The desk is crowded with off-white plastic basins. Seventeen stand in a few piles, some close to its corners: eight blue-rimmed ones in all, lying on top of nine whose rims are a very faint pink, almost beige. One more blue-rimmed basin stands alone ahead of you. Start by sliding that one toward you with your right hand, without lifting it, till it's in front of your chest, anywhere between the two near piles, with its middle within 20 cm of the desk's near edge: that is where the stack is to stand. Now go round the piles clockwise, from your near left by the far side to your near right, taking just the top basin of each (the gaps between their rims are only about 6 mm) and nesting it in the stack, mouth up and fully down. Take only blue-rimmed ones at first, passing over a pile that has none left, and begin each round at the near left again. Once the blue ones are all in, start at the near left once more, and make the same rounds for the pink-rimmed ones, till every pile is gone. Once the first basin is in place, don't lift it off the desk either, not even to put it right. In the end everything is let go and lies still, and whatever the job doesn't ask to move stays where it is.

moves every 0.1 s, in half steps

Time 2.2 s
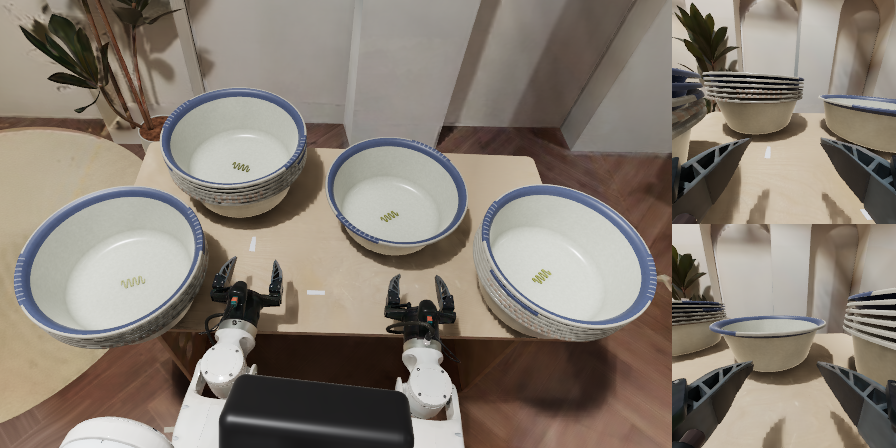C554 R556710366508510599600501492086e545689224 L466711375511510599599496489085e449690233

R500498502499496488460 L499490472501506510460
R502494504500492478460 L498478444504514520460
R503492506500492478460 L497480436504516520460
R501490506500492478464 L489478437504514520464
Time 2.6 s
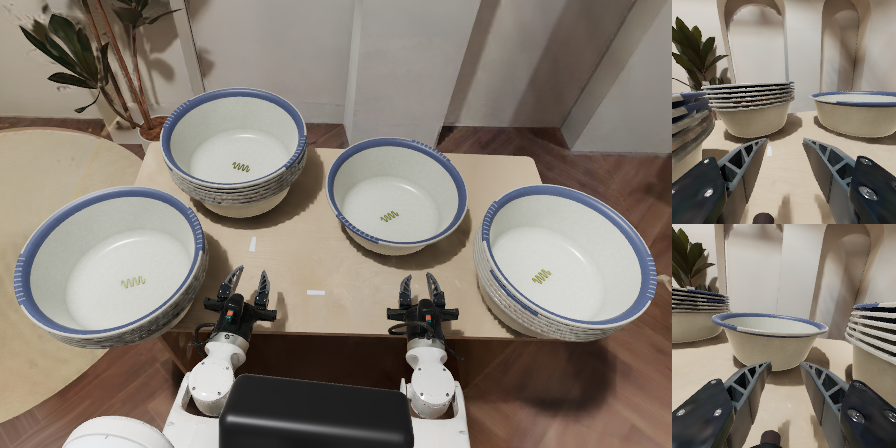C554 R557710366505510599599489496042e548690224 L465708367517510598598506482042e444687226

R501490506499492474476 L479476436505514524476
R503490506499492476490 L475478440504512522489
R503490506499492476500 L470480443505510524500
R501488506499492474500 L462480444505510526500
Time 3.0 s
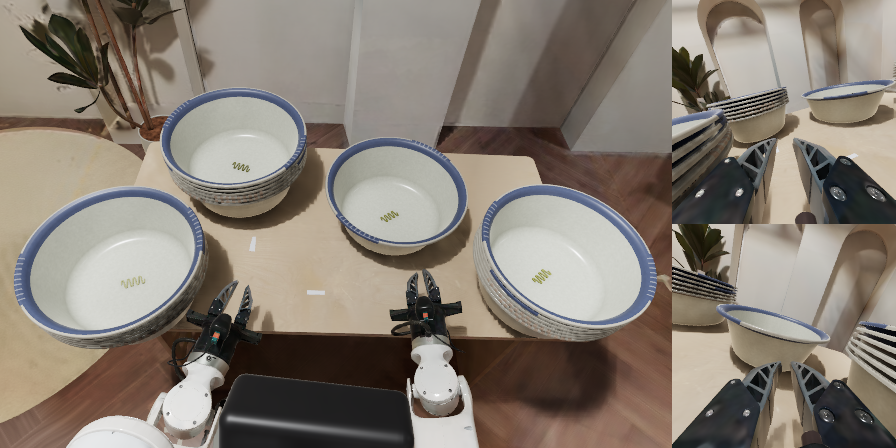C554 R557708367501510599595469502018e555689225 L460703353525509596593524474018e433678215

R500488504500492478500 L462482448503510524500
R500488504502490478500 L458482450503510524500
R502490504499490474500 L452480451505510528500
R502490504499492476500 L453484457505506526500
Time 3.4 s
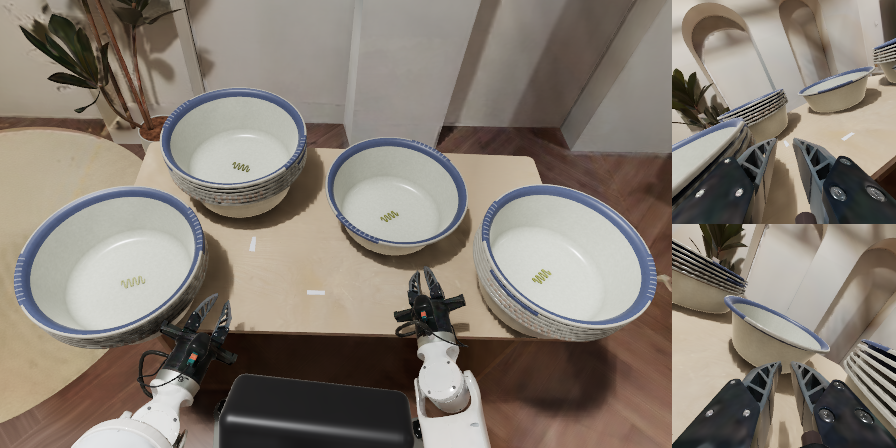C554 R558707368497511599588453508018e560689225 L452699344529511595586541469018e425668207

R500488504499492476500 L453486459503506526500
R500490504499492474500 L447484456503506528500
R502488504500492478500 L451486461503506524500
R500490504500492478500 L450488463503504526500
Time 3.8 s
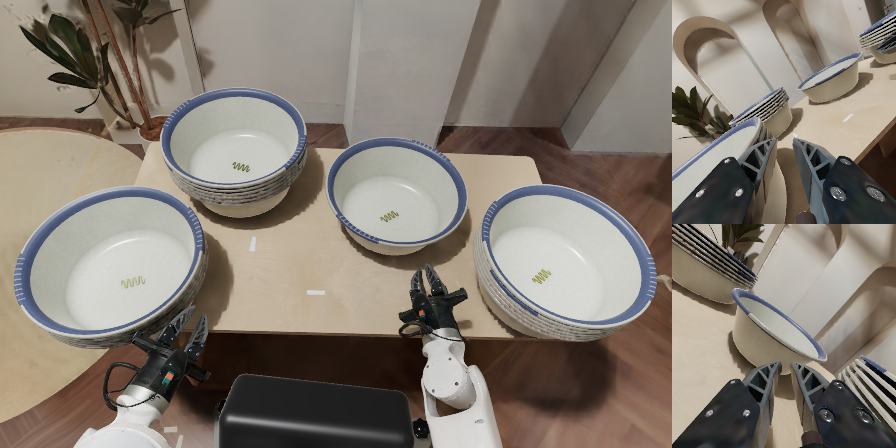C554 R558705369493513599578439513018e566688226 L442696336531514594576556467018e421658201

R503488506501490474500 L444484462503506530500
R500490504500492478500 L450488469501504524500
R503490506499492476500 L450490469501502526500
R501490506499490472500 L444486466503504532500
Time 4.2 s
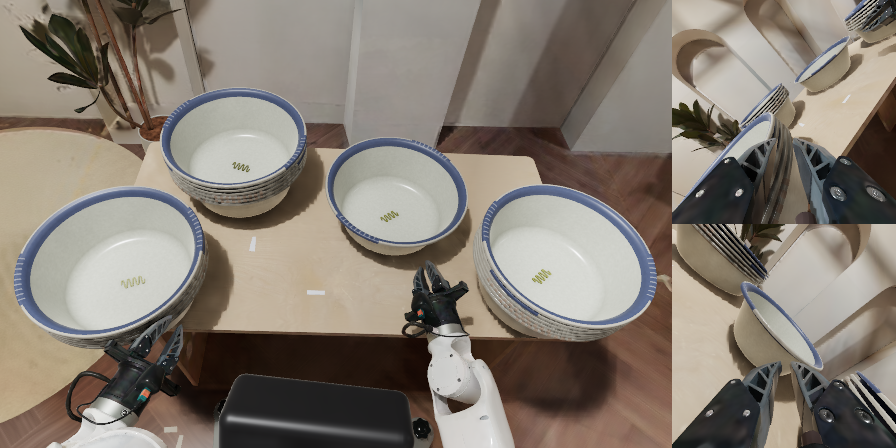C554 R559704369490515598565426518018e571686227 L432693329531518593563570465018e419650196

R503490506500492478500 L451488473503502526500
R501490506500492478500 L447490476501500526500
R501490506499490472500 L440488470501500530500e530484479
R501490506500492478500 L451490475501500524500e536498482
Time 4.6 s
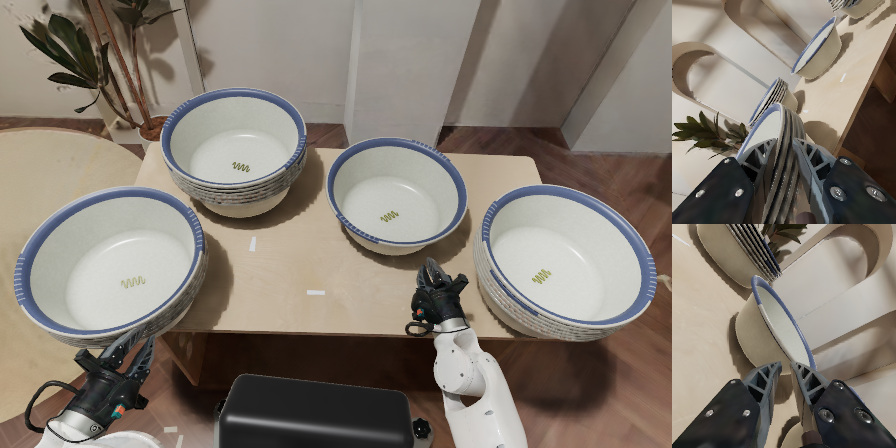C554 R559703370487518597550416522018e577684229 L422691324528523593548581466018e422644193

R501492508500492478500 L447490478501498524500
R499494510499490470500 L437488475501500532500
R501492508500492478500 L449492479501500524500
R499492508500492478500 L450492481499498524500e533516492
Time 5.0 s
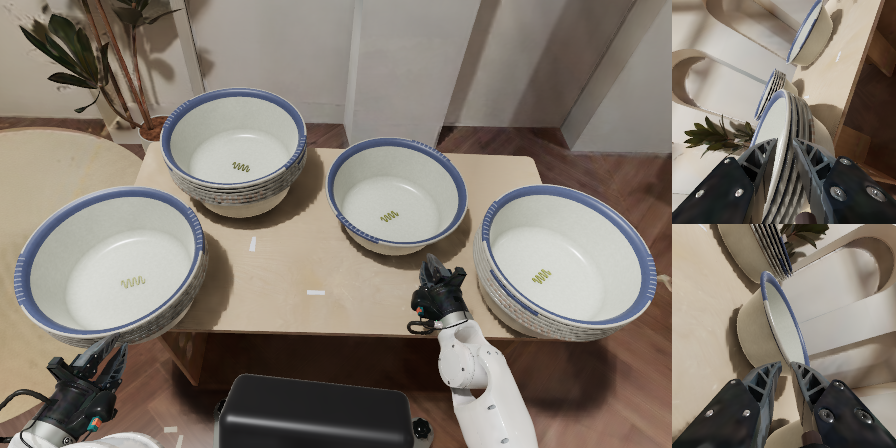C554 R560702372485521597536410525018e582682231 L413689320524526593535587466018e425642191

R499496510499490470500 L439490478498498532500e542524493
R499494508500492480500 L450488487501496524500
R497496508500494482500 L457490489500498520500
R497500508500492478500 L456492487498500522500
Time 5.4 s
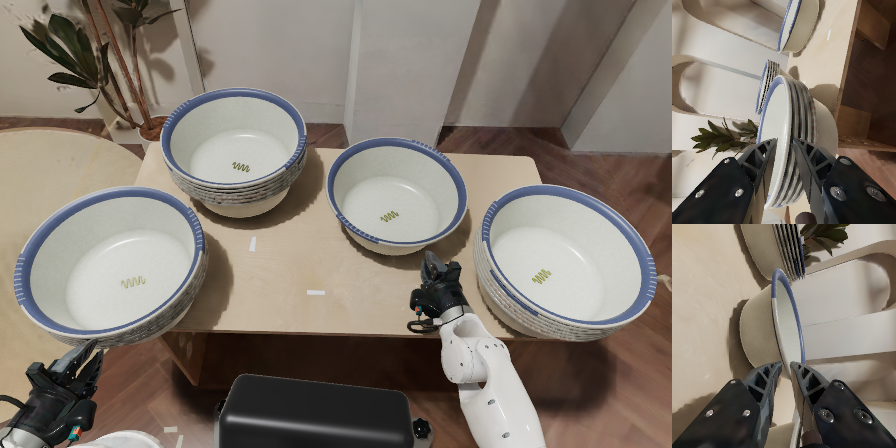C554 R560702373483525595517405528018e586680234 L403688316518532593517592465018e430646190

R499498508500492480500 L452492487498498522500e516518502
R501498506501496488500 L471496491500498514500e519524504
R498500504499496488500 L476494499501498512500
R498502504499496488500 L476498501500500514500
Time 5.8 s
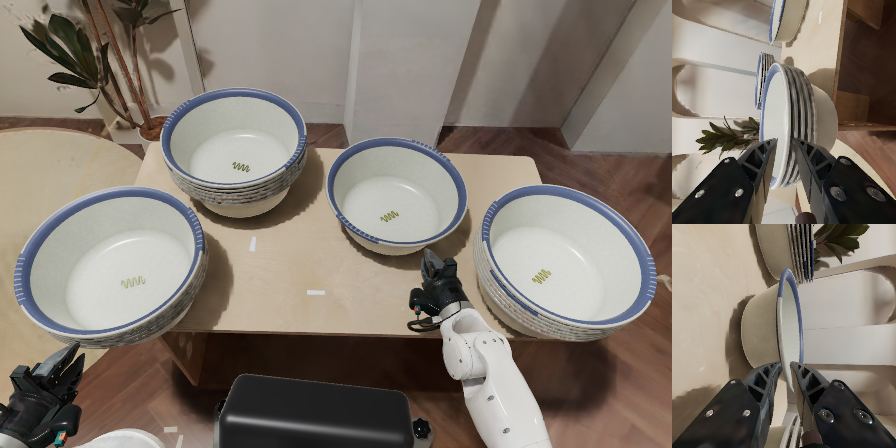C554 R559702374482527595506404528018e589679236 L396688315513535593507593464018e432648191

R500500504501496488500 L476498501499500512500
R498502504499496490500 L482496500499500510500
R500502504499498492500 L484496500499500508500
R500500504499498492500 L484496500499498508500e504512504
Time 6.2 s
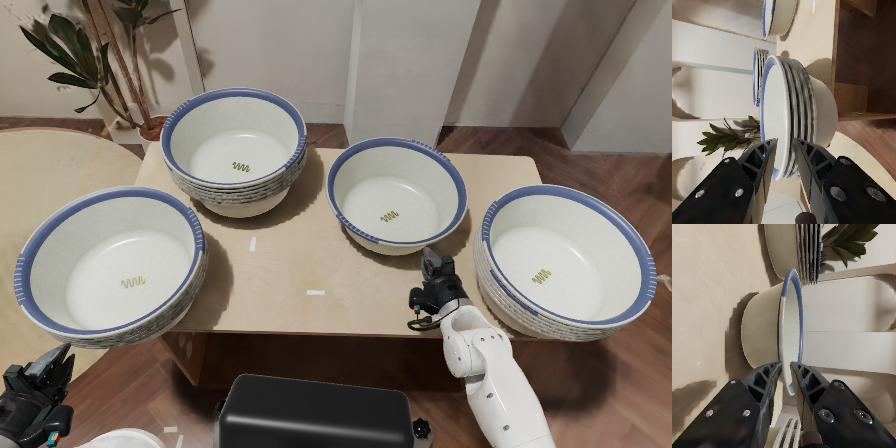C554 R559702375482529594498404529018e590678237 L393687315510537592501593463018e431649191

R500502502499498492500 L484498500499498510500e505514506
R500500502499498494500 L486498502501500508500
L492496503
L496498500
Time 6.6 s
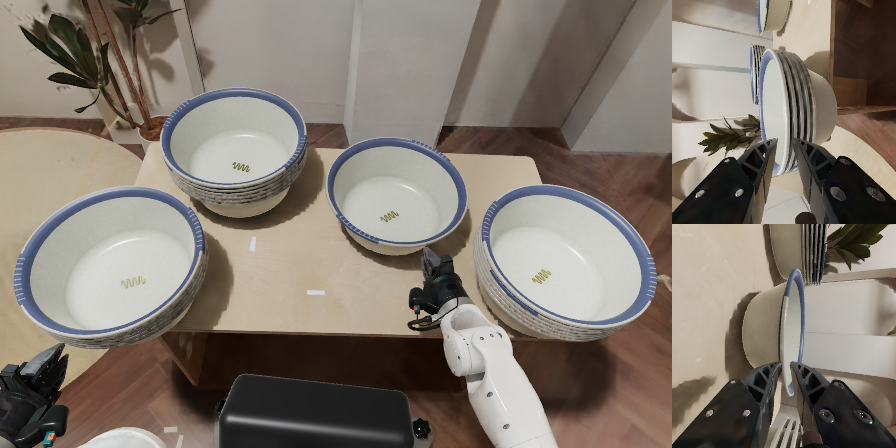C554 R559702375482529594495404529018e591677238 L391687315509537592497593463018e432650192

hold
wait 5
R496508519
R492514537
R489516549
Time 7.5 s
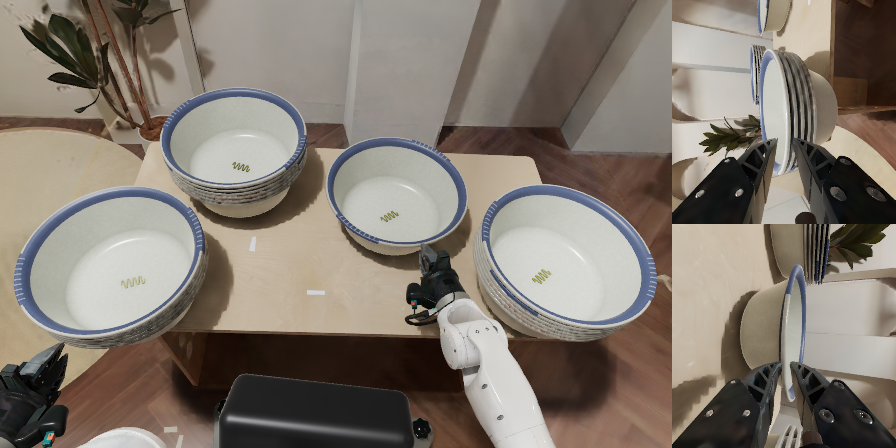C554 R559704379482530594495405529018e590678241 L391687315509537592497593463018e432650192

R490516553
R494508533502500500482
R497502510502500500482
R498500500500500500493
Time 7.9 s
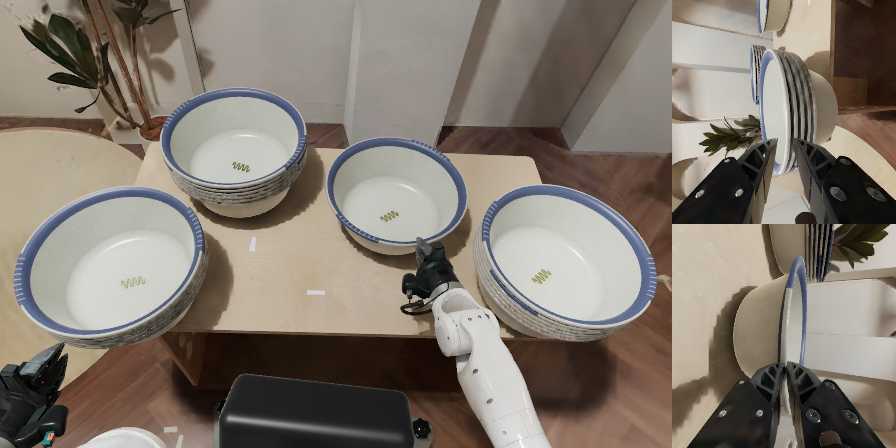C554 R558705385482529594494404529008e587680247 L391687315509537592497593463018e432650192

R498500500500500500493
R498502500500500500493
R498502496500498500493
R499500490500496500493
R498500462500482500493
R497500436500470500493
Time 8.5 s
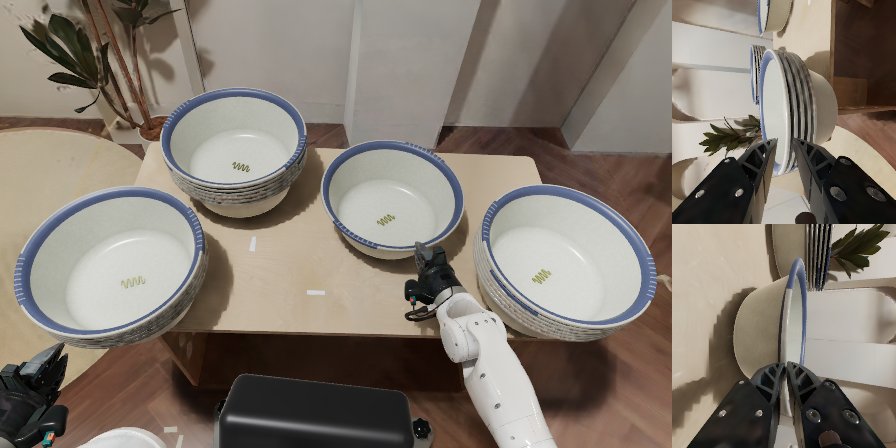C554 R556705380474529592492404528008e590678244 L391687315509537592497593463018e432650192

R505500451500480500493
R503500451500480500493
R497498438500470500493
R498502430500466498493
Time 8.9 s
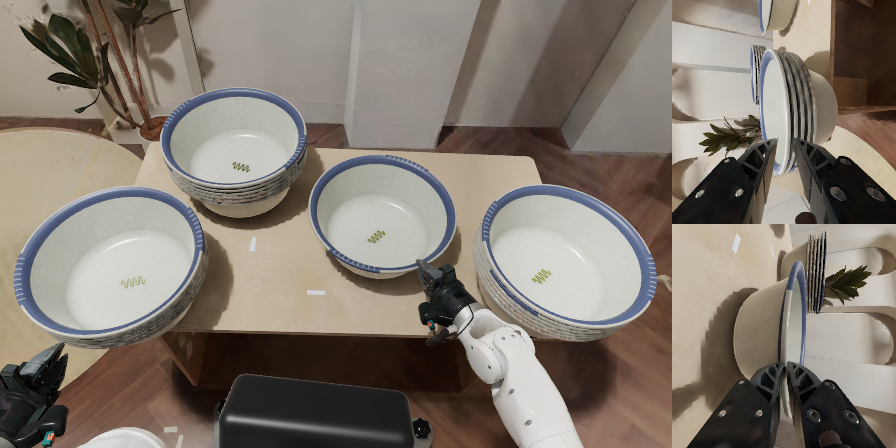C554 R556705369456529585487404526008e598671238 L391687315509537592497593463018e432650192

R499502436500466498493
R500502460500480498493
R502502468500484498493
R494500464500480500493
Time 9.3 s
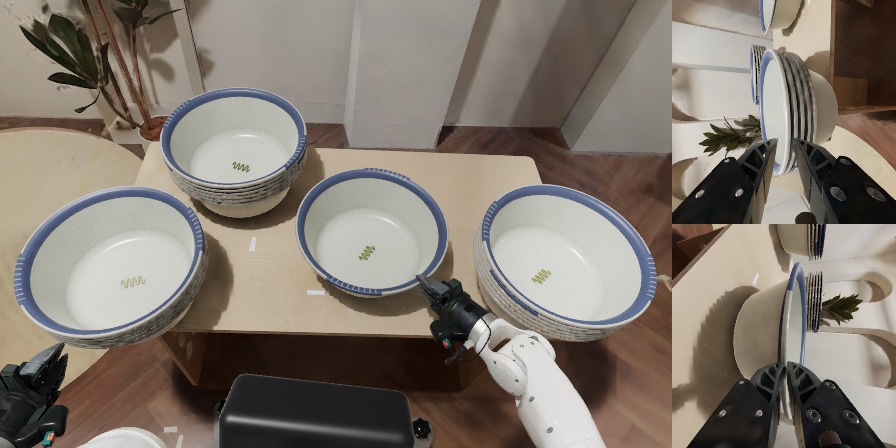C554 R554705359442529577483404523008e603665235 L391687315509537592497593463018e432650192

R496502464498480498493
R502502480500488498493
R500502482500490500493
R498502482500488500493
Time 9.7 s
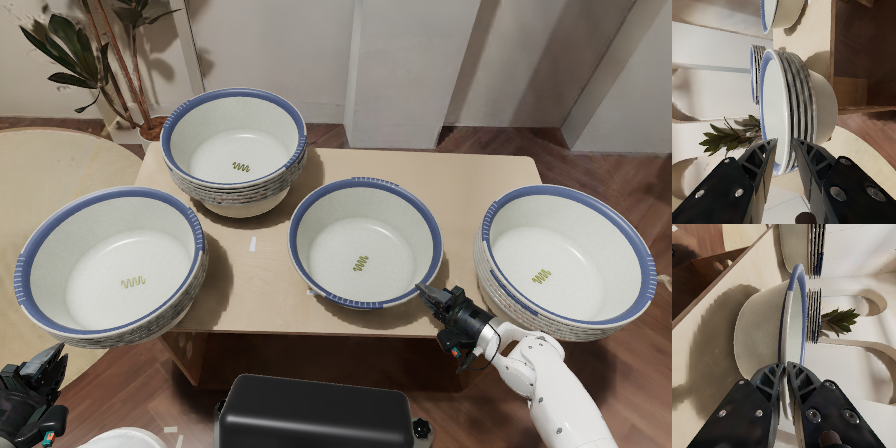C554 R554705355435529570480404521008e605662235 L391687315509537592497593463018e432650192

R496500482500488500493
R498500486500490500493
R496500486500492500493
R496500486500492498493
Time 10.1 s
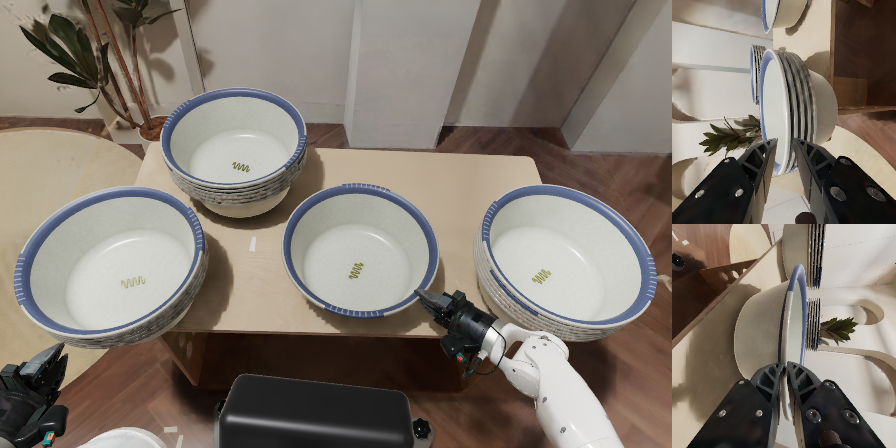C554 R553705352430529565479404520008e606661235 L391687315509537592497593463018e432650192

R496500486500490500493
R499500492500494500514
R502500498500500500511
R502500500500500500508
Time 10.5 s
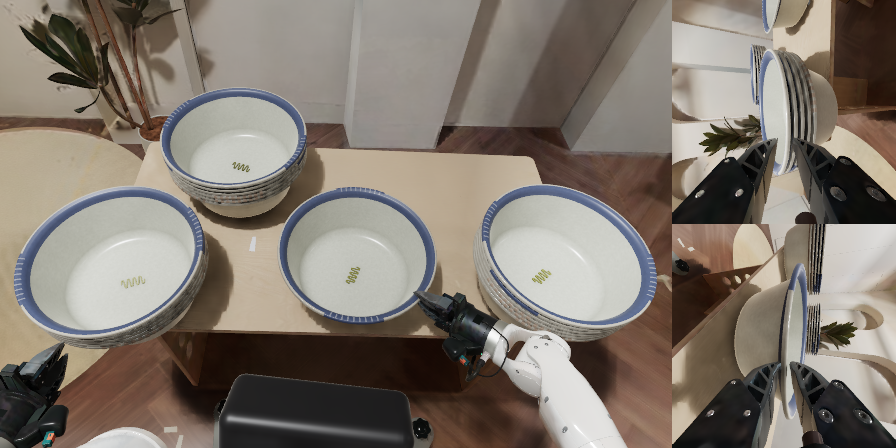C554 R552706350428529563478404519018e606660235 L391687315509537592497593463018e432650192

hold
hold
hold
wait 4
L503512526
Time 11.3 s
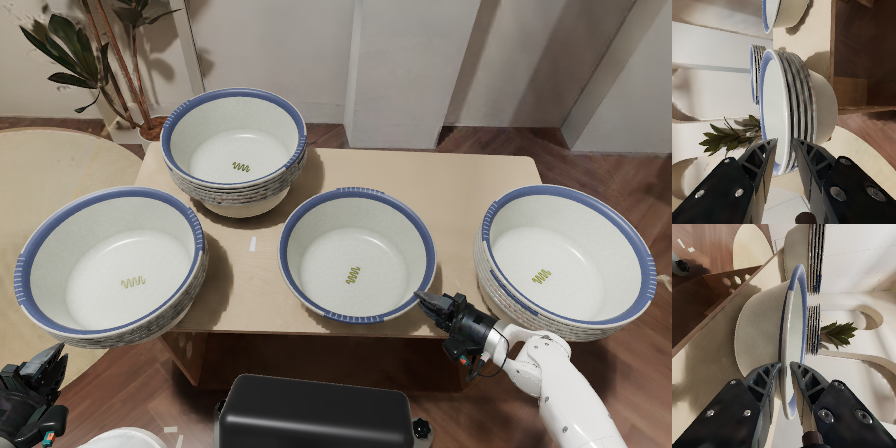C554 R552706350428529563478404519018e606660235 L390688315508537592497593463018e431651192

L506522552500502500500
L509518547
L507512527
L504512520
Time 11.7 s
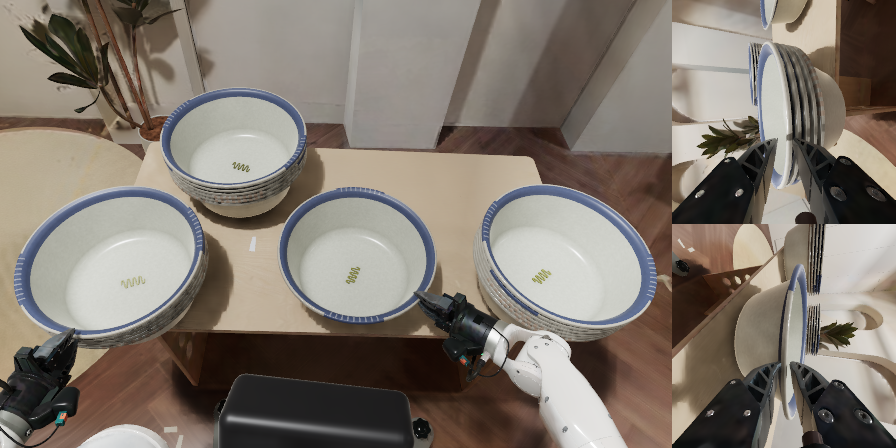C554 R552706350428529563478404519018e606660235 L391690323509537592496593463018e427655196

L504510522
L505510524
L505512526
L504508516500500500482
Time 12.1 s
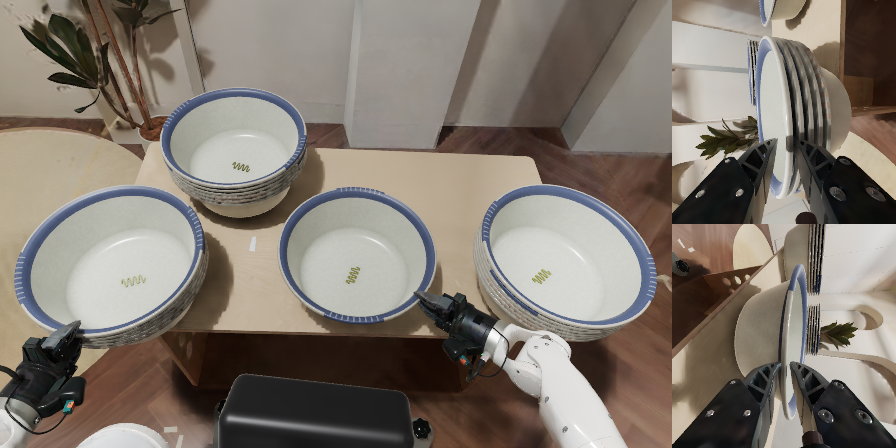C554 R552706350428529563478404519018e606660235 L392692327509537592496593463018e425658198

L503504506498500500482
L502500502500500500492
L502500502500500500493
L502498502500500500493
L502482502504500498493
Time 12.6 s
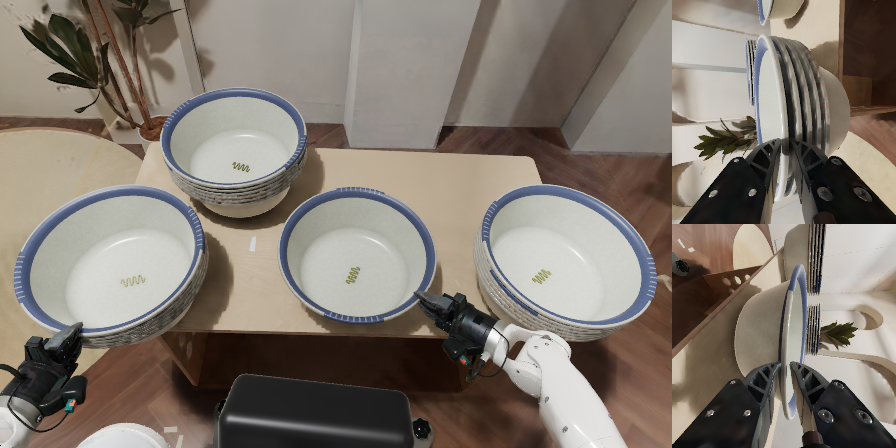C554 R552706350428529563478404519018e606660235 L392692327509537592496593463008e425658198

L502466500508500497493
L500428500510500499492
L500398500510500501492
L500382500506502503492
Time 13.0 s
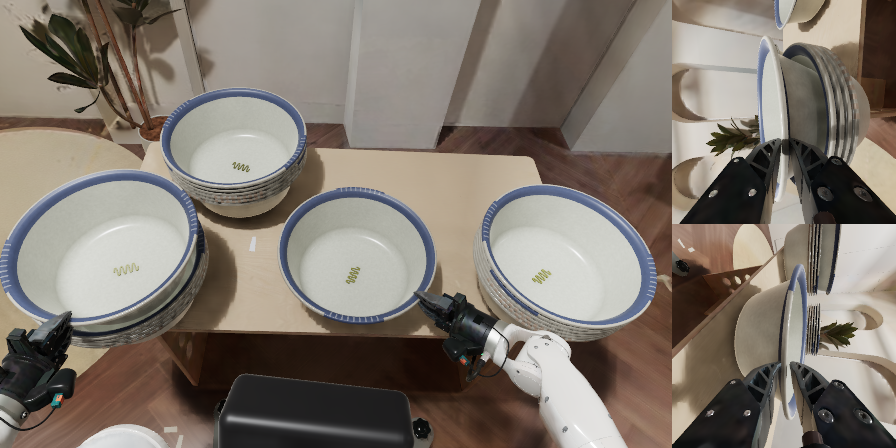C554 R552706350428529563478404519018e606660235 L392681327510533594498595467008e425655197

L500382500
L498382500
L500382500
L500428500
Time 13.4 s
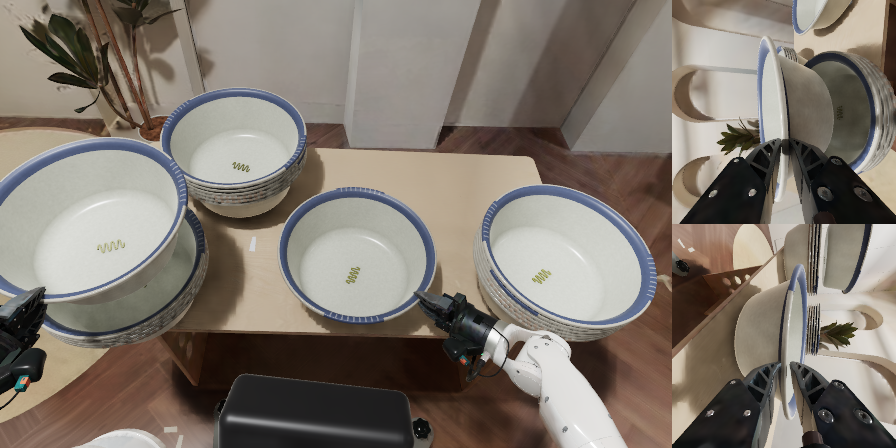C554 R552706350428529563478404519018e606660235 L392656327510532594498595468008e419645194

L500474502e498504502
Le502514504
L498492502
L498496500
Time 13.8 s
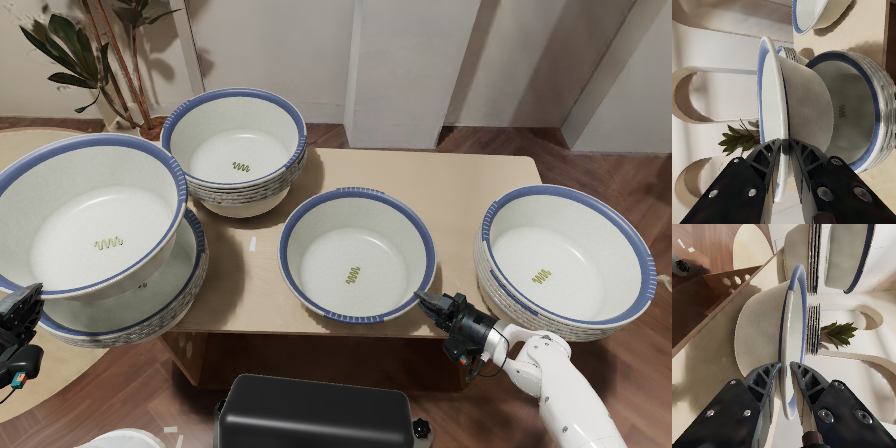C554 R552706350428529563478404519018e607660235 L392655327510532594496595468008e419645195

L498496500
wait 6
R518492484 L531500509498514500493
R538486466 L560500518498530500493
R533490470 L552502514498526500493
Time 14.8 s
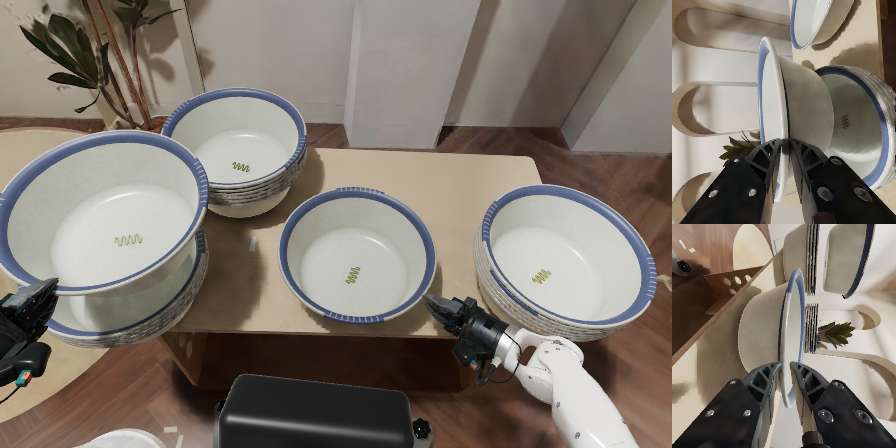C554 R556704347428528563479404519018e608656233 L398654329520532593493595469008e416645196

R523496475500508500500 L546504515496520500493e478516521
R519494476500516502500 L558504520496524500493e471520529
R517498474498516500500 L565494523500526500493
R517498476498514500500 L565498523498524500493
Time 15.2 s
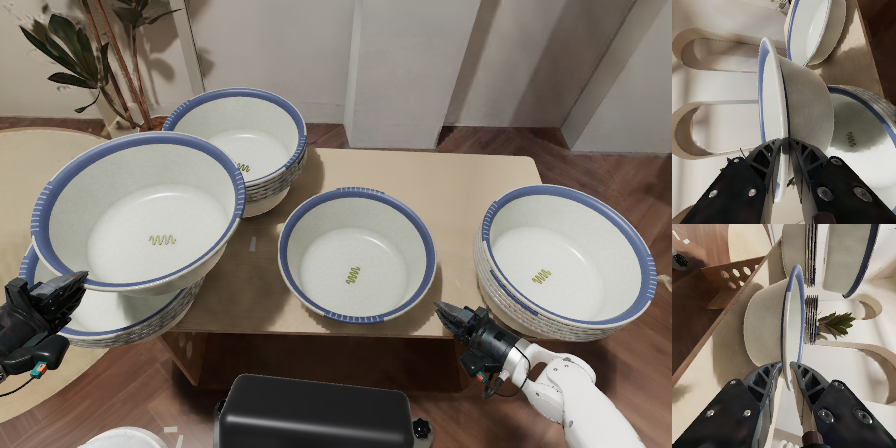C554 R561703343434528569480404521018e610650227 L408654332534534588488594469008e410647201

R522496478500516500500 L569500525498524500493
R524496477500516500500e505466471 L575500524498526500493e462510536
R522494478498516502500e503470472 L573502522498524500493e466514540
R524494477498516500500 L575500524500522500493
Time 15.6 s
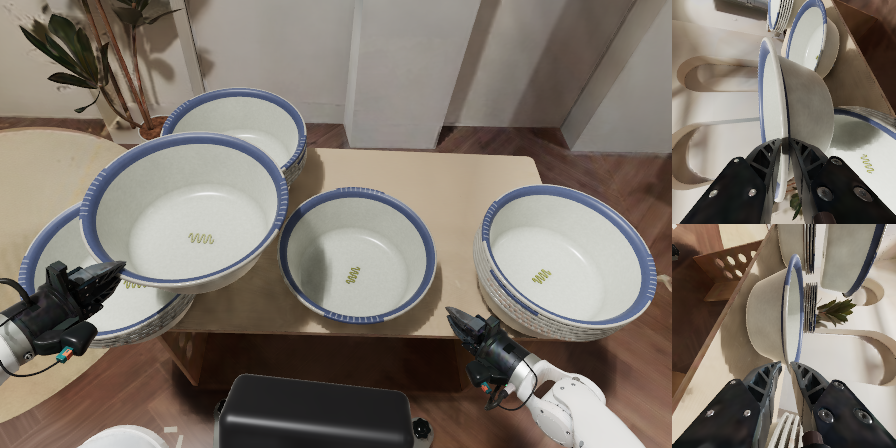C554 R567701339443528577484404523018e611644220 L423654338549535580482594471008e402648209

R524494479500516500500 L573502524500520500493
R528492481500516502500 L573502522500518500493
R530490481500518502500 L573502522500518500493
R530490483500518500500 L573502522498518500493
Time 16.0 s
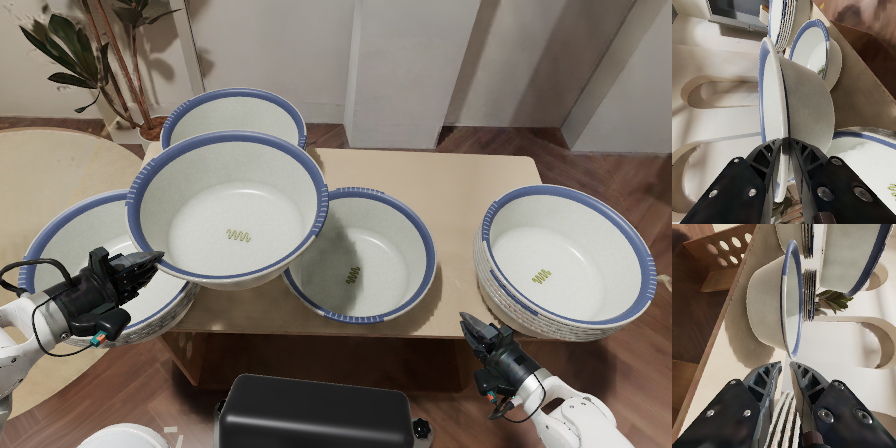C554 R572700336452528583487404524018e608643213 L436654342557534574479594473008e396648216

R528490483498518500500 L573502522498516500493
R532488482498518500500 L575502520500514500493
R530488483500516500500 L574502518500514500493
R532488484500518500500 L574502518500514500493
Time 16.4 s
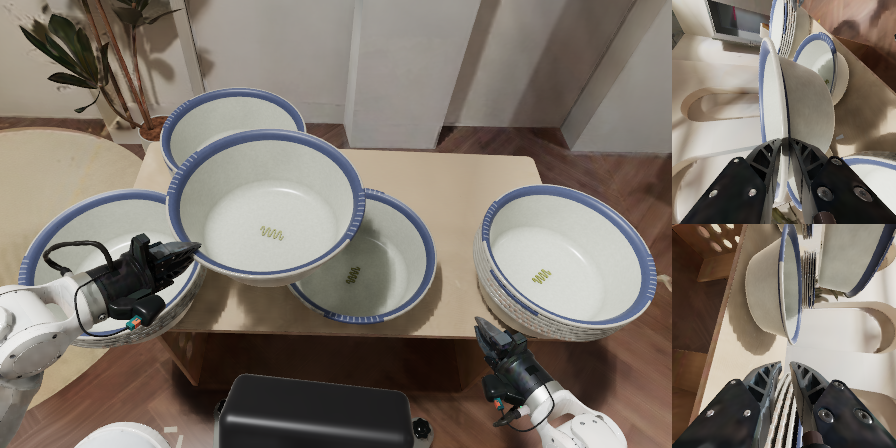C554 R580698332463528589490404526018e603642205 L451653347565534568476594475008e388645228

R534488484500518500500 L574502518500514500493
R534488482500516500500 L572504516498512500493
R536488482498518500500 L572508516498510502493e475482567
R536486484498518500500 L574510514500510502493e478474573
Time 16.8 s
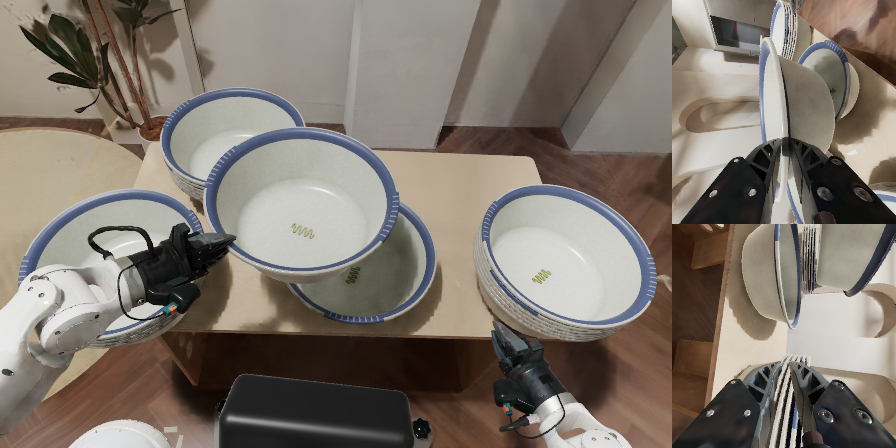C554 R587695329475529592494404528018e599642198 L466654351570534563475594477008e383640241

R534484484498516500500 L574508512500512500493
R538486484498518500500e466508469 L570522510498510502493
R542484483498518500500e462512468 L564534513498508502493
R541482485500518500500 L562540511498508502493
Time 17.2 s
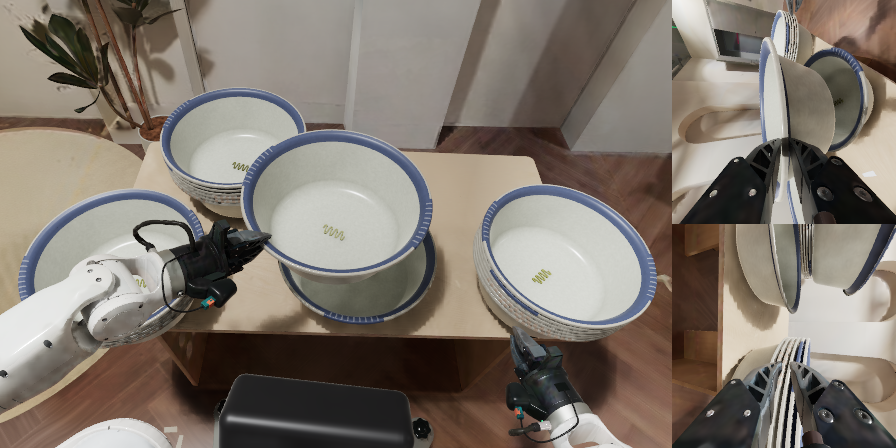C554 R595693326486530594497405530018e593642193 L480657354574534558474594479008e379630257

R541480487500518498500 L549554509498506502493
R543484485498518498500 L541566506
R543484485498516498500e470512481 L535574504496504504493
R543484485498514498500e468516483 L524580501496504504493
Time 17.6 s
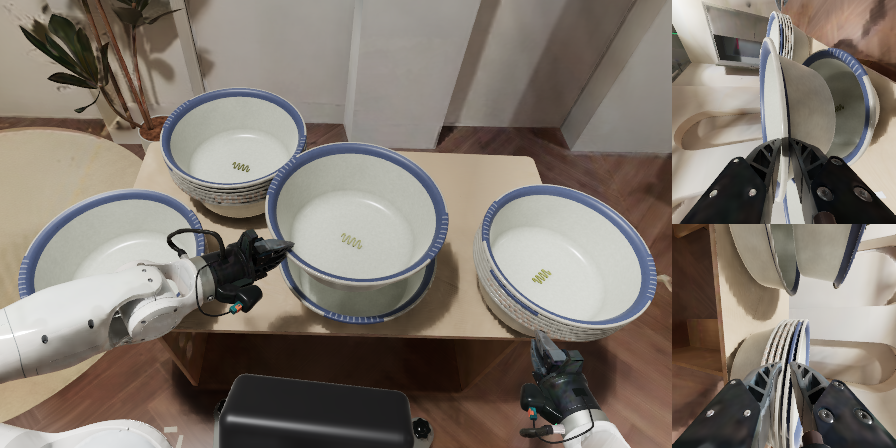C554 R604690323498532595500405532018e588643189 L488667356576533556473594480008e382617274

R545478487498516500500 L512584501
R543480489498516500500 L508586499498502502493
R543482489498514498500 L506582495
R543484489496514498500e481514494 L500584496
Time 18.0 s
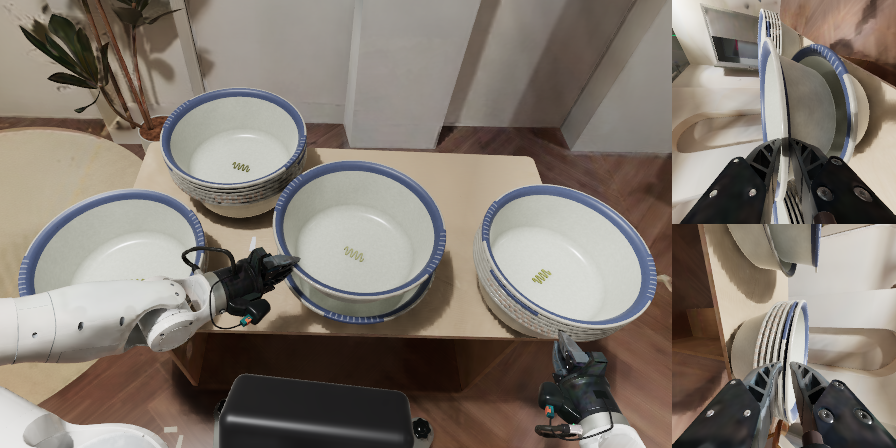C554 R612687321506534594503406534018e585644187 L490680357576533556473594481008e386614285

R541484489496512498500e481518496 L500578496
R526484495500508500500 L500552496e525496542
R520490500500506500500 L500538496e524494538
R520494502498506500500 L500538498
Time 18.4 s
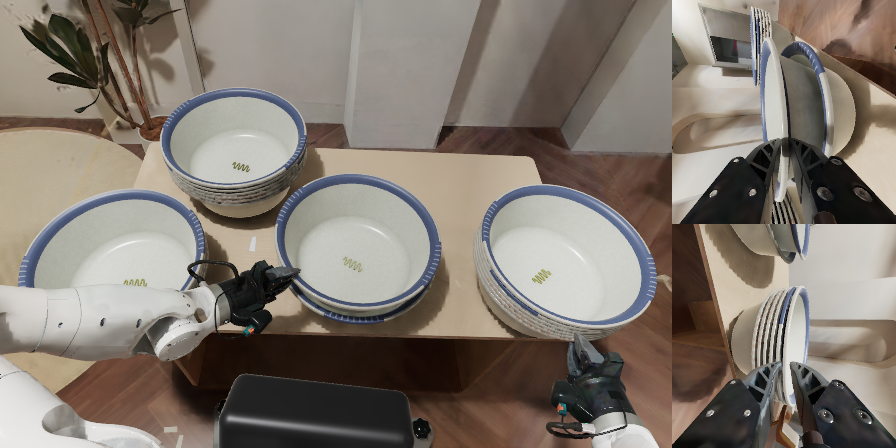C554 R618685319513536592506407536018e583646187 L490692356576534555473594480008e392614295

R522494502498506500500 L498540498
R518494502 L500534496
R516496500500504498500 L500524498e523494528
R512496501e496510502 L500522500e525490529
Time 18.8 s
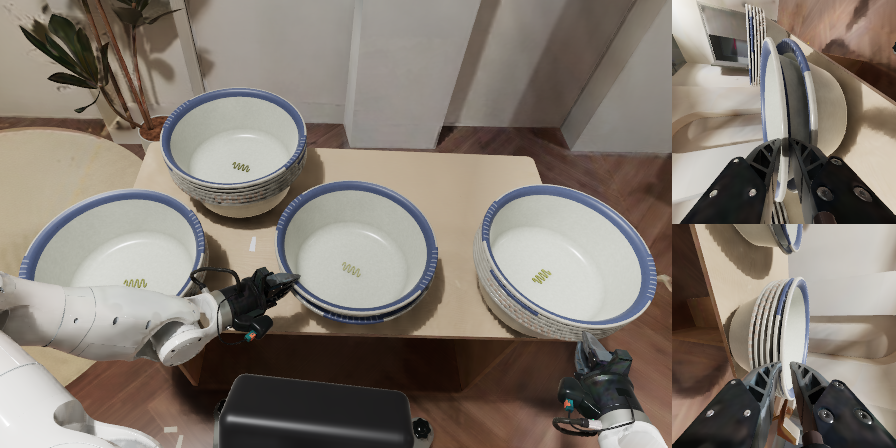C554 R621684320515536592506407536018e584646188 L490697356576534556473594479008e395615299

R510498501498504500500 L500522498
R512496501 L498520498
R512496501 L498520496
R510498501500502498500 L500518498e523494524
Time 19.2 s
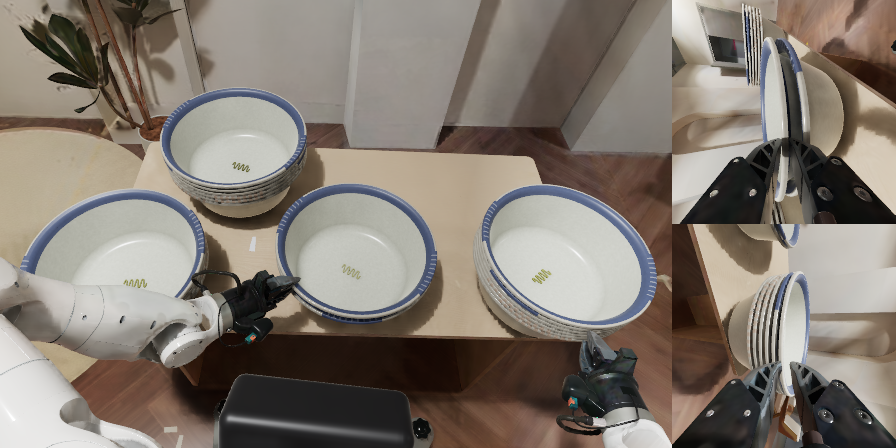C554 R623684320517537591507407537018e583647188 L490700356576533555473594480008e397615302

R506498499 L500514498498500502514e520490520
R502498500 L498510496498502504510
L498508498498500502508
L498508496
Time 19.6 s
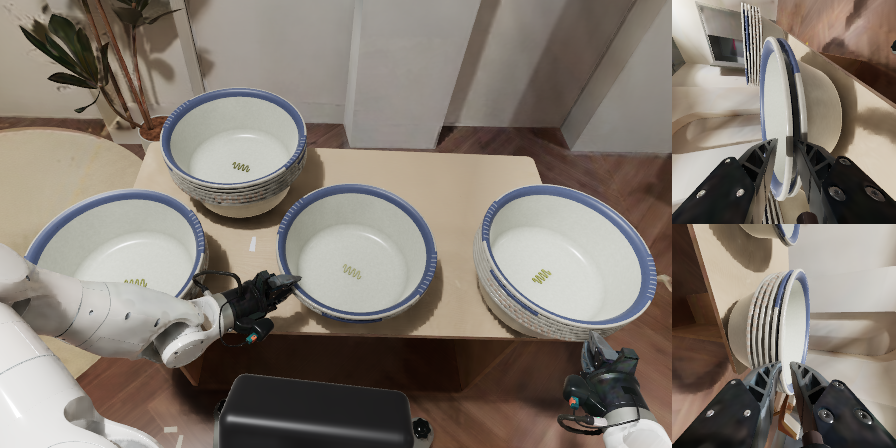C554 R624684320518537591507407537018e584647188 L490701357576534555473594480017e399614304

L498508496
L500506496
L500506496
L500504498
hold
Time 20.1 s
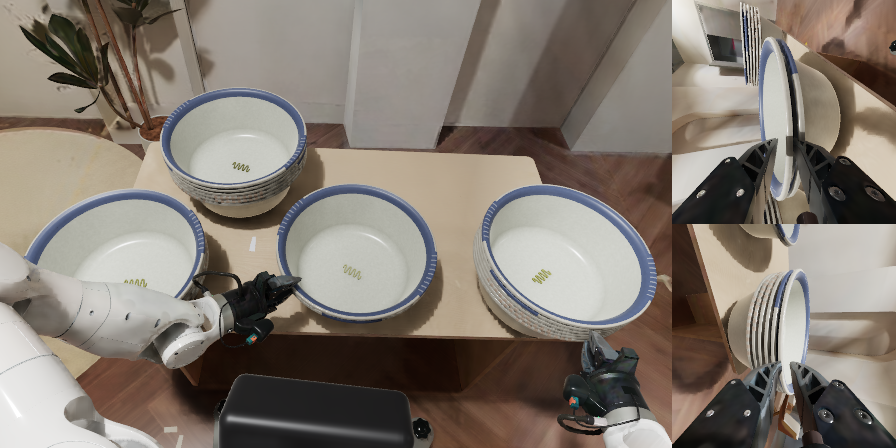C554 R624684320518537591507407537018e584647188 L490701356576535555472594479017e399614304

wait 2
L498500498
L494500497
L474494483
L454490469e477478470
L450482499500484498500e477480470
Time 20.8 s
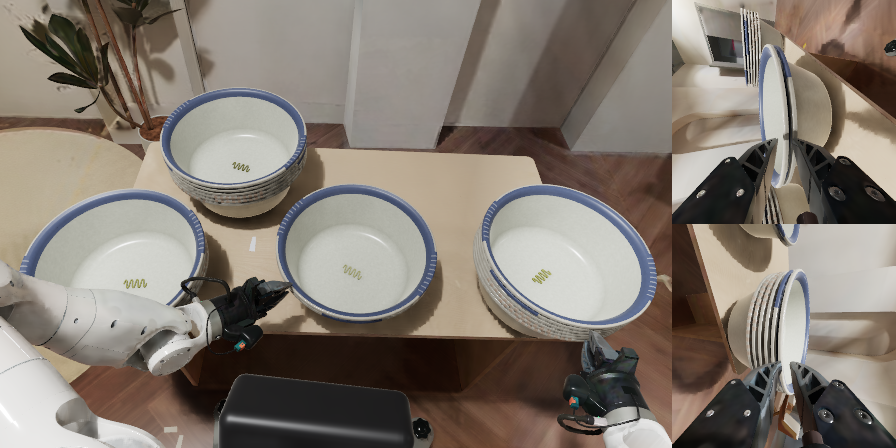C554 R624684320518537591507407537018e584647188 L484700353575535557473594479017e396612301

L454478535500470500500
L460472555500464500500
L464470558500464498500
L468468560502464498500
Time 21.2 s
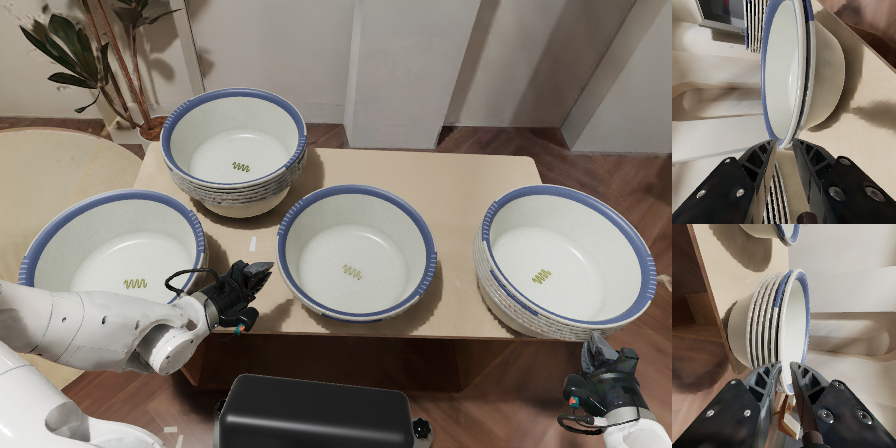C554 R624684320518537591507407537018e584647188 L475696364558535574478594472017e393611297

L468470560502466498500
L468472560500466498500
L466472560500466500500
L484480536500480500500
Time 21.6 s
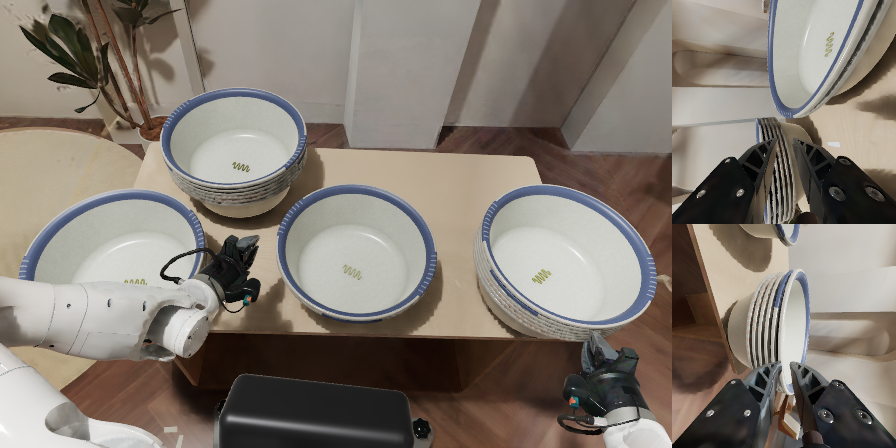C554 R624684320518537591507407537018e584647188 L468691376539535585485594468017e393612297

L484482536500480498500
L469480550498470500500
L482480536502480500500e516490516
L484480538502482500500e518488520
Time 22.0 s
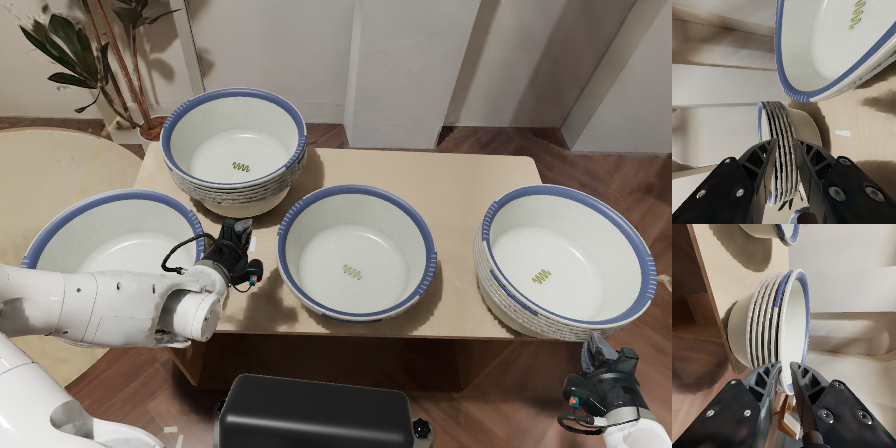C554 R624684320518537591507407537018e584647188 L463688383525536590491593465017e395612299

L467482550498472500500
L478478541502480500500
L484482536502482500500
L476488539498478500500e525488523
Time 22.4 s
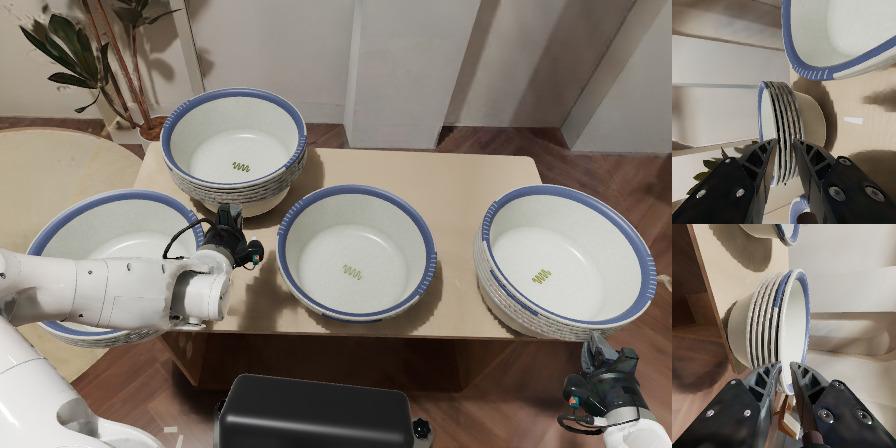C554 R624684320518537591507407537018e584647188 L458686390511537592495593464017e398611302

L479482543500480498500e529482525
L487486526502490500500
L488496521500490502500
L490500523500488500500
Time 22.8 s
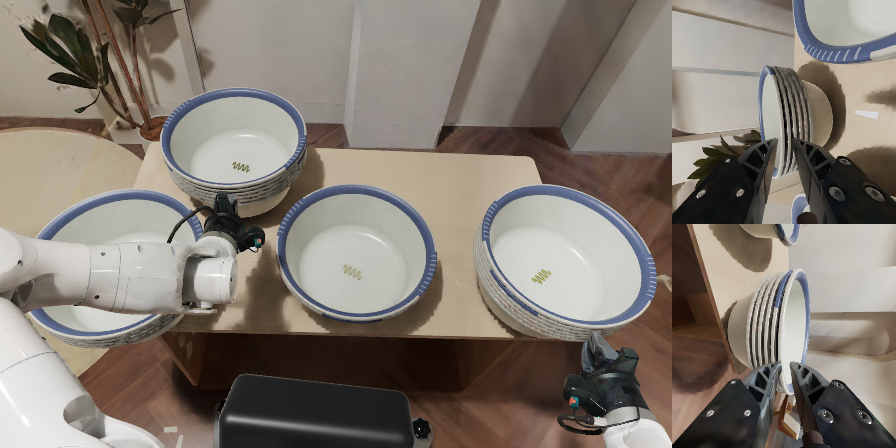C554 R624684320518537591507407537018e584647188 L454684397500537593500593463017e403609306

L495496525500490500500e529488523
L494500519500490500500e530480521
L494496517502492502500
L492500515500494500500
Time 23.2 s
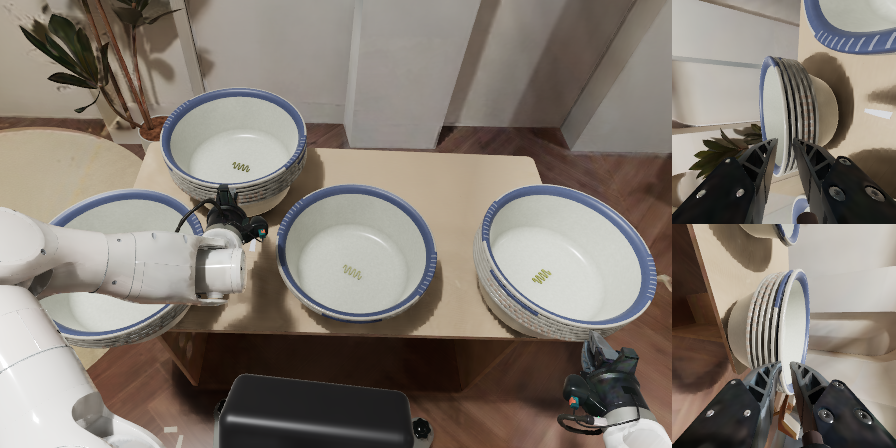C554 R624684320518537591507407537018e584647188 L453684400495537593502593463017e407608310

L494500515500494500500
L496498515500492500500e526484515
L497500510e528480515
L499496508
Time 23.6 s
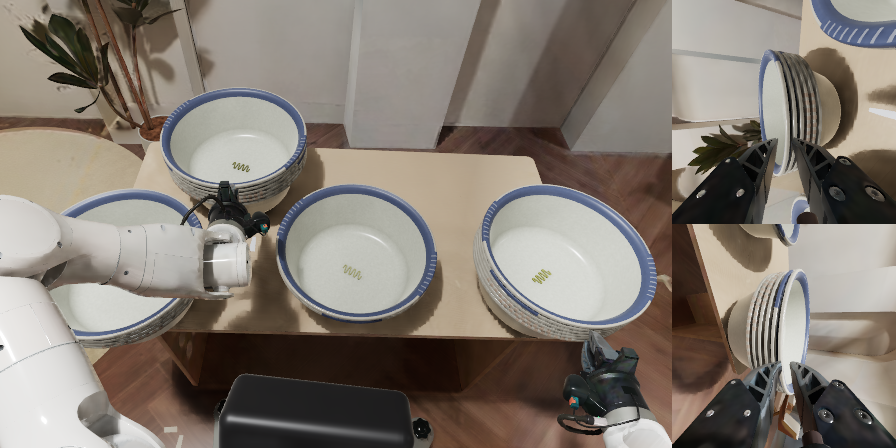C554 R624684320518537591507407537018e584647188 L452684402491537592503593463017e411606312

L496498502
hold
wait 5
L497512525
L495522547500502498500
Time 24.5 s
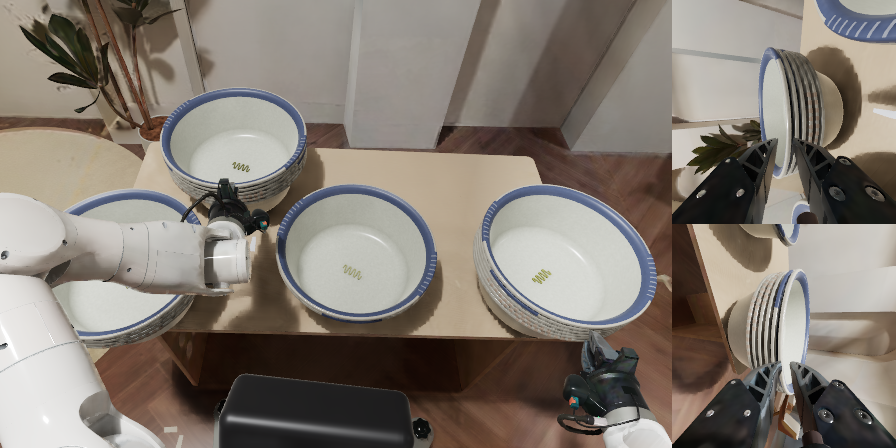C554 R624684320518537591507407537018e584647188 L452684404491537592504593463017e412606313

L495520543
L493512525
L498510518e523494512
L498510520e526494513
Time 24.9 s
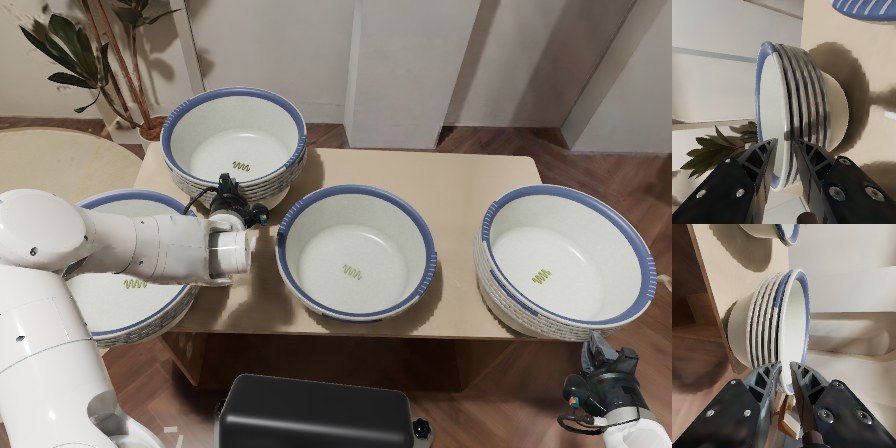C554 R624684320518537591507407537018e584647188 L451688411492538592504593463017e416607316

L497506525
L495508527
L496506517500500502482
L499504506500500502482
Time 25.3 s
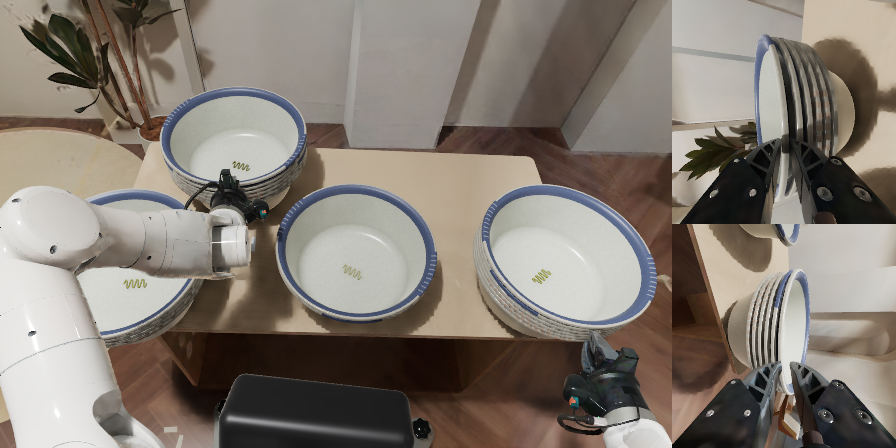C554 R624684320518537591507407537018e584647188 L451689415491538592504593462008e419607317

L500500502500500500492
L500498502500500500493
L500498502500500500493
L500482502504500502493
L500466500508500501493
L500428500510500501493
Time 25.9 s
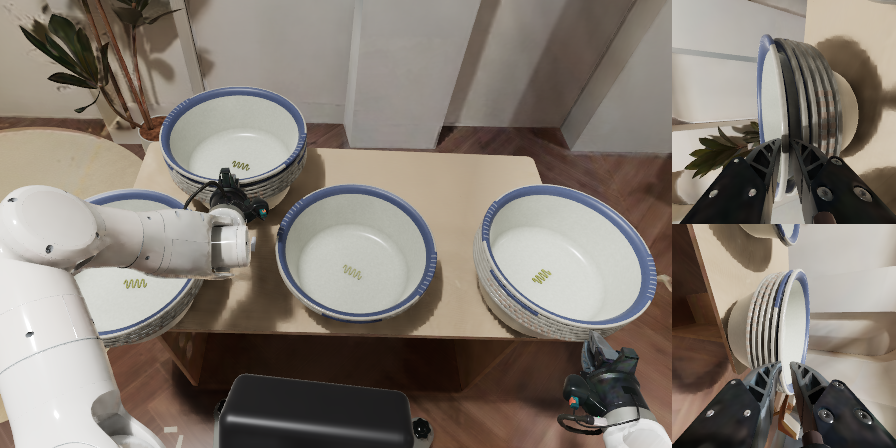C554 R624684320518537591507407537018e584647188 L451686414491536593503593464008e418605316

L500396502510500501493e487442475
L503374506508500499493e484428466
L502374504
L500372504
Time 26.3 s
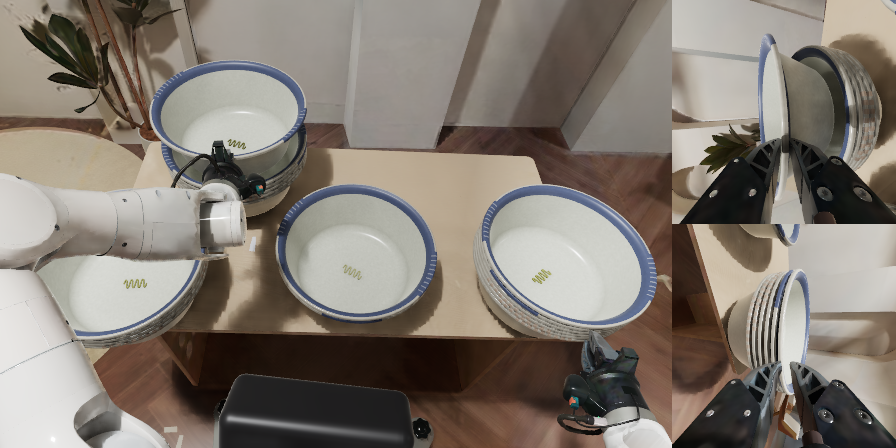C554 R624684320518537591507407537018e584647188 L451665414491534594504594466008e415594310

L500370504
L500416504
L500462504
L500494500
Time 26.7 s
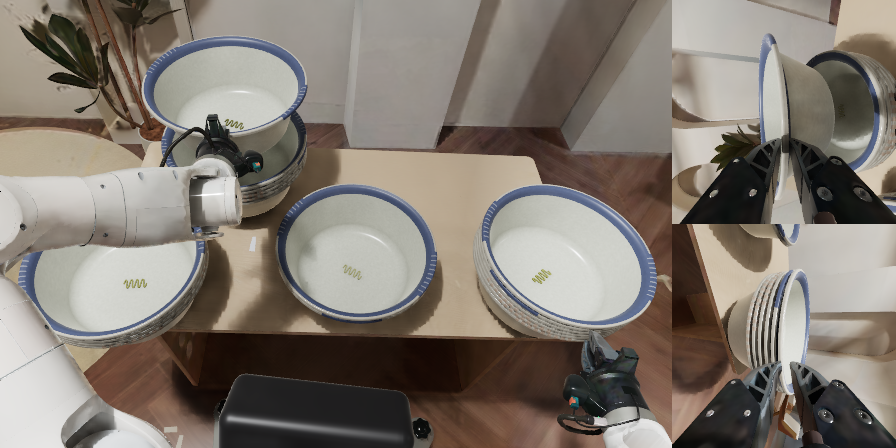C554 R624684320518537591507407537018e584647188 L451652414491533594503594467008e414586305

L498496500
L498494502
L498494502
L500494502
L500494502
L500496502
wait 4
L513500472500512500493
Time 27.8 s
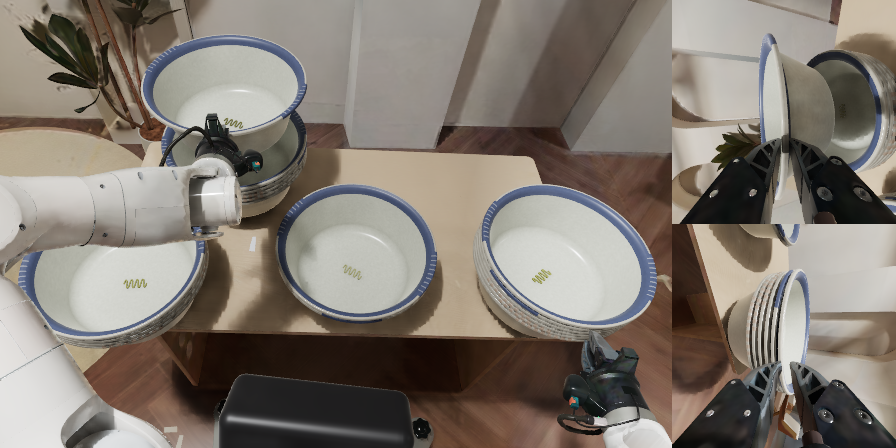C554 R624684320518537591507407537018e584647188 L451651415491532594503595468008e414586305

L524500445500522500493
L527504435498522500493
L527504435496522500493
L531502430496526500493
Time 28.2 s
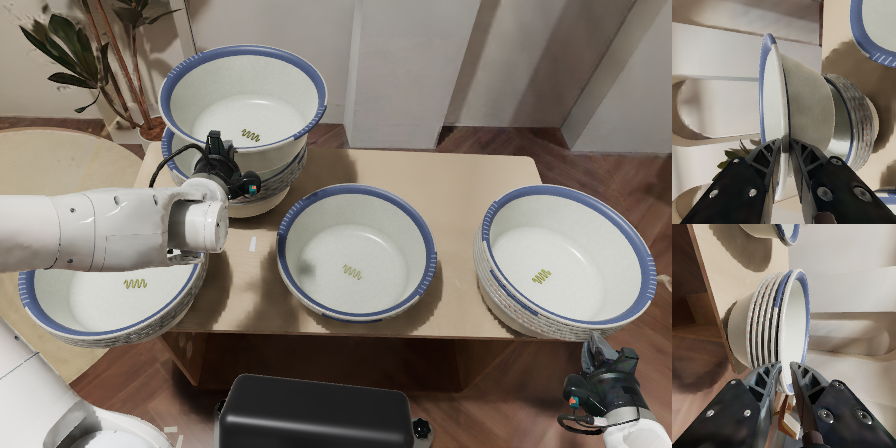C554 R624684320518537591507407537018e584647188 L457651402508532594497595468008e407584297

L527500437498524500493
L527502437498524500493
L531504434498528500493
L528504443498524498493e470502461
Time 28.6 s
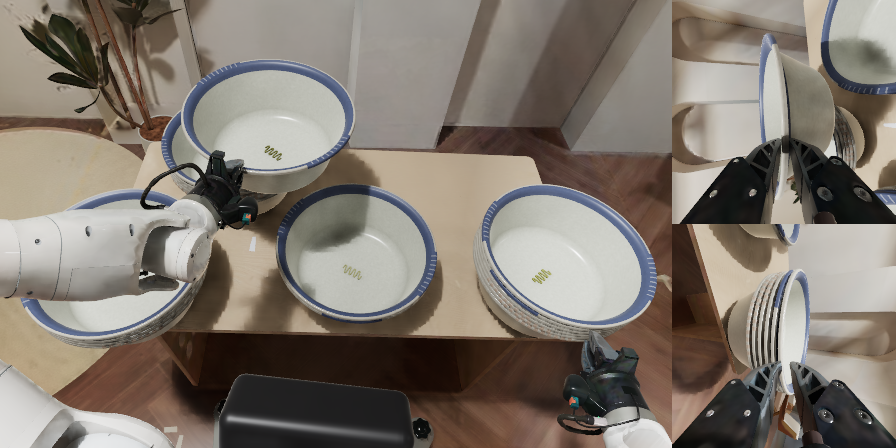C554 R624684320518537591507407537018e584647188 L464650389526533591490595469008e401581288

L526504443498522498493e472504463
L533504438498526498493
L530504446498524500493
L529504449498524500493
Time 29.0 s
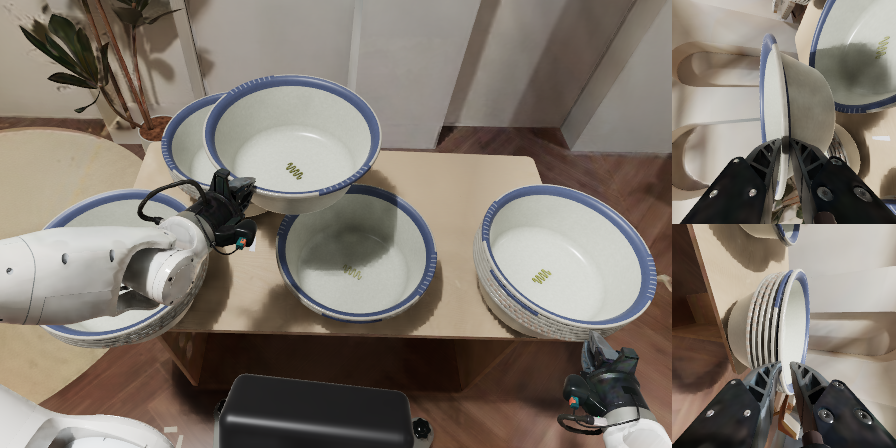C554 R624684320518537591507407537018e584647188 L470650379542533585485595471008e398581282

L536504444498528500493
L531504452498522500493
L531506454498522500493
L541508447498528500493e490504485
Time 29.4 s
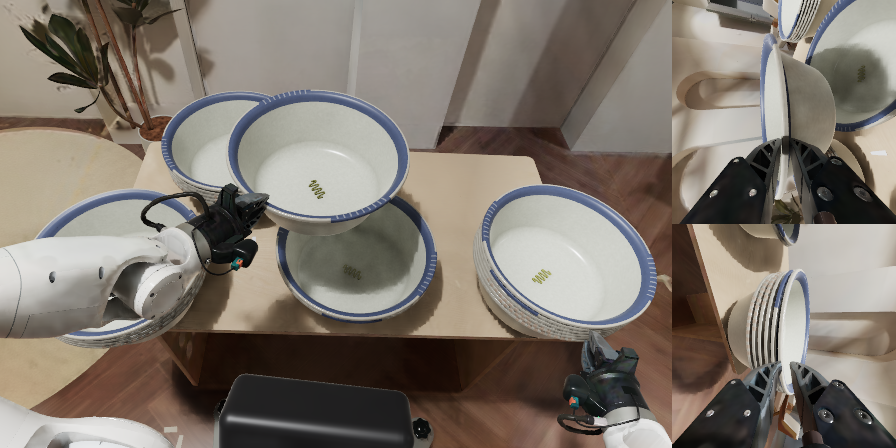C554 R624684320518537591507407537018e584647188 L478651369557533576479595475008e397580278

L533508456498522498493e491506489
L528522465498520498493
L536540460498524500493
L532546462496520500493
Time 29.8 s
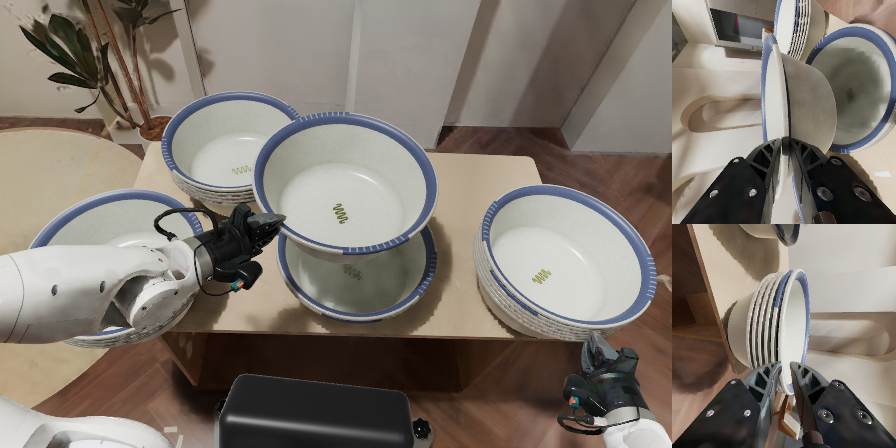C554 R624684320518537591507407537018e584647188 L485655361568532565476595478008e396582280

L523554475496516500493
L520566484498516500493
L514574484496512500493e499542548
L509576489496508498493e499548546
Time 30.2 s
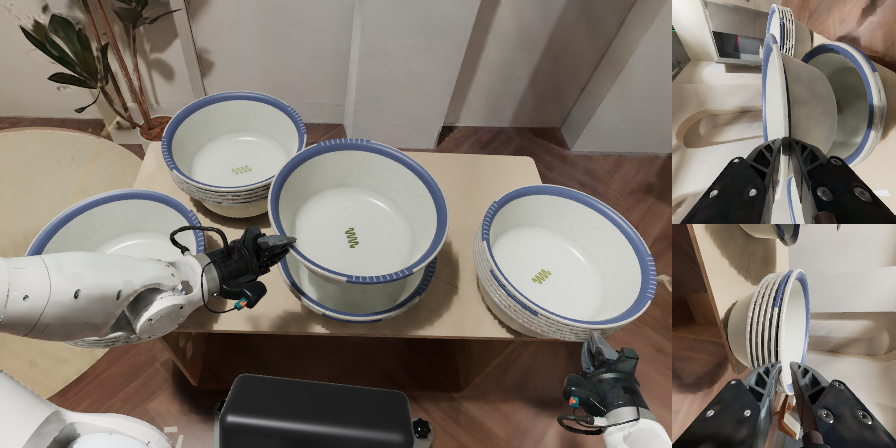C554 R624684320518537591507407537018e584647188 L489667358575533558473595481008e397588289

L506576495496506498493
L502574496496506500493
L502574496
L502574498
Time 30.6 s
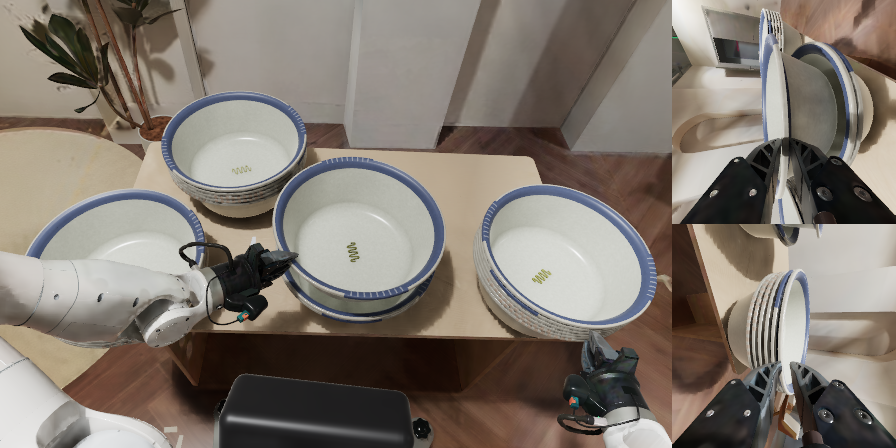C554 R624684320518537591507407537018e584647188 L489680358577532556473595482008e399596297

L502572496
L501548494e502536520
L502538496e500530514
L502534498
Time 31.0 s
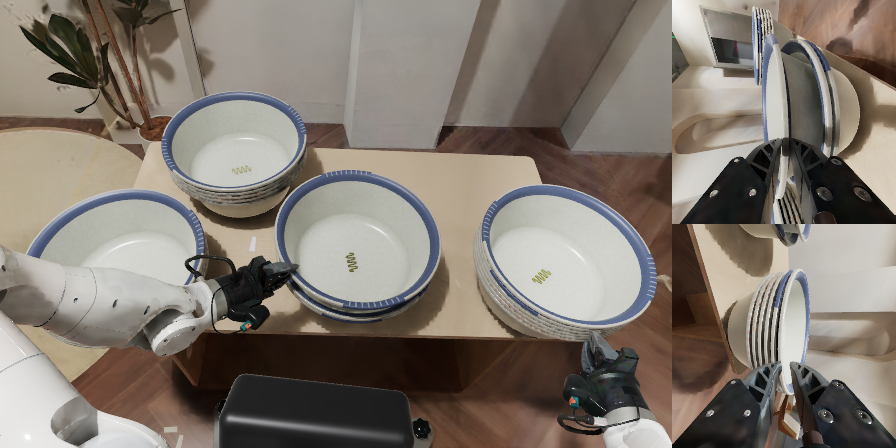C554 R624684320518537591507407537018e584647188 L489689358577533555473594481008e400603302

L500536496
L502530496
L502524498
L504520496
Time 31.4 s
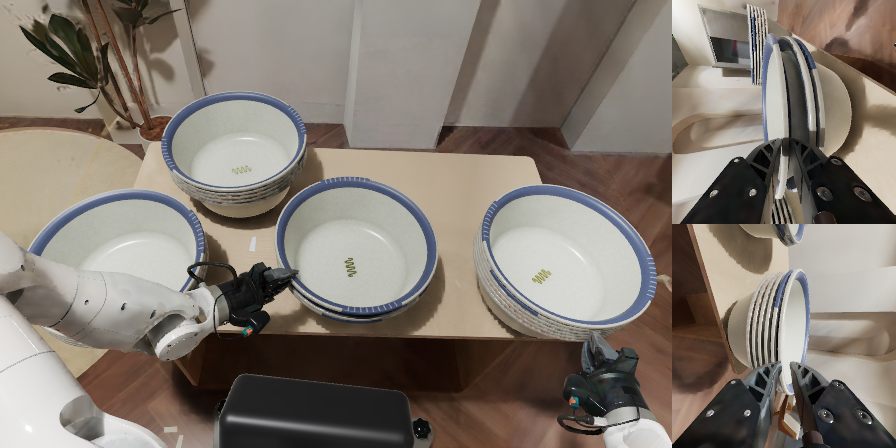C554 R624684320518537591507407537018e584647188 L489695358577533555473594481008e401607305

L502518496
L502518496
L502518498
L502518496
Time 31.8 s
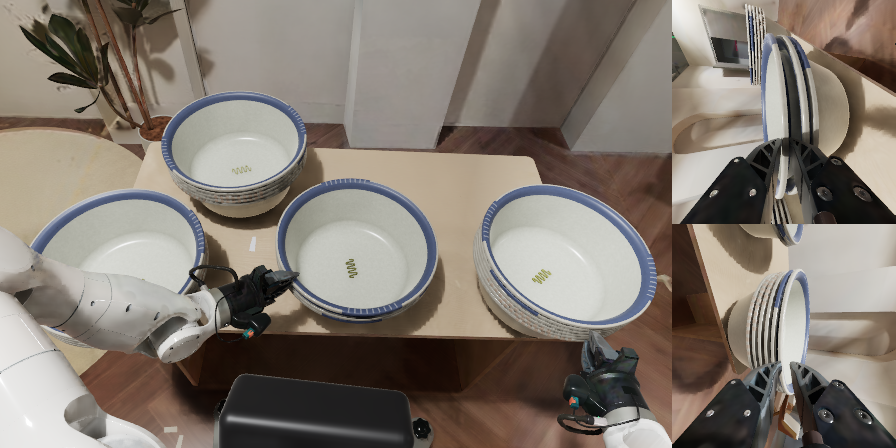C554 R624684320518537591507407537018e584647188 L489697358577532555473595482008e402609306

L500514496498500500514
L500508496498500500510
L500506496498500500508
L502506496
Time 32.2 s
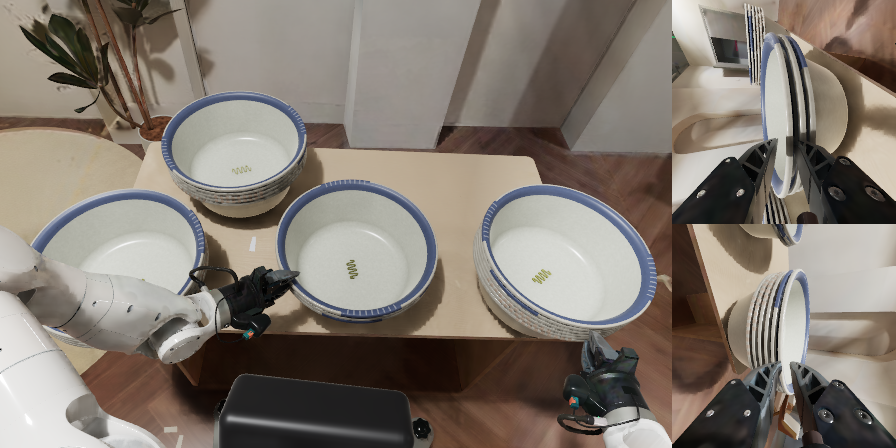C554 R624684320518537591507407537018e584647188 L489698358577532556474595482017e403609306

L502506496
L502506496
L500504496
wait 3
R505512524
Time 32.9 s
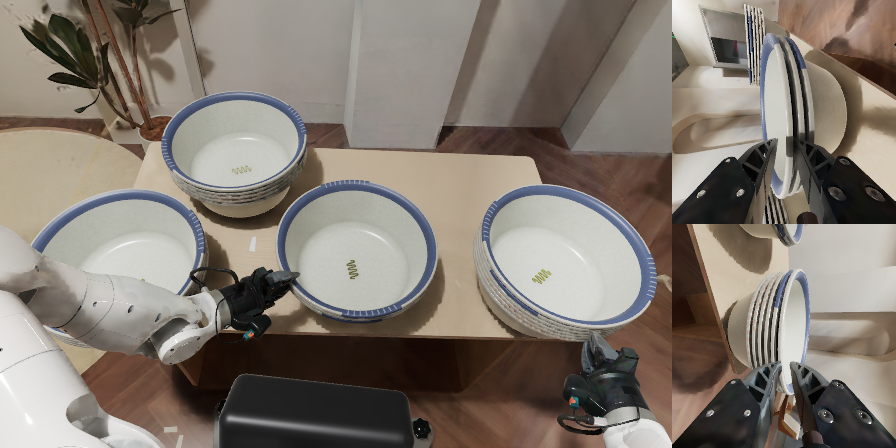C554 R624684320518537591507407537018e584647188 L489698358577532555474595481017e403610307

R509522547
R507518544
R503510528
R504508520
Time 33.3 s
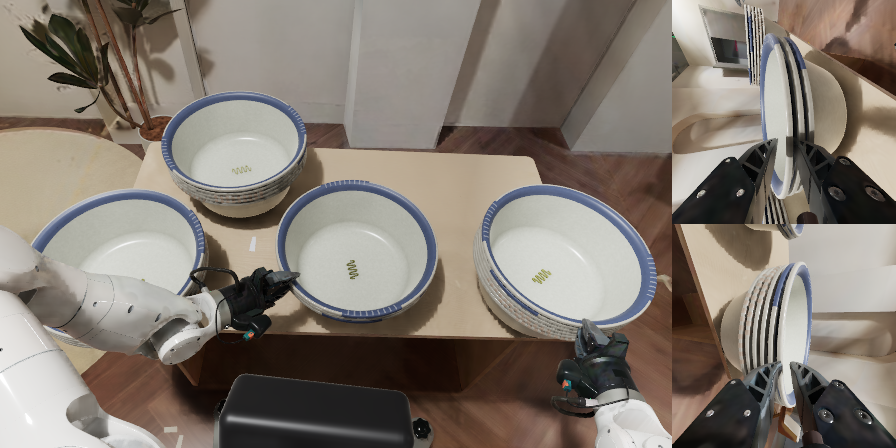C554 R625687327518537591507407537018e589650194 L489698357577532555474595481017e403610307

R506510519
R507512523
R507512527
R504506518500500502482
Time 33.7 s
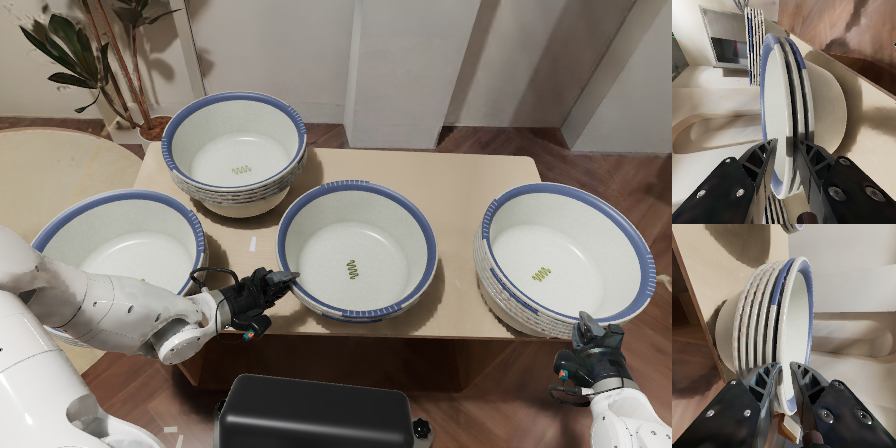C554 R626689332518537591507407537013e593651198 L489698357577532555474595481017e403610307

R503504506500500502482
R500500502500500500493
R500500502500500500493
R500500502500500500493
R500482500504500498493
R500466500508500497493
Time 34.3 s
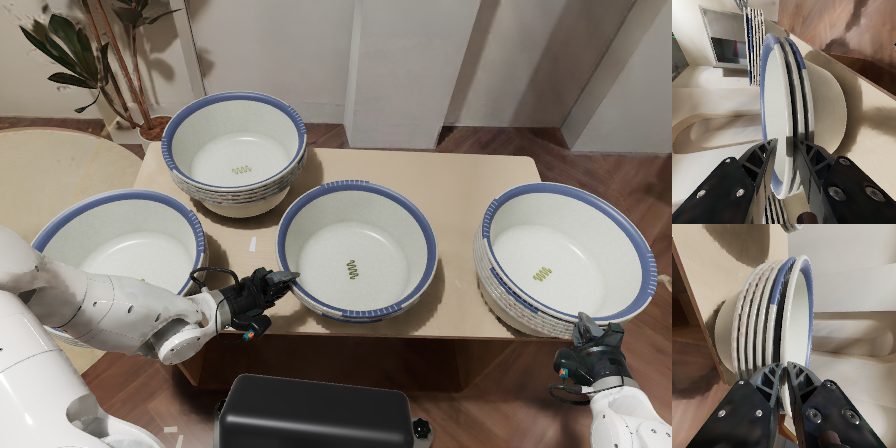C554 R626689332518537591507407536008e593652198 L489698357577532555474595481017e403610307

R500428500510500499493
R500400500510500499493
R500380500506500497493
R498376502
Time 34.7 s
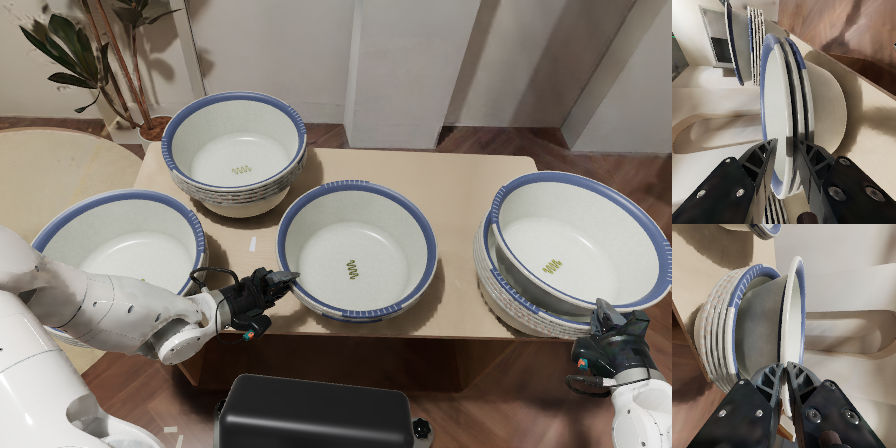C554 R626670332518534592508406533008e592650196 L489698357577532555474595481017e403610307

R500374502
R500374502504500496493
R500420502506500495493
R498464504506500495493e503508506
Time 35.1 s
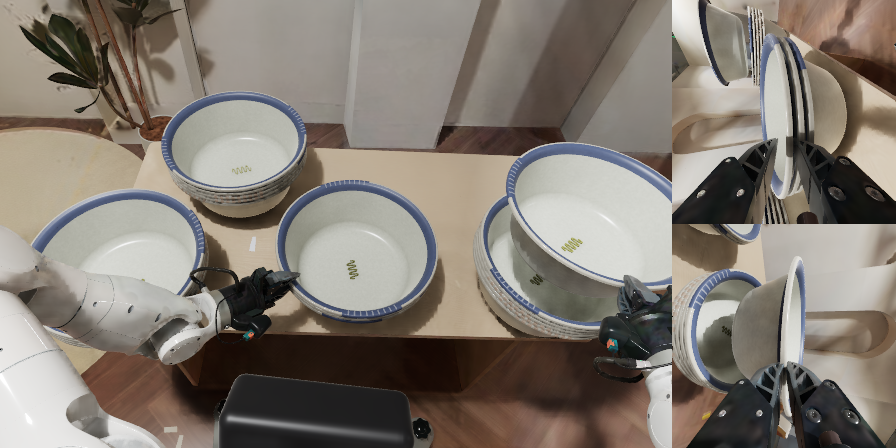C554 R626652332519532593506405532008e594649198 L489698357577532555474595481017e403610307

R498494502
R498494502
R498494500
R498496500
R500496500
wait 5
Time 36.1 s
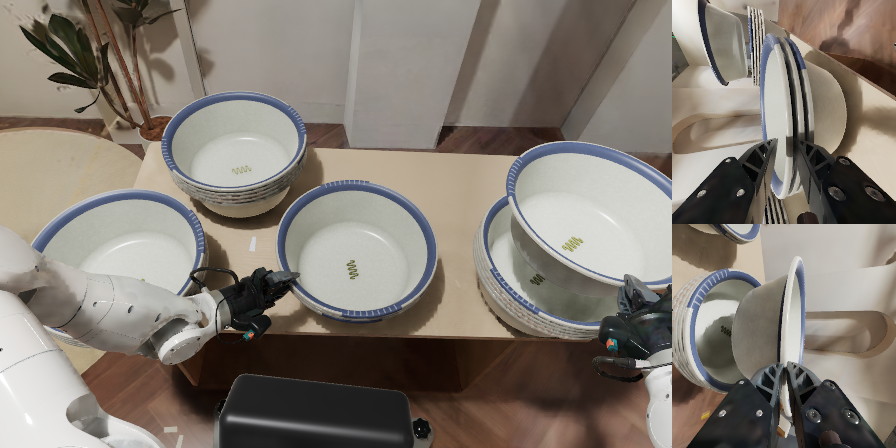C554 R626651332519532593506405531008e594650198 L489698357577532555474595481017e402609306

hold
R470502501502486500493 L478496486
R438506503504472500493 L459492470
R448510500502478502493 L461492474
R452512501500480502493 L459482476498496502500
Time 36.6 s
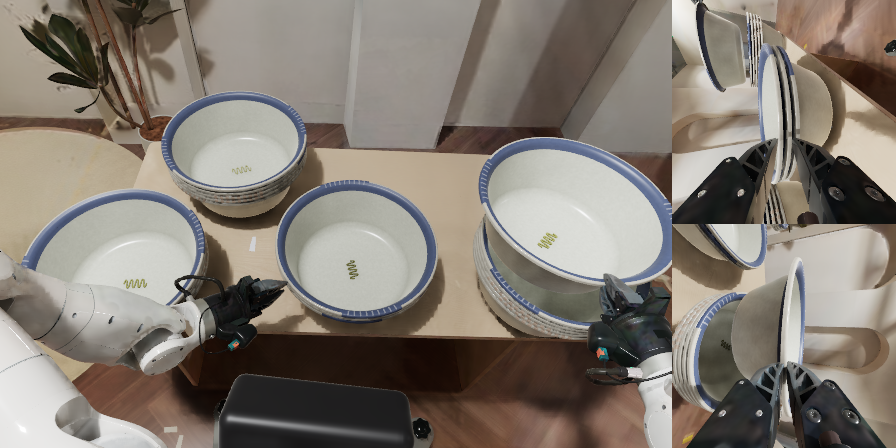C554 R617652333505529595501404529008e593650197 L482698352576534555472594480017e398607301

R446508506502476500493 L451468475498496502500
R444508506502476502493 L449468473498496502500
R447510508500476502493 L445468478500494504500
R443510510500474500493 L441468476498492504500
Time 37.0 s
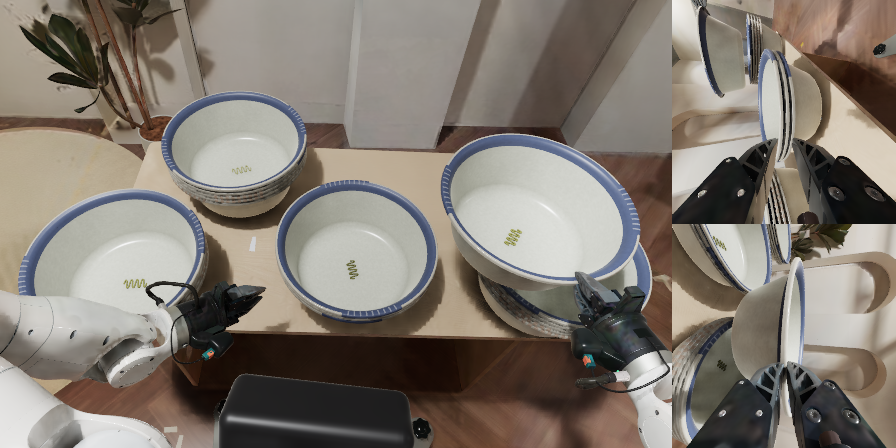C554 R605652334488528595496404527008e594650197 L471693346573538557470593476017e393599291

R447508512500476500493 L443470478498492502500
R445506514500476502493 L443472478500492502500e500454460
R442504518500474502493 L439476476500492502500e504454465
R444502518500474502493 L441478478500492502500
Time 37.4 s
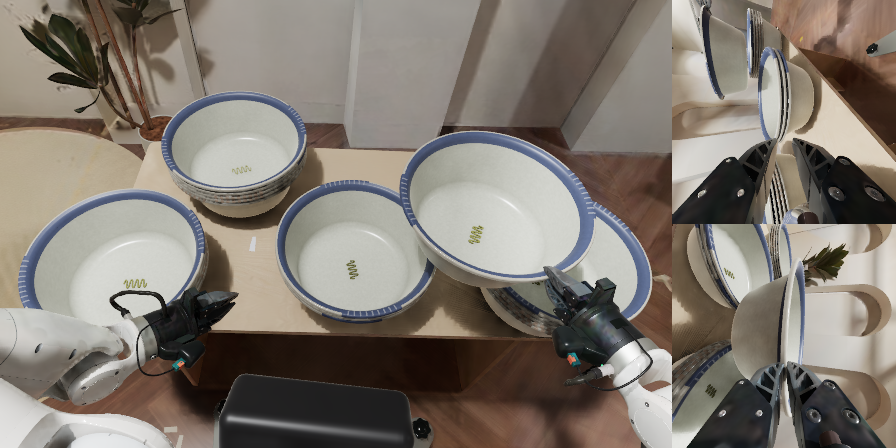C554 R595653336472527592492404526008e597648200 L461689341570540560471592473017e393591284

R444502520500476500493 L439482478500490502500
R440502523498474500493 L437484477498488502500
R440502521498474500493 L439488476498488502500
R440502523500474500493e531492545 L439488476500488502500
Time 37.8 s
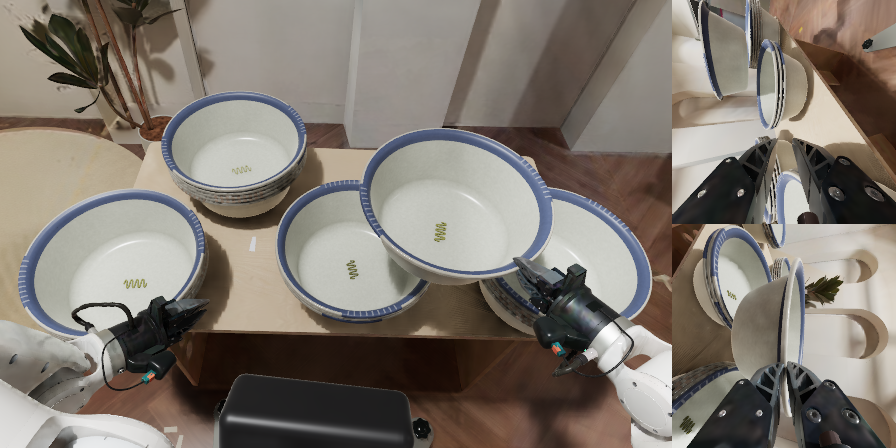C554 R583653340456527586487404524008e604645207 L448687336564542564471591470017e396583282

R437504527500474500493e534488551 L435490475500486502500
R441502527498476502493 L439492476500486502500
R441510527498476500493 L439494476500486500500
R437518531498474500493 L437496475500484500500
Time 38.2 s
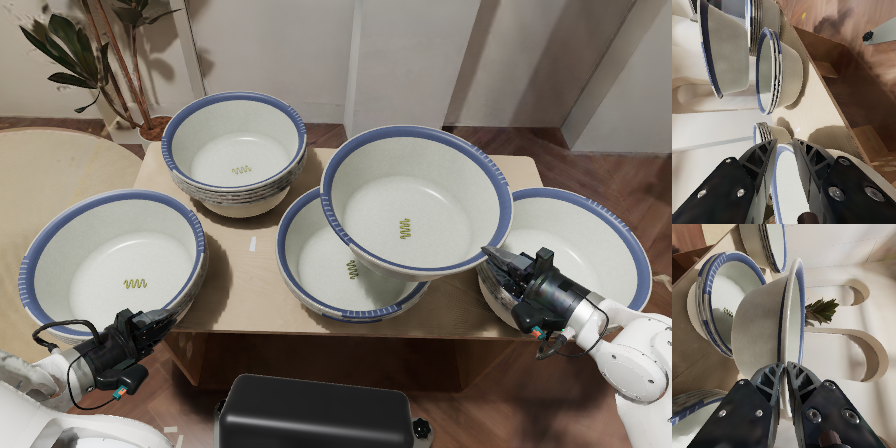C554 R569653346440527575483404521008e611640219 L434686330557542571475591466017e397580280

R439520529498476500493 L435498477500484502500
R450536526498480498493 L435498477502482502500e492500481
R454552525498480498493 L431498477502480500500e487504477
R460558522496482498493 L437498479502482500500
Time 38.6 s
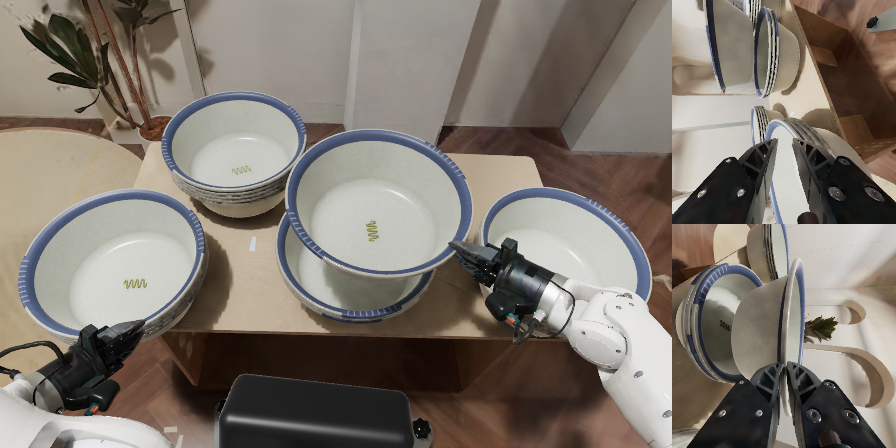C554 R559658351430526567481403517008e617630231 L422686325548543577479590463017e396580277

R475568515496486498493 L437500479504482500500
R487578511498490498493 L435502477504478500500
R493584509496492498493 L435506477502478502500
R496584502494496499493 L435506479504478502500e480514464
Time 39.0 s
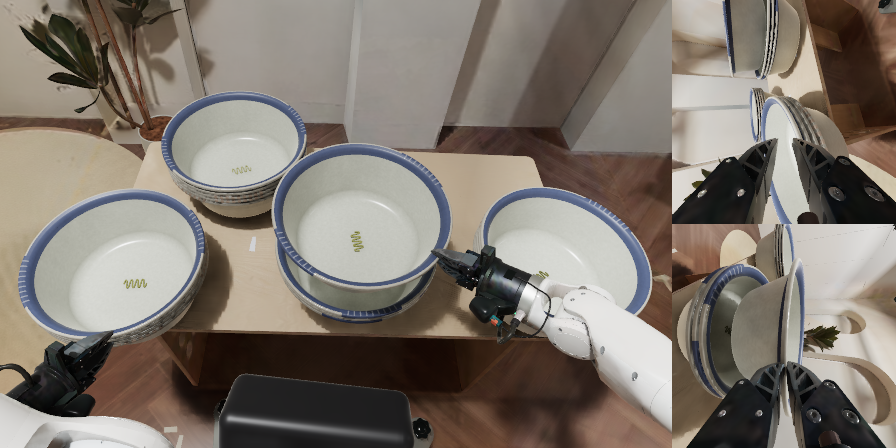C554 R554672355424525560480403515008e618616249 L408687319534542584485591461017e393583275

R502586500 L436506481506478499500e475516458
R504580496 L442504484506478499500
R502554496 L463500492504486500500
R502542498 L472502497504490500500
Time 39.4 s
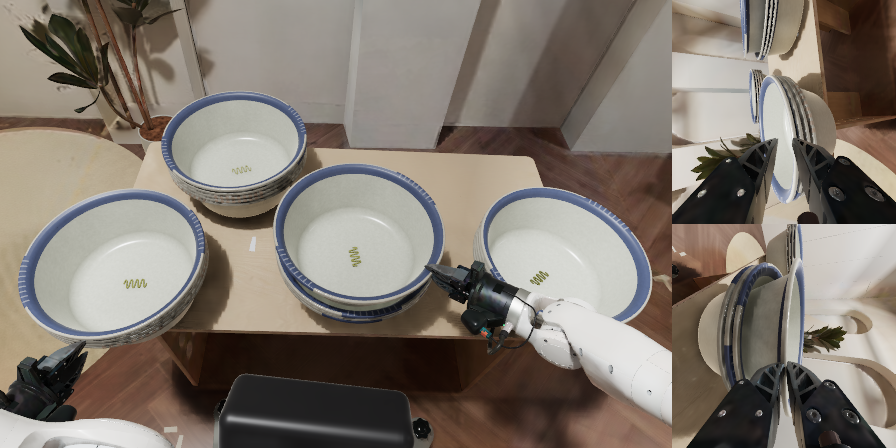C554 R554684354424526559479404517008e617614259 L398688316523540589490592461017e390586269

R502536502 L472504501504490500500e489508471
R502540500 L474504501504490500500e488508465
R502532500 L478500502504490500500
R502526500e491494527 L482500502504492502500
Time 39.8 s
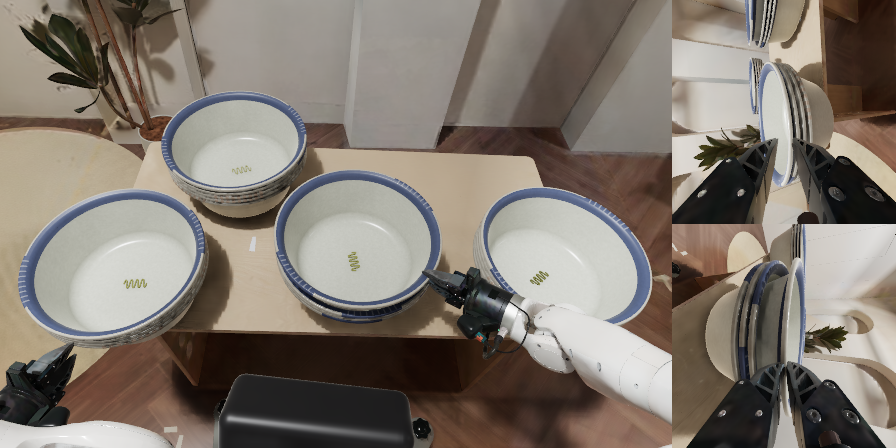C554 R554689354424527559479404517008e616615263 L393689315518539590493592461017e388587265

R502522500e491492527 L486500504504494502500
R502522500 L488500503
R504520500 L488500503502496500500e495502476
R504520500 L486500504502494500500e495502472
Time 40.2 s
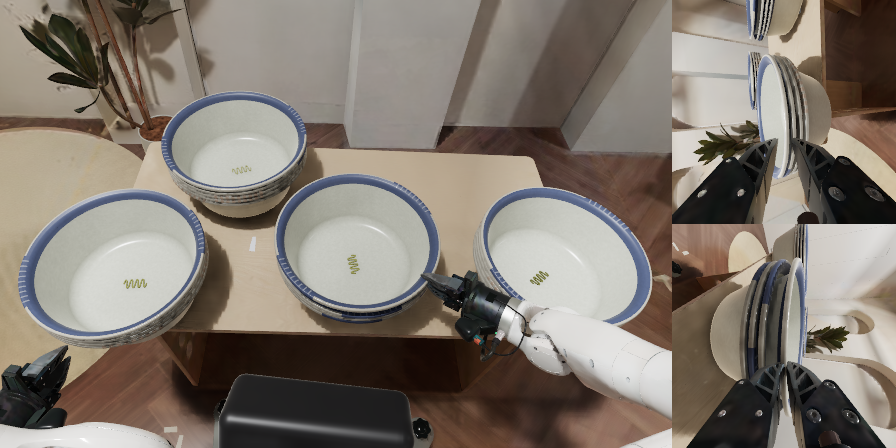C554 R554693354424527559479404517008e614614268 L390691315513539591494592461017e387588263

R502516502 L489496505504496500500
R502510502500500498514 L494496505
R502506502500500498511e495492513 L498496504
R504504500500500498508e495492511 L501496506
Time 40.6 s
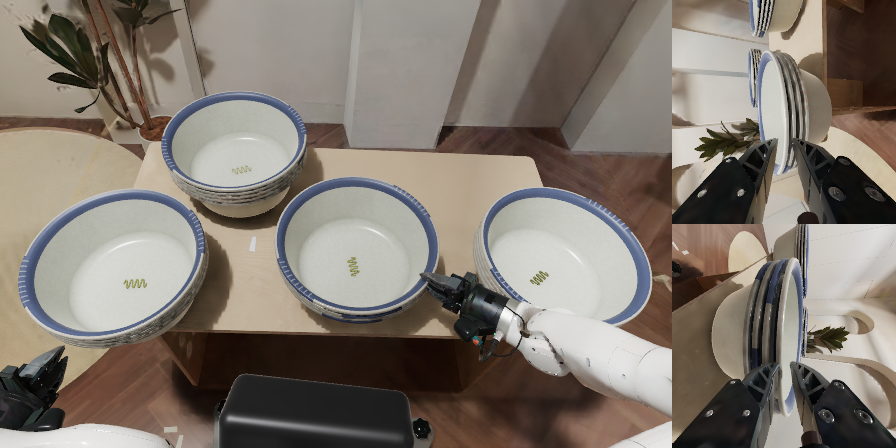C554 R554694354424526559479404516018e614614269 L389691315512539591495592462017e387588262

R504506500 L501496506
R504506500 L501496506
R504506500 L500496504
R502504500 L500498504
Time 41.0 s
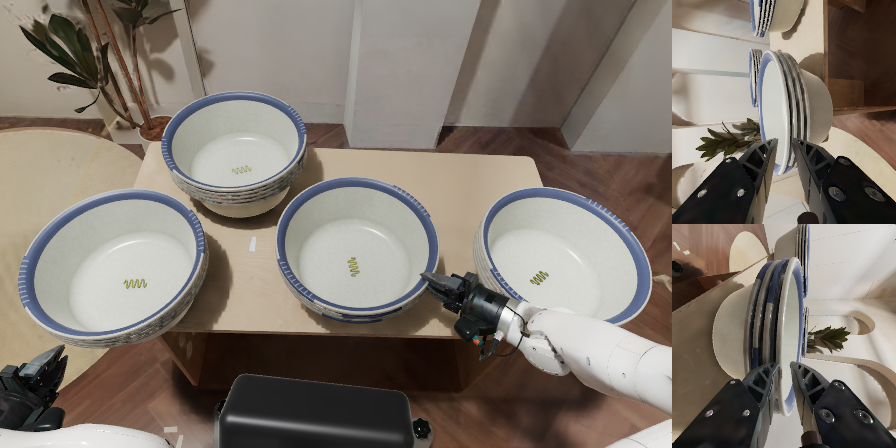C554 R554694355424527559479404516018e613614270 L389690315512538592495592462017e387588262

R502504500
hold
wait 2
L503510524
L505520550
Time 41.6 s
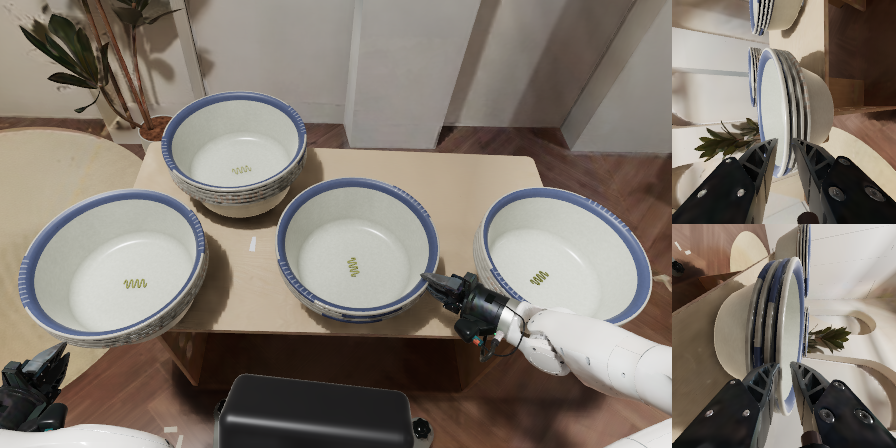C554 R554695354424527559478404517018e613614270 L389691316512539591495592462017e387589262

L509514545
L505506528
L502508518
L502508520
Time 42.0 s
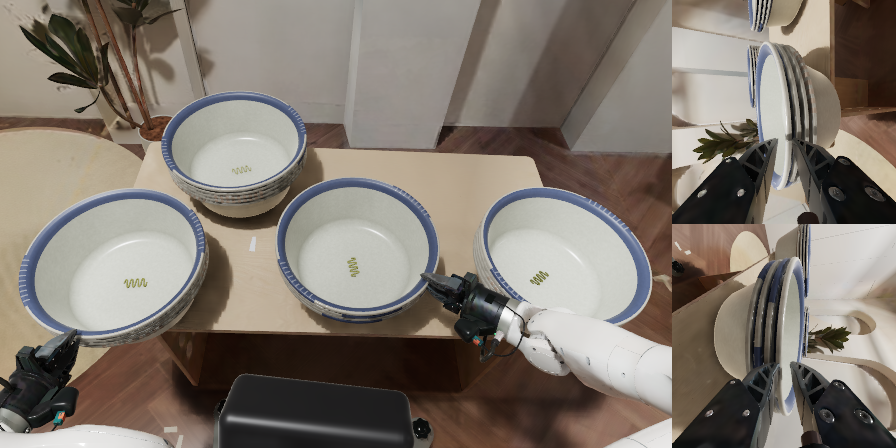C554 R554695354424527559478404517018e613614270 L390694324512538592495592462017e385592261

L505508524
L505510526
L502506518502500500483
L501502506500500500483
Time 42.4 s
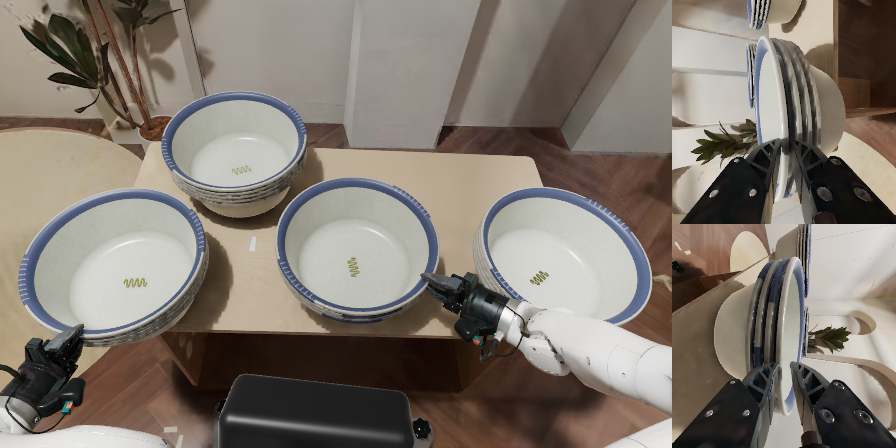C554 R554695354424527559478404517018e613614270 L391696327512538592495593462008e385593261

L500498502500500500493
L500498502500500500493
L500498500500500500492
L500482498506500499492
L500466498510500499492
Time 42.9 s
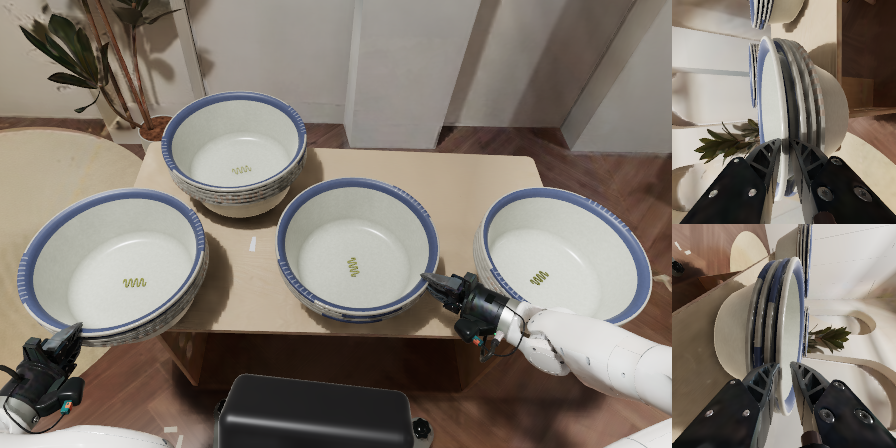C554 R554695354424527559478404517018e613614270 L391694328512536592495593464008e385593261

L500432496508500499493
L502404496506500499493
L502386500
L504386500
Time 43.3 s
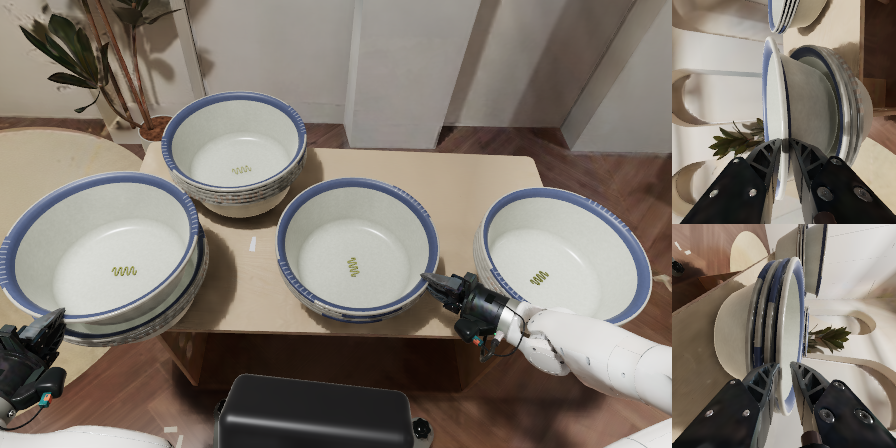C554 R554695354424527559478404517018e613614270 L391675327513532594496595468008e394577259

L502386500
L502386500
L500432502
L500476502
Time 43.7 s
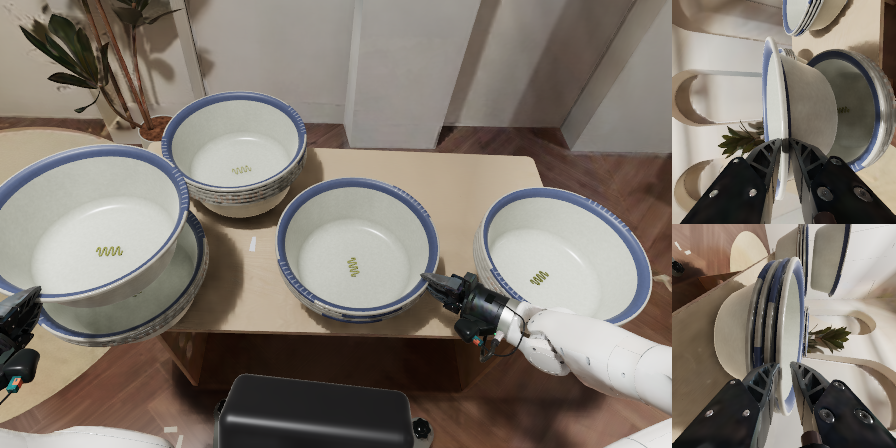C554 R554695354424527559478404517018e613614270 L390658327512532594495595468008e408564257

hold
hold
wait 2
R502500498 L531498509502510500493
L560496516502522500493
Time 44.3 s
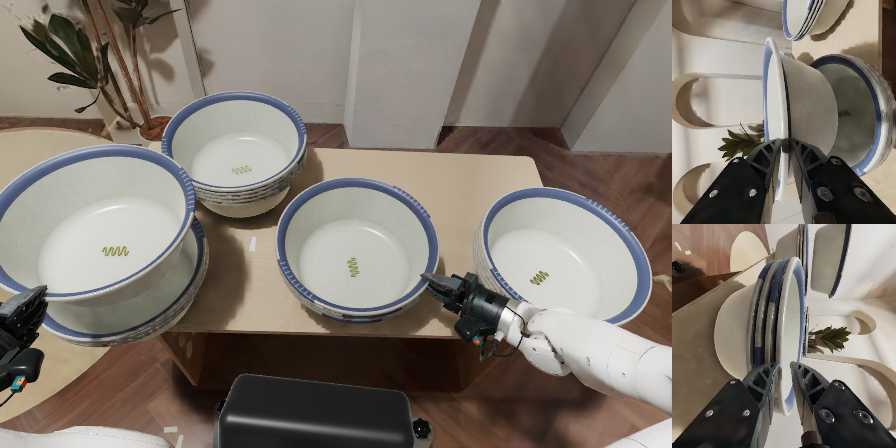C554 R554695354424527559478404517018e614614270 L395658328517532593494595469008e408563257

R504500498 L570496518502526500493
R517496486 L566496519502524500493
R532494476 L569500521502526498493
R535492474e509492471 L569500523504524498493e488508497
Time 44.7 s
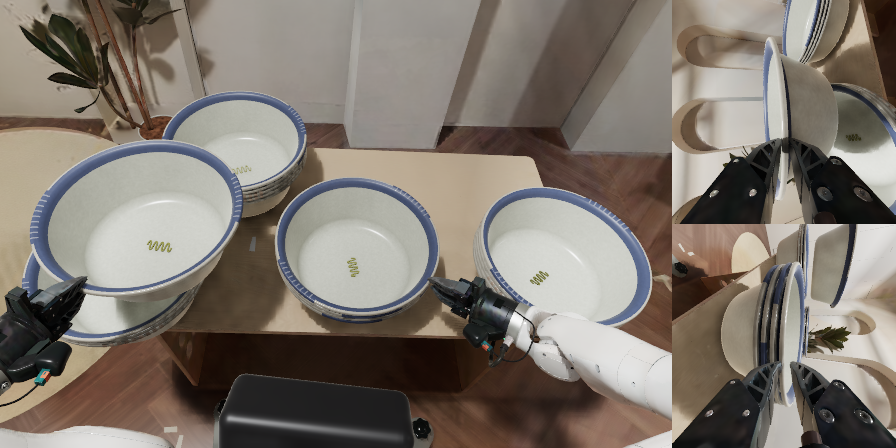C554 R559694351424527559478404517018e615614265 L409657332534530589489595472008e408564257

R537490474502510504500e513498456 L567500525502524500493
R541490473505518506500 L569498527502524500493
R541494471503522508500 L569500525502524498493
R542494475503522506500 L569502525502524498493
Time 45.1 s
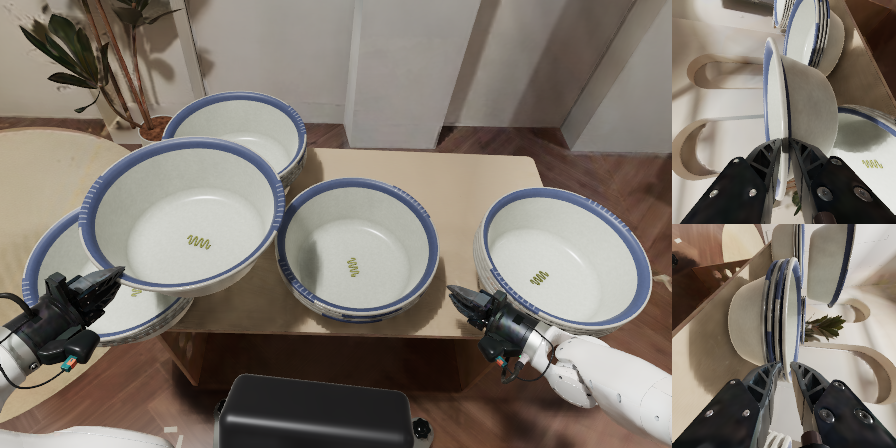C554 R566693347430524567483403517018e618615256 L420657337546529584486596475008e406565258

R544494479503522506500 L569500527502524500493
R542492483505522506500 L565500527500522500493
R538488480505524506500 L565500527500522500493
R537488472502522504500e494430535 L568500531500522500493
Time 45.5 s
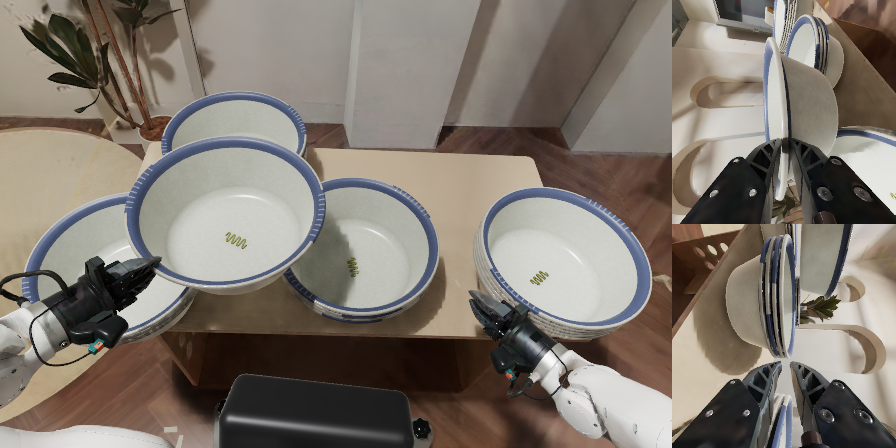C554 R577691343444519580490402516018e618614246 L435657342560529574481596478008e403568261

R532498464498518500500 L566498529500522498493
R532498464498520500500 L566498529502522498493
R532494464498522500500 L566500531502522500493
R532494464498522500500 L564500531500520500493
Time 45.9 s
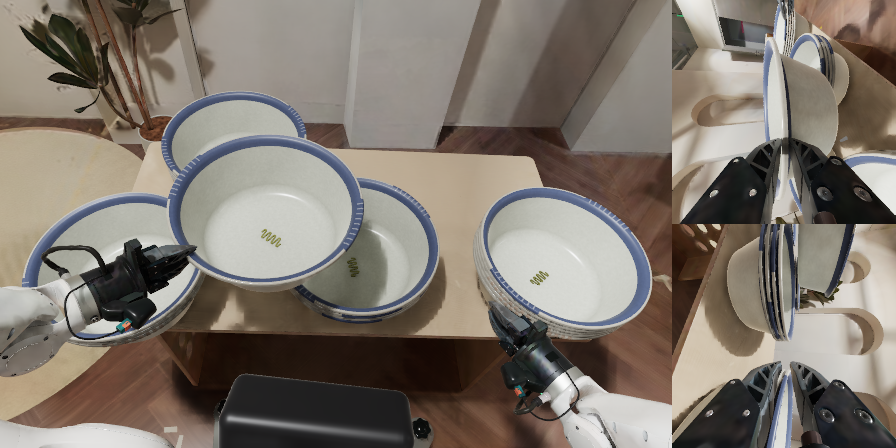C554 R585689336457519588493402517018e617604250 L449657348571529564478596481008e400572266

R531494466496520500500 L566498531500520500493e474532521
R531494466496522502500 L568498533500520498493e472538523
R531494468498522500500 L564494531502520498493
R531494468496520500500 L562500531502518500493
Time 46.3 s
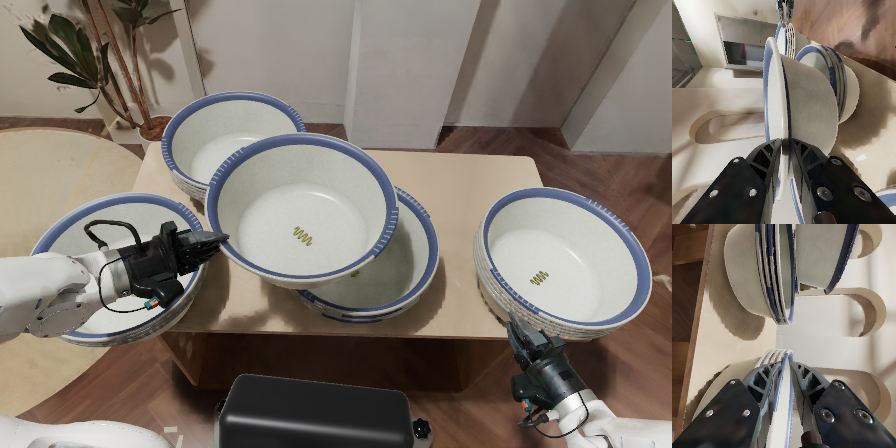C554 R591688331470520593496402519018e615599251 L460657354578529555476596483008e396577270

R531492470494522501500 L566504533502518500493
R531494470496522498500 L564504531500518498493
R529494471496520500500 L562512531500518498493
R533494472494522501500 L562522533500518498493e497550563
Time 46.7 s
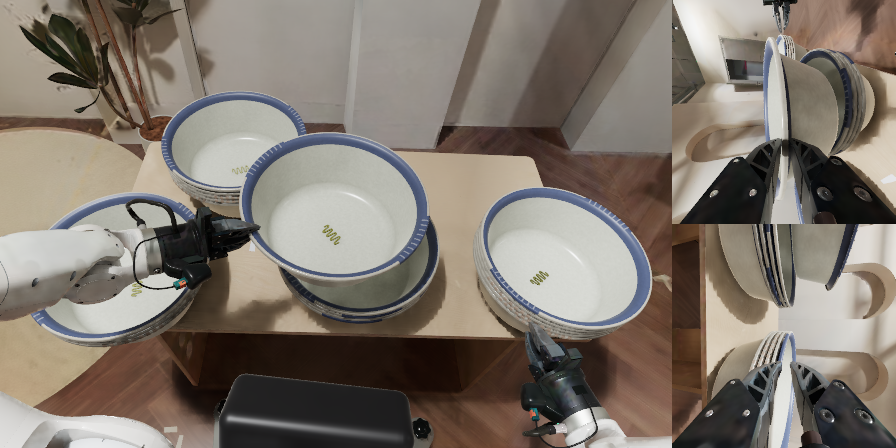C554 R599687325486522596499403522018e613595252 L473658360585529545474596487008e395584280

R529494475494520499500 L560526530500518498493e507544564
R530494477492520499500 L545542525500514498493
R534496478492522501500e492478483 L537558522500512500493
R530494481494520501500e494482479 L530564517498510500493
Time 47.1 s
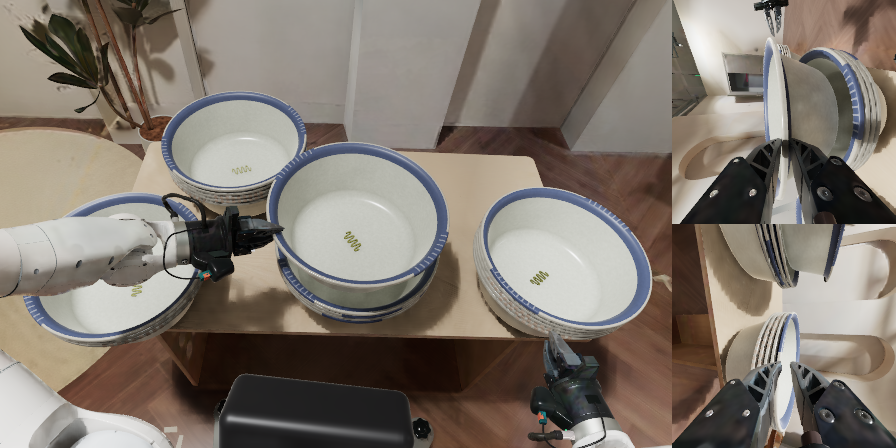C554 R606686321501527596501404527018e611590251 L483666365589529535473596490008e398592293

R532496484494522501500 L517566510
R535498488492522501500 L505570506
R531500491492518501500 L500570502
R518500496496510500500 L500544500
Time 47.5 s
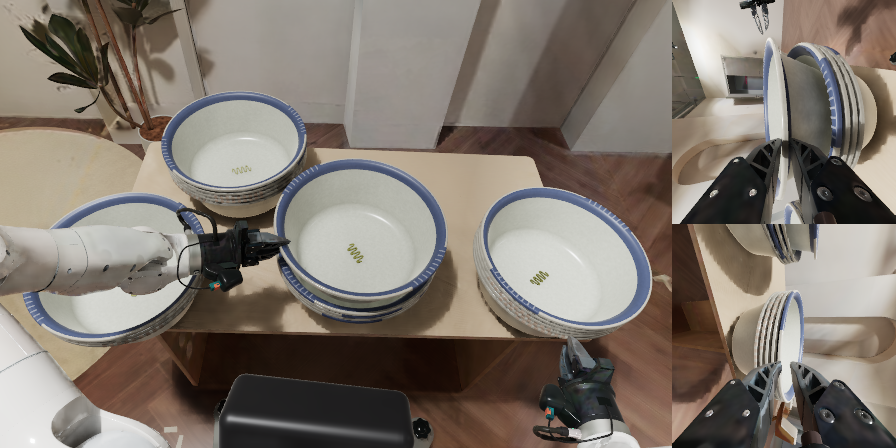C554 R614685318516532593506405532018e610587249 L485680366590529532473596490008e402600303

R509502505496508500500 L500536500
R509506509494510501500 L500534502
R505502513496508502500 L500536500
R503502512498506502500 L500528500e499524506
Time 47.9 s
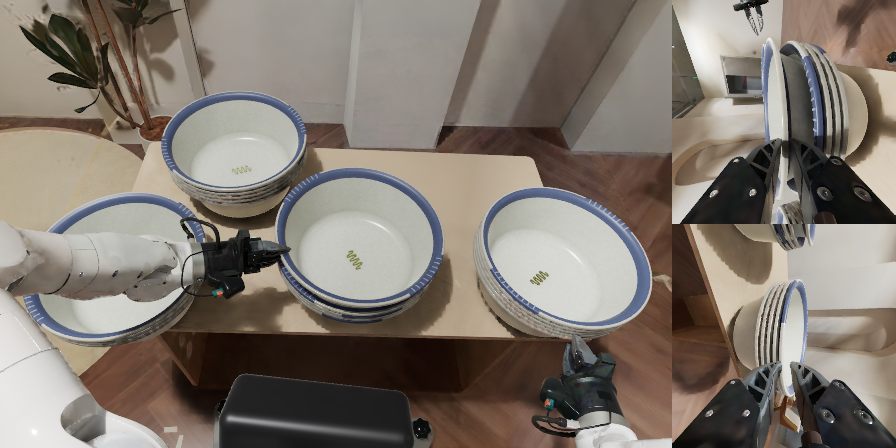C554 R617686319522535591508406534018e610586249 L485686366590529532473596490008e404604306

R503502508498506500500 L500520502e498520504
R501502506498506502500 L498516502
R499502506 L498516502
R499502506498504502500 L500516500
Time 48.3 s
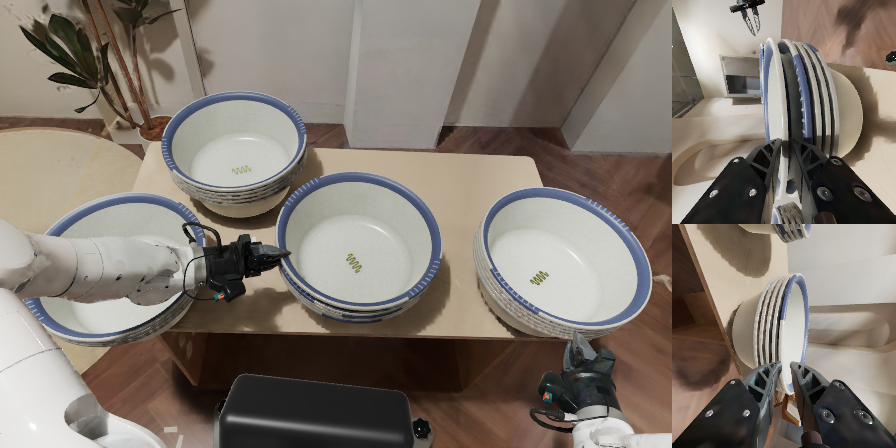C554 R618687320526537589510407535018e610586249 L485690366590529533473596490008e404606307

R503504506 L500516500
R499502506498502500500 L500514500
R498502504 L500508500500500502514
R496500502 L500504500500500502510
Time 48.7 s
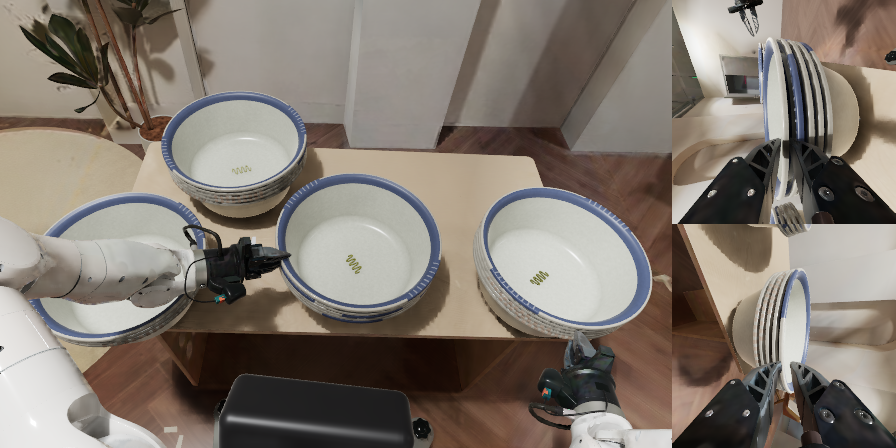C554 R619687321527538589510407536018e610586249 L485692366590529533473596490013e404608308

R496500500 L500502500502500500508
hold
hold
hold
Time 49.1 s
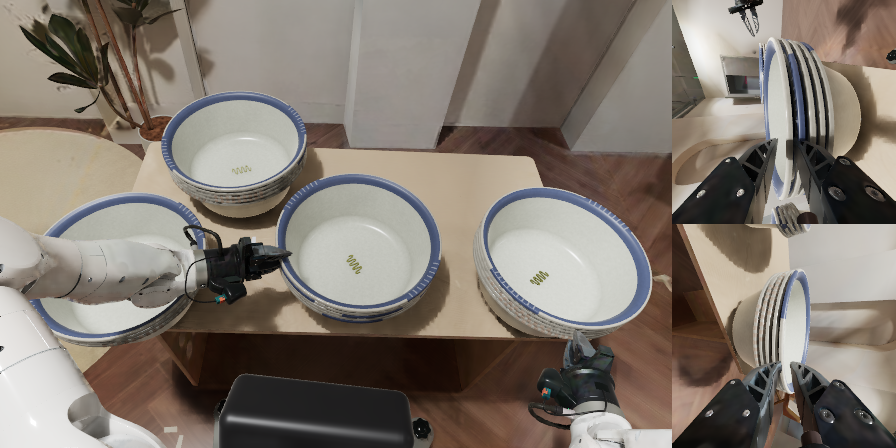C554 R619687321527538589510407536018e610586249 L485692366590528533474596490017e404608307

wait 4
L471496491
L445490480
L443480494498482500500
L459474511496468500500
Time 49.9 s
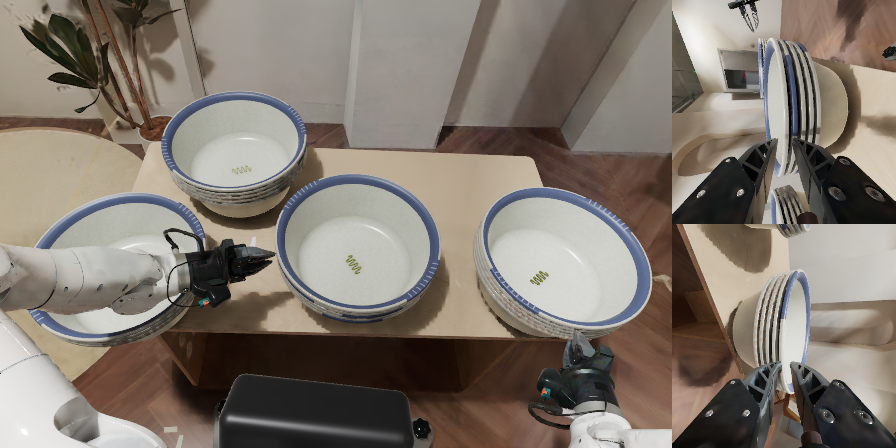C554 R619687321527538589511407536018e610586249 L477690365588529537473596489017e399606302

L470468519496464500500
L472468523498462500500
L473468529498462500500
L475472529496464500500
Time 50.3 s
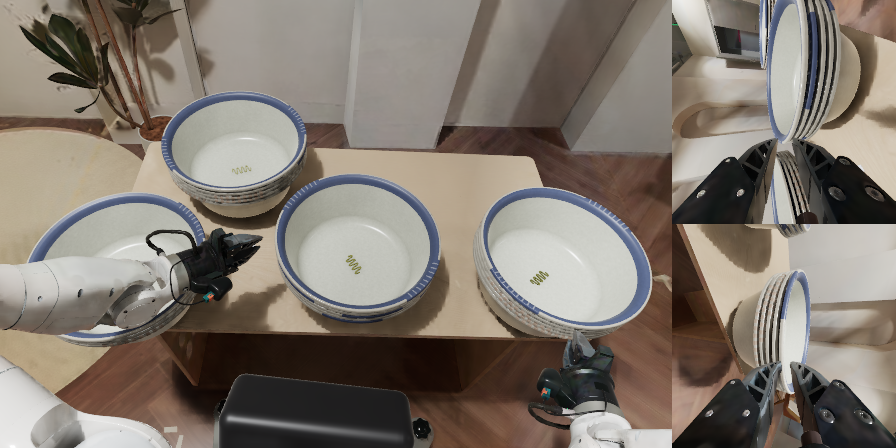C554 R619687321527538589511407536018e610586249 L469684372572531562477595479017e393603293

L473474533498464500500
L472478535498464500500e483504476
L472484537496464500500e488508485
L472482541498464500500
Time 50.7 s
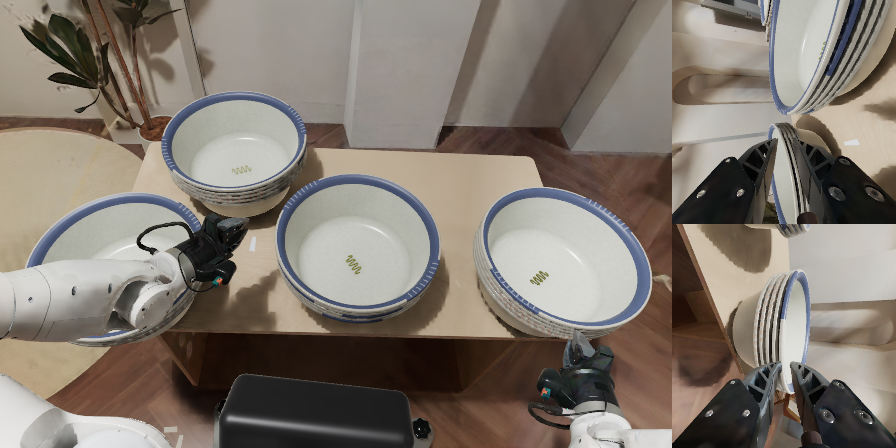C554 R619687321527538589511407536018e610586249 L463681379555533577482594472017e390603289

L474490541498464500500
L472498541496464500500
L475506543496464500500
L475510547498464502500
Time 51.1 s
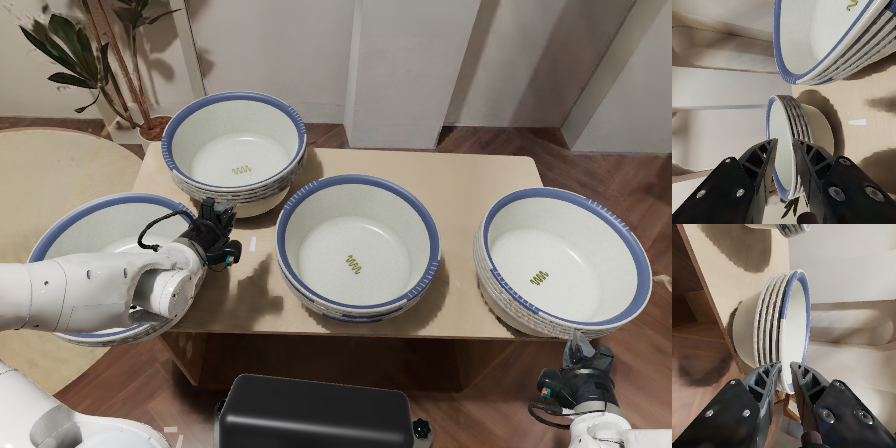C554 R619687321527538589511407536018e610586249 L455680389528535589491594466017e393604294

L477518545498468502500
L482518538498474500500
L485518530498478500500
L491514525498482500500
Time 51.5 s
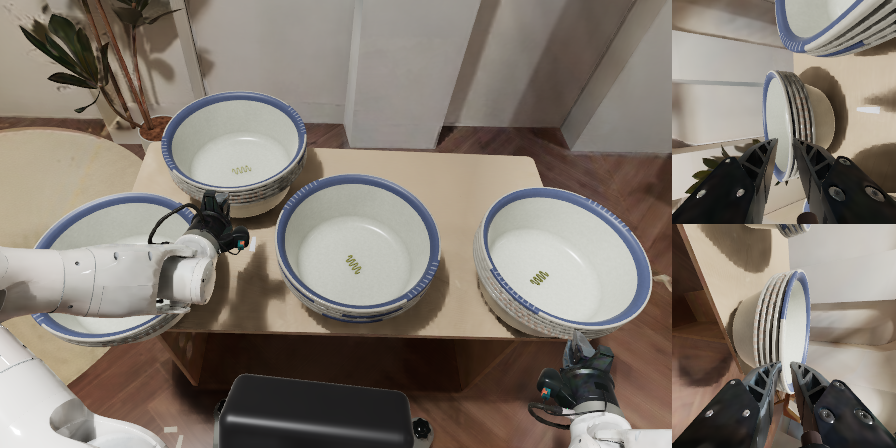C554 R619687321527538589511407536018e610586249 L450684397510537592497593463017e398608301

L496514521498486500500
L498510516500488500500
L497510512500492500500
L497510512500492500500
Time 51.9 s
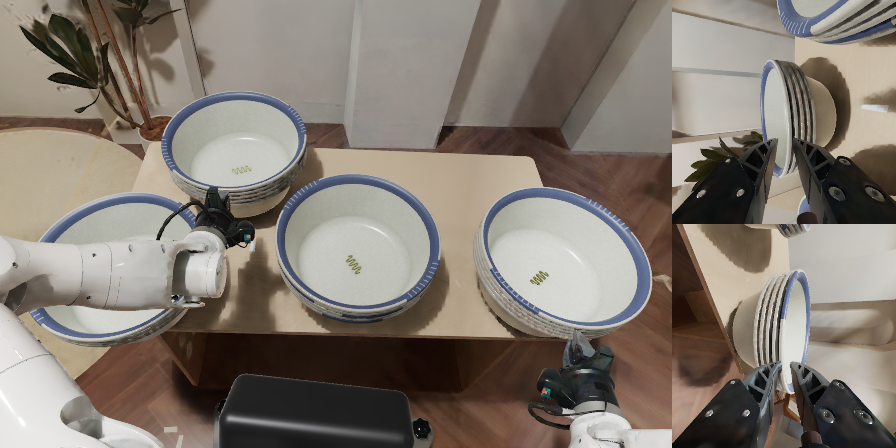C554 R619687321527538589511407536018e610586249 L450685400504537593499593463017e400610304

L495508513500492502500e524494521
L497508512498492500500e526490521
L497506510498494502500
L499502506
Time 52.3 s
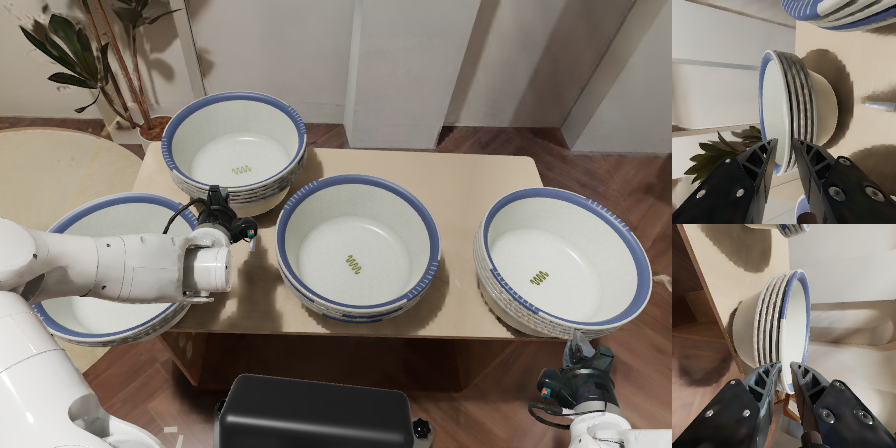C554 R619687321527538589511407536018e610586249 L449687402498538593501593462017e404609308

hold
hold
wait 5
L499510524
L497522549
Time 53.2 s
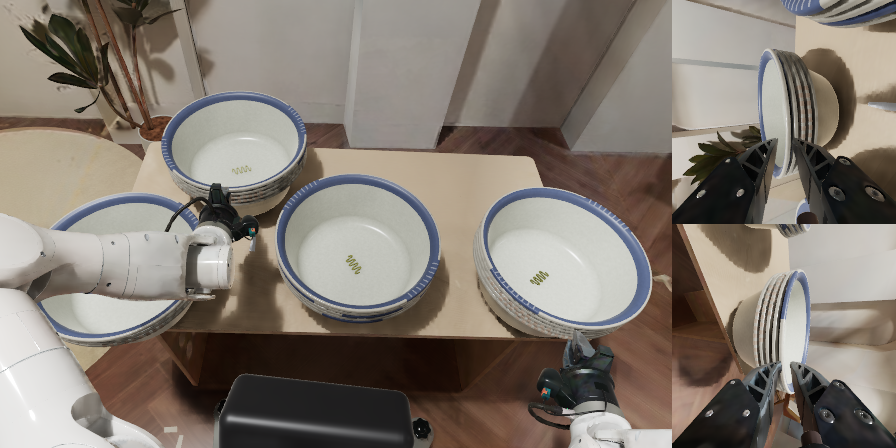C554 R619687321527538589511407536018e610586249 L449688405497538593500593462017e406610310

L497518543
L497512525
L500508518e526492517
L500510520e530488519
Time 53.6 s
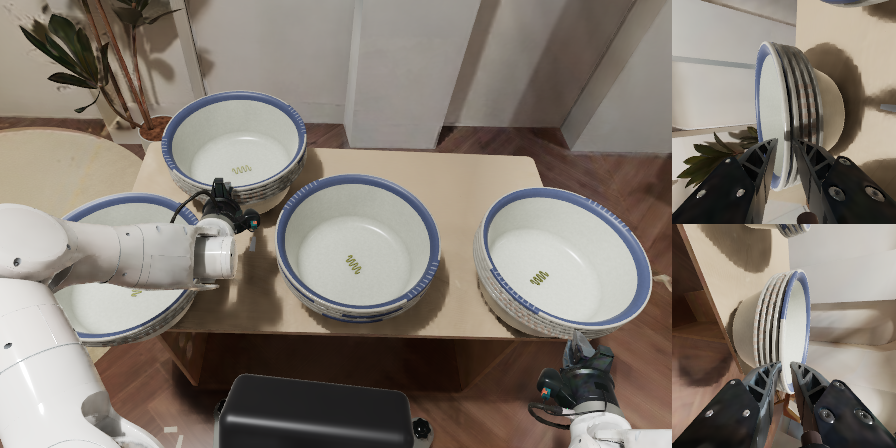C554 R619687321527538589511407536018e610586249 L449691411497538592501592462017e411611313

L499506524
L495508525
L498508514500500500482
L498504504500500500482
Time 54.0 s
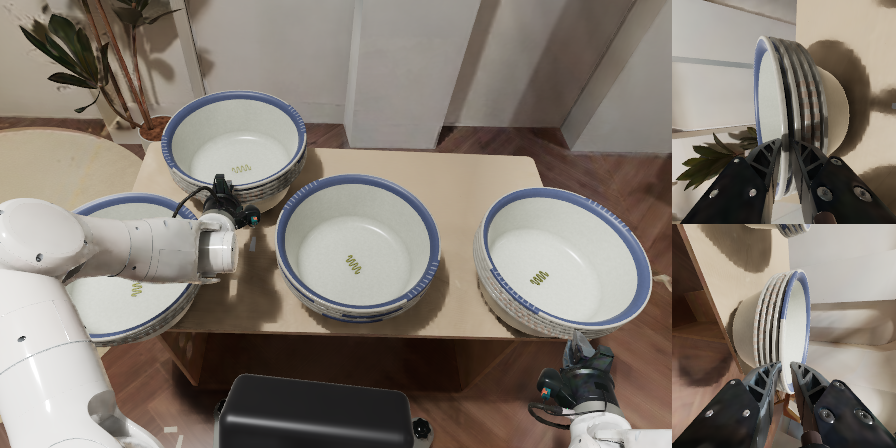C554 R619687321527538589511407536018e610586249 L448693414497538592500593462008e414611315

L500500502502500498493
L500498502502500498493
L500496502500500500493e508492503
L500480502504500500493e506484501
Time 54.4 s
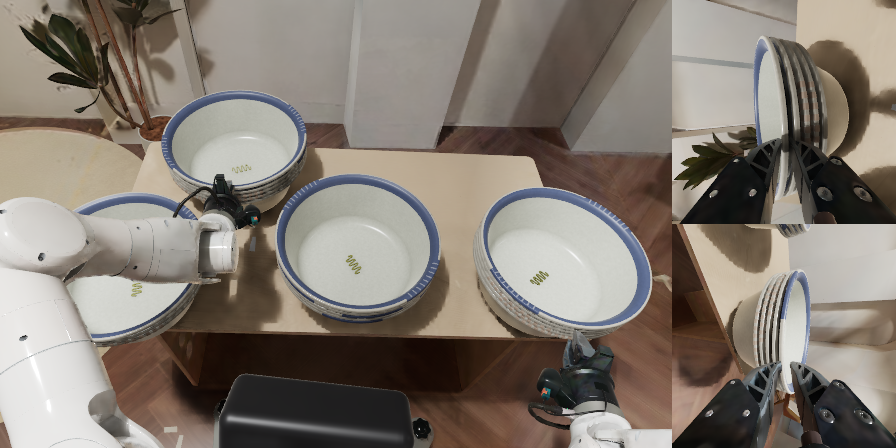C554 R619687321527538589511407536018e610586249 L448693414497538592501593462008e414611315

L500464500510500501493
L500430498510500501493
L500404498508500499493
L502382502
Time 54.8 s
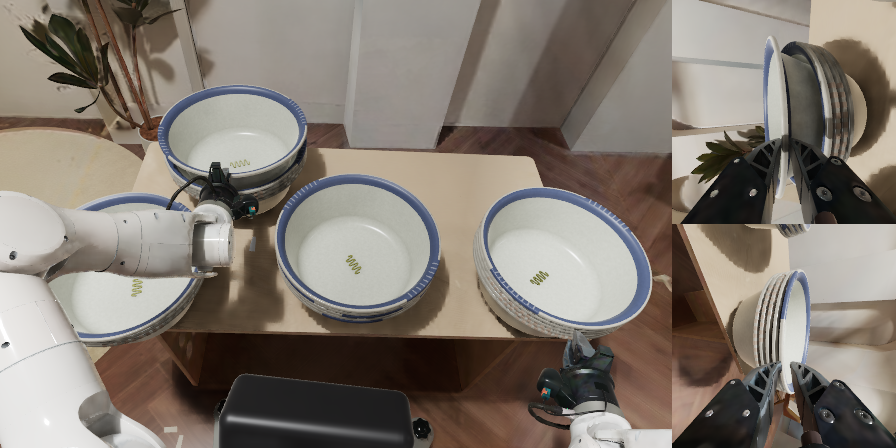C554 R619687321527538589511407536018e610586249 L448679414497533594501594467007e412603312

L500376504
L500374504
L500372504
L500418502
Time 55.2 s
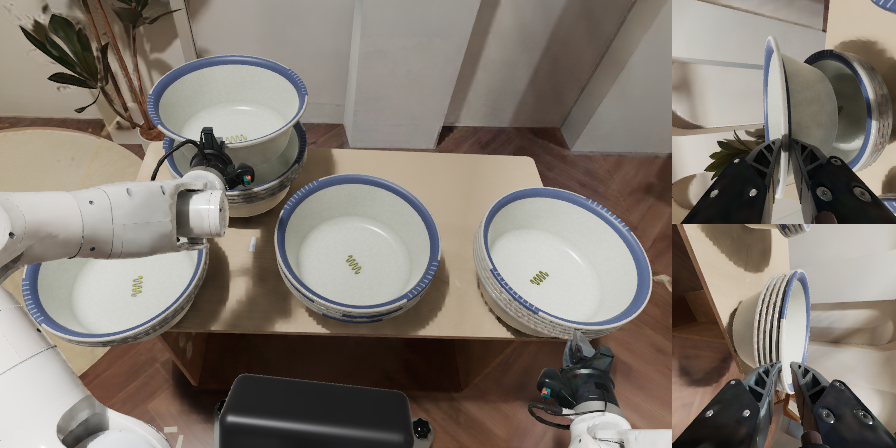C554 R619687321527538589511407536018e610586249 L449657414497533595501595468007e408592304

L498464502
hold
hold
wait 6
L511496473500512500493
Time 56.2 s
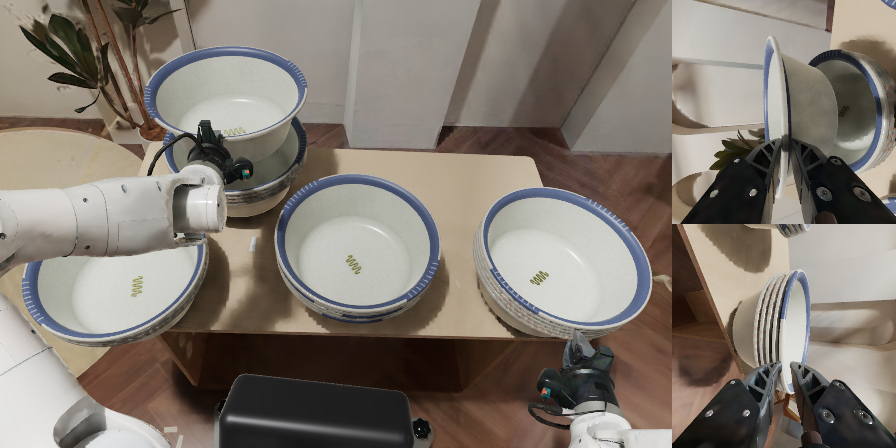C554 R619687321527538589511407536018e610586249 L448654414497532595501595468007e408590303

L520492443502526502493
L518494446502524500493
L518498446502524500493
L525500437502530500493
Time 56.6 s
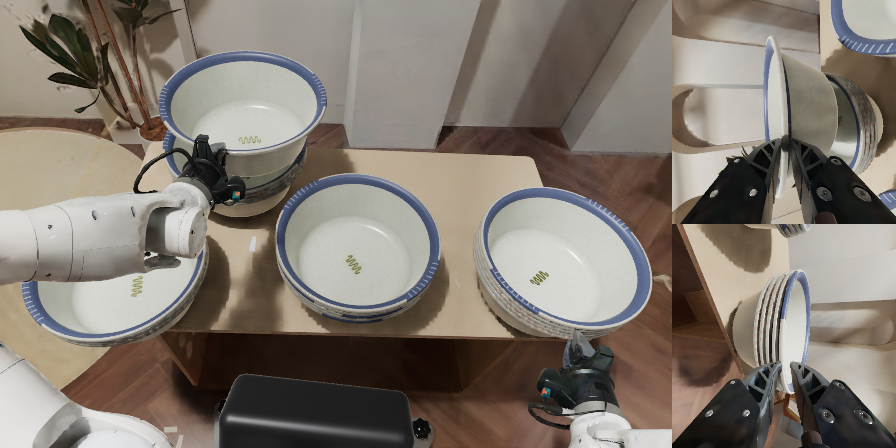C554 R619687321527538589511407536018e610586249 L452653404514529595495596471007e401588295

L519502452500522498493
L519502454502524498493
L528502443504532500493
L518506458500520500493
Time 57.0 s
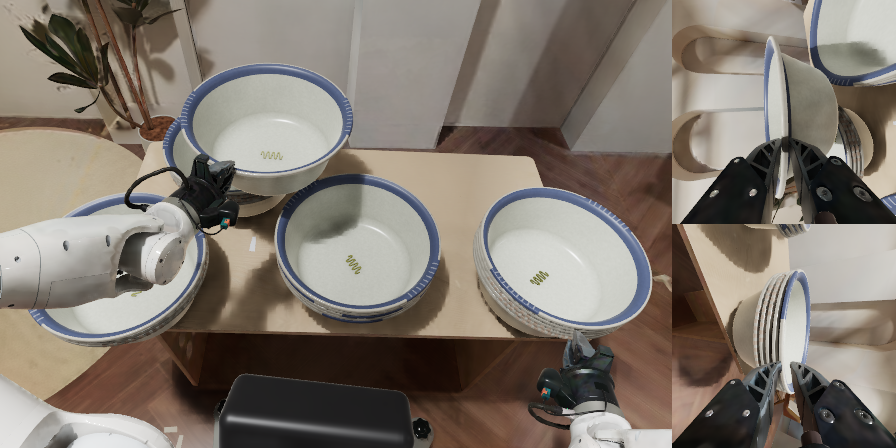C554 R619687321527538589511407536018e610586249 L458654392535528590490596474007e395588286

L516504462498520500493e479508470
L529500449500532500493e476508462
L536500440500536498493
L534500446500536500493
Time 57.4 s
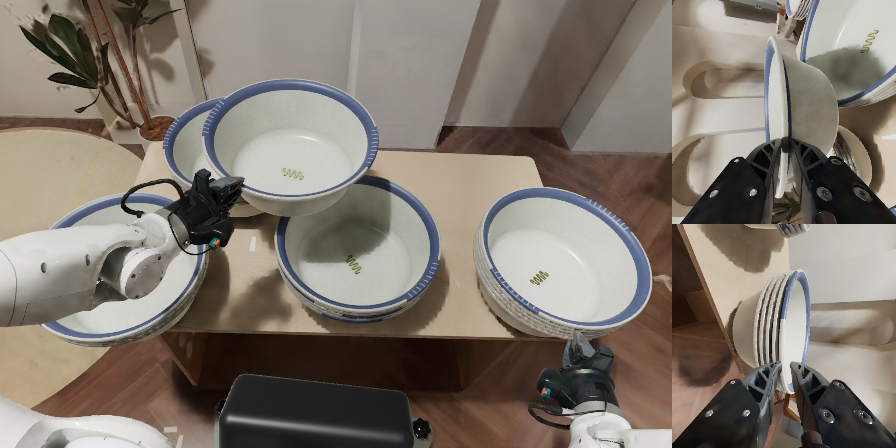C554 R619687321527538589511407536018e610586249 L465654382554527579484596477007e392589280

L539500447498536500493
L539502451498536500493
L542502457500536500493
L544504459500536500493
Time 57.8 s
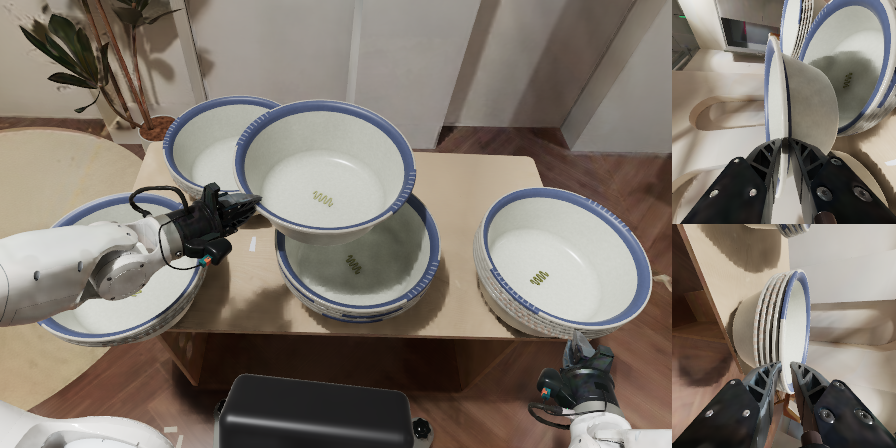C554 R619687321527538589511407536018e610586249 L474654371574528562479596482007e391589279

L550518462500536500493
L552530464500536500493e504524538
L532526478498520500493e501520526
L519538492498512500493
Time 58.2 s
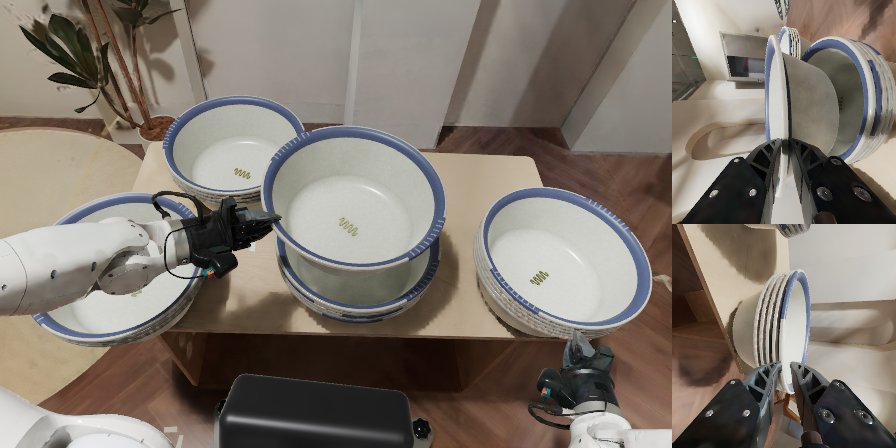C554 R619687321527538589511407536018e610586249 L482658365584528546476596486008e392591283

L519556494500516500493
L521568490498516500493
L511570495498508500493
L506572497
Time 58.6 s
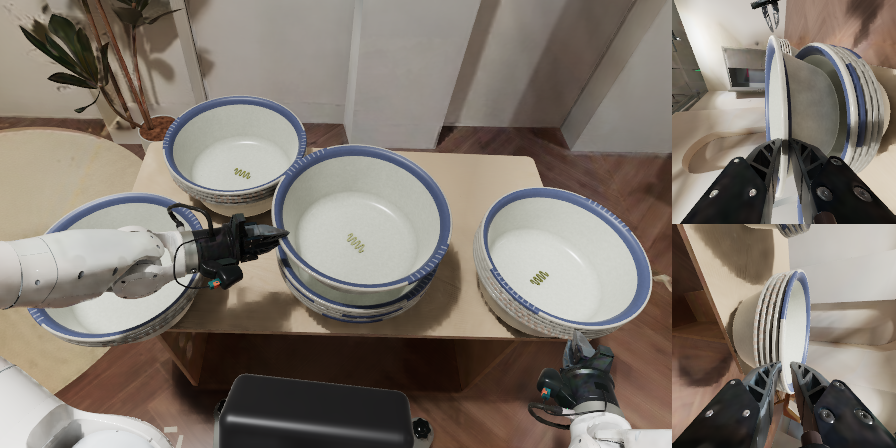C554 R619687321527538589511407536018e610586249 L485670364588527539475596490007e396596293

L502570498
L502546498
L502534500
L502532502
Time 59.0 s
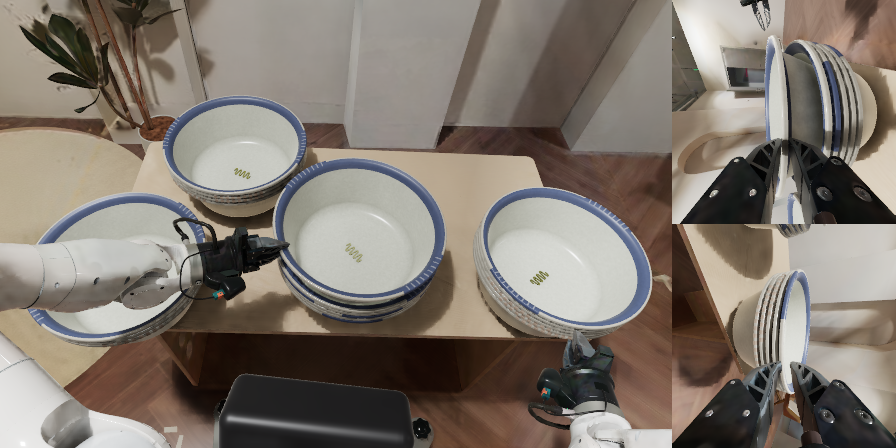C554 R619687321527538589511407536018e610586249 L485679364588527539475596489007e397601298

L502536498
L502530498e501522510
L504522500
L502516502
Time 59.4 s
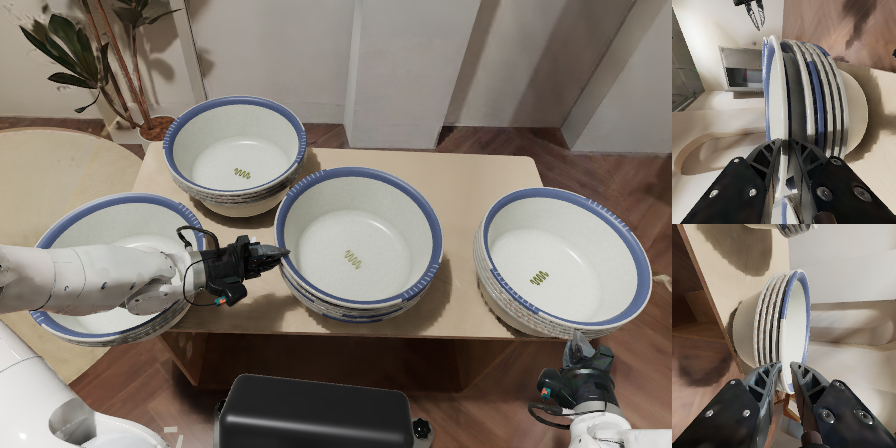C554 R619687321527538589511407536018e610586249 L485685364588528539474596489007e398604301

L502516500
L504516500
L504516500
L502514500
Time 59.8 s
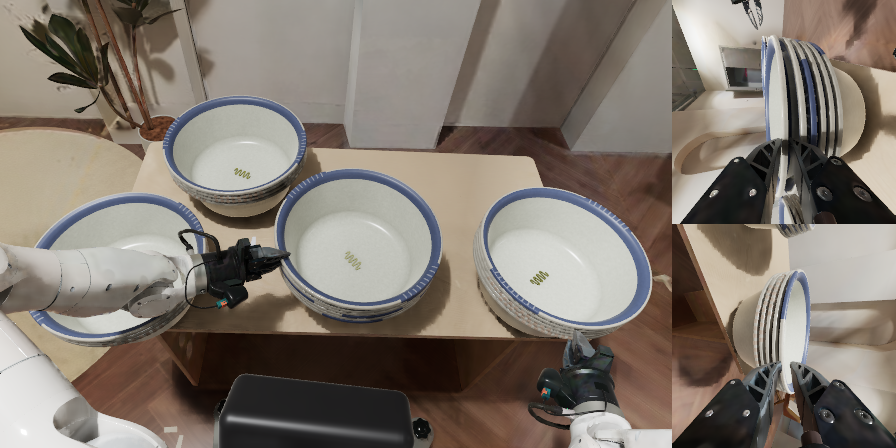C554 R619687321527538589511407536018e610586249 L485687364588527539475596489007e399606302

L502510500498500500514
L502506498498500500510
L502504498500500500508
L502504498
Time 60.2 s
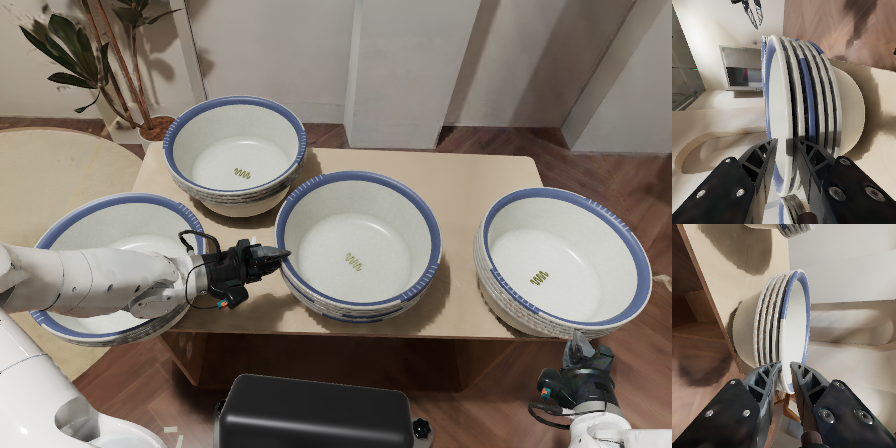C554 R619687321527538589511407536018e610586249 L485688364588527539475596489017e399607303

L502504498
L502504498
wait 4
R509512527
R516522555
R515512543
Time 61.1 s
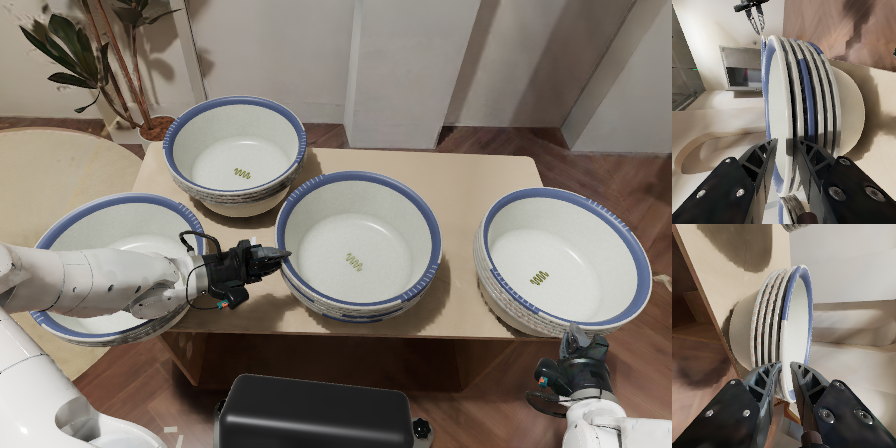C554 R620690327527538588511408537018e612590248 L485688364588527539475596489017e399607303

R508504521
R505508513
R508508517
R508508519
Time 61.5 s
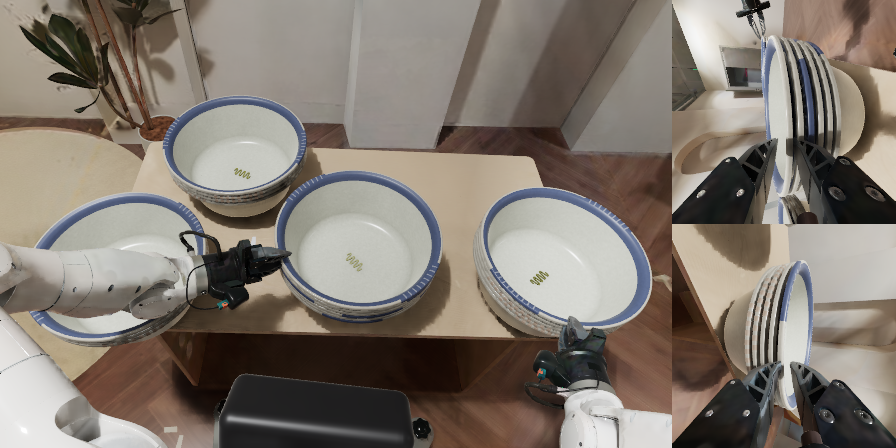C554 R621691330527538589511407536018e613593248 L485688364588527539475596489017e399607303

R509510525
R509510529
R508508517502502500482
R504504504502502500482
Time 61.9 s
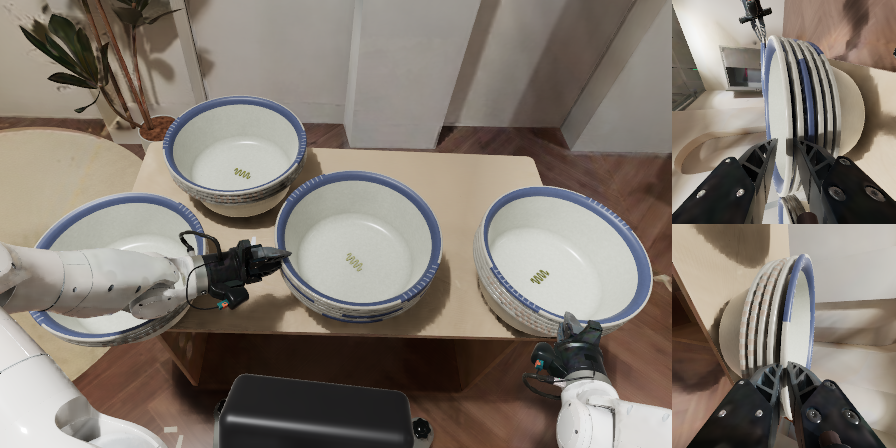C554 R622693334527538588511407536008e614596247 L485688364588527539475596489017e399607303

R502498502502500500493
R502496502500500500493
R504496502500500500493
R502482502504500498493
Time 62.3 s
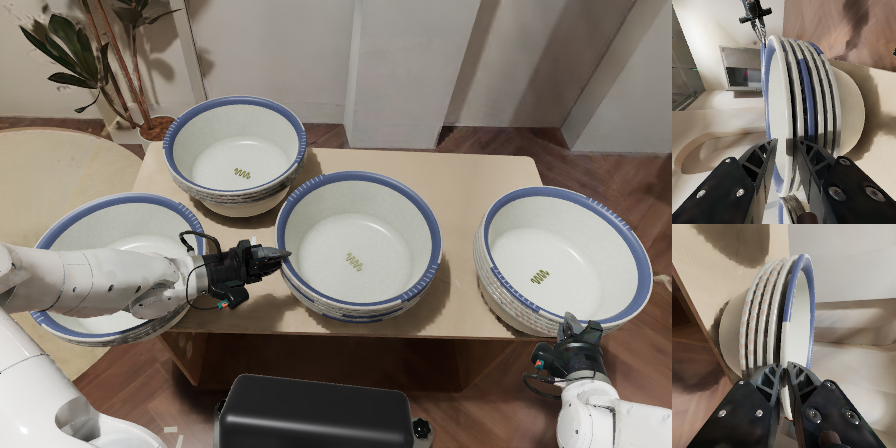C554 R622693334527538589511407536008e614595247 L485688364588527539475596489017e399607303

R502466500510500497493
R500428502510500497493
R498400502508500497493
R498380504506498497493
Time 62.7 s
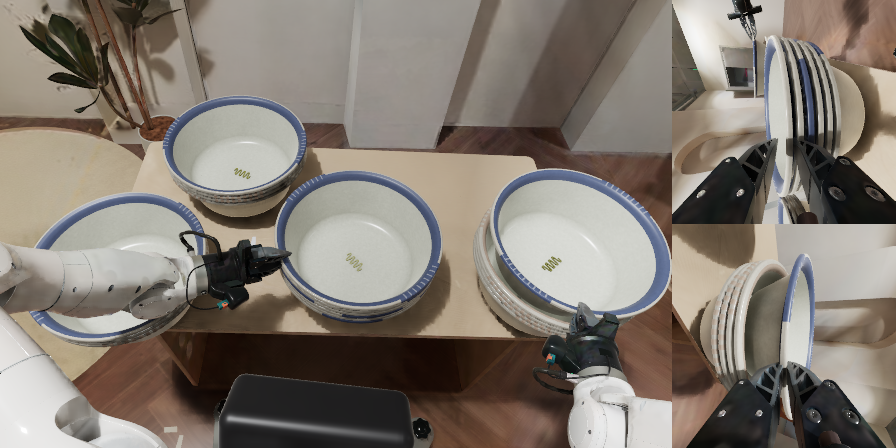C554 R623678334528533590510406531008e608584247 L485688364588527539475596489017e399607303

R498380502
R500378502
R500376502
R500422502e447456461
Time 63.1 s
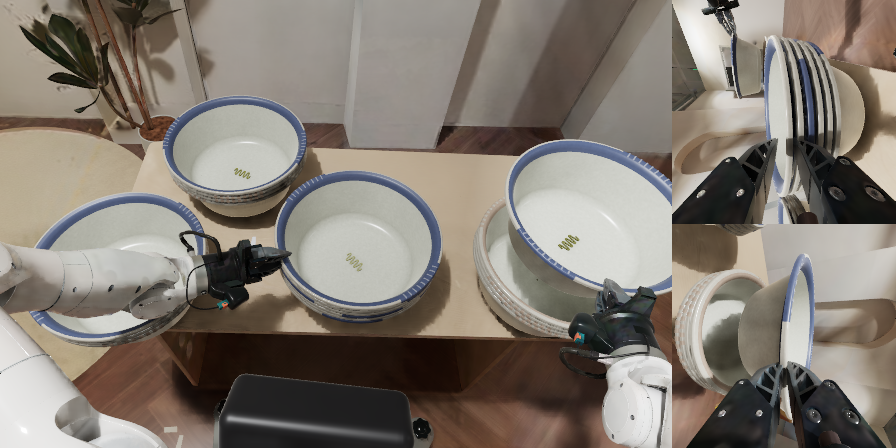C554 R623657334528533590510406531008e593566242 L485688364588527539475596489017e399607303

R500468502e485490477
hold
hold
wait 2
R474492499498486500493 L473494489
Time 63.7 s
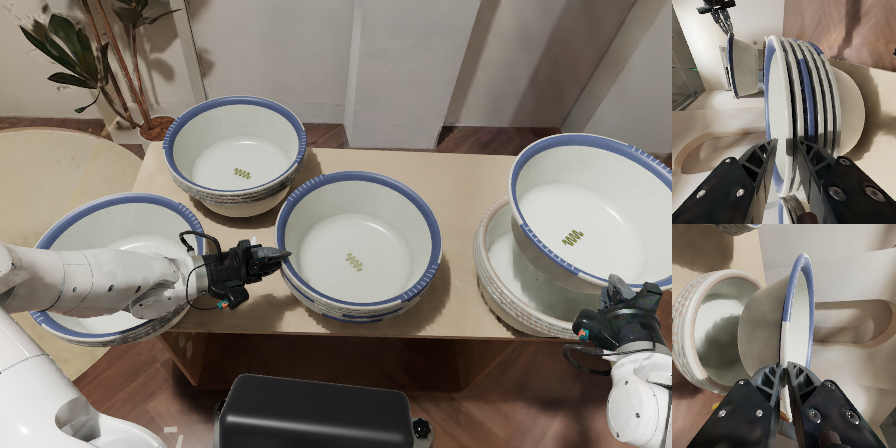C554 R622655334528532590510405531008e592565240 L485688364588527539475596489017e399607303

R447488496496470500493 L445488476
R465492496498478500493 L454490487
R474494497498482498493 L458490486500486500500
R460492500496476498493 L447486476498476502500
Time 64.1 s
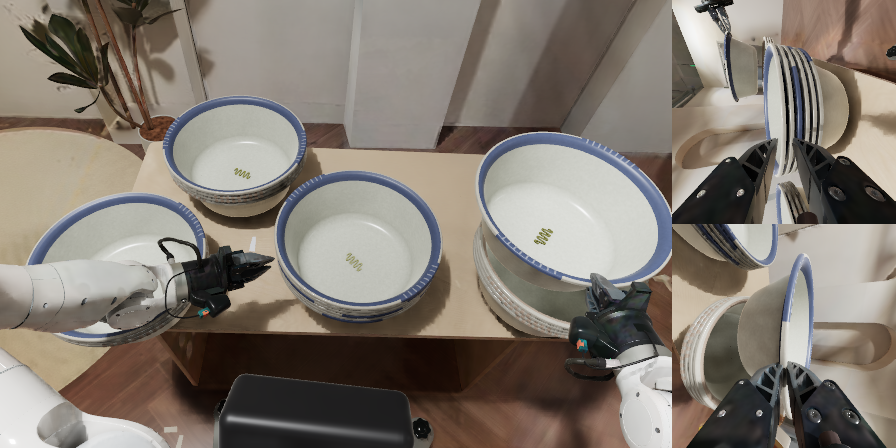C554 R612653334509535593504406535008e588562239 L475688359585529544474596487017e393605293

R464490502498480500493 L451490473498480502500
R470490503498480500493 L455486475500480500500
R460490506498474498493 L443490472498476502500
R466492506498478498493 L451494473498480500500e482484444
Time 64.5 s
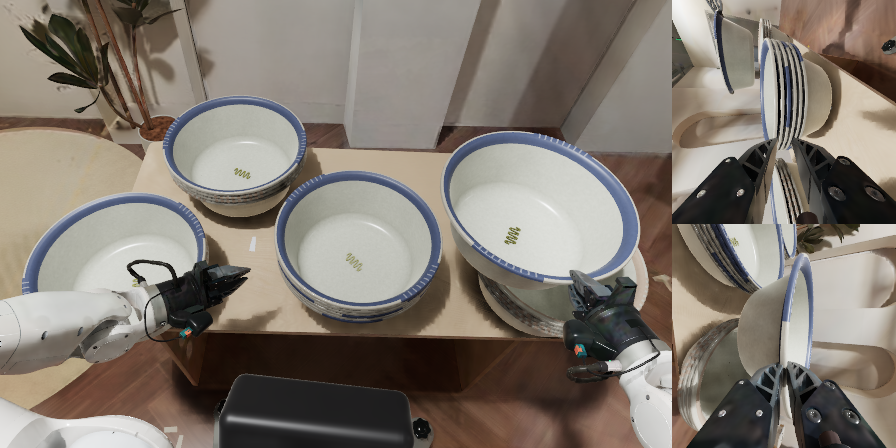C554 R604652334493537593498407537008e587561239 L464687353577532555474595481017e386603280

R465494510500478500493 L451492477500480502500e496468466
R457496515500474500493 L443494472498476502500
R463498514500478500493 L449498471498480502500
R464500516500476498493e518512498 L448502469498482502500
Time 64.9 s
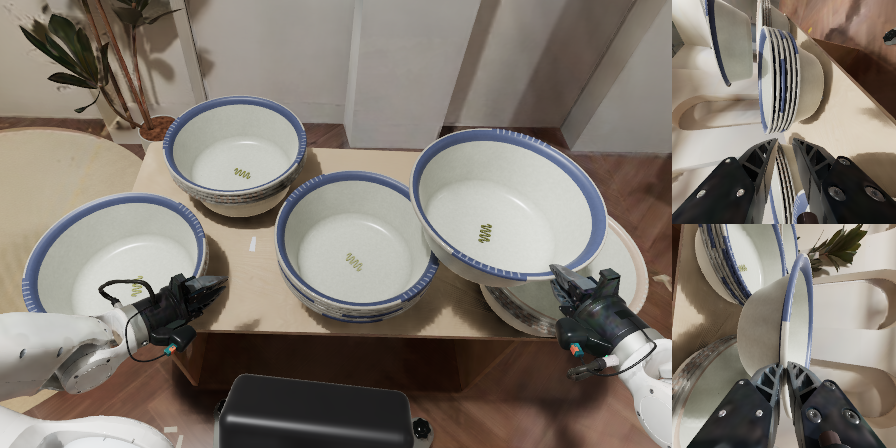C554 R595651336477537590491407536008e588562239 L454686348568534565476594476017e387596276

R454500517500472500493e522516500 L440502468498478502500
R460496518502478502493 L449502473498480502500
R460496520502478500493 L449502471498482500500
R452500523500472500493 L440500468498480500500
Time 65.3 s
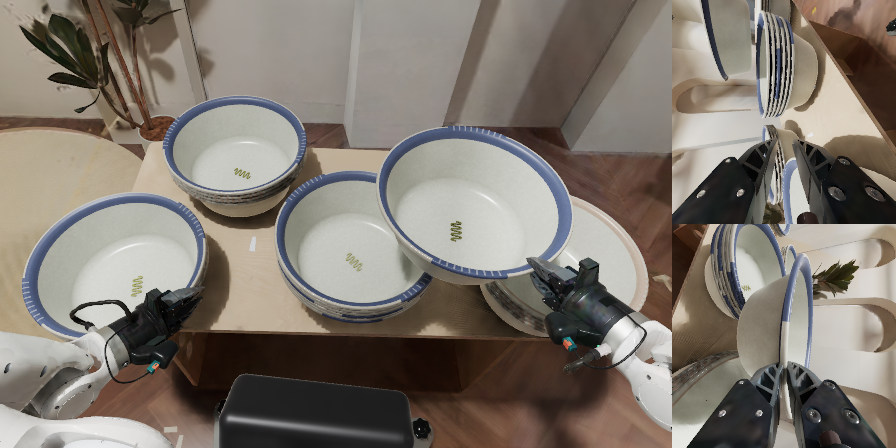C554 R586651340461537585484407533008e592565240 L443687342558535573479594472017e389590275

R458500521500476500493 L447504472496482502500
R458500525500478500493 L449504471498482502500
R449500530500474500493 L440502470500480500500
R454500525500476500493 L447504472498484500500
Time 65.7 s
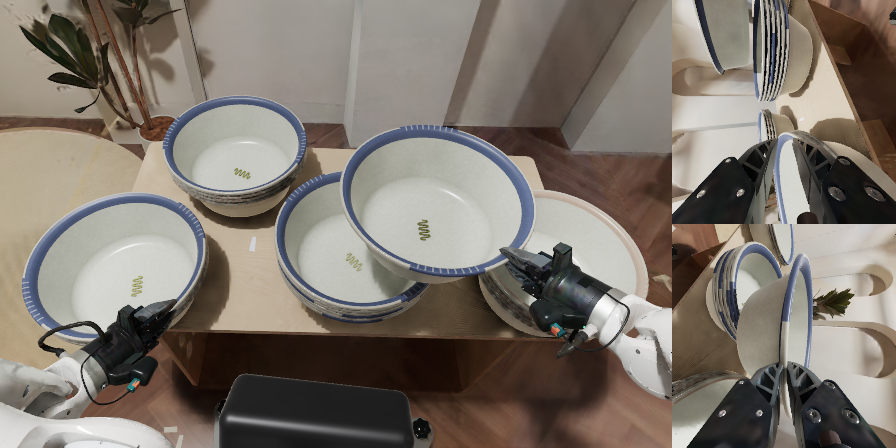C554 R576651344447537576479407530008e596569245 L432688335548537580482593467017e391587275

R455502527500476500493 L447504472498484502500
R445506534500474500493e531534529 L438504471500480502500
R451504530500478502493e529534525 L447504474500484500500
R453512531502478502493 L449504473500486500500
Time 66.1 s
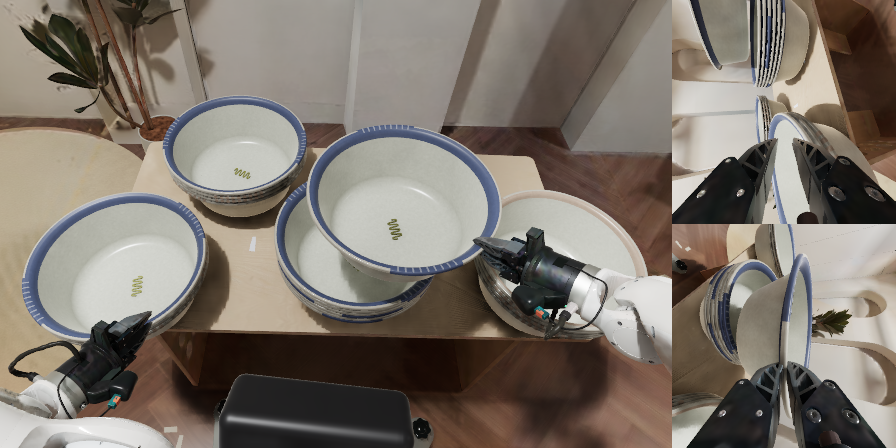C554 R568652349436537567474407527008e600573249 L423689330540538584485593465017e391586274

R449524534500476500493 L443504472500484500500
R451528532500478502493 L445506472498484502500
R465542526500482502493 L445508472500484502500
R474558523500484502493 L442506470500484500500e488508479
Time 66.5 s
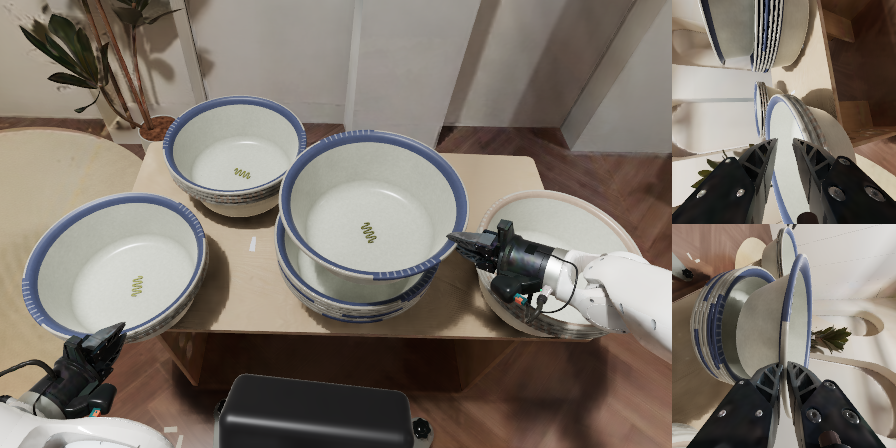C554 R558659355426537556470407521008e605582260 L411690324529538588489592463017e390587273

R478560519498488500493 L445508472500486500500e489508475
R487564511498494500493 L445504476502486500500
R497566506e517552526 L443506476502486500500
R502566502e518550520 L447506476500488500500
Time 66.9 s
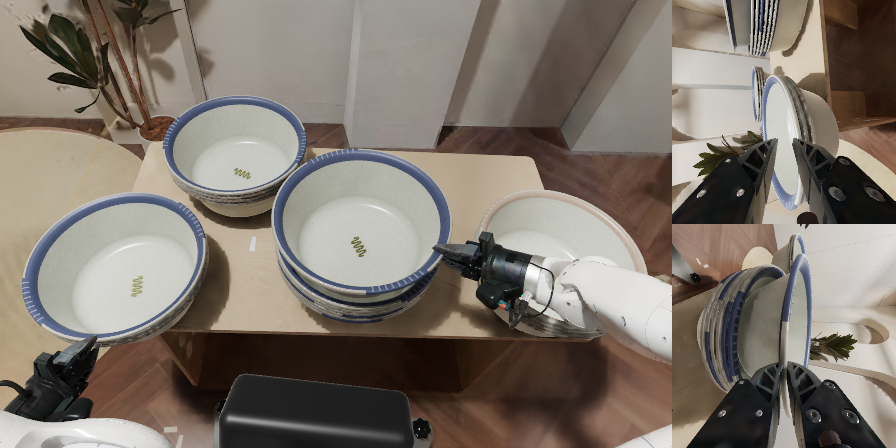C554 R556672357423538552468408521008e607591268 L400691319521538590492592462017e388589270

R500538502 L466504486500492500500
R500530502 L473506491502494502500e491506475
R500530502 L473506495502494500500e489508469
R502534502 L474502497502494500500
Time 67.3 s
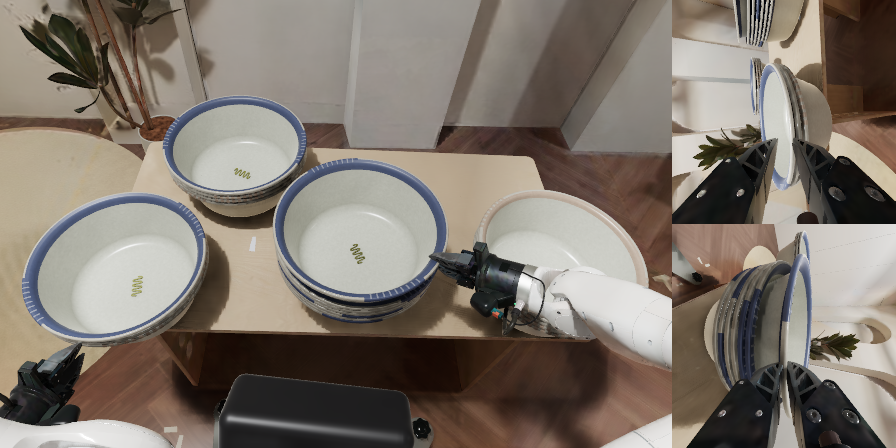C554 R556679357423538552469407521008e608596271 L394692317516539591493592462017e387590267

R500526502 L480502498
R500520502 L482502498502496500500
R500518502 L484502498
R500516502 L488502497502496500500e494504479
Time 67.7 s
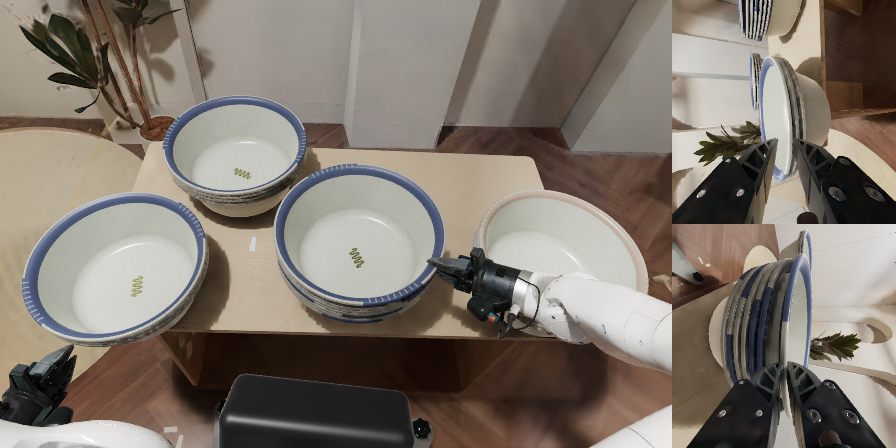C554 R556683357423538552469407521008e608598273 L392693316515538591494592462017e386591266

R500514502 L488502497e495504474
R500514500 L488498499504496500500
R502514500 L488500501
R502508502500500500514 L494500501
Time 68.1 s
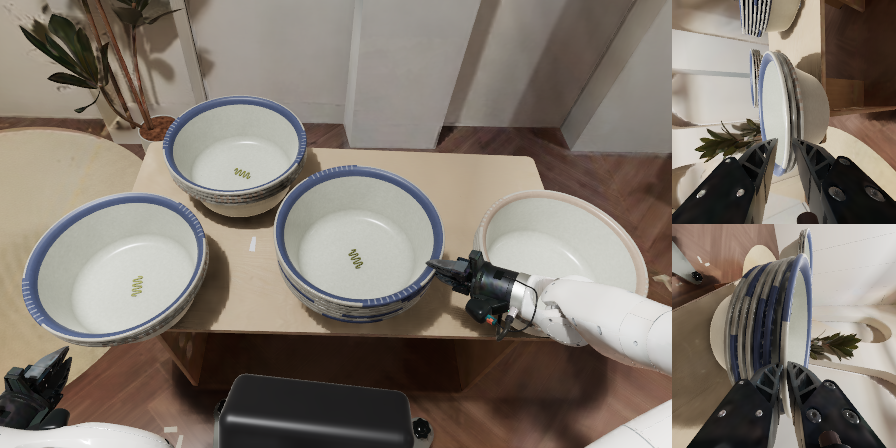C554 R556685357423537552470407521009e608599275 L389694315513538592495593463017e386592263

R502506502500500500511
R502504500500500500508
R502504498
hold
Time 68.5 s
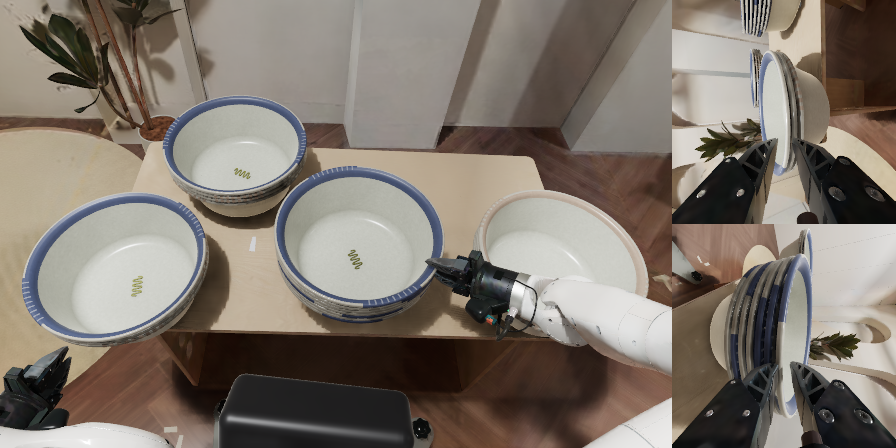C554 R556686357423537552470407520018e608600275 L389693315513538592495593463017e385592263

hold
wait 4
L503510528
L506522554
L510514551
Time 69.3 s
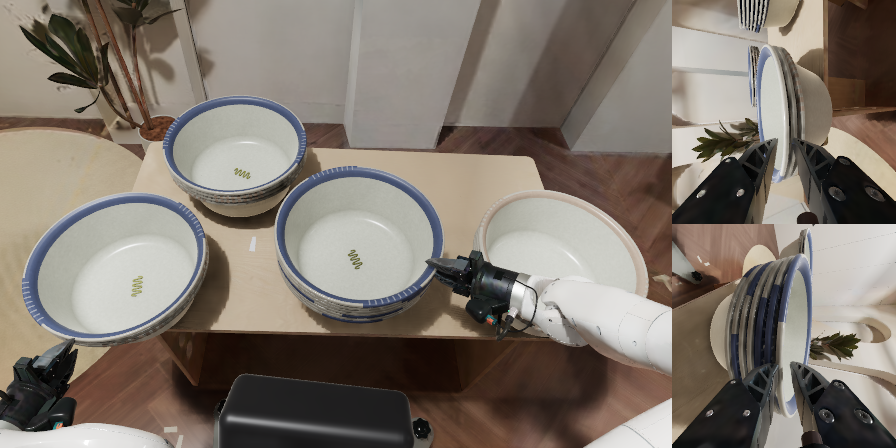C554 R556686357423537552470407521018e608600275 L390696321512538592495593462017e385594263

L505506532
L502506522
L504506522
L505506526
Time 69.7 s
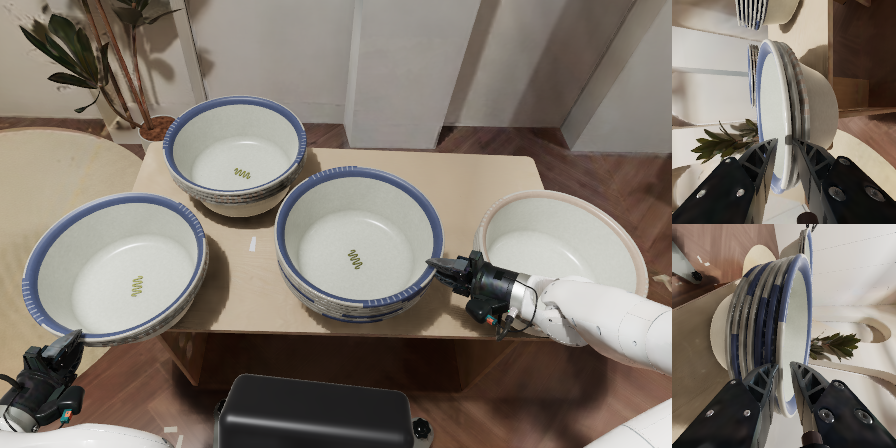C554 R556686357423537552470407521018e608600275 L390698325512538592495593463017e384596262

L505508530
L502504520500500500482
L501502508500500500483
L500498504500502502492
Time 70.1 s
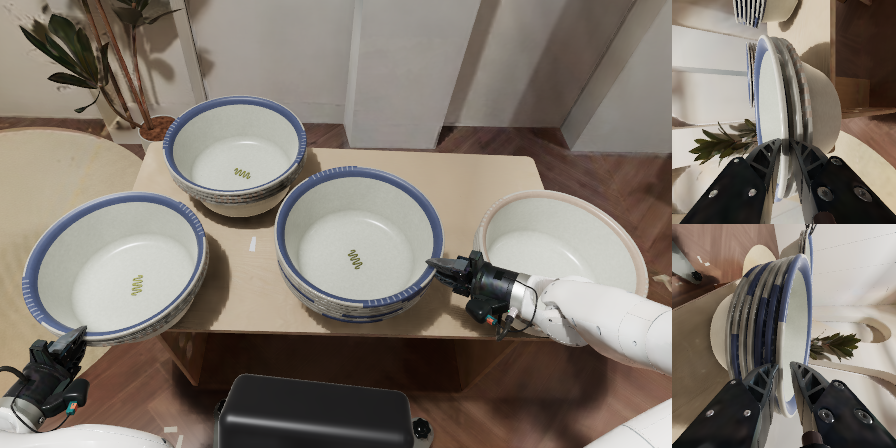C554 R556686357423537552470407521018e608600275 L391699328512538592495593462008e383597262

L500498504500502502492
L500498504500500500492
L502480500506500499492
L501464494510500499492
L499430494510500499492
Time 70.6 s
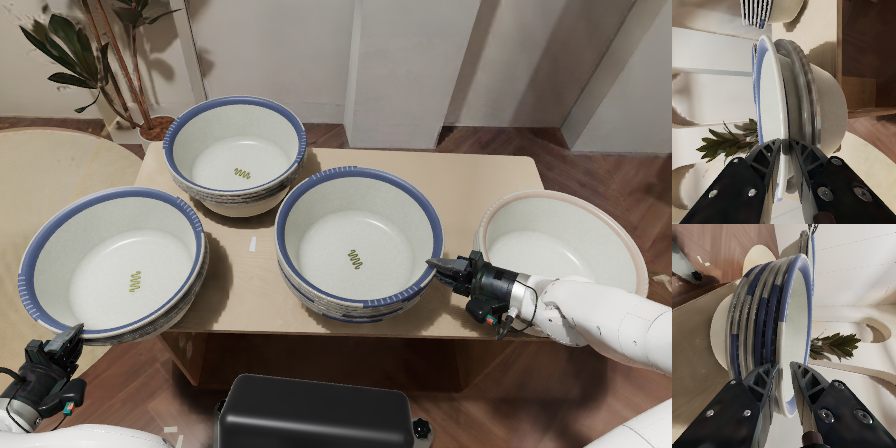C554 R556686357423537552470407521018e608600275 L391696328512535593495594465008e384595262

L500404498506500499492
L500386502
L502386502
L502384502
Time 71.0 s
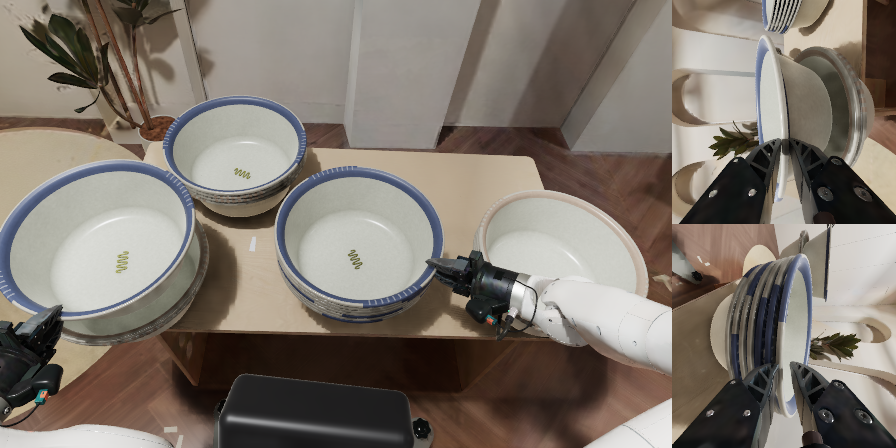C554 R556686357423537552470407521018e608600275 L390675327513533594496594467008e394577261

L502384502
L500430500e552450476
L500478500e514486482
hold
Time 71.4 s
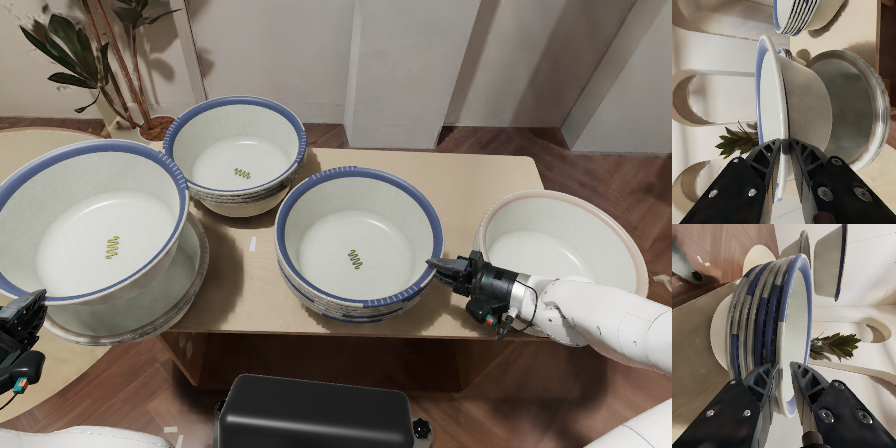C554 R556686357423537552470407521018e608600275 L391661328512533594495594468008e405566257

hold
hold
R502500500 L525482507500514500492
R504500498 L550464517498526500492
R504500498 L542464518498524502492
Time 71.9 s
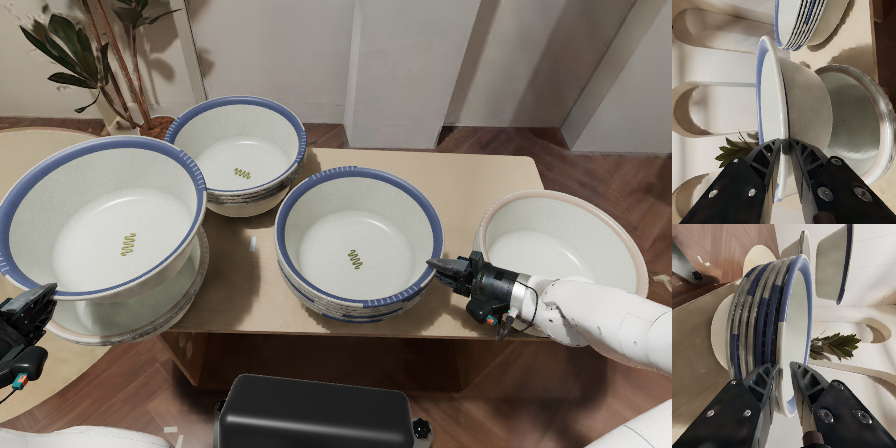C554 R556686357423537552469407520017e609600274 L397657329523533592493594468008e409563257

R521496488 L544468519498524502492
R538492476 L553468524496528502492
R538494478 L547472523498526502492
R540490480502510500500 L547478525500526502492
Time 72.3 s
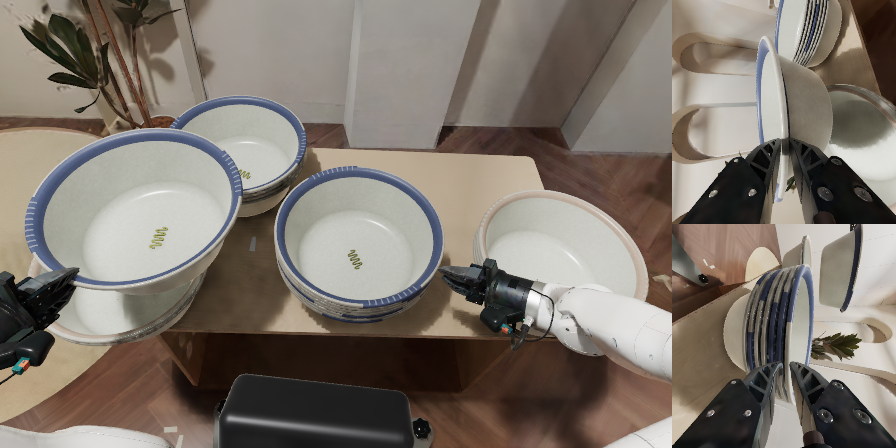C554 R563686352424538553469407521017e611600269 L407652333539535585486594468008e413560258

R546488477502520500500 L555478528498528502492
R538490478500518502500 L549480527498524502492
R534490478500518504500 L549486529500524502492
R542494477502520502500 L558492534500528502492
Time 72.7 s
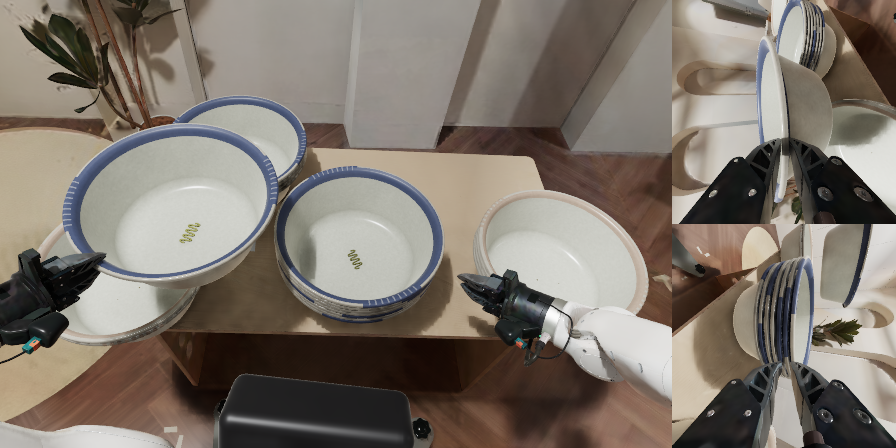C554 R570685348430538561472407525017e613598260 L415649338551536578480593469008e415559259

R538498478500518502500 L556492532500526500492
R536496480500516502500 L556496532500526500492e485510512
R538496478502518500500e499486472 L558498536500528502492e480514516
R538500478500518500500e499486476 L560496536502526500492
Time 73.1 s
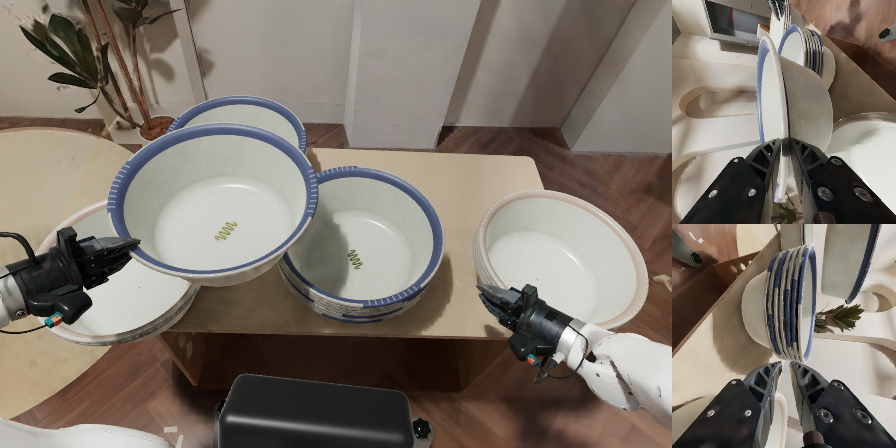C554 R579686343440538571475407529017e613595254 L429648345566537566474593474008e412562263

R536498480500518502500 L560496538502526500492
R538498480500518502500 L562500537500526500492
R538500478500518500500 L562498537500526500492
R538500478500518500500 L562500537500524500492
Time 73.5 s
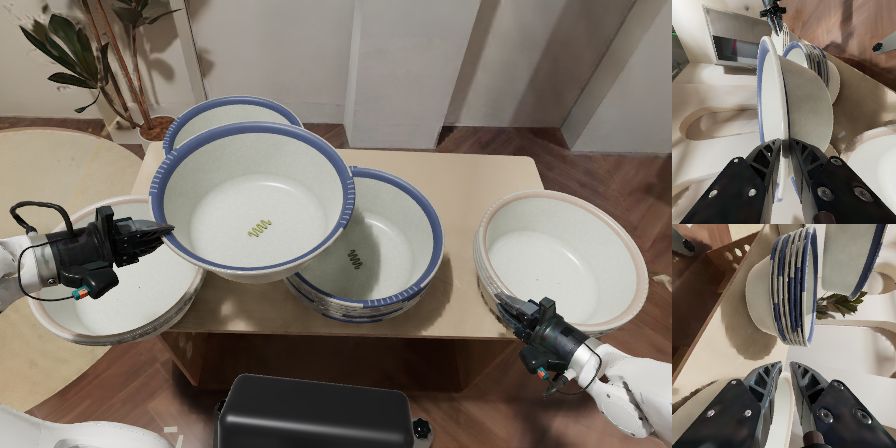C554 R587686338450538578480407532017e612592252 L441648352576537553469593479008e410565270

R538500478500520500500 L563500541500524500492
R536500480502518500500 L563498539500524498492e486526542
R536500480502518500500 L563498539502524498492e489526543
R538500480500520500500 L565498539502524500492
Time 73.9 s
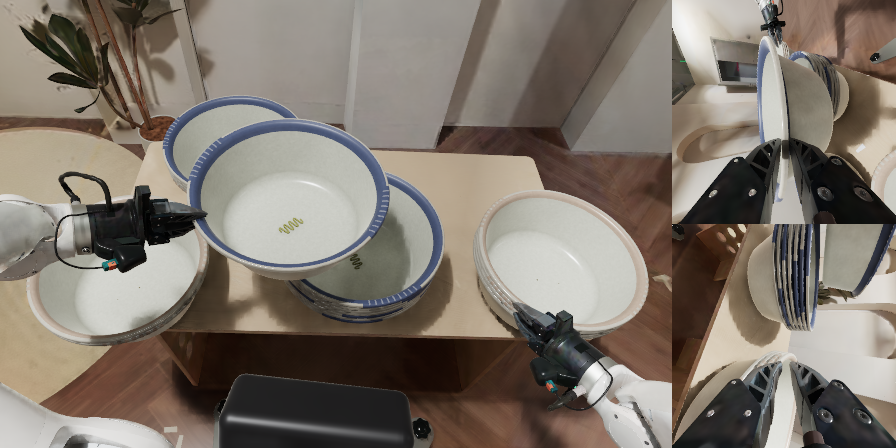C554 R595687334461538584484407534017e612590250 L453648360584537539467593484008e408569279

R536498478500518502500 L563500539500522500492
R536498480500518502500 L562502537500522500492
R538500480500518500500 L565506539500522500492
R536500480502518500500 L564506537500522500492
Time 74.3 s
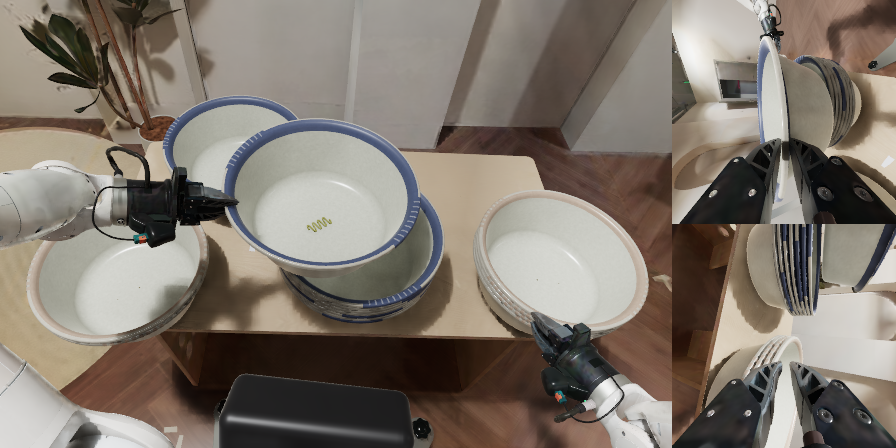C554 R602687330471538588488408536017e611588250 L464648366589537528465593489008e410573289

R538500482502518500500 L562514537502522500492
R538500482500518500500 L562522537502520500492
R536500482500518500500 L560526534500518498492
R536500482502518500500 L551538529500518498492
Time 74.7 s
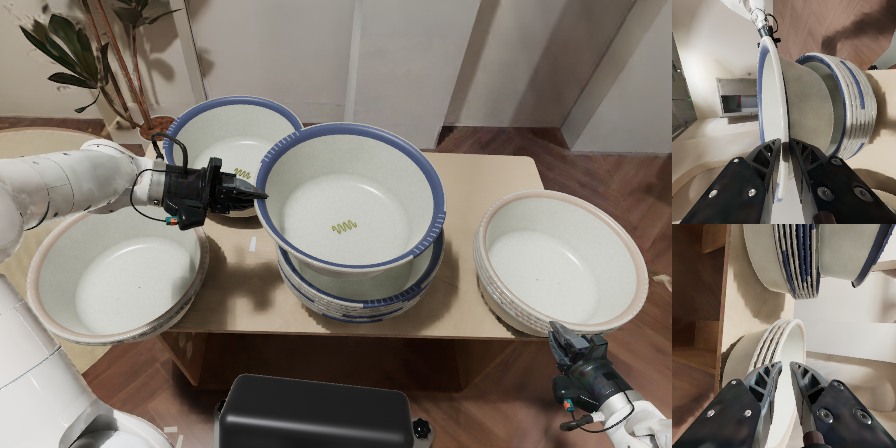C554 R611688326484538591493408537017e611588249 L477653374592537513463593495008e416581302

R536500482502520502500 L543552527500516500492
R534500482500518502500 L537558524498514500492
R534502484500518500500 L524562514498508498492
R537500486502518500500 L509568507
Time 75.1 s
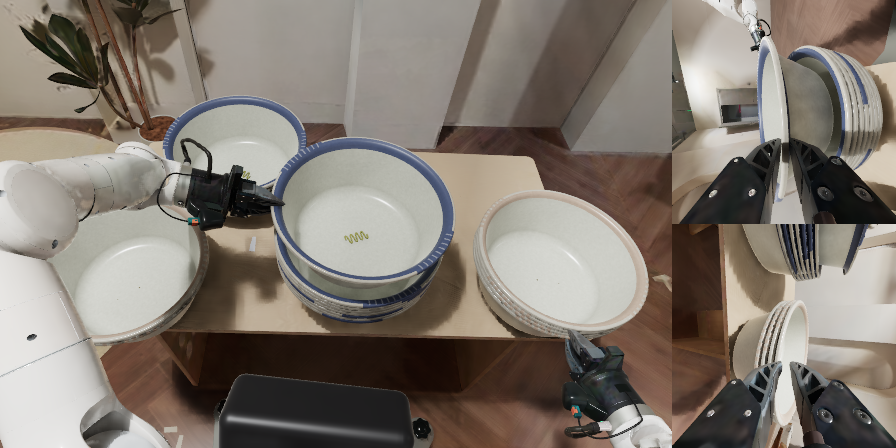C554 R619689322496538592498408538017e611588248 L482665377593537506463593497008e420591312

R533500486502516500500 L502568502
R519500492502510500500 L504542502
R516500498502510500500 L506532501
R516500502502510502500 L504530502
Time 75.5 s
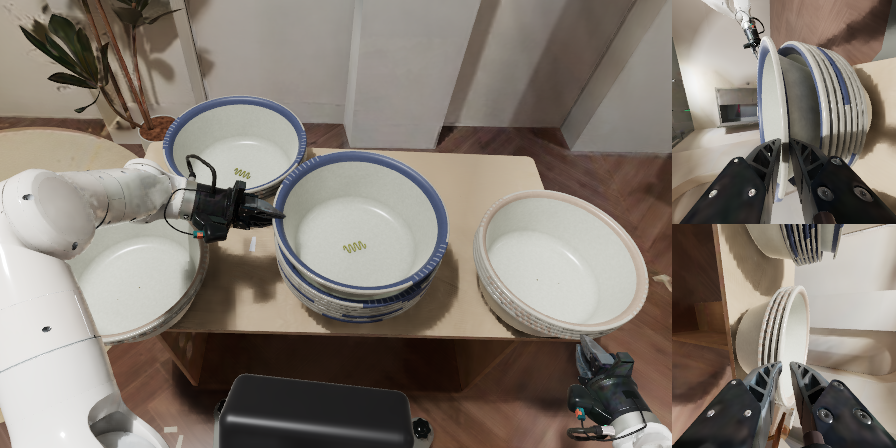C554 R623690320504538593501407538017e611588247 L482674377593537506463593497008e421597315

R514500502500508502500 L502532500
R512500501500506500500 L504526502
R512498503502506500500 L504518502
R510498503502506500500 L504516502
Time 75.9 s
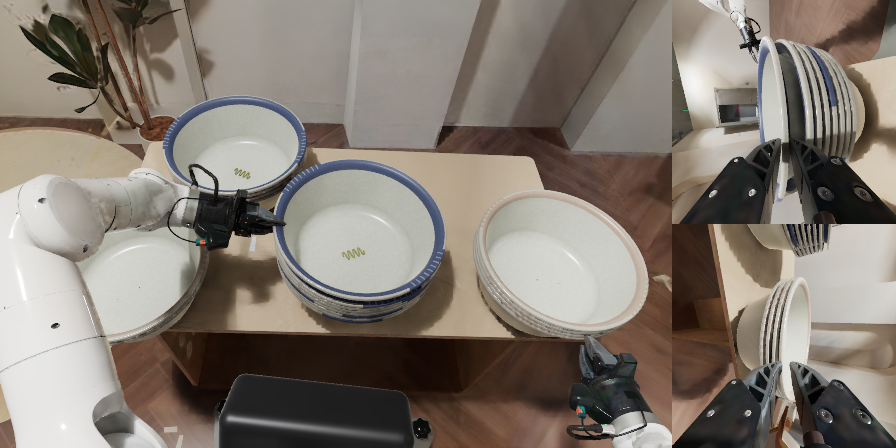C554 R626690320508538592503408538017e611589247 L482679377593537506463593497008e422601317

R508498501 L504514502
R508498501502504500500 L504514502e515506508
R510498503 L502512502e515506508
R508496503502504500500 L500514502
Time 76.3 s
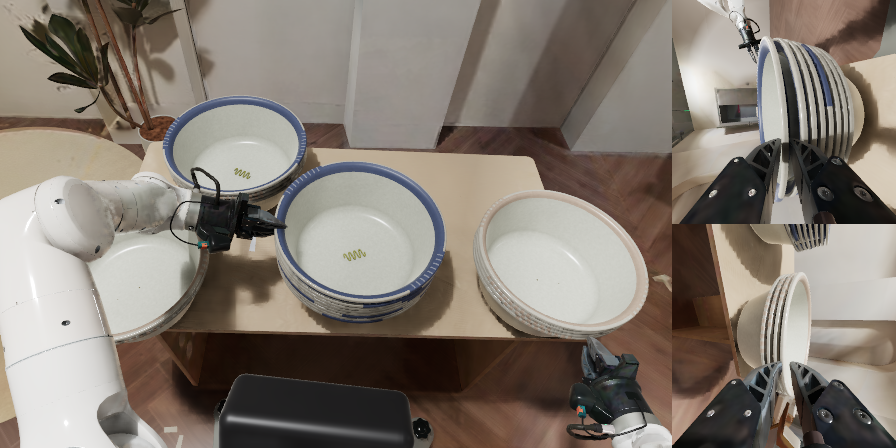C554 R627691320510538592504407538017e611589247 L483682377593536506464593497008e424602318

R506496503 L500510500502500500514
R502496504 L500506500500500502510
R500496502 L502502500500500502508
R500496502
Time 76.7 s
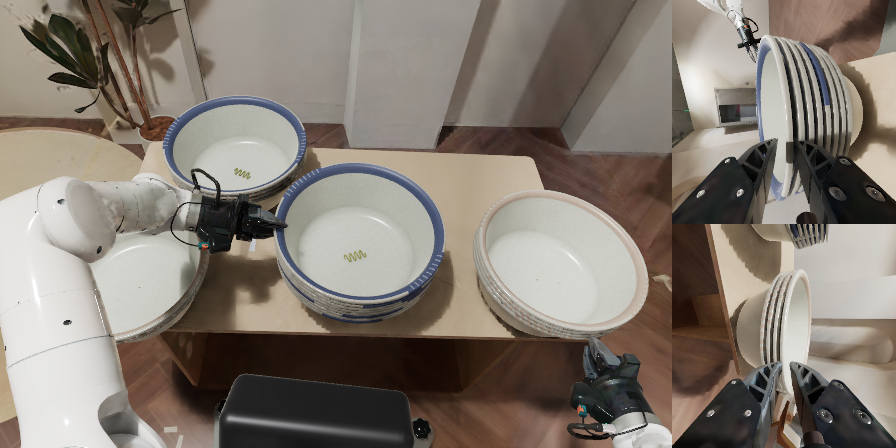C554 R628691320511538592504407538017e611589247 L483682378593537506463593498017e424603318

R500496504
R500496502
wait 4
L496502500
L494502501
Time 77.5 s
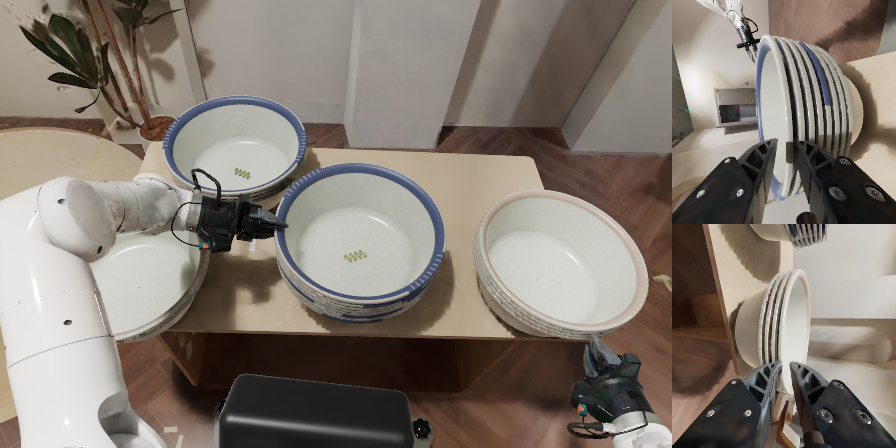C554 R628690320511537592504407537017e611589247 L483682378593537506463593498017e423603318

L468496498
L443490496
L444492502500482502500
L462496506500466504500
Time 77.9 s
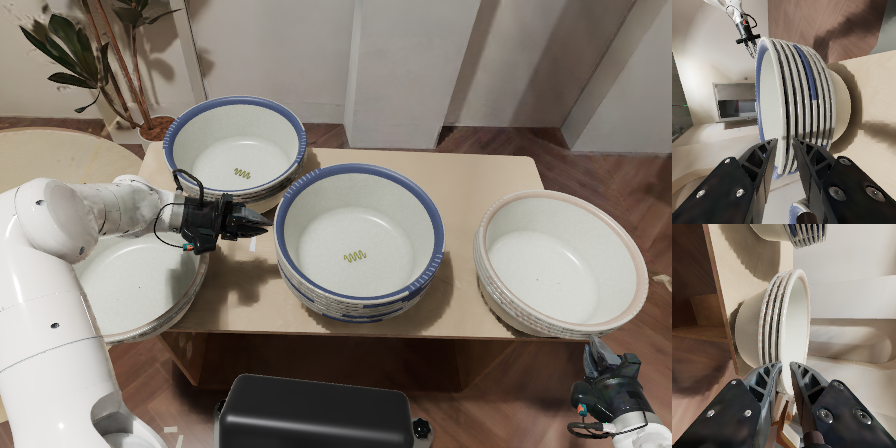C554 R628690320511537592504407537017e611589247 L474681378592538514463593495017e419600315

L474498499498462502500
L476496499498464502500
L474498499496464502500
L474498501498462502500
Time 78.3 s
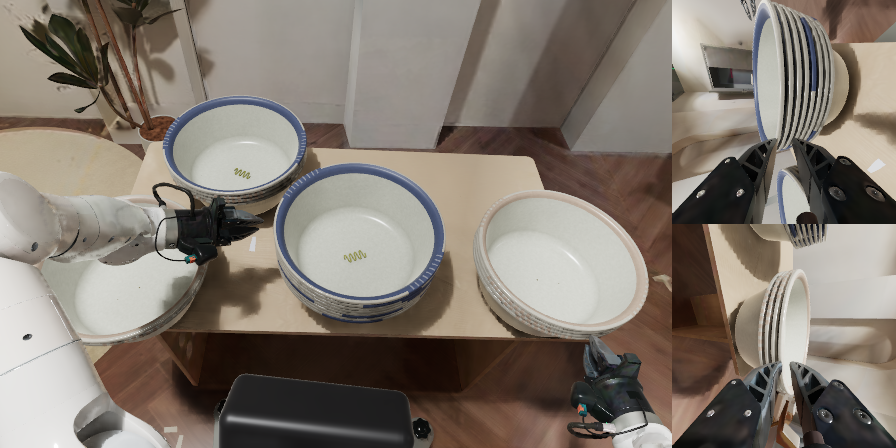C554 R628690320511537592504407537017e611589247 L470681379585540535463592486017e415592310

L472502501498462502500e472476467
L472504501498462500500e472482469
L472502505498462500500
L474504505498464500500
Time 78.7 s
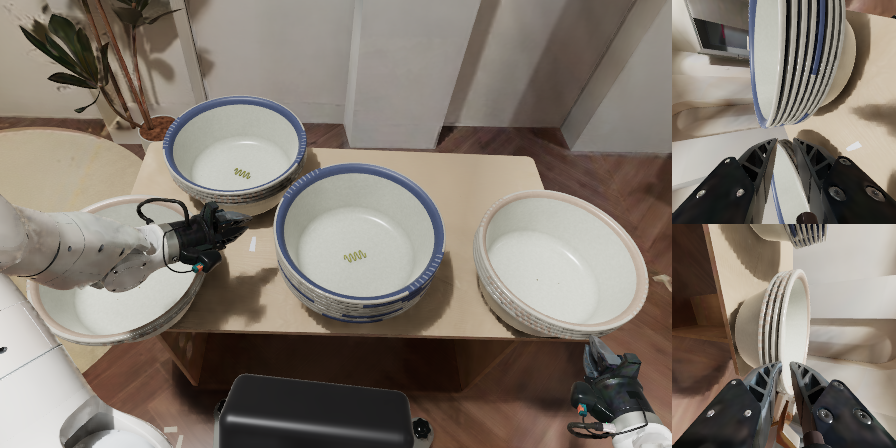C554 R628690320511537592504407537017e611589247 L463682381569541560468591474017e411588304

L475504507498464500500
L473506507498462500500
L473506511498462500500e480504486
L475506515498464498500e479510490
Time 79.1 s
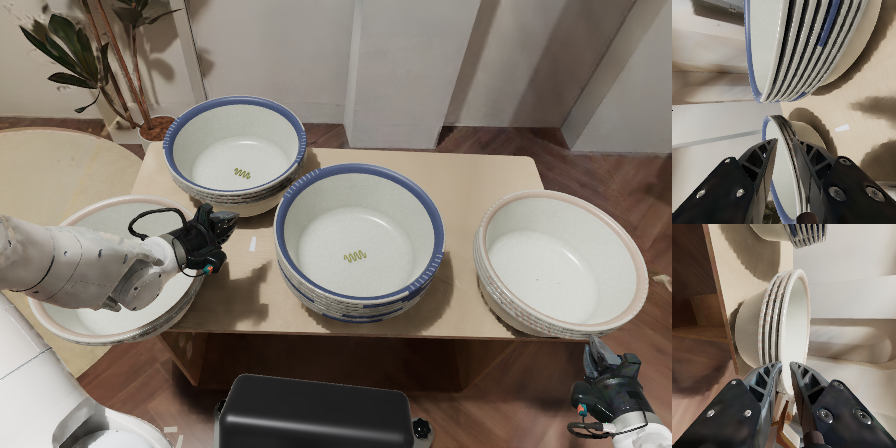C554 R628690320511537592504407537017e611589247 L456683384549543576476590465017e409587301

L480504520500464496500
L481508524500464498500
L485514526500464498500
L487514532502464498500
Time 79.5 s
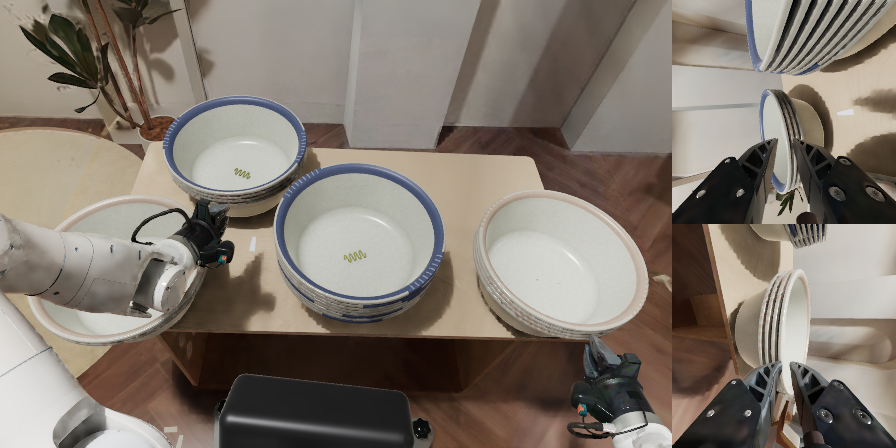C554 R628690320511537592504407537017e611589247 L451685389529542586485591461017e407590302

L492518535502466498500
L494516537504470498500
L501512528504480498500e504538522
L503510524502486498500e504532518
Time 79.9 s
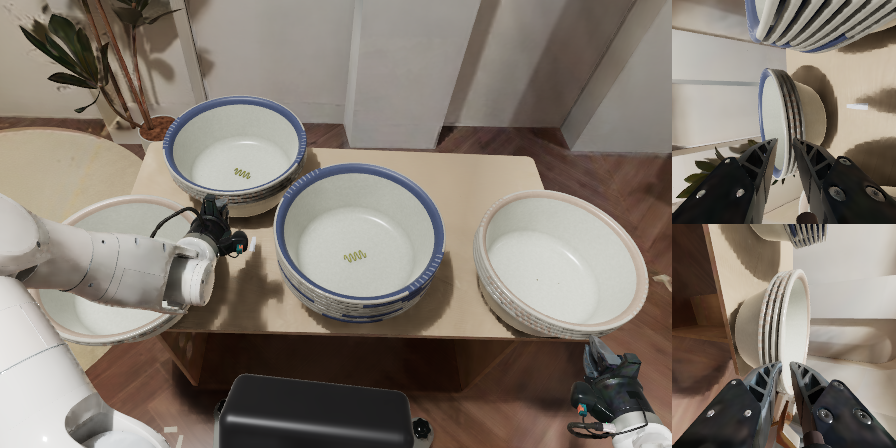C554 R628690320511537592504407537017e611589247 L449688396510540591495592460017e409597308

L498508522502486498500
L498506520504488500500
L502508516504490500500
L500508516502492500500
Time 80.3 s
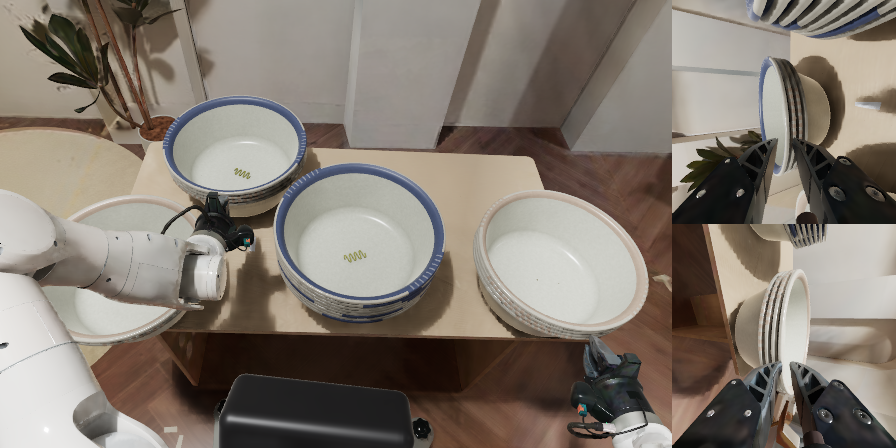C554 R628690320511537592504407537017e611589247 L449689400502539592499592461017e411601311

L502506516502492500500
L500504516502492500500
L501504512502494500500
L499502508
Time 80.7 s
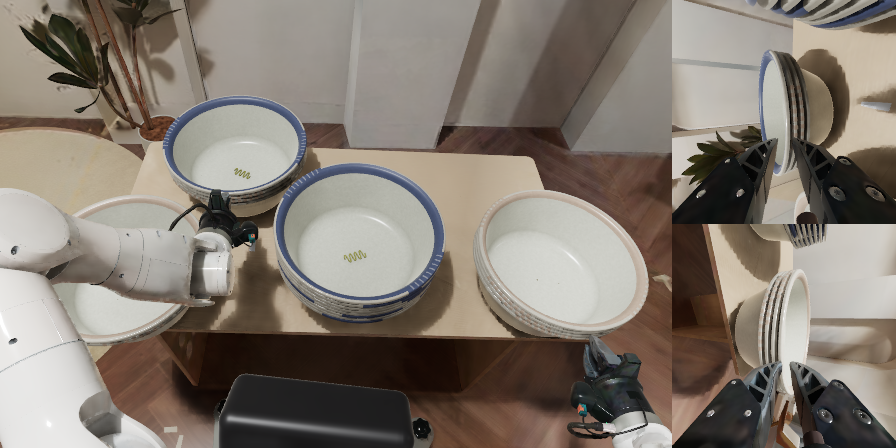C554 R628690320511537592504407537017e611589247 L449690402497538593501593462017e413604313

hold
hold
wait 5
L499510526
L500520552
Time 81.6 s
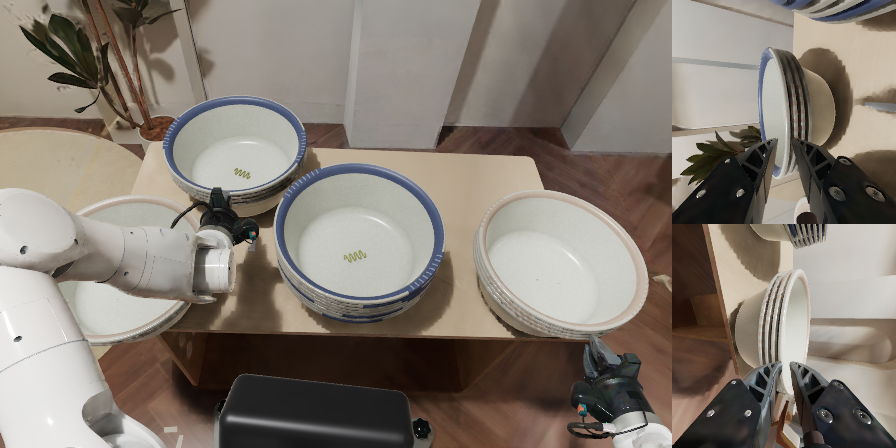C554 R628690320511537592504407537017e611589247 L449692406497538593501593462017e414605314

L499516546
L499510526
L500510518
L500510520
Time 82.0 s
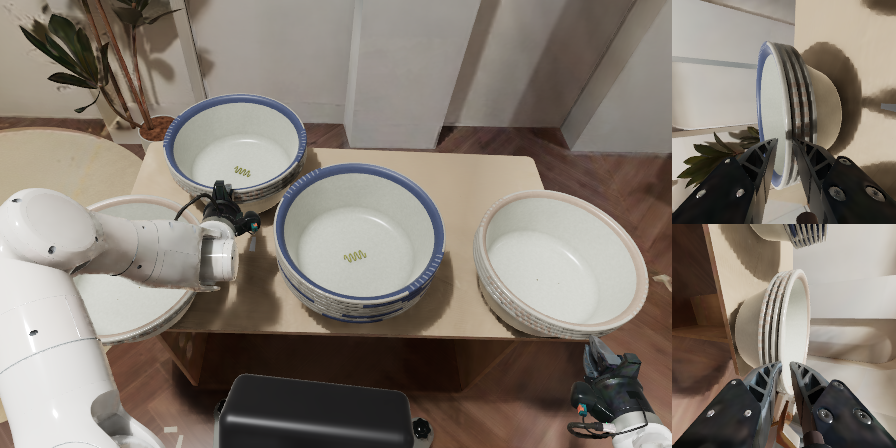C554 R628690320511537592504407537017e611589247 L448694412497537593501593463017e418608317

L498510522e523502512
L501510524e528500513
L498506516500502502482
L495504507500500500482
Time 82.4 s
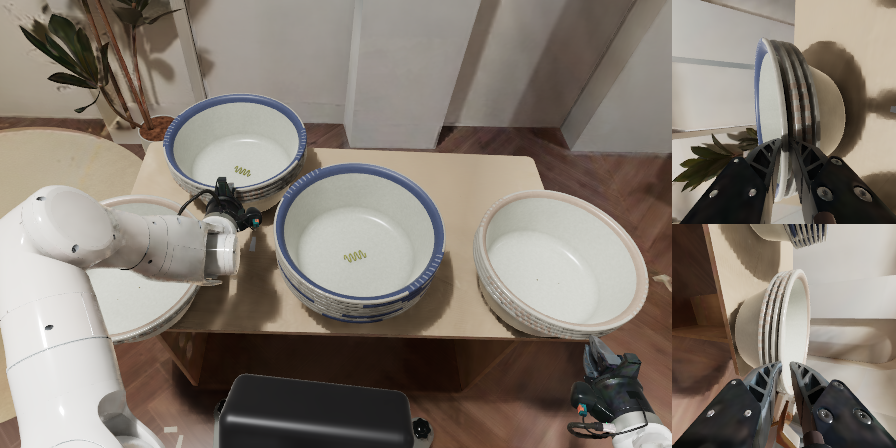C554 R628690320511537592504407537017e611589247 L449696415498538593501593462008e421608319

L496500500500500500492
L498498500500500500493
L498498500500500500493
L498482498504500500493
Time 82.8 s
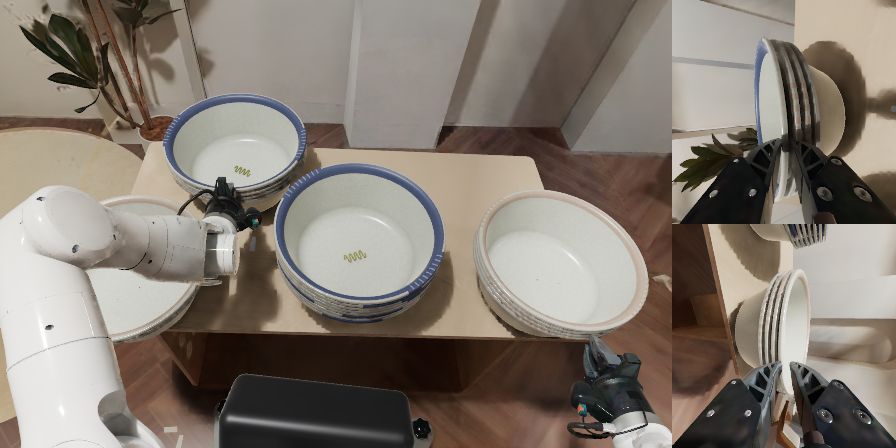C554 R628690320511537592504407537017e611589247 L449695415498537593501593463008e421607318

L498466496508500501493
L500428498510500501493
L500402500508500501493
L500380504506500499493
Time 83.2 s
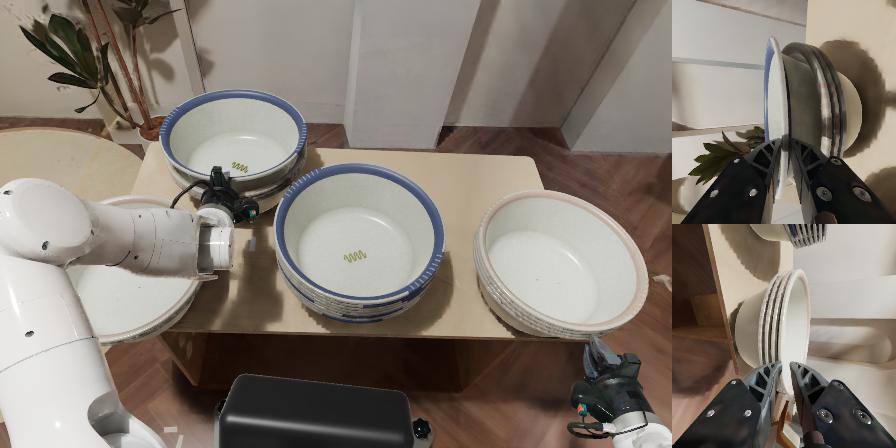C554 R628690320511537592504407537017e611589247 L448685414497534594501594466007e419602316

L501374506
L502370504
L502372504
L500418504
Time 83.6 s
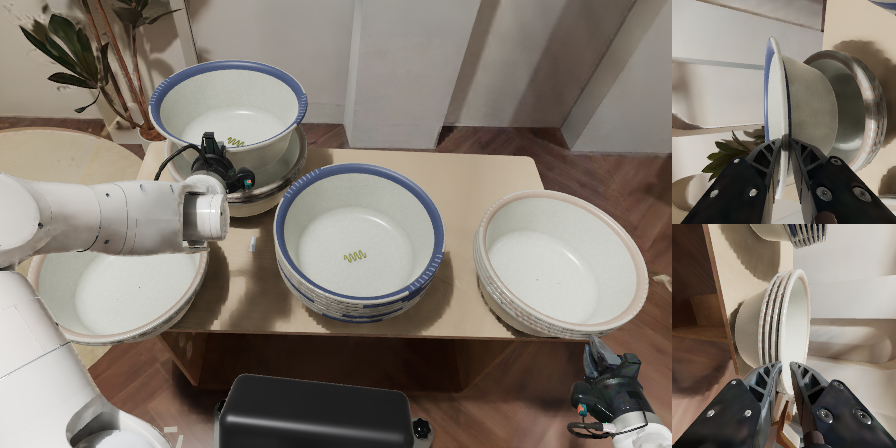C554 R628690320511537592504407537017e611589247 L449662414498534594501594466007e415588307

L498462504
L498496500
L498496500
L500494502
L500494502
L500494502
L500494502
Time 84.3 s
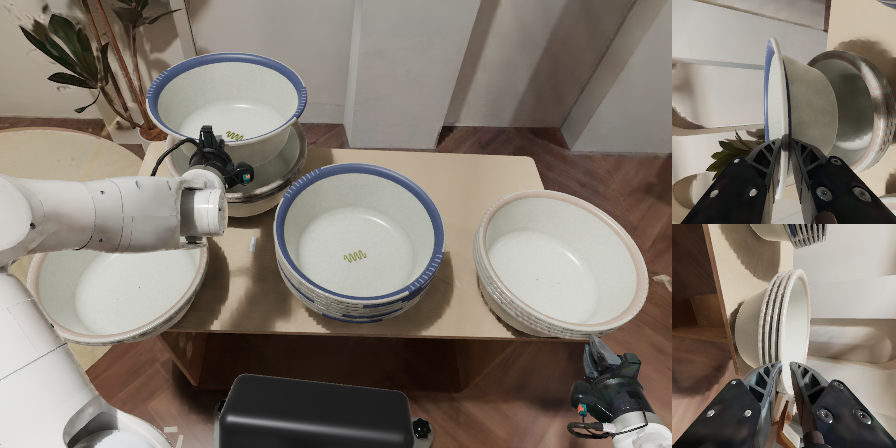C554 R628690320511537592504407537017e611589247 L448658415498532595501595468007e415586305

L500496500
hold
hold
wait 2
L509464473502514500493
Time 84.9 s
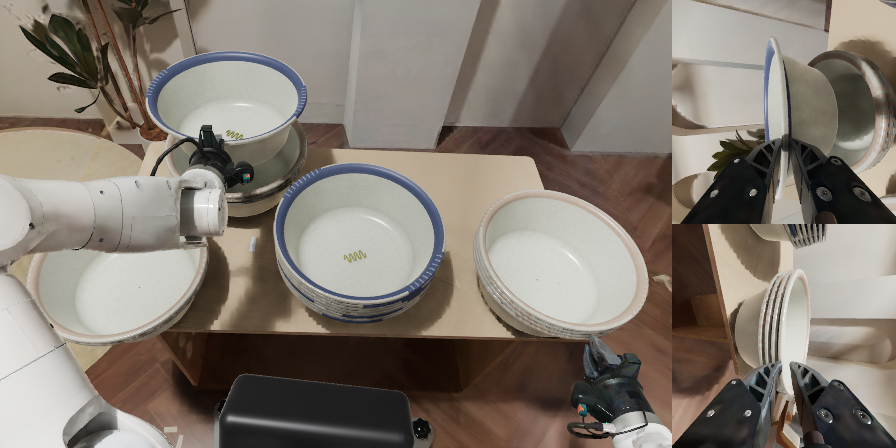C554 R628690320511537592504407537017e611589247 L449657414499532595500595468007e414585304

L516428444504528500493
L521430433504532500493
L519454436504530500493
L514478448502522500493
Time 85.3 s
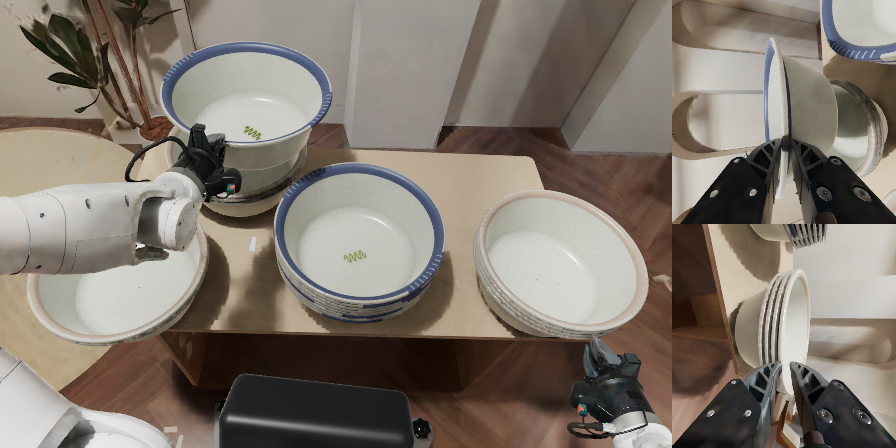C554 R628690320511537592504407537017e611589247 L453646403519529594494596472007e406578291

L516488448502524498493
L527494439502530498493e462504450
L515500454500520498493e470508463
L517500456500522498493
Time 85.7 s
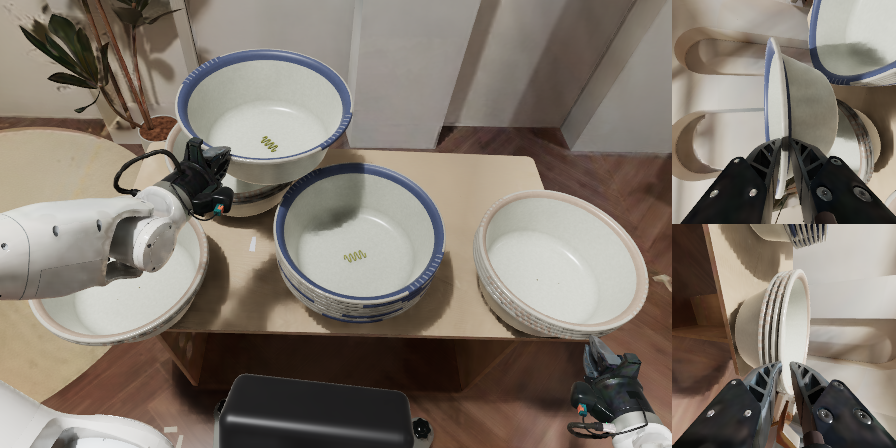C554 R628690320511537592504407537017e611589247 L458644393535527590490596474007e400578283

L530500444500532500493
L537504436498536500493
L534504442498536500493
L536502446498536498493
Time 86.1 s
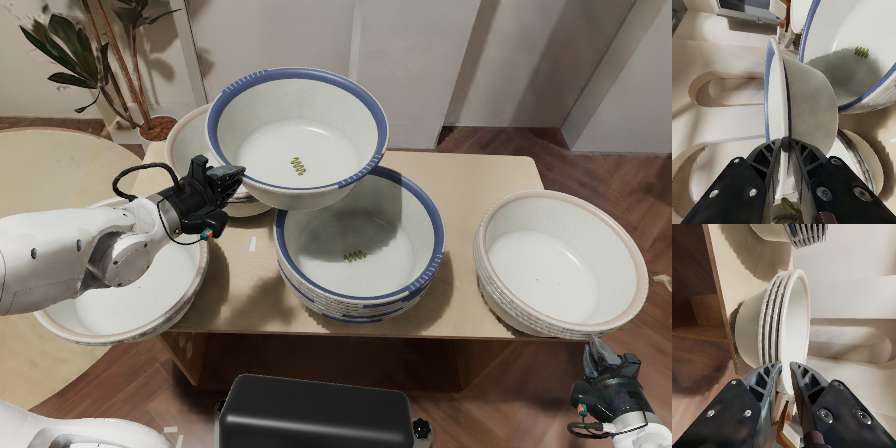C554 R628690320511537592504407537017e611589247 L467644379559528576482596479007e398578276

L539502449498534498493e486510485
L541502453500534500493e487514495
L545504455500536500493
L548516461500536498493
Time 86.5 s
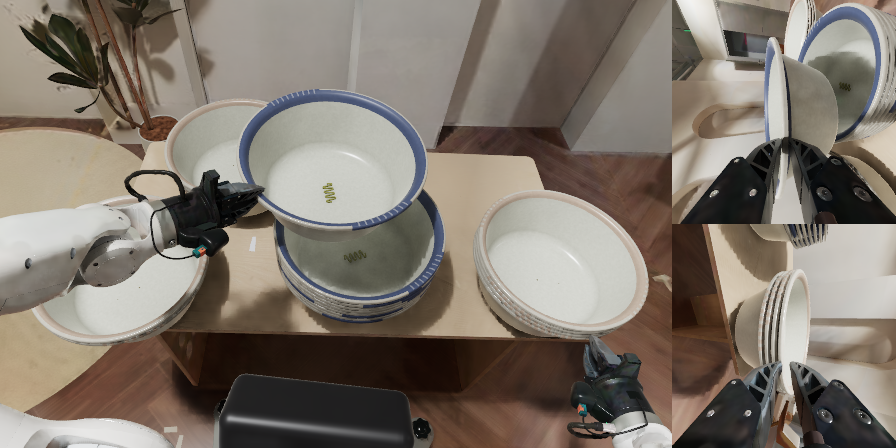C554 R628690320511537592504407537017e611589247 L476645369577527557477596485007e396580276

L552528464498536498493
L532524478496520498493
L521536490498514498493
L521556492500516500493
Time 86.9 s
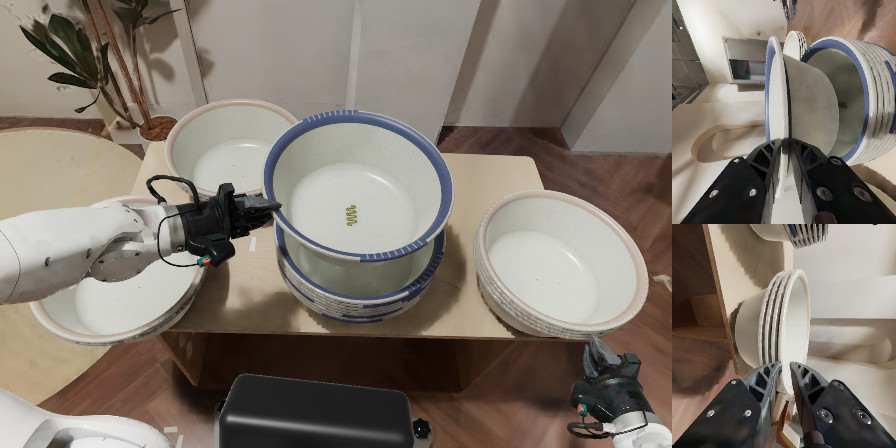C554 R628690320511537592504407537017e611589247 L483651365586527544475596489007e396584283

L521568490496516500493
L511570495496508498493e496544541
L504572498e496548537
L500570500
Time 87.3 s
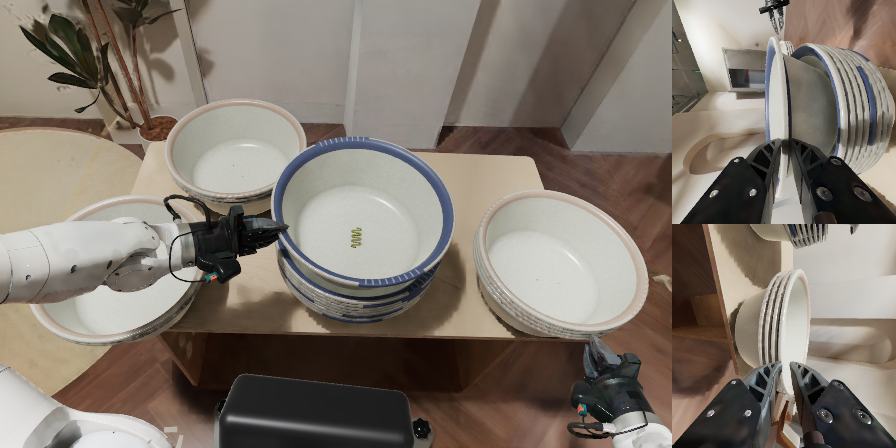C554 R628690320511537592504407537017e611589247 L485664364588528539474596490007e396592291

L502544500
L502536500
L502534500
L502536498
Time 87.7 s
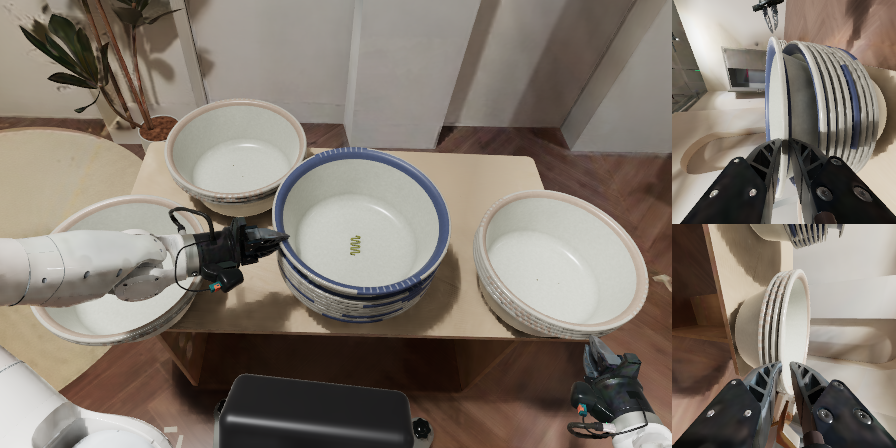C554 R628690320511537592504407537017e611589247 L485672364588528539475596489007e397596295

L502530498
L502522500
L500520500
L502516500
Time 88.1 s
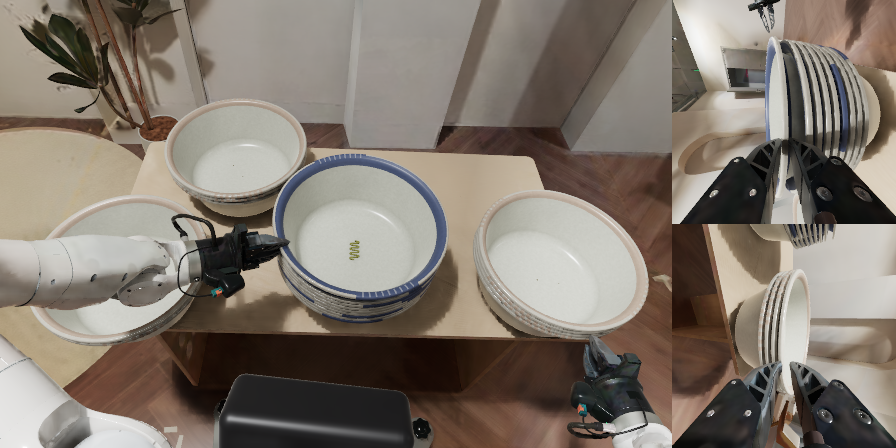C554 R628690320511537592504407537017e611589247 L485676364588528539475596489007e398598297

L502516500
L502516500
L502516500
L502510498500500500514
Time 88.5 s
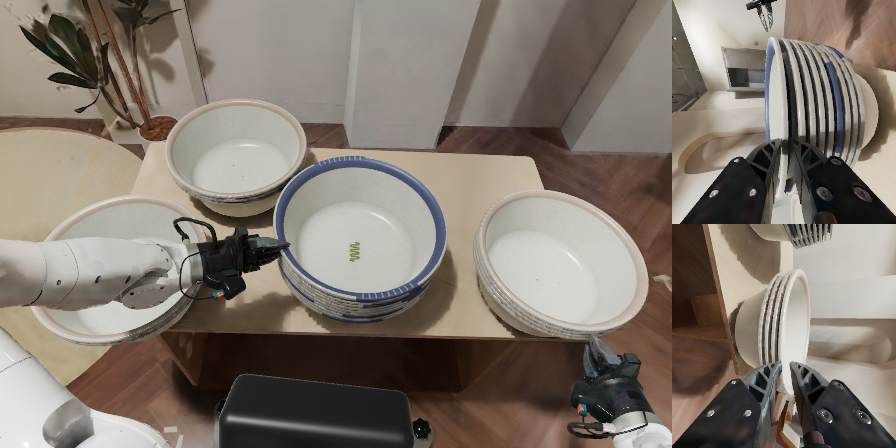C554 R628690320511537592504407537017e611589247 L485678364588527539475596489007e399599299

L502506498500500500510
L502504498498500500508
L500504498
L500504498
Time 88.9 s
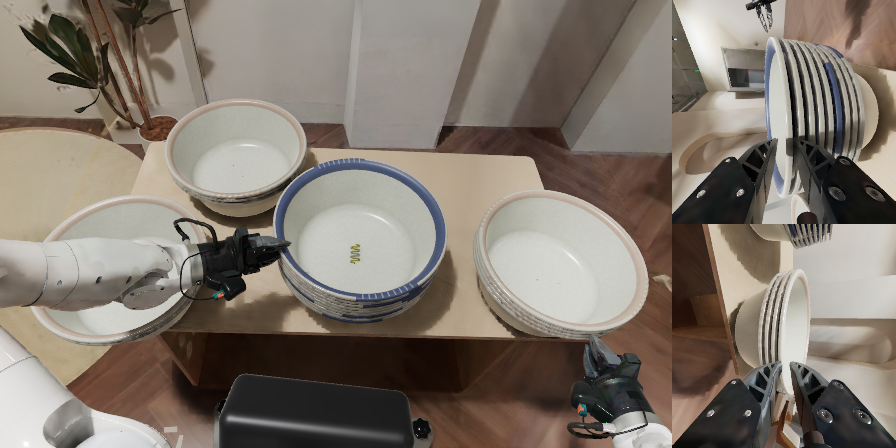C554 R628690320511537592504407537017e611589247 L485678364588527539475596490017e398599298

L500504498
L500504498
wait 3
L472496487
L447490476
L431494475500490502500
L431502473498484504500
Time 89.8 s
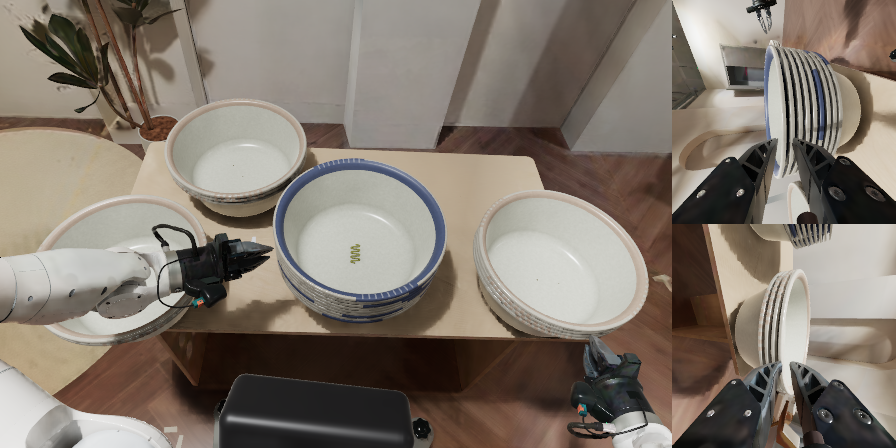C554 R628690320511537592504407537017e611589247 L477678360587528540475596488017e394599292

L439506474496484504500
L441508474496482504500e469498437
L438510469498482504500e478490442
L444510470498484502500
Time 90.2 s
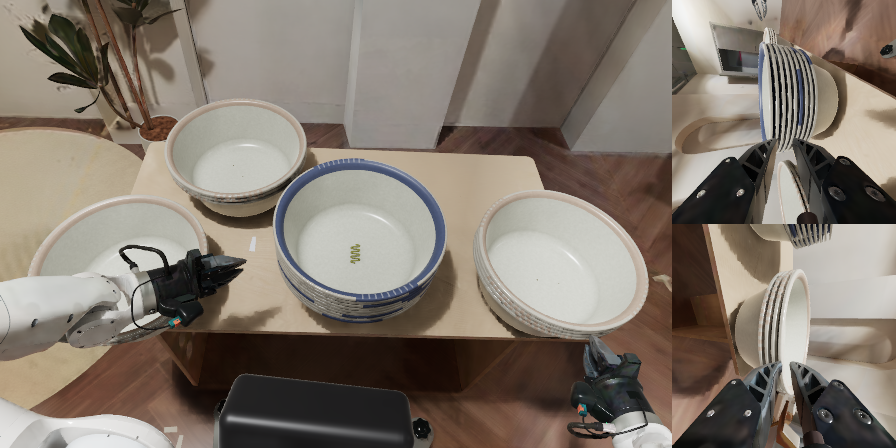C554 R628690320511537592504407537017e611589247 L464680354581532550473595483017e388597280

L442512470498482502500
L438514467496480504500
L442516466496482504500
L442516468496482502500
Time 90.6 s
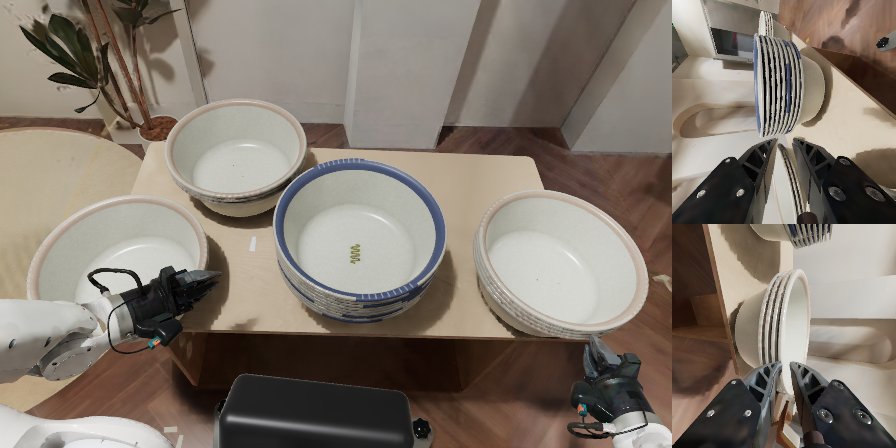C554 R628690320511537592504407537017e611589247 L452682347573534560474594478017e389590276

L438518467496480502500
L440516468496482502500
L442516466496482502500
L438516465498480502500
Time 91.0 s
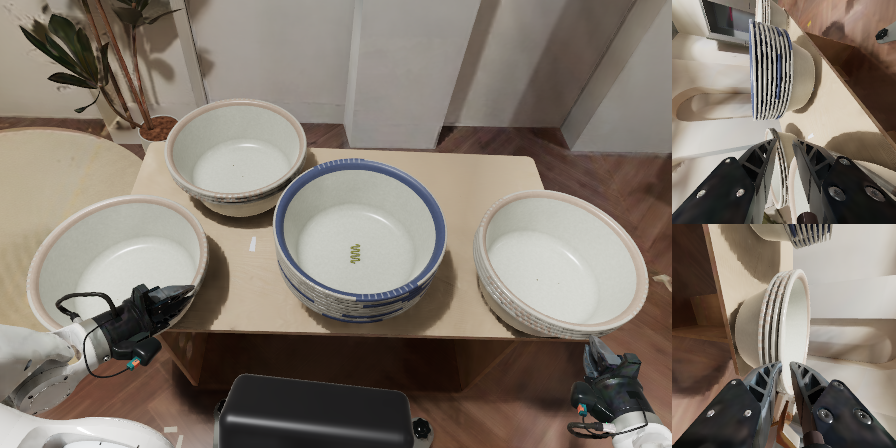C554 R628690320511537592504407537017e611589247 L441684342565536567476593473017e391587275

L442516466496482502500
L440516466496482502500
L438514467498480502500
L442516466498480502500
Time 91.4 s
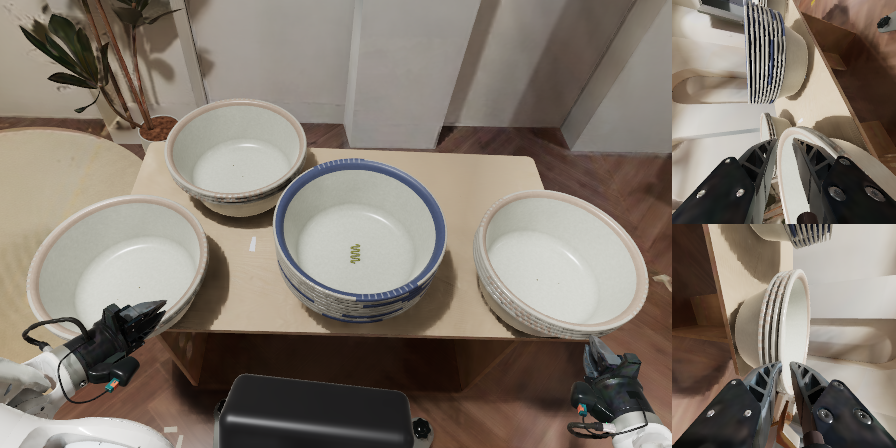C554 R628690320511537592504407537017e611589247 L428687335554537576480593469017e391586274

L442514466498480502500
L438516465498478502500
L442516466498480502500
L442516466498480500500
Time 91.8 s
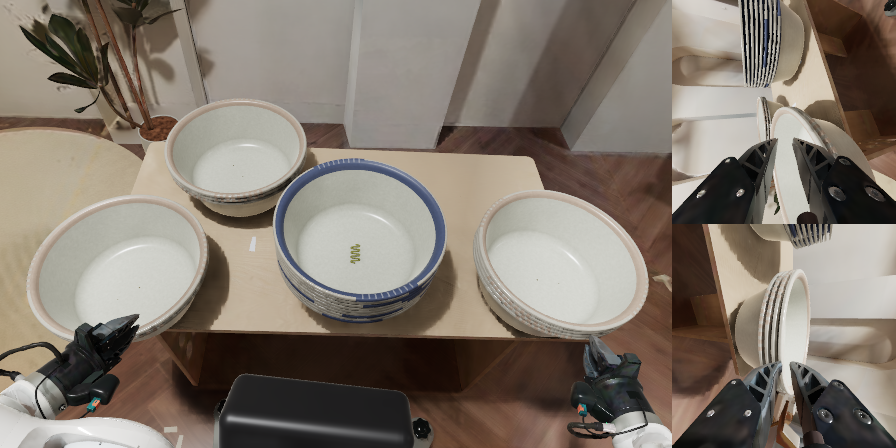C554 R628690320511537592504407537017e611589247 L417689329544538582483593466017e390587273

L438518465498478500500
L442518464498480502500
L440518466500480502500e485516477
L440518466500480502500e483518474
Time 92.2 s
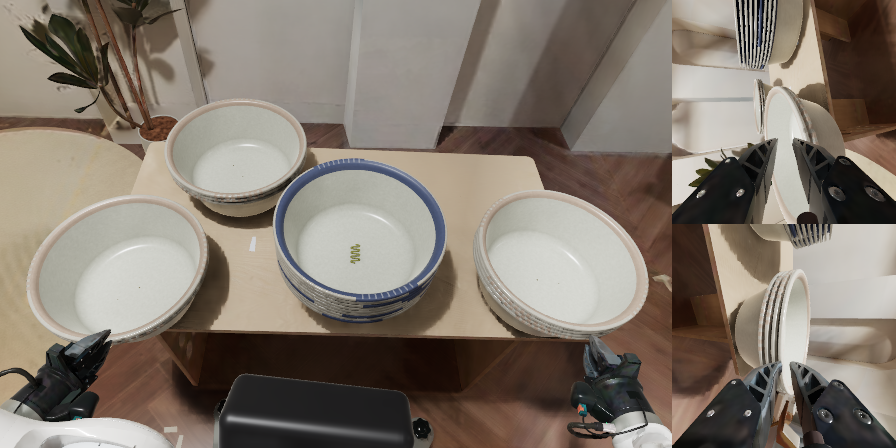C554 R628690320511537592504407537017e611589247 L404693322530538588489592463017e388590271

L445514472500482502500
L466508482500488500500
L472508487500490500500
L473510491500490500500
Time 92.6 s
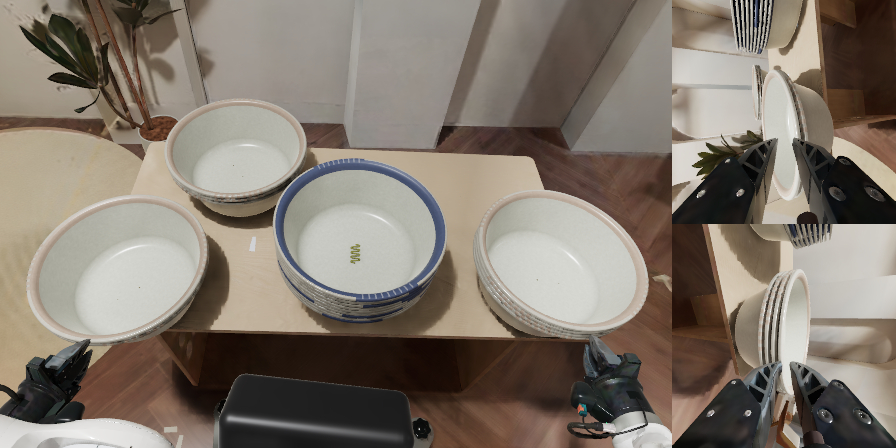C554 R628690320511537592504407537017e611589247 L396694319521538590492592463017e386592269

L473510491500490500500e490512479
L477508492502492500500e491510477
L481506494502494500500
L485506494500496500500
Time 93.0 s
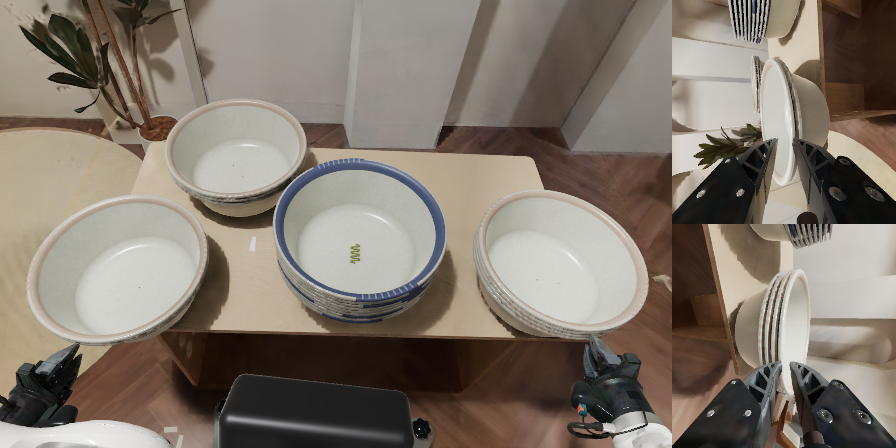C554 R628690320511537592504407537017e611589247 L392696317516538591494593463017e385594266

L485506494500494500500
L485506496
L487506495500496500500e494506483
L492504497e496502480
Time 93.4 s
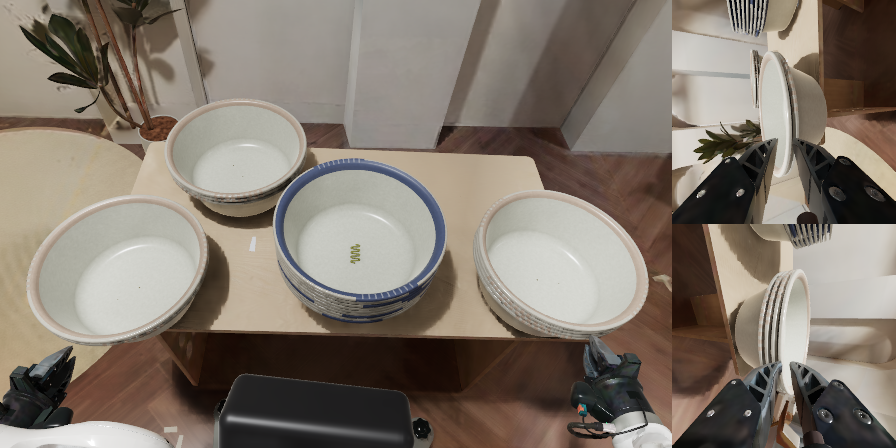C554 R628690320511537592504407537017e611589247 L389697316513538592495593463017e384595265

hold
hold
hold
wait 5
L503510524
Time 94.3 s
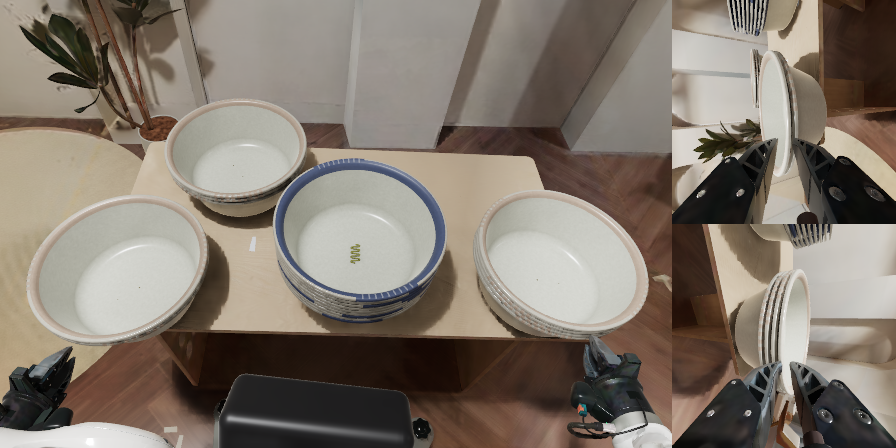C554 R628690320511537592504407537017e611589247 L389697317513538592495592462017e384595263

L507518549
L507510549
L503504532
L500506522
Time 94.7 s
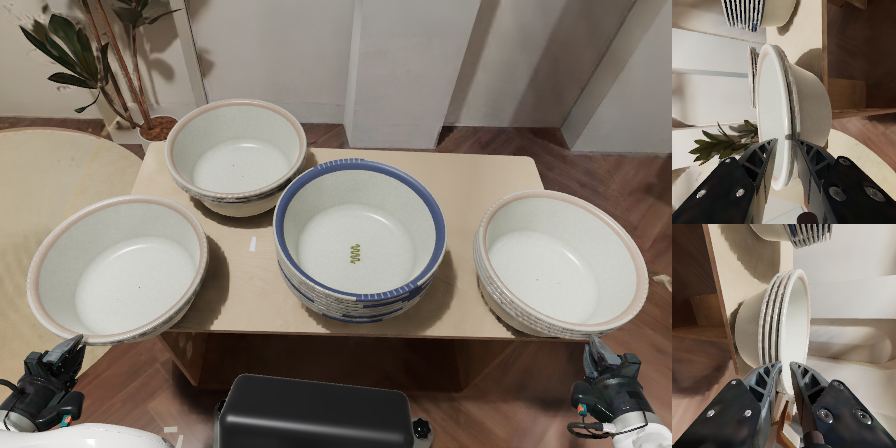C554 R628690320511537592504407537017e611589247 L390700324513538591495592462017e383598263

L502506522
L503506530
L504508538
L503504528502498502482
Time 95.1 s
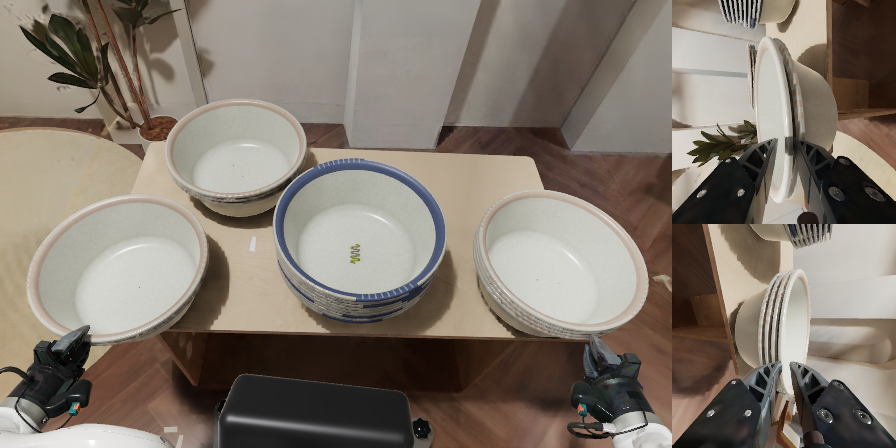C554 R628690320511537592504407537017e611589247 L391702329513538592495592462012e382600263

L501500512502498502483
L500496504502500500493
L500496504502500500492
L500496504502500500492
L500480498506500499492
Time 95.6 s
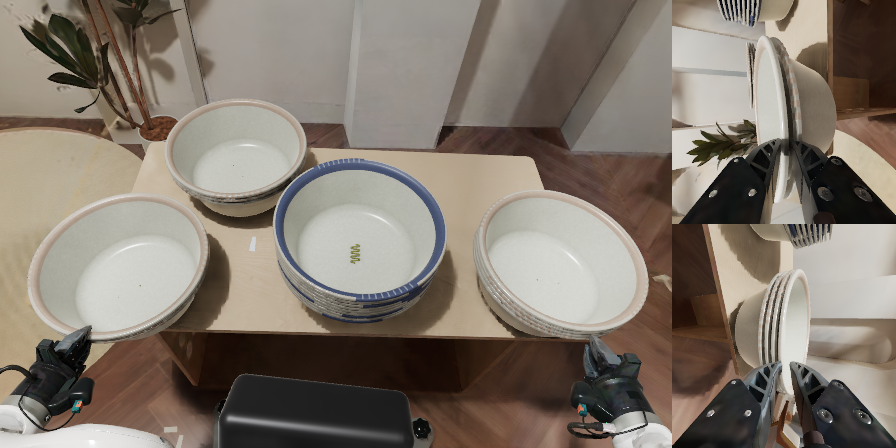C554 R628690320511537592504407537017e611589247 L391702330513537592495593463008e383599263

L499464494510500499492
L497430494508500499492
L500402496506500499492
L500384500
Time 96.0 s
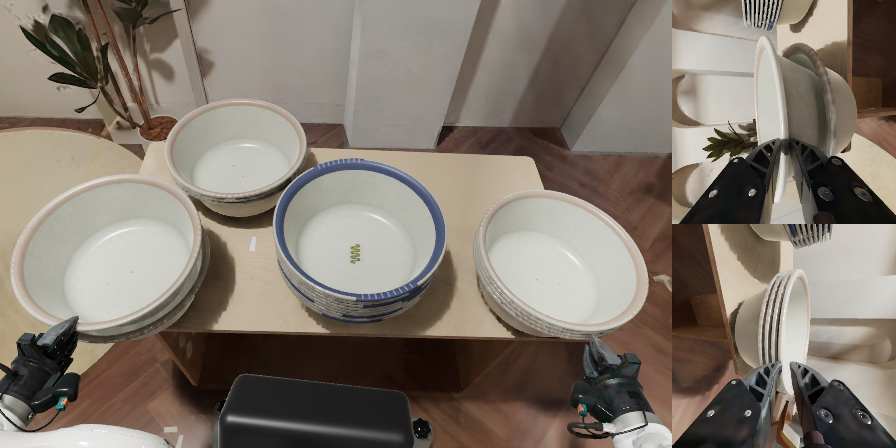C554 R628690320511537592504407537017e611589247 L391690329513533594495594468008e386591262

L502386500
L500384502
L500384502
L500432500
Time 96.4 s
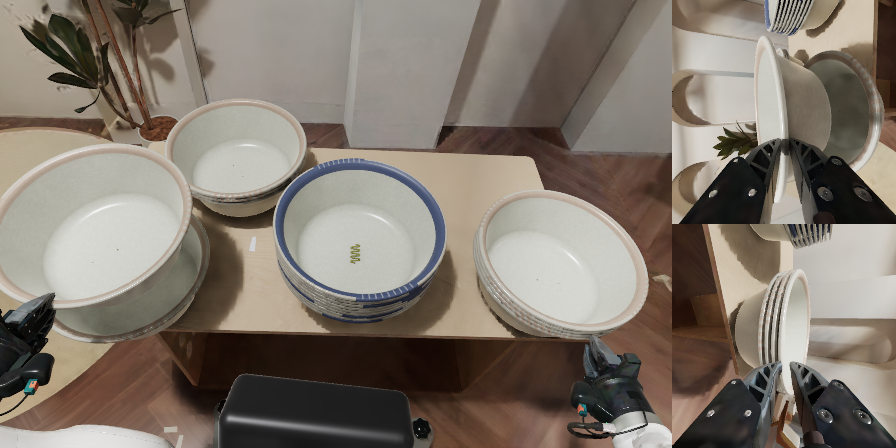C554 R628690320511537592504407537017e611589247 L391665329513532594495595468008e401570260

L500478500
hold
hold
hold
L527464509498516500492
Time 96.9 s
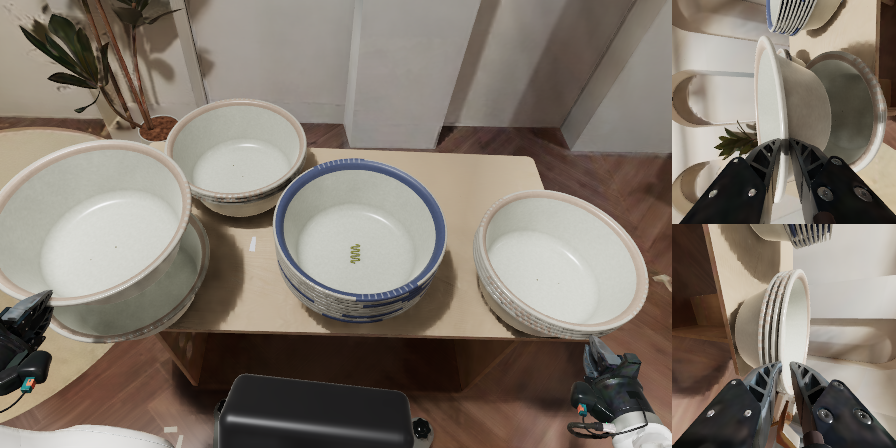C554 R628690320511537592504407537017e611589247 L392663329515533593495595468008e404567260

L556428518496532500492
L572418528496540502492
L572426530496538504492
L566442531496534504492
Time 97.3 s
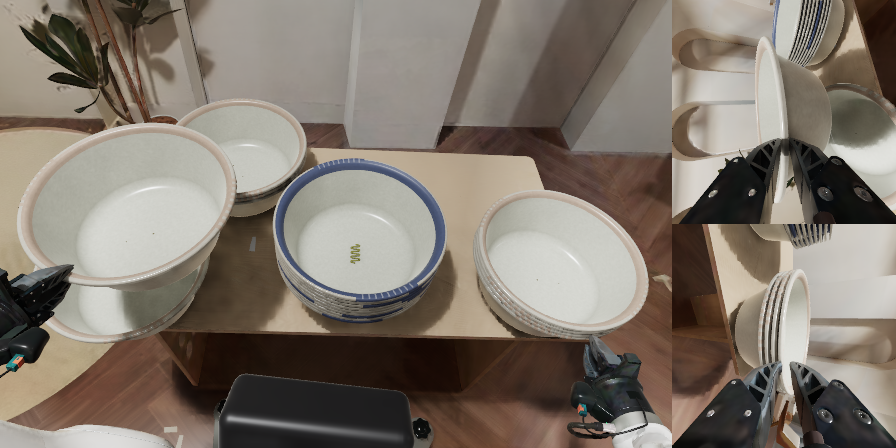C554 R628690320511537592504407537017e611589247 L404650333535536587488593467008e416559259

L560456532498532504492
L549470527498526502492
L551478529498526502492
L560484532498528502492e496502504
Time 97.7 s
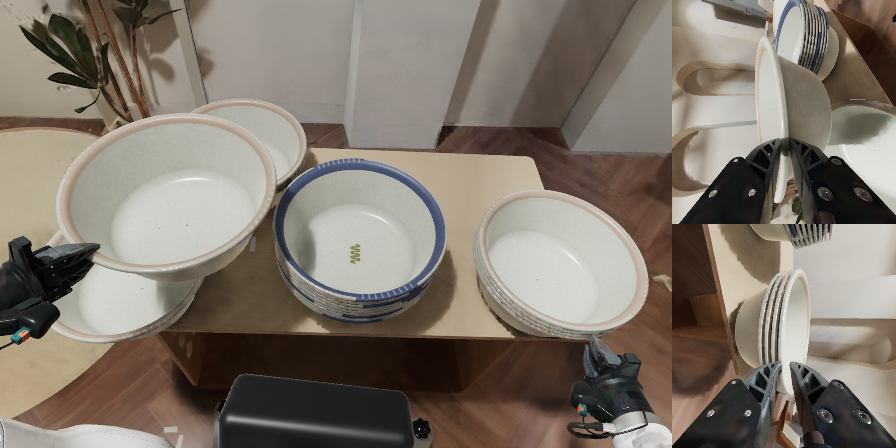C554 R628690320511537592504407537017e611589247 L415643338551537578480593468008e420556259

L556488530500526502492e492504503
L556490534502526500492
L560496538500528500492
L560500534500526500492
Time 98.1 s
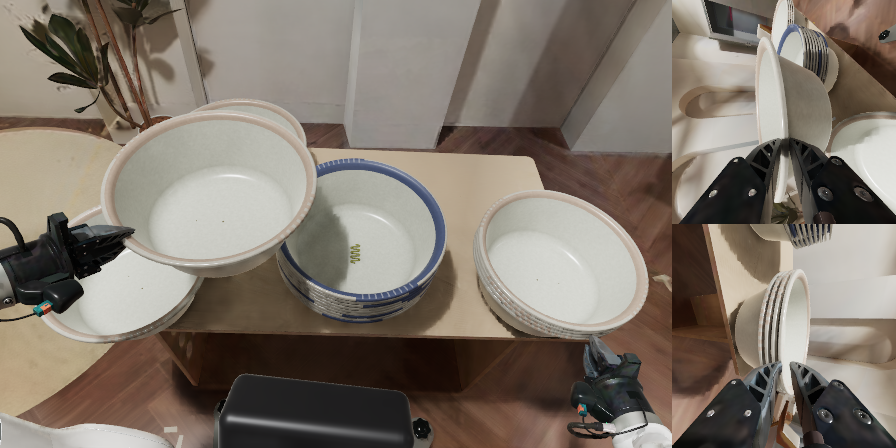C554 R628690320511537592504407537017e611589247 L428641346566538565473592473008e418558263

L560500534500526500492
L562502537500526500492
L562500537502526500492
L562500537500526500492
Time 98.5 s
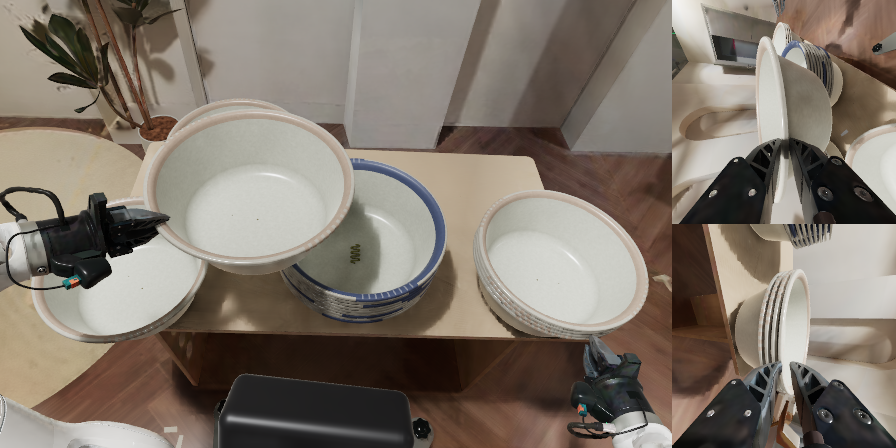C554 R628690320511537592504407537017e611589247 L440641352576538552469592478008e416560270

L565500539500526500492
L565500539500524500492
L564500537500522500492e493520543
L565500539502524500492e493524545
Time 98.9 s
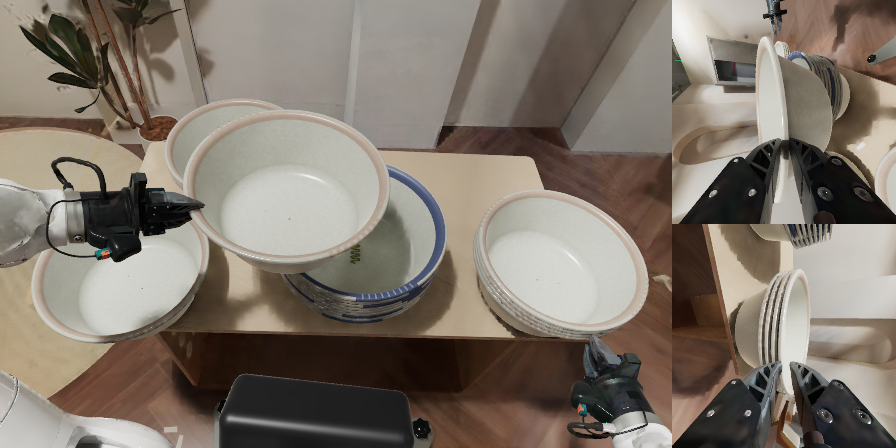C554 R628690320511537592504407537017e611589247 L453642360583539539465592484008e416564279

L562498537502524498492
L562502537500522498492
L564506537500522498492
L564506537500522500492
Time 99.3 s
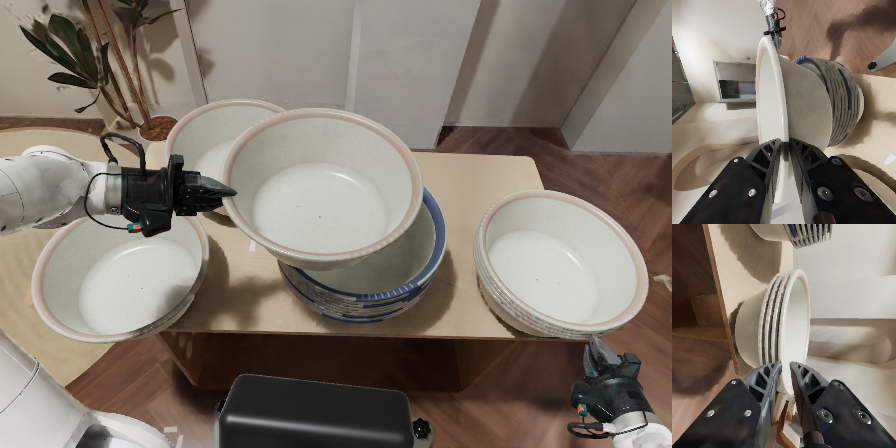C554 R628690320511537592504407537017e611589247 L464642366588538527464592489008e417568288

L562514535500520500492
L562522537502520500492
L560526534500520500492
L550538531500516498492
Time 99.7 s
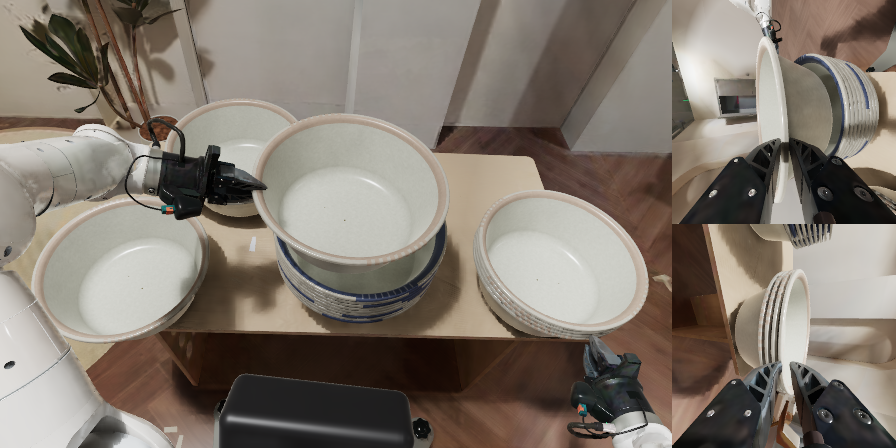C554 R628690320511537592504407537017e611589247 L477647374591539513462592495008e422576301

L541552528500514498492
L535558522500514500492
L524562514500508500492
L511566507
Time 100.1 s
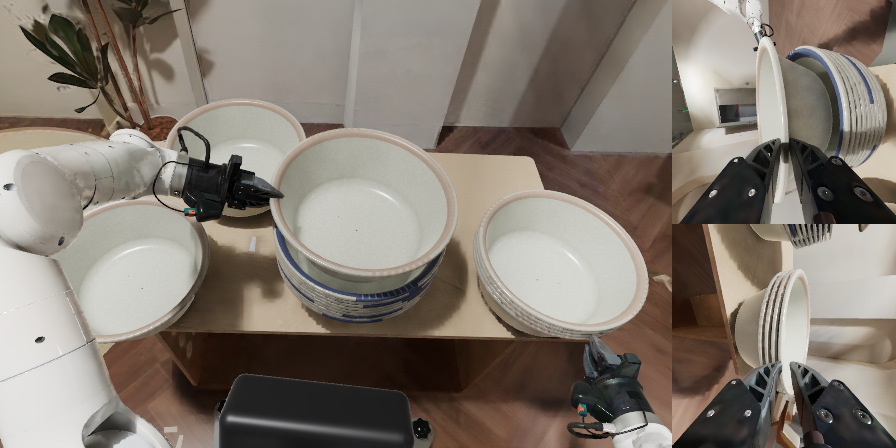C554 R628690320511537592504407537017e611589247 L482659377592539506461592497008e425585310

L502568502
L502540502
L502532502
L502530504
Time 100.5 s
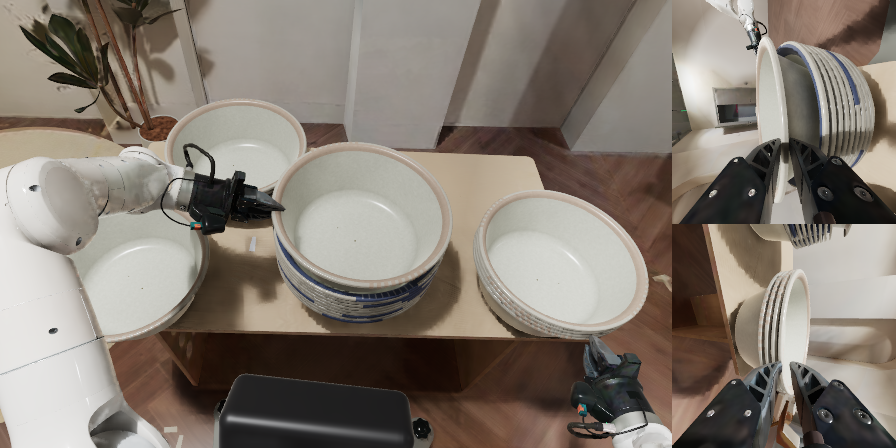C554 R628690320511537592504407537017e611589247 L482668377592539506461592497008e425591314

L502534502
L502526502
L502518502
L502514502
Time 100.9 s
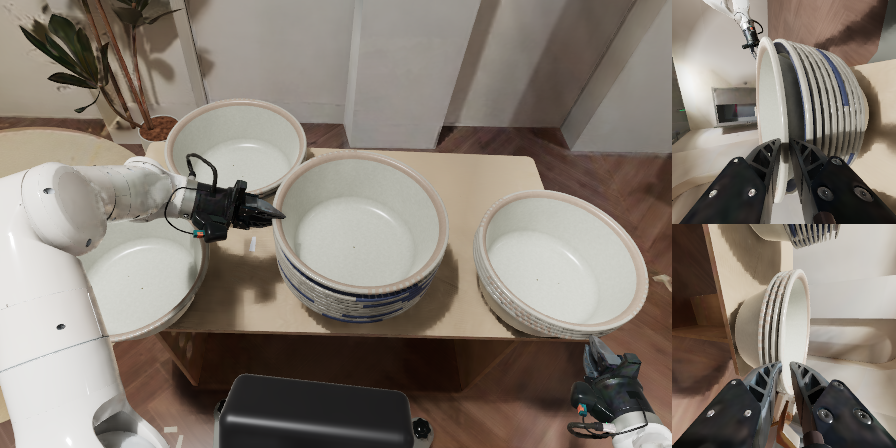C554 R628690320511537592504407537017e611589247 L482673377592539506461592497008e425594316

L502514502
L502514502
L502514502
L502514502
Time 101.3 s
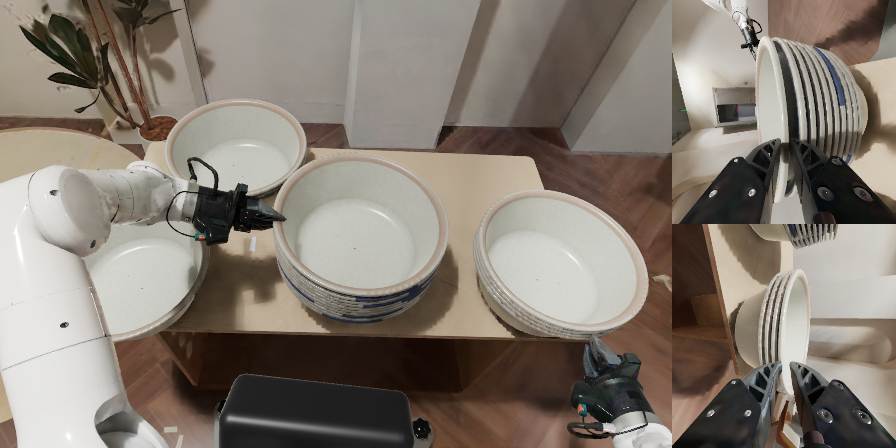C554 R628690320511537592504407537017e611589247 L482675377592538506462592497008e425596316

L502510500502500500514
L502506500502502500510
L500502500500502500508
hold
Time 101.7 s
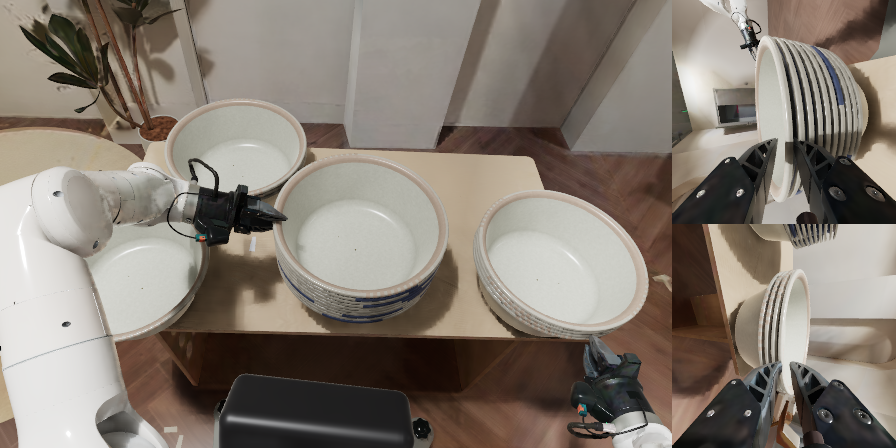C554 R628690320511537592504407537017e611589247 L483676378592538506462593498017e425597317

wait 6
L498502500
L494500501
L468496500
L443490496
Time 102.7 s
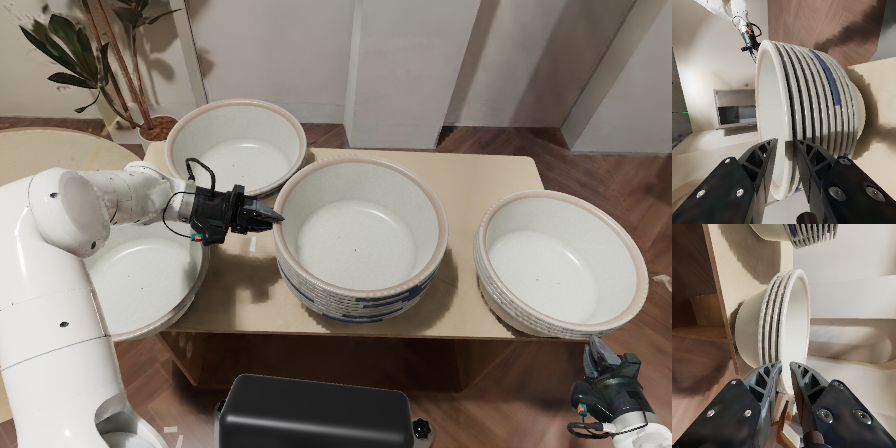C554 R628690320511537592504407537017e611589247 L479676377592538505462593498017e424597316

L442492502500482502500
L456492505502466502500
L464494502500462500500
L464498502498462500500
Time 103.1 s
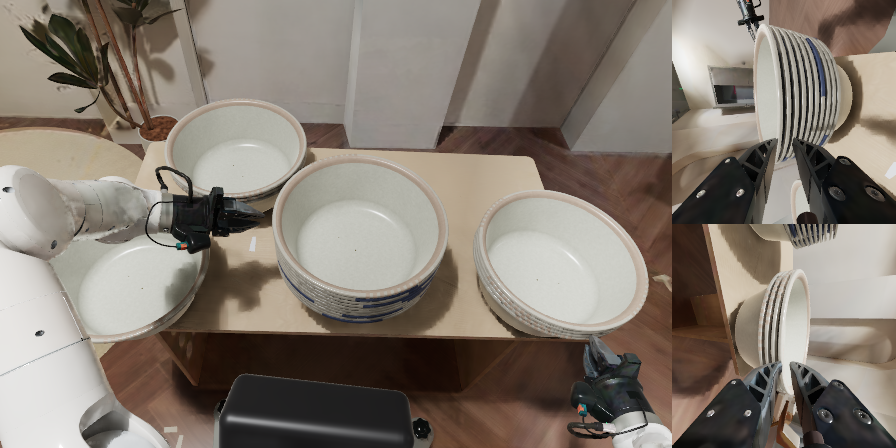C554 R628690320511537592504407537017e611589247 L470675378588539526462592490017e418591311

L466504506500462500500
L469508507500462500500e472480469
L469514511498462500500e473488475
L471512515500462498500
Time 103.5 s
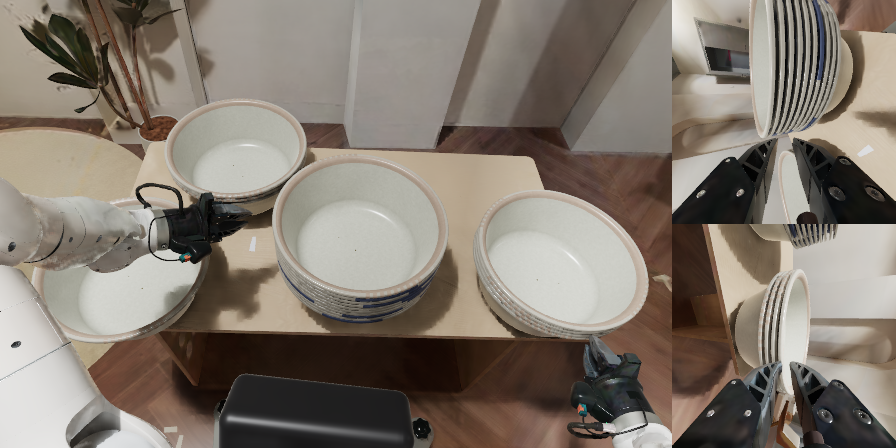C554 R628690320511537592504407537017e611589247 L464678381578539549466592480017e414587306

L474516517500462500500
L474520517500462500500
L478520517500462498500
L478520519500462498500
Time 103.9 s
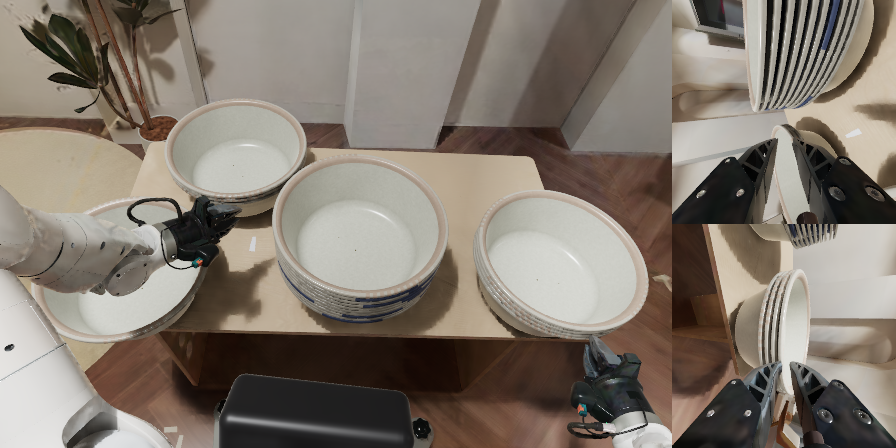C554 R628690320511537592504407537017e611589247 L458681386561539569473592471017e413587305

L482522520500462498500
L484522520500462498500e486520502
L486524522498464498500e484524504
L487522526500464498500
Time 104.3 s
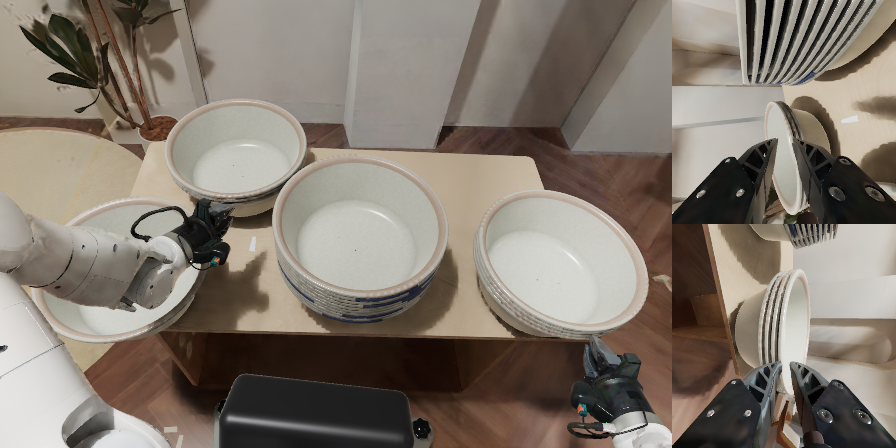C554 R628690320511537592504407537017e611589247 L453686391539539583482592465017e411591306

L487520528500464498500
L489522527500464498500
L493520529502466498500
L497518525502472500500
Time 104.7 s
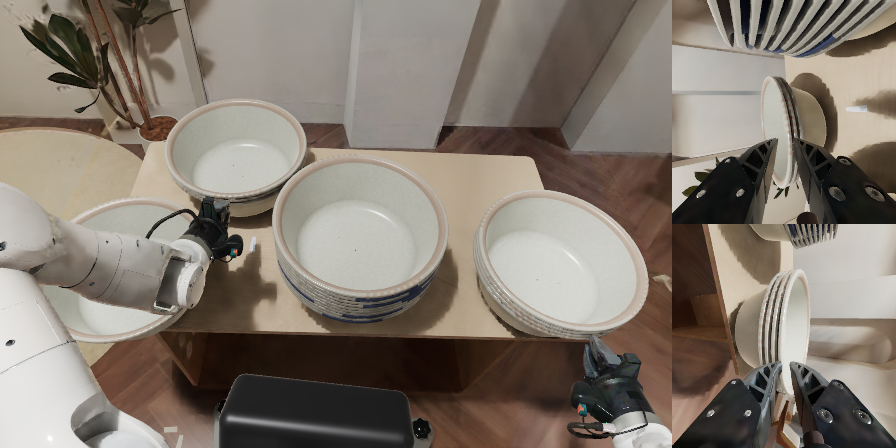C554 R628690320511537592504407537017e611589247 L450690397517539591492592462017e412597310

L498514520502478500500
L499506512502488500500
L501504512500490500500
L498504514500488500500
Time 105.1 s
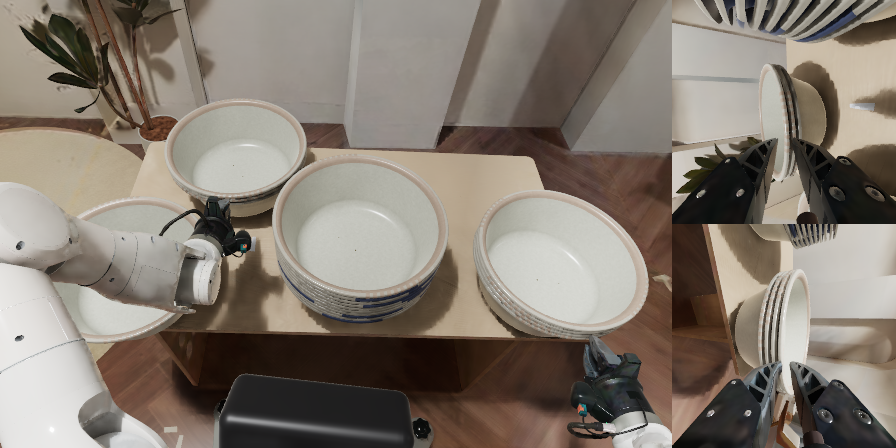C554 R628690320511537592504407537017e611589247 L449692399508539592496592462017e414600312

L500502516502488500500e505518510
L498504514502486500500
L500504514502486498500
L500504514502488500500
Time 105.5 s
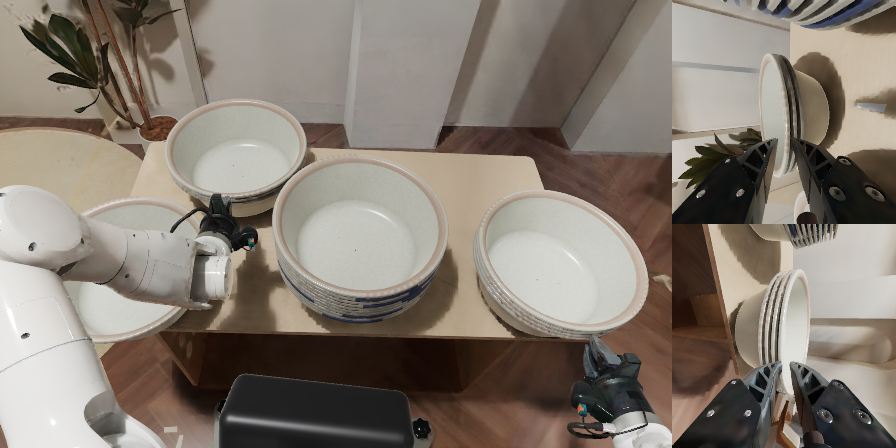C554 R628690320511537592504407537017e611589247 L449693402499538593500593462017e416604314

L499502508
hold
hold
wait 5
L501508526
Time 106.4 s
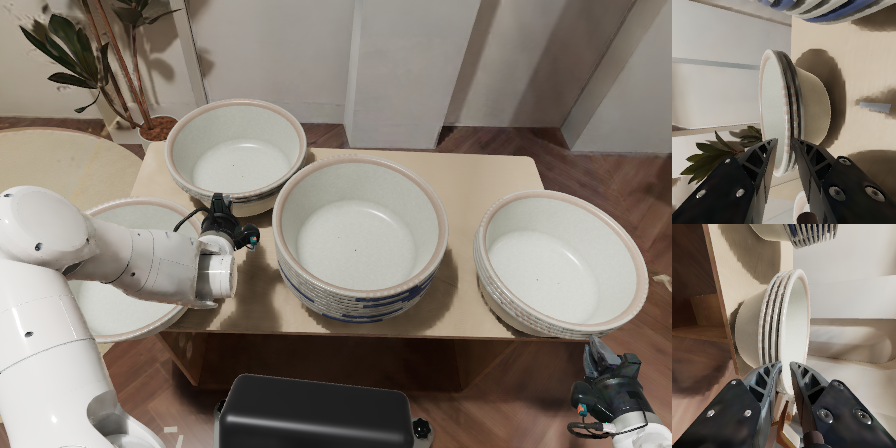C554 R628690320511537592504407537017e611589247 L449694404497537593501593463017e417605316

L499518550
L499516544
L499512526
L500510518
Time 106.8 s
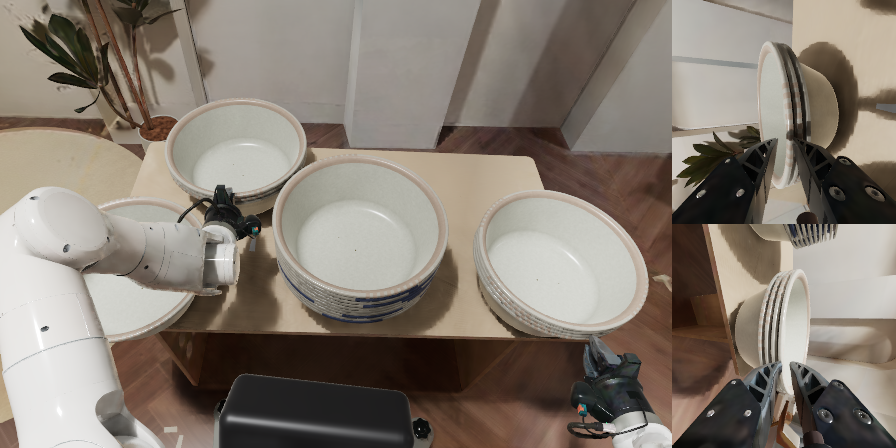C554 R628690320511537592504407537017e611589247 L448696411497537593501593463017e421608318

L500508518
L500510522e525502511
L501512526e530504513
L498508518500502500482
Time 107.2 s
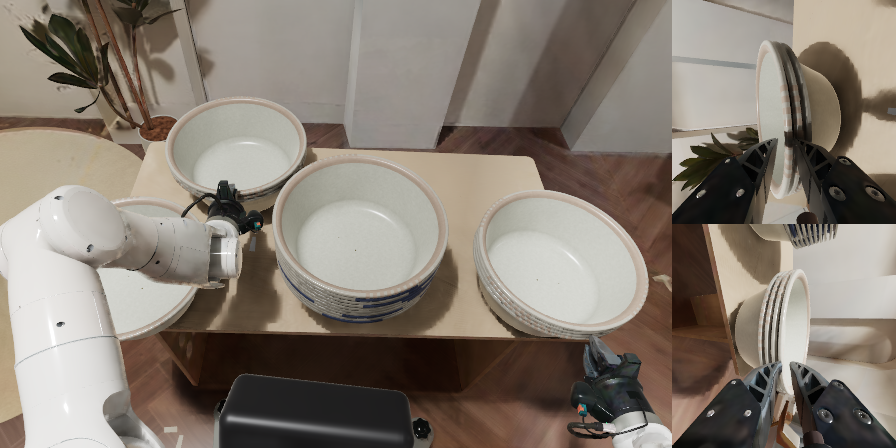C554 R628690320511537592504407537017e611589247 L449698415497537593501593463017e424609320

L495504507500500500482
L496500500500500500492
L498500500500500500493
L498500500500500500493
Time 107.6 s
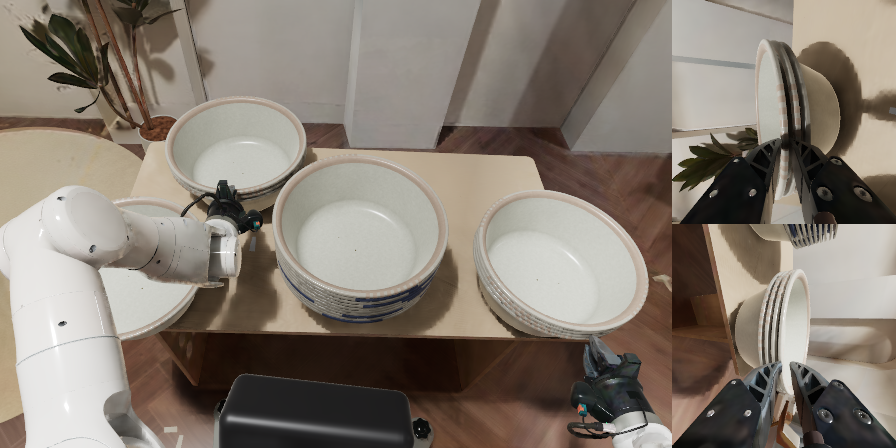C554 R628690320511537592504407537017e611589247 L449699416498537593501593463008e424609320

L498484496504500502493
L497468492508500501493
L499430494508500501493
L500400498508500499493
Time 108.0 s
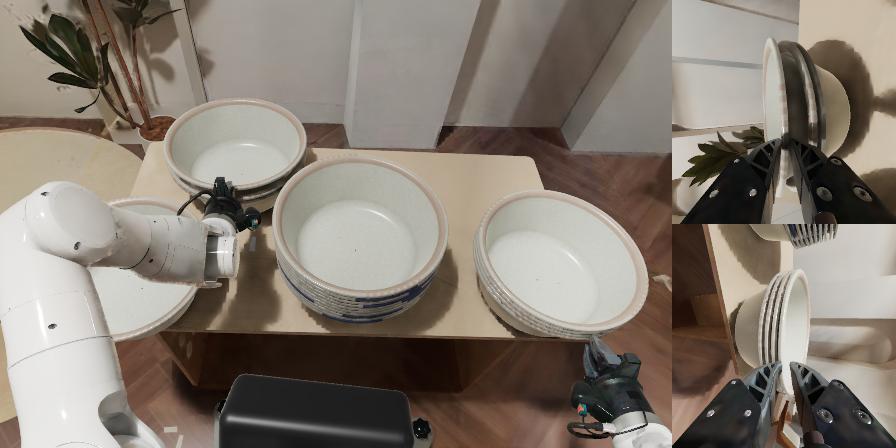C554 R628690320511537592504407537017e611589247 L448690414497534594501594466007e422604318

L502378504506500499493
L502374504
L502372504
L500372504
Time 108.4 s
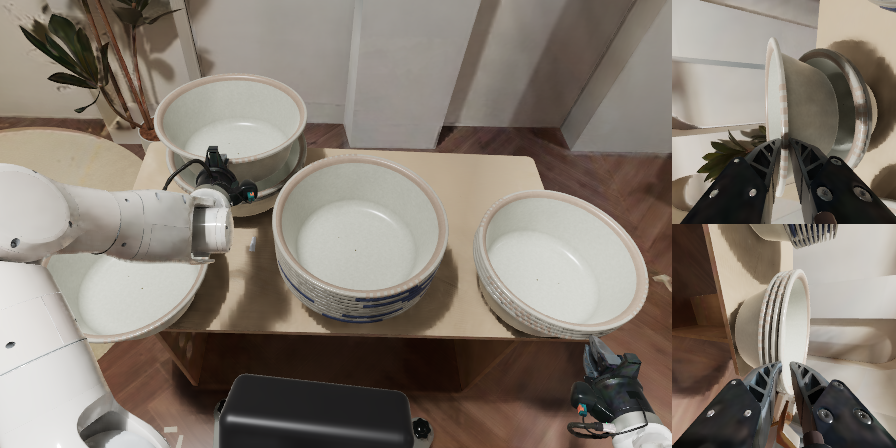C554 R628690320511537592504407537017e611589247 L449671414497534594501594466007e419591311

L500418504
L500462504
L500494500
L500496502
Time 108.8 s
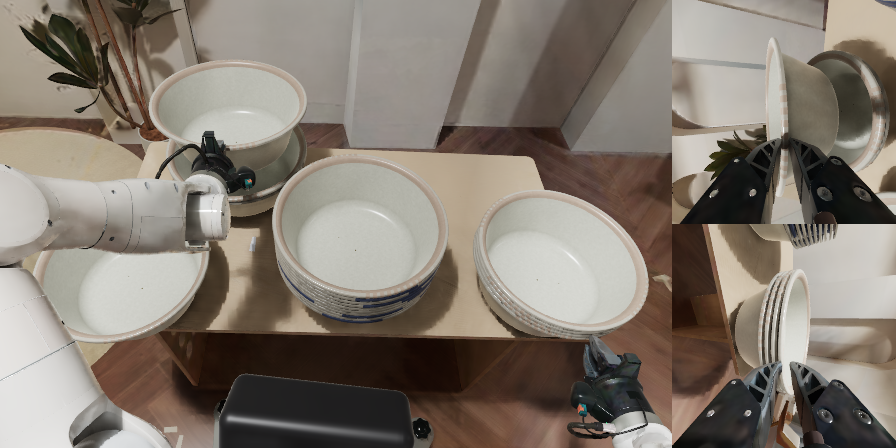C554 R628690320511537592504407537017e611589247 L449661415497533594501595467008e417585307

L500494502
L500496502
L500496502
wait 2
L502456486502510500493
L505416471502518500493
L509396455506524499493
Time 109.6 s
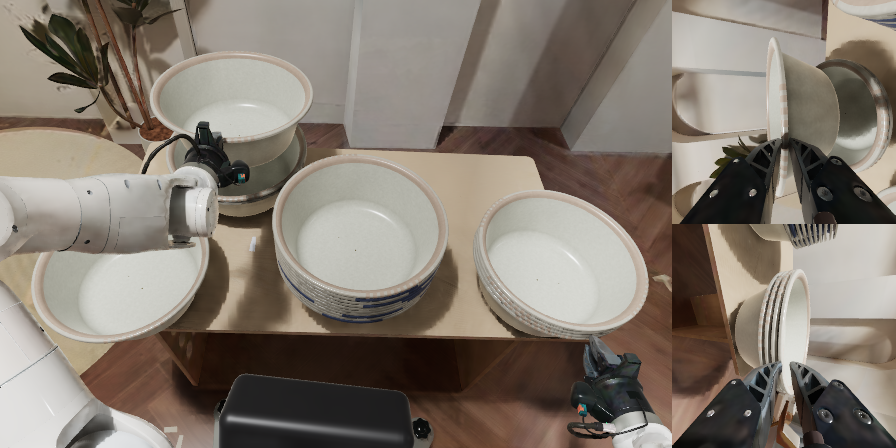C554 R628690320511537592504407537017e611589247 L450651411506531595498595469008e413580299

L514404442506528499493
L519436436506530497493
L521456435506530497493e452492427
L515480452502520498493e465502452
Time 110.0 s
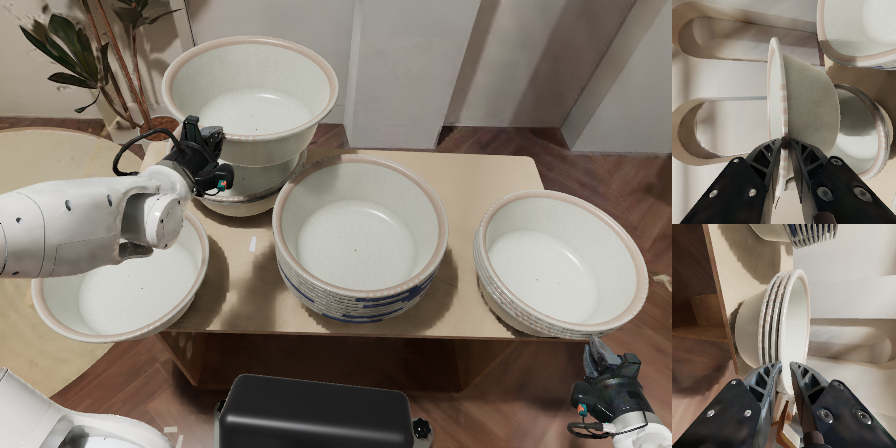C554 R628690320511537592504407537017e611589247 L454638399526527593492596474008e405574284

L517492452502522498493
L530498440502532498493
L533504432500534498492
L531502436500534500492
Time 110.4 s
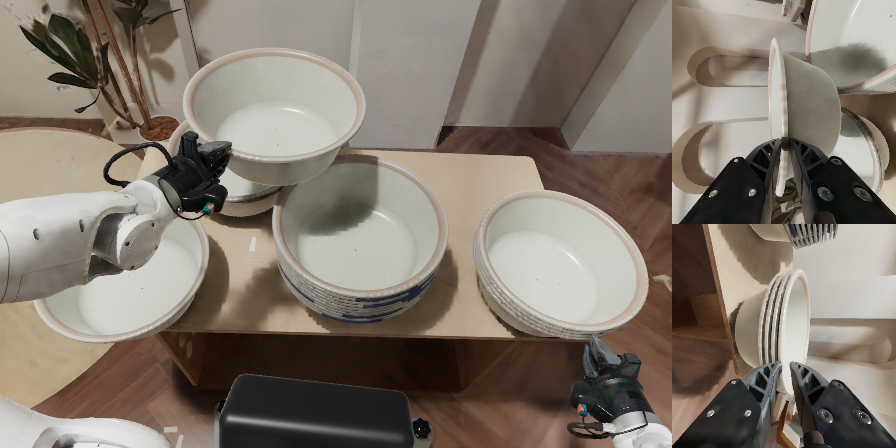C554 R628690320511537592504407537017e611589247 L461637387546525585487597478008e400575276

L534502440498534498492
L534502444498534498492e479512474
L539502447498534500492e480516484
L541502451498534498492
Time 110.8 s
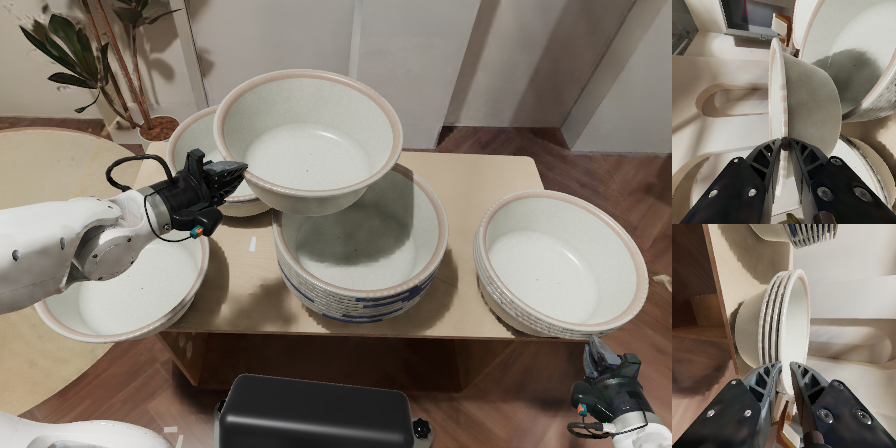C554 R628690320511537592504407537017e611589247 L469637376567526570482597482008e397577272

L545502455500534498492
L546506457500534498492
L550522460498536500492
L552534464498534500492
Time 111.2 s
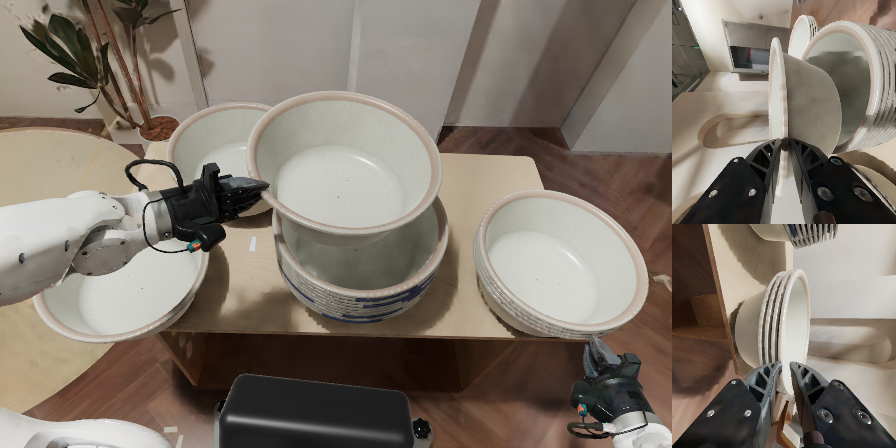C554 R628690320511537592504407537017e611589247 L479640367582526551477597488008e396579275

L534528478498520498492
L521540488498514496492
L517558492498514498492
L517568490496512500492
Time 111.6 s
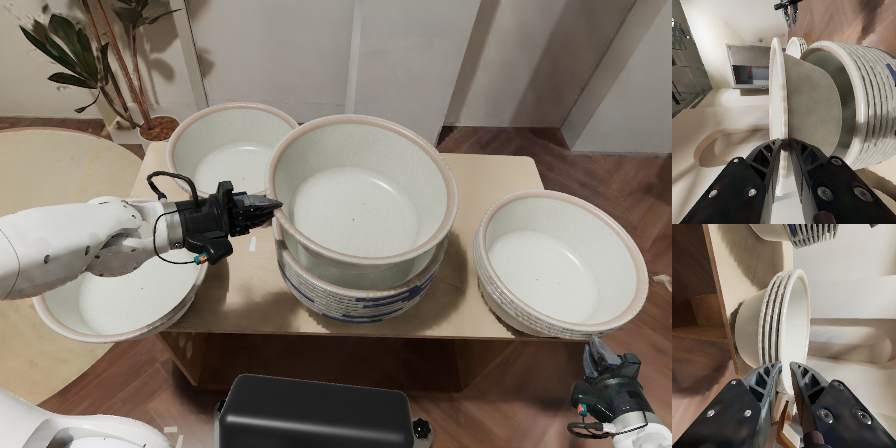C554 R628690320511537592504407537017e611589247 L483649364588526541476597490008e396585283

L511568495496506498492e492544537
L506568499e492546533
L502566500
L502540498
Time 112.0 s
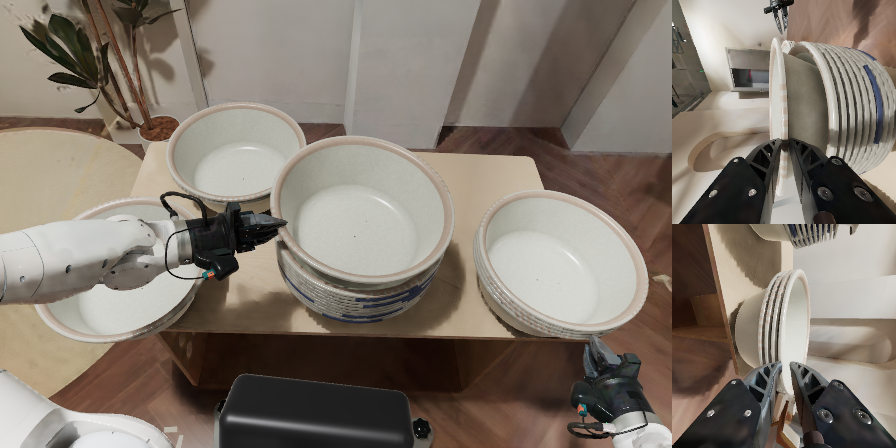C554 R628690320511537592504407537017e611589247 L484661364588526539476597490008e395592289

L502534498
L502532498
L502534498
L504528498
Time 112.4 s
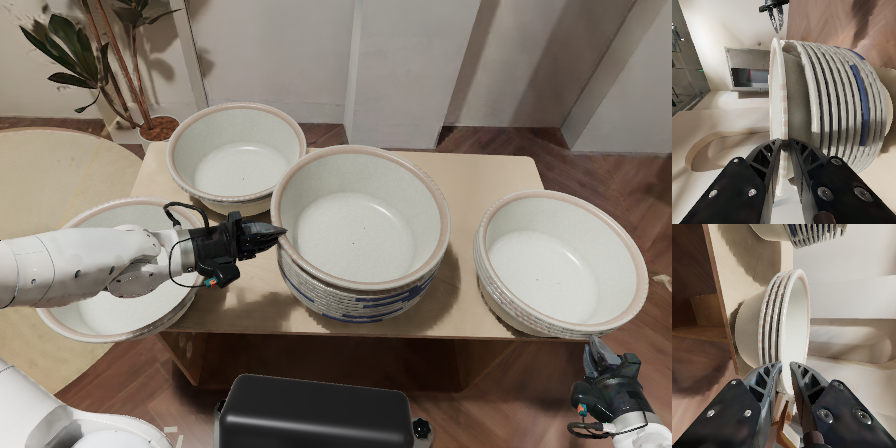C554 R628690320511537592504407537017e611589247 L484666364588526539476597490008e396594292

L504522498
L502520498
L502518498
L502518498
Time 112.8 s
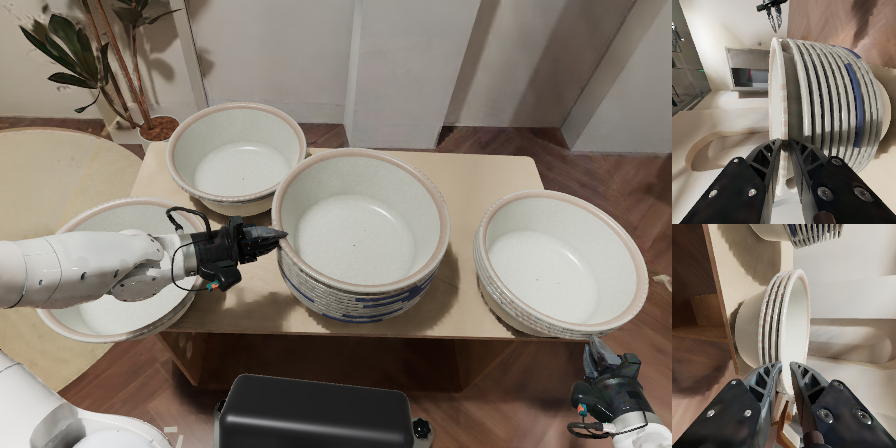C554 R628690320511537592504407537017e611589247 L484670364588525539477597490008e396596294

L502520498
L502516498
L502510496498500500514
L502506498500500500510
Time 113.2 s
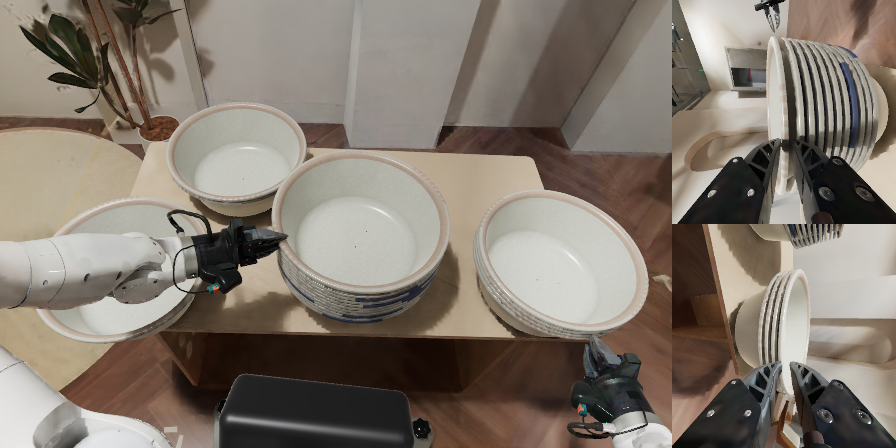C554 R628690320511537592504407537017e611589247 L484672364588525539477597490013e397597295

L502506498500500500508
L502506496
L502504496
L502504498
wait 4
R503510524
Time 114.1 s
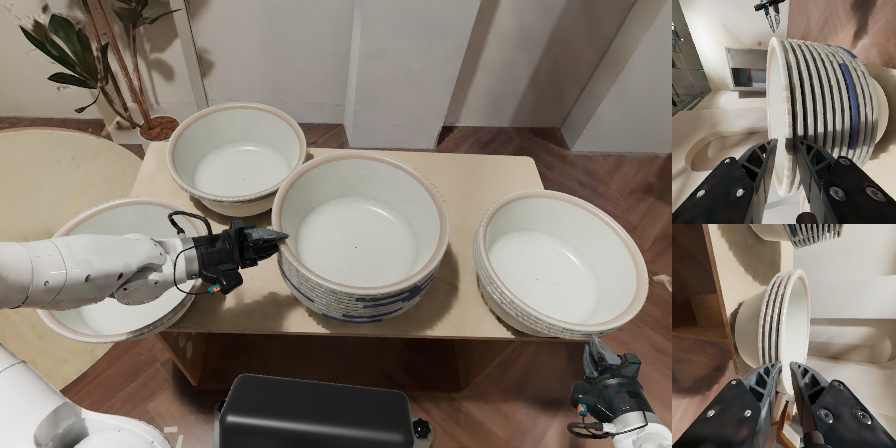C554 R628691321511538592504407537017e612590246 L484672364589525539477597490018e397597295

R505520548
R507514546
R505506528
R504506520
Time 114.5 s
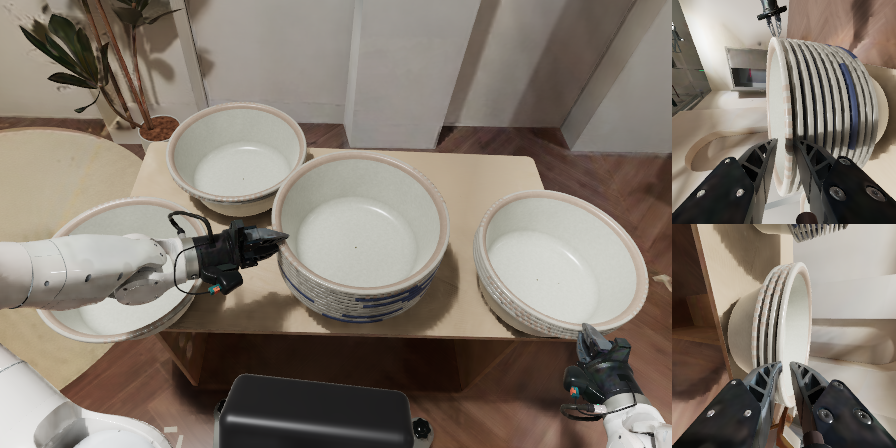C554 R628693328511537592505407537017e614594246 L484672364589525539477597490018e397597295

R504508520
R505510524
R505512528
R504506520500500500483
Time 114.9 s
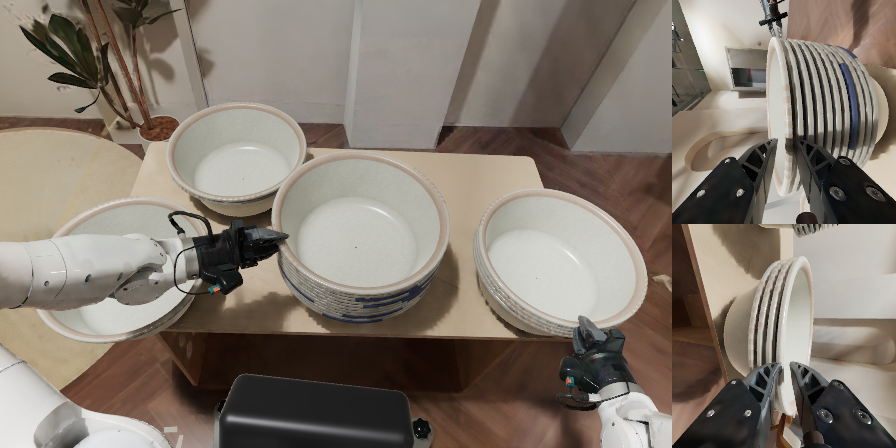C554 R629695332511537592505407537017e615597245 L484672364589525539477597490018e397597295

R503502506500500500483
R500498502502500500493
R500498502502500500493
R502498502500500500493
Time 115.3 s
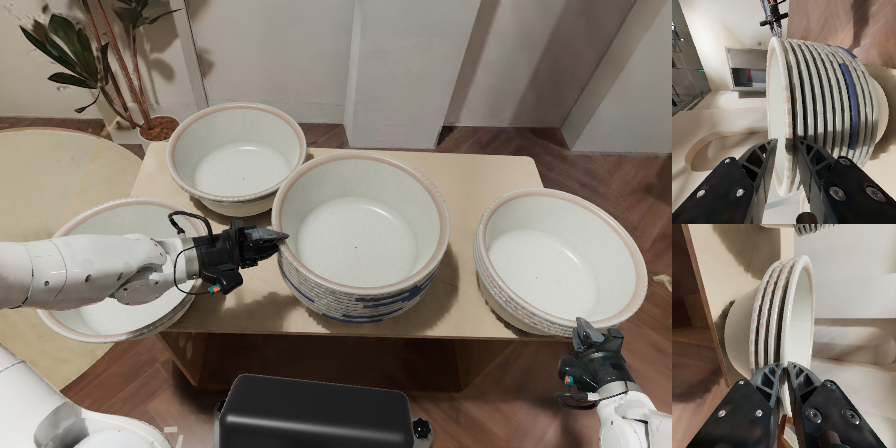C554 R629696333511538592505407537008e615597245 L484672364589525539477597490018e397597295

R502482500504500500493
R502466498510500499493
R498430498510500499493
R498404498506500499493
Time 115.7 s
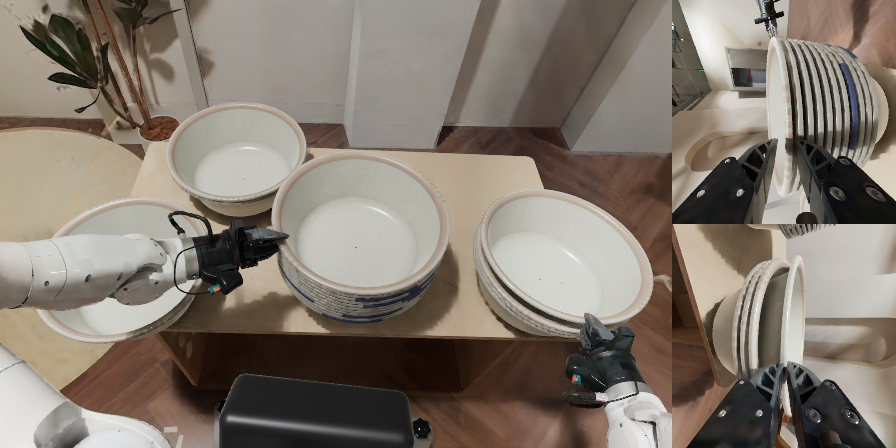C554 R630686332512533594505406533008e612591246 L484672364589525539477597490018e397597295

R498384502
R498382502
R498382502
R500382500
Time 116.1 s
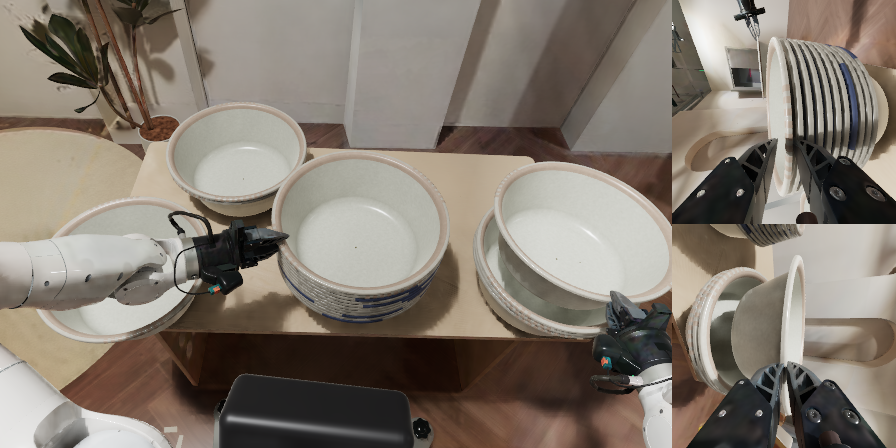C554 R629664332511533594505406533008e601573245 L484672364589525539477597490018e397597295

R500426500e457456475
R500472500e488488483
hold
hold
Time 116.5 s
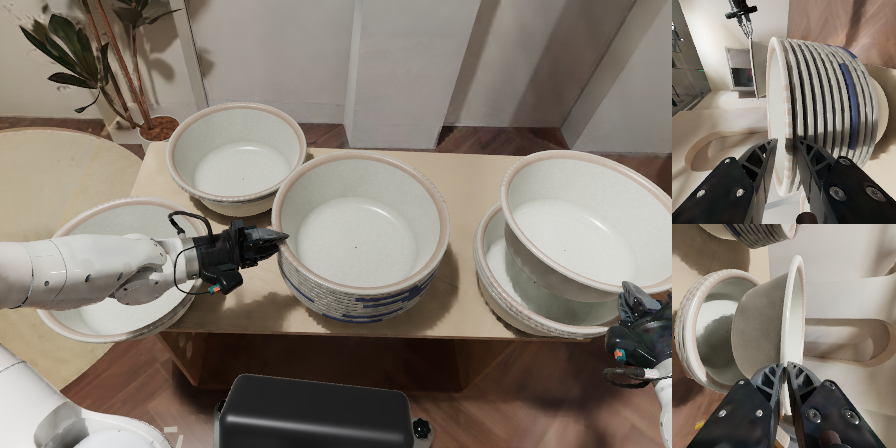C554 R629658332511532594504405532008e595568242 L484672364589525539477597490018e396597295

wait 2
R490470501502494500493 L481496492
R480442502502486500493 L464492484
R478428502502484498493 L454490483
R474432503504480498493 L449496479500492500500
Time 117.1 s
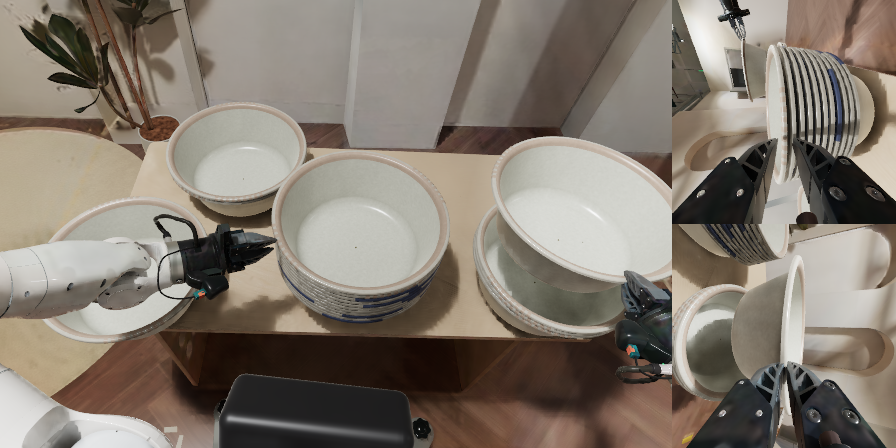C554 R625649332504532595502405532008e590564240 L479672361588526539476597490017e393597291

R466434506504478498493 L443506476500484500500
R466440506504480500493 L445510474498484500500
R459452511504476500493 L445512474498484500500
R451466513506474499493 L441514472498482500500e483492452
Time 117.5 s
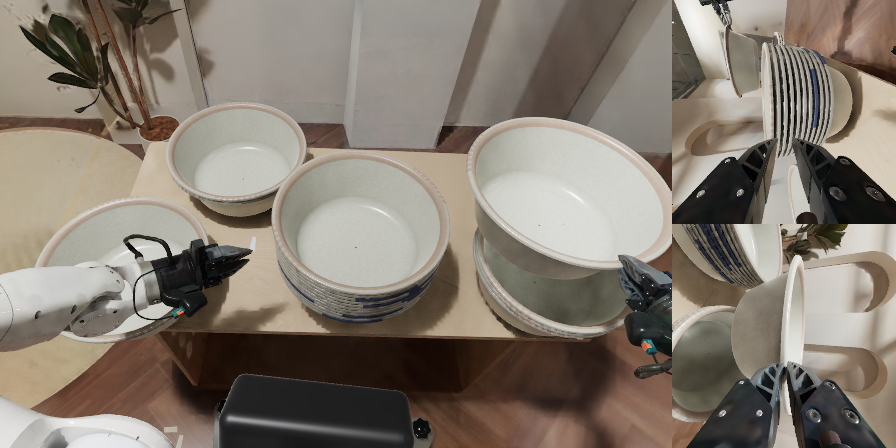C554 R616638334485530594496404529008e586561237 L466675355583528549476596486017e388596280

R457472513506478499493 L449512473498484500500e490490463
R455482515504478500493 L449512473500484500500
R448490520502474500493e519514490 L442514470500482500500
R452494517502478502493e521516490 L449518471498484500500
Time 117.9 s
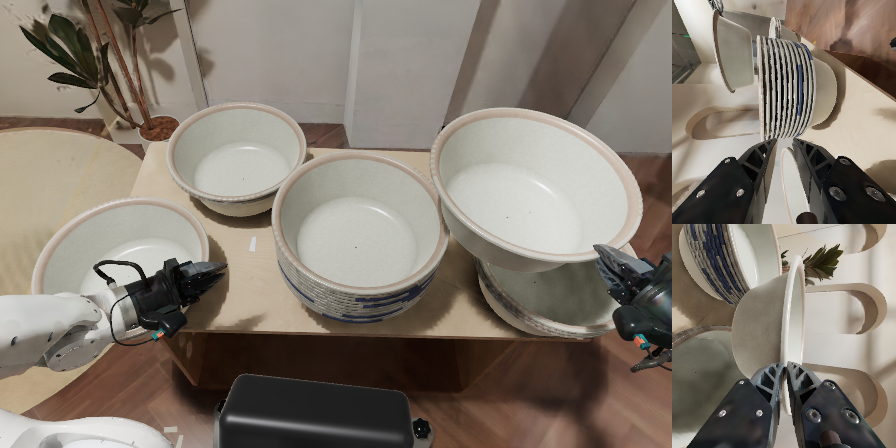C554 R605636336469528591491404527008e588563235 L455678350576528558478596482017e388593275

R452492519502478500493 L449516471496484502500
R446494524502474500493 L442516470498482502500
R450496524502476500493 L449516473498484500500
R448498524500476500493 L449518471498484500500
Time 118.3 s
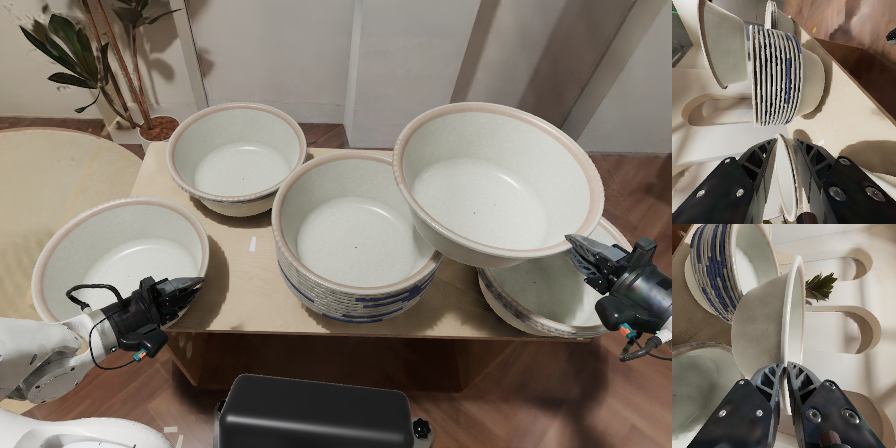C554 R595635340454527585487404524008e592565236 L444682344569530566479595478017e389590274

R441498527500474500493 L442516470498482500500
R448500526500476500493 L449516471496484500500
R447500528500476500493 L449516471498484502500
R441498533500474500493 L444516470500482502500
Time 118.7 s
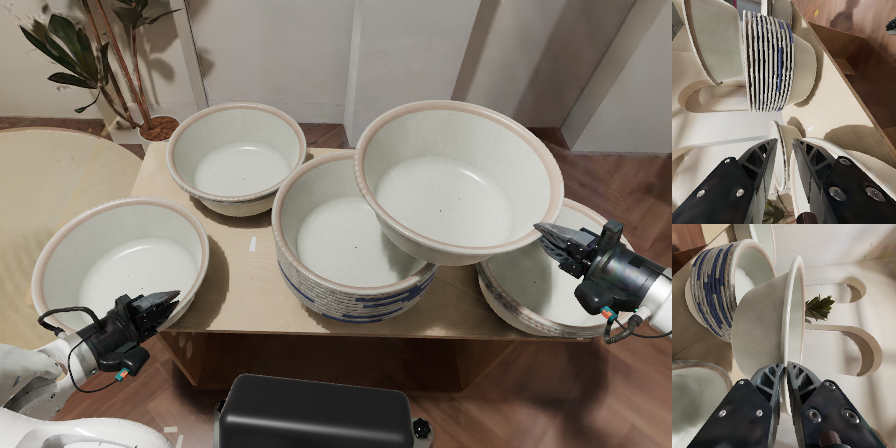C554 R584635346440528575482404521008e596569241 L434685339560532573481595475017e389589273

R443498528500478502493 L449518471498482500500
R445502530500478502493e525526527 L449518473498484500500
R439506533500476500493e528532535 L444518470498482500500
R443504532502476500493 L445518472498482502500
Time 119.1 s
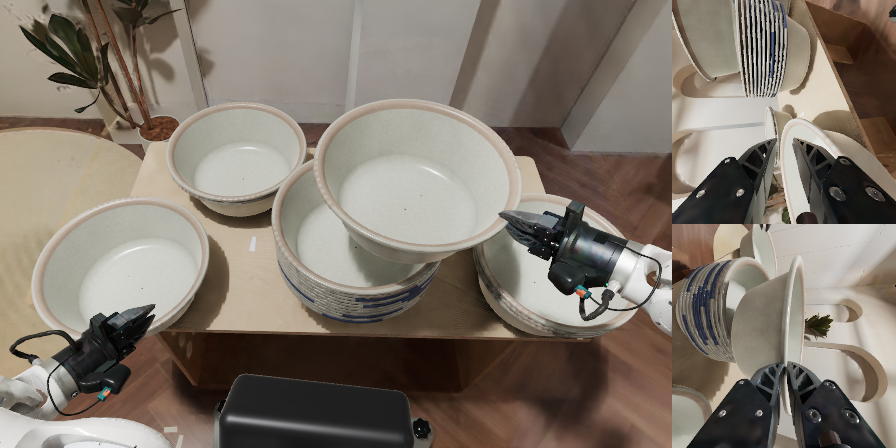C554 R572636351429528564479404518008e601573247 L423688333551533580483594472017e389590273

R445516530502478500493 L447518472498482500500
R445528532500478502493 L442518470498482500500
R449530530498480502493 L446518470496484502500
R462542524500486502493 L445518472498484502500
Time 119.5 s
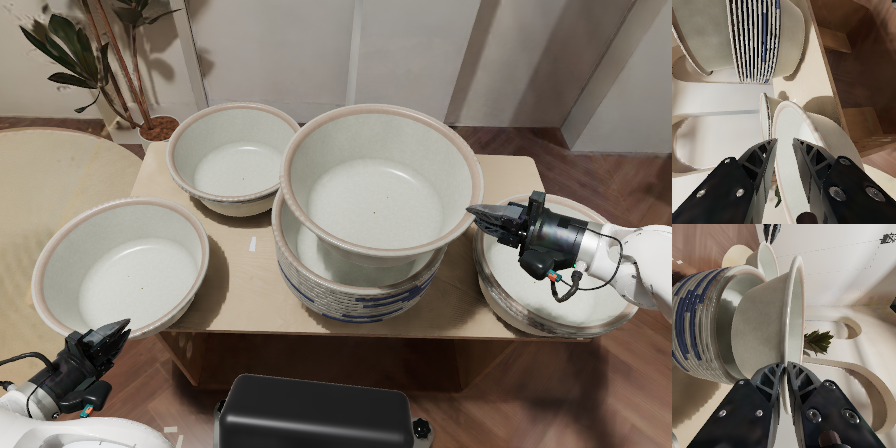C554 R561641357420527553477404515008e604580258 L412692327541535584486594468017e388591272

R472558521500488500493 L442520470498482500500e486518481
R480560516498490500493 L447520472498482500500e488516479
R489560511 L447516476500482500500
R496564504 L445516476500484500500
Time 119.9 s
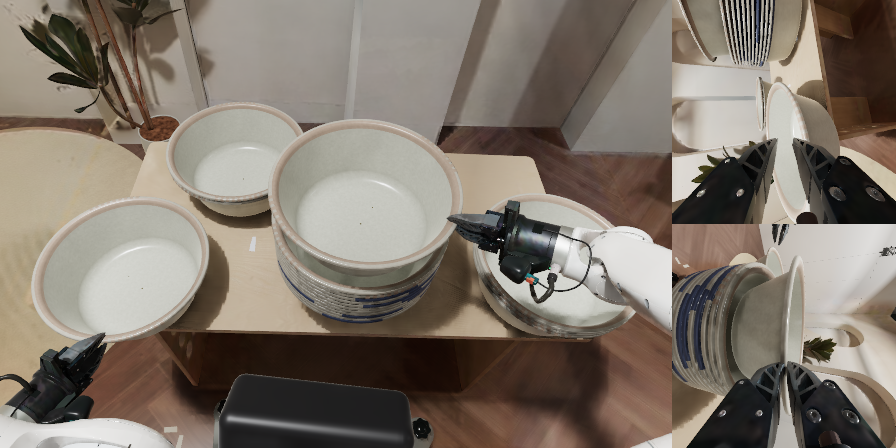C554 R558651360417528549476404513008e606586265 L402695322531536588489593466017e386594270

R500564500 L449516475498484502500
R500538502 L470510483500490500500
R500528502 L477510488500492500500e492510481
R500530502 L475510493500492500500e492510479
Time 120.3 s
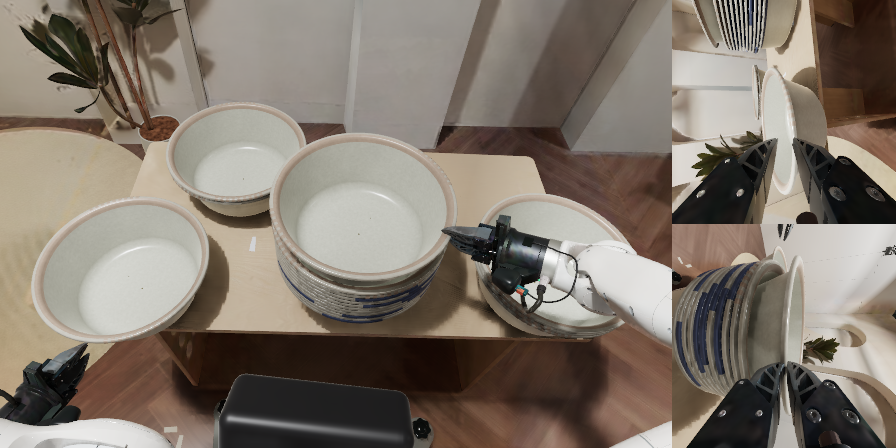C554 R558661359417528548476404513008e607591269 L394698318523537590491593464017e384597268

R500532500 L475508497502492500500
R500526502 L479506496502494500500
R500518502 L485506496500494500500
R500516502 L488504497
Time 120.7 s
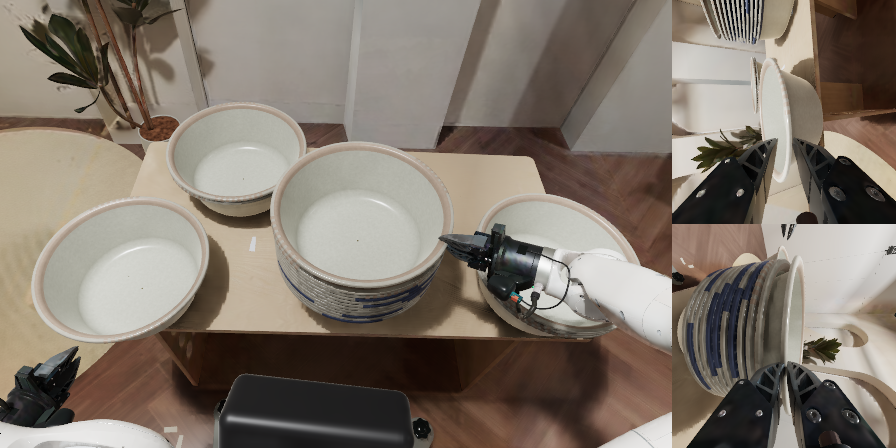C554 R558666359417528548476404514008e607594271 L390700317519538591492593463017e383598266

R500514502 L490504499500496498500
R500514502 L488504497
R500514502 L490504497502496500500e496506482
R500510502 L492504499e496504480
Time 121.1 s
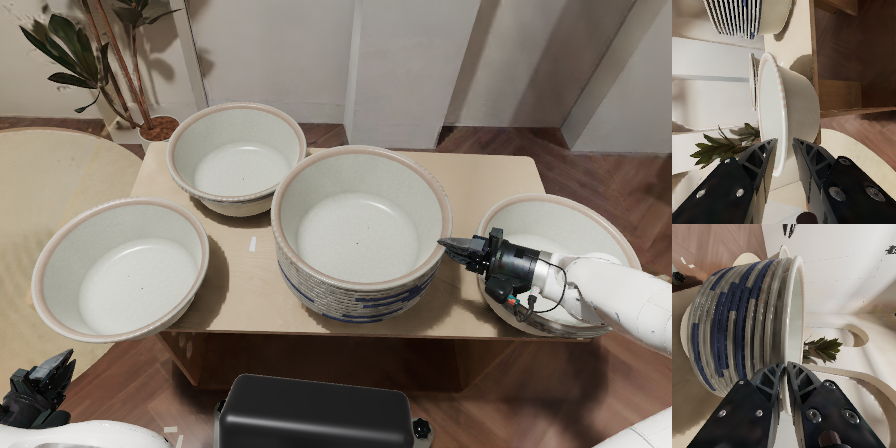C554 R558669359417528548476404514008e608595273 L388701317517538591493593463017e383599265

R500506502500500502514 L496500502
R500502502500500500511
R500502500500500500508
hold
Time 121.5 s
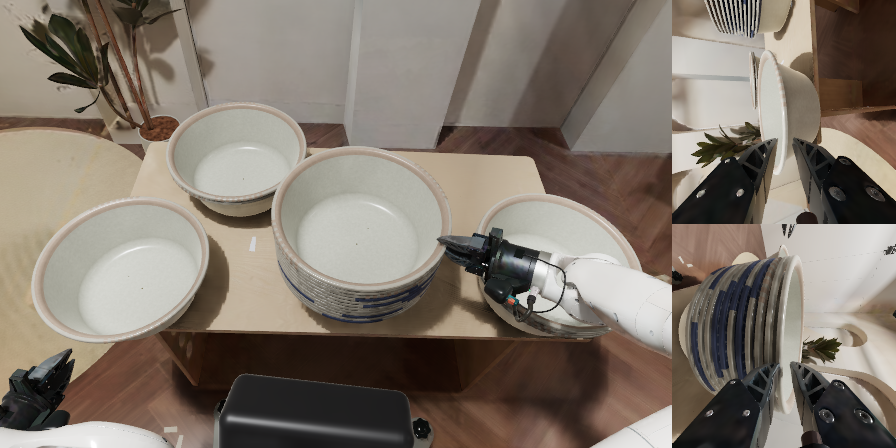C554 R558669360417527549477404513018e608596273 L387701317516538591493593463017e383599264

hold
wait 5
L505510528
L510520555
L509510547
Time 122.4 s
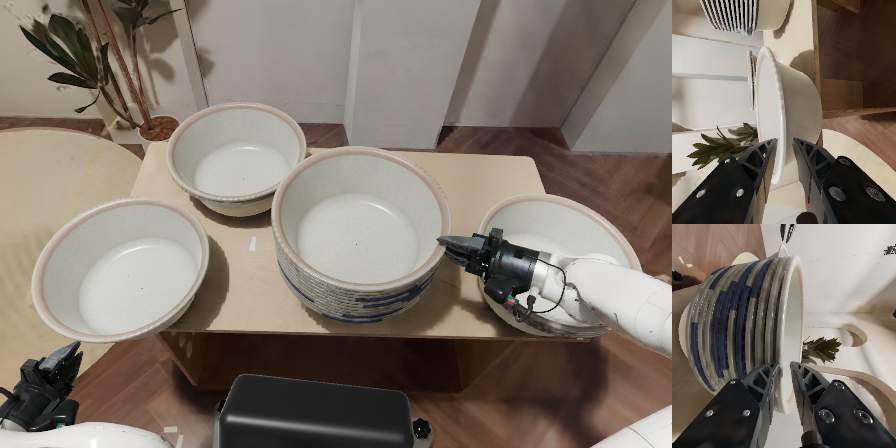C554 R558669360417527549477404513018e608596273 L388704321516538591493592462017e382601263

L503502528
L500504518
L502504522
L503506524
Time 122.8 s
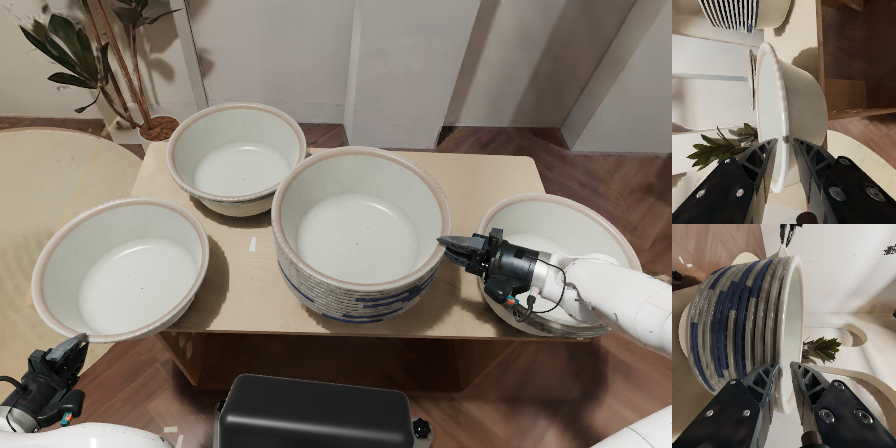C554 R558669360417527549477404513018e608596273 L389704326517538591493593463017e382602263

L503506528
L504506534
L502502522500500500482
L501498510500500500482
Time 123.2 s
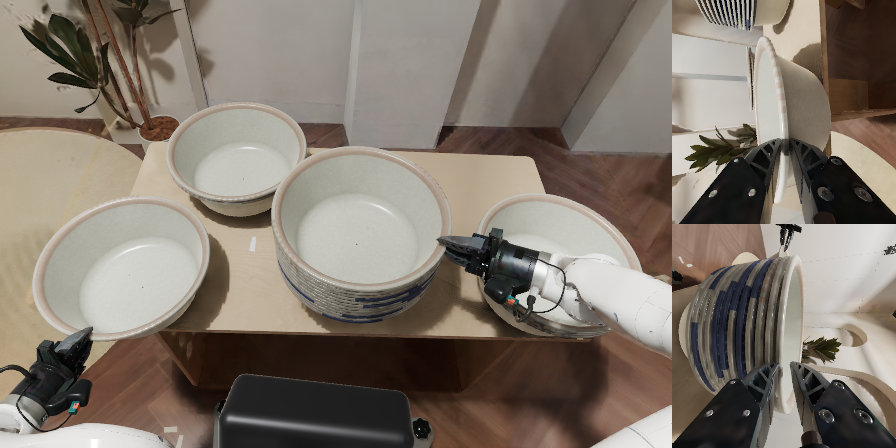C554 R558669360417527549477404513018e608596273 L390706330517538591493593463008e381604263

L500498504500498500492
L498498504500498500492
L498498502500500500492
L498482502506500499492
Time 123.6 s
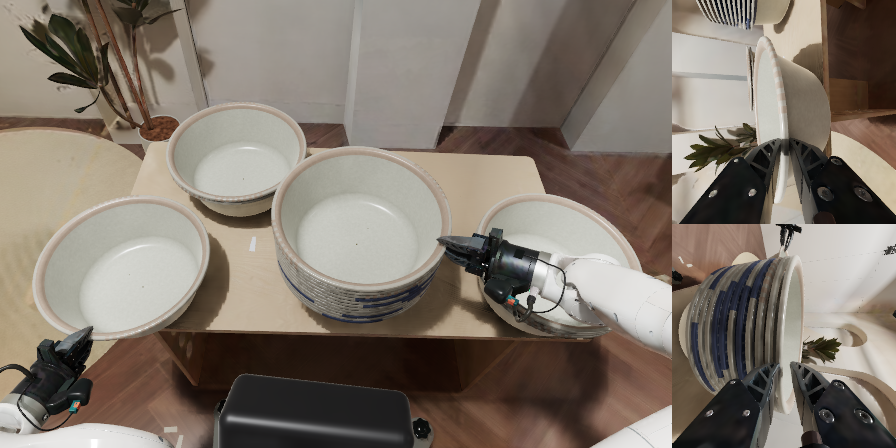C554 R558669360417527549477404513018e608596273 L390705331516537591494593463008e382603263

L498466502510500499492
L500430500508500499492
L502400502508500499492
L502384504506500499492
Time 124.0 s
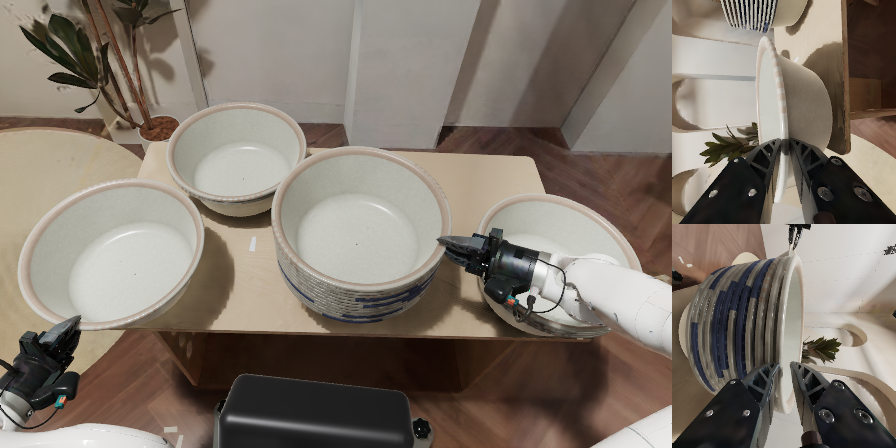C554 R558669360417527549477404513018e608596273 L389691331517533593494594468008e386592263

L504386502
L502384500
L502384500
L500430502
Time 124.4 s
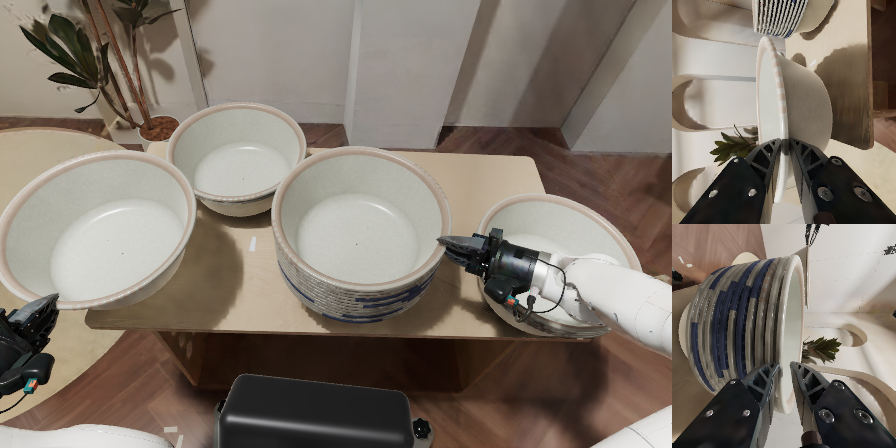C554 R558669360417527549477404513018e608596273 L390669331517533593494595468008e397574261

L500476502
hold
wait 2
R517496490 L513470505500506500492
R534492480 L527444509500514500492
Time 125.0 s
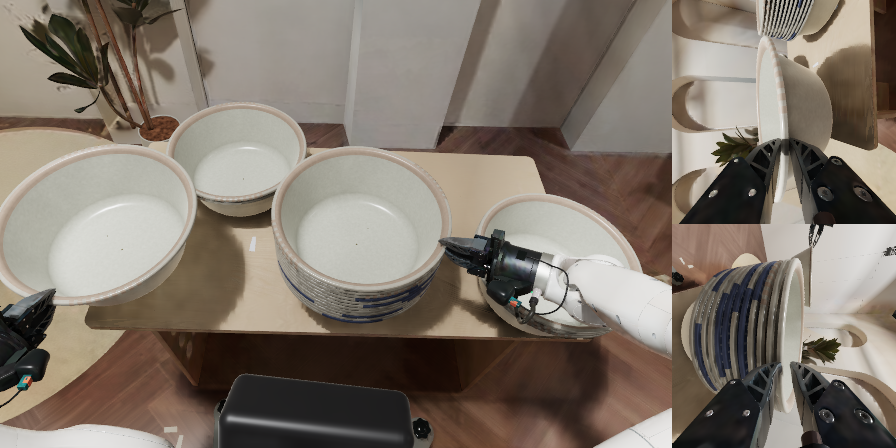C554 R559669358417527548477404513018e608596271 L391665331520533592494594468008e401569261

R544488479 L532432513498518502492
R542492479500508500500 L532432513498518502492
R540498480500516500500 L532432513500518502492
R534502476500518502500 L534432514500518500492
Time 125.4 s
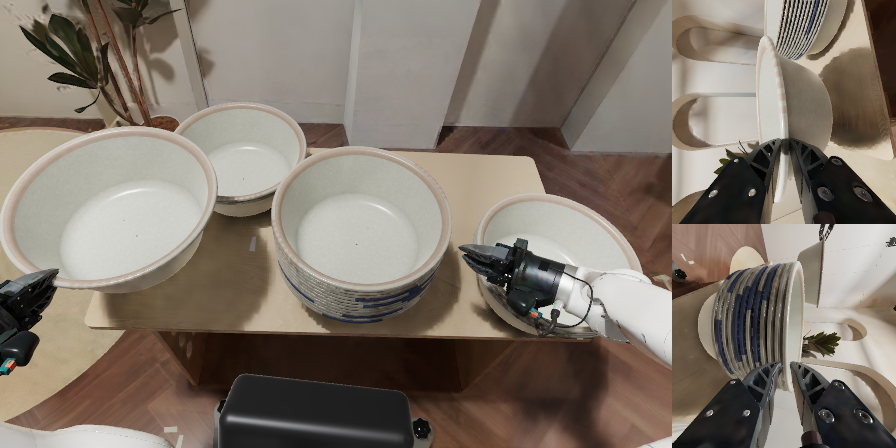C554 R567668355419527553477404515018e611596265 L397653333530535589490594467008e411562259

R519500486500510502500 L519456510500510500492
R519502486498510500500 L524458514502512502492
R526506481498514500500 L536450516500518502492e532482480
R532510476498516500500 L543438521500520502492
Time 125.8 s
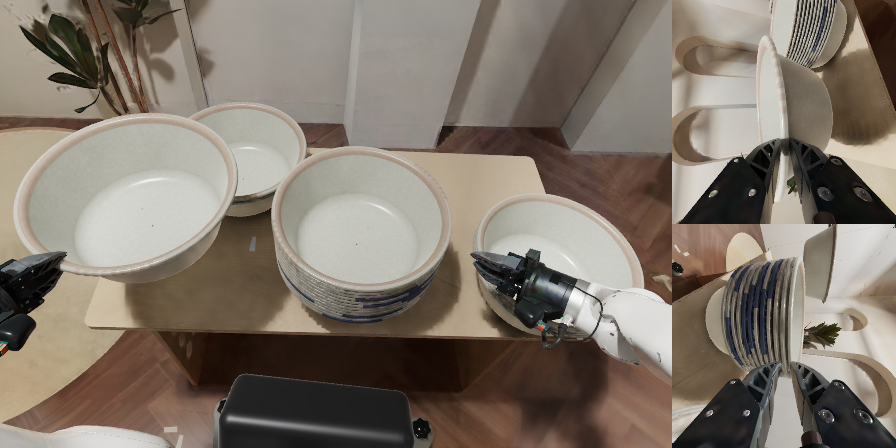C554 R573669351425527561479404517018e612595258 L404642335540535584486594468008e419557257

R519506486500510500500 L524460514500512502492
R520506484500510500500 L530470517500514502492
R528508479498516502500 L547466521500520502492
R530512477498518502500 L555460526500524502492
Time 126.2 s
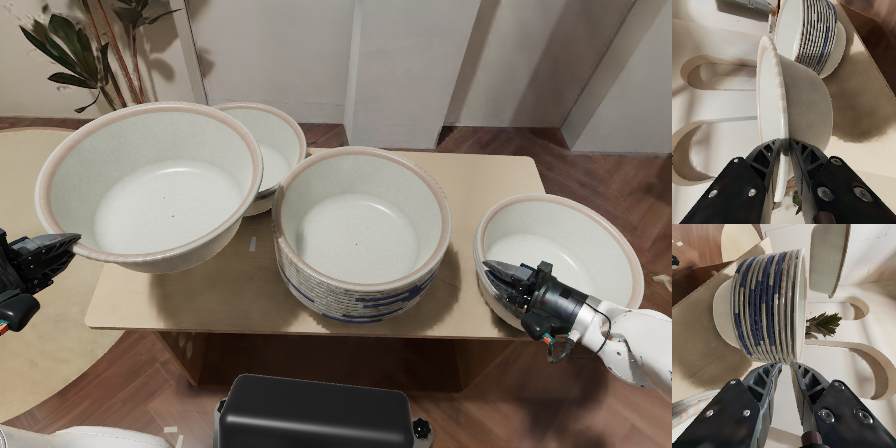C554 R577671348431527567481404519018e613593254 L411636338548536580482593469008e423555256

R530512477498516500500 L557472528500524502492
R532512476498518500500 L564480531502526502492
R530512477498516500500 L562488529500524500492
R529514475498516500500 L562492531500524500492
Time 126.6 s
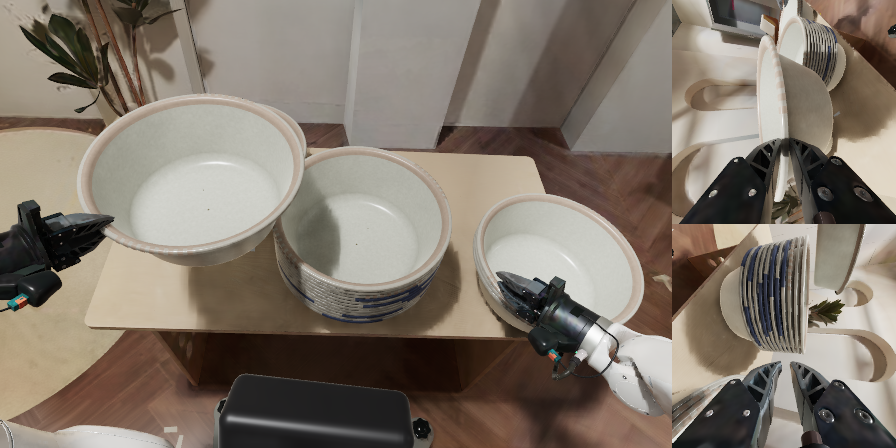C554 R584673343440527575484404522018e612591251 L424632344562537569476593473008e424555259

R534514476498518498500 L564498533502526500492
R530514477498516498500 L562500531502524500492
R528512479498516500500e498494486 L562500531500522500492
R532514476498518500500 L564498535500522500492
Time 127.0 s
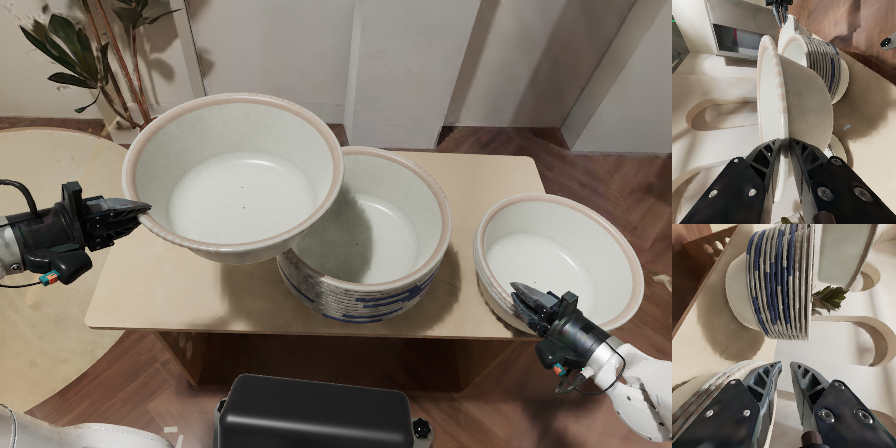C554 R591676339450528582486404525018e611589250 L437632350573537558471593477008e423556265

R530514479498516500500 L562498533500522500492
R528514479498516500500 L562498533500522500492
R530514479498518500500 L564500535500522500492
R528514477496518500500 L560500534500520498492
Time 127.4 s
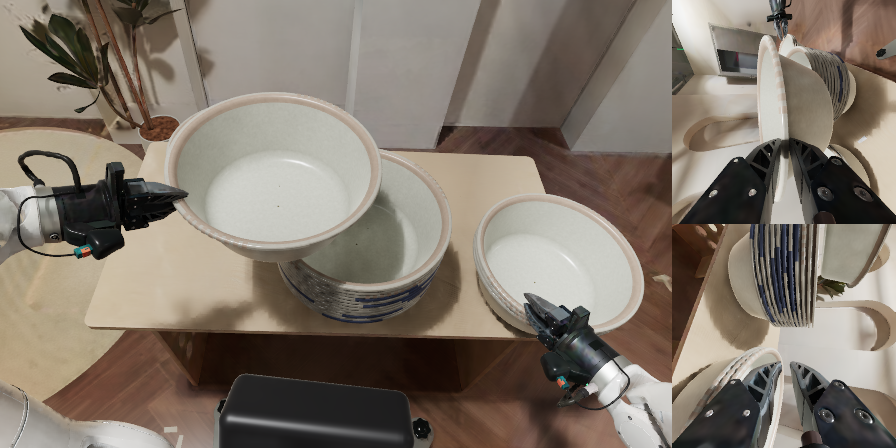C554 R597679335461529587490404527018e611588248 L449632357581537546468593482008e423558272

R530514479496516498500 L562500531500520498492
R530514479498518498500 L564498535502520498492
R528514479498516500500 L562498533502520500492
R528514477498516500500 L562502533500520500492
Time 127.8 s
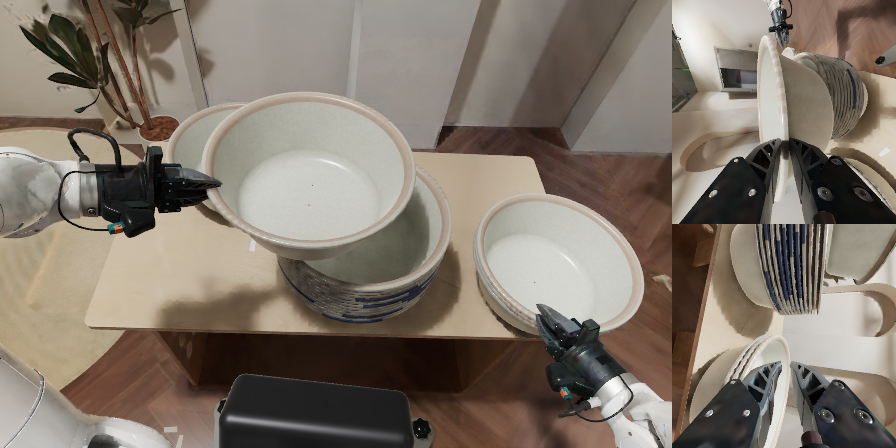C554 R603681331472531591492405530018e610588248 L461632363586537535466593486008e425560281

R532514478498518500500 L564506533500520500492
R528516479496516500500 L562508531500518498492e503524548
R528516481496516500500 L560516532500518498492e501528550
R530516481498518500500 L560522534502518498492
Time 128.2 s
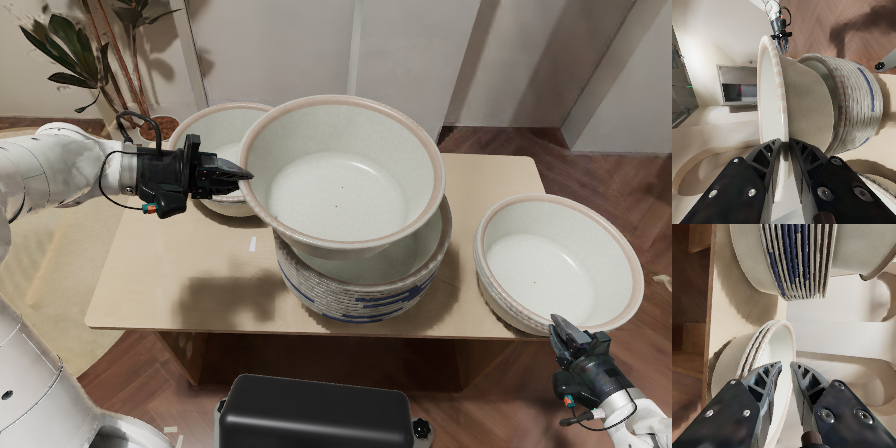C554 R610684327483533593495405532018e611588247 L473635369590537523464593491008e426565291

R526514481498518500500 L555526528500518498492
R526516481498518500500 L545540523500514498492
R530516481498518498500 L539556522500512500492
R526516481496516500500 L530558519500510500492
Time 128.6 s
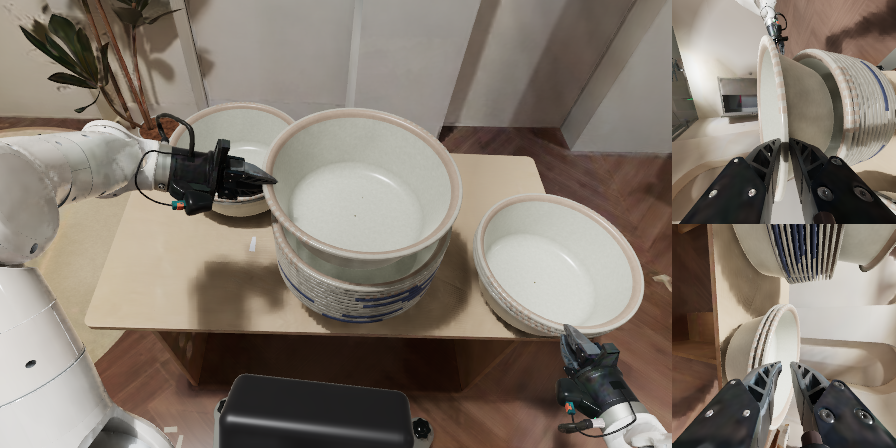C554 R616687324495534594499406534018e611589247 L481644374592537514463593494008e428572301

R526516483496516500500 L519560510500506498492
R529516485498516500500 L509564505
R525516485498514500500 L502564500
R515510490498510500500 L502538502
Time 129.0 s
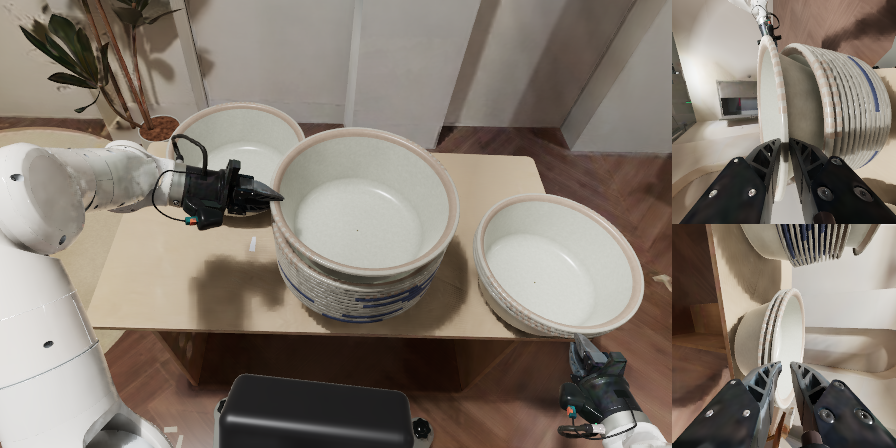C554 R621690321504536593502407535018e612590246 L483655374592537513463593495008e428579308

R514508496498508500500 L502528502
R512510499498508500500 L502526504
R512510499500508500500 L500530500
R510506499500506500500 L502524502
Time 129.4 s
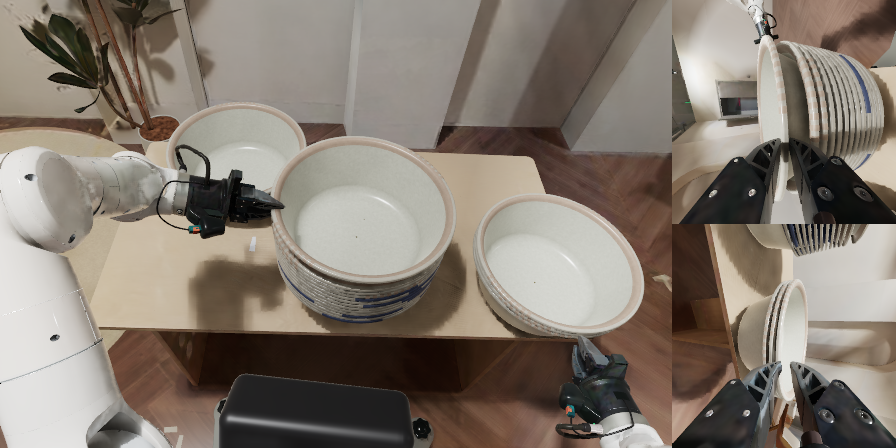C554 R623692321510537593504407536018e612591246 L483662374592537512463593494008e428583310

R510504499500504500500 L502518502
R510504501498504500500 L502514502
R508504501498504500500 L502512502
R506502501500504498500 L502512502
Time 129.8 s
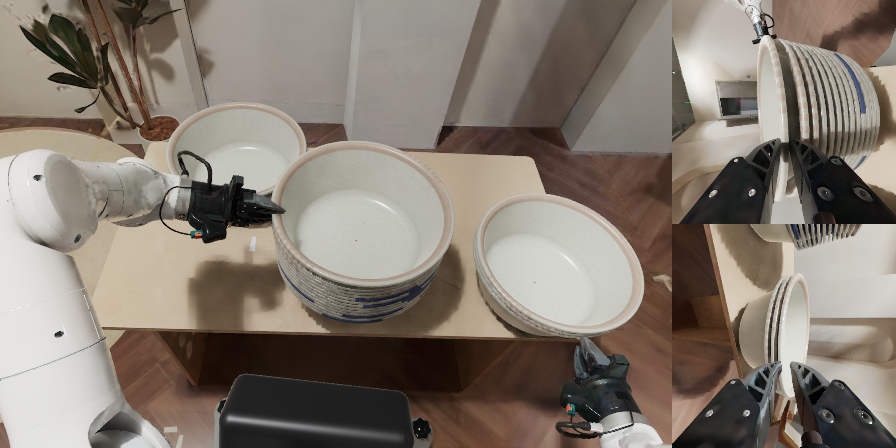C554 R625693321513537592505407537018e613592245 L483665374592537512464593495008e428585312

R506504499 L500512502
R504504500500504500500 L500510502
L500506502502500500514
L502504500500500500510
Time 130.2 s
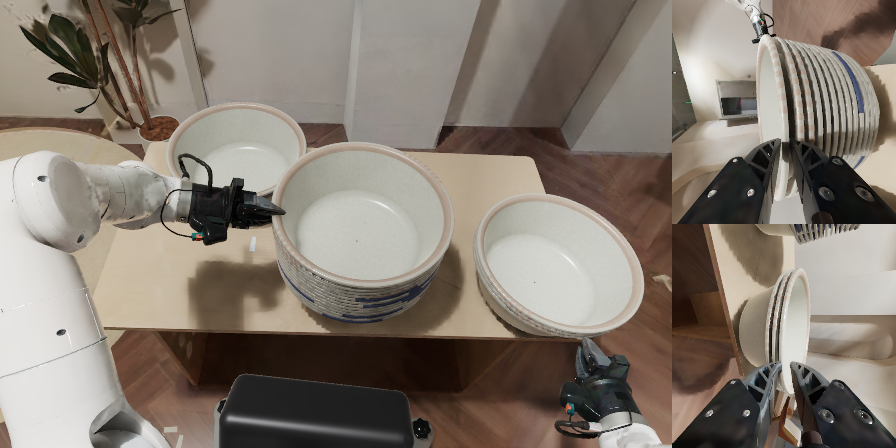C554 R626694320515537592505407537018e613593245 L483666375592536513464593495013e428586312

L502502500500500500508
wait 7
L496502500
L494502499
L469496495
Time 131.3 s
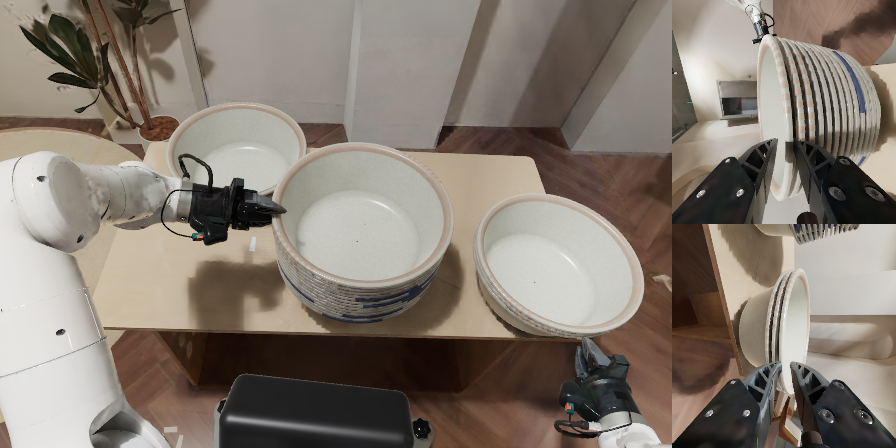C554 R626694321515537592506407537018e613593245 L482666374593536513465593495017e427586312

L443490492
L430498500500482500500
L434508507500466500500
L442518506498462498500e460486468
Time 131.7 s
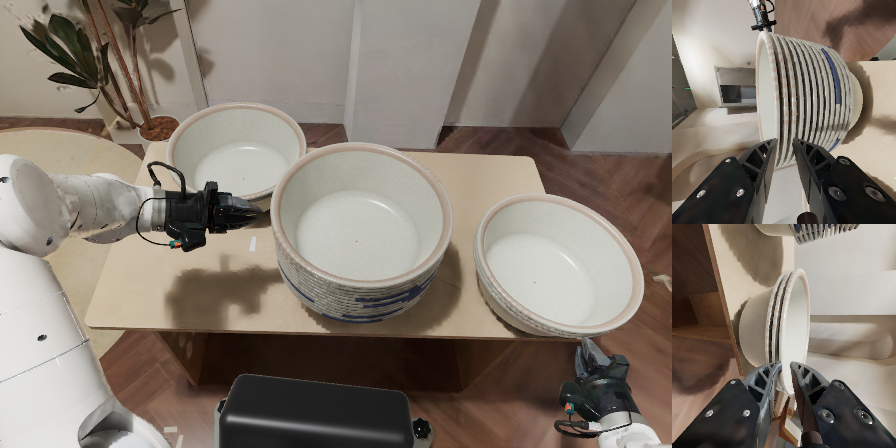C554 R626694321515537592506407537018e613593245 L470667375590536526466593490017e421584308

L445522510500462498500e461494472
L449526514500462498500
L451528515500462500500
L456532517500462500500
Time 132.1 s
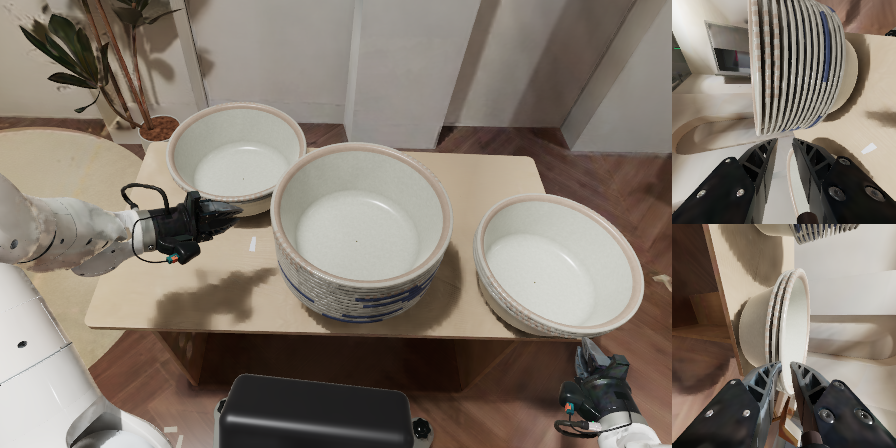C554 R626694321515537592506407537018e613593245 L461672378581535548470594483017e416584305

L458534519498462500500
L462536522498462498500
L466538524498464498500e482518500
L475540525498464500500e482522502
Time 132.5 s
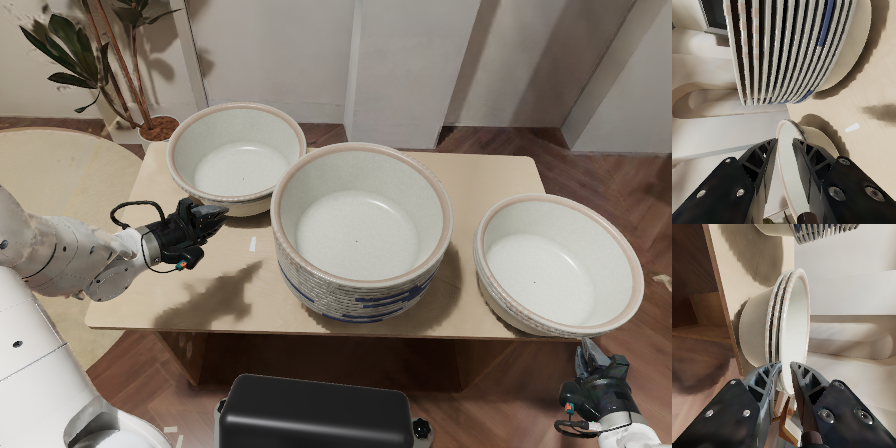C554 R626694321515537592506407537018e613593245 L452679384564535568476594475017e413586305

L477536529500462500500
L483536528498464498500
L485538528498464498500
L491536531498464500500
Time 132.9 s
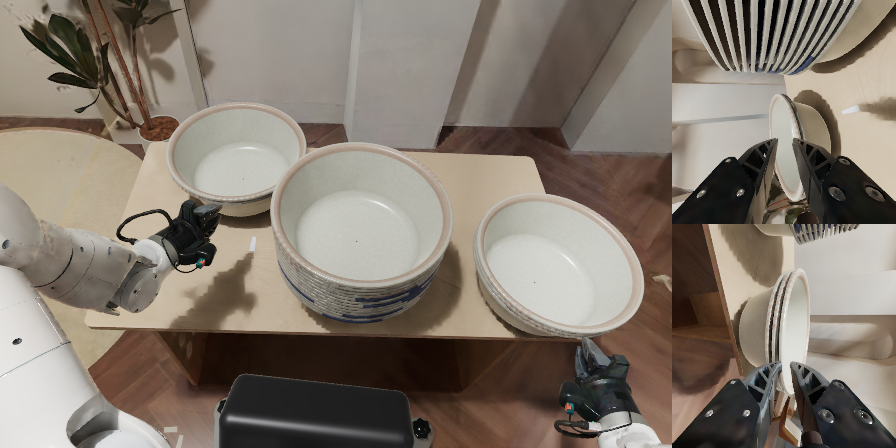C554 R626694321515537592506407537018e613593245 L446687392540536585484593468017e412592307

L496536533498464500500
L502520520500482498500
L506516517500484498500e497524510
L497516525500478500500
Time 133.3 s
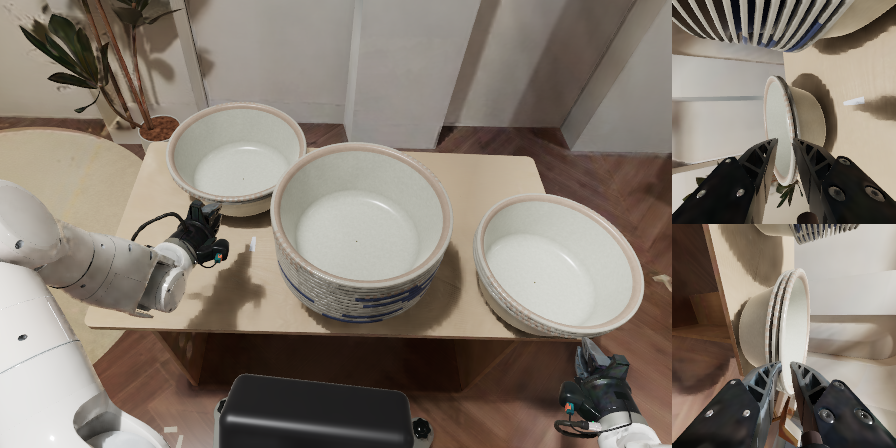C554 R626694321515537592506407537018e613593245 L445692396524537590491593465017e413597311

L503518524500478500500
L502510514500488500500
L505506511500492500500
L500506514500488500500
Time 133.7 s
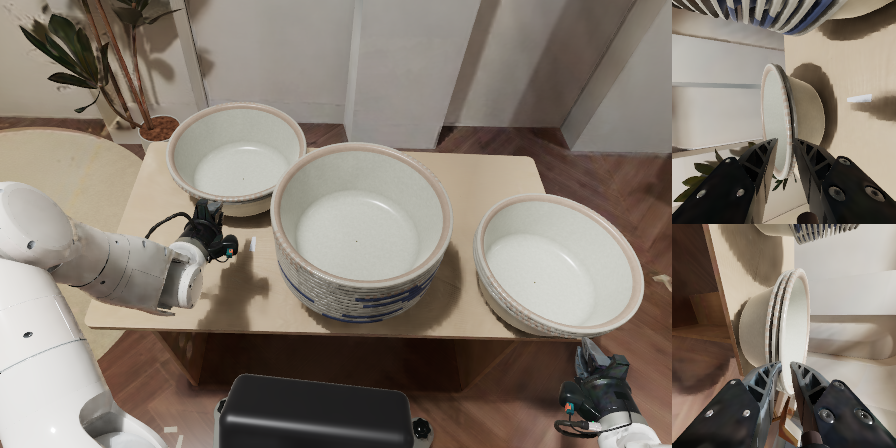C554 R626694321515537592506407537018e613593245 L445695399514537592494593463017e415600313

L504506516500488500500
L504506516500490500500
L502506516500490500500
L502506514500490500500
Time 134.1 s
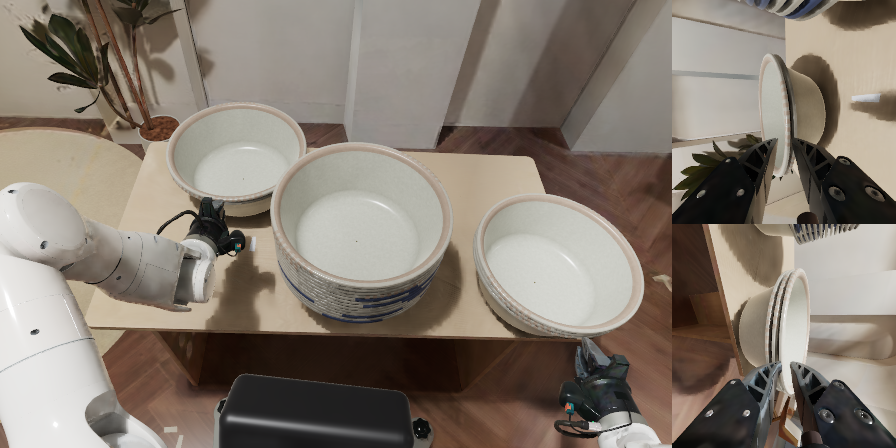C554 R626694321515537592506407537018e613593245 L445697402506538592497592462017e417603315

L501502510502492500500
L503500506
hold
hold
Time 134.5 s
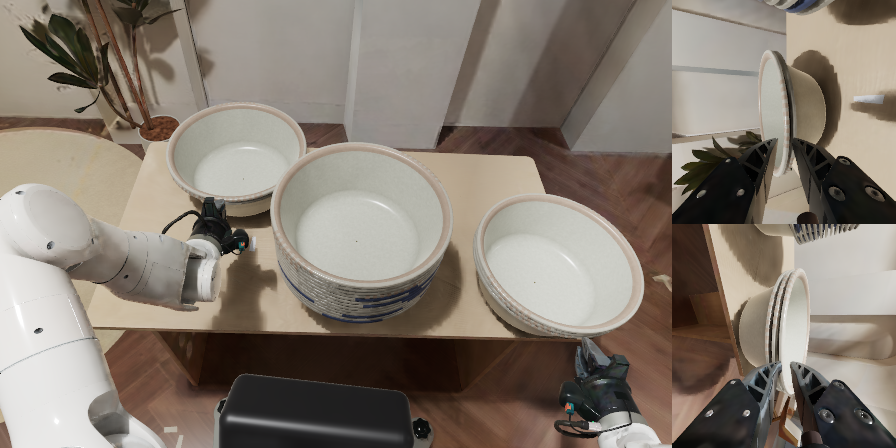C554 R626694321515537592506407537018e613593245 L445697403504537593499593463017e418604316

L500496502
L500496502
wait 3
L501508526
L501518550
L503516542
L501512524
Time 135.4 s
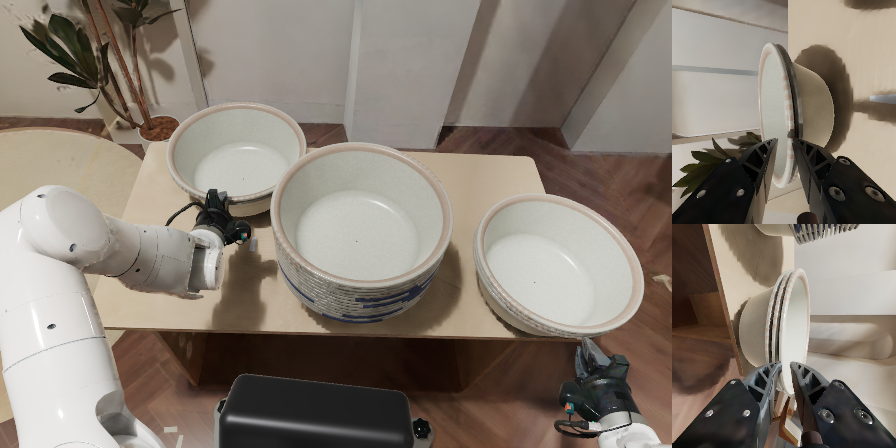C554 R626694321515537592506407537018e613593245 L445699410503537593498593463017e421607318

L502512518
L502512520
L503512526
L502514534e528512513
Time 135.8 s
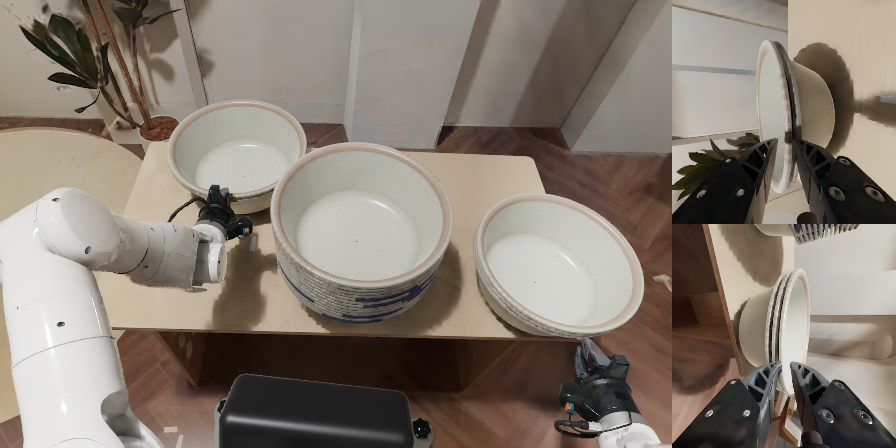C554 R626694321515537592506407537018e613593245 L446701415504537593499593463017e423610319

L502508522500500500482e523506510
L499502506500500502482
L496502498498500500492
L498502498498500500493
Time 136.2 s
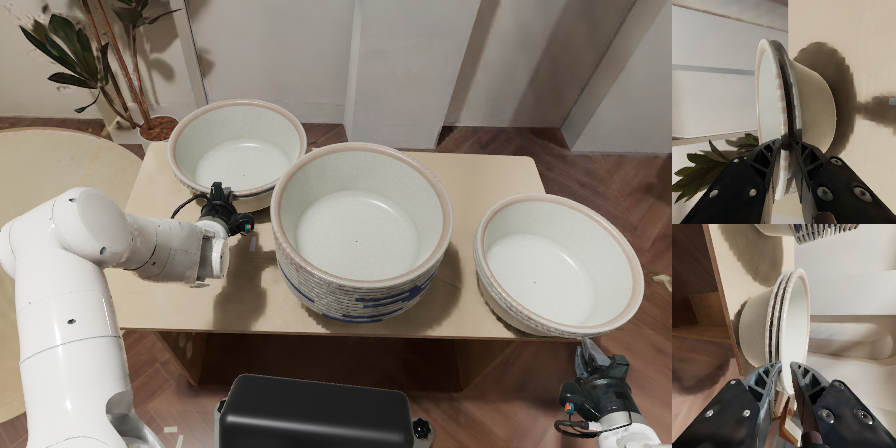C554 R626694321515537592506407537018e613593245 L446701417504537593498593463008e425610320

L498502500500500500493
L497486494504500500493
L497468490508500499493
L499430494510500499493
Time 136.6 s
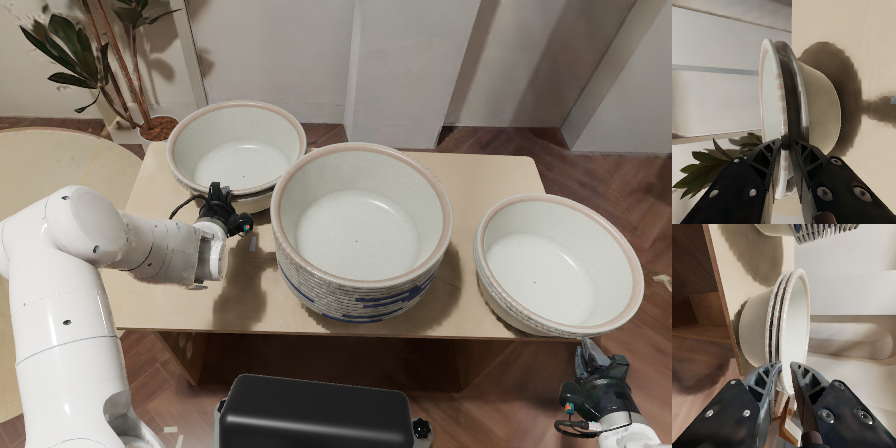C554 R626694321515537592506407537018e613593245 L446698415504535594499594465007e424607319

L500400500508500499493
L500380504
L501372506
L502372504
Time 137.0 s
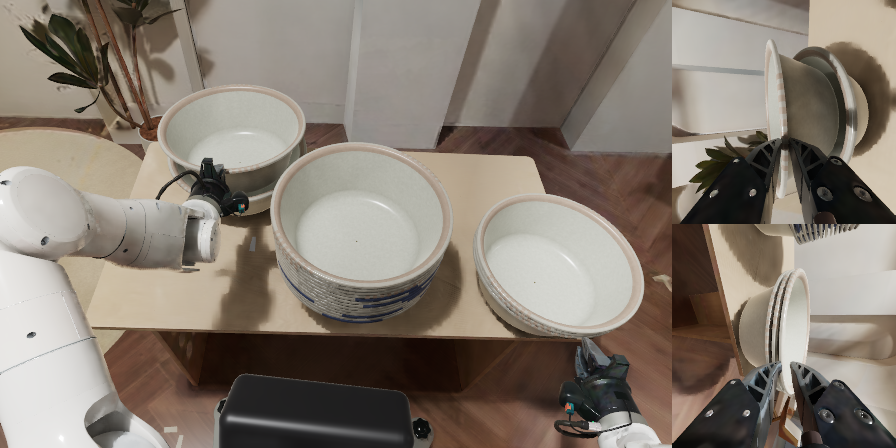C554 R626694321515537592506407537018e613593245 L446677415503534594499594466008e420594313

L502372504
L500418504
L500462504e486490485
L498496500e488504497
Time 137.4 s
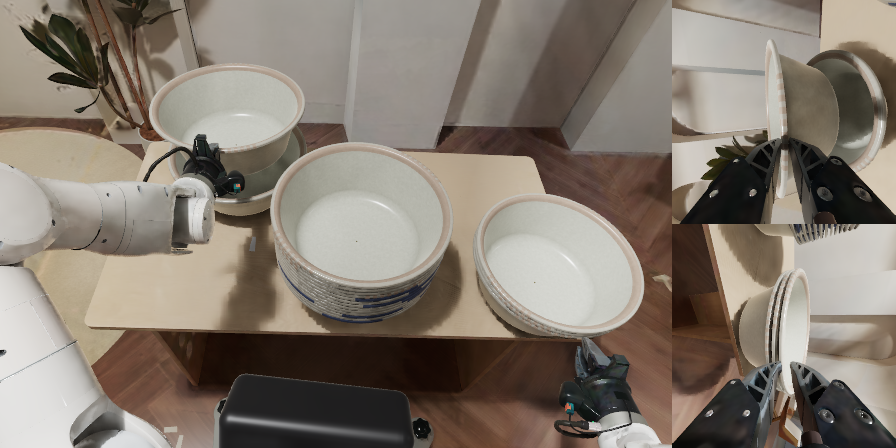C554 R626694321515537592506407537018e613593245 L445664415503533595499595467008e418586307

L502496502
L504494504
L504494504
L502494502
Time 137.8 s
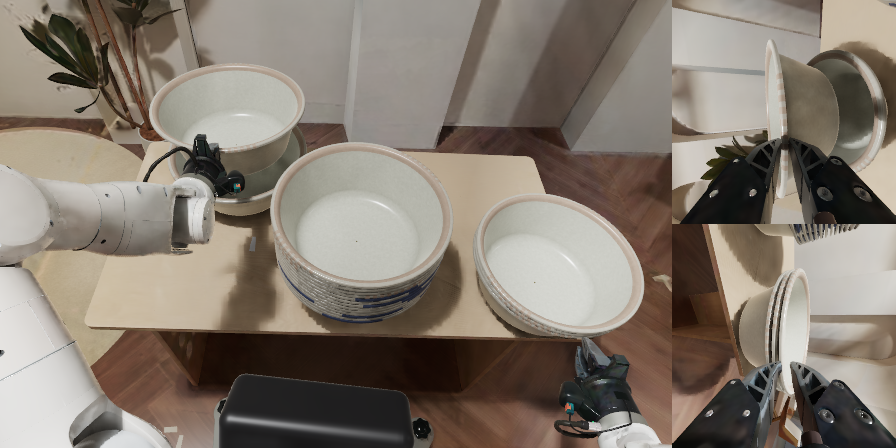C554 R626694321515537592506407537018e613593245 L446664415503532595499595468008e417585307

L502496502
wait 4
L497454490502508500493
L496408480502516500493
L493380477504518500493
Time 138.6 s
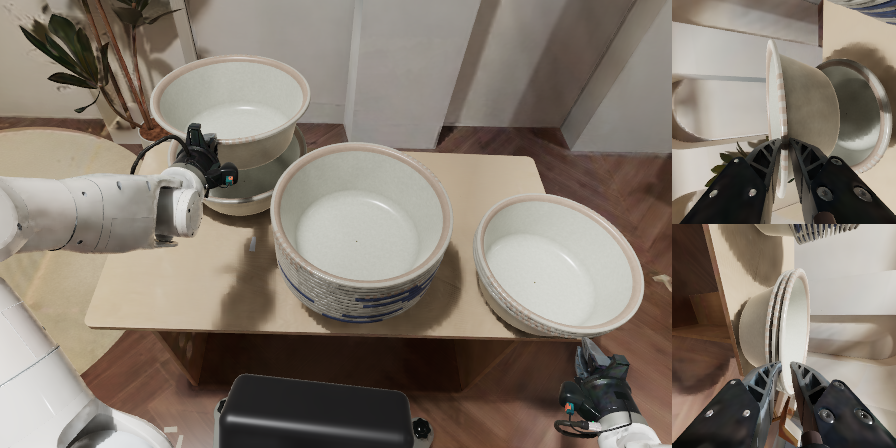C554 R626694321515537592506407537018e613593245 L446653413511532594497595468008e414580300

L495380476506518499493
L500390462506524499493
L507398451506530499493e450478407
L512428442506532497493e447496417
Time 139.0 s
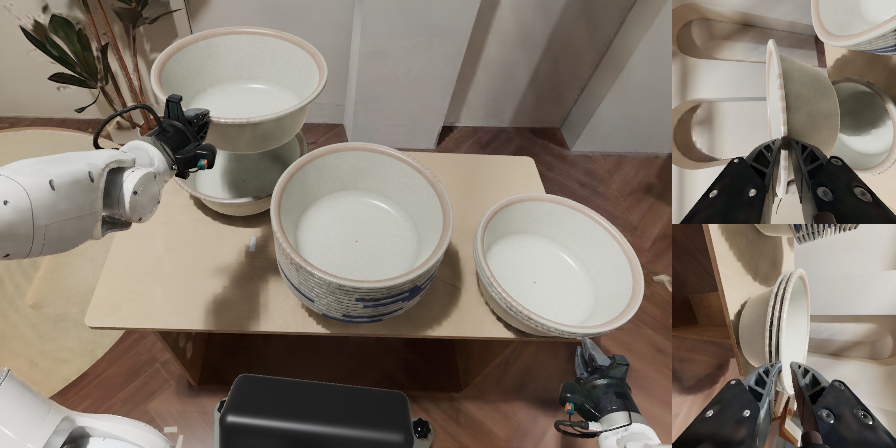C554 R626694321515537592506407537018e613593245 L448632405530528591491596473008e406573283

L518450440508534495493
L524480439504536498493
L524494441502534498493
L528500445500534498493
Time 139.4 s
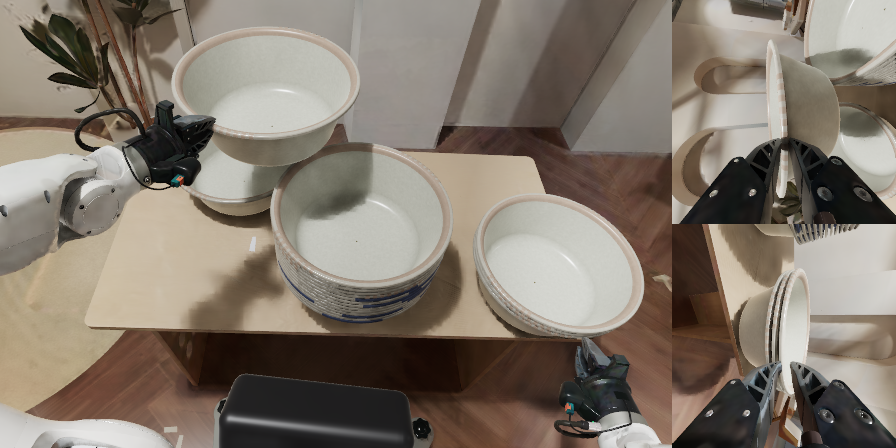C554 R626694321515537592506407537018e613593245 L454628393554525580486597480008e400574274

L531500448500536498493
L531500454500536500493
L532500458500534500493
L538498462500536498493e481526508
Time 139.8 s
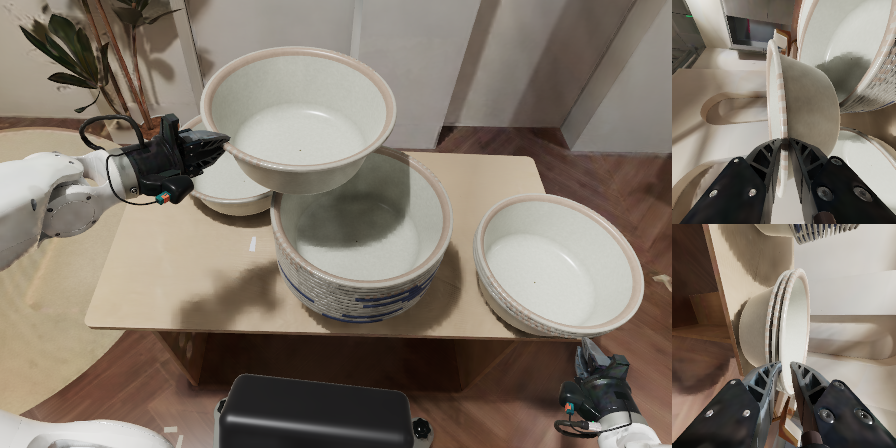C554 R626694321515537592506407537018e613593245 L462628383574525563480597484008e397577273

L544500463498536498493e482530516
L549500467498536498493
L553502468500536498493
L555516472500536498493
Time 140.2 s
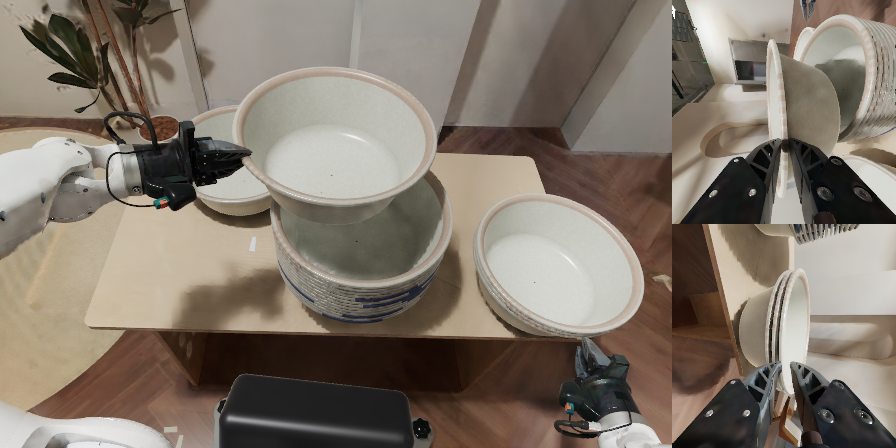C554 R626694321515537592506407537018e613593245 L471628376586525544477597489008e395581277

L557530472498538498493
L536522484498522498493
L524536495498514498493
L524556495500516500492
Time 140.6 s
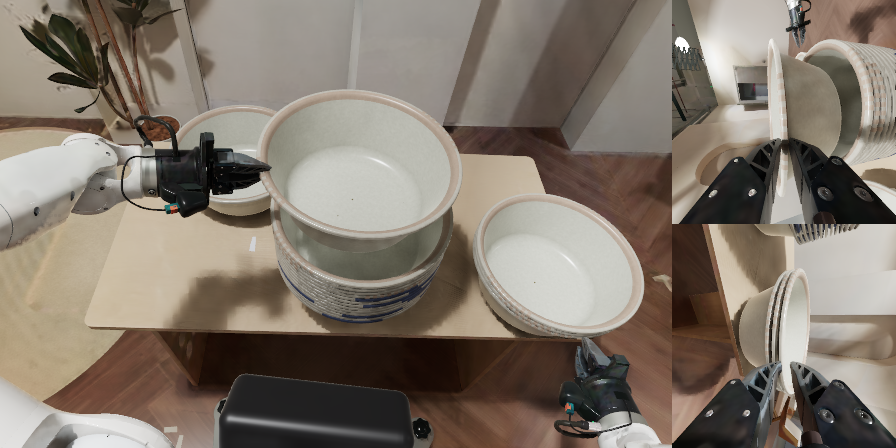C554 R626694321515537592506407537018e613593245 L479635372593525525476597495008e397586286

L525568491496516500492
L518568496496508498492
L508568499
L502568500
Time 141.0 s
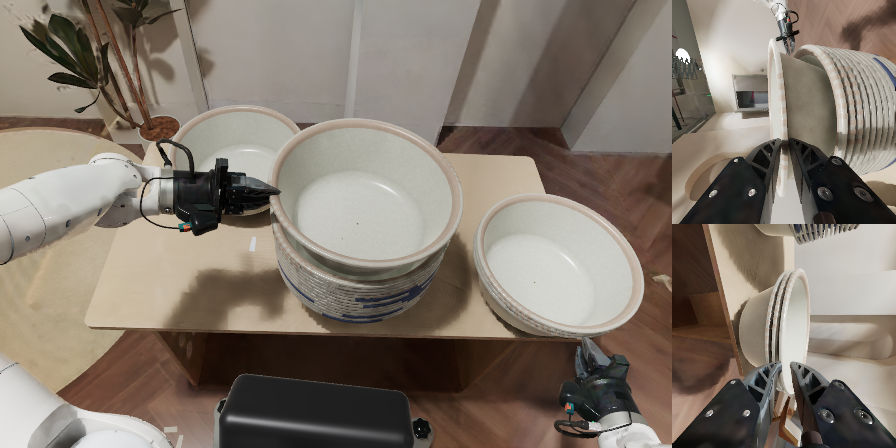C554 R626694321515537592506407537018e613593245 L482649371595526520475597495008e398592294

L502542498
L502532500
L502532500
L502536500
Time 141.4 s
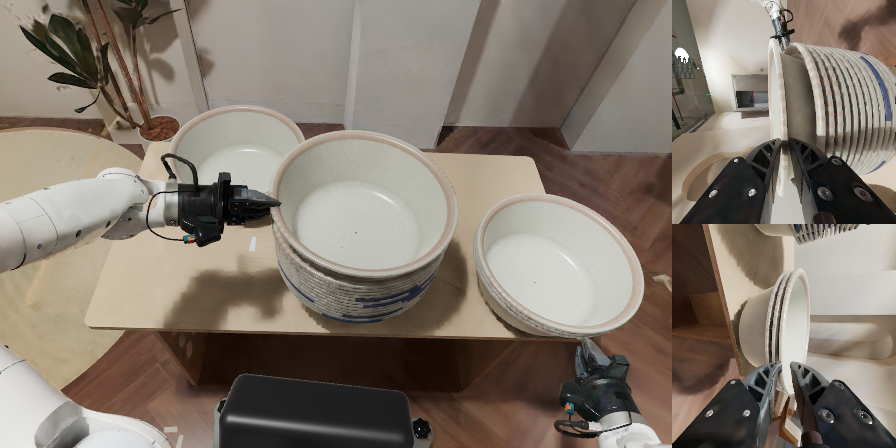C554 R626694321515537592506407537018e613593245 L482655371595525520475597495008e398595296

L502528500
L504520500
L504518500
L502518498
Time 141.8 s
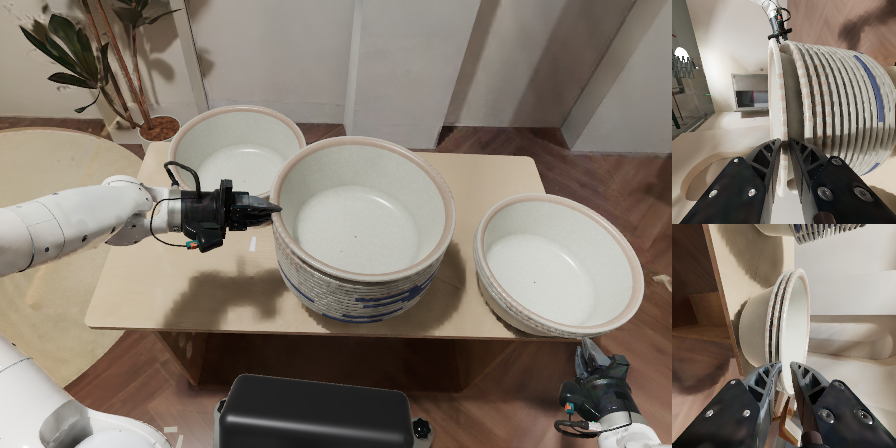C554 R626694321515537592506407537018e613593245 L482660371595525520476597495008e399597298

L502518498
L502518498
L502518498
L502512498500500500514
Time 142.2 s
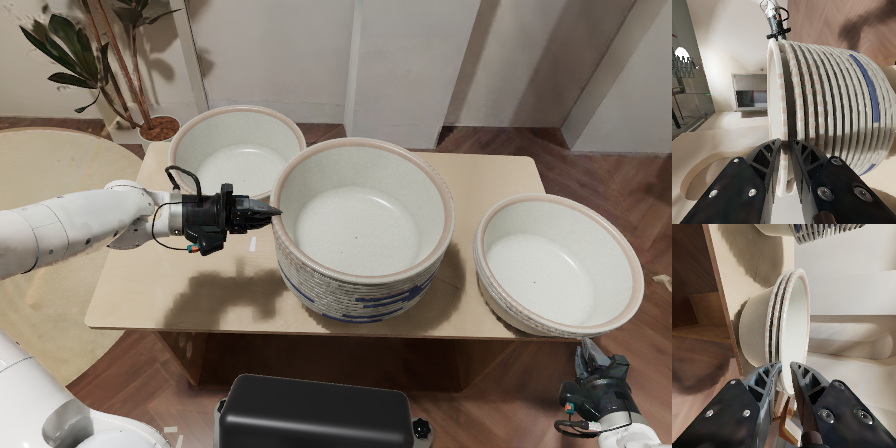C554 R626694321515537592506407537018e613593245 L482662371595525520476597495008e399599299

L502506498500500500510
L502504498498500500508
L502504498
L502504498
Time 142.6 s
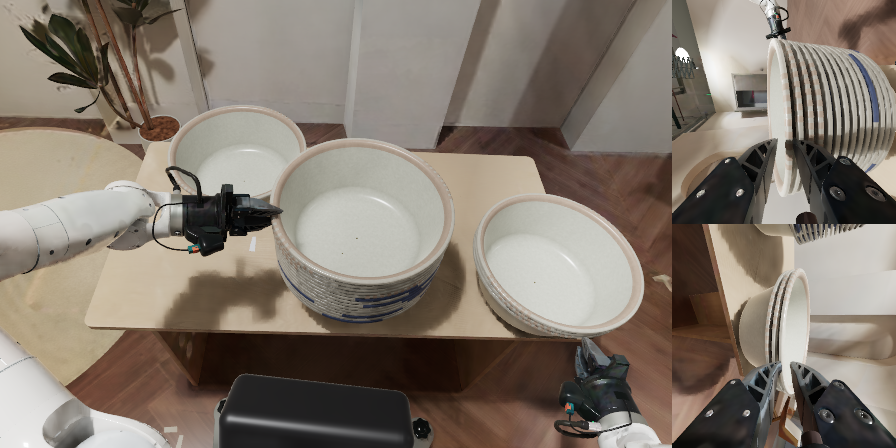C554 R626694321515537592506407537018e613593245 L482662371595524520476597495018e399599299

L502504498
L502504498
L502504498
L502504498
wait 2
R505508526
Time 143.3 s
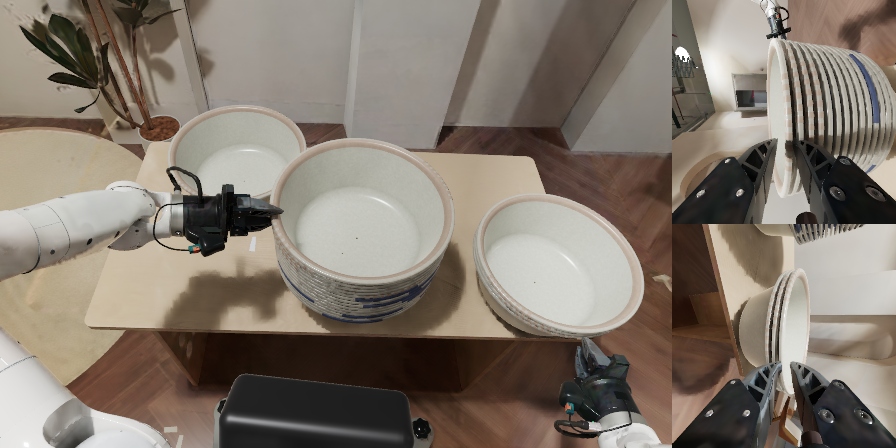C554 R626694321515537592506407537018e613593245 L482662371595524520476597495018e399599299

R508518551
R509510547
R507504529
R506506521
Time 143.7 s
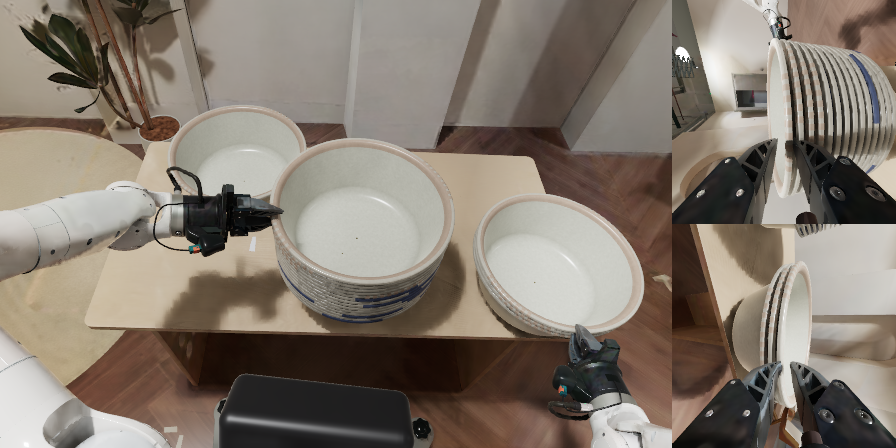C554 R627697329515538591506407537018e615598244 L482662371595524520476597495018e399599299

R506506521
R507508525
R507508529
R504504520500500500482
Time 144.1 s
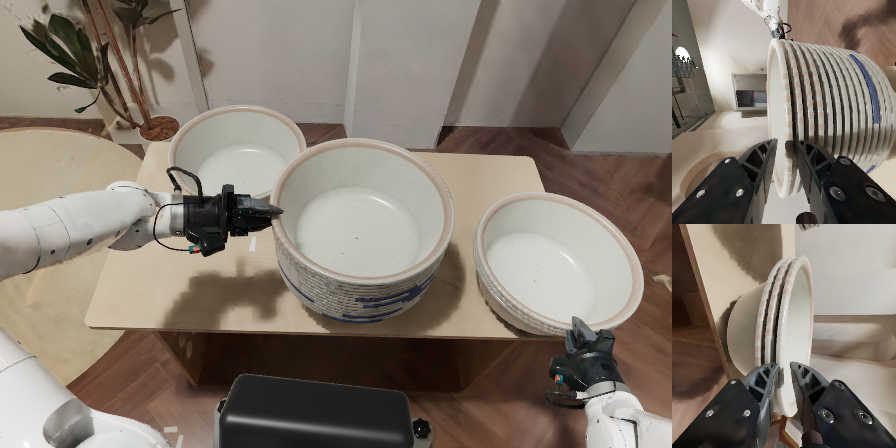C554 R628698333515538591506407537013e616601243 L482662371595524520476597495018e399599299

R503502508500500500482
R502498504502500500493
R504498502502500500493
R504498502500500500493
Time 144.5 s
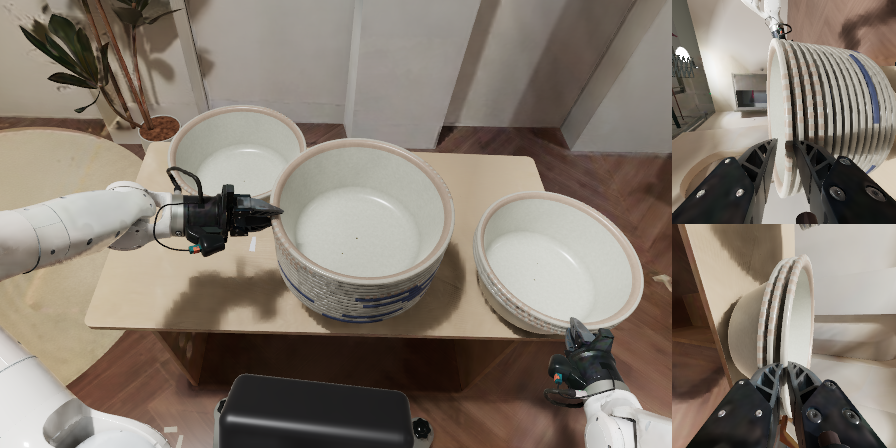C554 R628699334515538591506407537008e616601243 L482662371595524520476597495018e399599299

R502480498504500498493
R501464494510500497493
R497432494510498499493
R498406496506500499493
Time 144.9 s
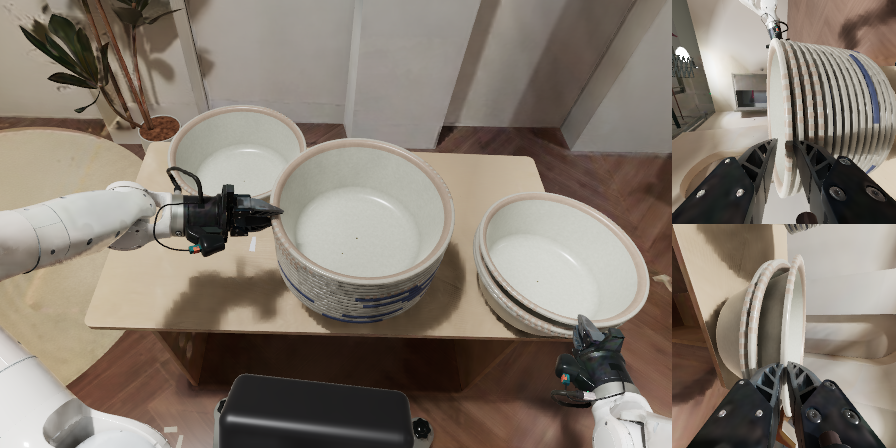C554 R628690333515533593506406533008e613594244 L482662371595524520476597495018e399599299

R500384502
R498380502
R498380502
R498382502
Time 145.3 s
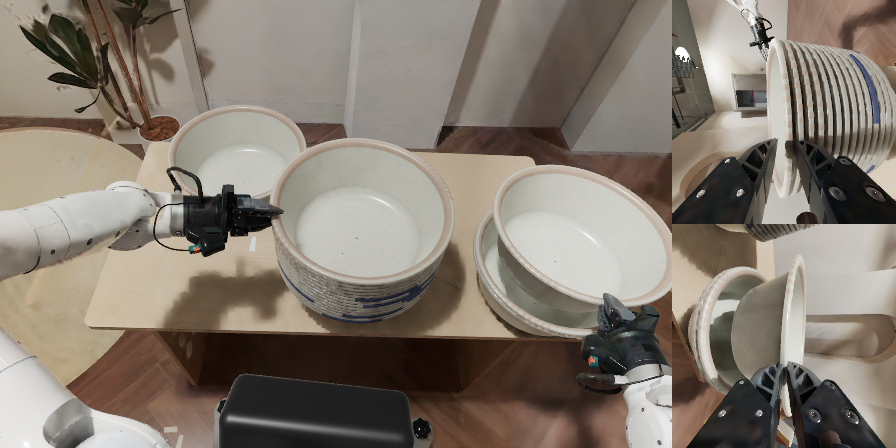C554 R628667333515533593506406532008e603576244 L482662371595524520476597495017e399599299

R500426502
R502472502
R500498498
hold
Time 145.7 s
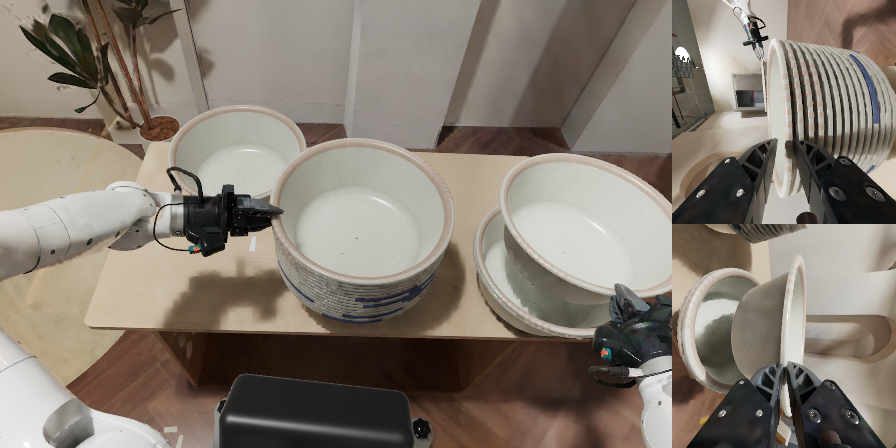C554 R628661333515532593505405532008e597570242 L482662371595524520476597495017e399599299

hold
R498496502
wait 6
R494470501502494500493 L481496496
R488440499502490500493 L461492492
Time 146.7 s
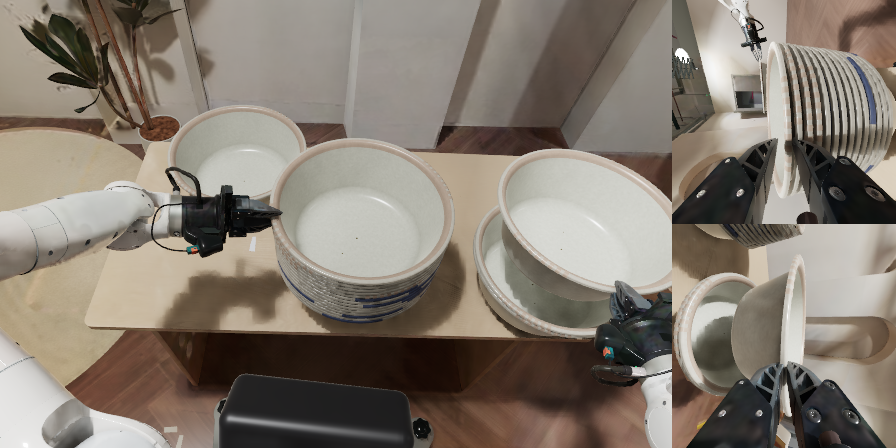C554 R627657333512531594505405531008e595568241 L480662370595525519476597495017e398599298

R490426497500490498493 L449490494
R496456496500494498493 L466492500
R492456499500492498493 L477494511502490498500
R486444500500488500493 L476502517500482500500
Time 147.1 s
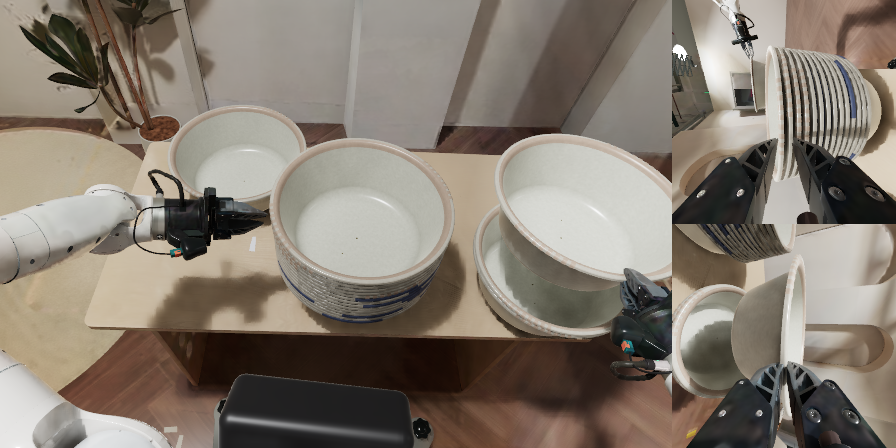C554 R624648333507532595503405532008e589563239 L474663370594526521475597494017e395599295

R488424501502488498493 L470508517498480500500
R496450500502494498493 L481502512500488500500
R484456504502490498493e481494476 L481506514500486500500
R468450503502482500493e481494472 L480510520500480500500
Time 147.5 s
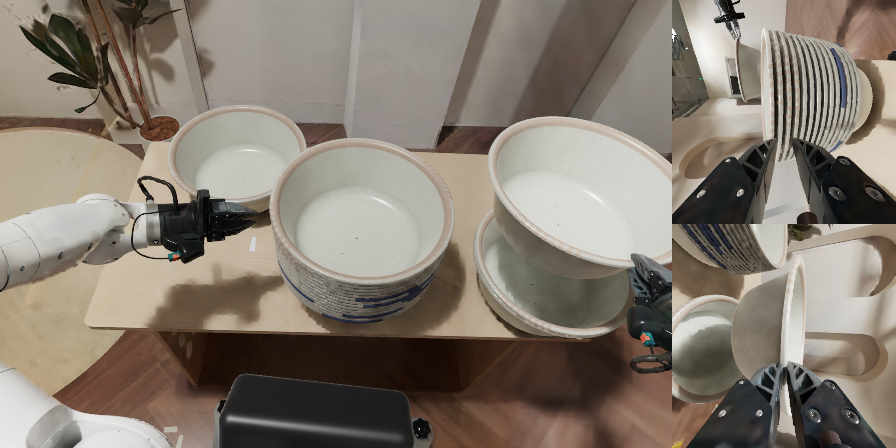C554 R621637333500531595500405531008e582559235 L470666372591528531474596490017e393600292

R462432506506478499493 L476514521500478500500
R482458504504488498493 L485504514500488498500
R471474509502484498493 L482508516500486498500
R447480512502474500493 L475516525500478500500
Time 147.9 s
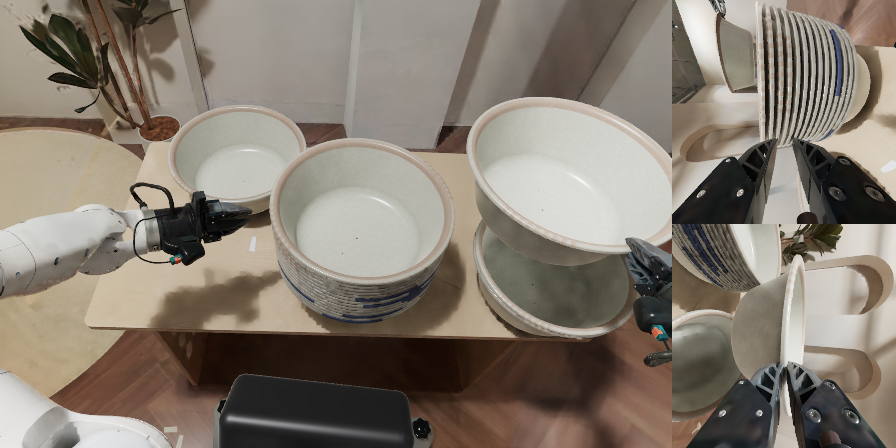C554 R614628334487529595496404529008e579558231 L466669376587528541475596487017e392600290

R449478512502476502493 L478518519498480500500
R449486516502478500493 L480516518498480500500
R440494521502474498493 L475518525500476500500
R446498518502476500493e525516493 L478516521500480500500
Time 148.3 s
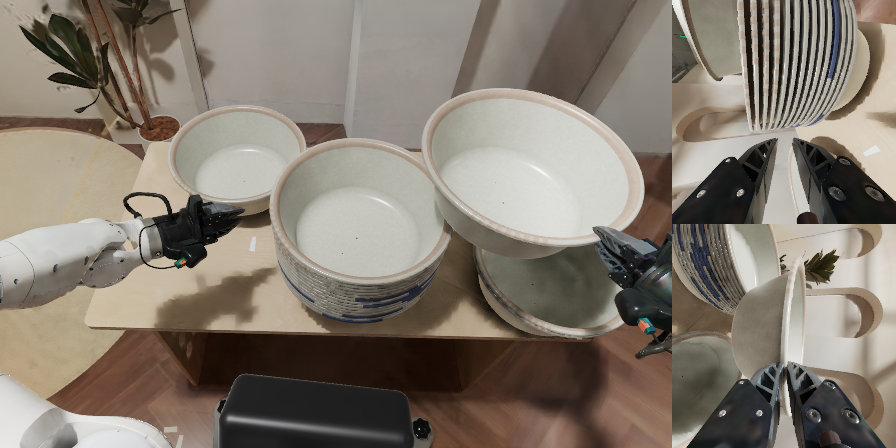C554 R600625338468528590490404526008e582560231 L461674380578531555476595481017e391602289

R448498520500476502493e530518495 L480518520498480500500
R440496523500474502493 L476520523498478500500
R442496522502476500493 L478520519500480500500
R444500524500476500493 L480520520500480500500
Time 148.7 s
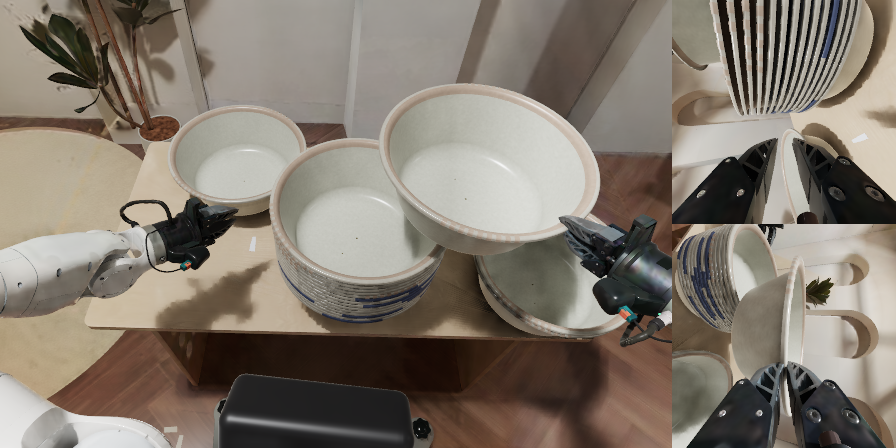C554 R588625342452528583486404524008e587563232 L457679384569533565477595476017e391603290

R439502529500474500493 L478520522498478500500
R441502529500476500493 L480516520500480500500
R439504529500476500493 L482516520500480500500
R437506531500474500493e536524530 L480518522500480500500
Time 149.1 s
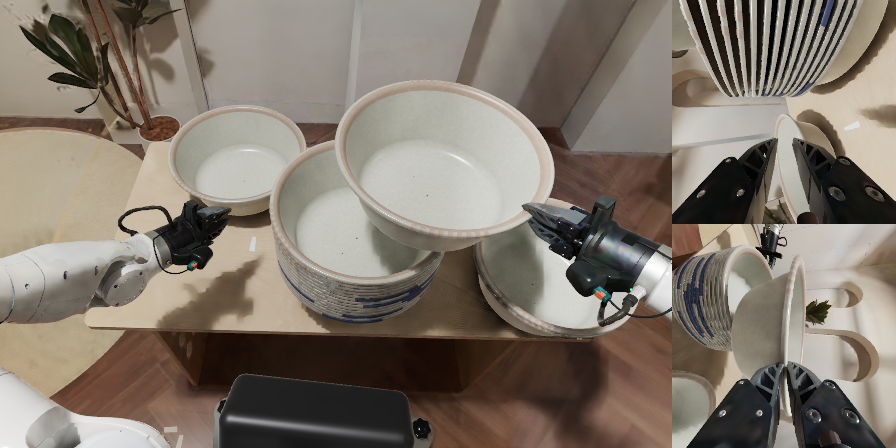C554 R575625347438528573482404521008e592565237 L452684388558534574480594472017e391605291

R437506529498476500493e536528532 L482518522500480500500
R441512531500478502493 L481518524500480500500
R441520533500476502493 L483520524500480500500
R445528530500478500493 L480518522500480500500
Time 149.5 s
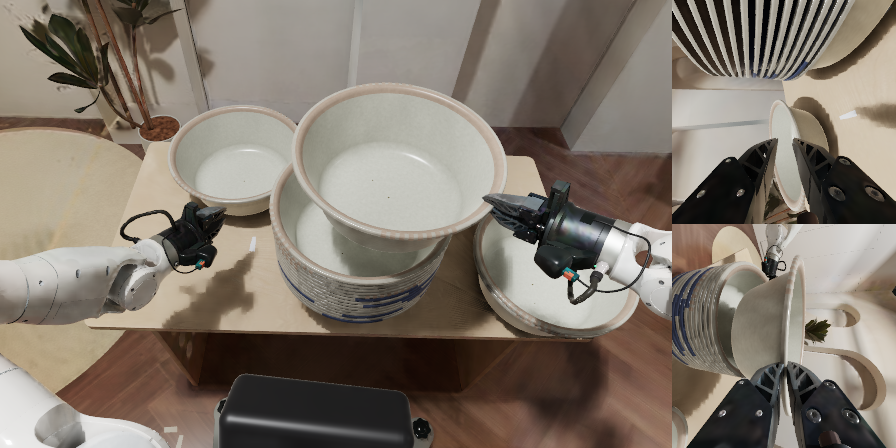C554 R564627352428528563479404518008e598570244 L449689391548536580483593469017e392607294

R456542525500484500493 L480518522500478500500
R466560522500486500493 L479518526500478500500
R474562519498488502493 L483518524502480500500
R487564513498494502493 L481518526502480502500
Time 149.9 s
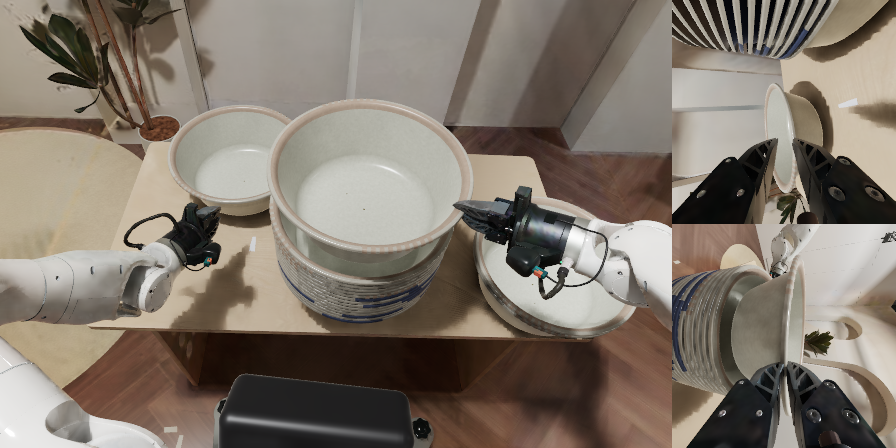C554 R556639357421528554476404515008e603578255 L444695396533537587488593465017e395610298

R497568506 L483520526500480500500
R502568502e528548517 L485514526500482500500
R502544502e521534508 L490508517502488500500
R502534502 L492504517502490500500
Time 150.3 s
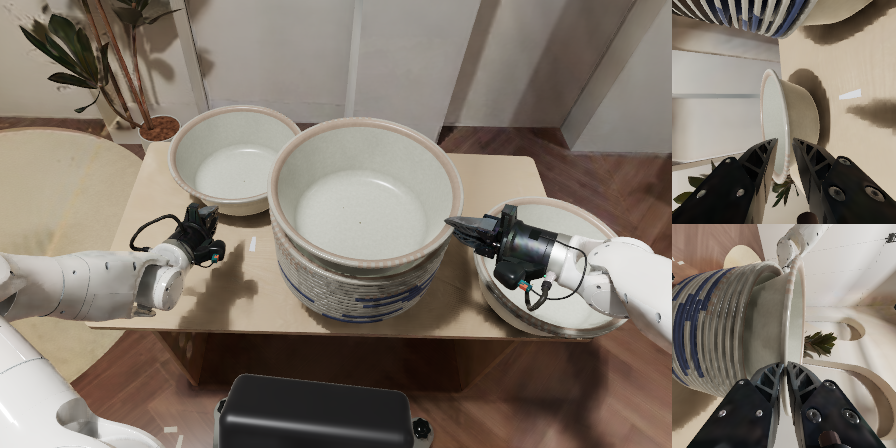C554 R556650357421528554476404515008e607585259 L442698399524538589491593463017e398612302

R502534502 L492504517502488500500
R502536502 L494500519502490500500e522496522
R502528502 L496500517502492500500e522494522
R502522502 L494500515502494502500
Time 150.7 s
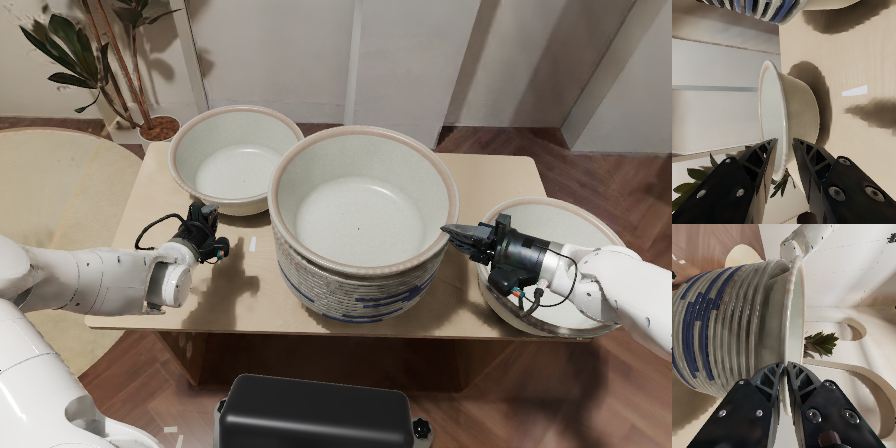C554 R555655357420528554477404516008e609588261 L441700401519538591493593463017e401612305

R504520502 L491498511502494502500
R504518502 L493498511502494500500
R502516502 L495496513502494500500
R502516502 L495496513502494500500e520492516
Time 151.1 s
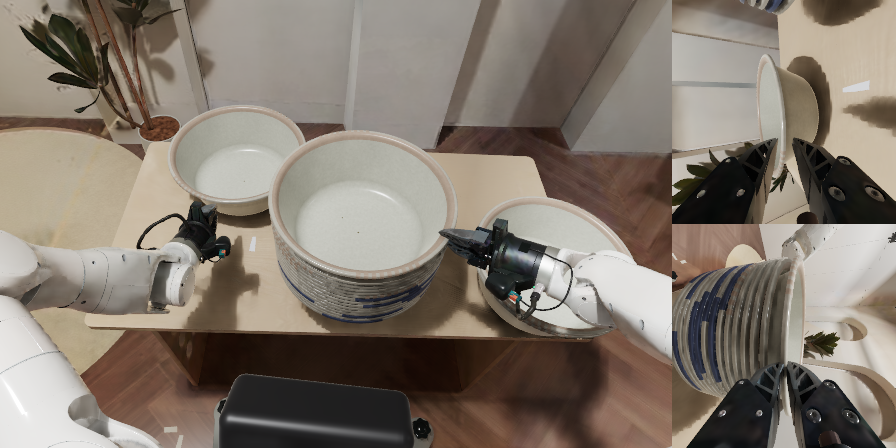C554 R556659357420528554477404516008e609590262 L440701403515538591494592462017e402613307

R502514502 L497496510e522488518
R504510500500500500514 L497494508
R502504500500500500511 L495492507
R502504500500502500508 L495492507
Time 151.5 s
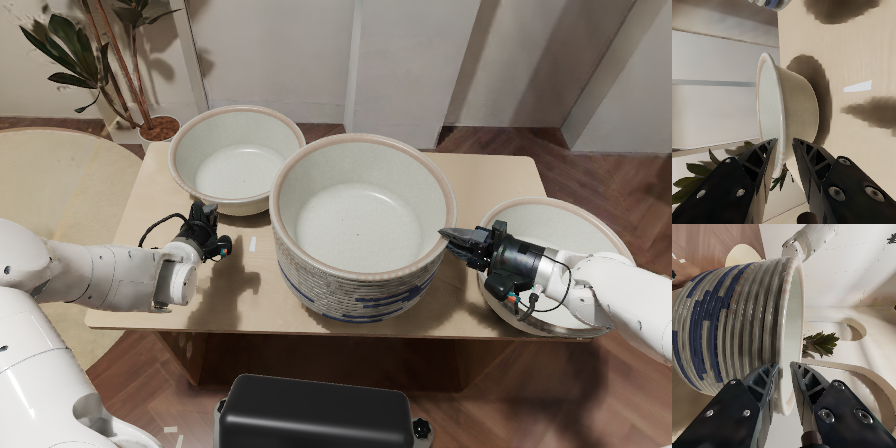C554 R556659357420527554477404515018e609591262 L440702403515538591494592462017e405612309

R502504500 L497492506
R502506498 L497492506
R502506498 L498494504
R502504500 L498496502
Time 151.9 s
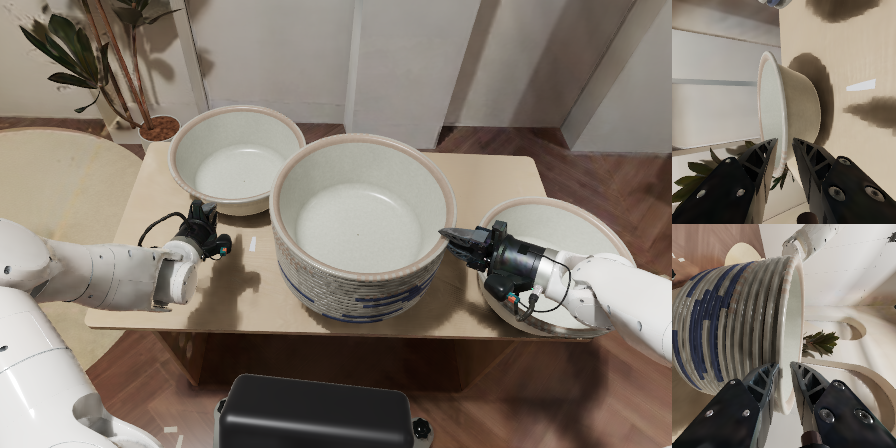C554 R556659357421527554477404515018e609591262 L440701404514538592494593463017e405612309

hold
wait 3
L503510526
L508520551500498500500
L509518545
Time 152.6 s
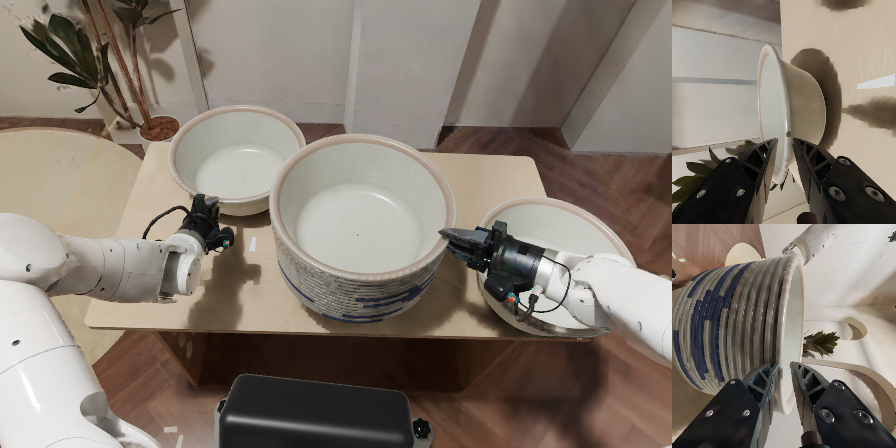C554 R556660357421528554477404515018e609591262 L440702409513537592495593463017e408614311

L507514525
L502512518e530500519
L506510517e535498522
L505508524
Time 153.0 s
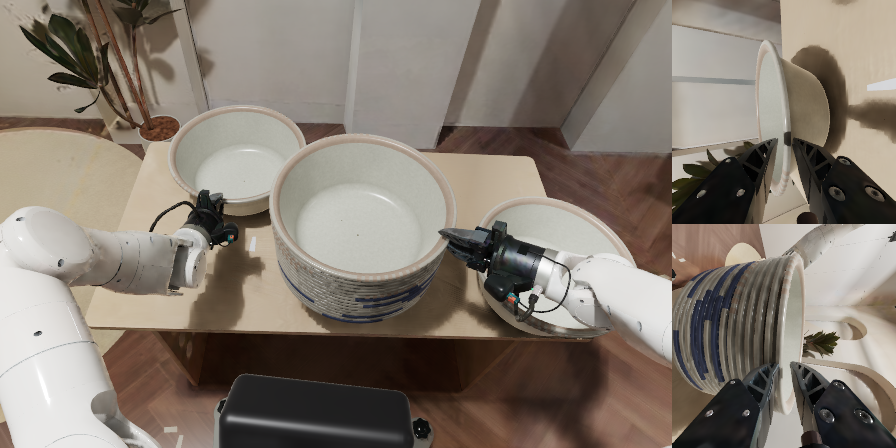C554 R556660357421528554477404515018e609591262 L441704414514537592495593463017e413615315

L501510530
L502508518500500500482
L502504504500500500482
L502502500500500500492
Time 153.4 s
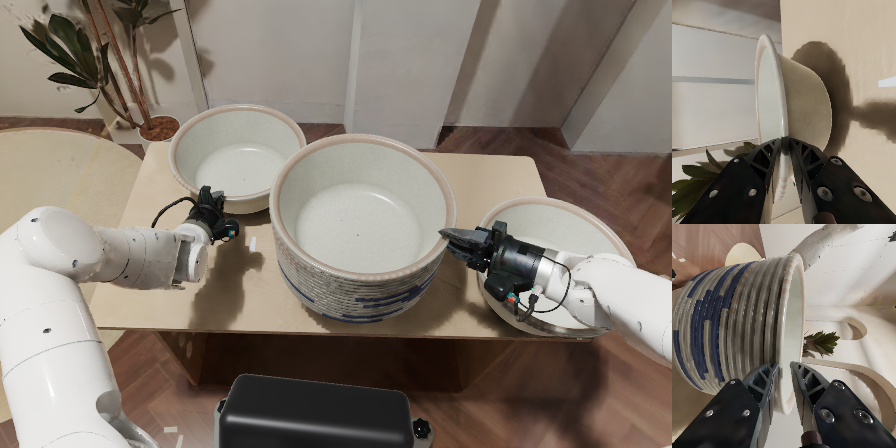C554 R556660357421528554477404515018e609591262 L441705417513537592495593463008e415616317

L502502500500500500493
L504502500500500500493
L504486500504500500493
L502468500508500499493
L500426502510500499493e497450492
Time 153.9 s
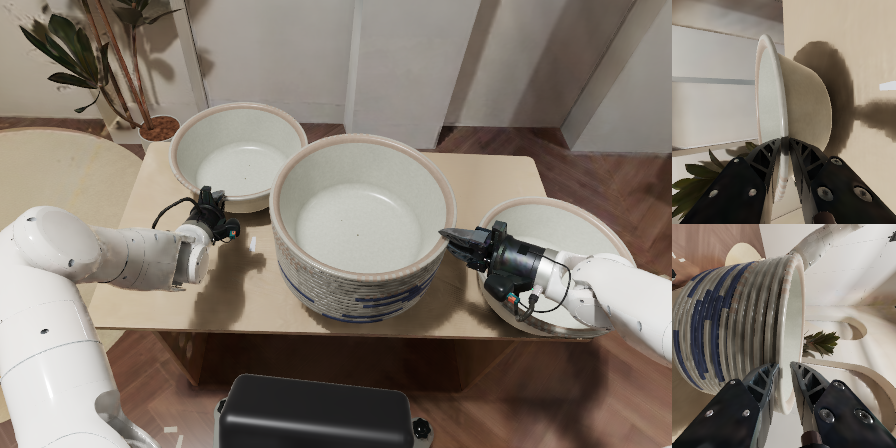C554 R556660357421528554477404515018e609591262 L442702416513535593495593465008e415614316

L498394504510500499493e490428481
L501376506508500499493
L500374504
L498374504
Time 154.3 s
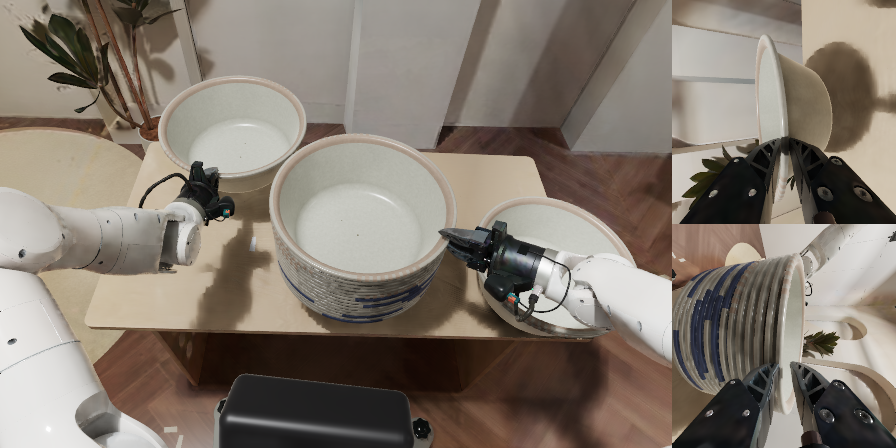C554 R556660357421528554477404515018e609591262 L442681417513533593496594467008e412600311

L501370506
L498416504
L498462504
hold
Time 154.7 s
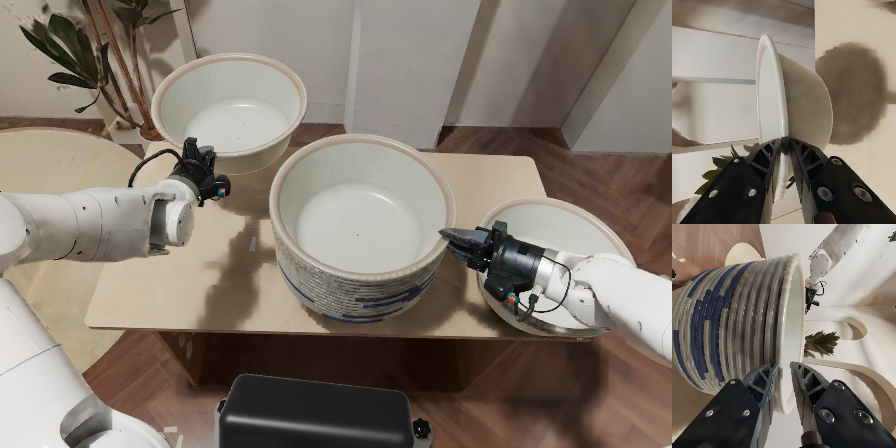C554 R556660357421528554477404515018e610591262 L442668417513532594496595468008e409592305

hold
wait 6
R517498488 L500468496500504500493
R532494478 L499440492498508500493
R540490476 L501420492500510500493
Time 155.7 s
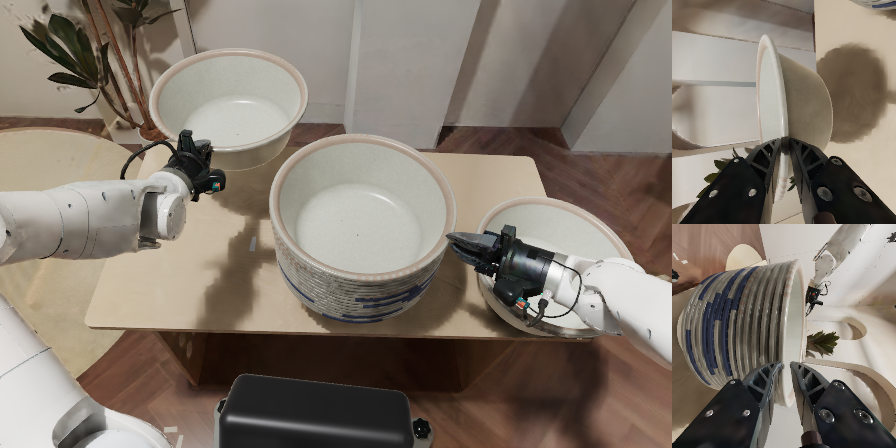C554 R559660355421528554477404516018e610591260 L441663416516533593495594467008e408589302

R525492485 L499448494502506500493
R523502487500508500500 L499450492500506500493
R528510483500512498500 L501442488498508500493
R532516476498514498500 L501420492500510500493
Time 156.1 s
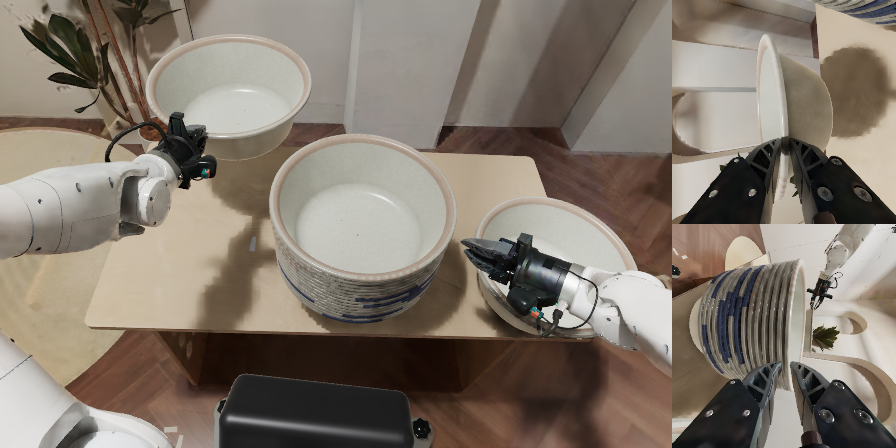C554 R566660352424528559477404517018e611590254 L441650414521534592492594467008e405583295

R519510486498510500500 L500446496500506500493
R517512486498510500500 L501448490500508500493e480492468
R524518483498514498500 L504442483498512500493e477490458
R530522479498516498500 L506422483502512498493
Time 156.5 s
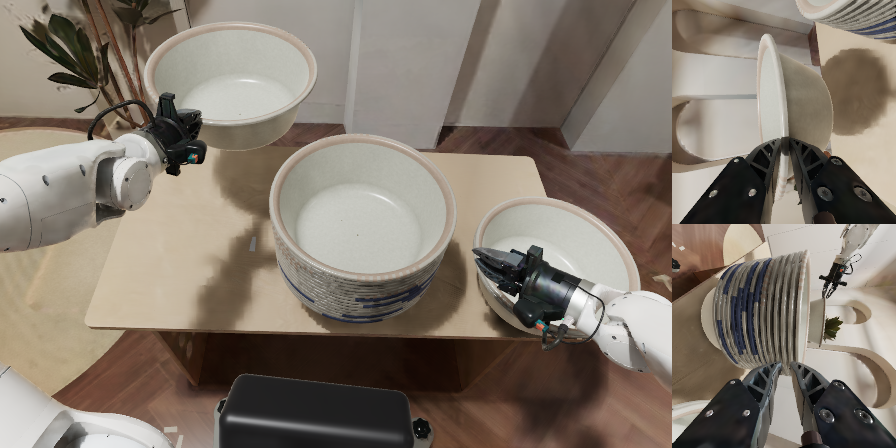C554 R571663349431529566478404520018e611589251 L442638412527534590490594467008e402579287

R516514484498508500500 L505446489502508498493
R518514484498510500500 L510456479500512500492
R526518481498514498500 L516452464496520500493
R530522477496516498500 L520438462498524500493
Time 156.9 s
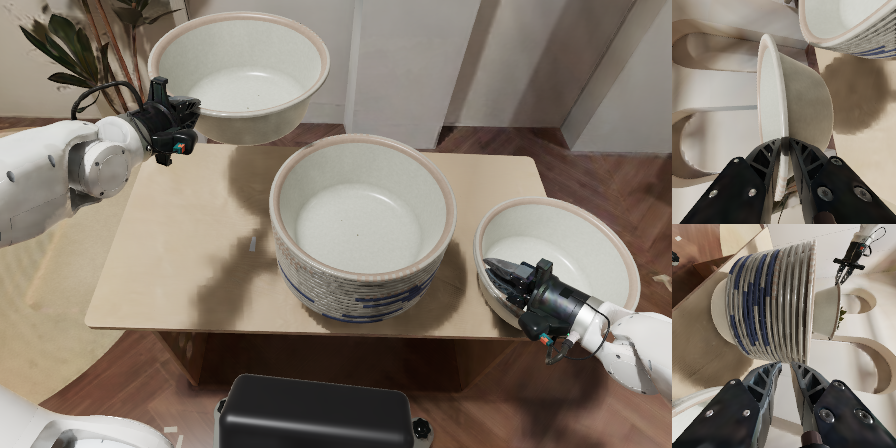C554 R576666346436530571480405523018e610587249 L444630408536535586487593467008e401577281

R536524476496518500500 L525450453500528500493
R541530471498522498500e498496482 L530464444500532500493
R528522479498514498500 L522482461498522500493
R528520479498514500500 L526492465500522500493
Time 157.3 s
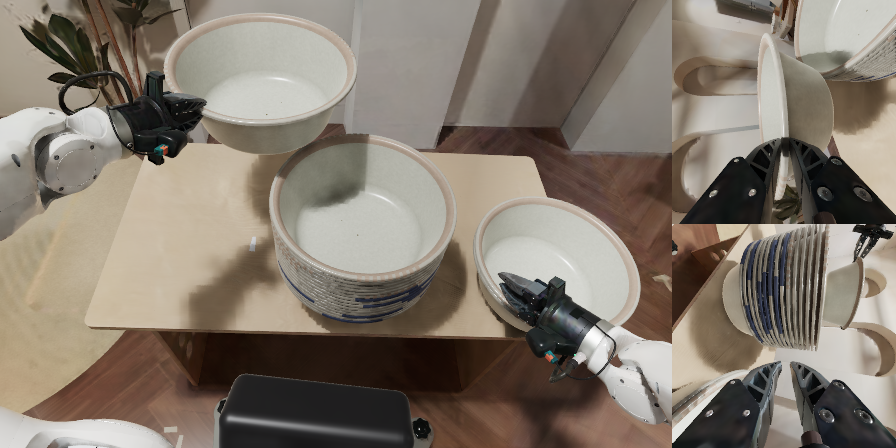C554 R583671342446532578482405527018e610586246 L450622398552536578480593470008e397577274

R542524475498520500500 L537500452500532500493e479522488
R549534467496524500500 L546500445500538498493e477526492
R549534467496524500500 L551496448500538498493
R549534467496524500500 L555492452500536498493
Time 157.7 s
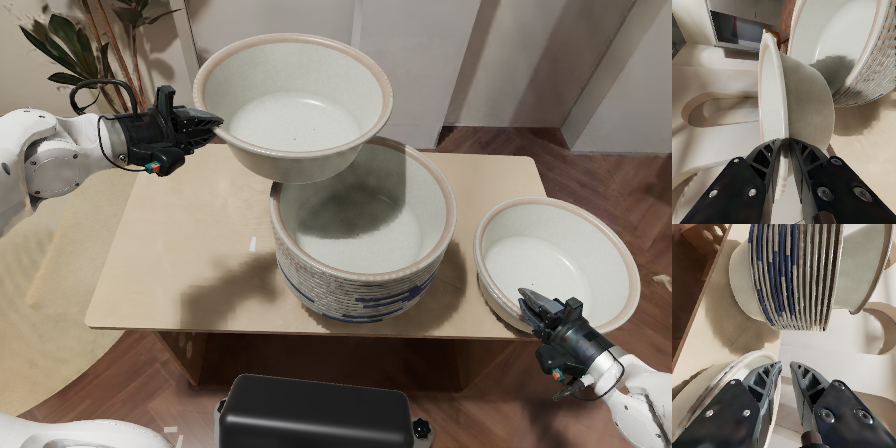C554 R593676337459533585486406530018e610586245 L458623388569536562472593476008e394581273

R549534467496526498500 L555496454500536498493
R549534467496526498500 L560500457500538498493
R547532467496524500500 L562502459500538500493
R526520479498514502500 L540502478500522500493
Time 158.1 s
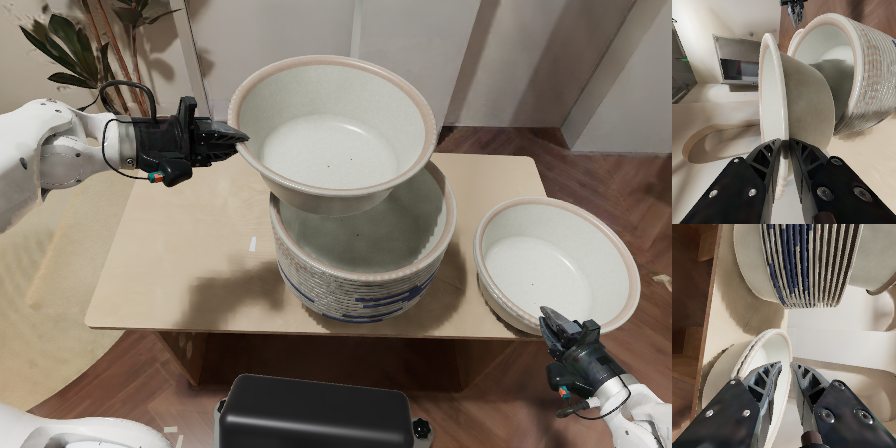C554 R605683330477535591492407535018e610587244 L471623378584536540467593485008e395582278

R524520481498512500500 L540512480498520498493e499518526
R536524478498518500500 L551524472498528500493e500524538
R530522481498514500500 L547522473498524498493
R528520481498514500500 L533536486500516498493
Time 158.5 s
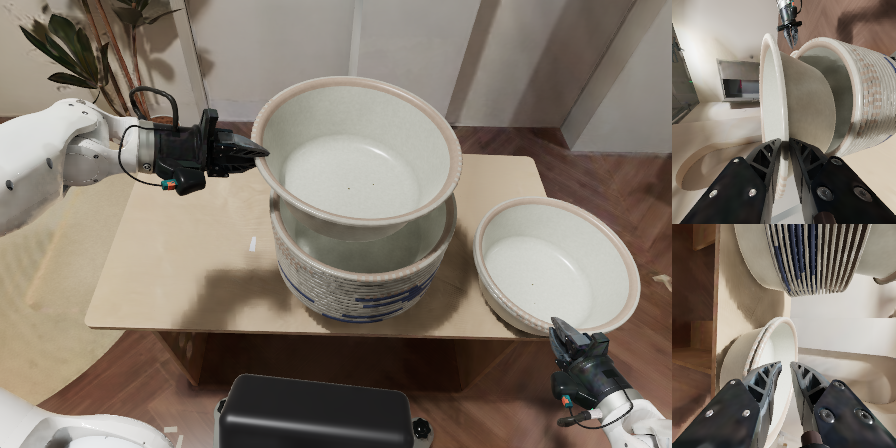C554 R610686327485536592495407536018e611589244 L478626374589537528465593489008e395585282

R536520480500516500500 L529556491500516498493
R534524478498516500500 L529566487496516498493
R536524480498516498500 L517566492496510498493
R536524482498516498500 L508568497
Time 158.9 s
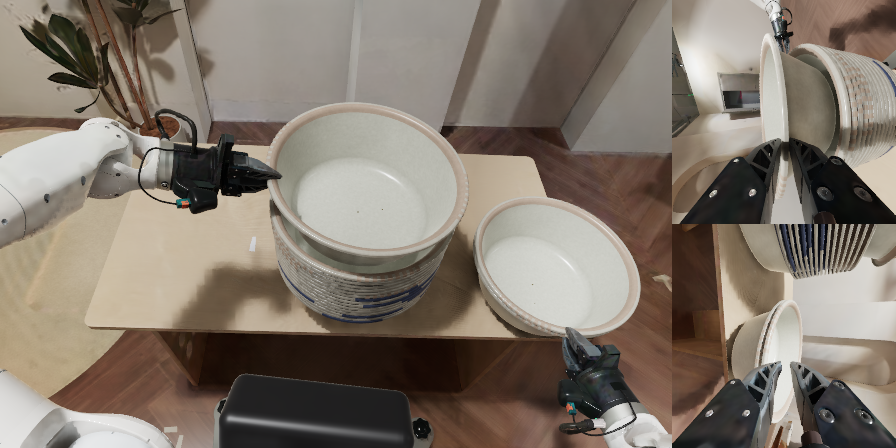C554 R619691323498537593499407537018e612591243 L483640372591537519464593494008e396590289

R534522482498514500500 L504566500
R519514488500508500500 L502540498
R515512494500508500500 L504530498
R516514496500508500500 L504530500
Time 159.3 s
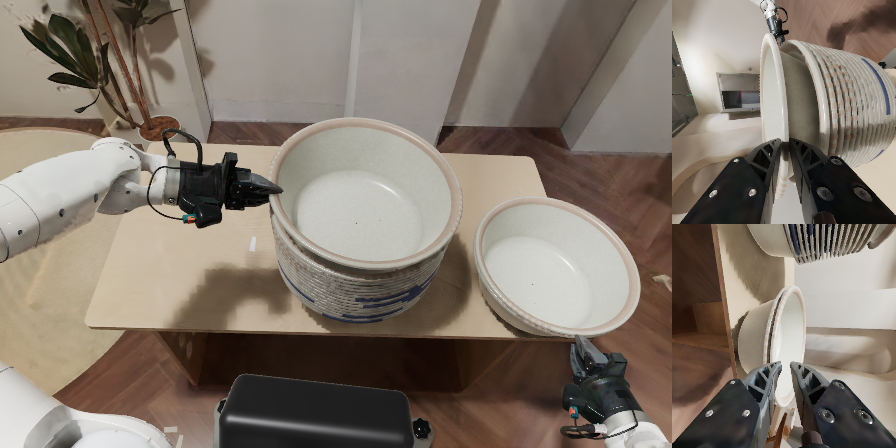C554 R623694322504537593502407537018e613594242 L483648372591537519464593493008e396594292

R516514496498508500500 L502534498
R514510496498506500500 L502526500
R510508499500504500500 L504520500
R508506499 L502518500
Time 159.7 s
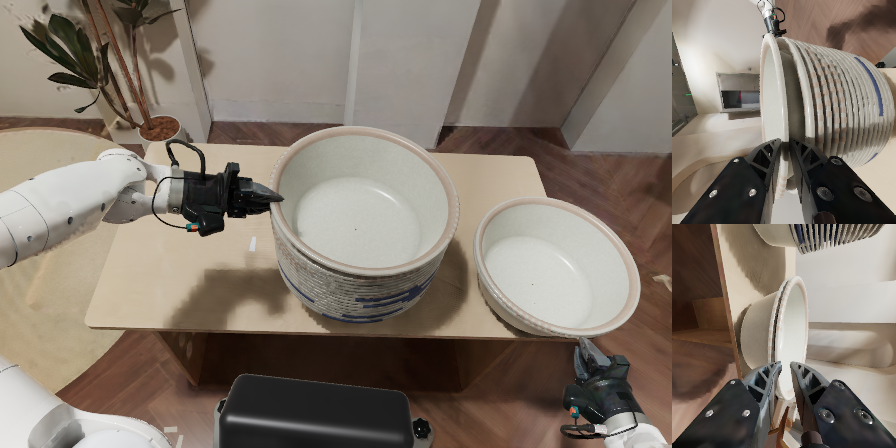C554 R626695321508537593504407537018e614595242 L483653372591536519464593493008e396596294

R506506499500504500500 L502516498
R508506499 L502516498
R506506499500504500500 L502518498
R506504499 L502518498
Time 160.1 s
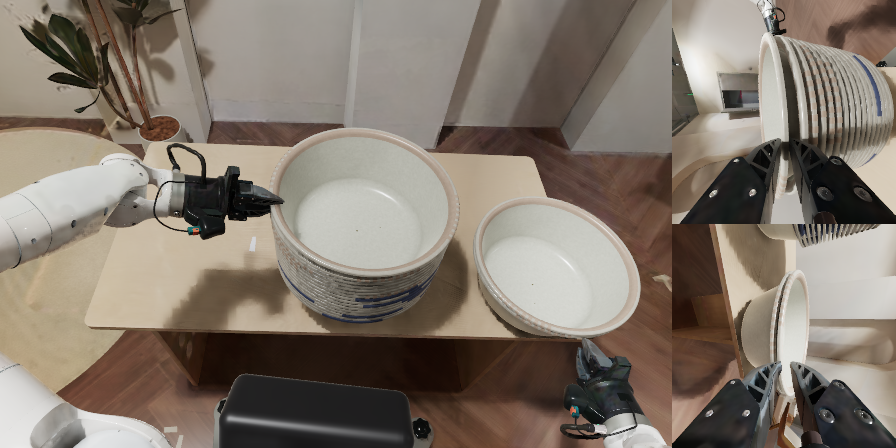C554 R628696321511537592504407537018e615597242 L483655373591535519465594493008e396597294

L502514496498500500514
L502510496498500502510
L504506496500500502508
L502504496
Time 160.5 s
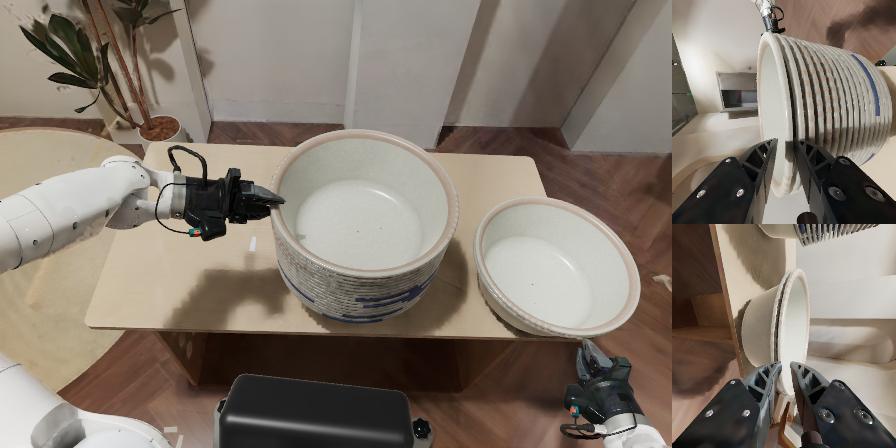C554 R628697321511537592505407537018e615597242 L483656373591536520465593493017e396598295

L502504496
L502506496
L502504498
L502504498
L500504498
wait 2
R503508524
R505516548
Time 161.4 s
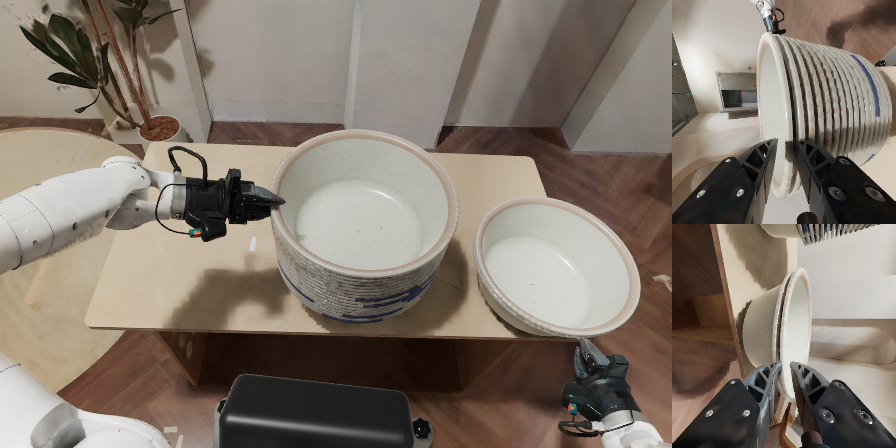C554 R628699324511538592505408538018e615598241 L483657372591536520465593493017e396598294

R507510546
R505504530
R504504520
R504504522
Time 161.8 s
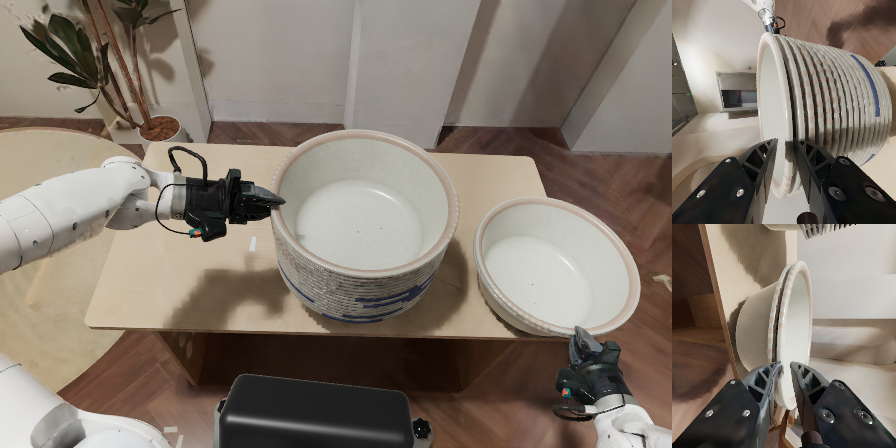C554 R629700329511538592505407537018e616602241 L483657372591536520465593493017e396598294

R505506532
R506508540
R505502528502500498482
R503500510500502500482
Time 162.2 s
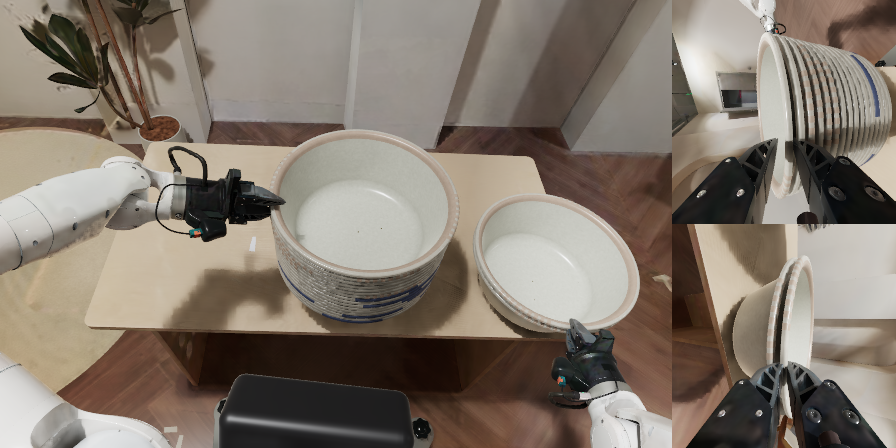C554 R629702335511538592505407537008e617607240 L483657372591536520465593493017e396598294

R502498502500500500493
R502498502500500500493
R502498502500500500493
R502480496504500500493
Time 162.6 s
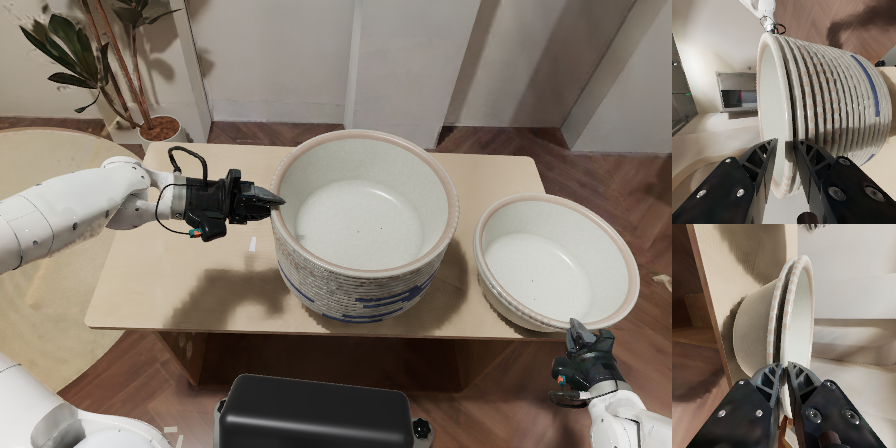C554 R630701335511537592505407537008e617606240 L483657372591536520465593493017e396598294

R501464492510500499493
R497432494510500497493
R498406496506500499493
R498382502
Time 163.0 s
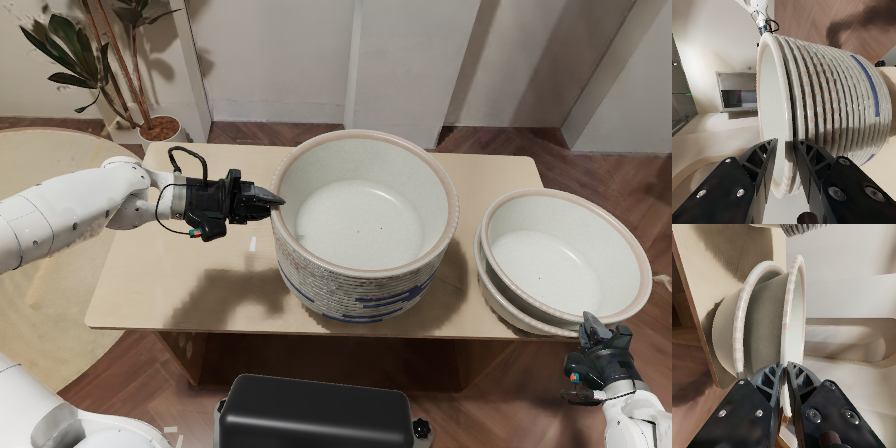C554 R630690333512533594505406533008e615597241 L483657372591536520465593493017e396598294

R498380502
R498380502
R498382502
R500426502
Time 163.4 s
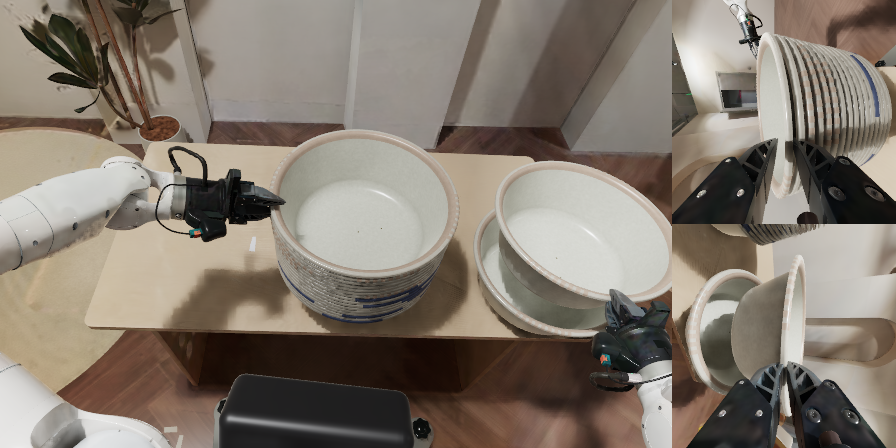C554 R630665333511533594504405532008e603576239 L483657372591536520465593493017e396598294

R500472502
hold
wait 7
R492470501502498500493 L498500500
R486440500502496500493 L496502500
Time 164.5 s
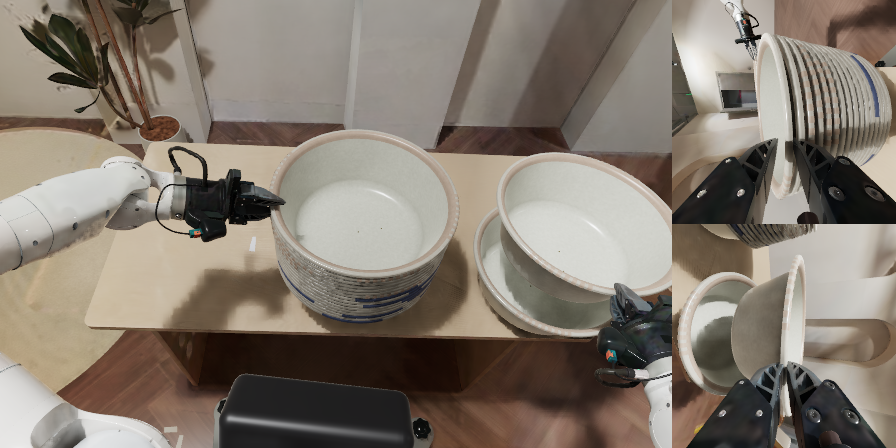C554 R629662334511532594504405531008e601573239 L483657372591536520465593493017e396598294

R484426500500494498493 L494502501
R492454499 L494502501
R490454501 L478498498
R486442500500496500493 L463496496
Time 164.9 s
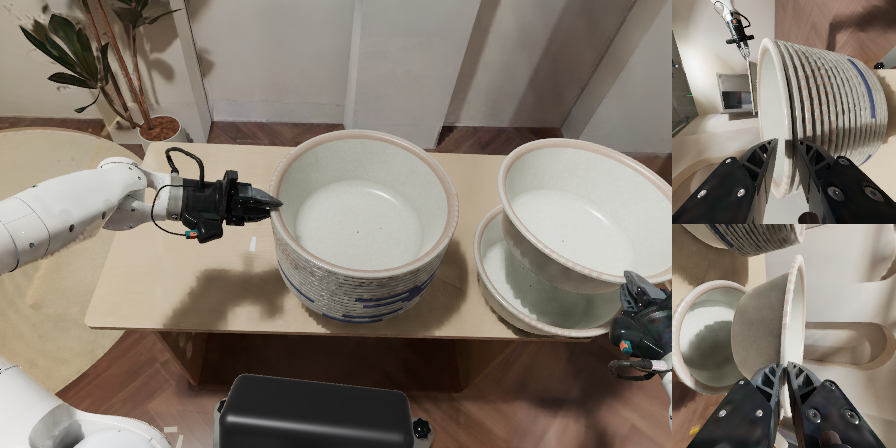C554 R626649333508532594503405532008e591565236 L481656371592536519465593493016e395599293

R482424502504494498493 L453494497
R492450501 L466494502
R488452501500496500493 L478490504
R480444500500492500493 L482488504
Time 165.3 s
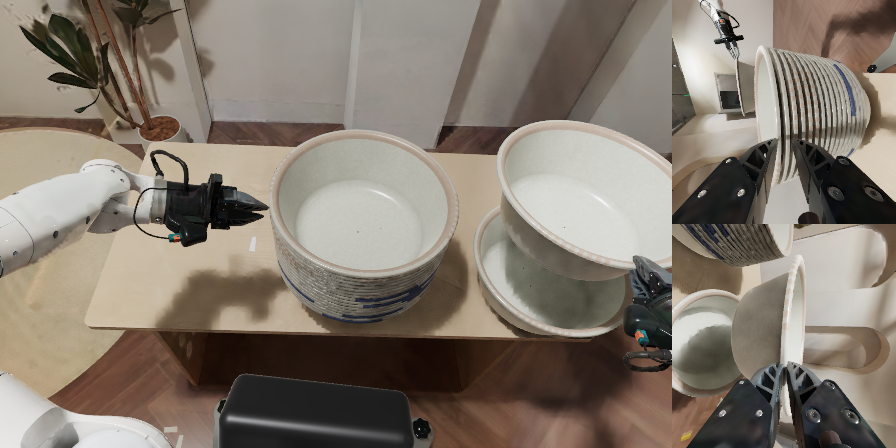C554 R623637334504531595502405531008e584560232 L475658369591537518463593492016e392600290

R478426502504492498493e456482469 L480490504e497494492
R488452501 L487488507e502490498
R474456503502494500493 L487492505502498500540
R458456503502488500493 L482494504502498498540
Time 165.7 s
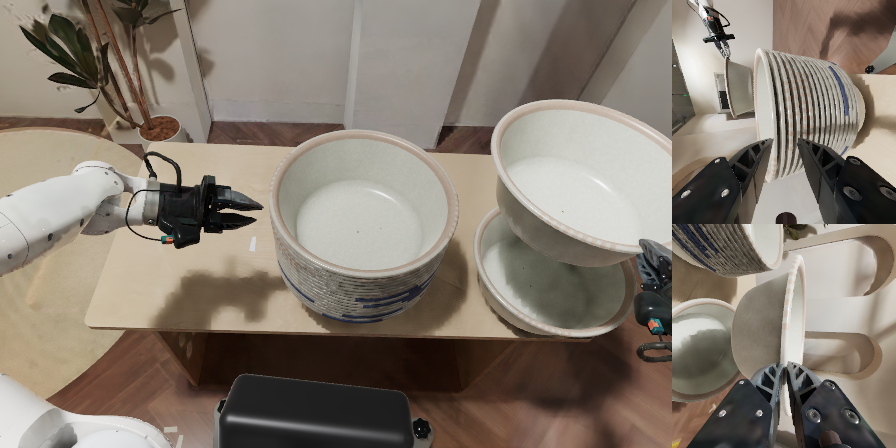C554 R617627334499529596500404529008e577558228 L472658369591537518463593492039e392599289

R448444506504486498493 L478494504504498498540
R470466503502492498493 L487492507504498498537
R460480506502488500493 L487492505502498498525
R442488506500482500493 L482496504502498498511e500494498
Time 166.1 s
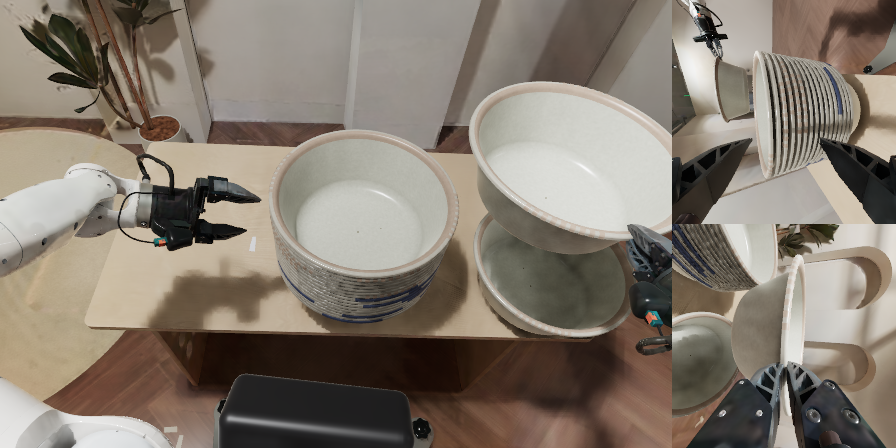C554 R608620335491528596497404528008e572557225 L469659368591537518464593493084e390600288

R431484510502478500493 L480498504e502494498
R433490511502476500493e510510483 L481500506
R429496516500474500493e521512488 L481498506
R433498515500476500493 L480498504
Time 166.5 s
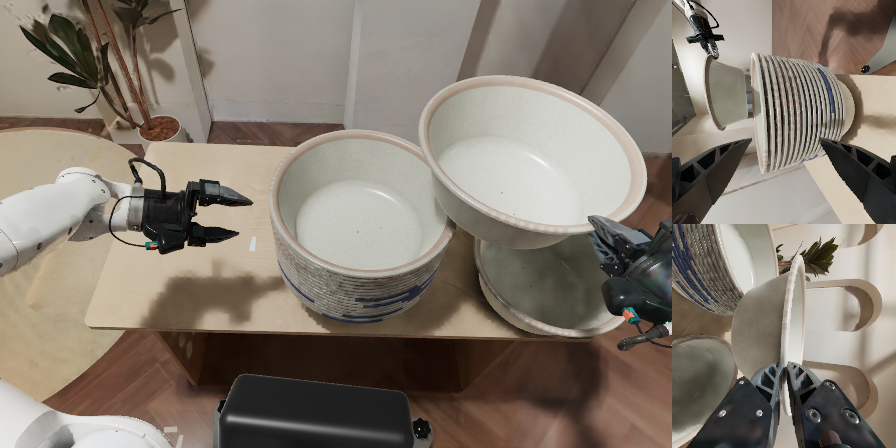C554 R594619337474528593492404527008e574558223 L466660368591537519463593493084e390600287

R434498519500474500493 L480502504
R432500522500470502493 L478504504
R448500520500476500493 L483500506e504492502
R450498524502476500493 L483500506e506490503
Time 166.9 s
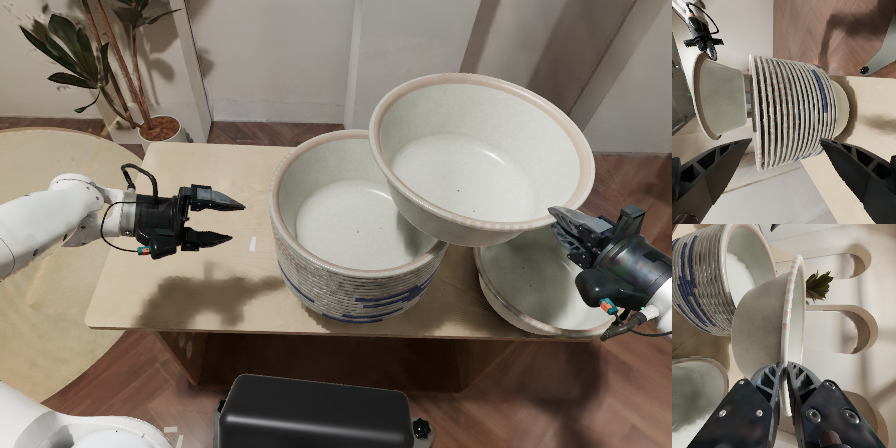C554 R583619340459528587488404525008e578559225 L462663367591536518464593492084e389601287

R441498529502470500493e553524522 L480506504
R454500523500476502493e548524517 L483504506
R457500527500476500493 L491496507
R447504534500470500493 L497492508
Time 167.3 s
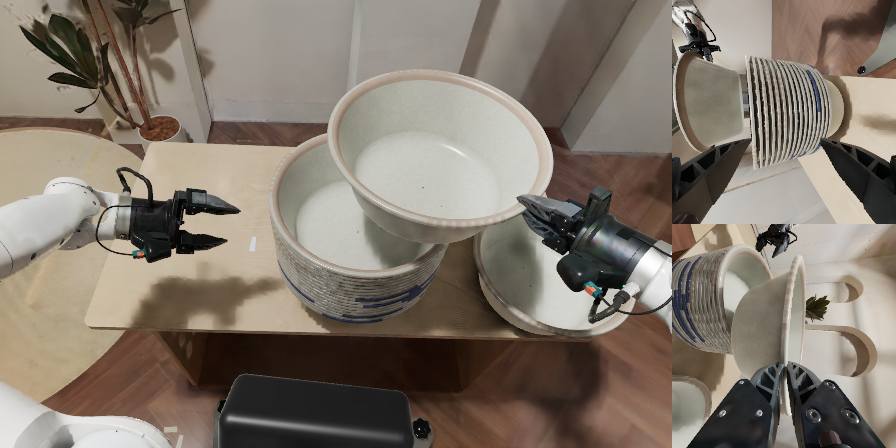C554 R571619346441528576483404522008e588564230 L460665366591537519463593493084e390601287

R459506529500476500493 L499490508e511480509
R463514530500478500493 L499490508e513478511
R456524535500472500493 L497492508
R459524531500476502493e552544551 L497490508
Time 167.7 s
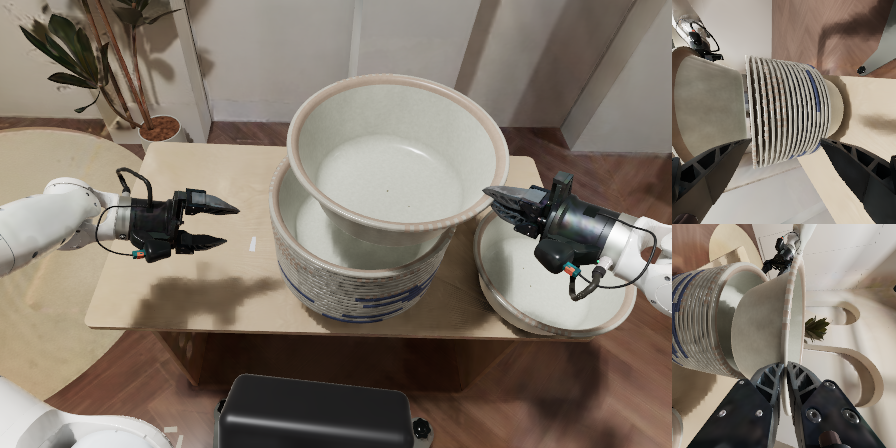C554 R561622352428528564479404518008e596569241 L460665367591537519464593493084e391599288

R473536529500482502493e551552545 L501490506
R477552529500482500493 L500494504e515480510
R479560526498484502493 L500496502e518476514
R488564517500490502493
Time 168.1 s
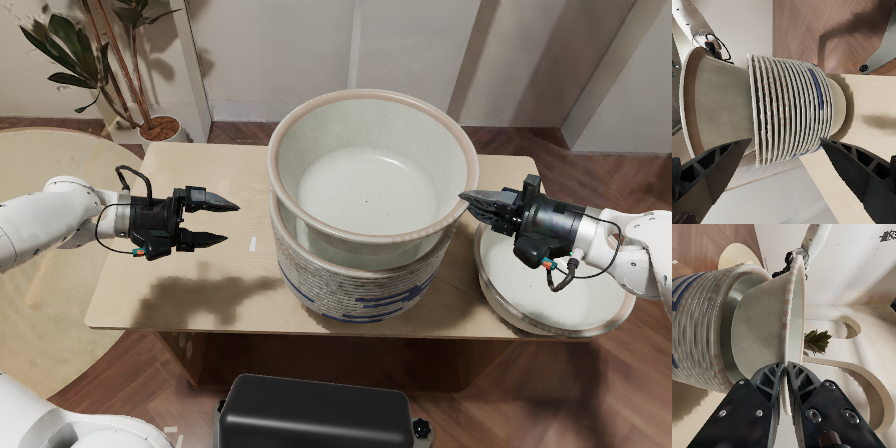C554 R556632356421528554476404515008e605579250 L460664367591536519464593493084e392597289

R497568508
R502566504
R500542502
R502534502 Le518480514
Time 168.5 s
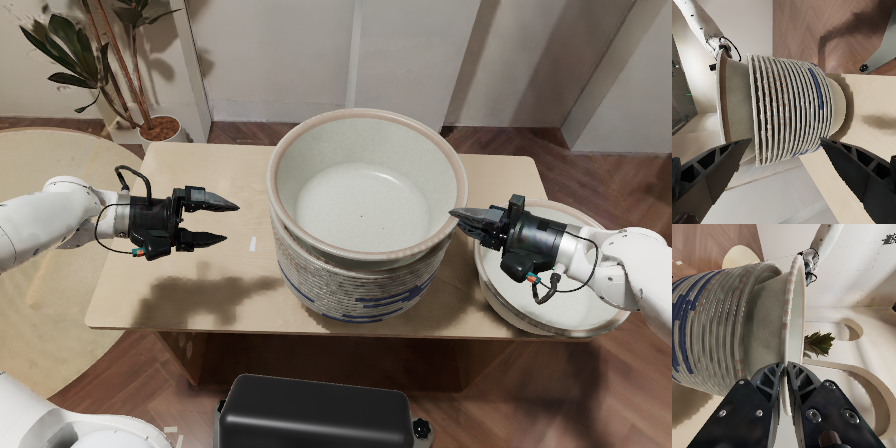C554 R556643357420528554476404515008e608585254 L460663367591536520465593493084e393596289

R502532502 Le520478514
R502536502 L498504498
R502528504
R502522504
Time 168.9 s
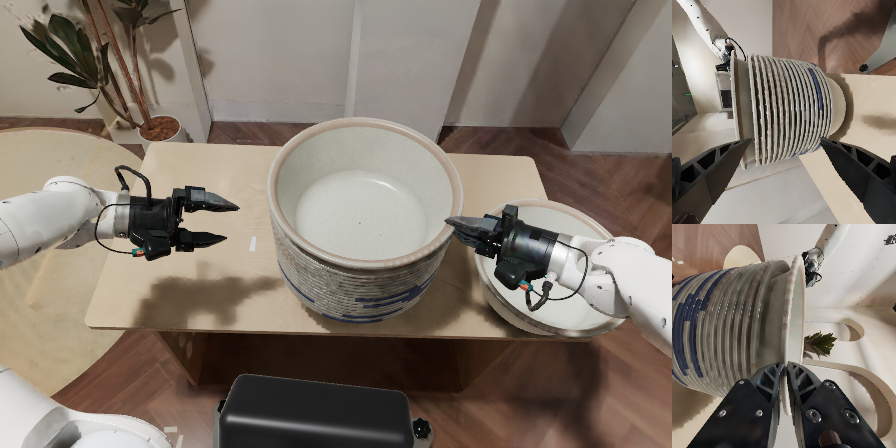C554 R556649357420528554477404515008e610588256 L460664367591536520464593493084e395594291

R502518502 Le517484512
R502516502 Le520480514
R502516502
R504516502
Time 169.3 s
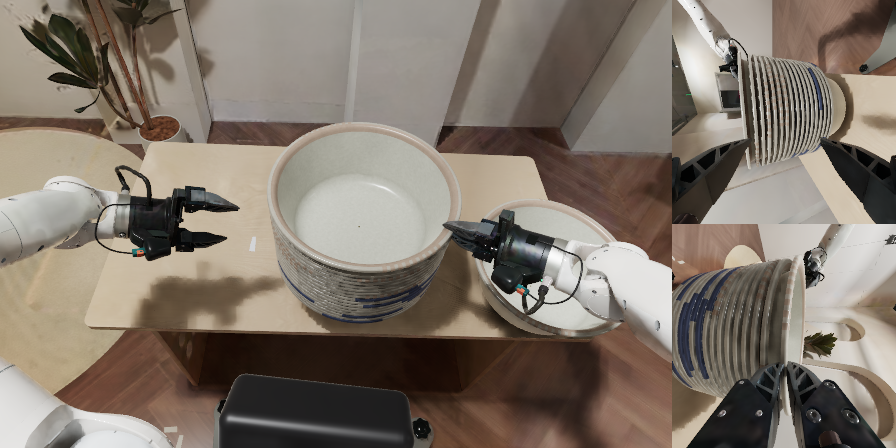C554 R556652357420528553477404515008e610590257 L460664367591536520464593493084e396592292

R504514502
R502508504500502500514
R502504502500502500511 Le513490509
R502502502500500500508 Le511490509
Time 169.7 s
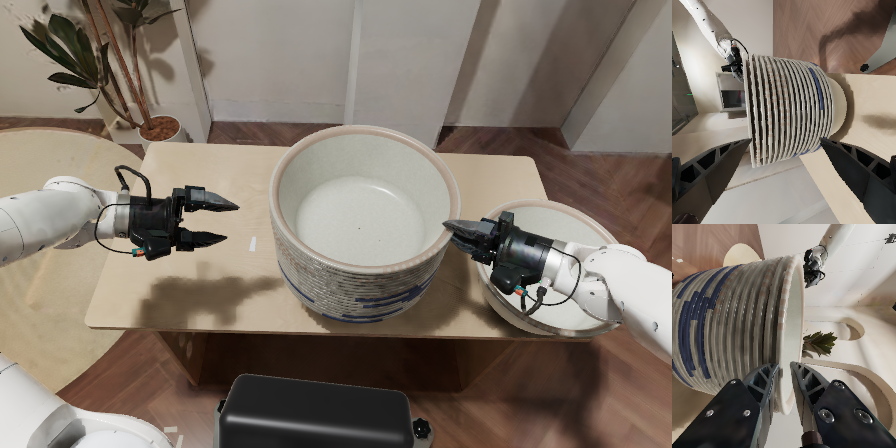C554 R556653357420527554477404515018e611591257 L460663367591536520464593493084e397591292

R502504500
R502504500
R502504500
R502506500
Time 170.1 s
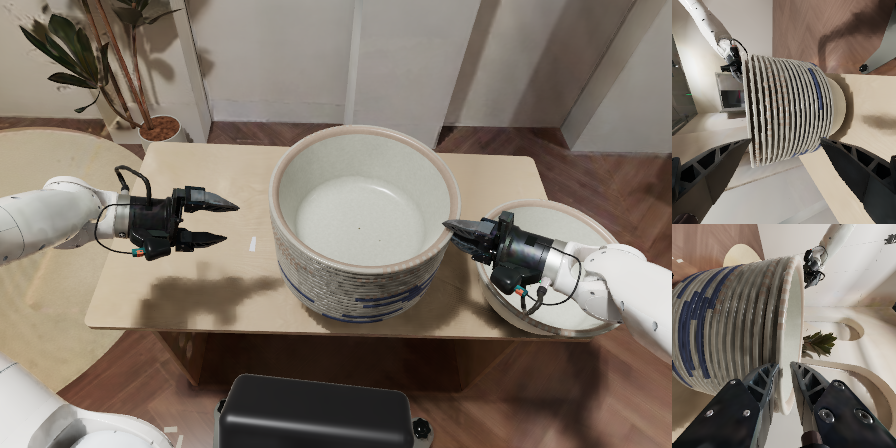C554 R556653357420527554477404515018e611591257 L460664367591536520464593493084e398591293

R502504500
hold
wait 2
R524494483
R549488467
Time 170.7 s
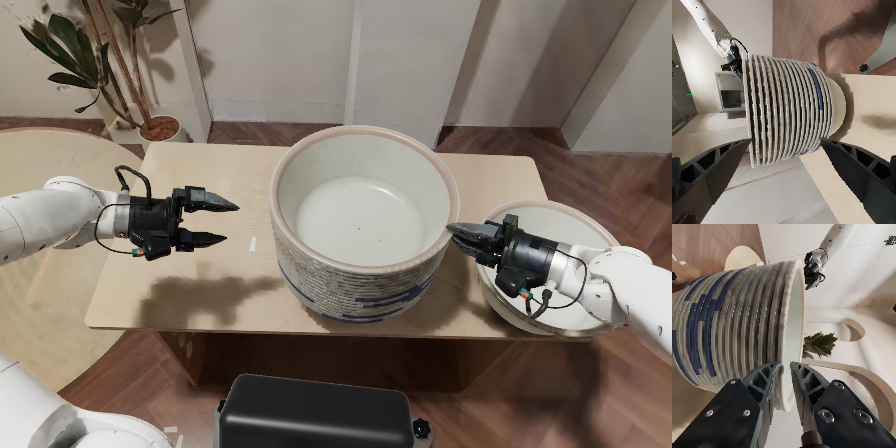C554 R557653356420528553477404515018e611591256 L460664367591536520464593493084e398591293

R561504467500512500500
R562522475498524498500
R550530474496524498500
R547532473496522498500
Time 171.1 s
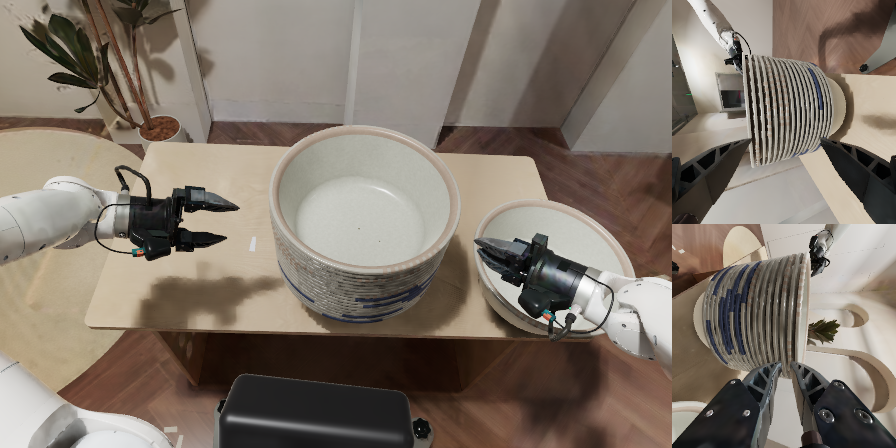C554 R571657350429529564478404519018e612590246 L460664367591536520464593493084e398591293

R551538470496524500500
R547538473496522500500
R547538471496522498500
R551538470496524498500
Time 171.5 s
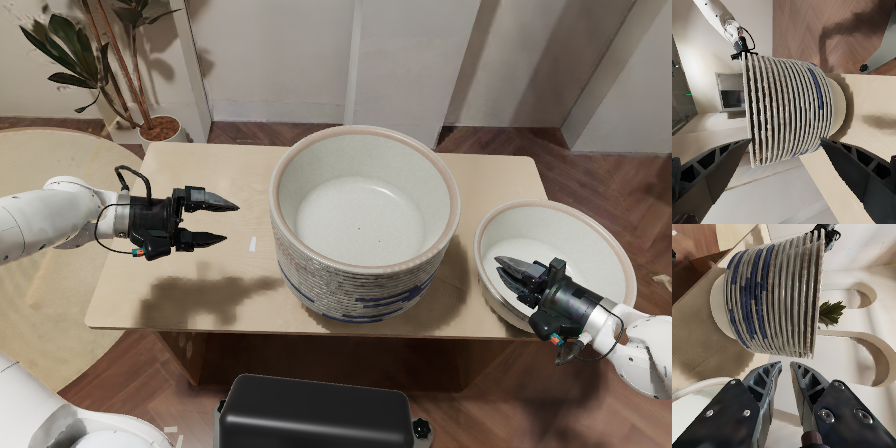C554 R581664345441531575481405524018e611587243 L460663367591536520464593493084e398591293

R547538471496522498500
R547538471496522498500
R549538468496522500500
R545536471496520500500
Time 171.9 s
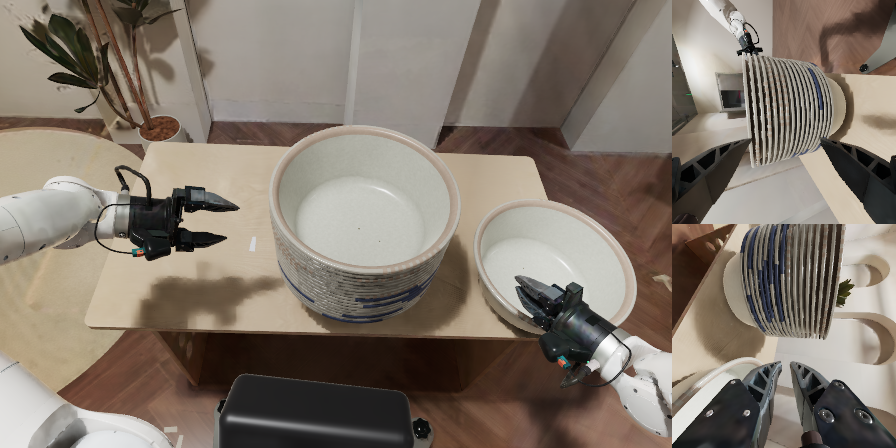C554 R591671339453533582485405529018e610586242 L460663367591536520464593493084e398591293

R547538471496522500500
R551540468498522500500
R545538469496520500500
R547538471496520498500
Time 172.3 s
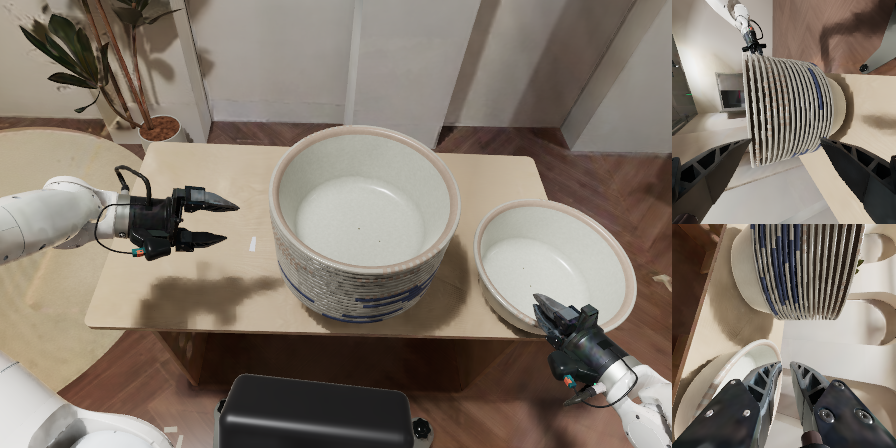C554 R601678334466534588489406532018e611587241 L460663367591536520464593493084e398591293

R553540470498522498500
R547540469496520500500
R549540468496520500500
R553540470498522498500
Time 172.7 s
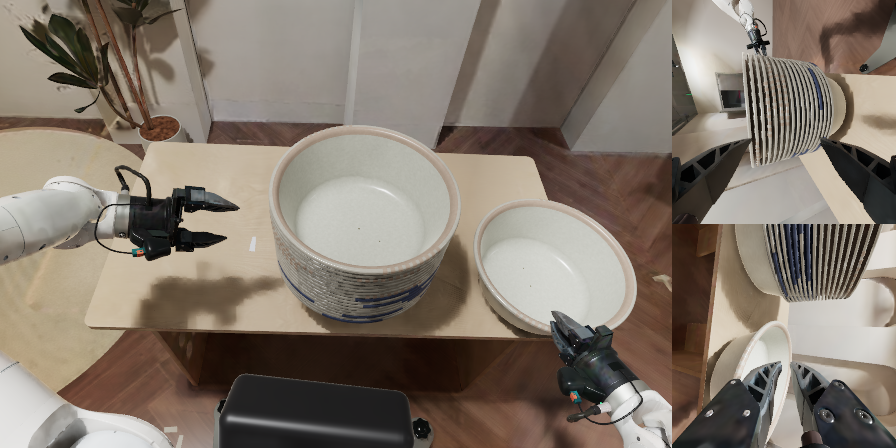C554 R610684330478535591492406534018e612590241 L460663367591536520464593493084e398591293

R549540470498520500500
R549540470496518500500
R551540472496518498500
R546536475498518498500
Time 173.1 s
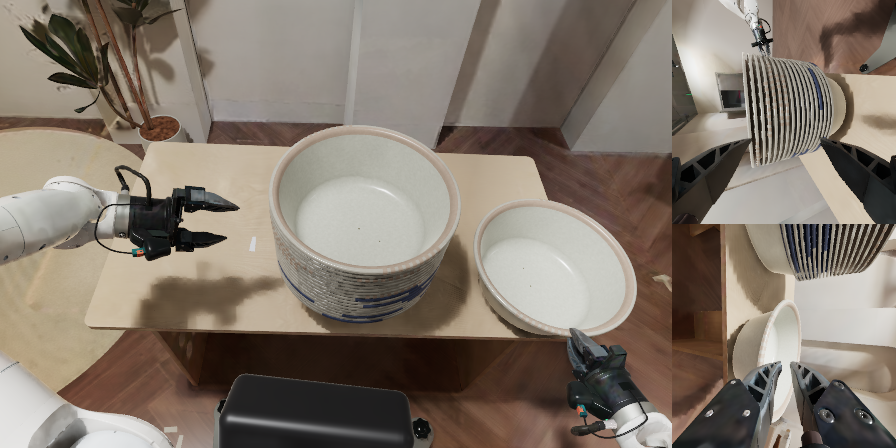C554 R622693324493536593497407536018e614595241 L460663367591536520464593493084e398591293

R526522483500510500500
R521520488498508500500
R525522491498510500500
R523522493498508500500
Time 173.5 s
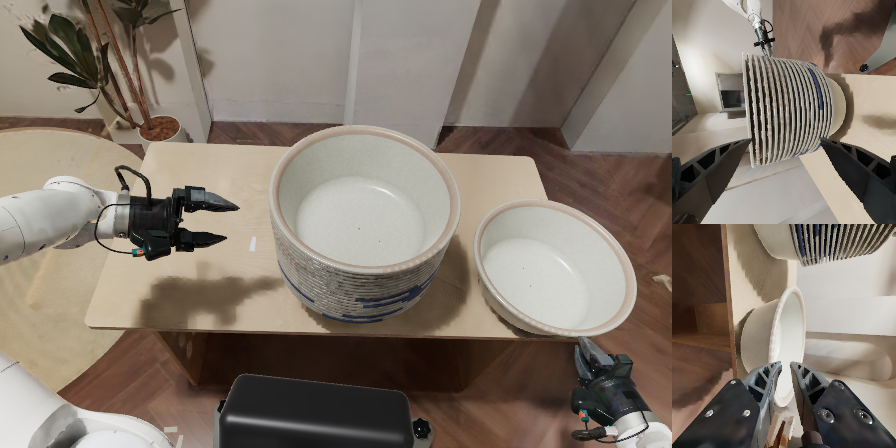C554 R626696322498537593499407537018e615598240 L460663367591536520464593493084e398591293

R517518494498506500500
R515514494500506500500
R513512495
R511512495498504500500
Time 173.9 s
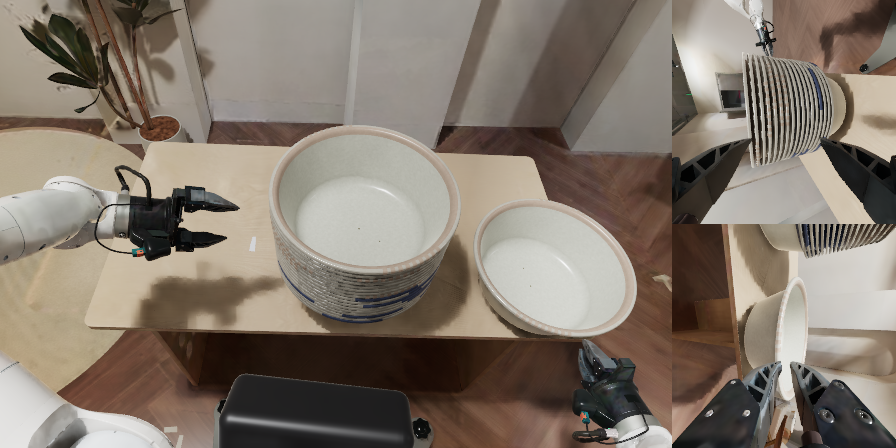C554 R629699321502537593501407537018e616600240 L460663367591536520464593493084e398591293

R511512495498506500500
R511512495
R508510495
R504504498
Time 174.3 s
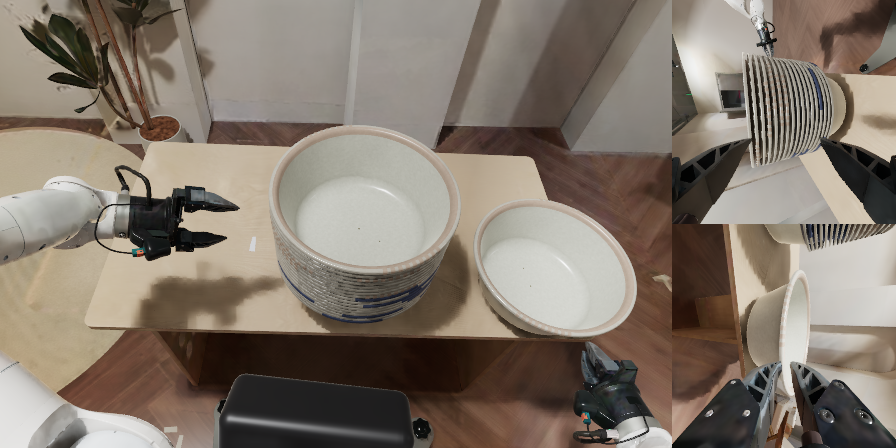C554 R632700321504537593502407537018e616602240 L460663367591536520464593493084e398591293

hold
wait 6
R501510524500502500500
R503520550
R503512548
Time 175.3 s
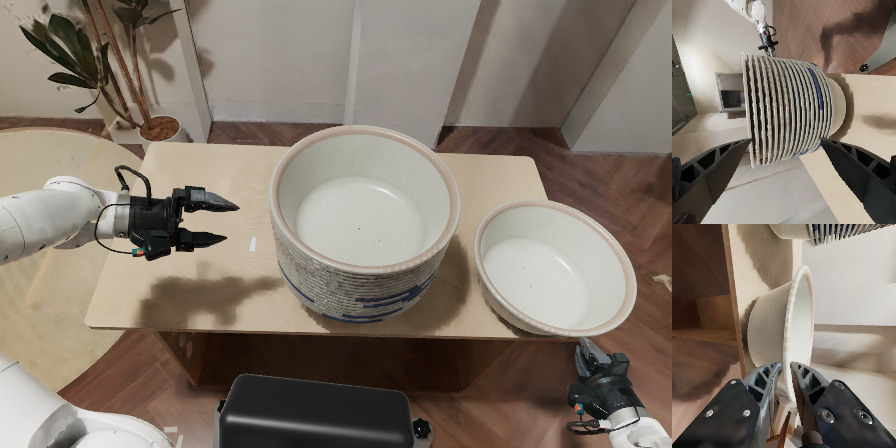C554 R632704325505539592502408539018e617605240 L460663367591536520464593493084e398591293

R503502532
R503504524
R503504524
R503504528
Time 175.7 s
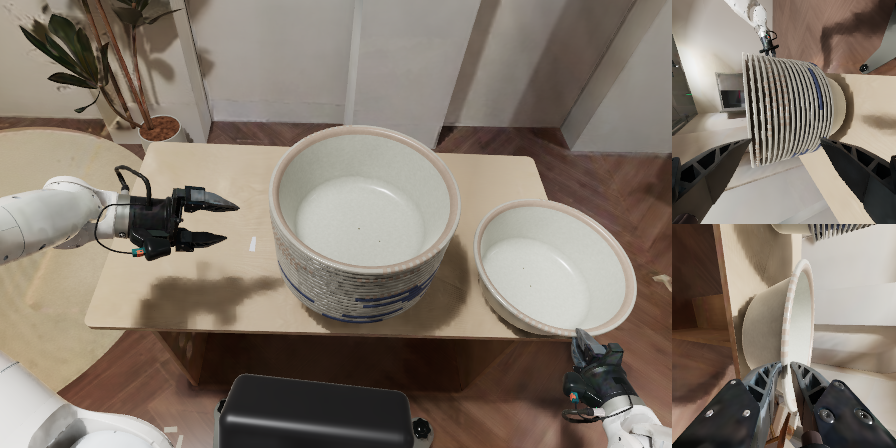C554 R632705330505538592502408538018e618609239 L460663367591536520464593493084e398591293

R504504534
R501500524502502500482
R501496512502502498482
R500498504502500500493
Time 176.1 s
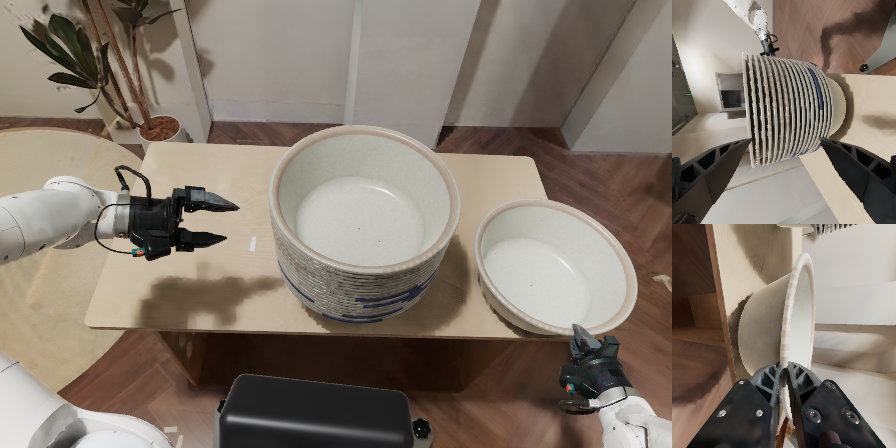C554 R633706333506538592502408538008e618611239 L460663367591536520464593493084e398591293

R498498504502500500493
R500496504502500500493
R500480504506500499493
R500464502510500499493
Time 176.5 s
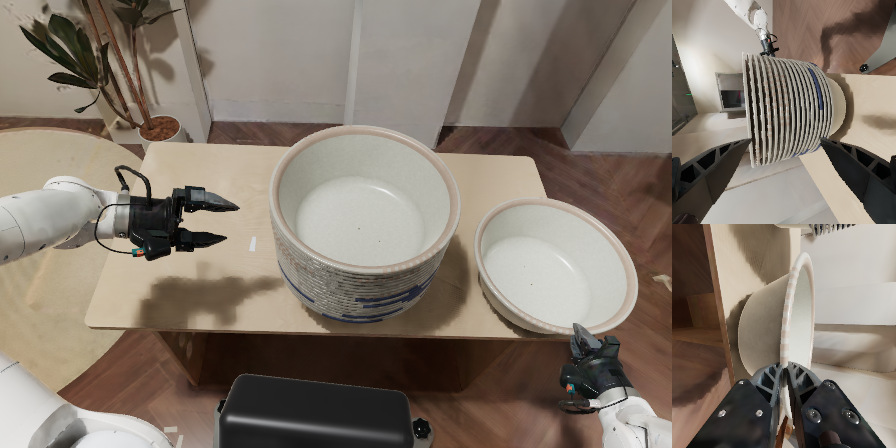C554 R632705333506537593502407537008e618611239 L460663367591536520464593493084e398591293

R500426502510500499493
R498400502508500499493
R498382504506498499493
R498382502
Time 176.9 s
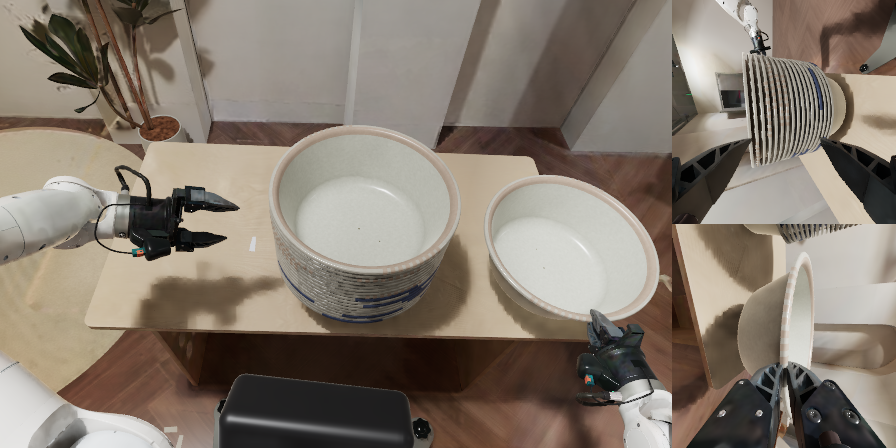C554 R632685333505533594502405532008e613595240 L460663367591536520464593493084e398591293

R500380502
R498380502
R498428502
R500472504
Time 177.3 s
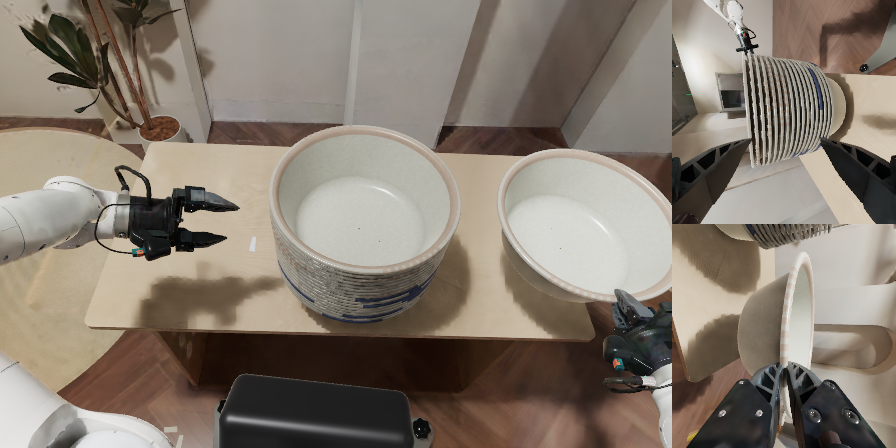C554 R633668334505532595501405532008e606580238 L460663367591536520464593493084e398591293

hold
hold
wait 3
R488452501500498500493
R478408500498496500493
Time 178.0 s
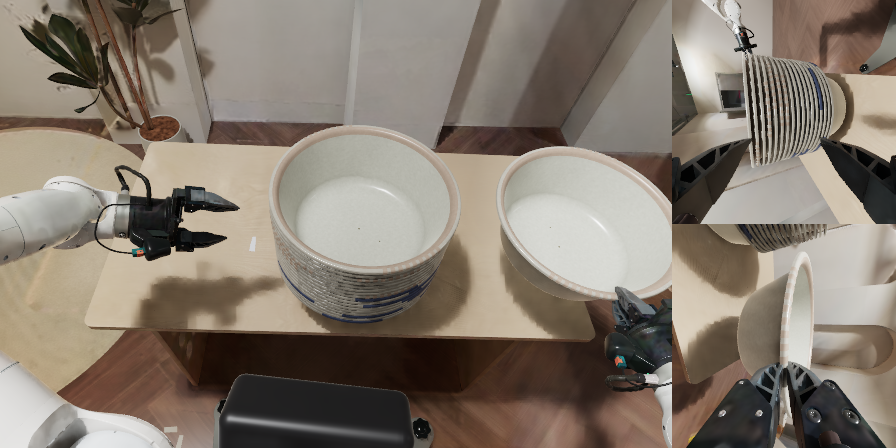C554 R631662334504533594503406533008e602576238 L460663367591536520464593493084e398591293

R476380501498494498493
R474380503498494498493
R472380503500492496493
R472382503500492496493
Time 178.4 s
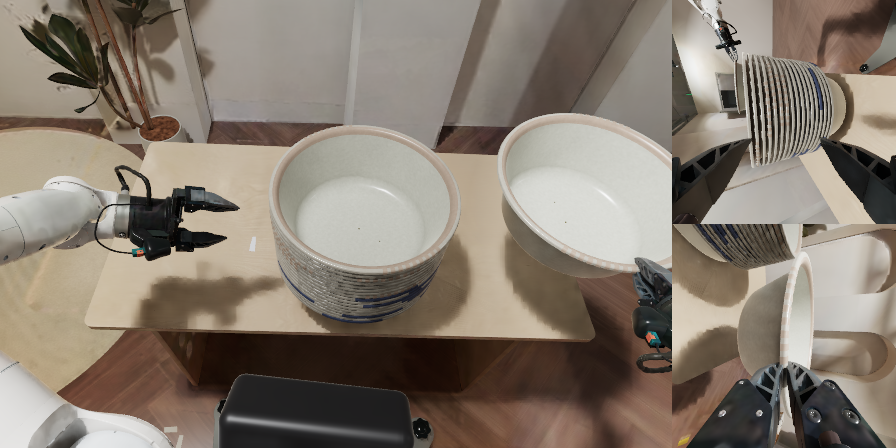C554 R625639334499534594501406534008e586562233 L460663367591536520464593493084e398591293

R460388502498490498493
R446394504498488496493e422468466
R426414508498484496493e432478465
R413428510498482498493
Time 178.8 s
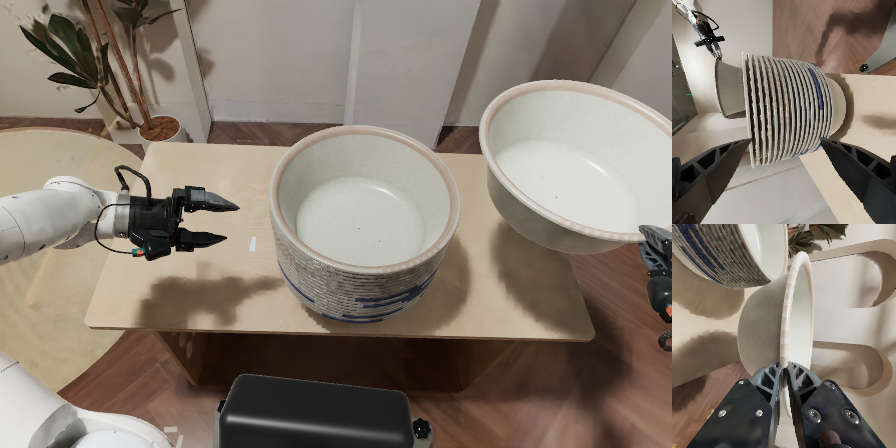C554 R615621335492536593497407536008e573556228 L460663367591536520464593493084e398591293

R413462512498480498493
R423484510500480498493
R429496510500480500493e507510475
R429494514500478500493e519514476
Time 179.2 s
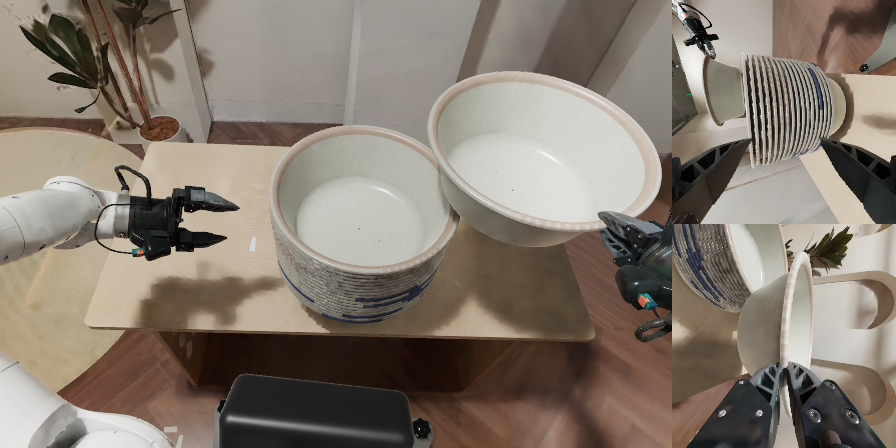C554 R597617337477538590491407537008e568555225 L460663367591536520464593493084e398591293

R430494518502476500493
R430498518500476500493
R430498520500474500493
R428500522500472500493e541516506
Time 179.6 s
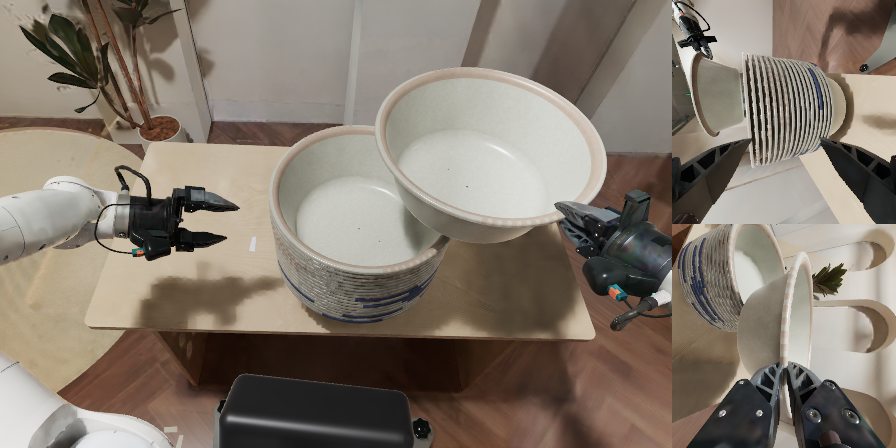C554 R582617341461538584484407534008e573557225 L460663367591536520464593493084e398591293

R438498523500476500493e547520505
R439496527502474500493
R437498531502470500493
R447502528500474502493
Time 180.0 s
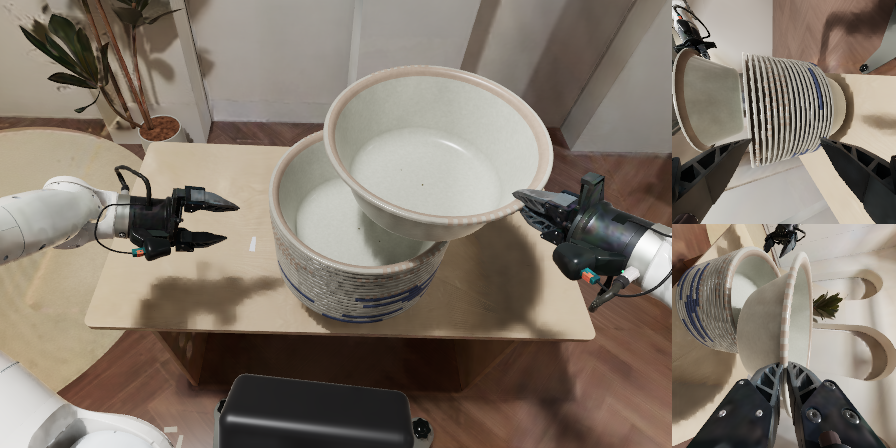C554 R569617346446538575478407530008e582560229 L460663367591536520464593493084e398591293

R451512532500476502493
R447520534500474500493e564534547
R451522530500476500493e561538546
R463532528502480502493
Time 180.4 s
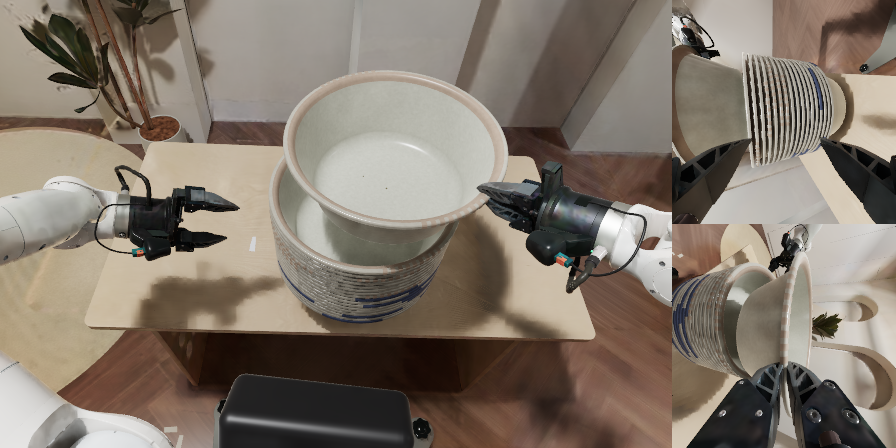C554 R559621351434538565472407526008e592566238 L460663367591536520464593493084e398591293

R471552529500480502493
R473562525498482502493
R486564518500490502493
R497568508e543550521
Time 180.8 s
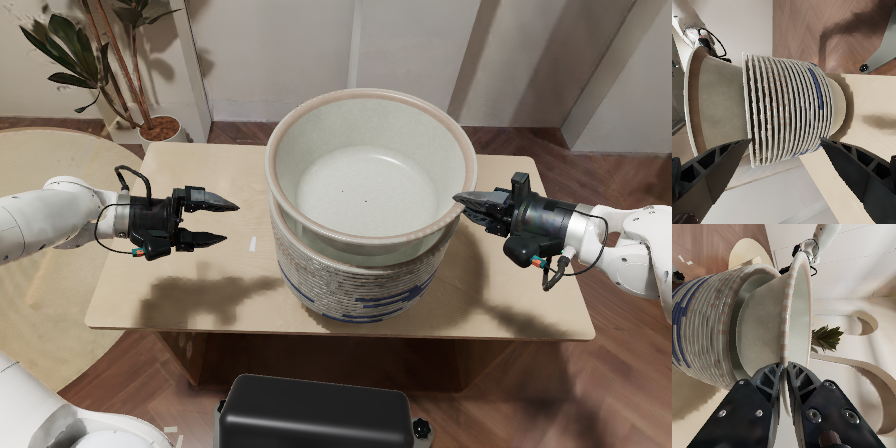C554 R554633355427538557470407522008e601573247 L460663367591536520464593493084e398591293

R500568504e540548514
R498542500
R498534500
R500534502
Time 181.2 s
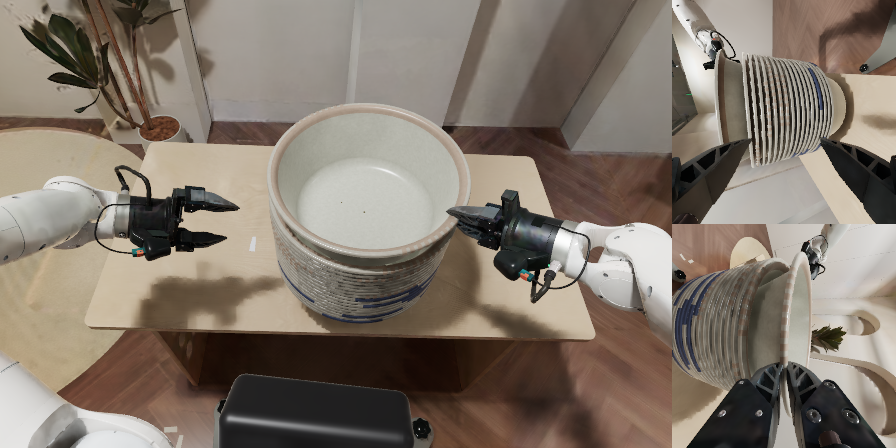C554 R554642355427537557470407522008e606580249 L460663367591536520464593493084e398591293

R500538500
R500528500
R498522500
R498518500
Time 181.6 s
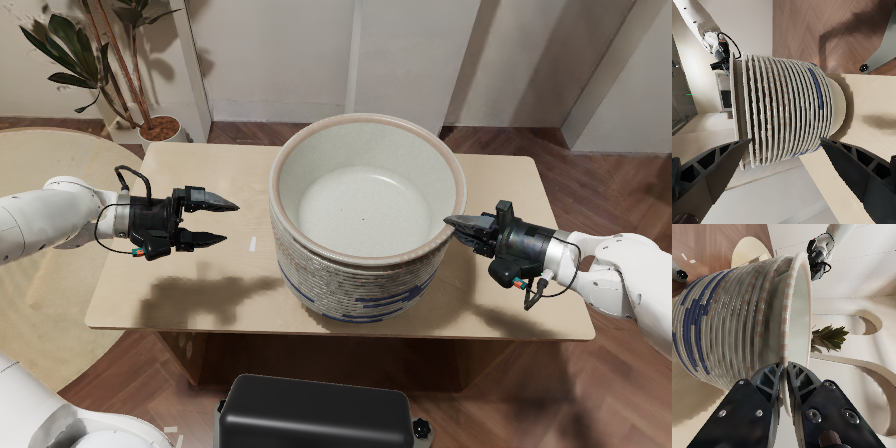C554 R554647356427537557470407523008e607583251 L460663367591536520464593493084e398591293

R500518500
R500518500
R500516500
R500514500
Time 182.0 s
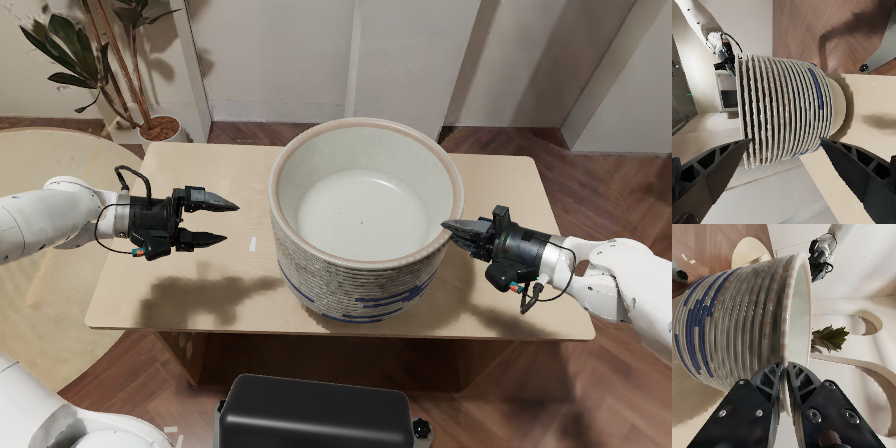C554 R554650355427537557471407523008e608584252 L460663367591536520464593493084e398591293

R502510500500500500514
R502508500498500498511
R502506500498500498508
R502504500e506508497
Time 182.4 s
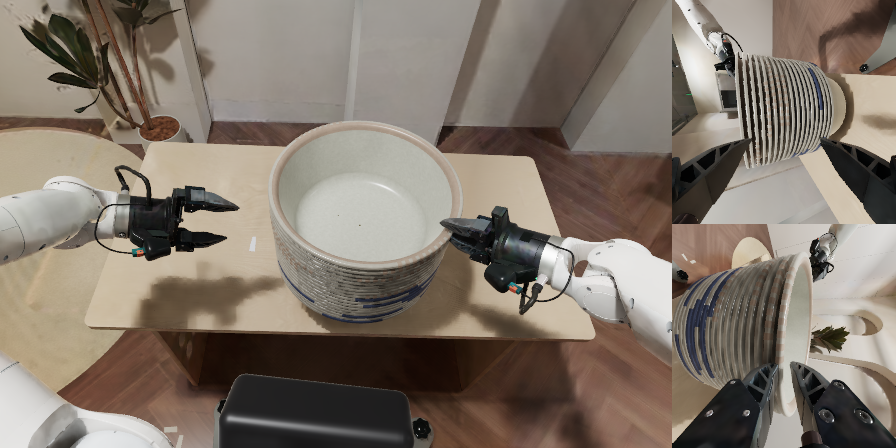C554 R554650355427537557471407523018e608584252 L460663367591536520464593493084e398591293

R502504500e506510495
R502504500
R502504500
R502504500
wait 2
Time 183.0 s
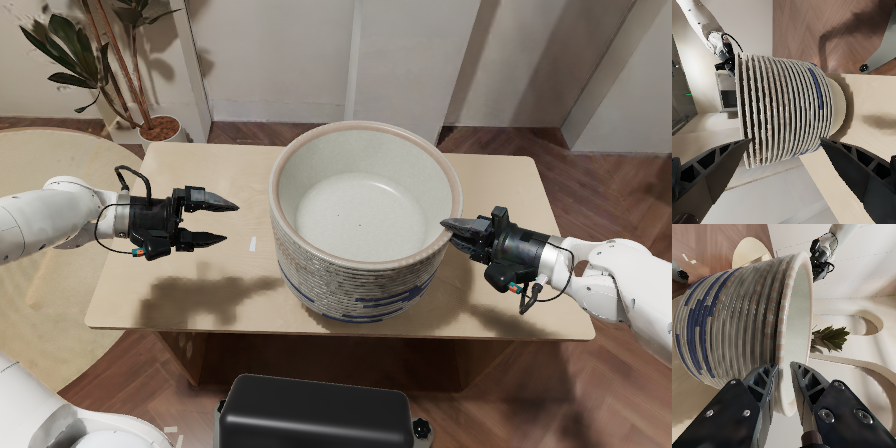C554 R554651356427537557470407523018e609585251 L460663367591536520464593493084e398591293

R504502498
R504502498
R524496481
R544492465
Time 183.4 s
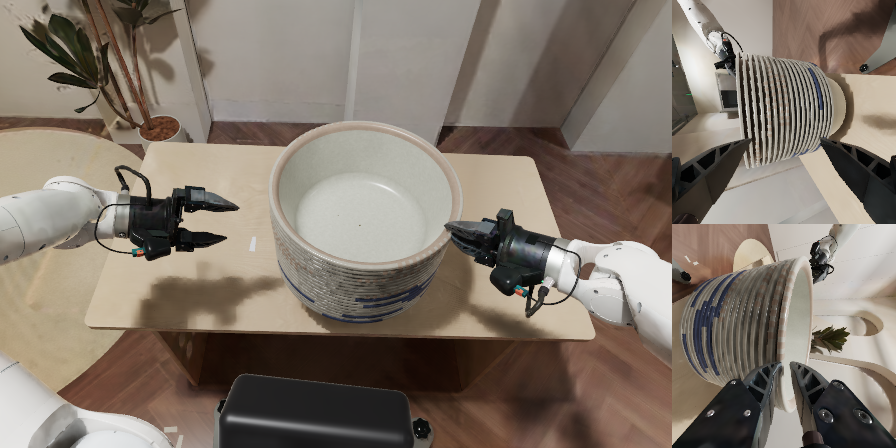C554 R557650353427538557470407523018e609585249 L460663367591536520464593493084e398591293

R550494464
R545494469
R541496471502502502540
R536496476502502502540
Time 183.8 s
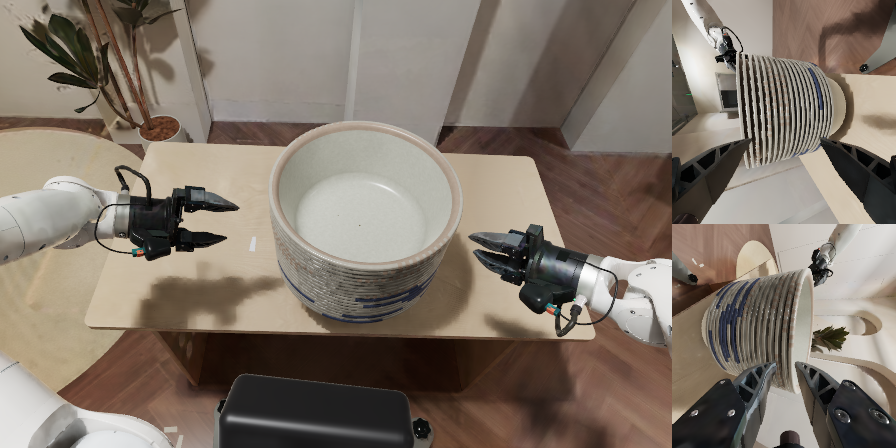C554 R566650346427538557470407523040e609585242 L460663367591536520464593493084e398591293

R528498481500500500540
R515498490500500500536
R513498493500502500524
R513498491500500500510
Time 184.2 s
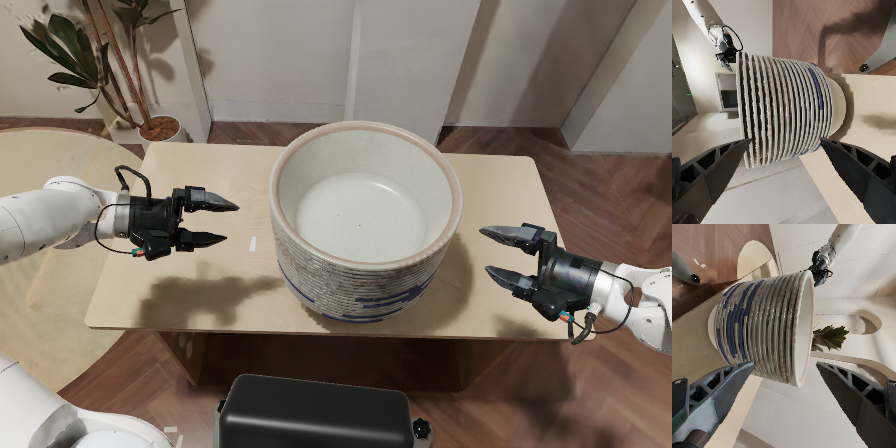C554 R569650344427538557470407523085e609585240 L460663367591536520464593493084e398591293

R511498489
R511498491
R511498491
R513498493
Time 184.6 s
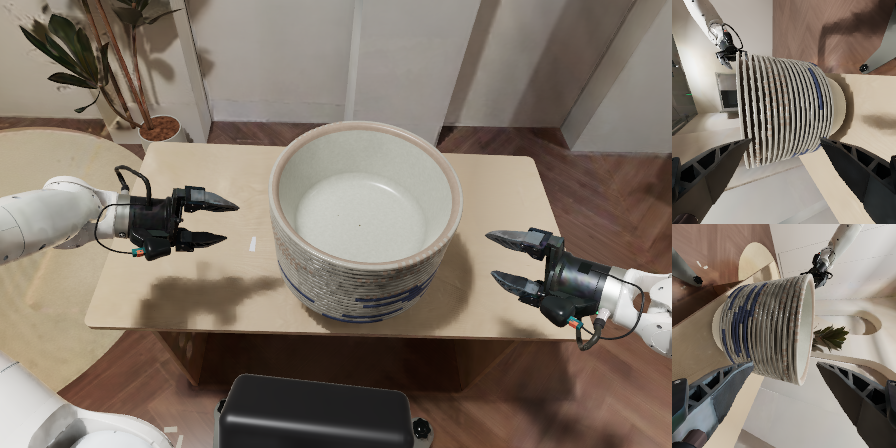C554 R572650342427538557470407523085e609585238 L460663367591536520464593493084e398591293

R511498493
R506498497e494488503
Re493488507
hold
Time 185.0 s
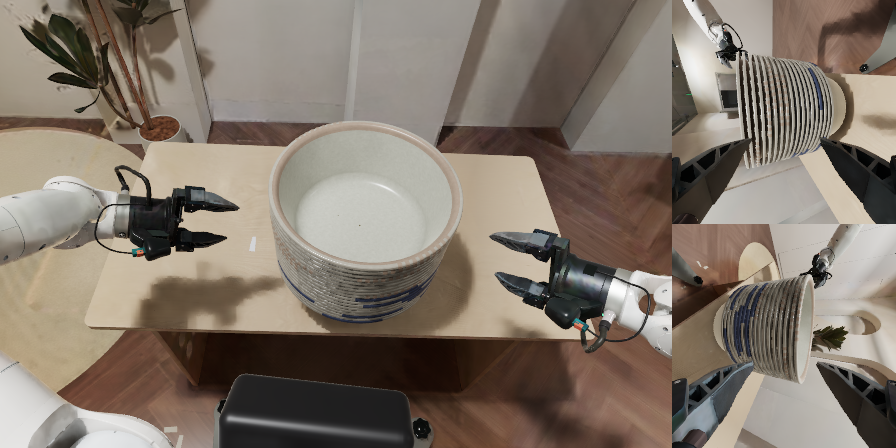C554 R573650341427538557470407523085e608584238 L460663367591536520464593493084e398591293

hold
hold
hold
hold
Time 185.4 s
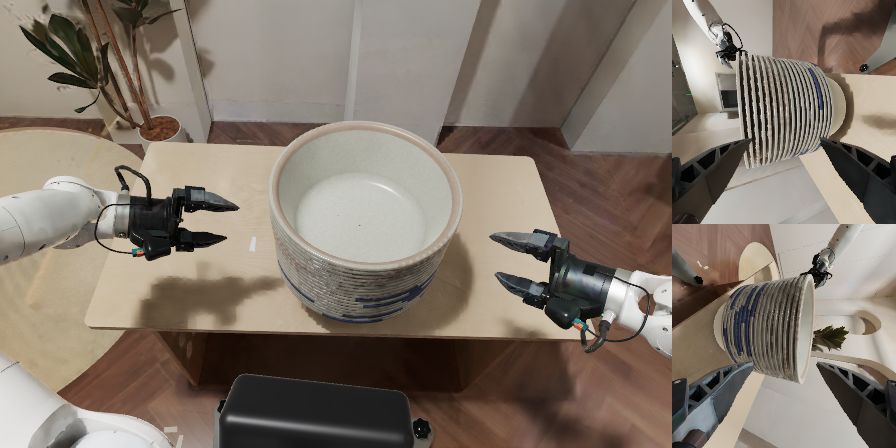C554 R573650341427538557470407523085e608584239 L460663367591536520464593493084e398591293

hold
hold
hold
hold
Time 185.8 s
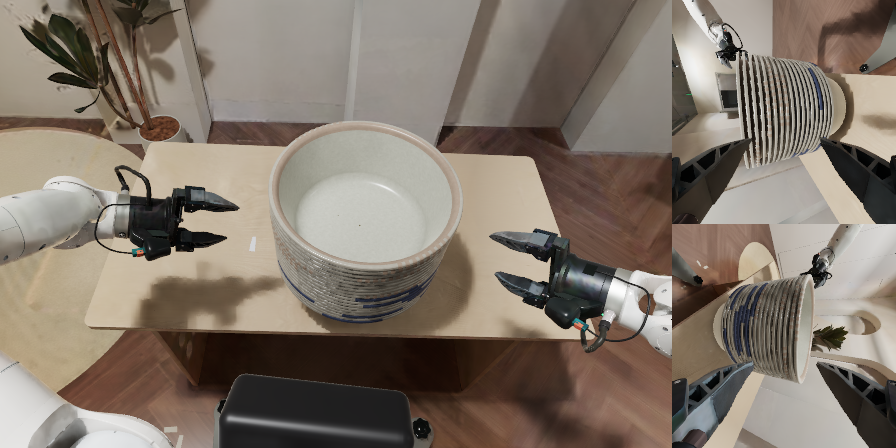C554 R573650341427538557470407523085e608584239 L460663367591536520464593493084e398591293

hold
hold
hold
hold
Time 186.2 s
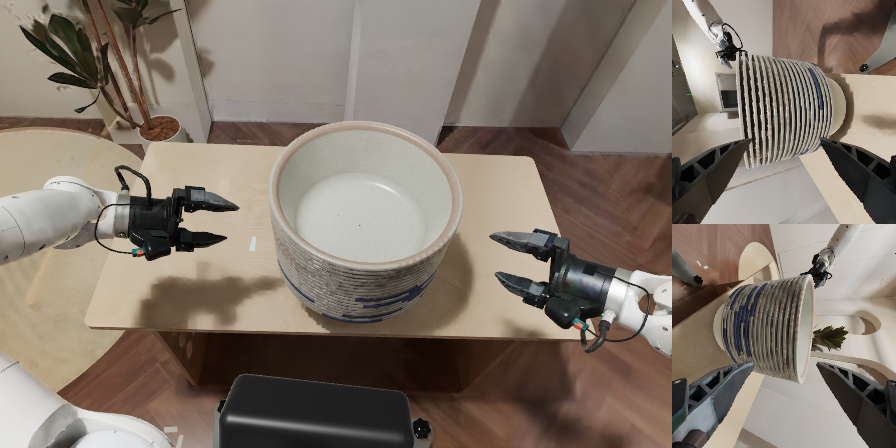C554 R573650341427538557470407523085e608583239 L460663367591536520464593493084e398591293

done
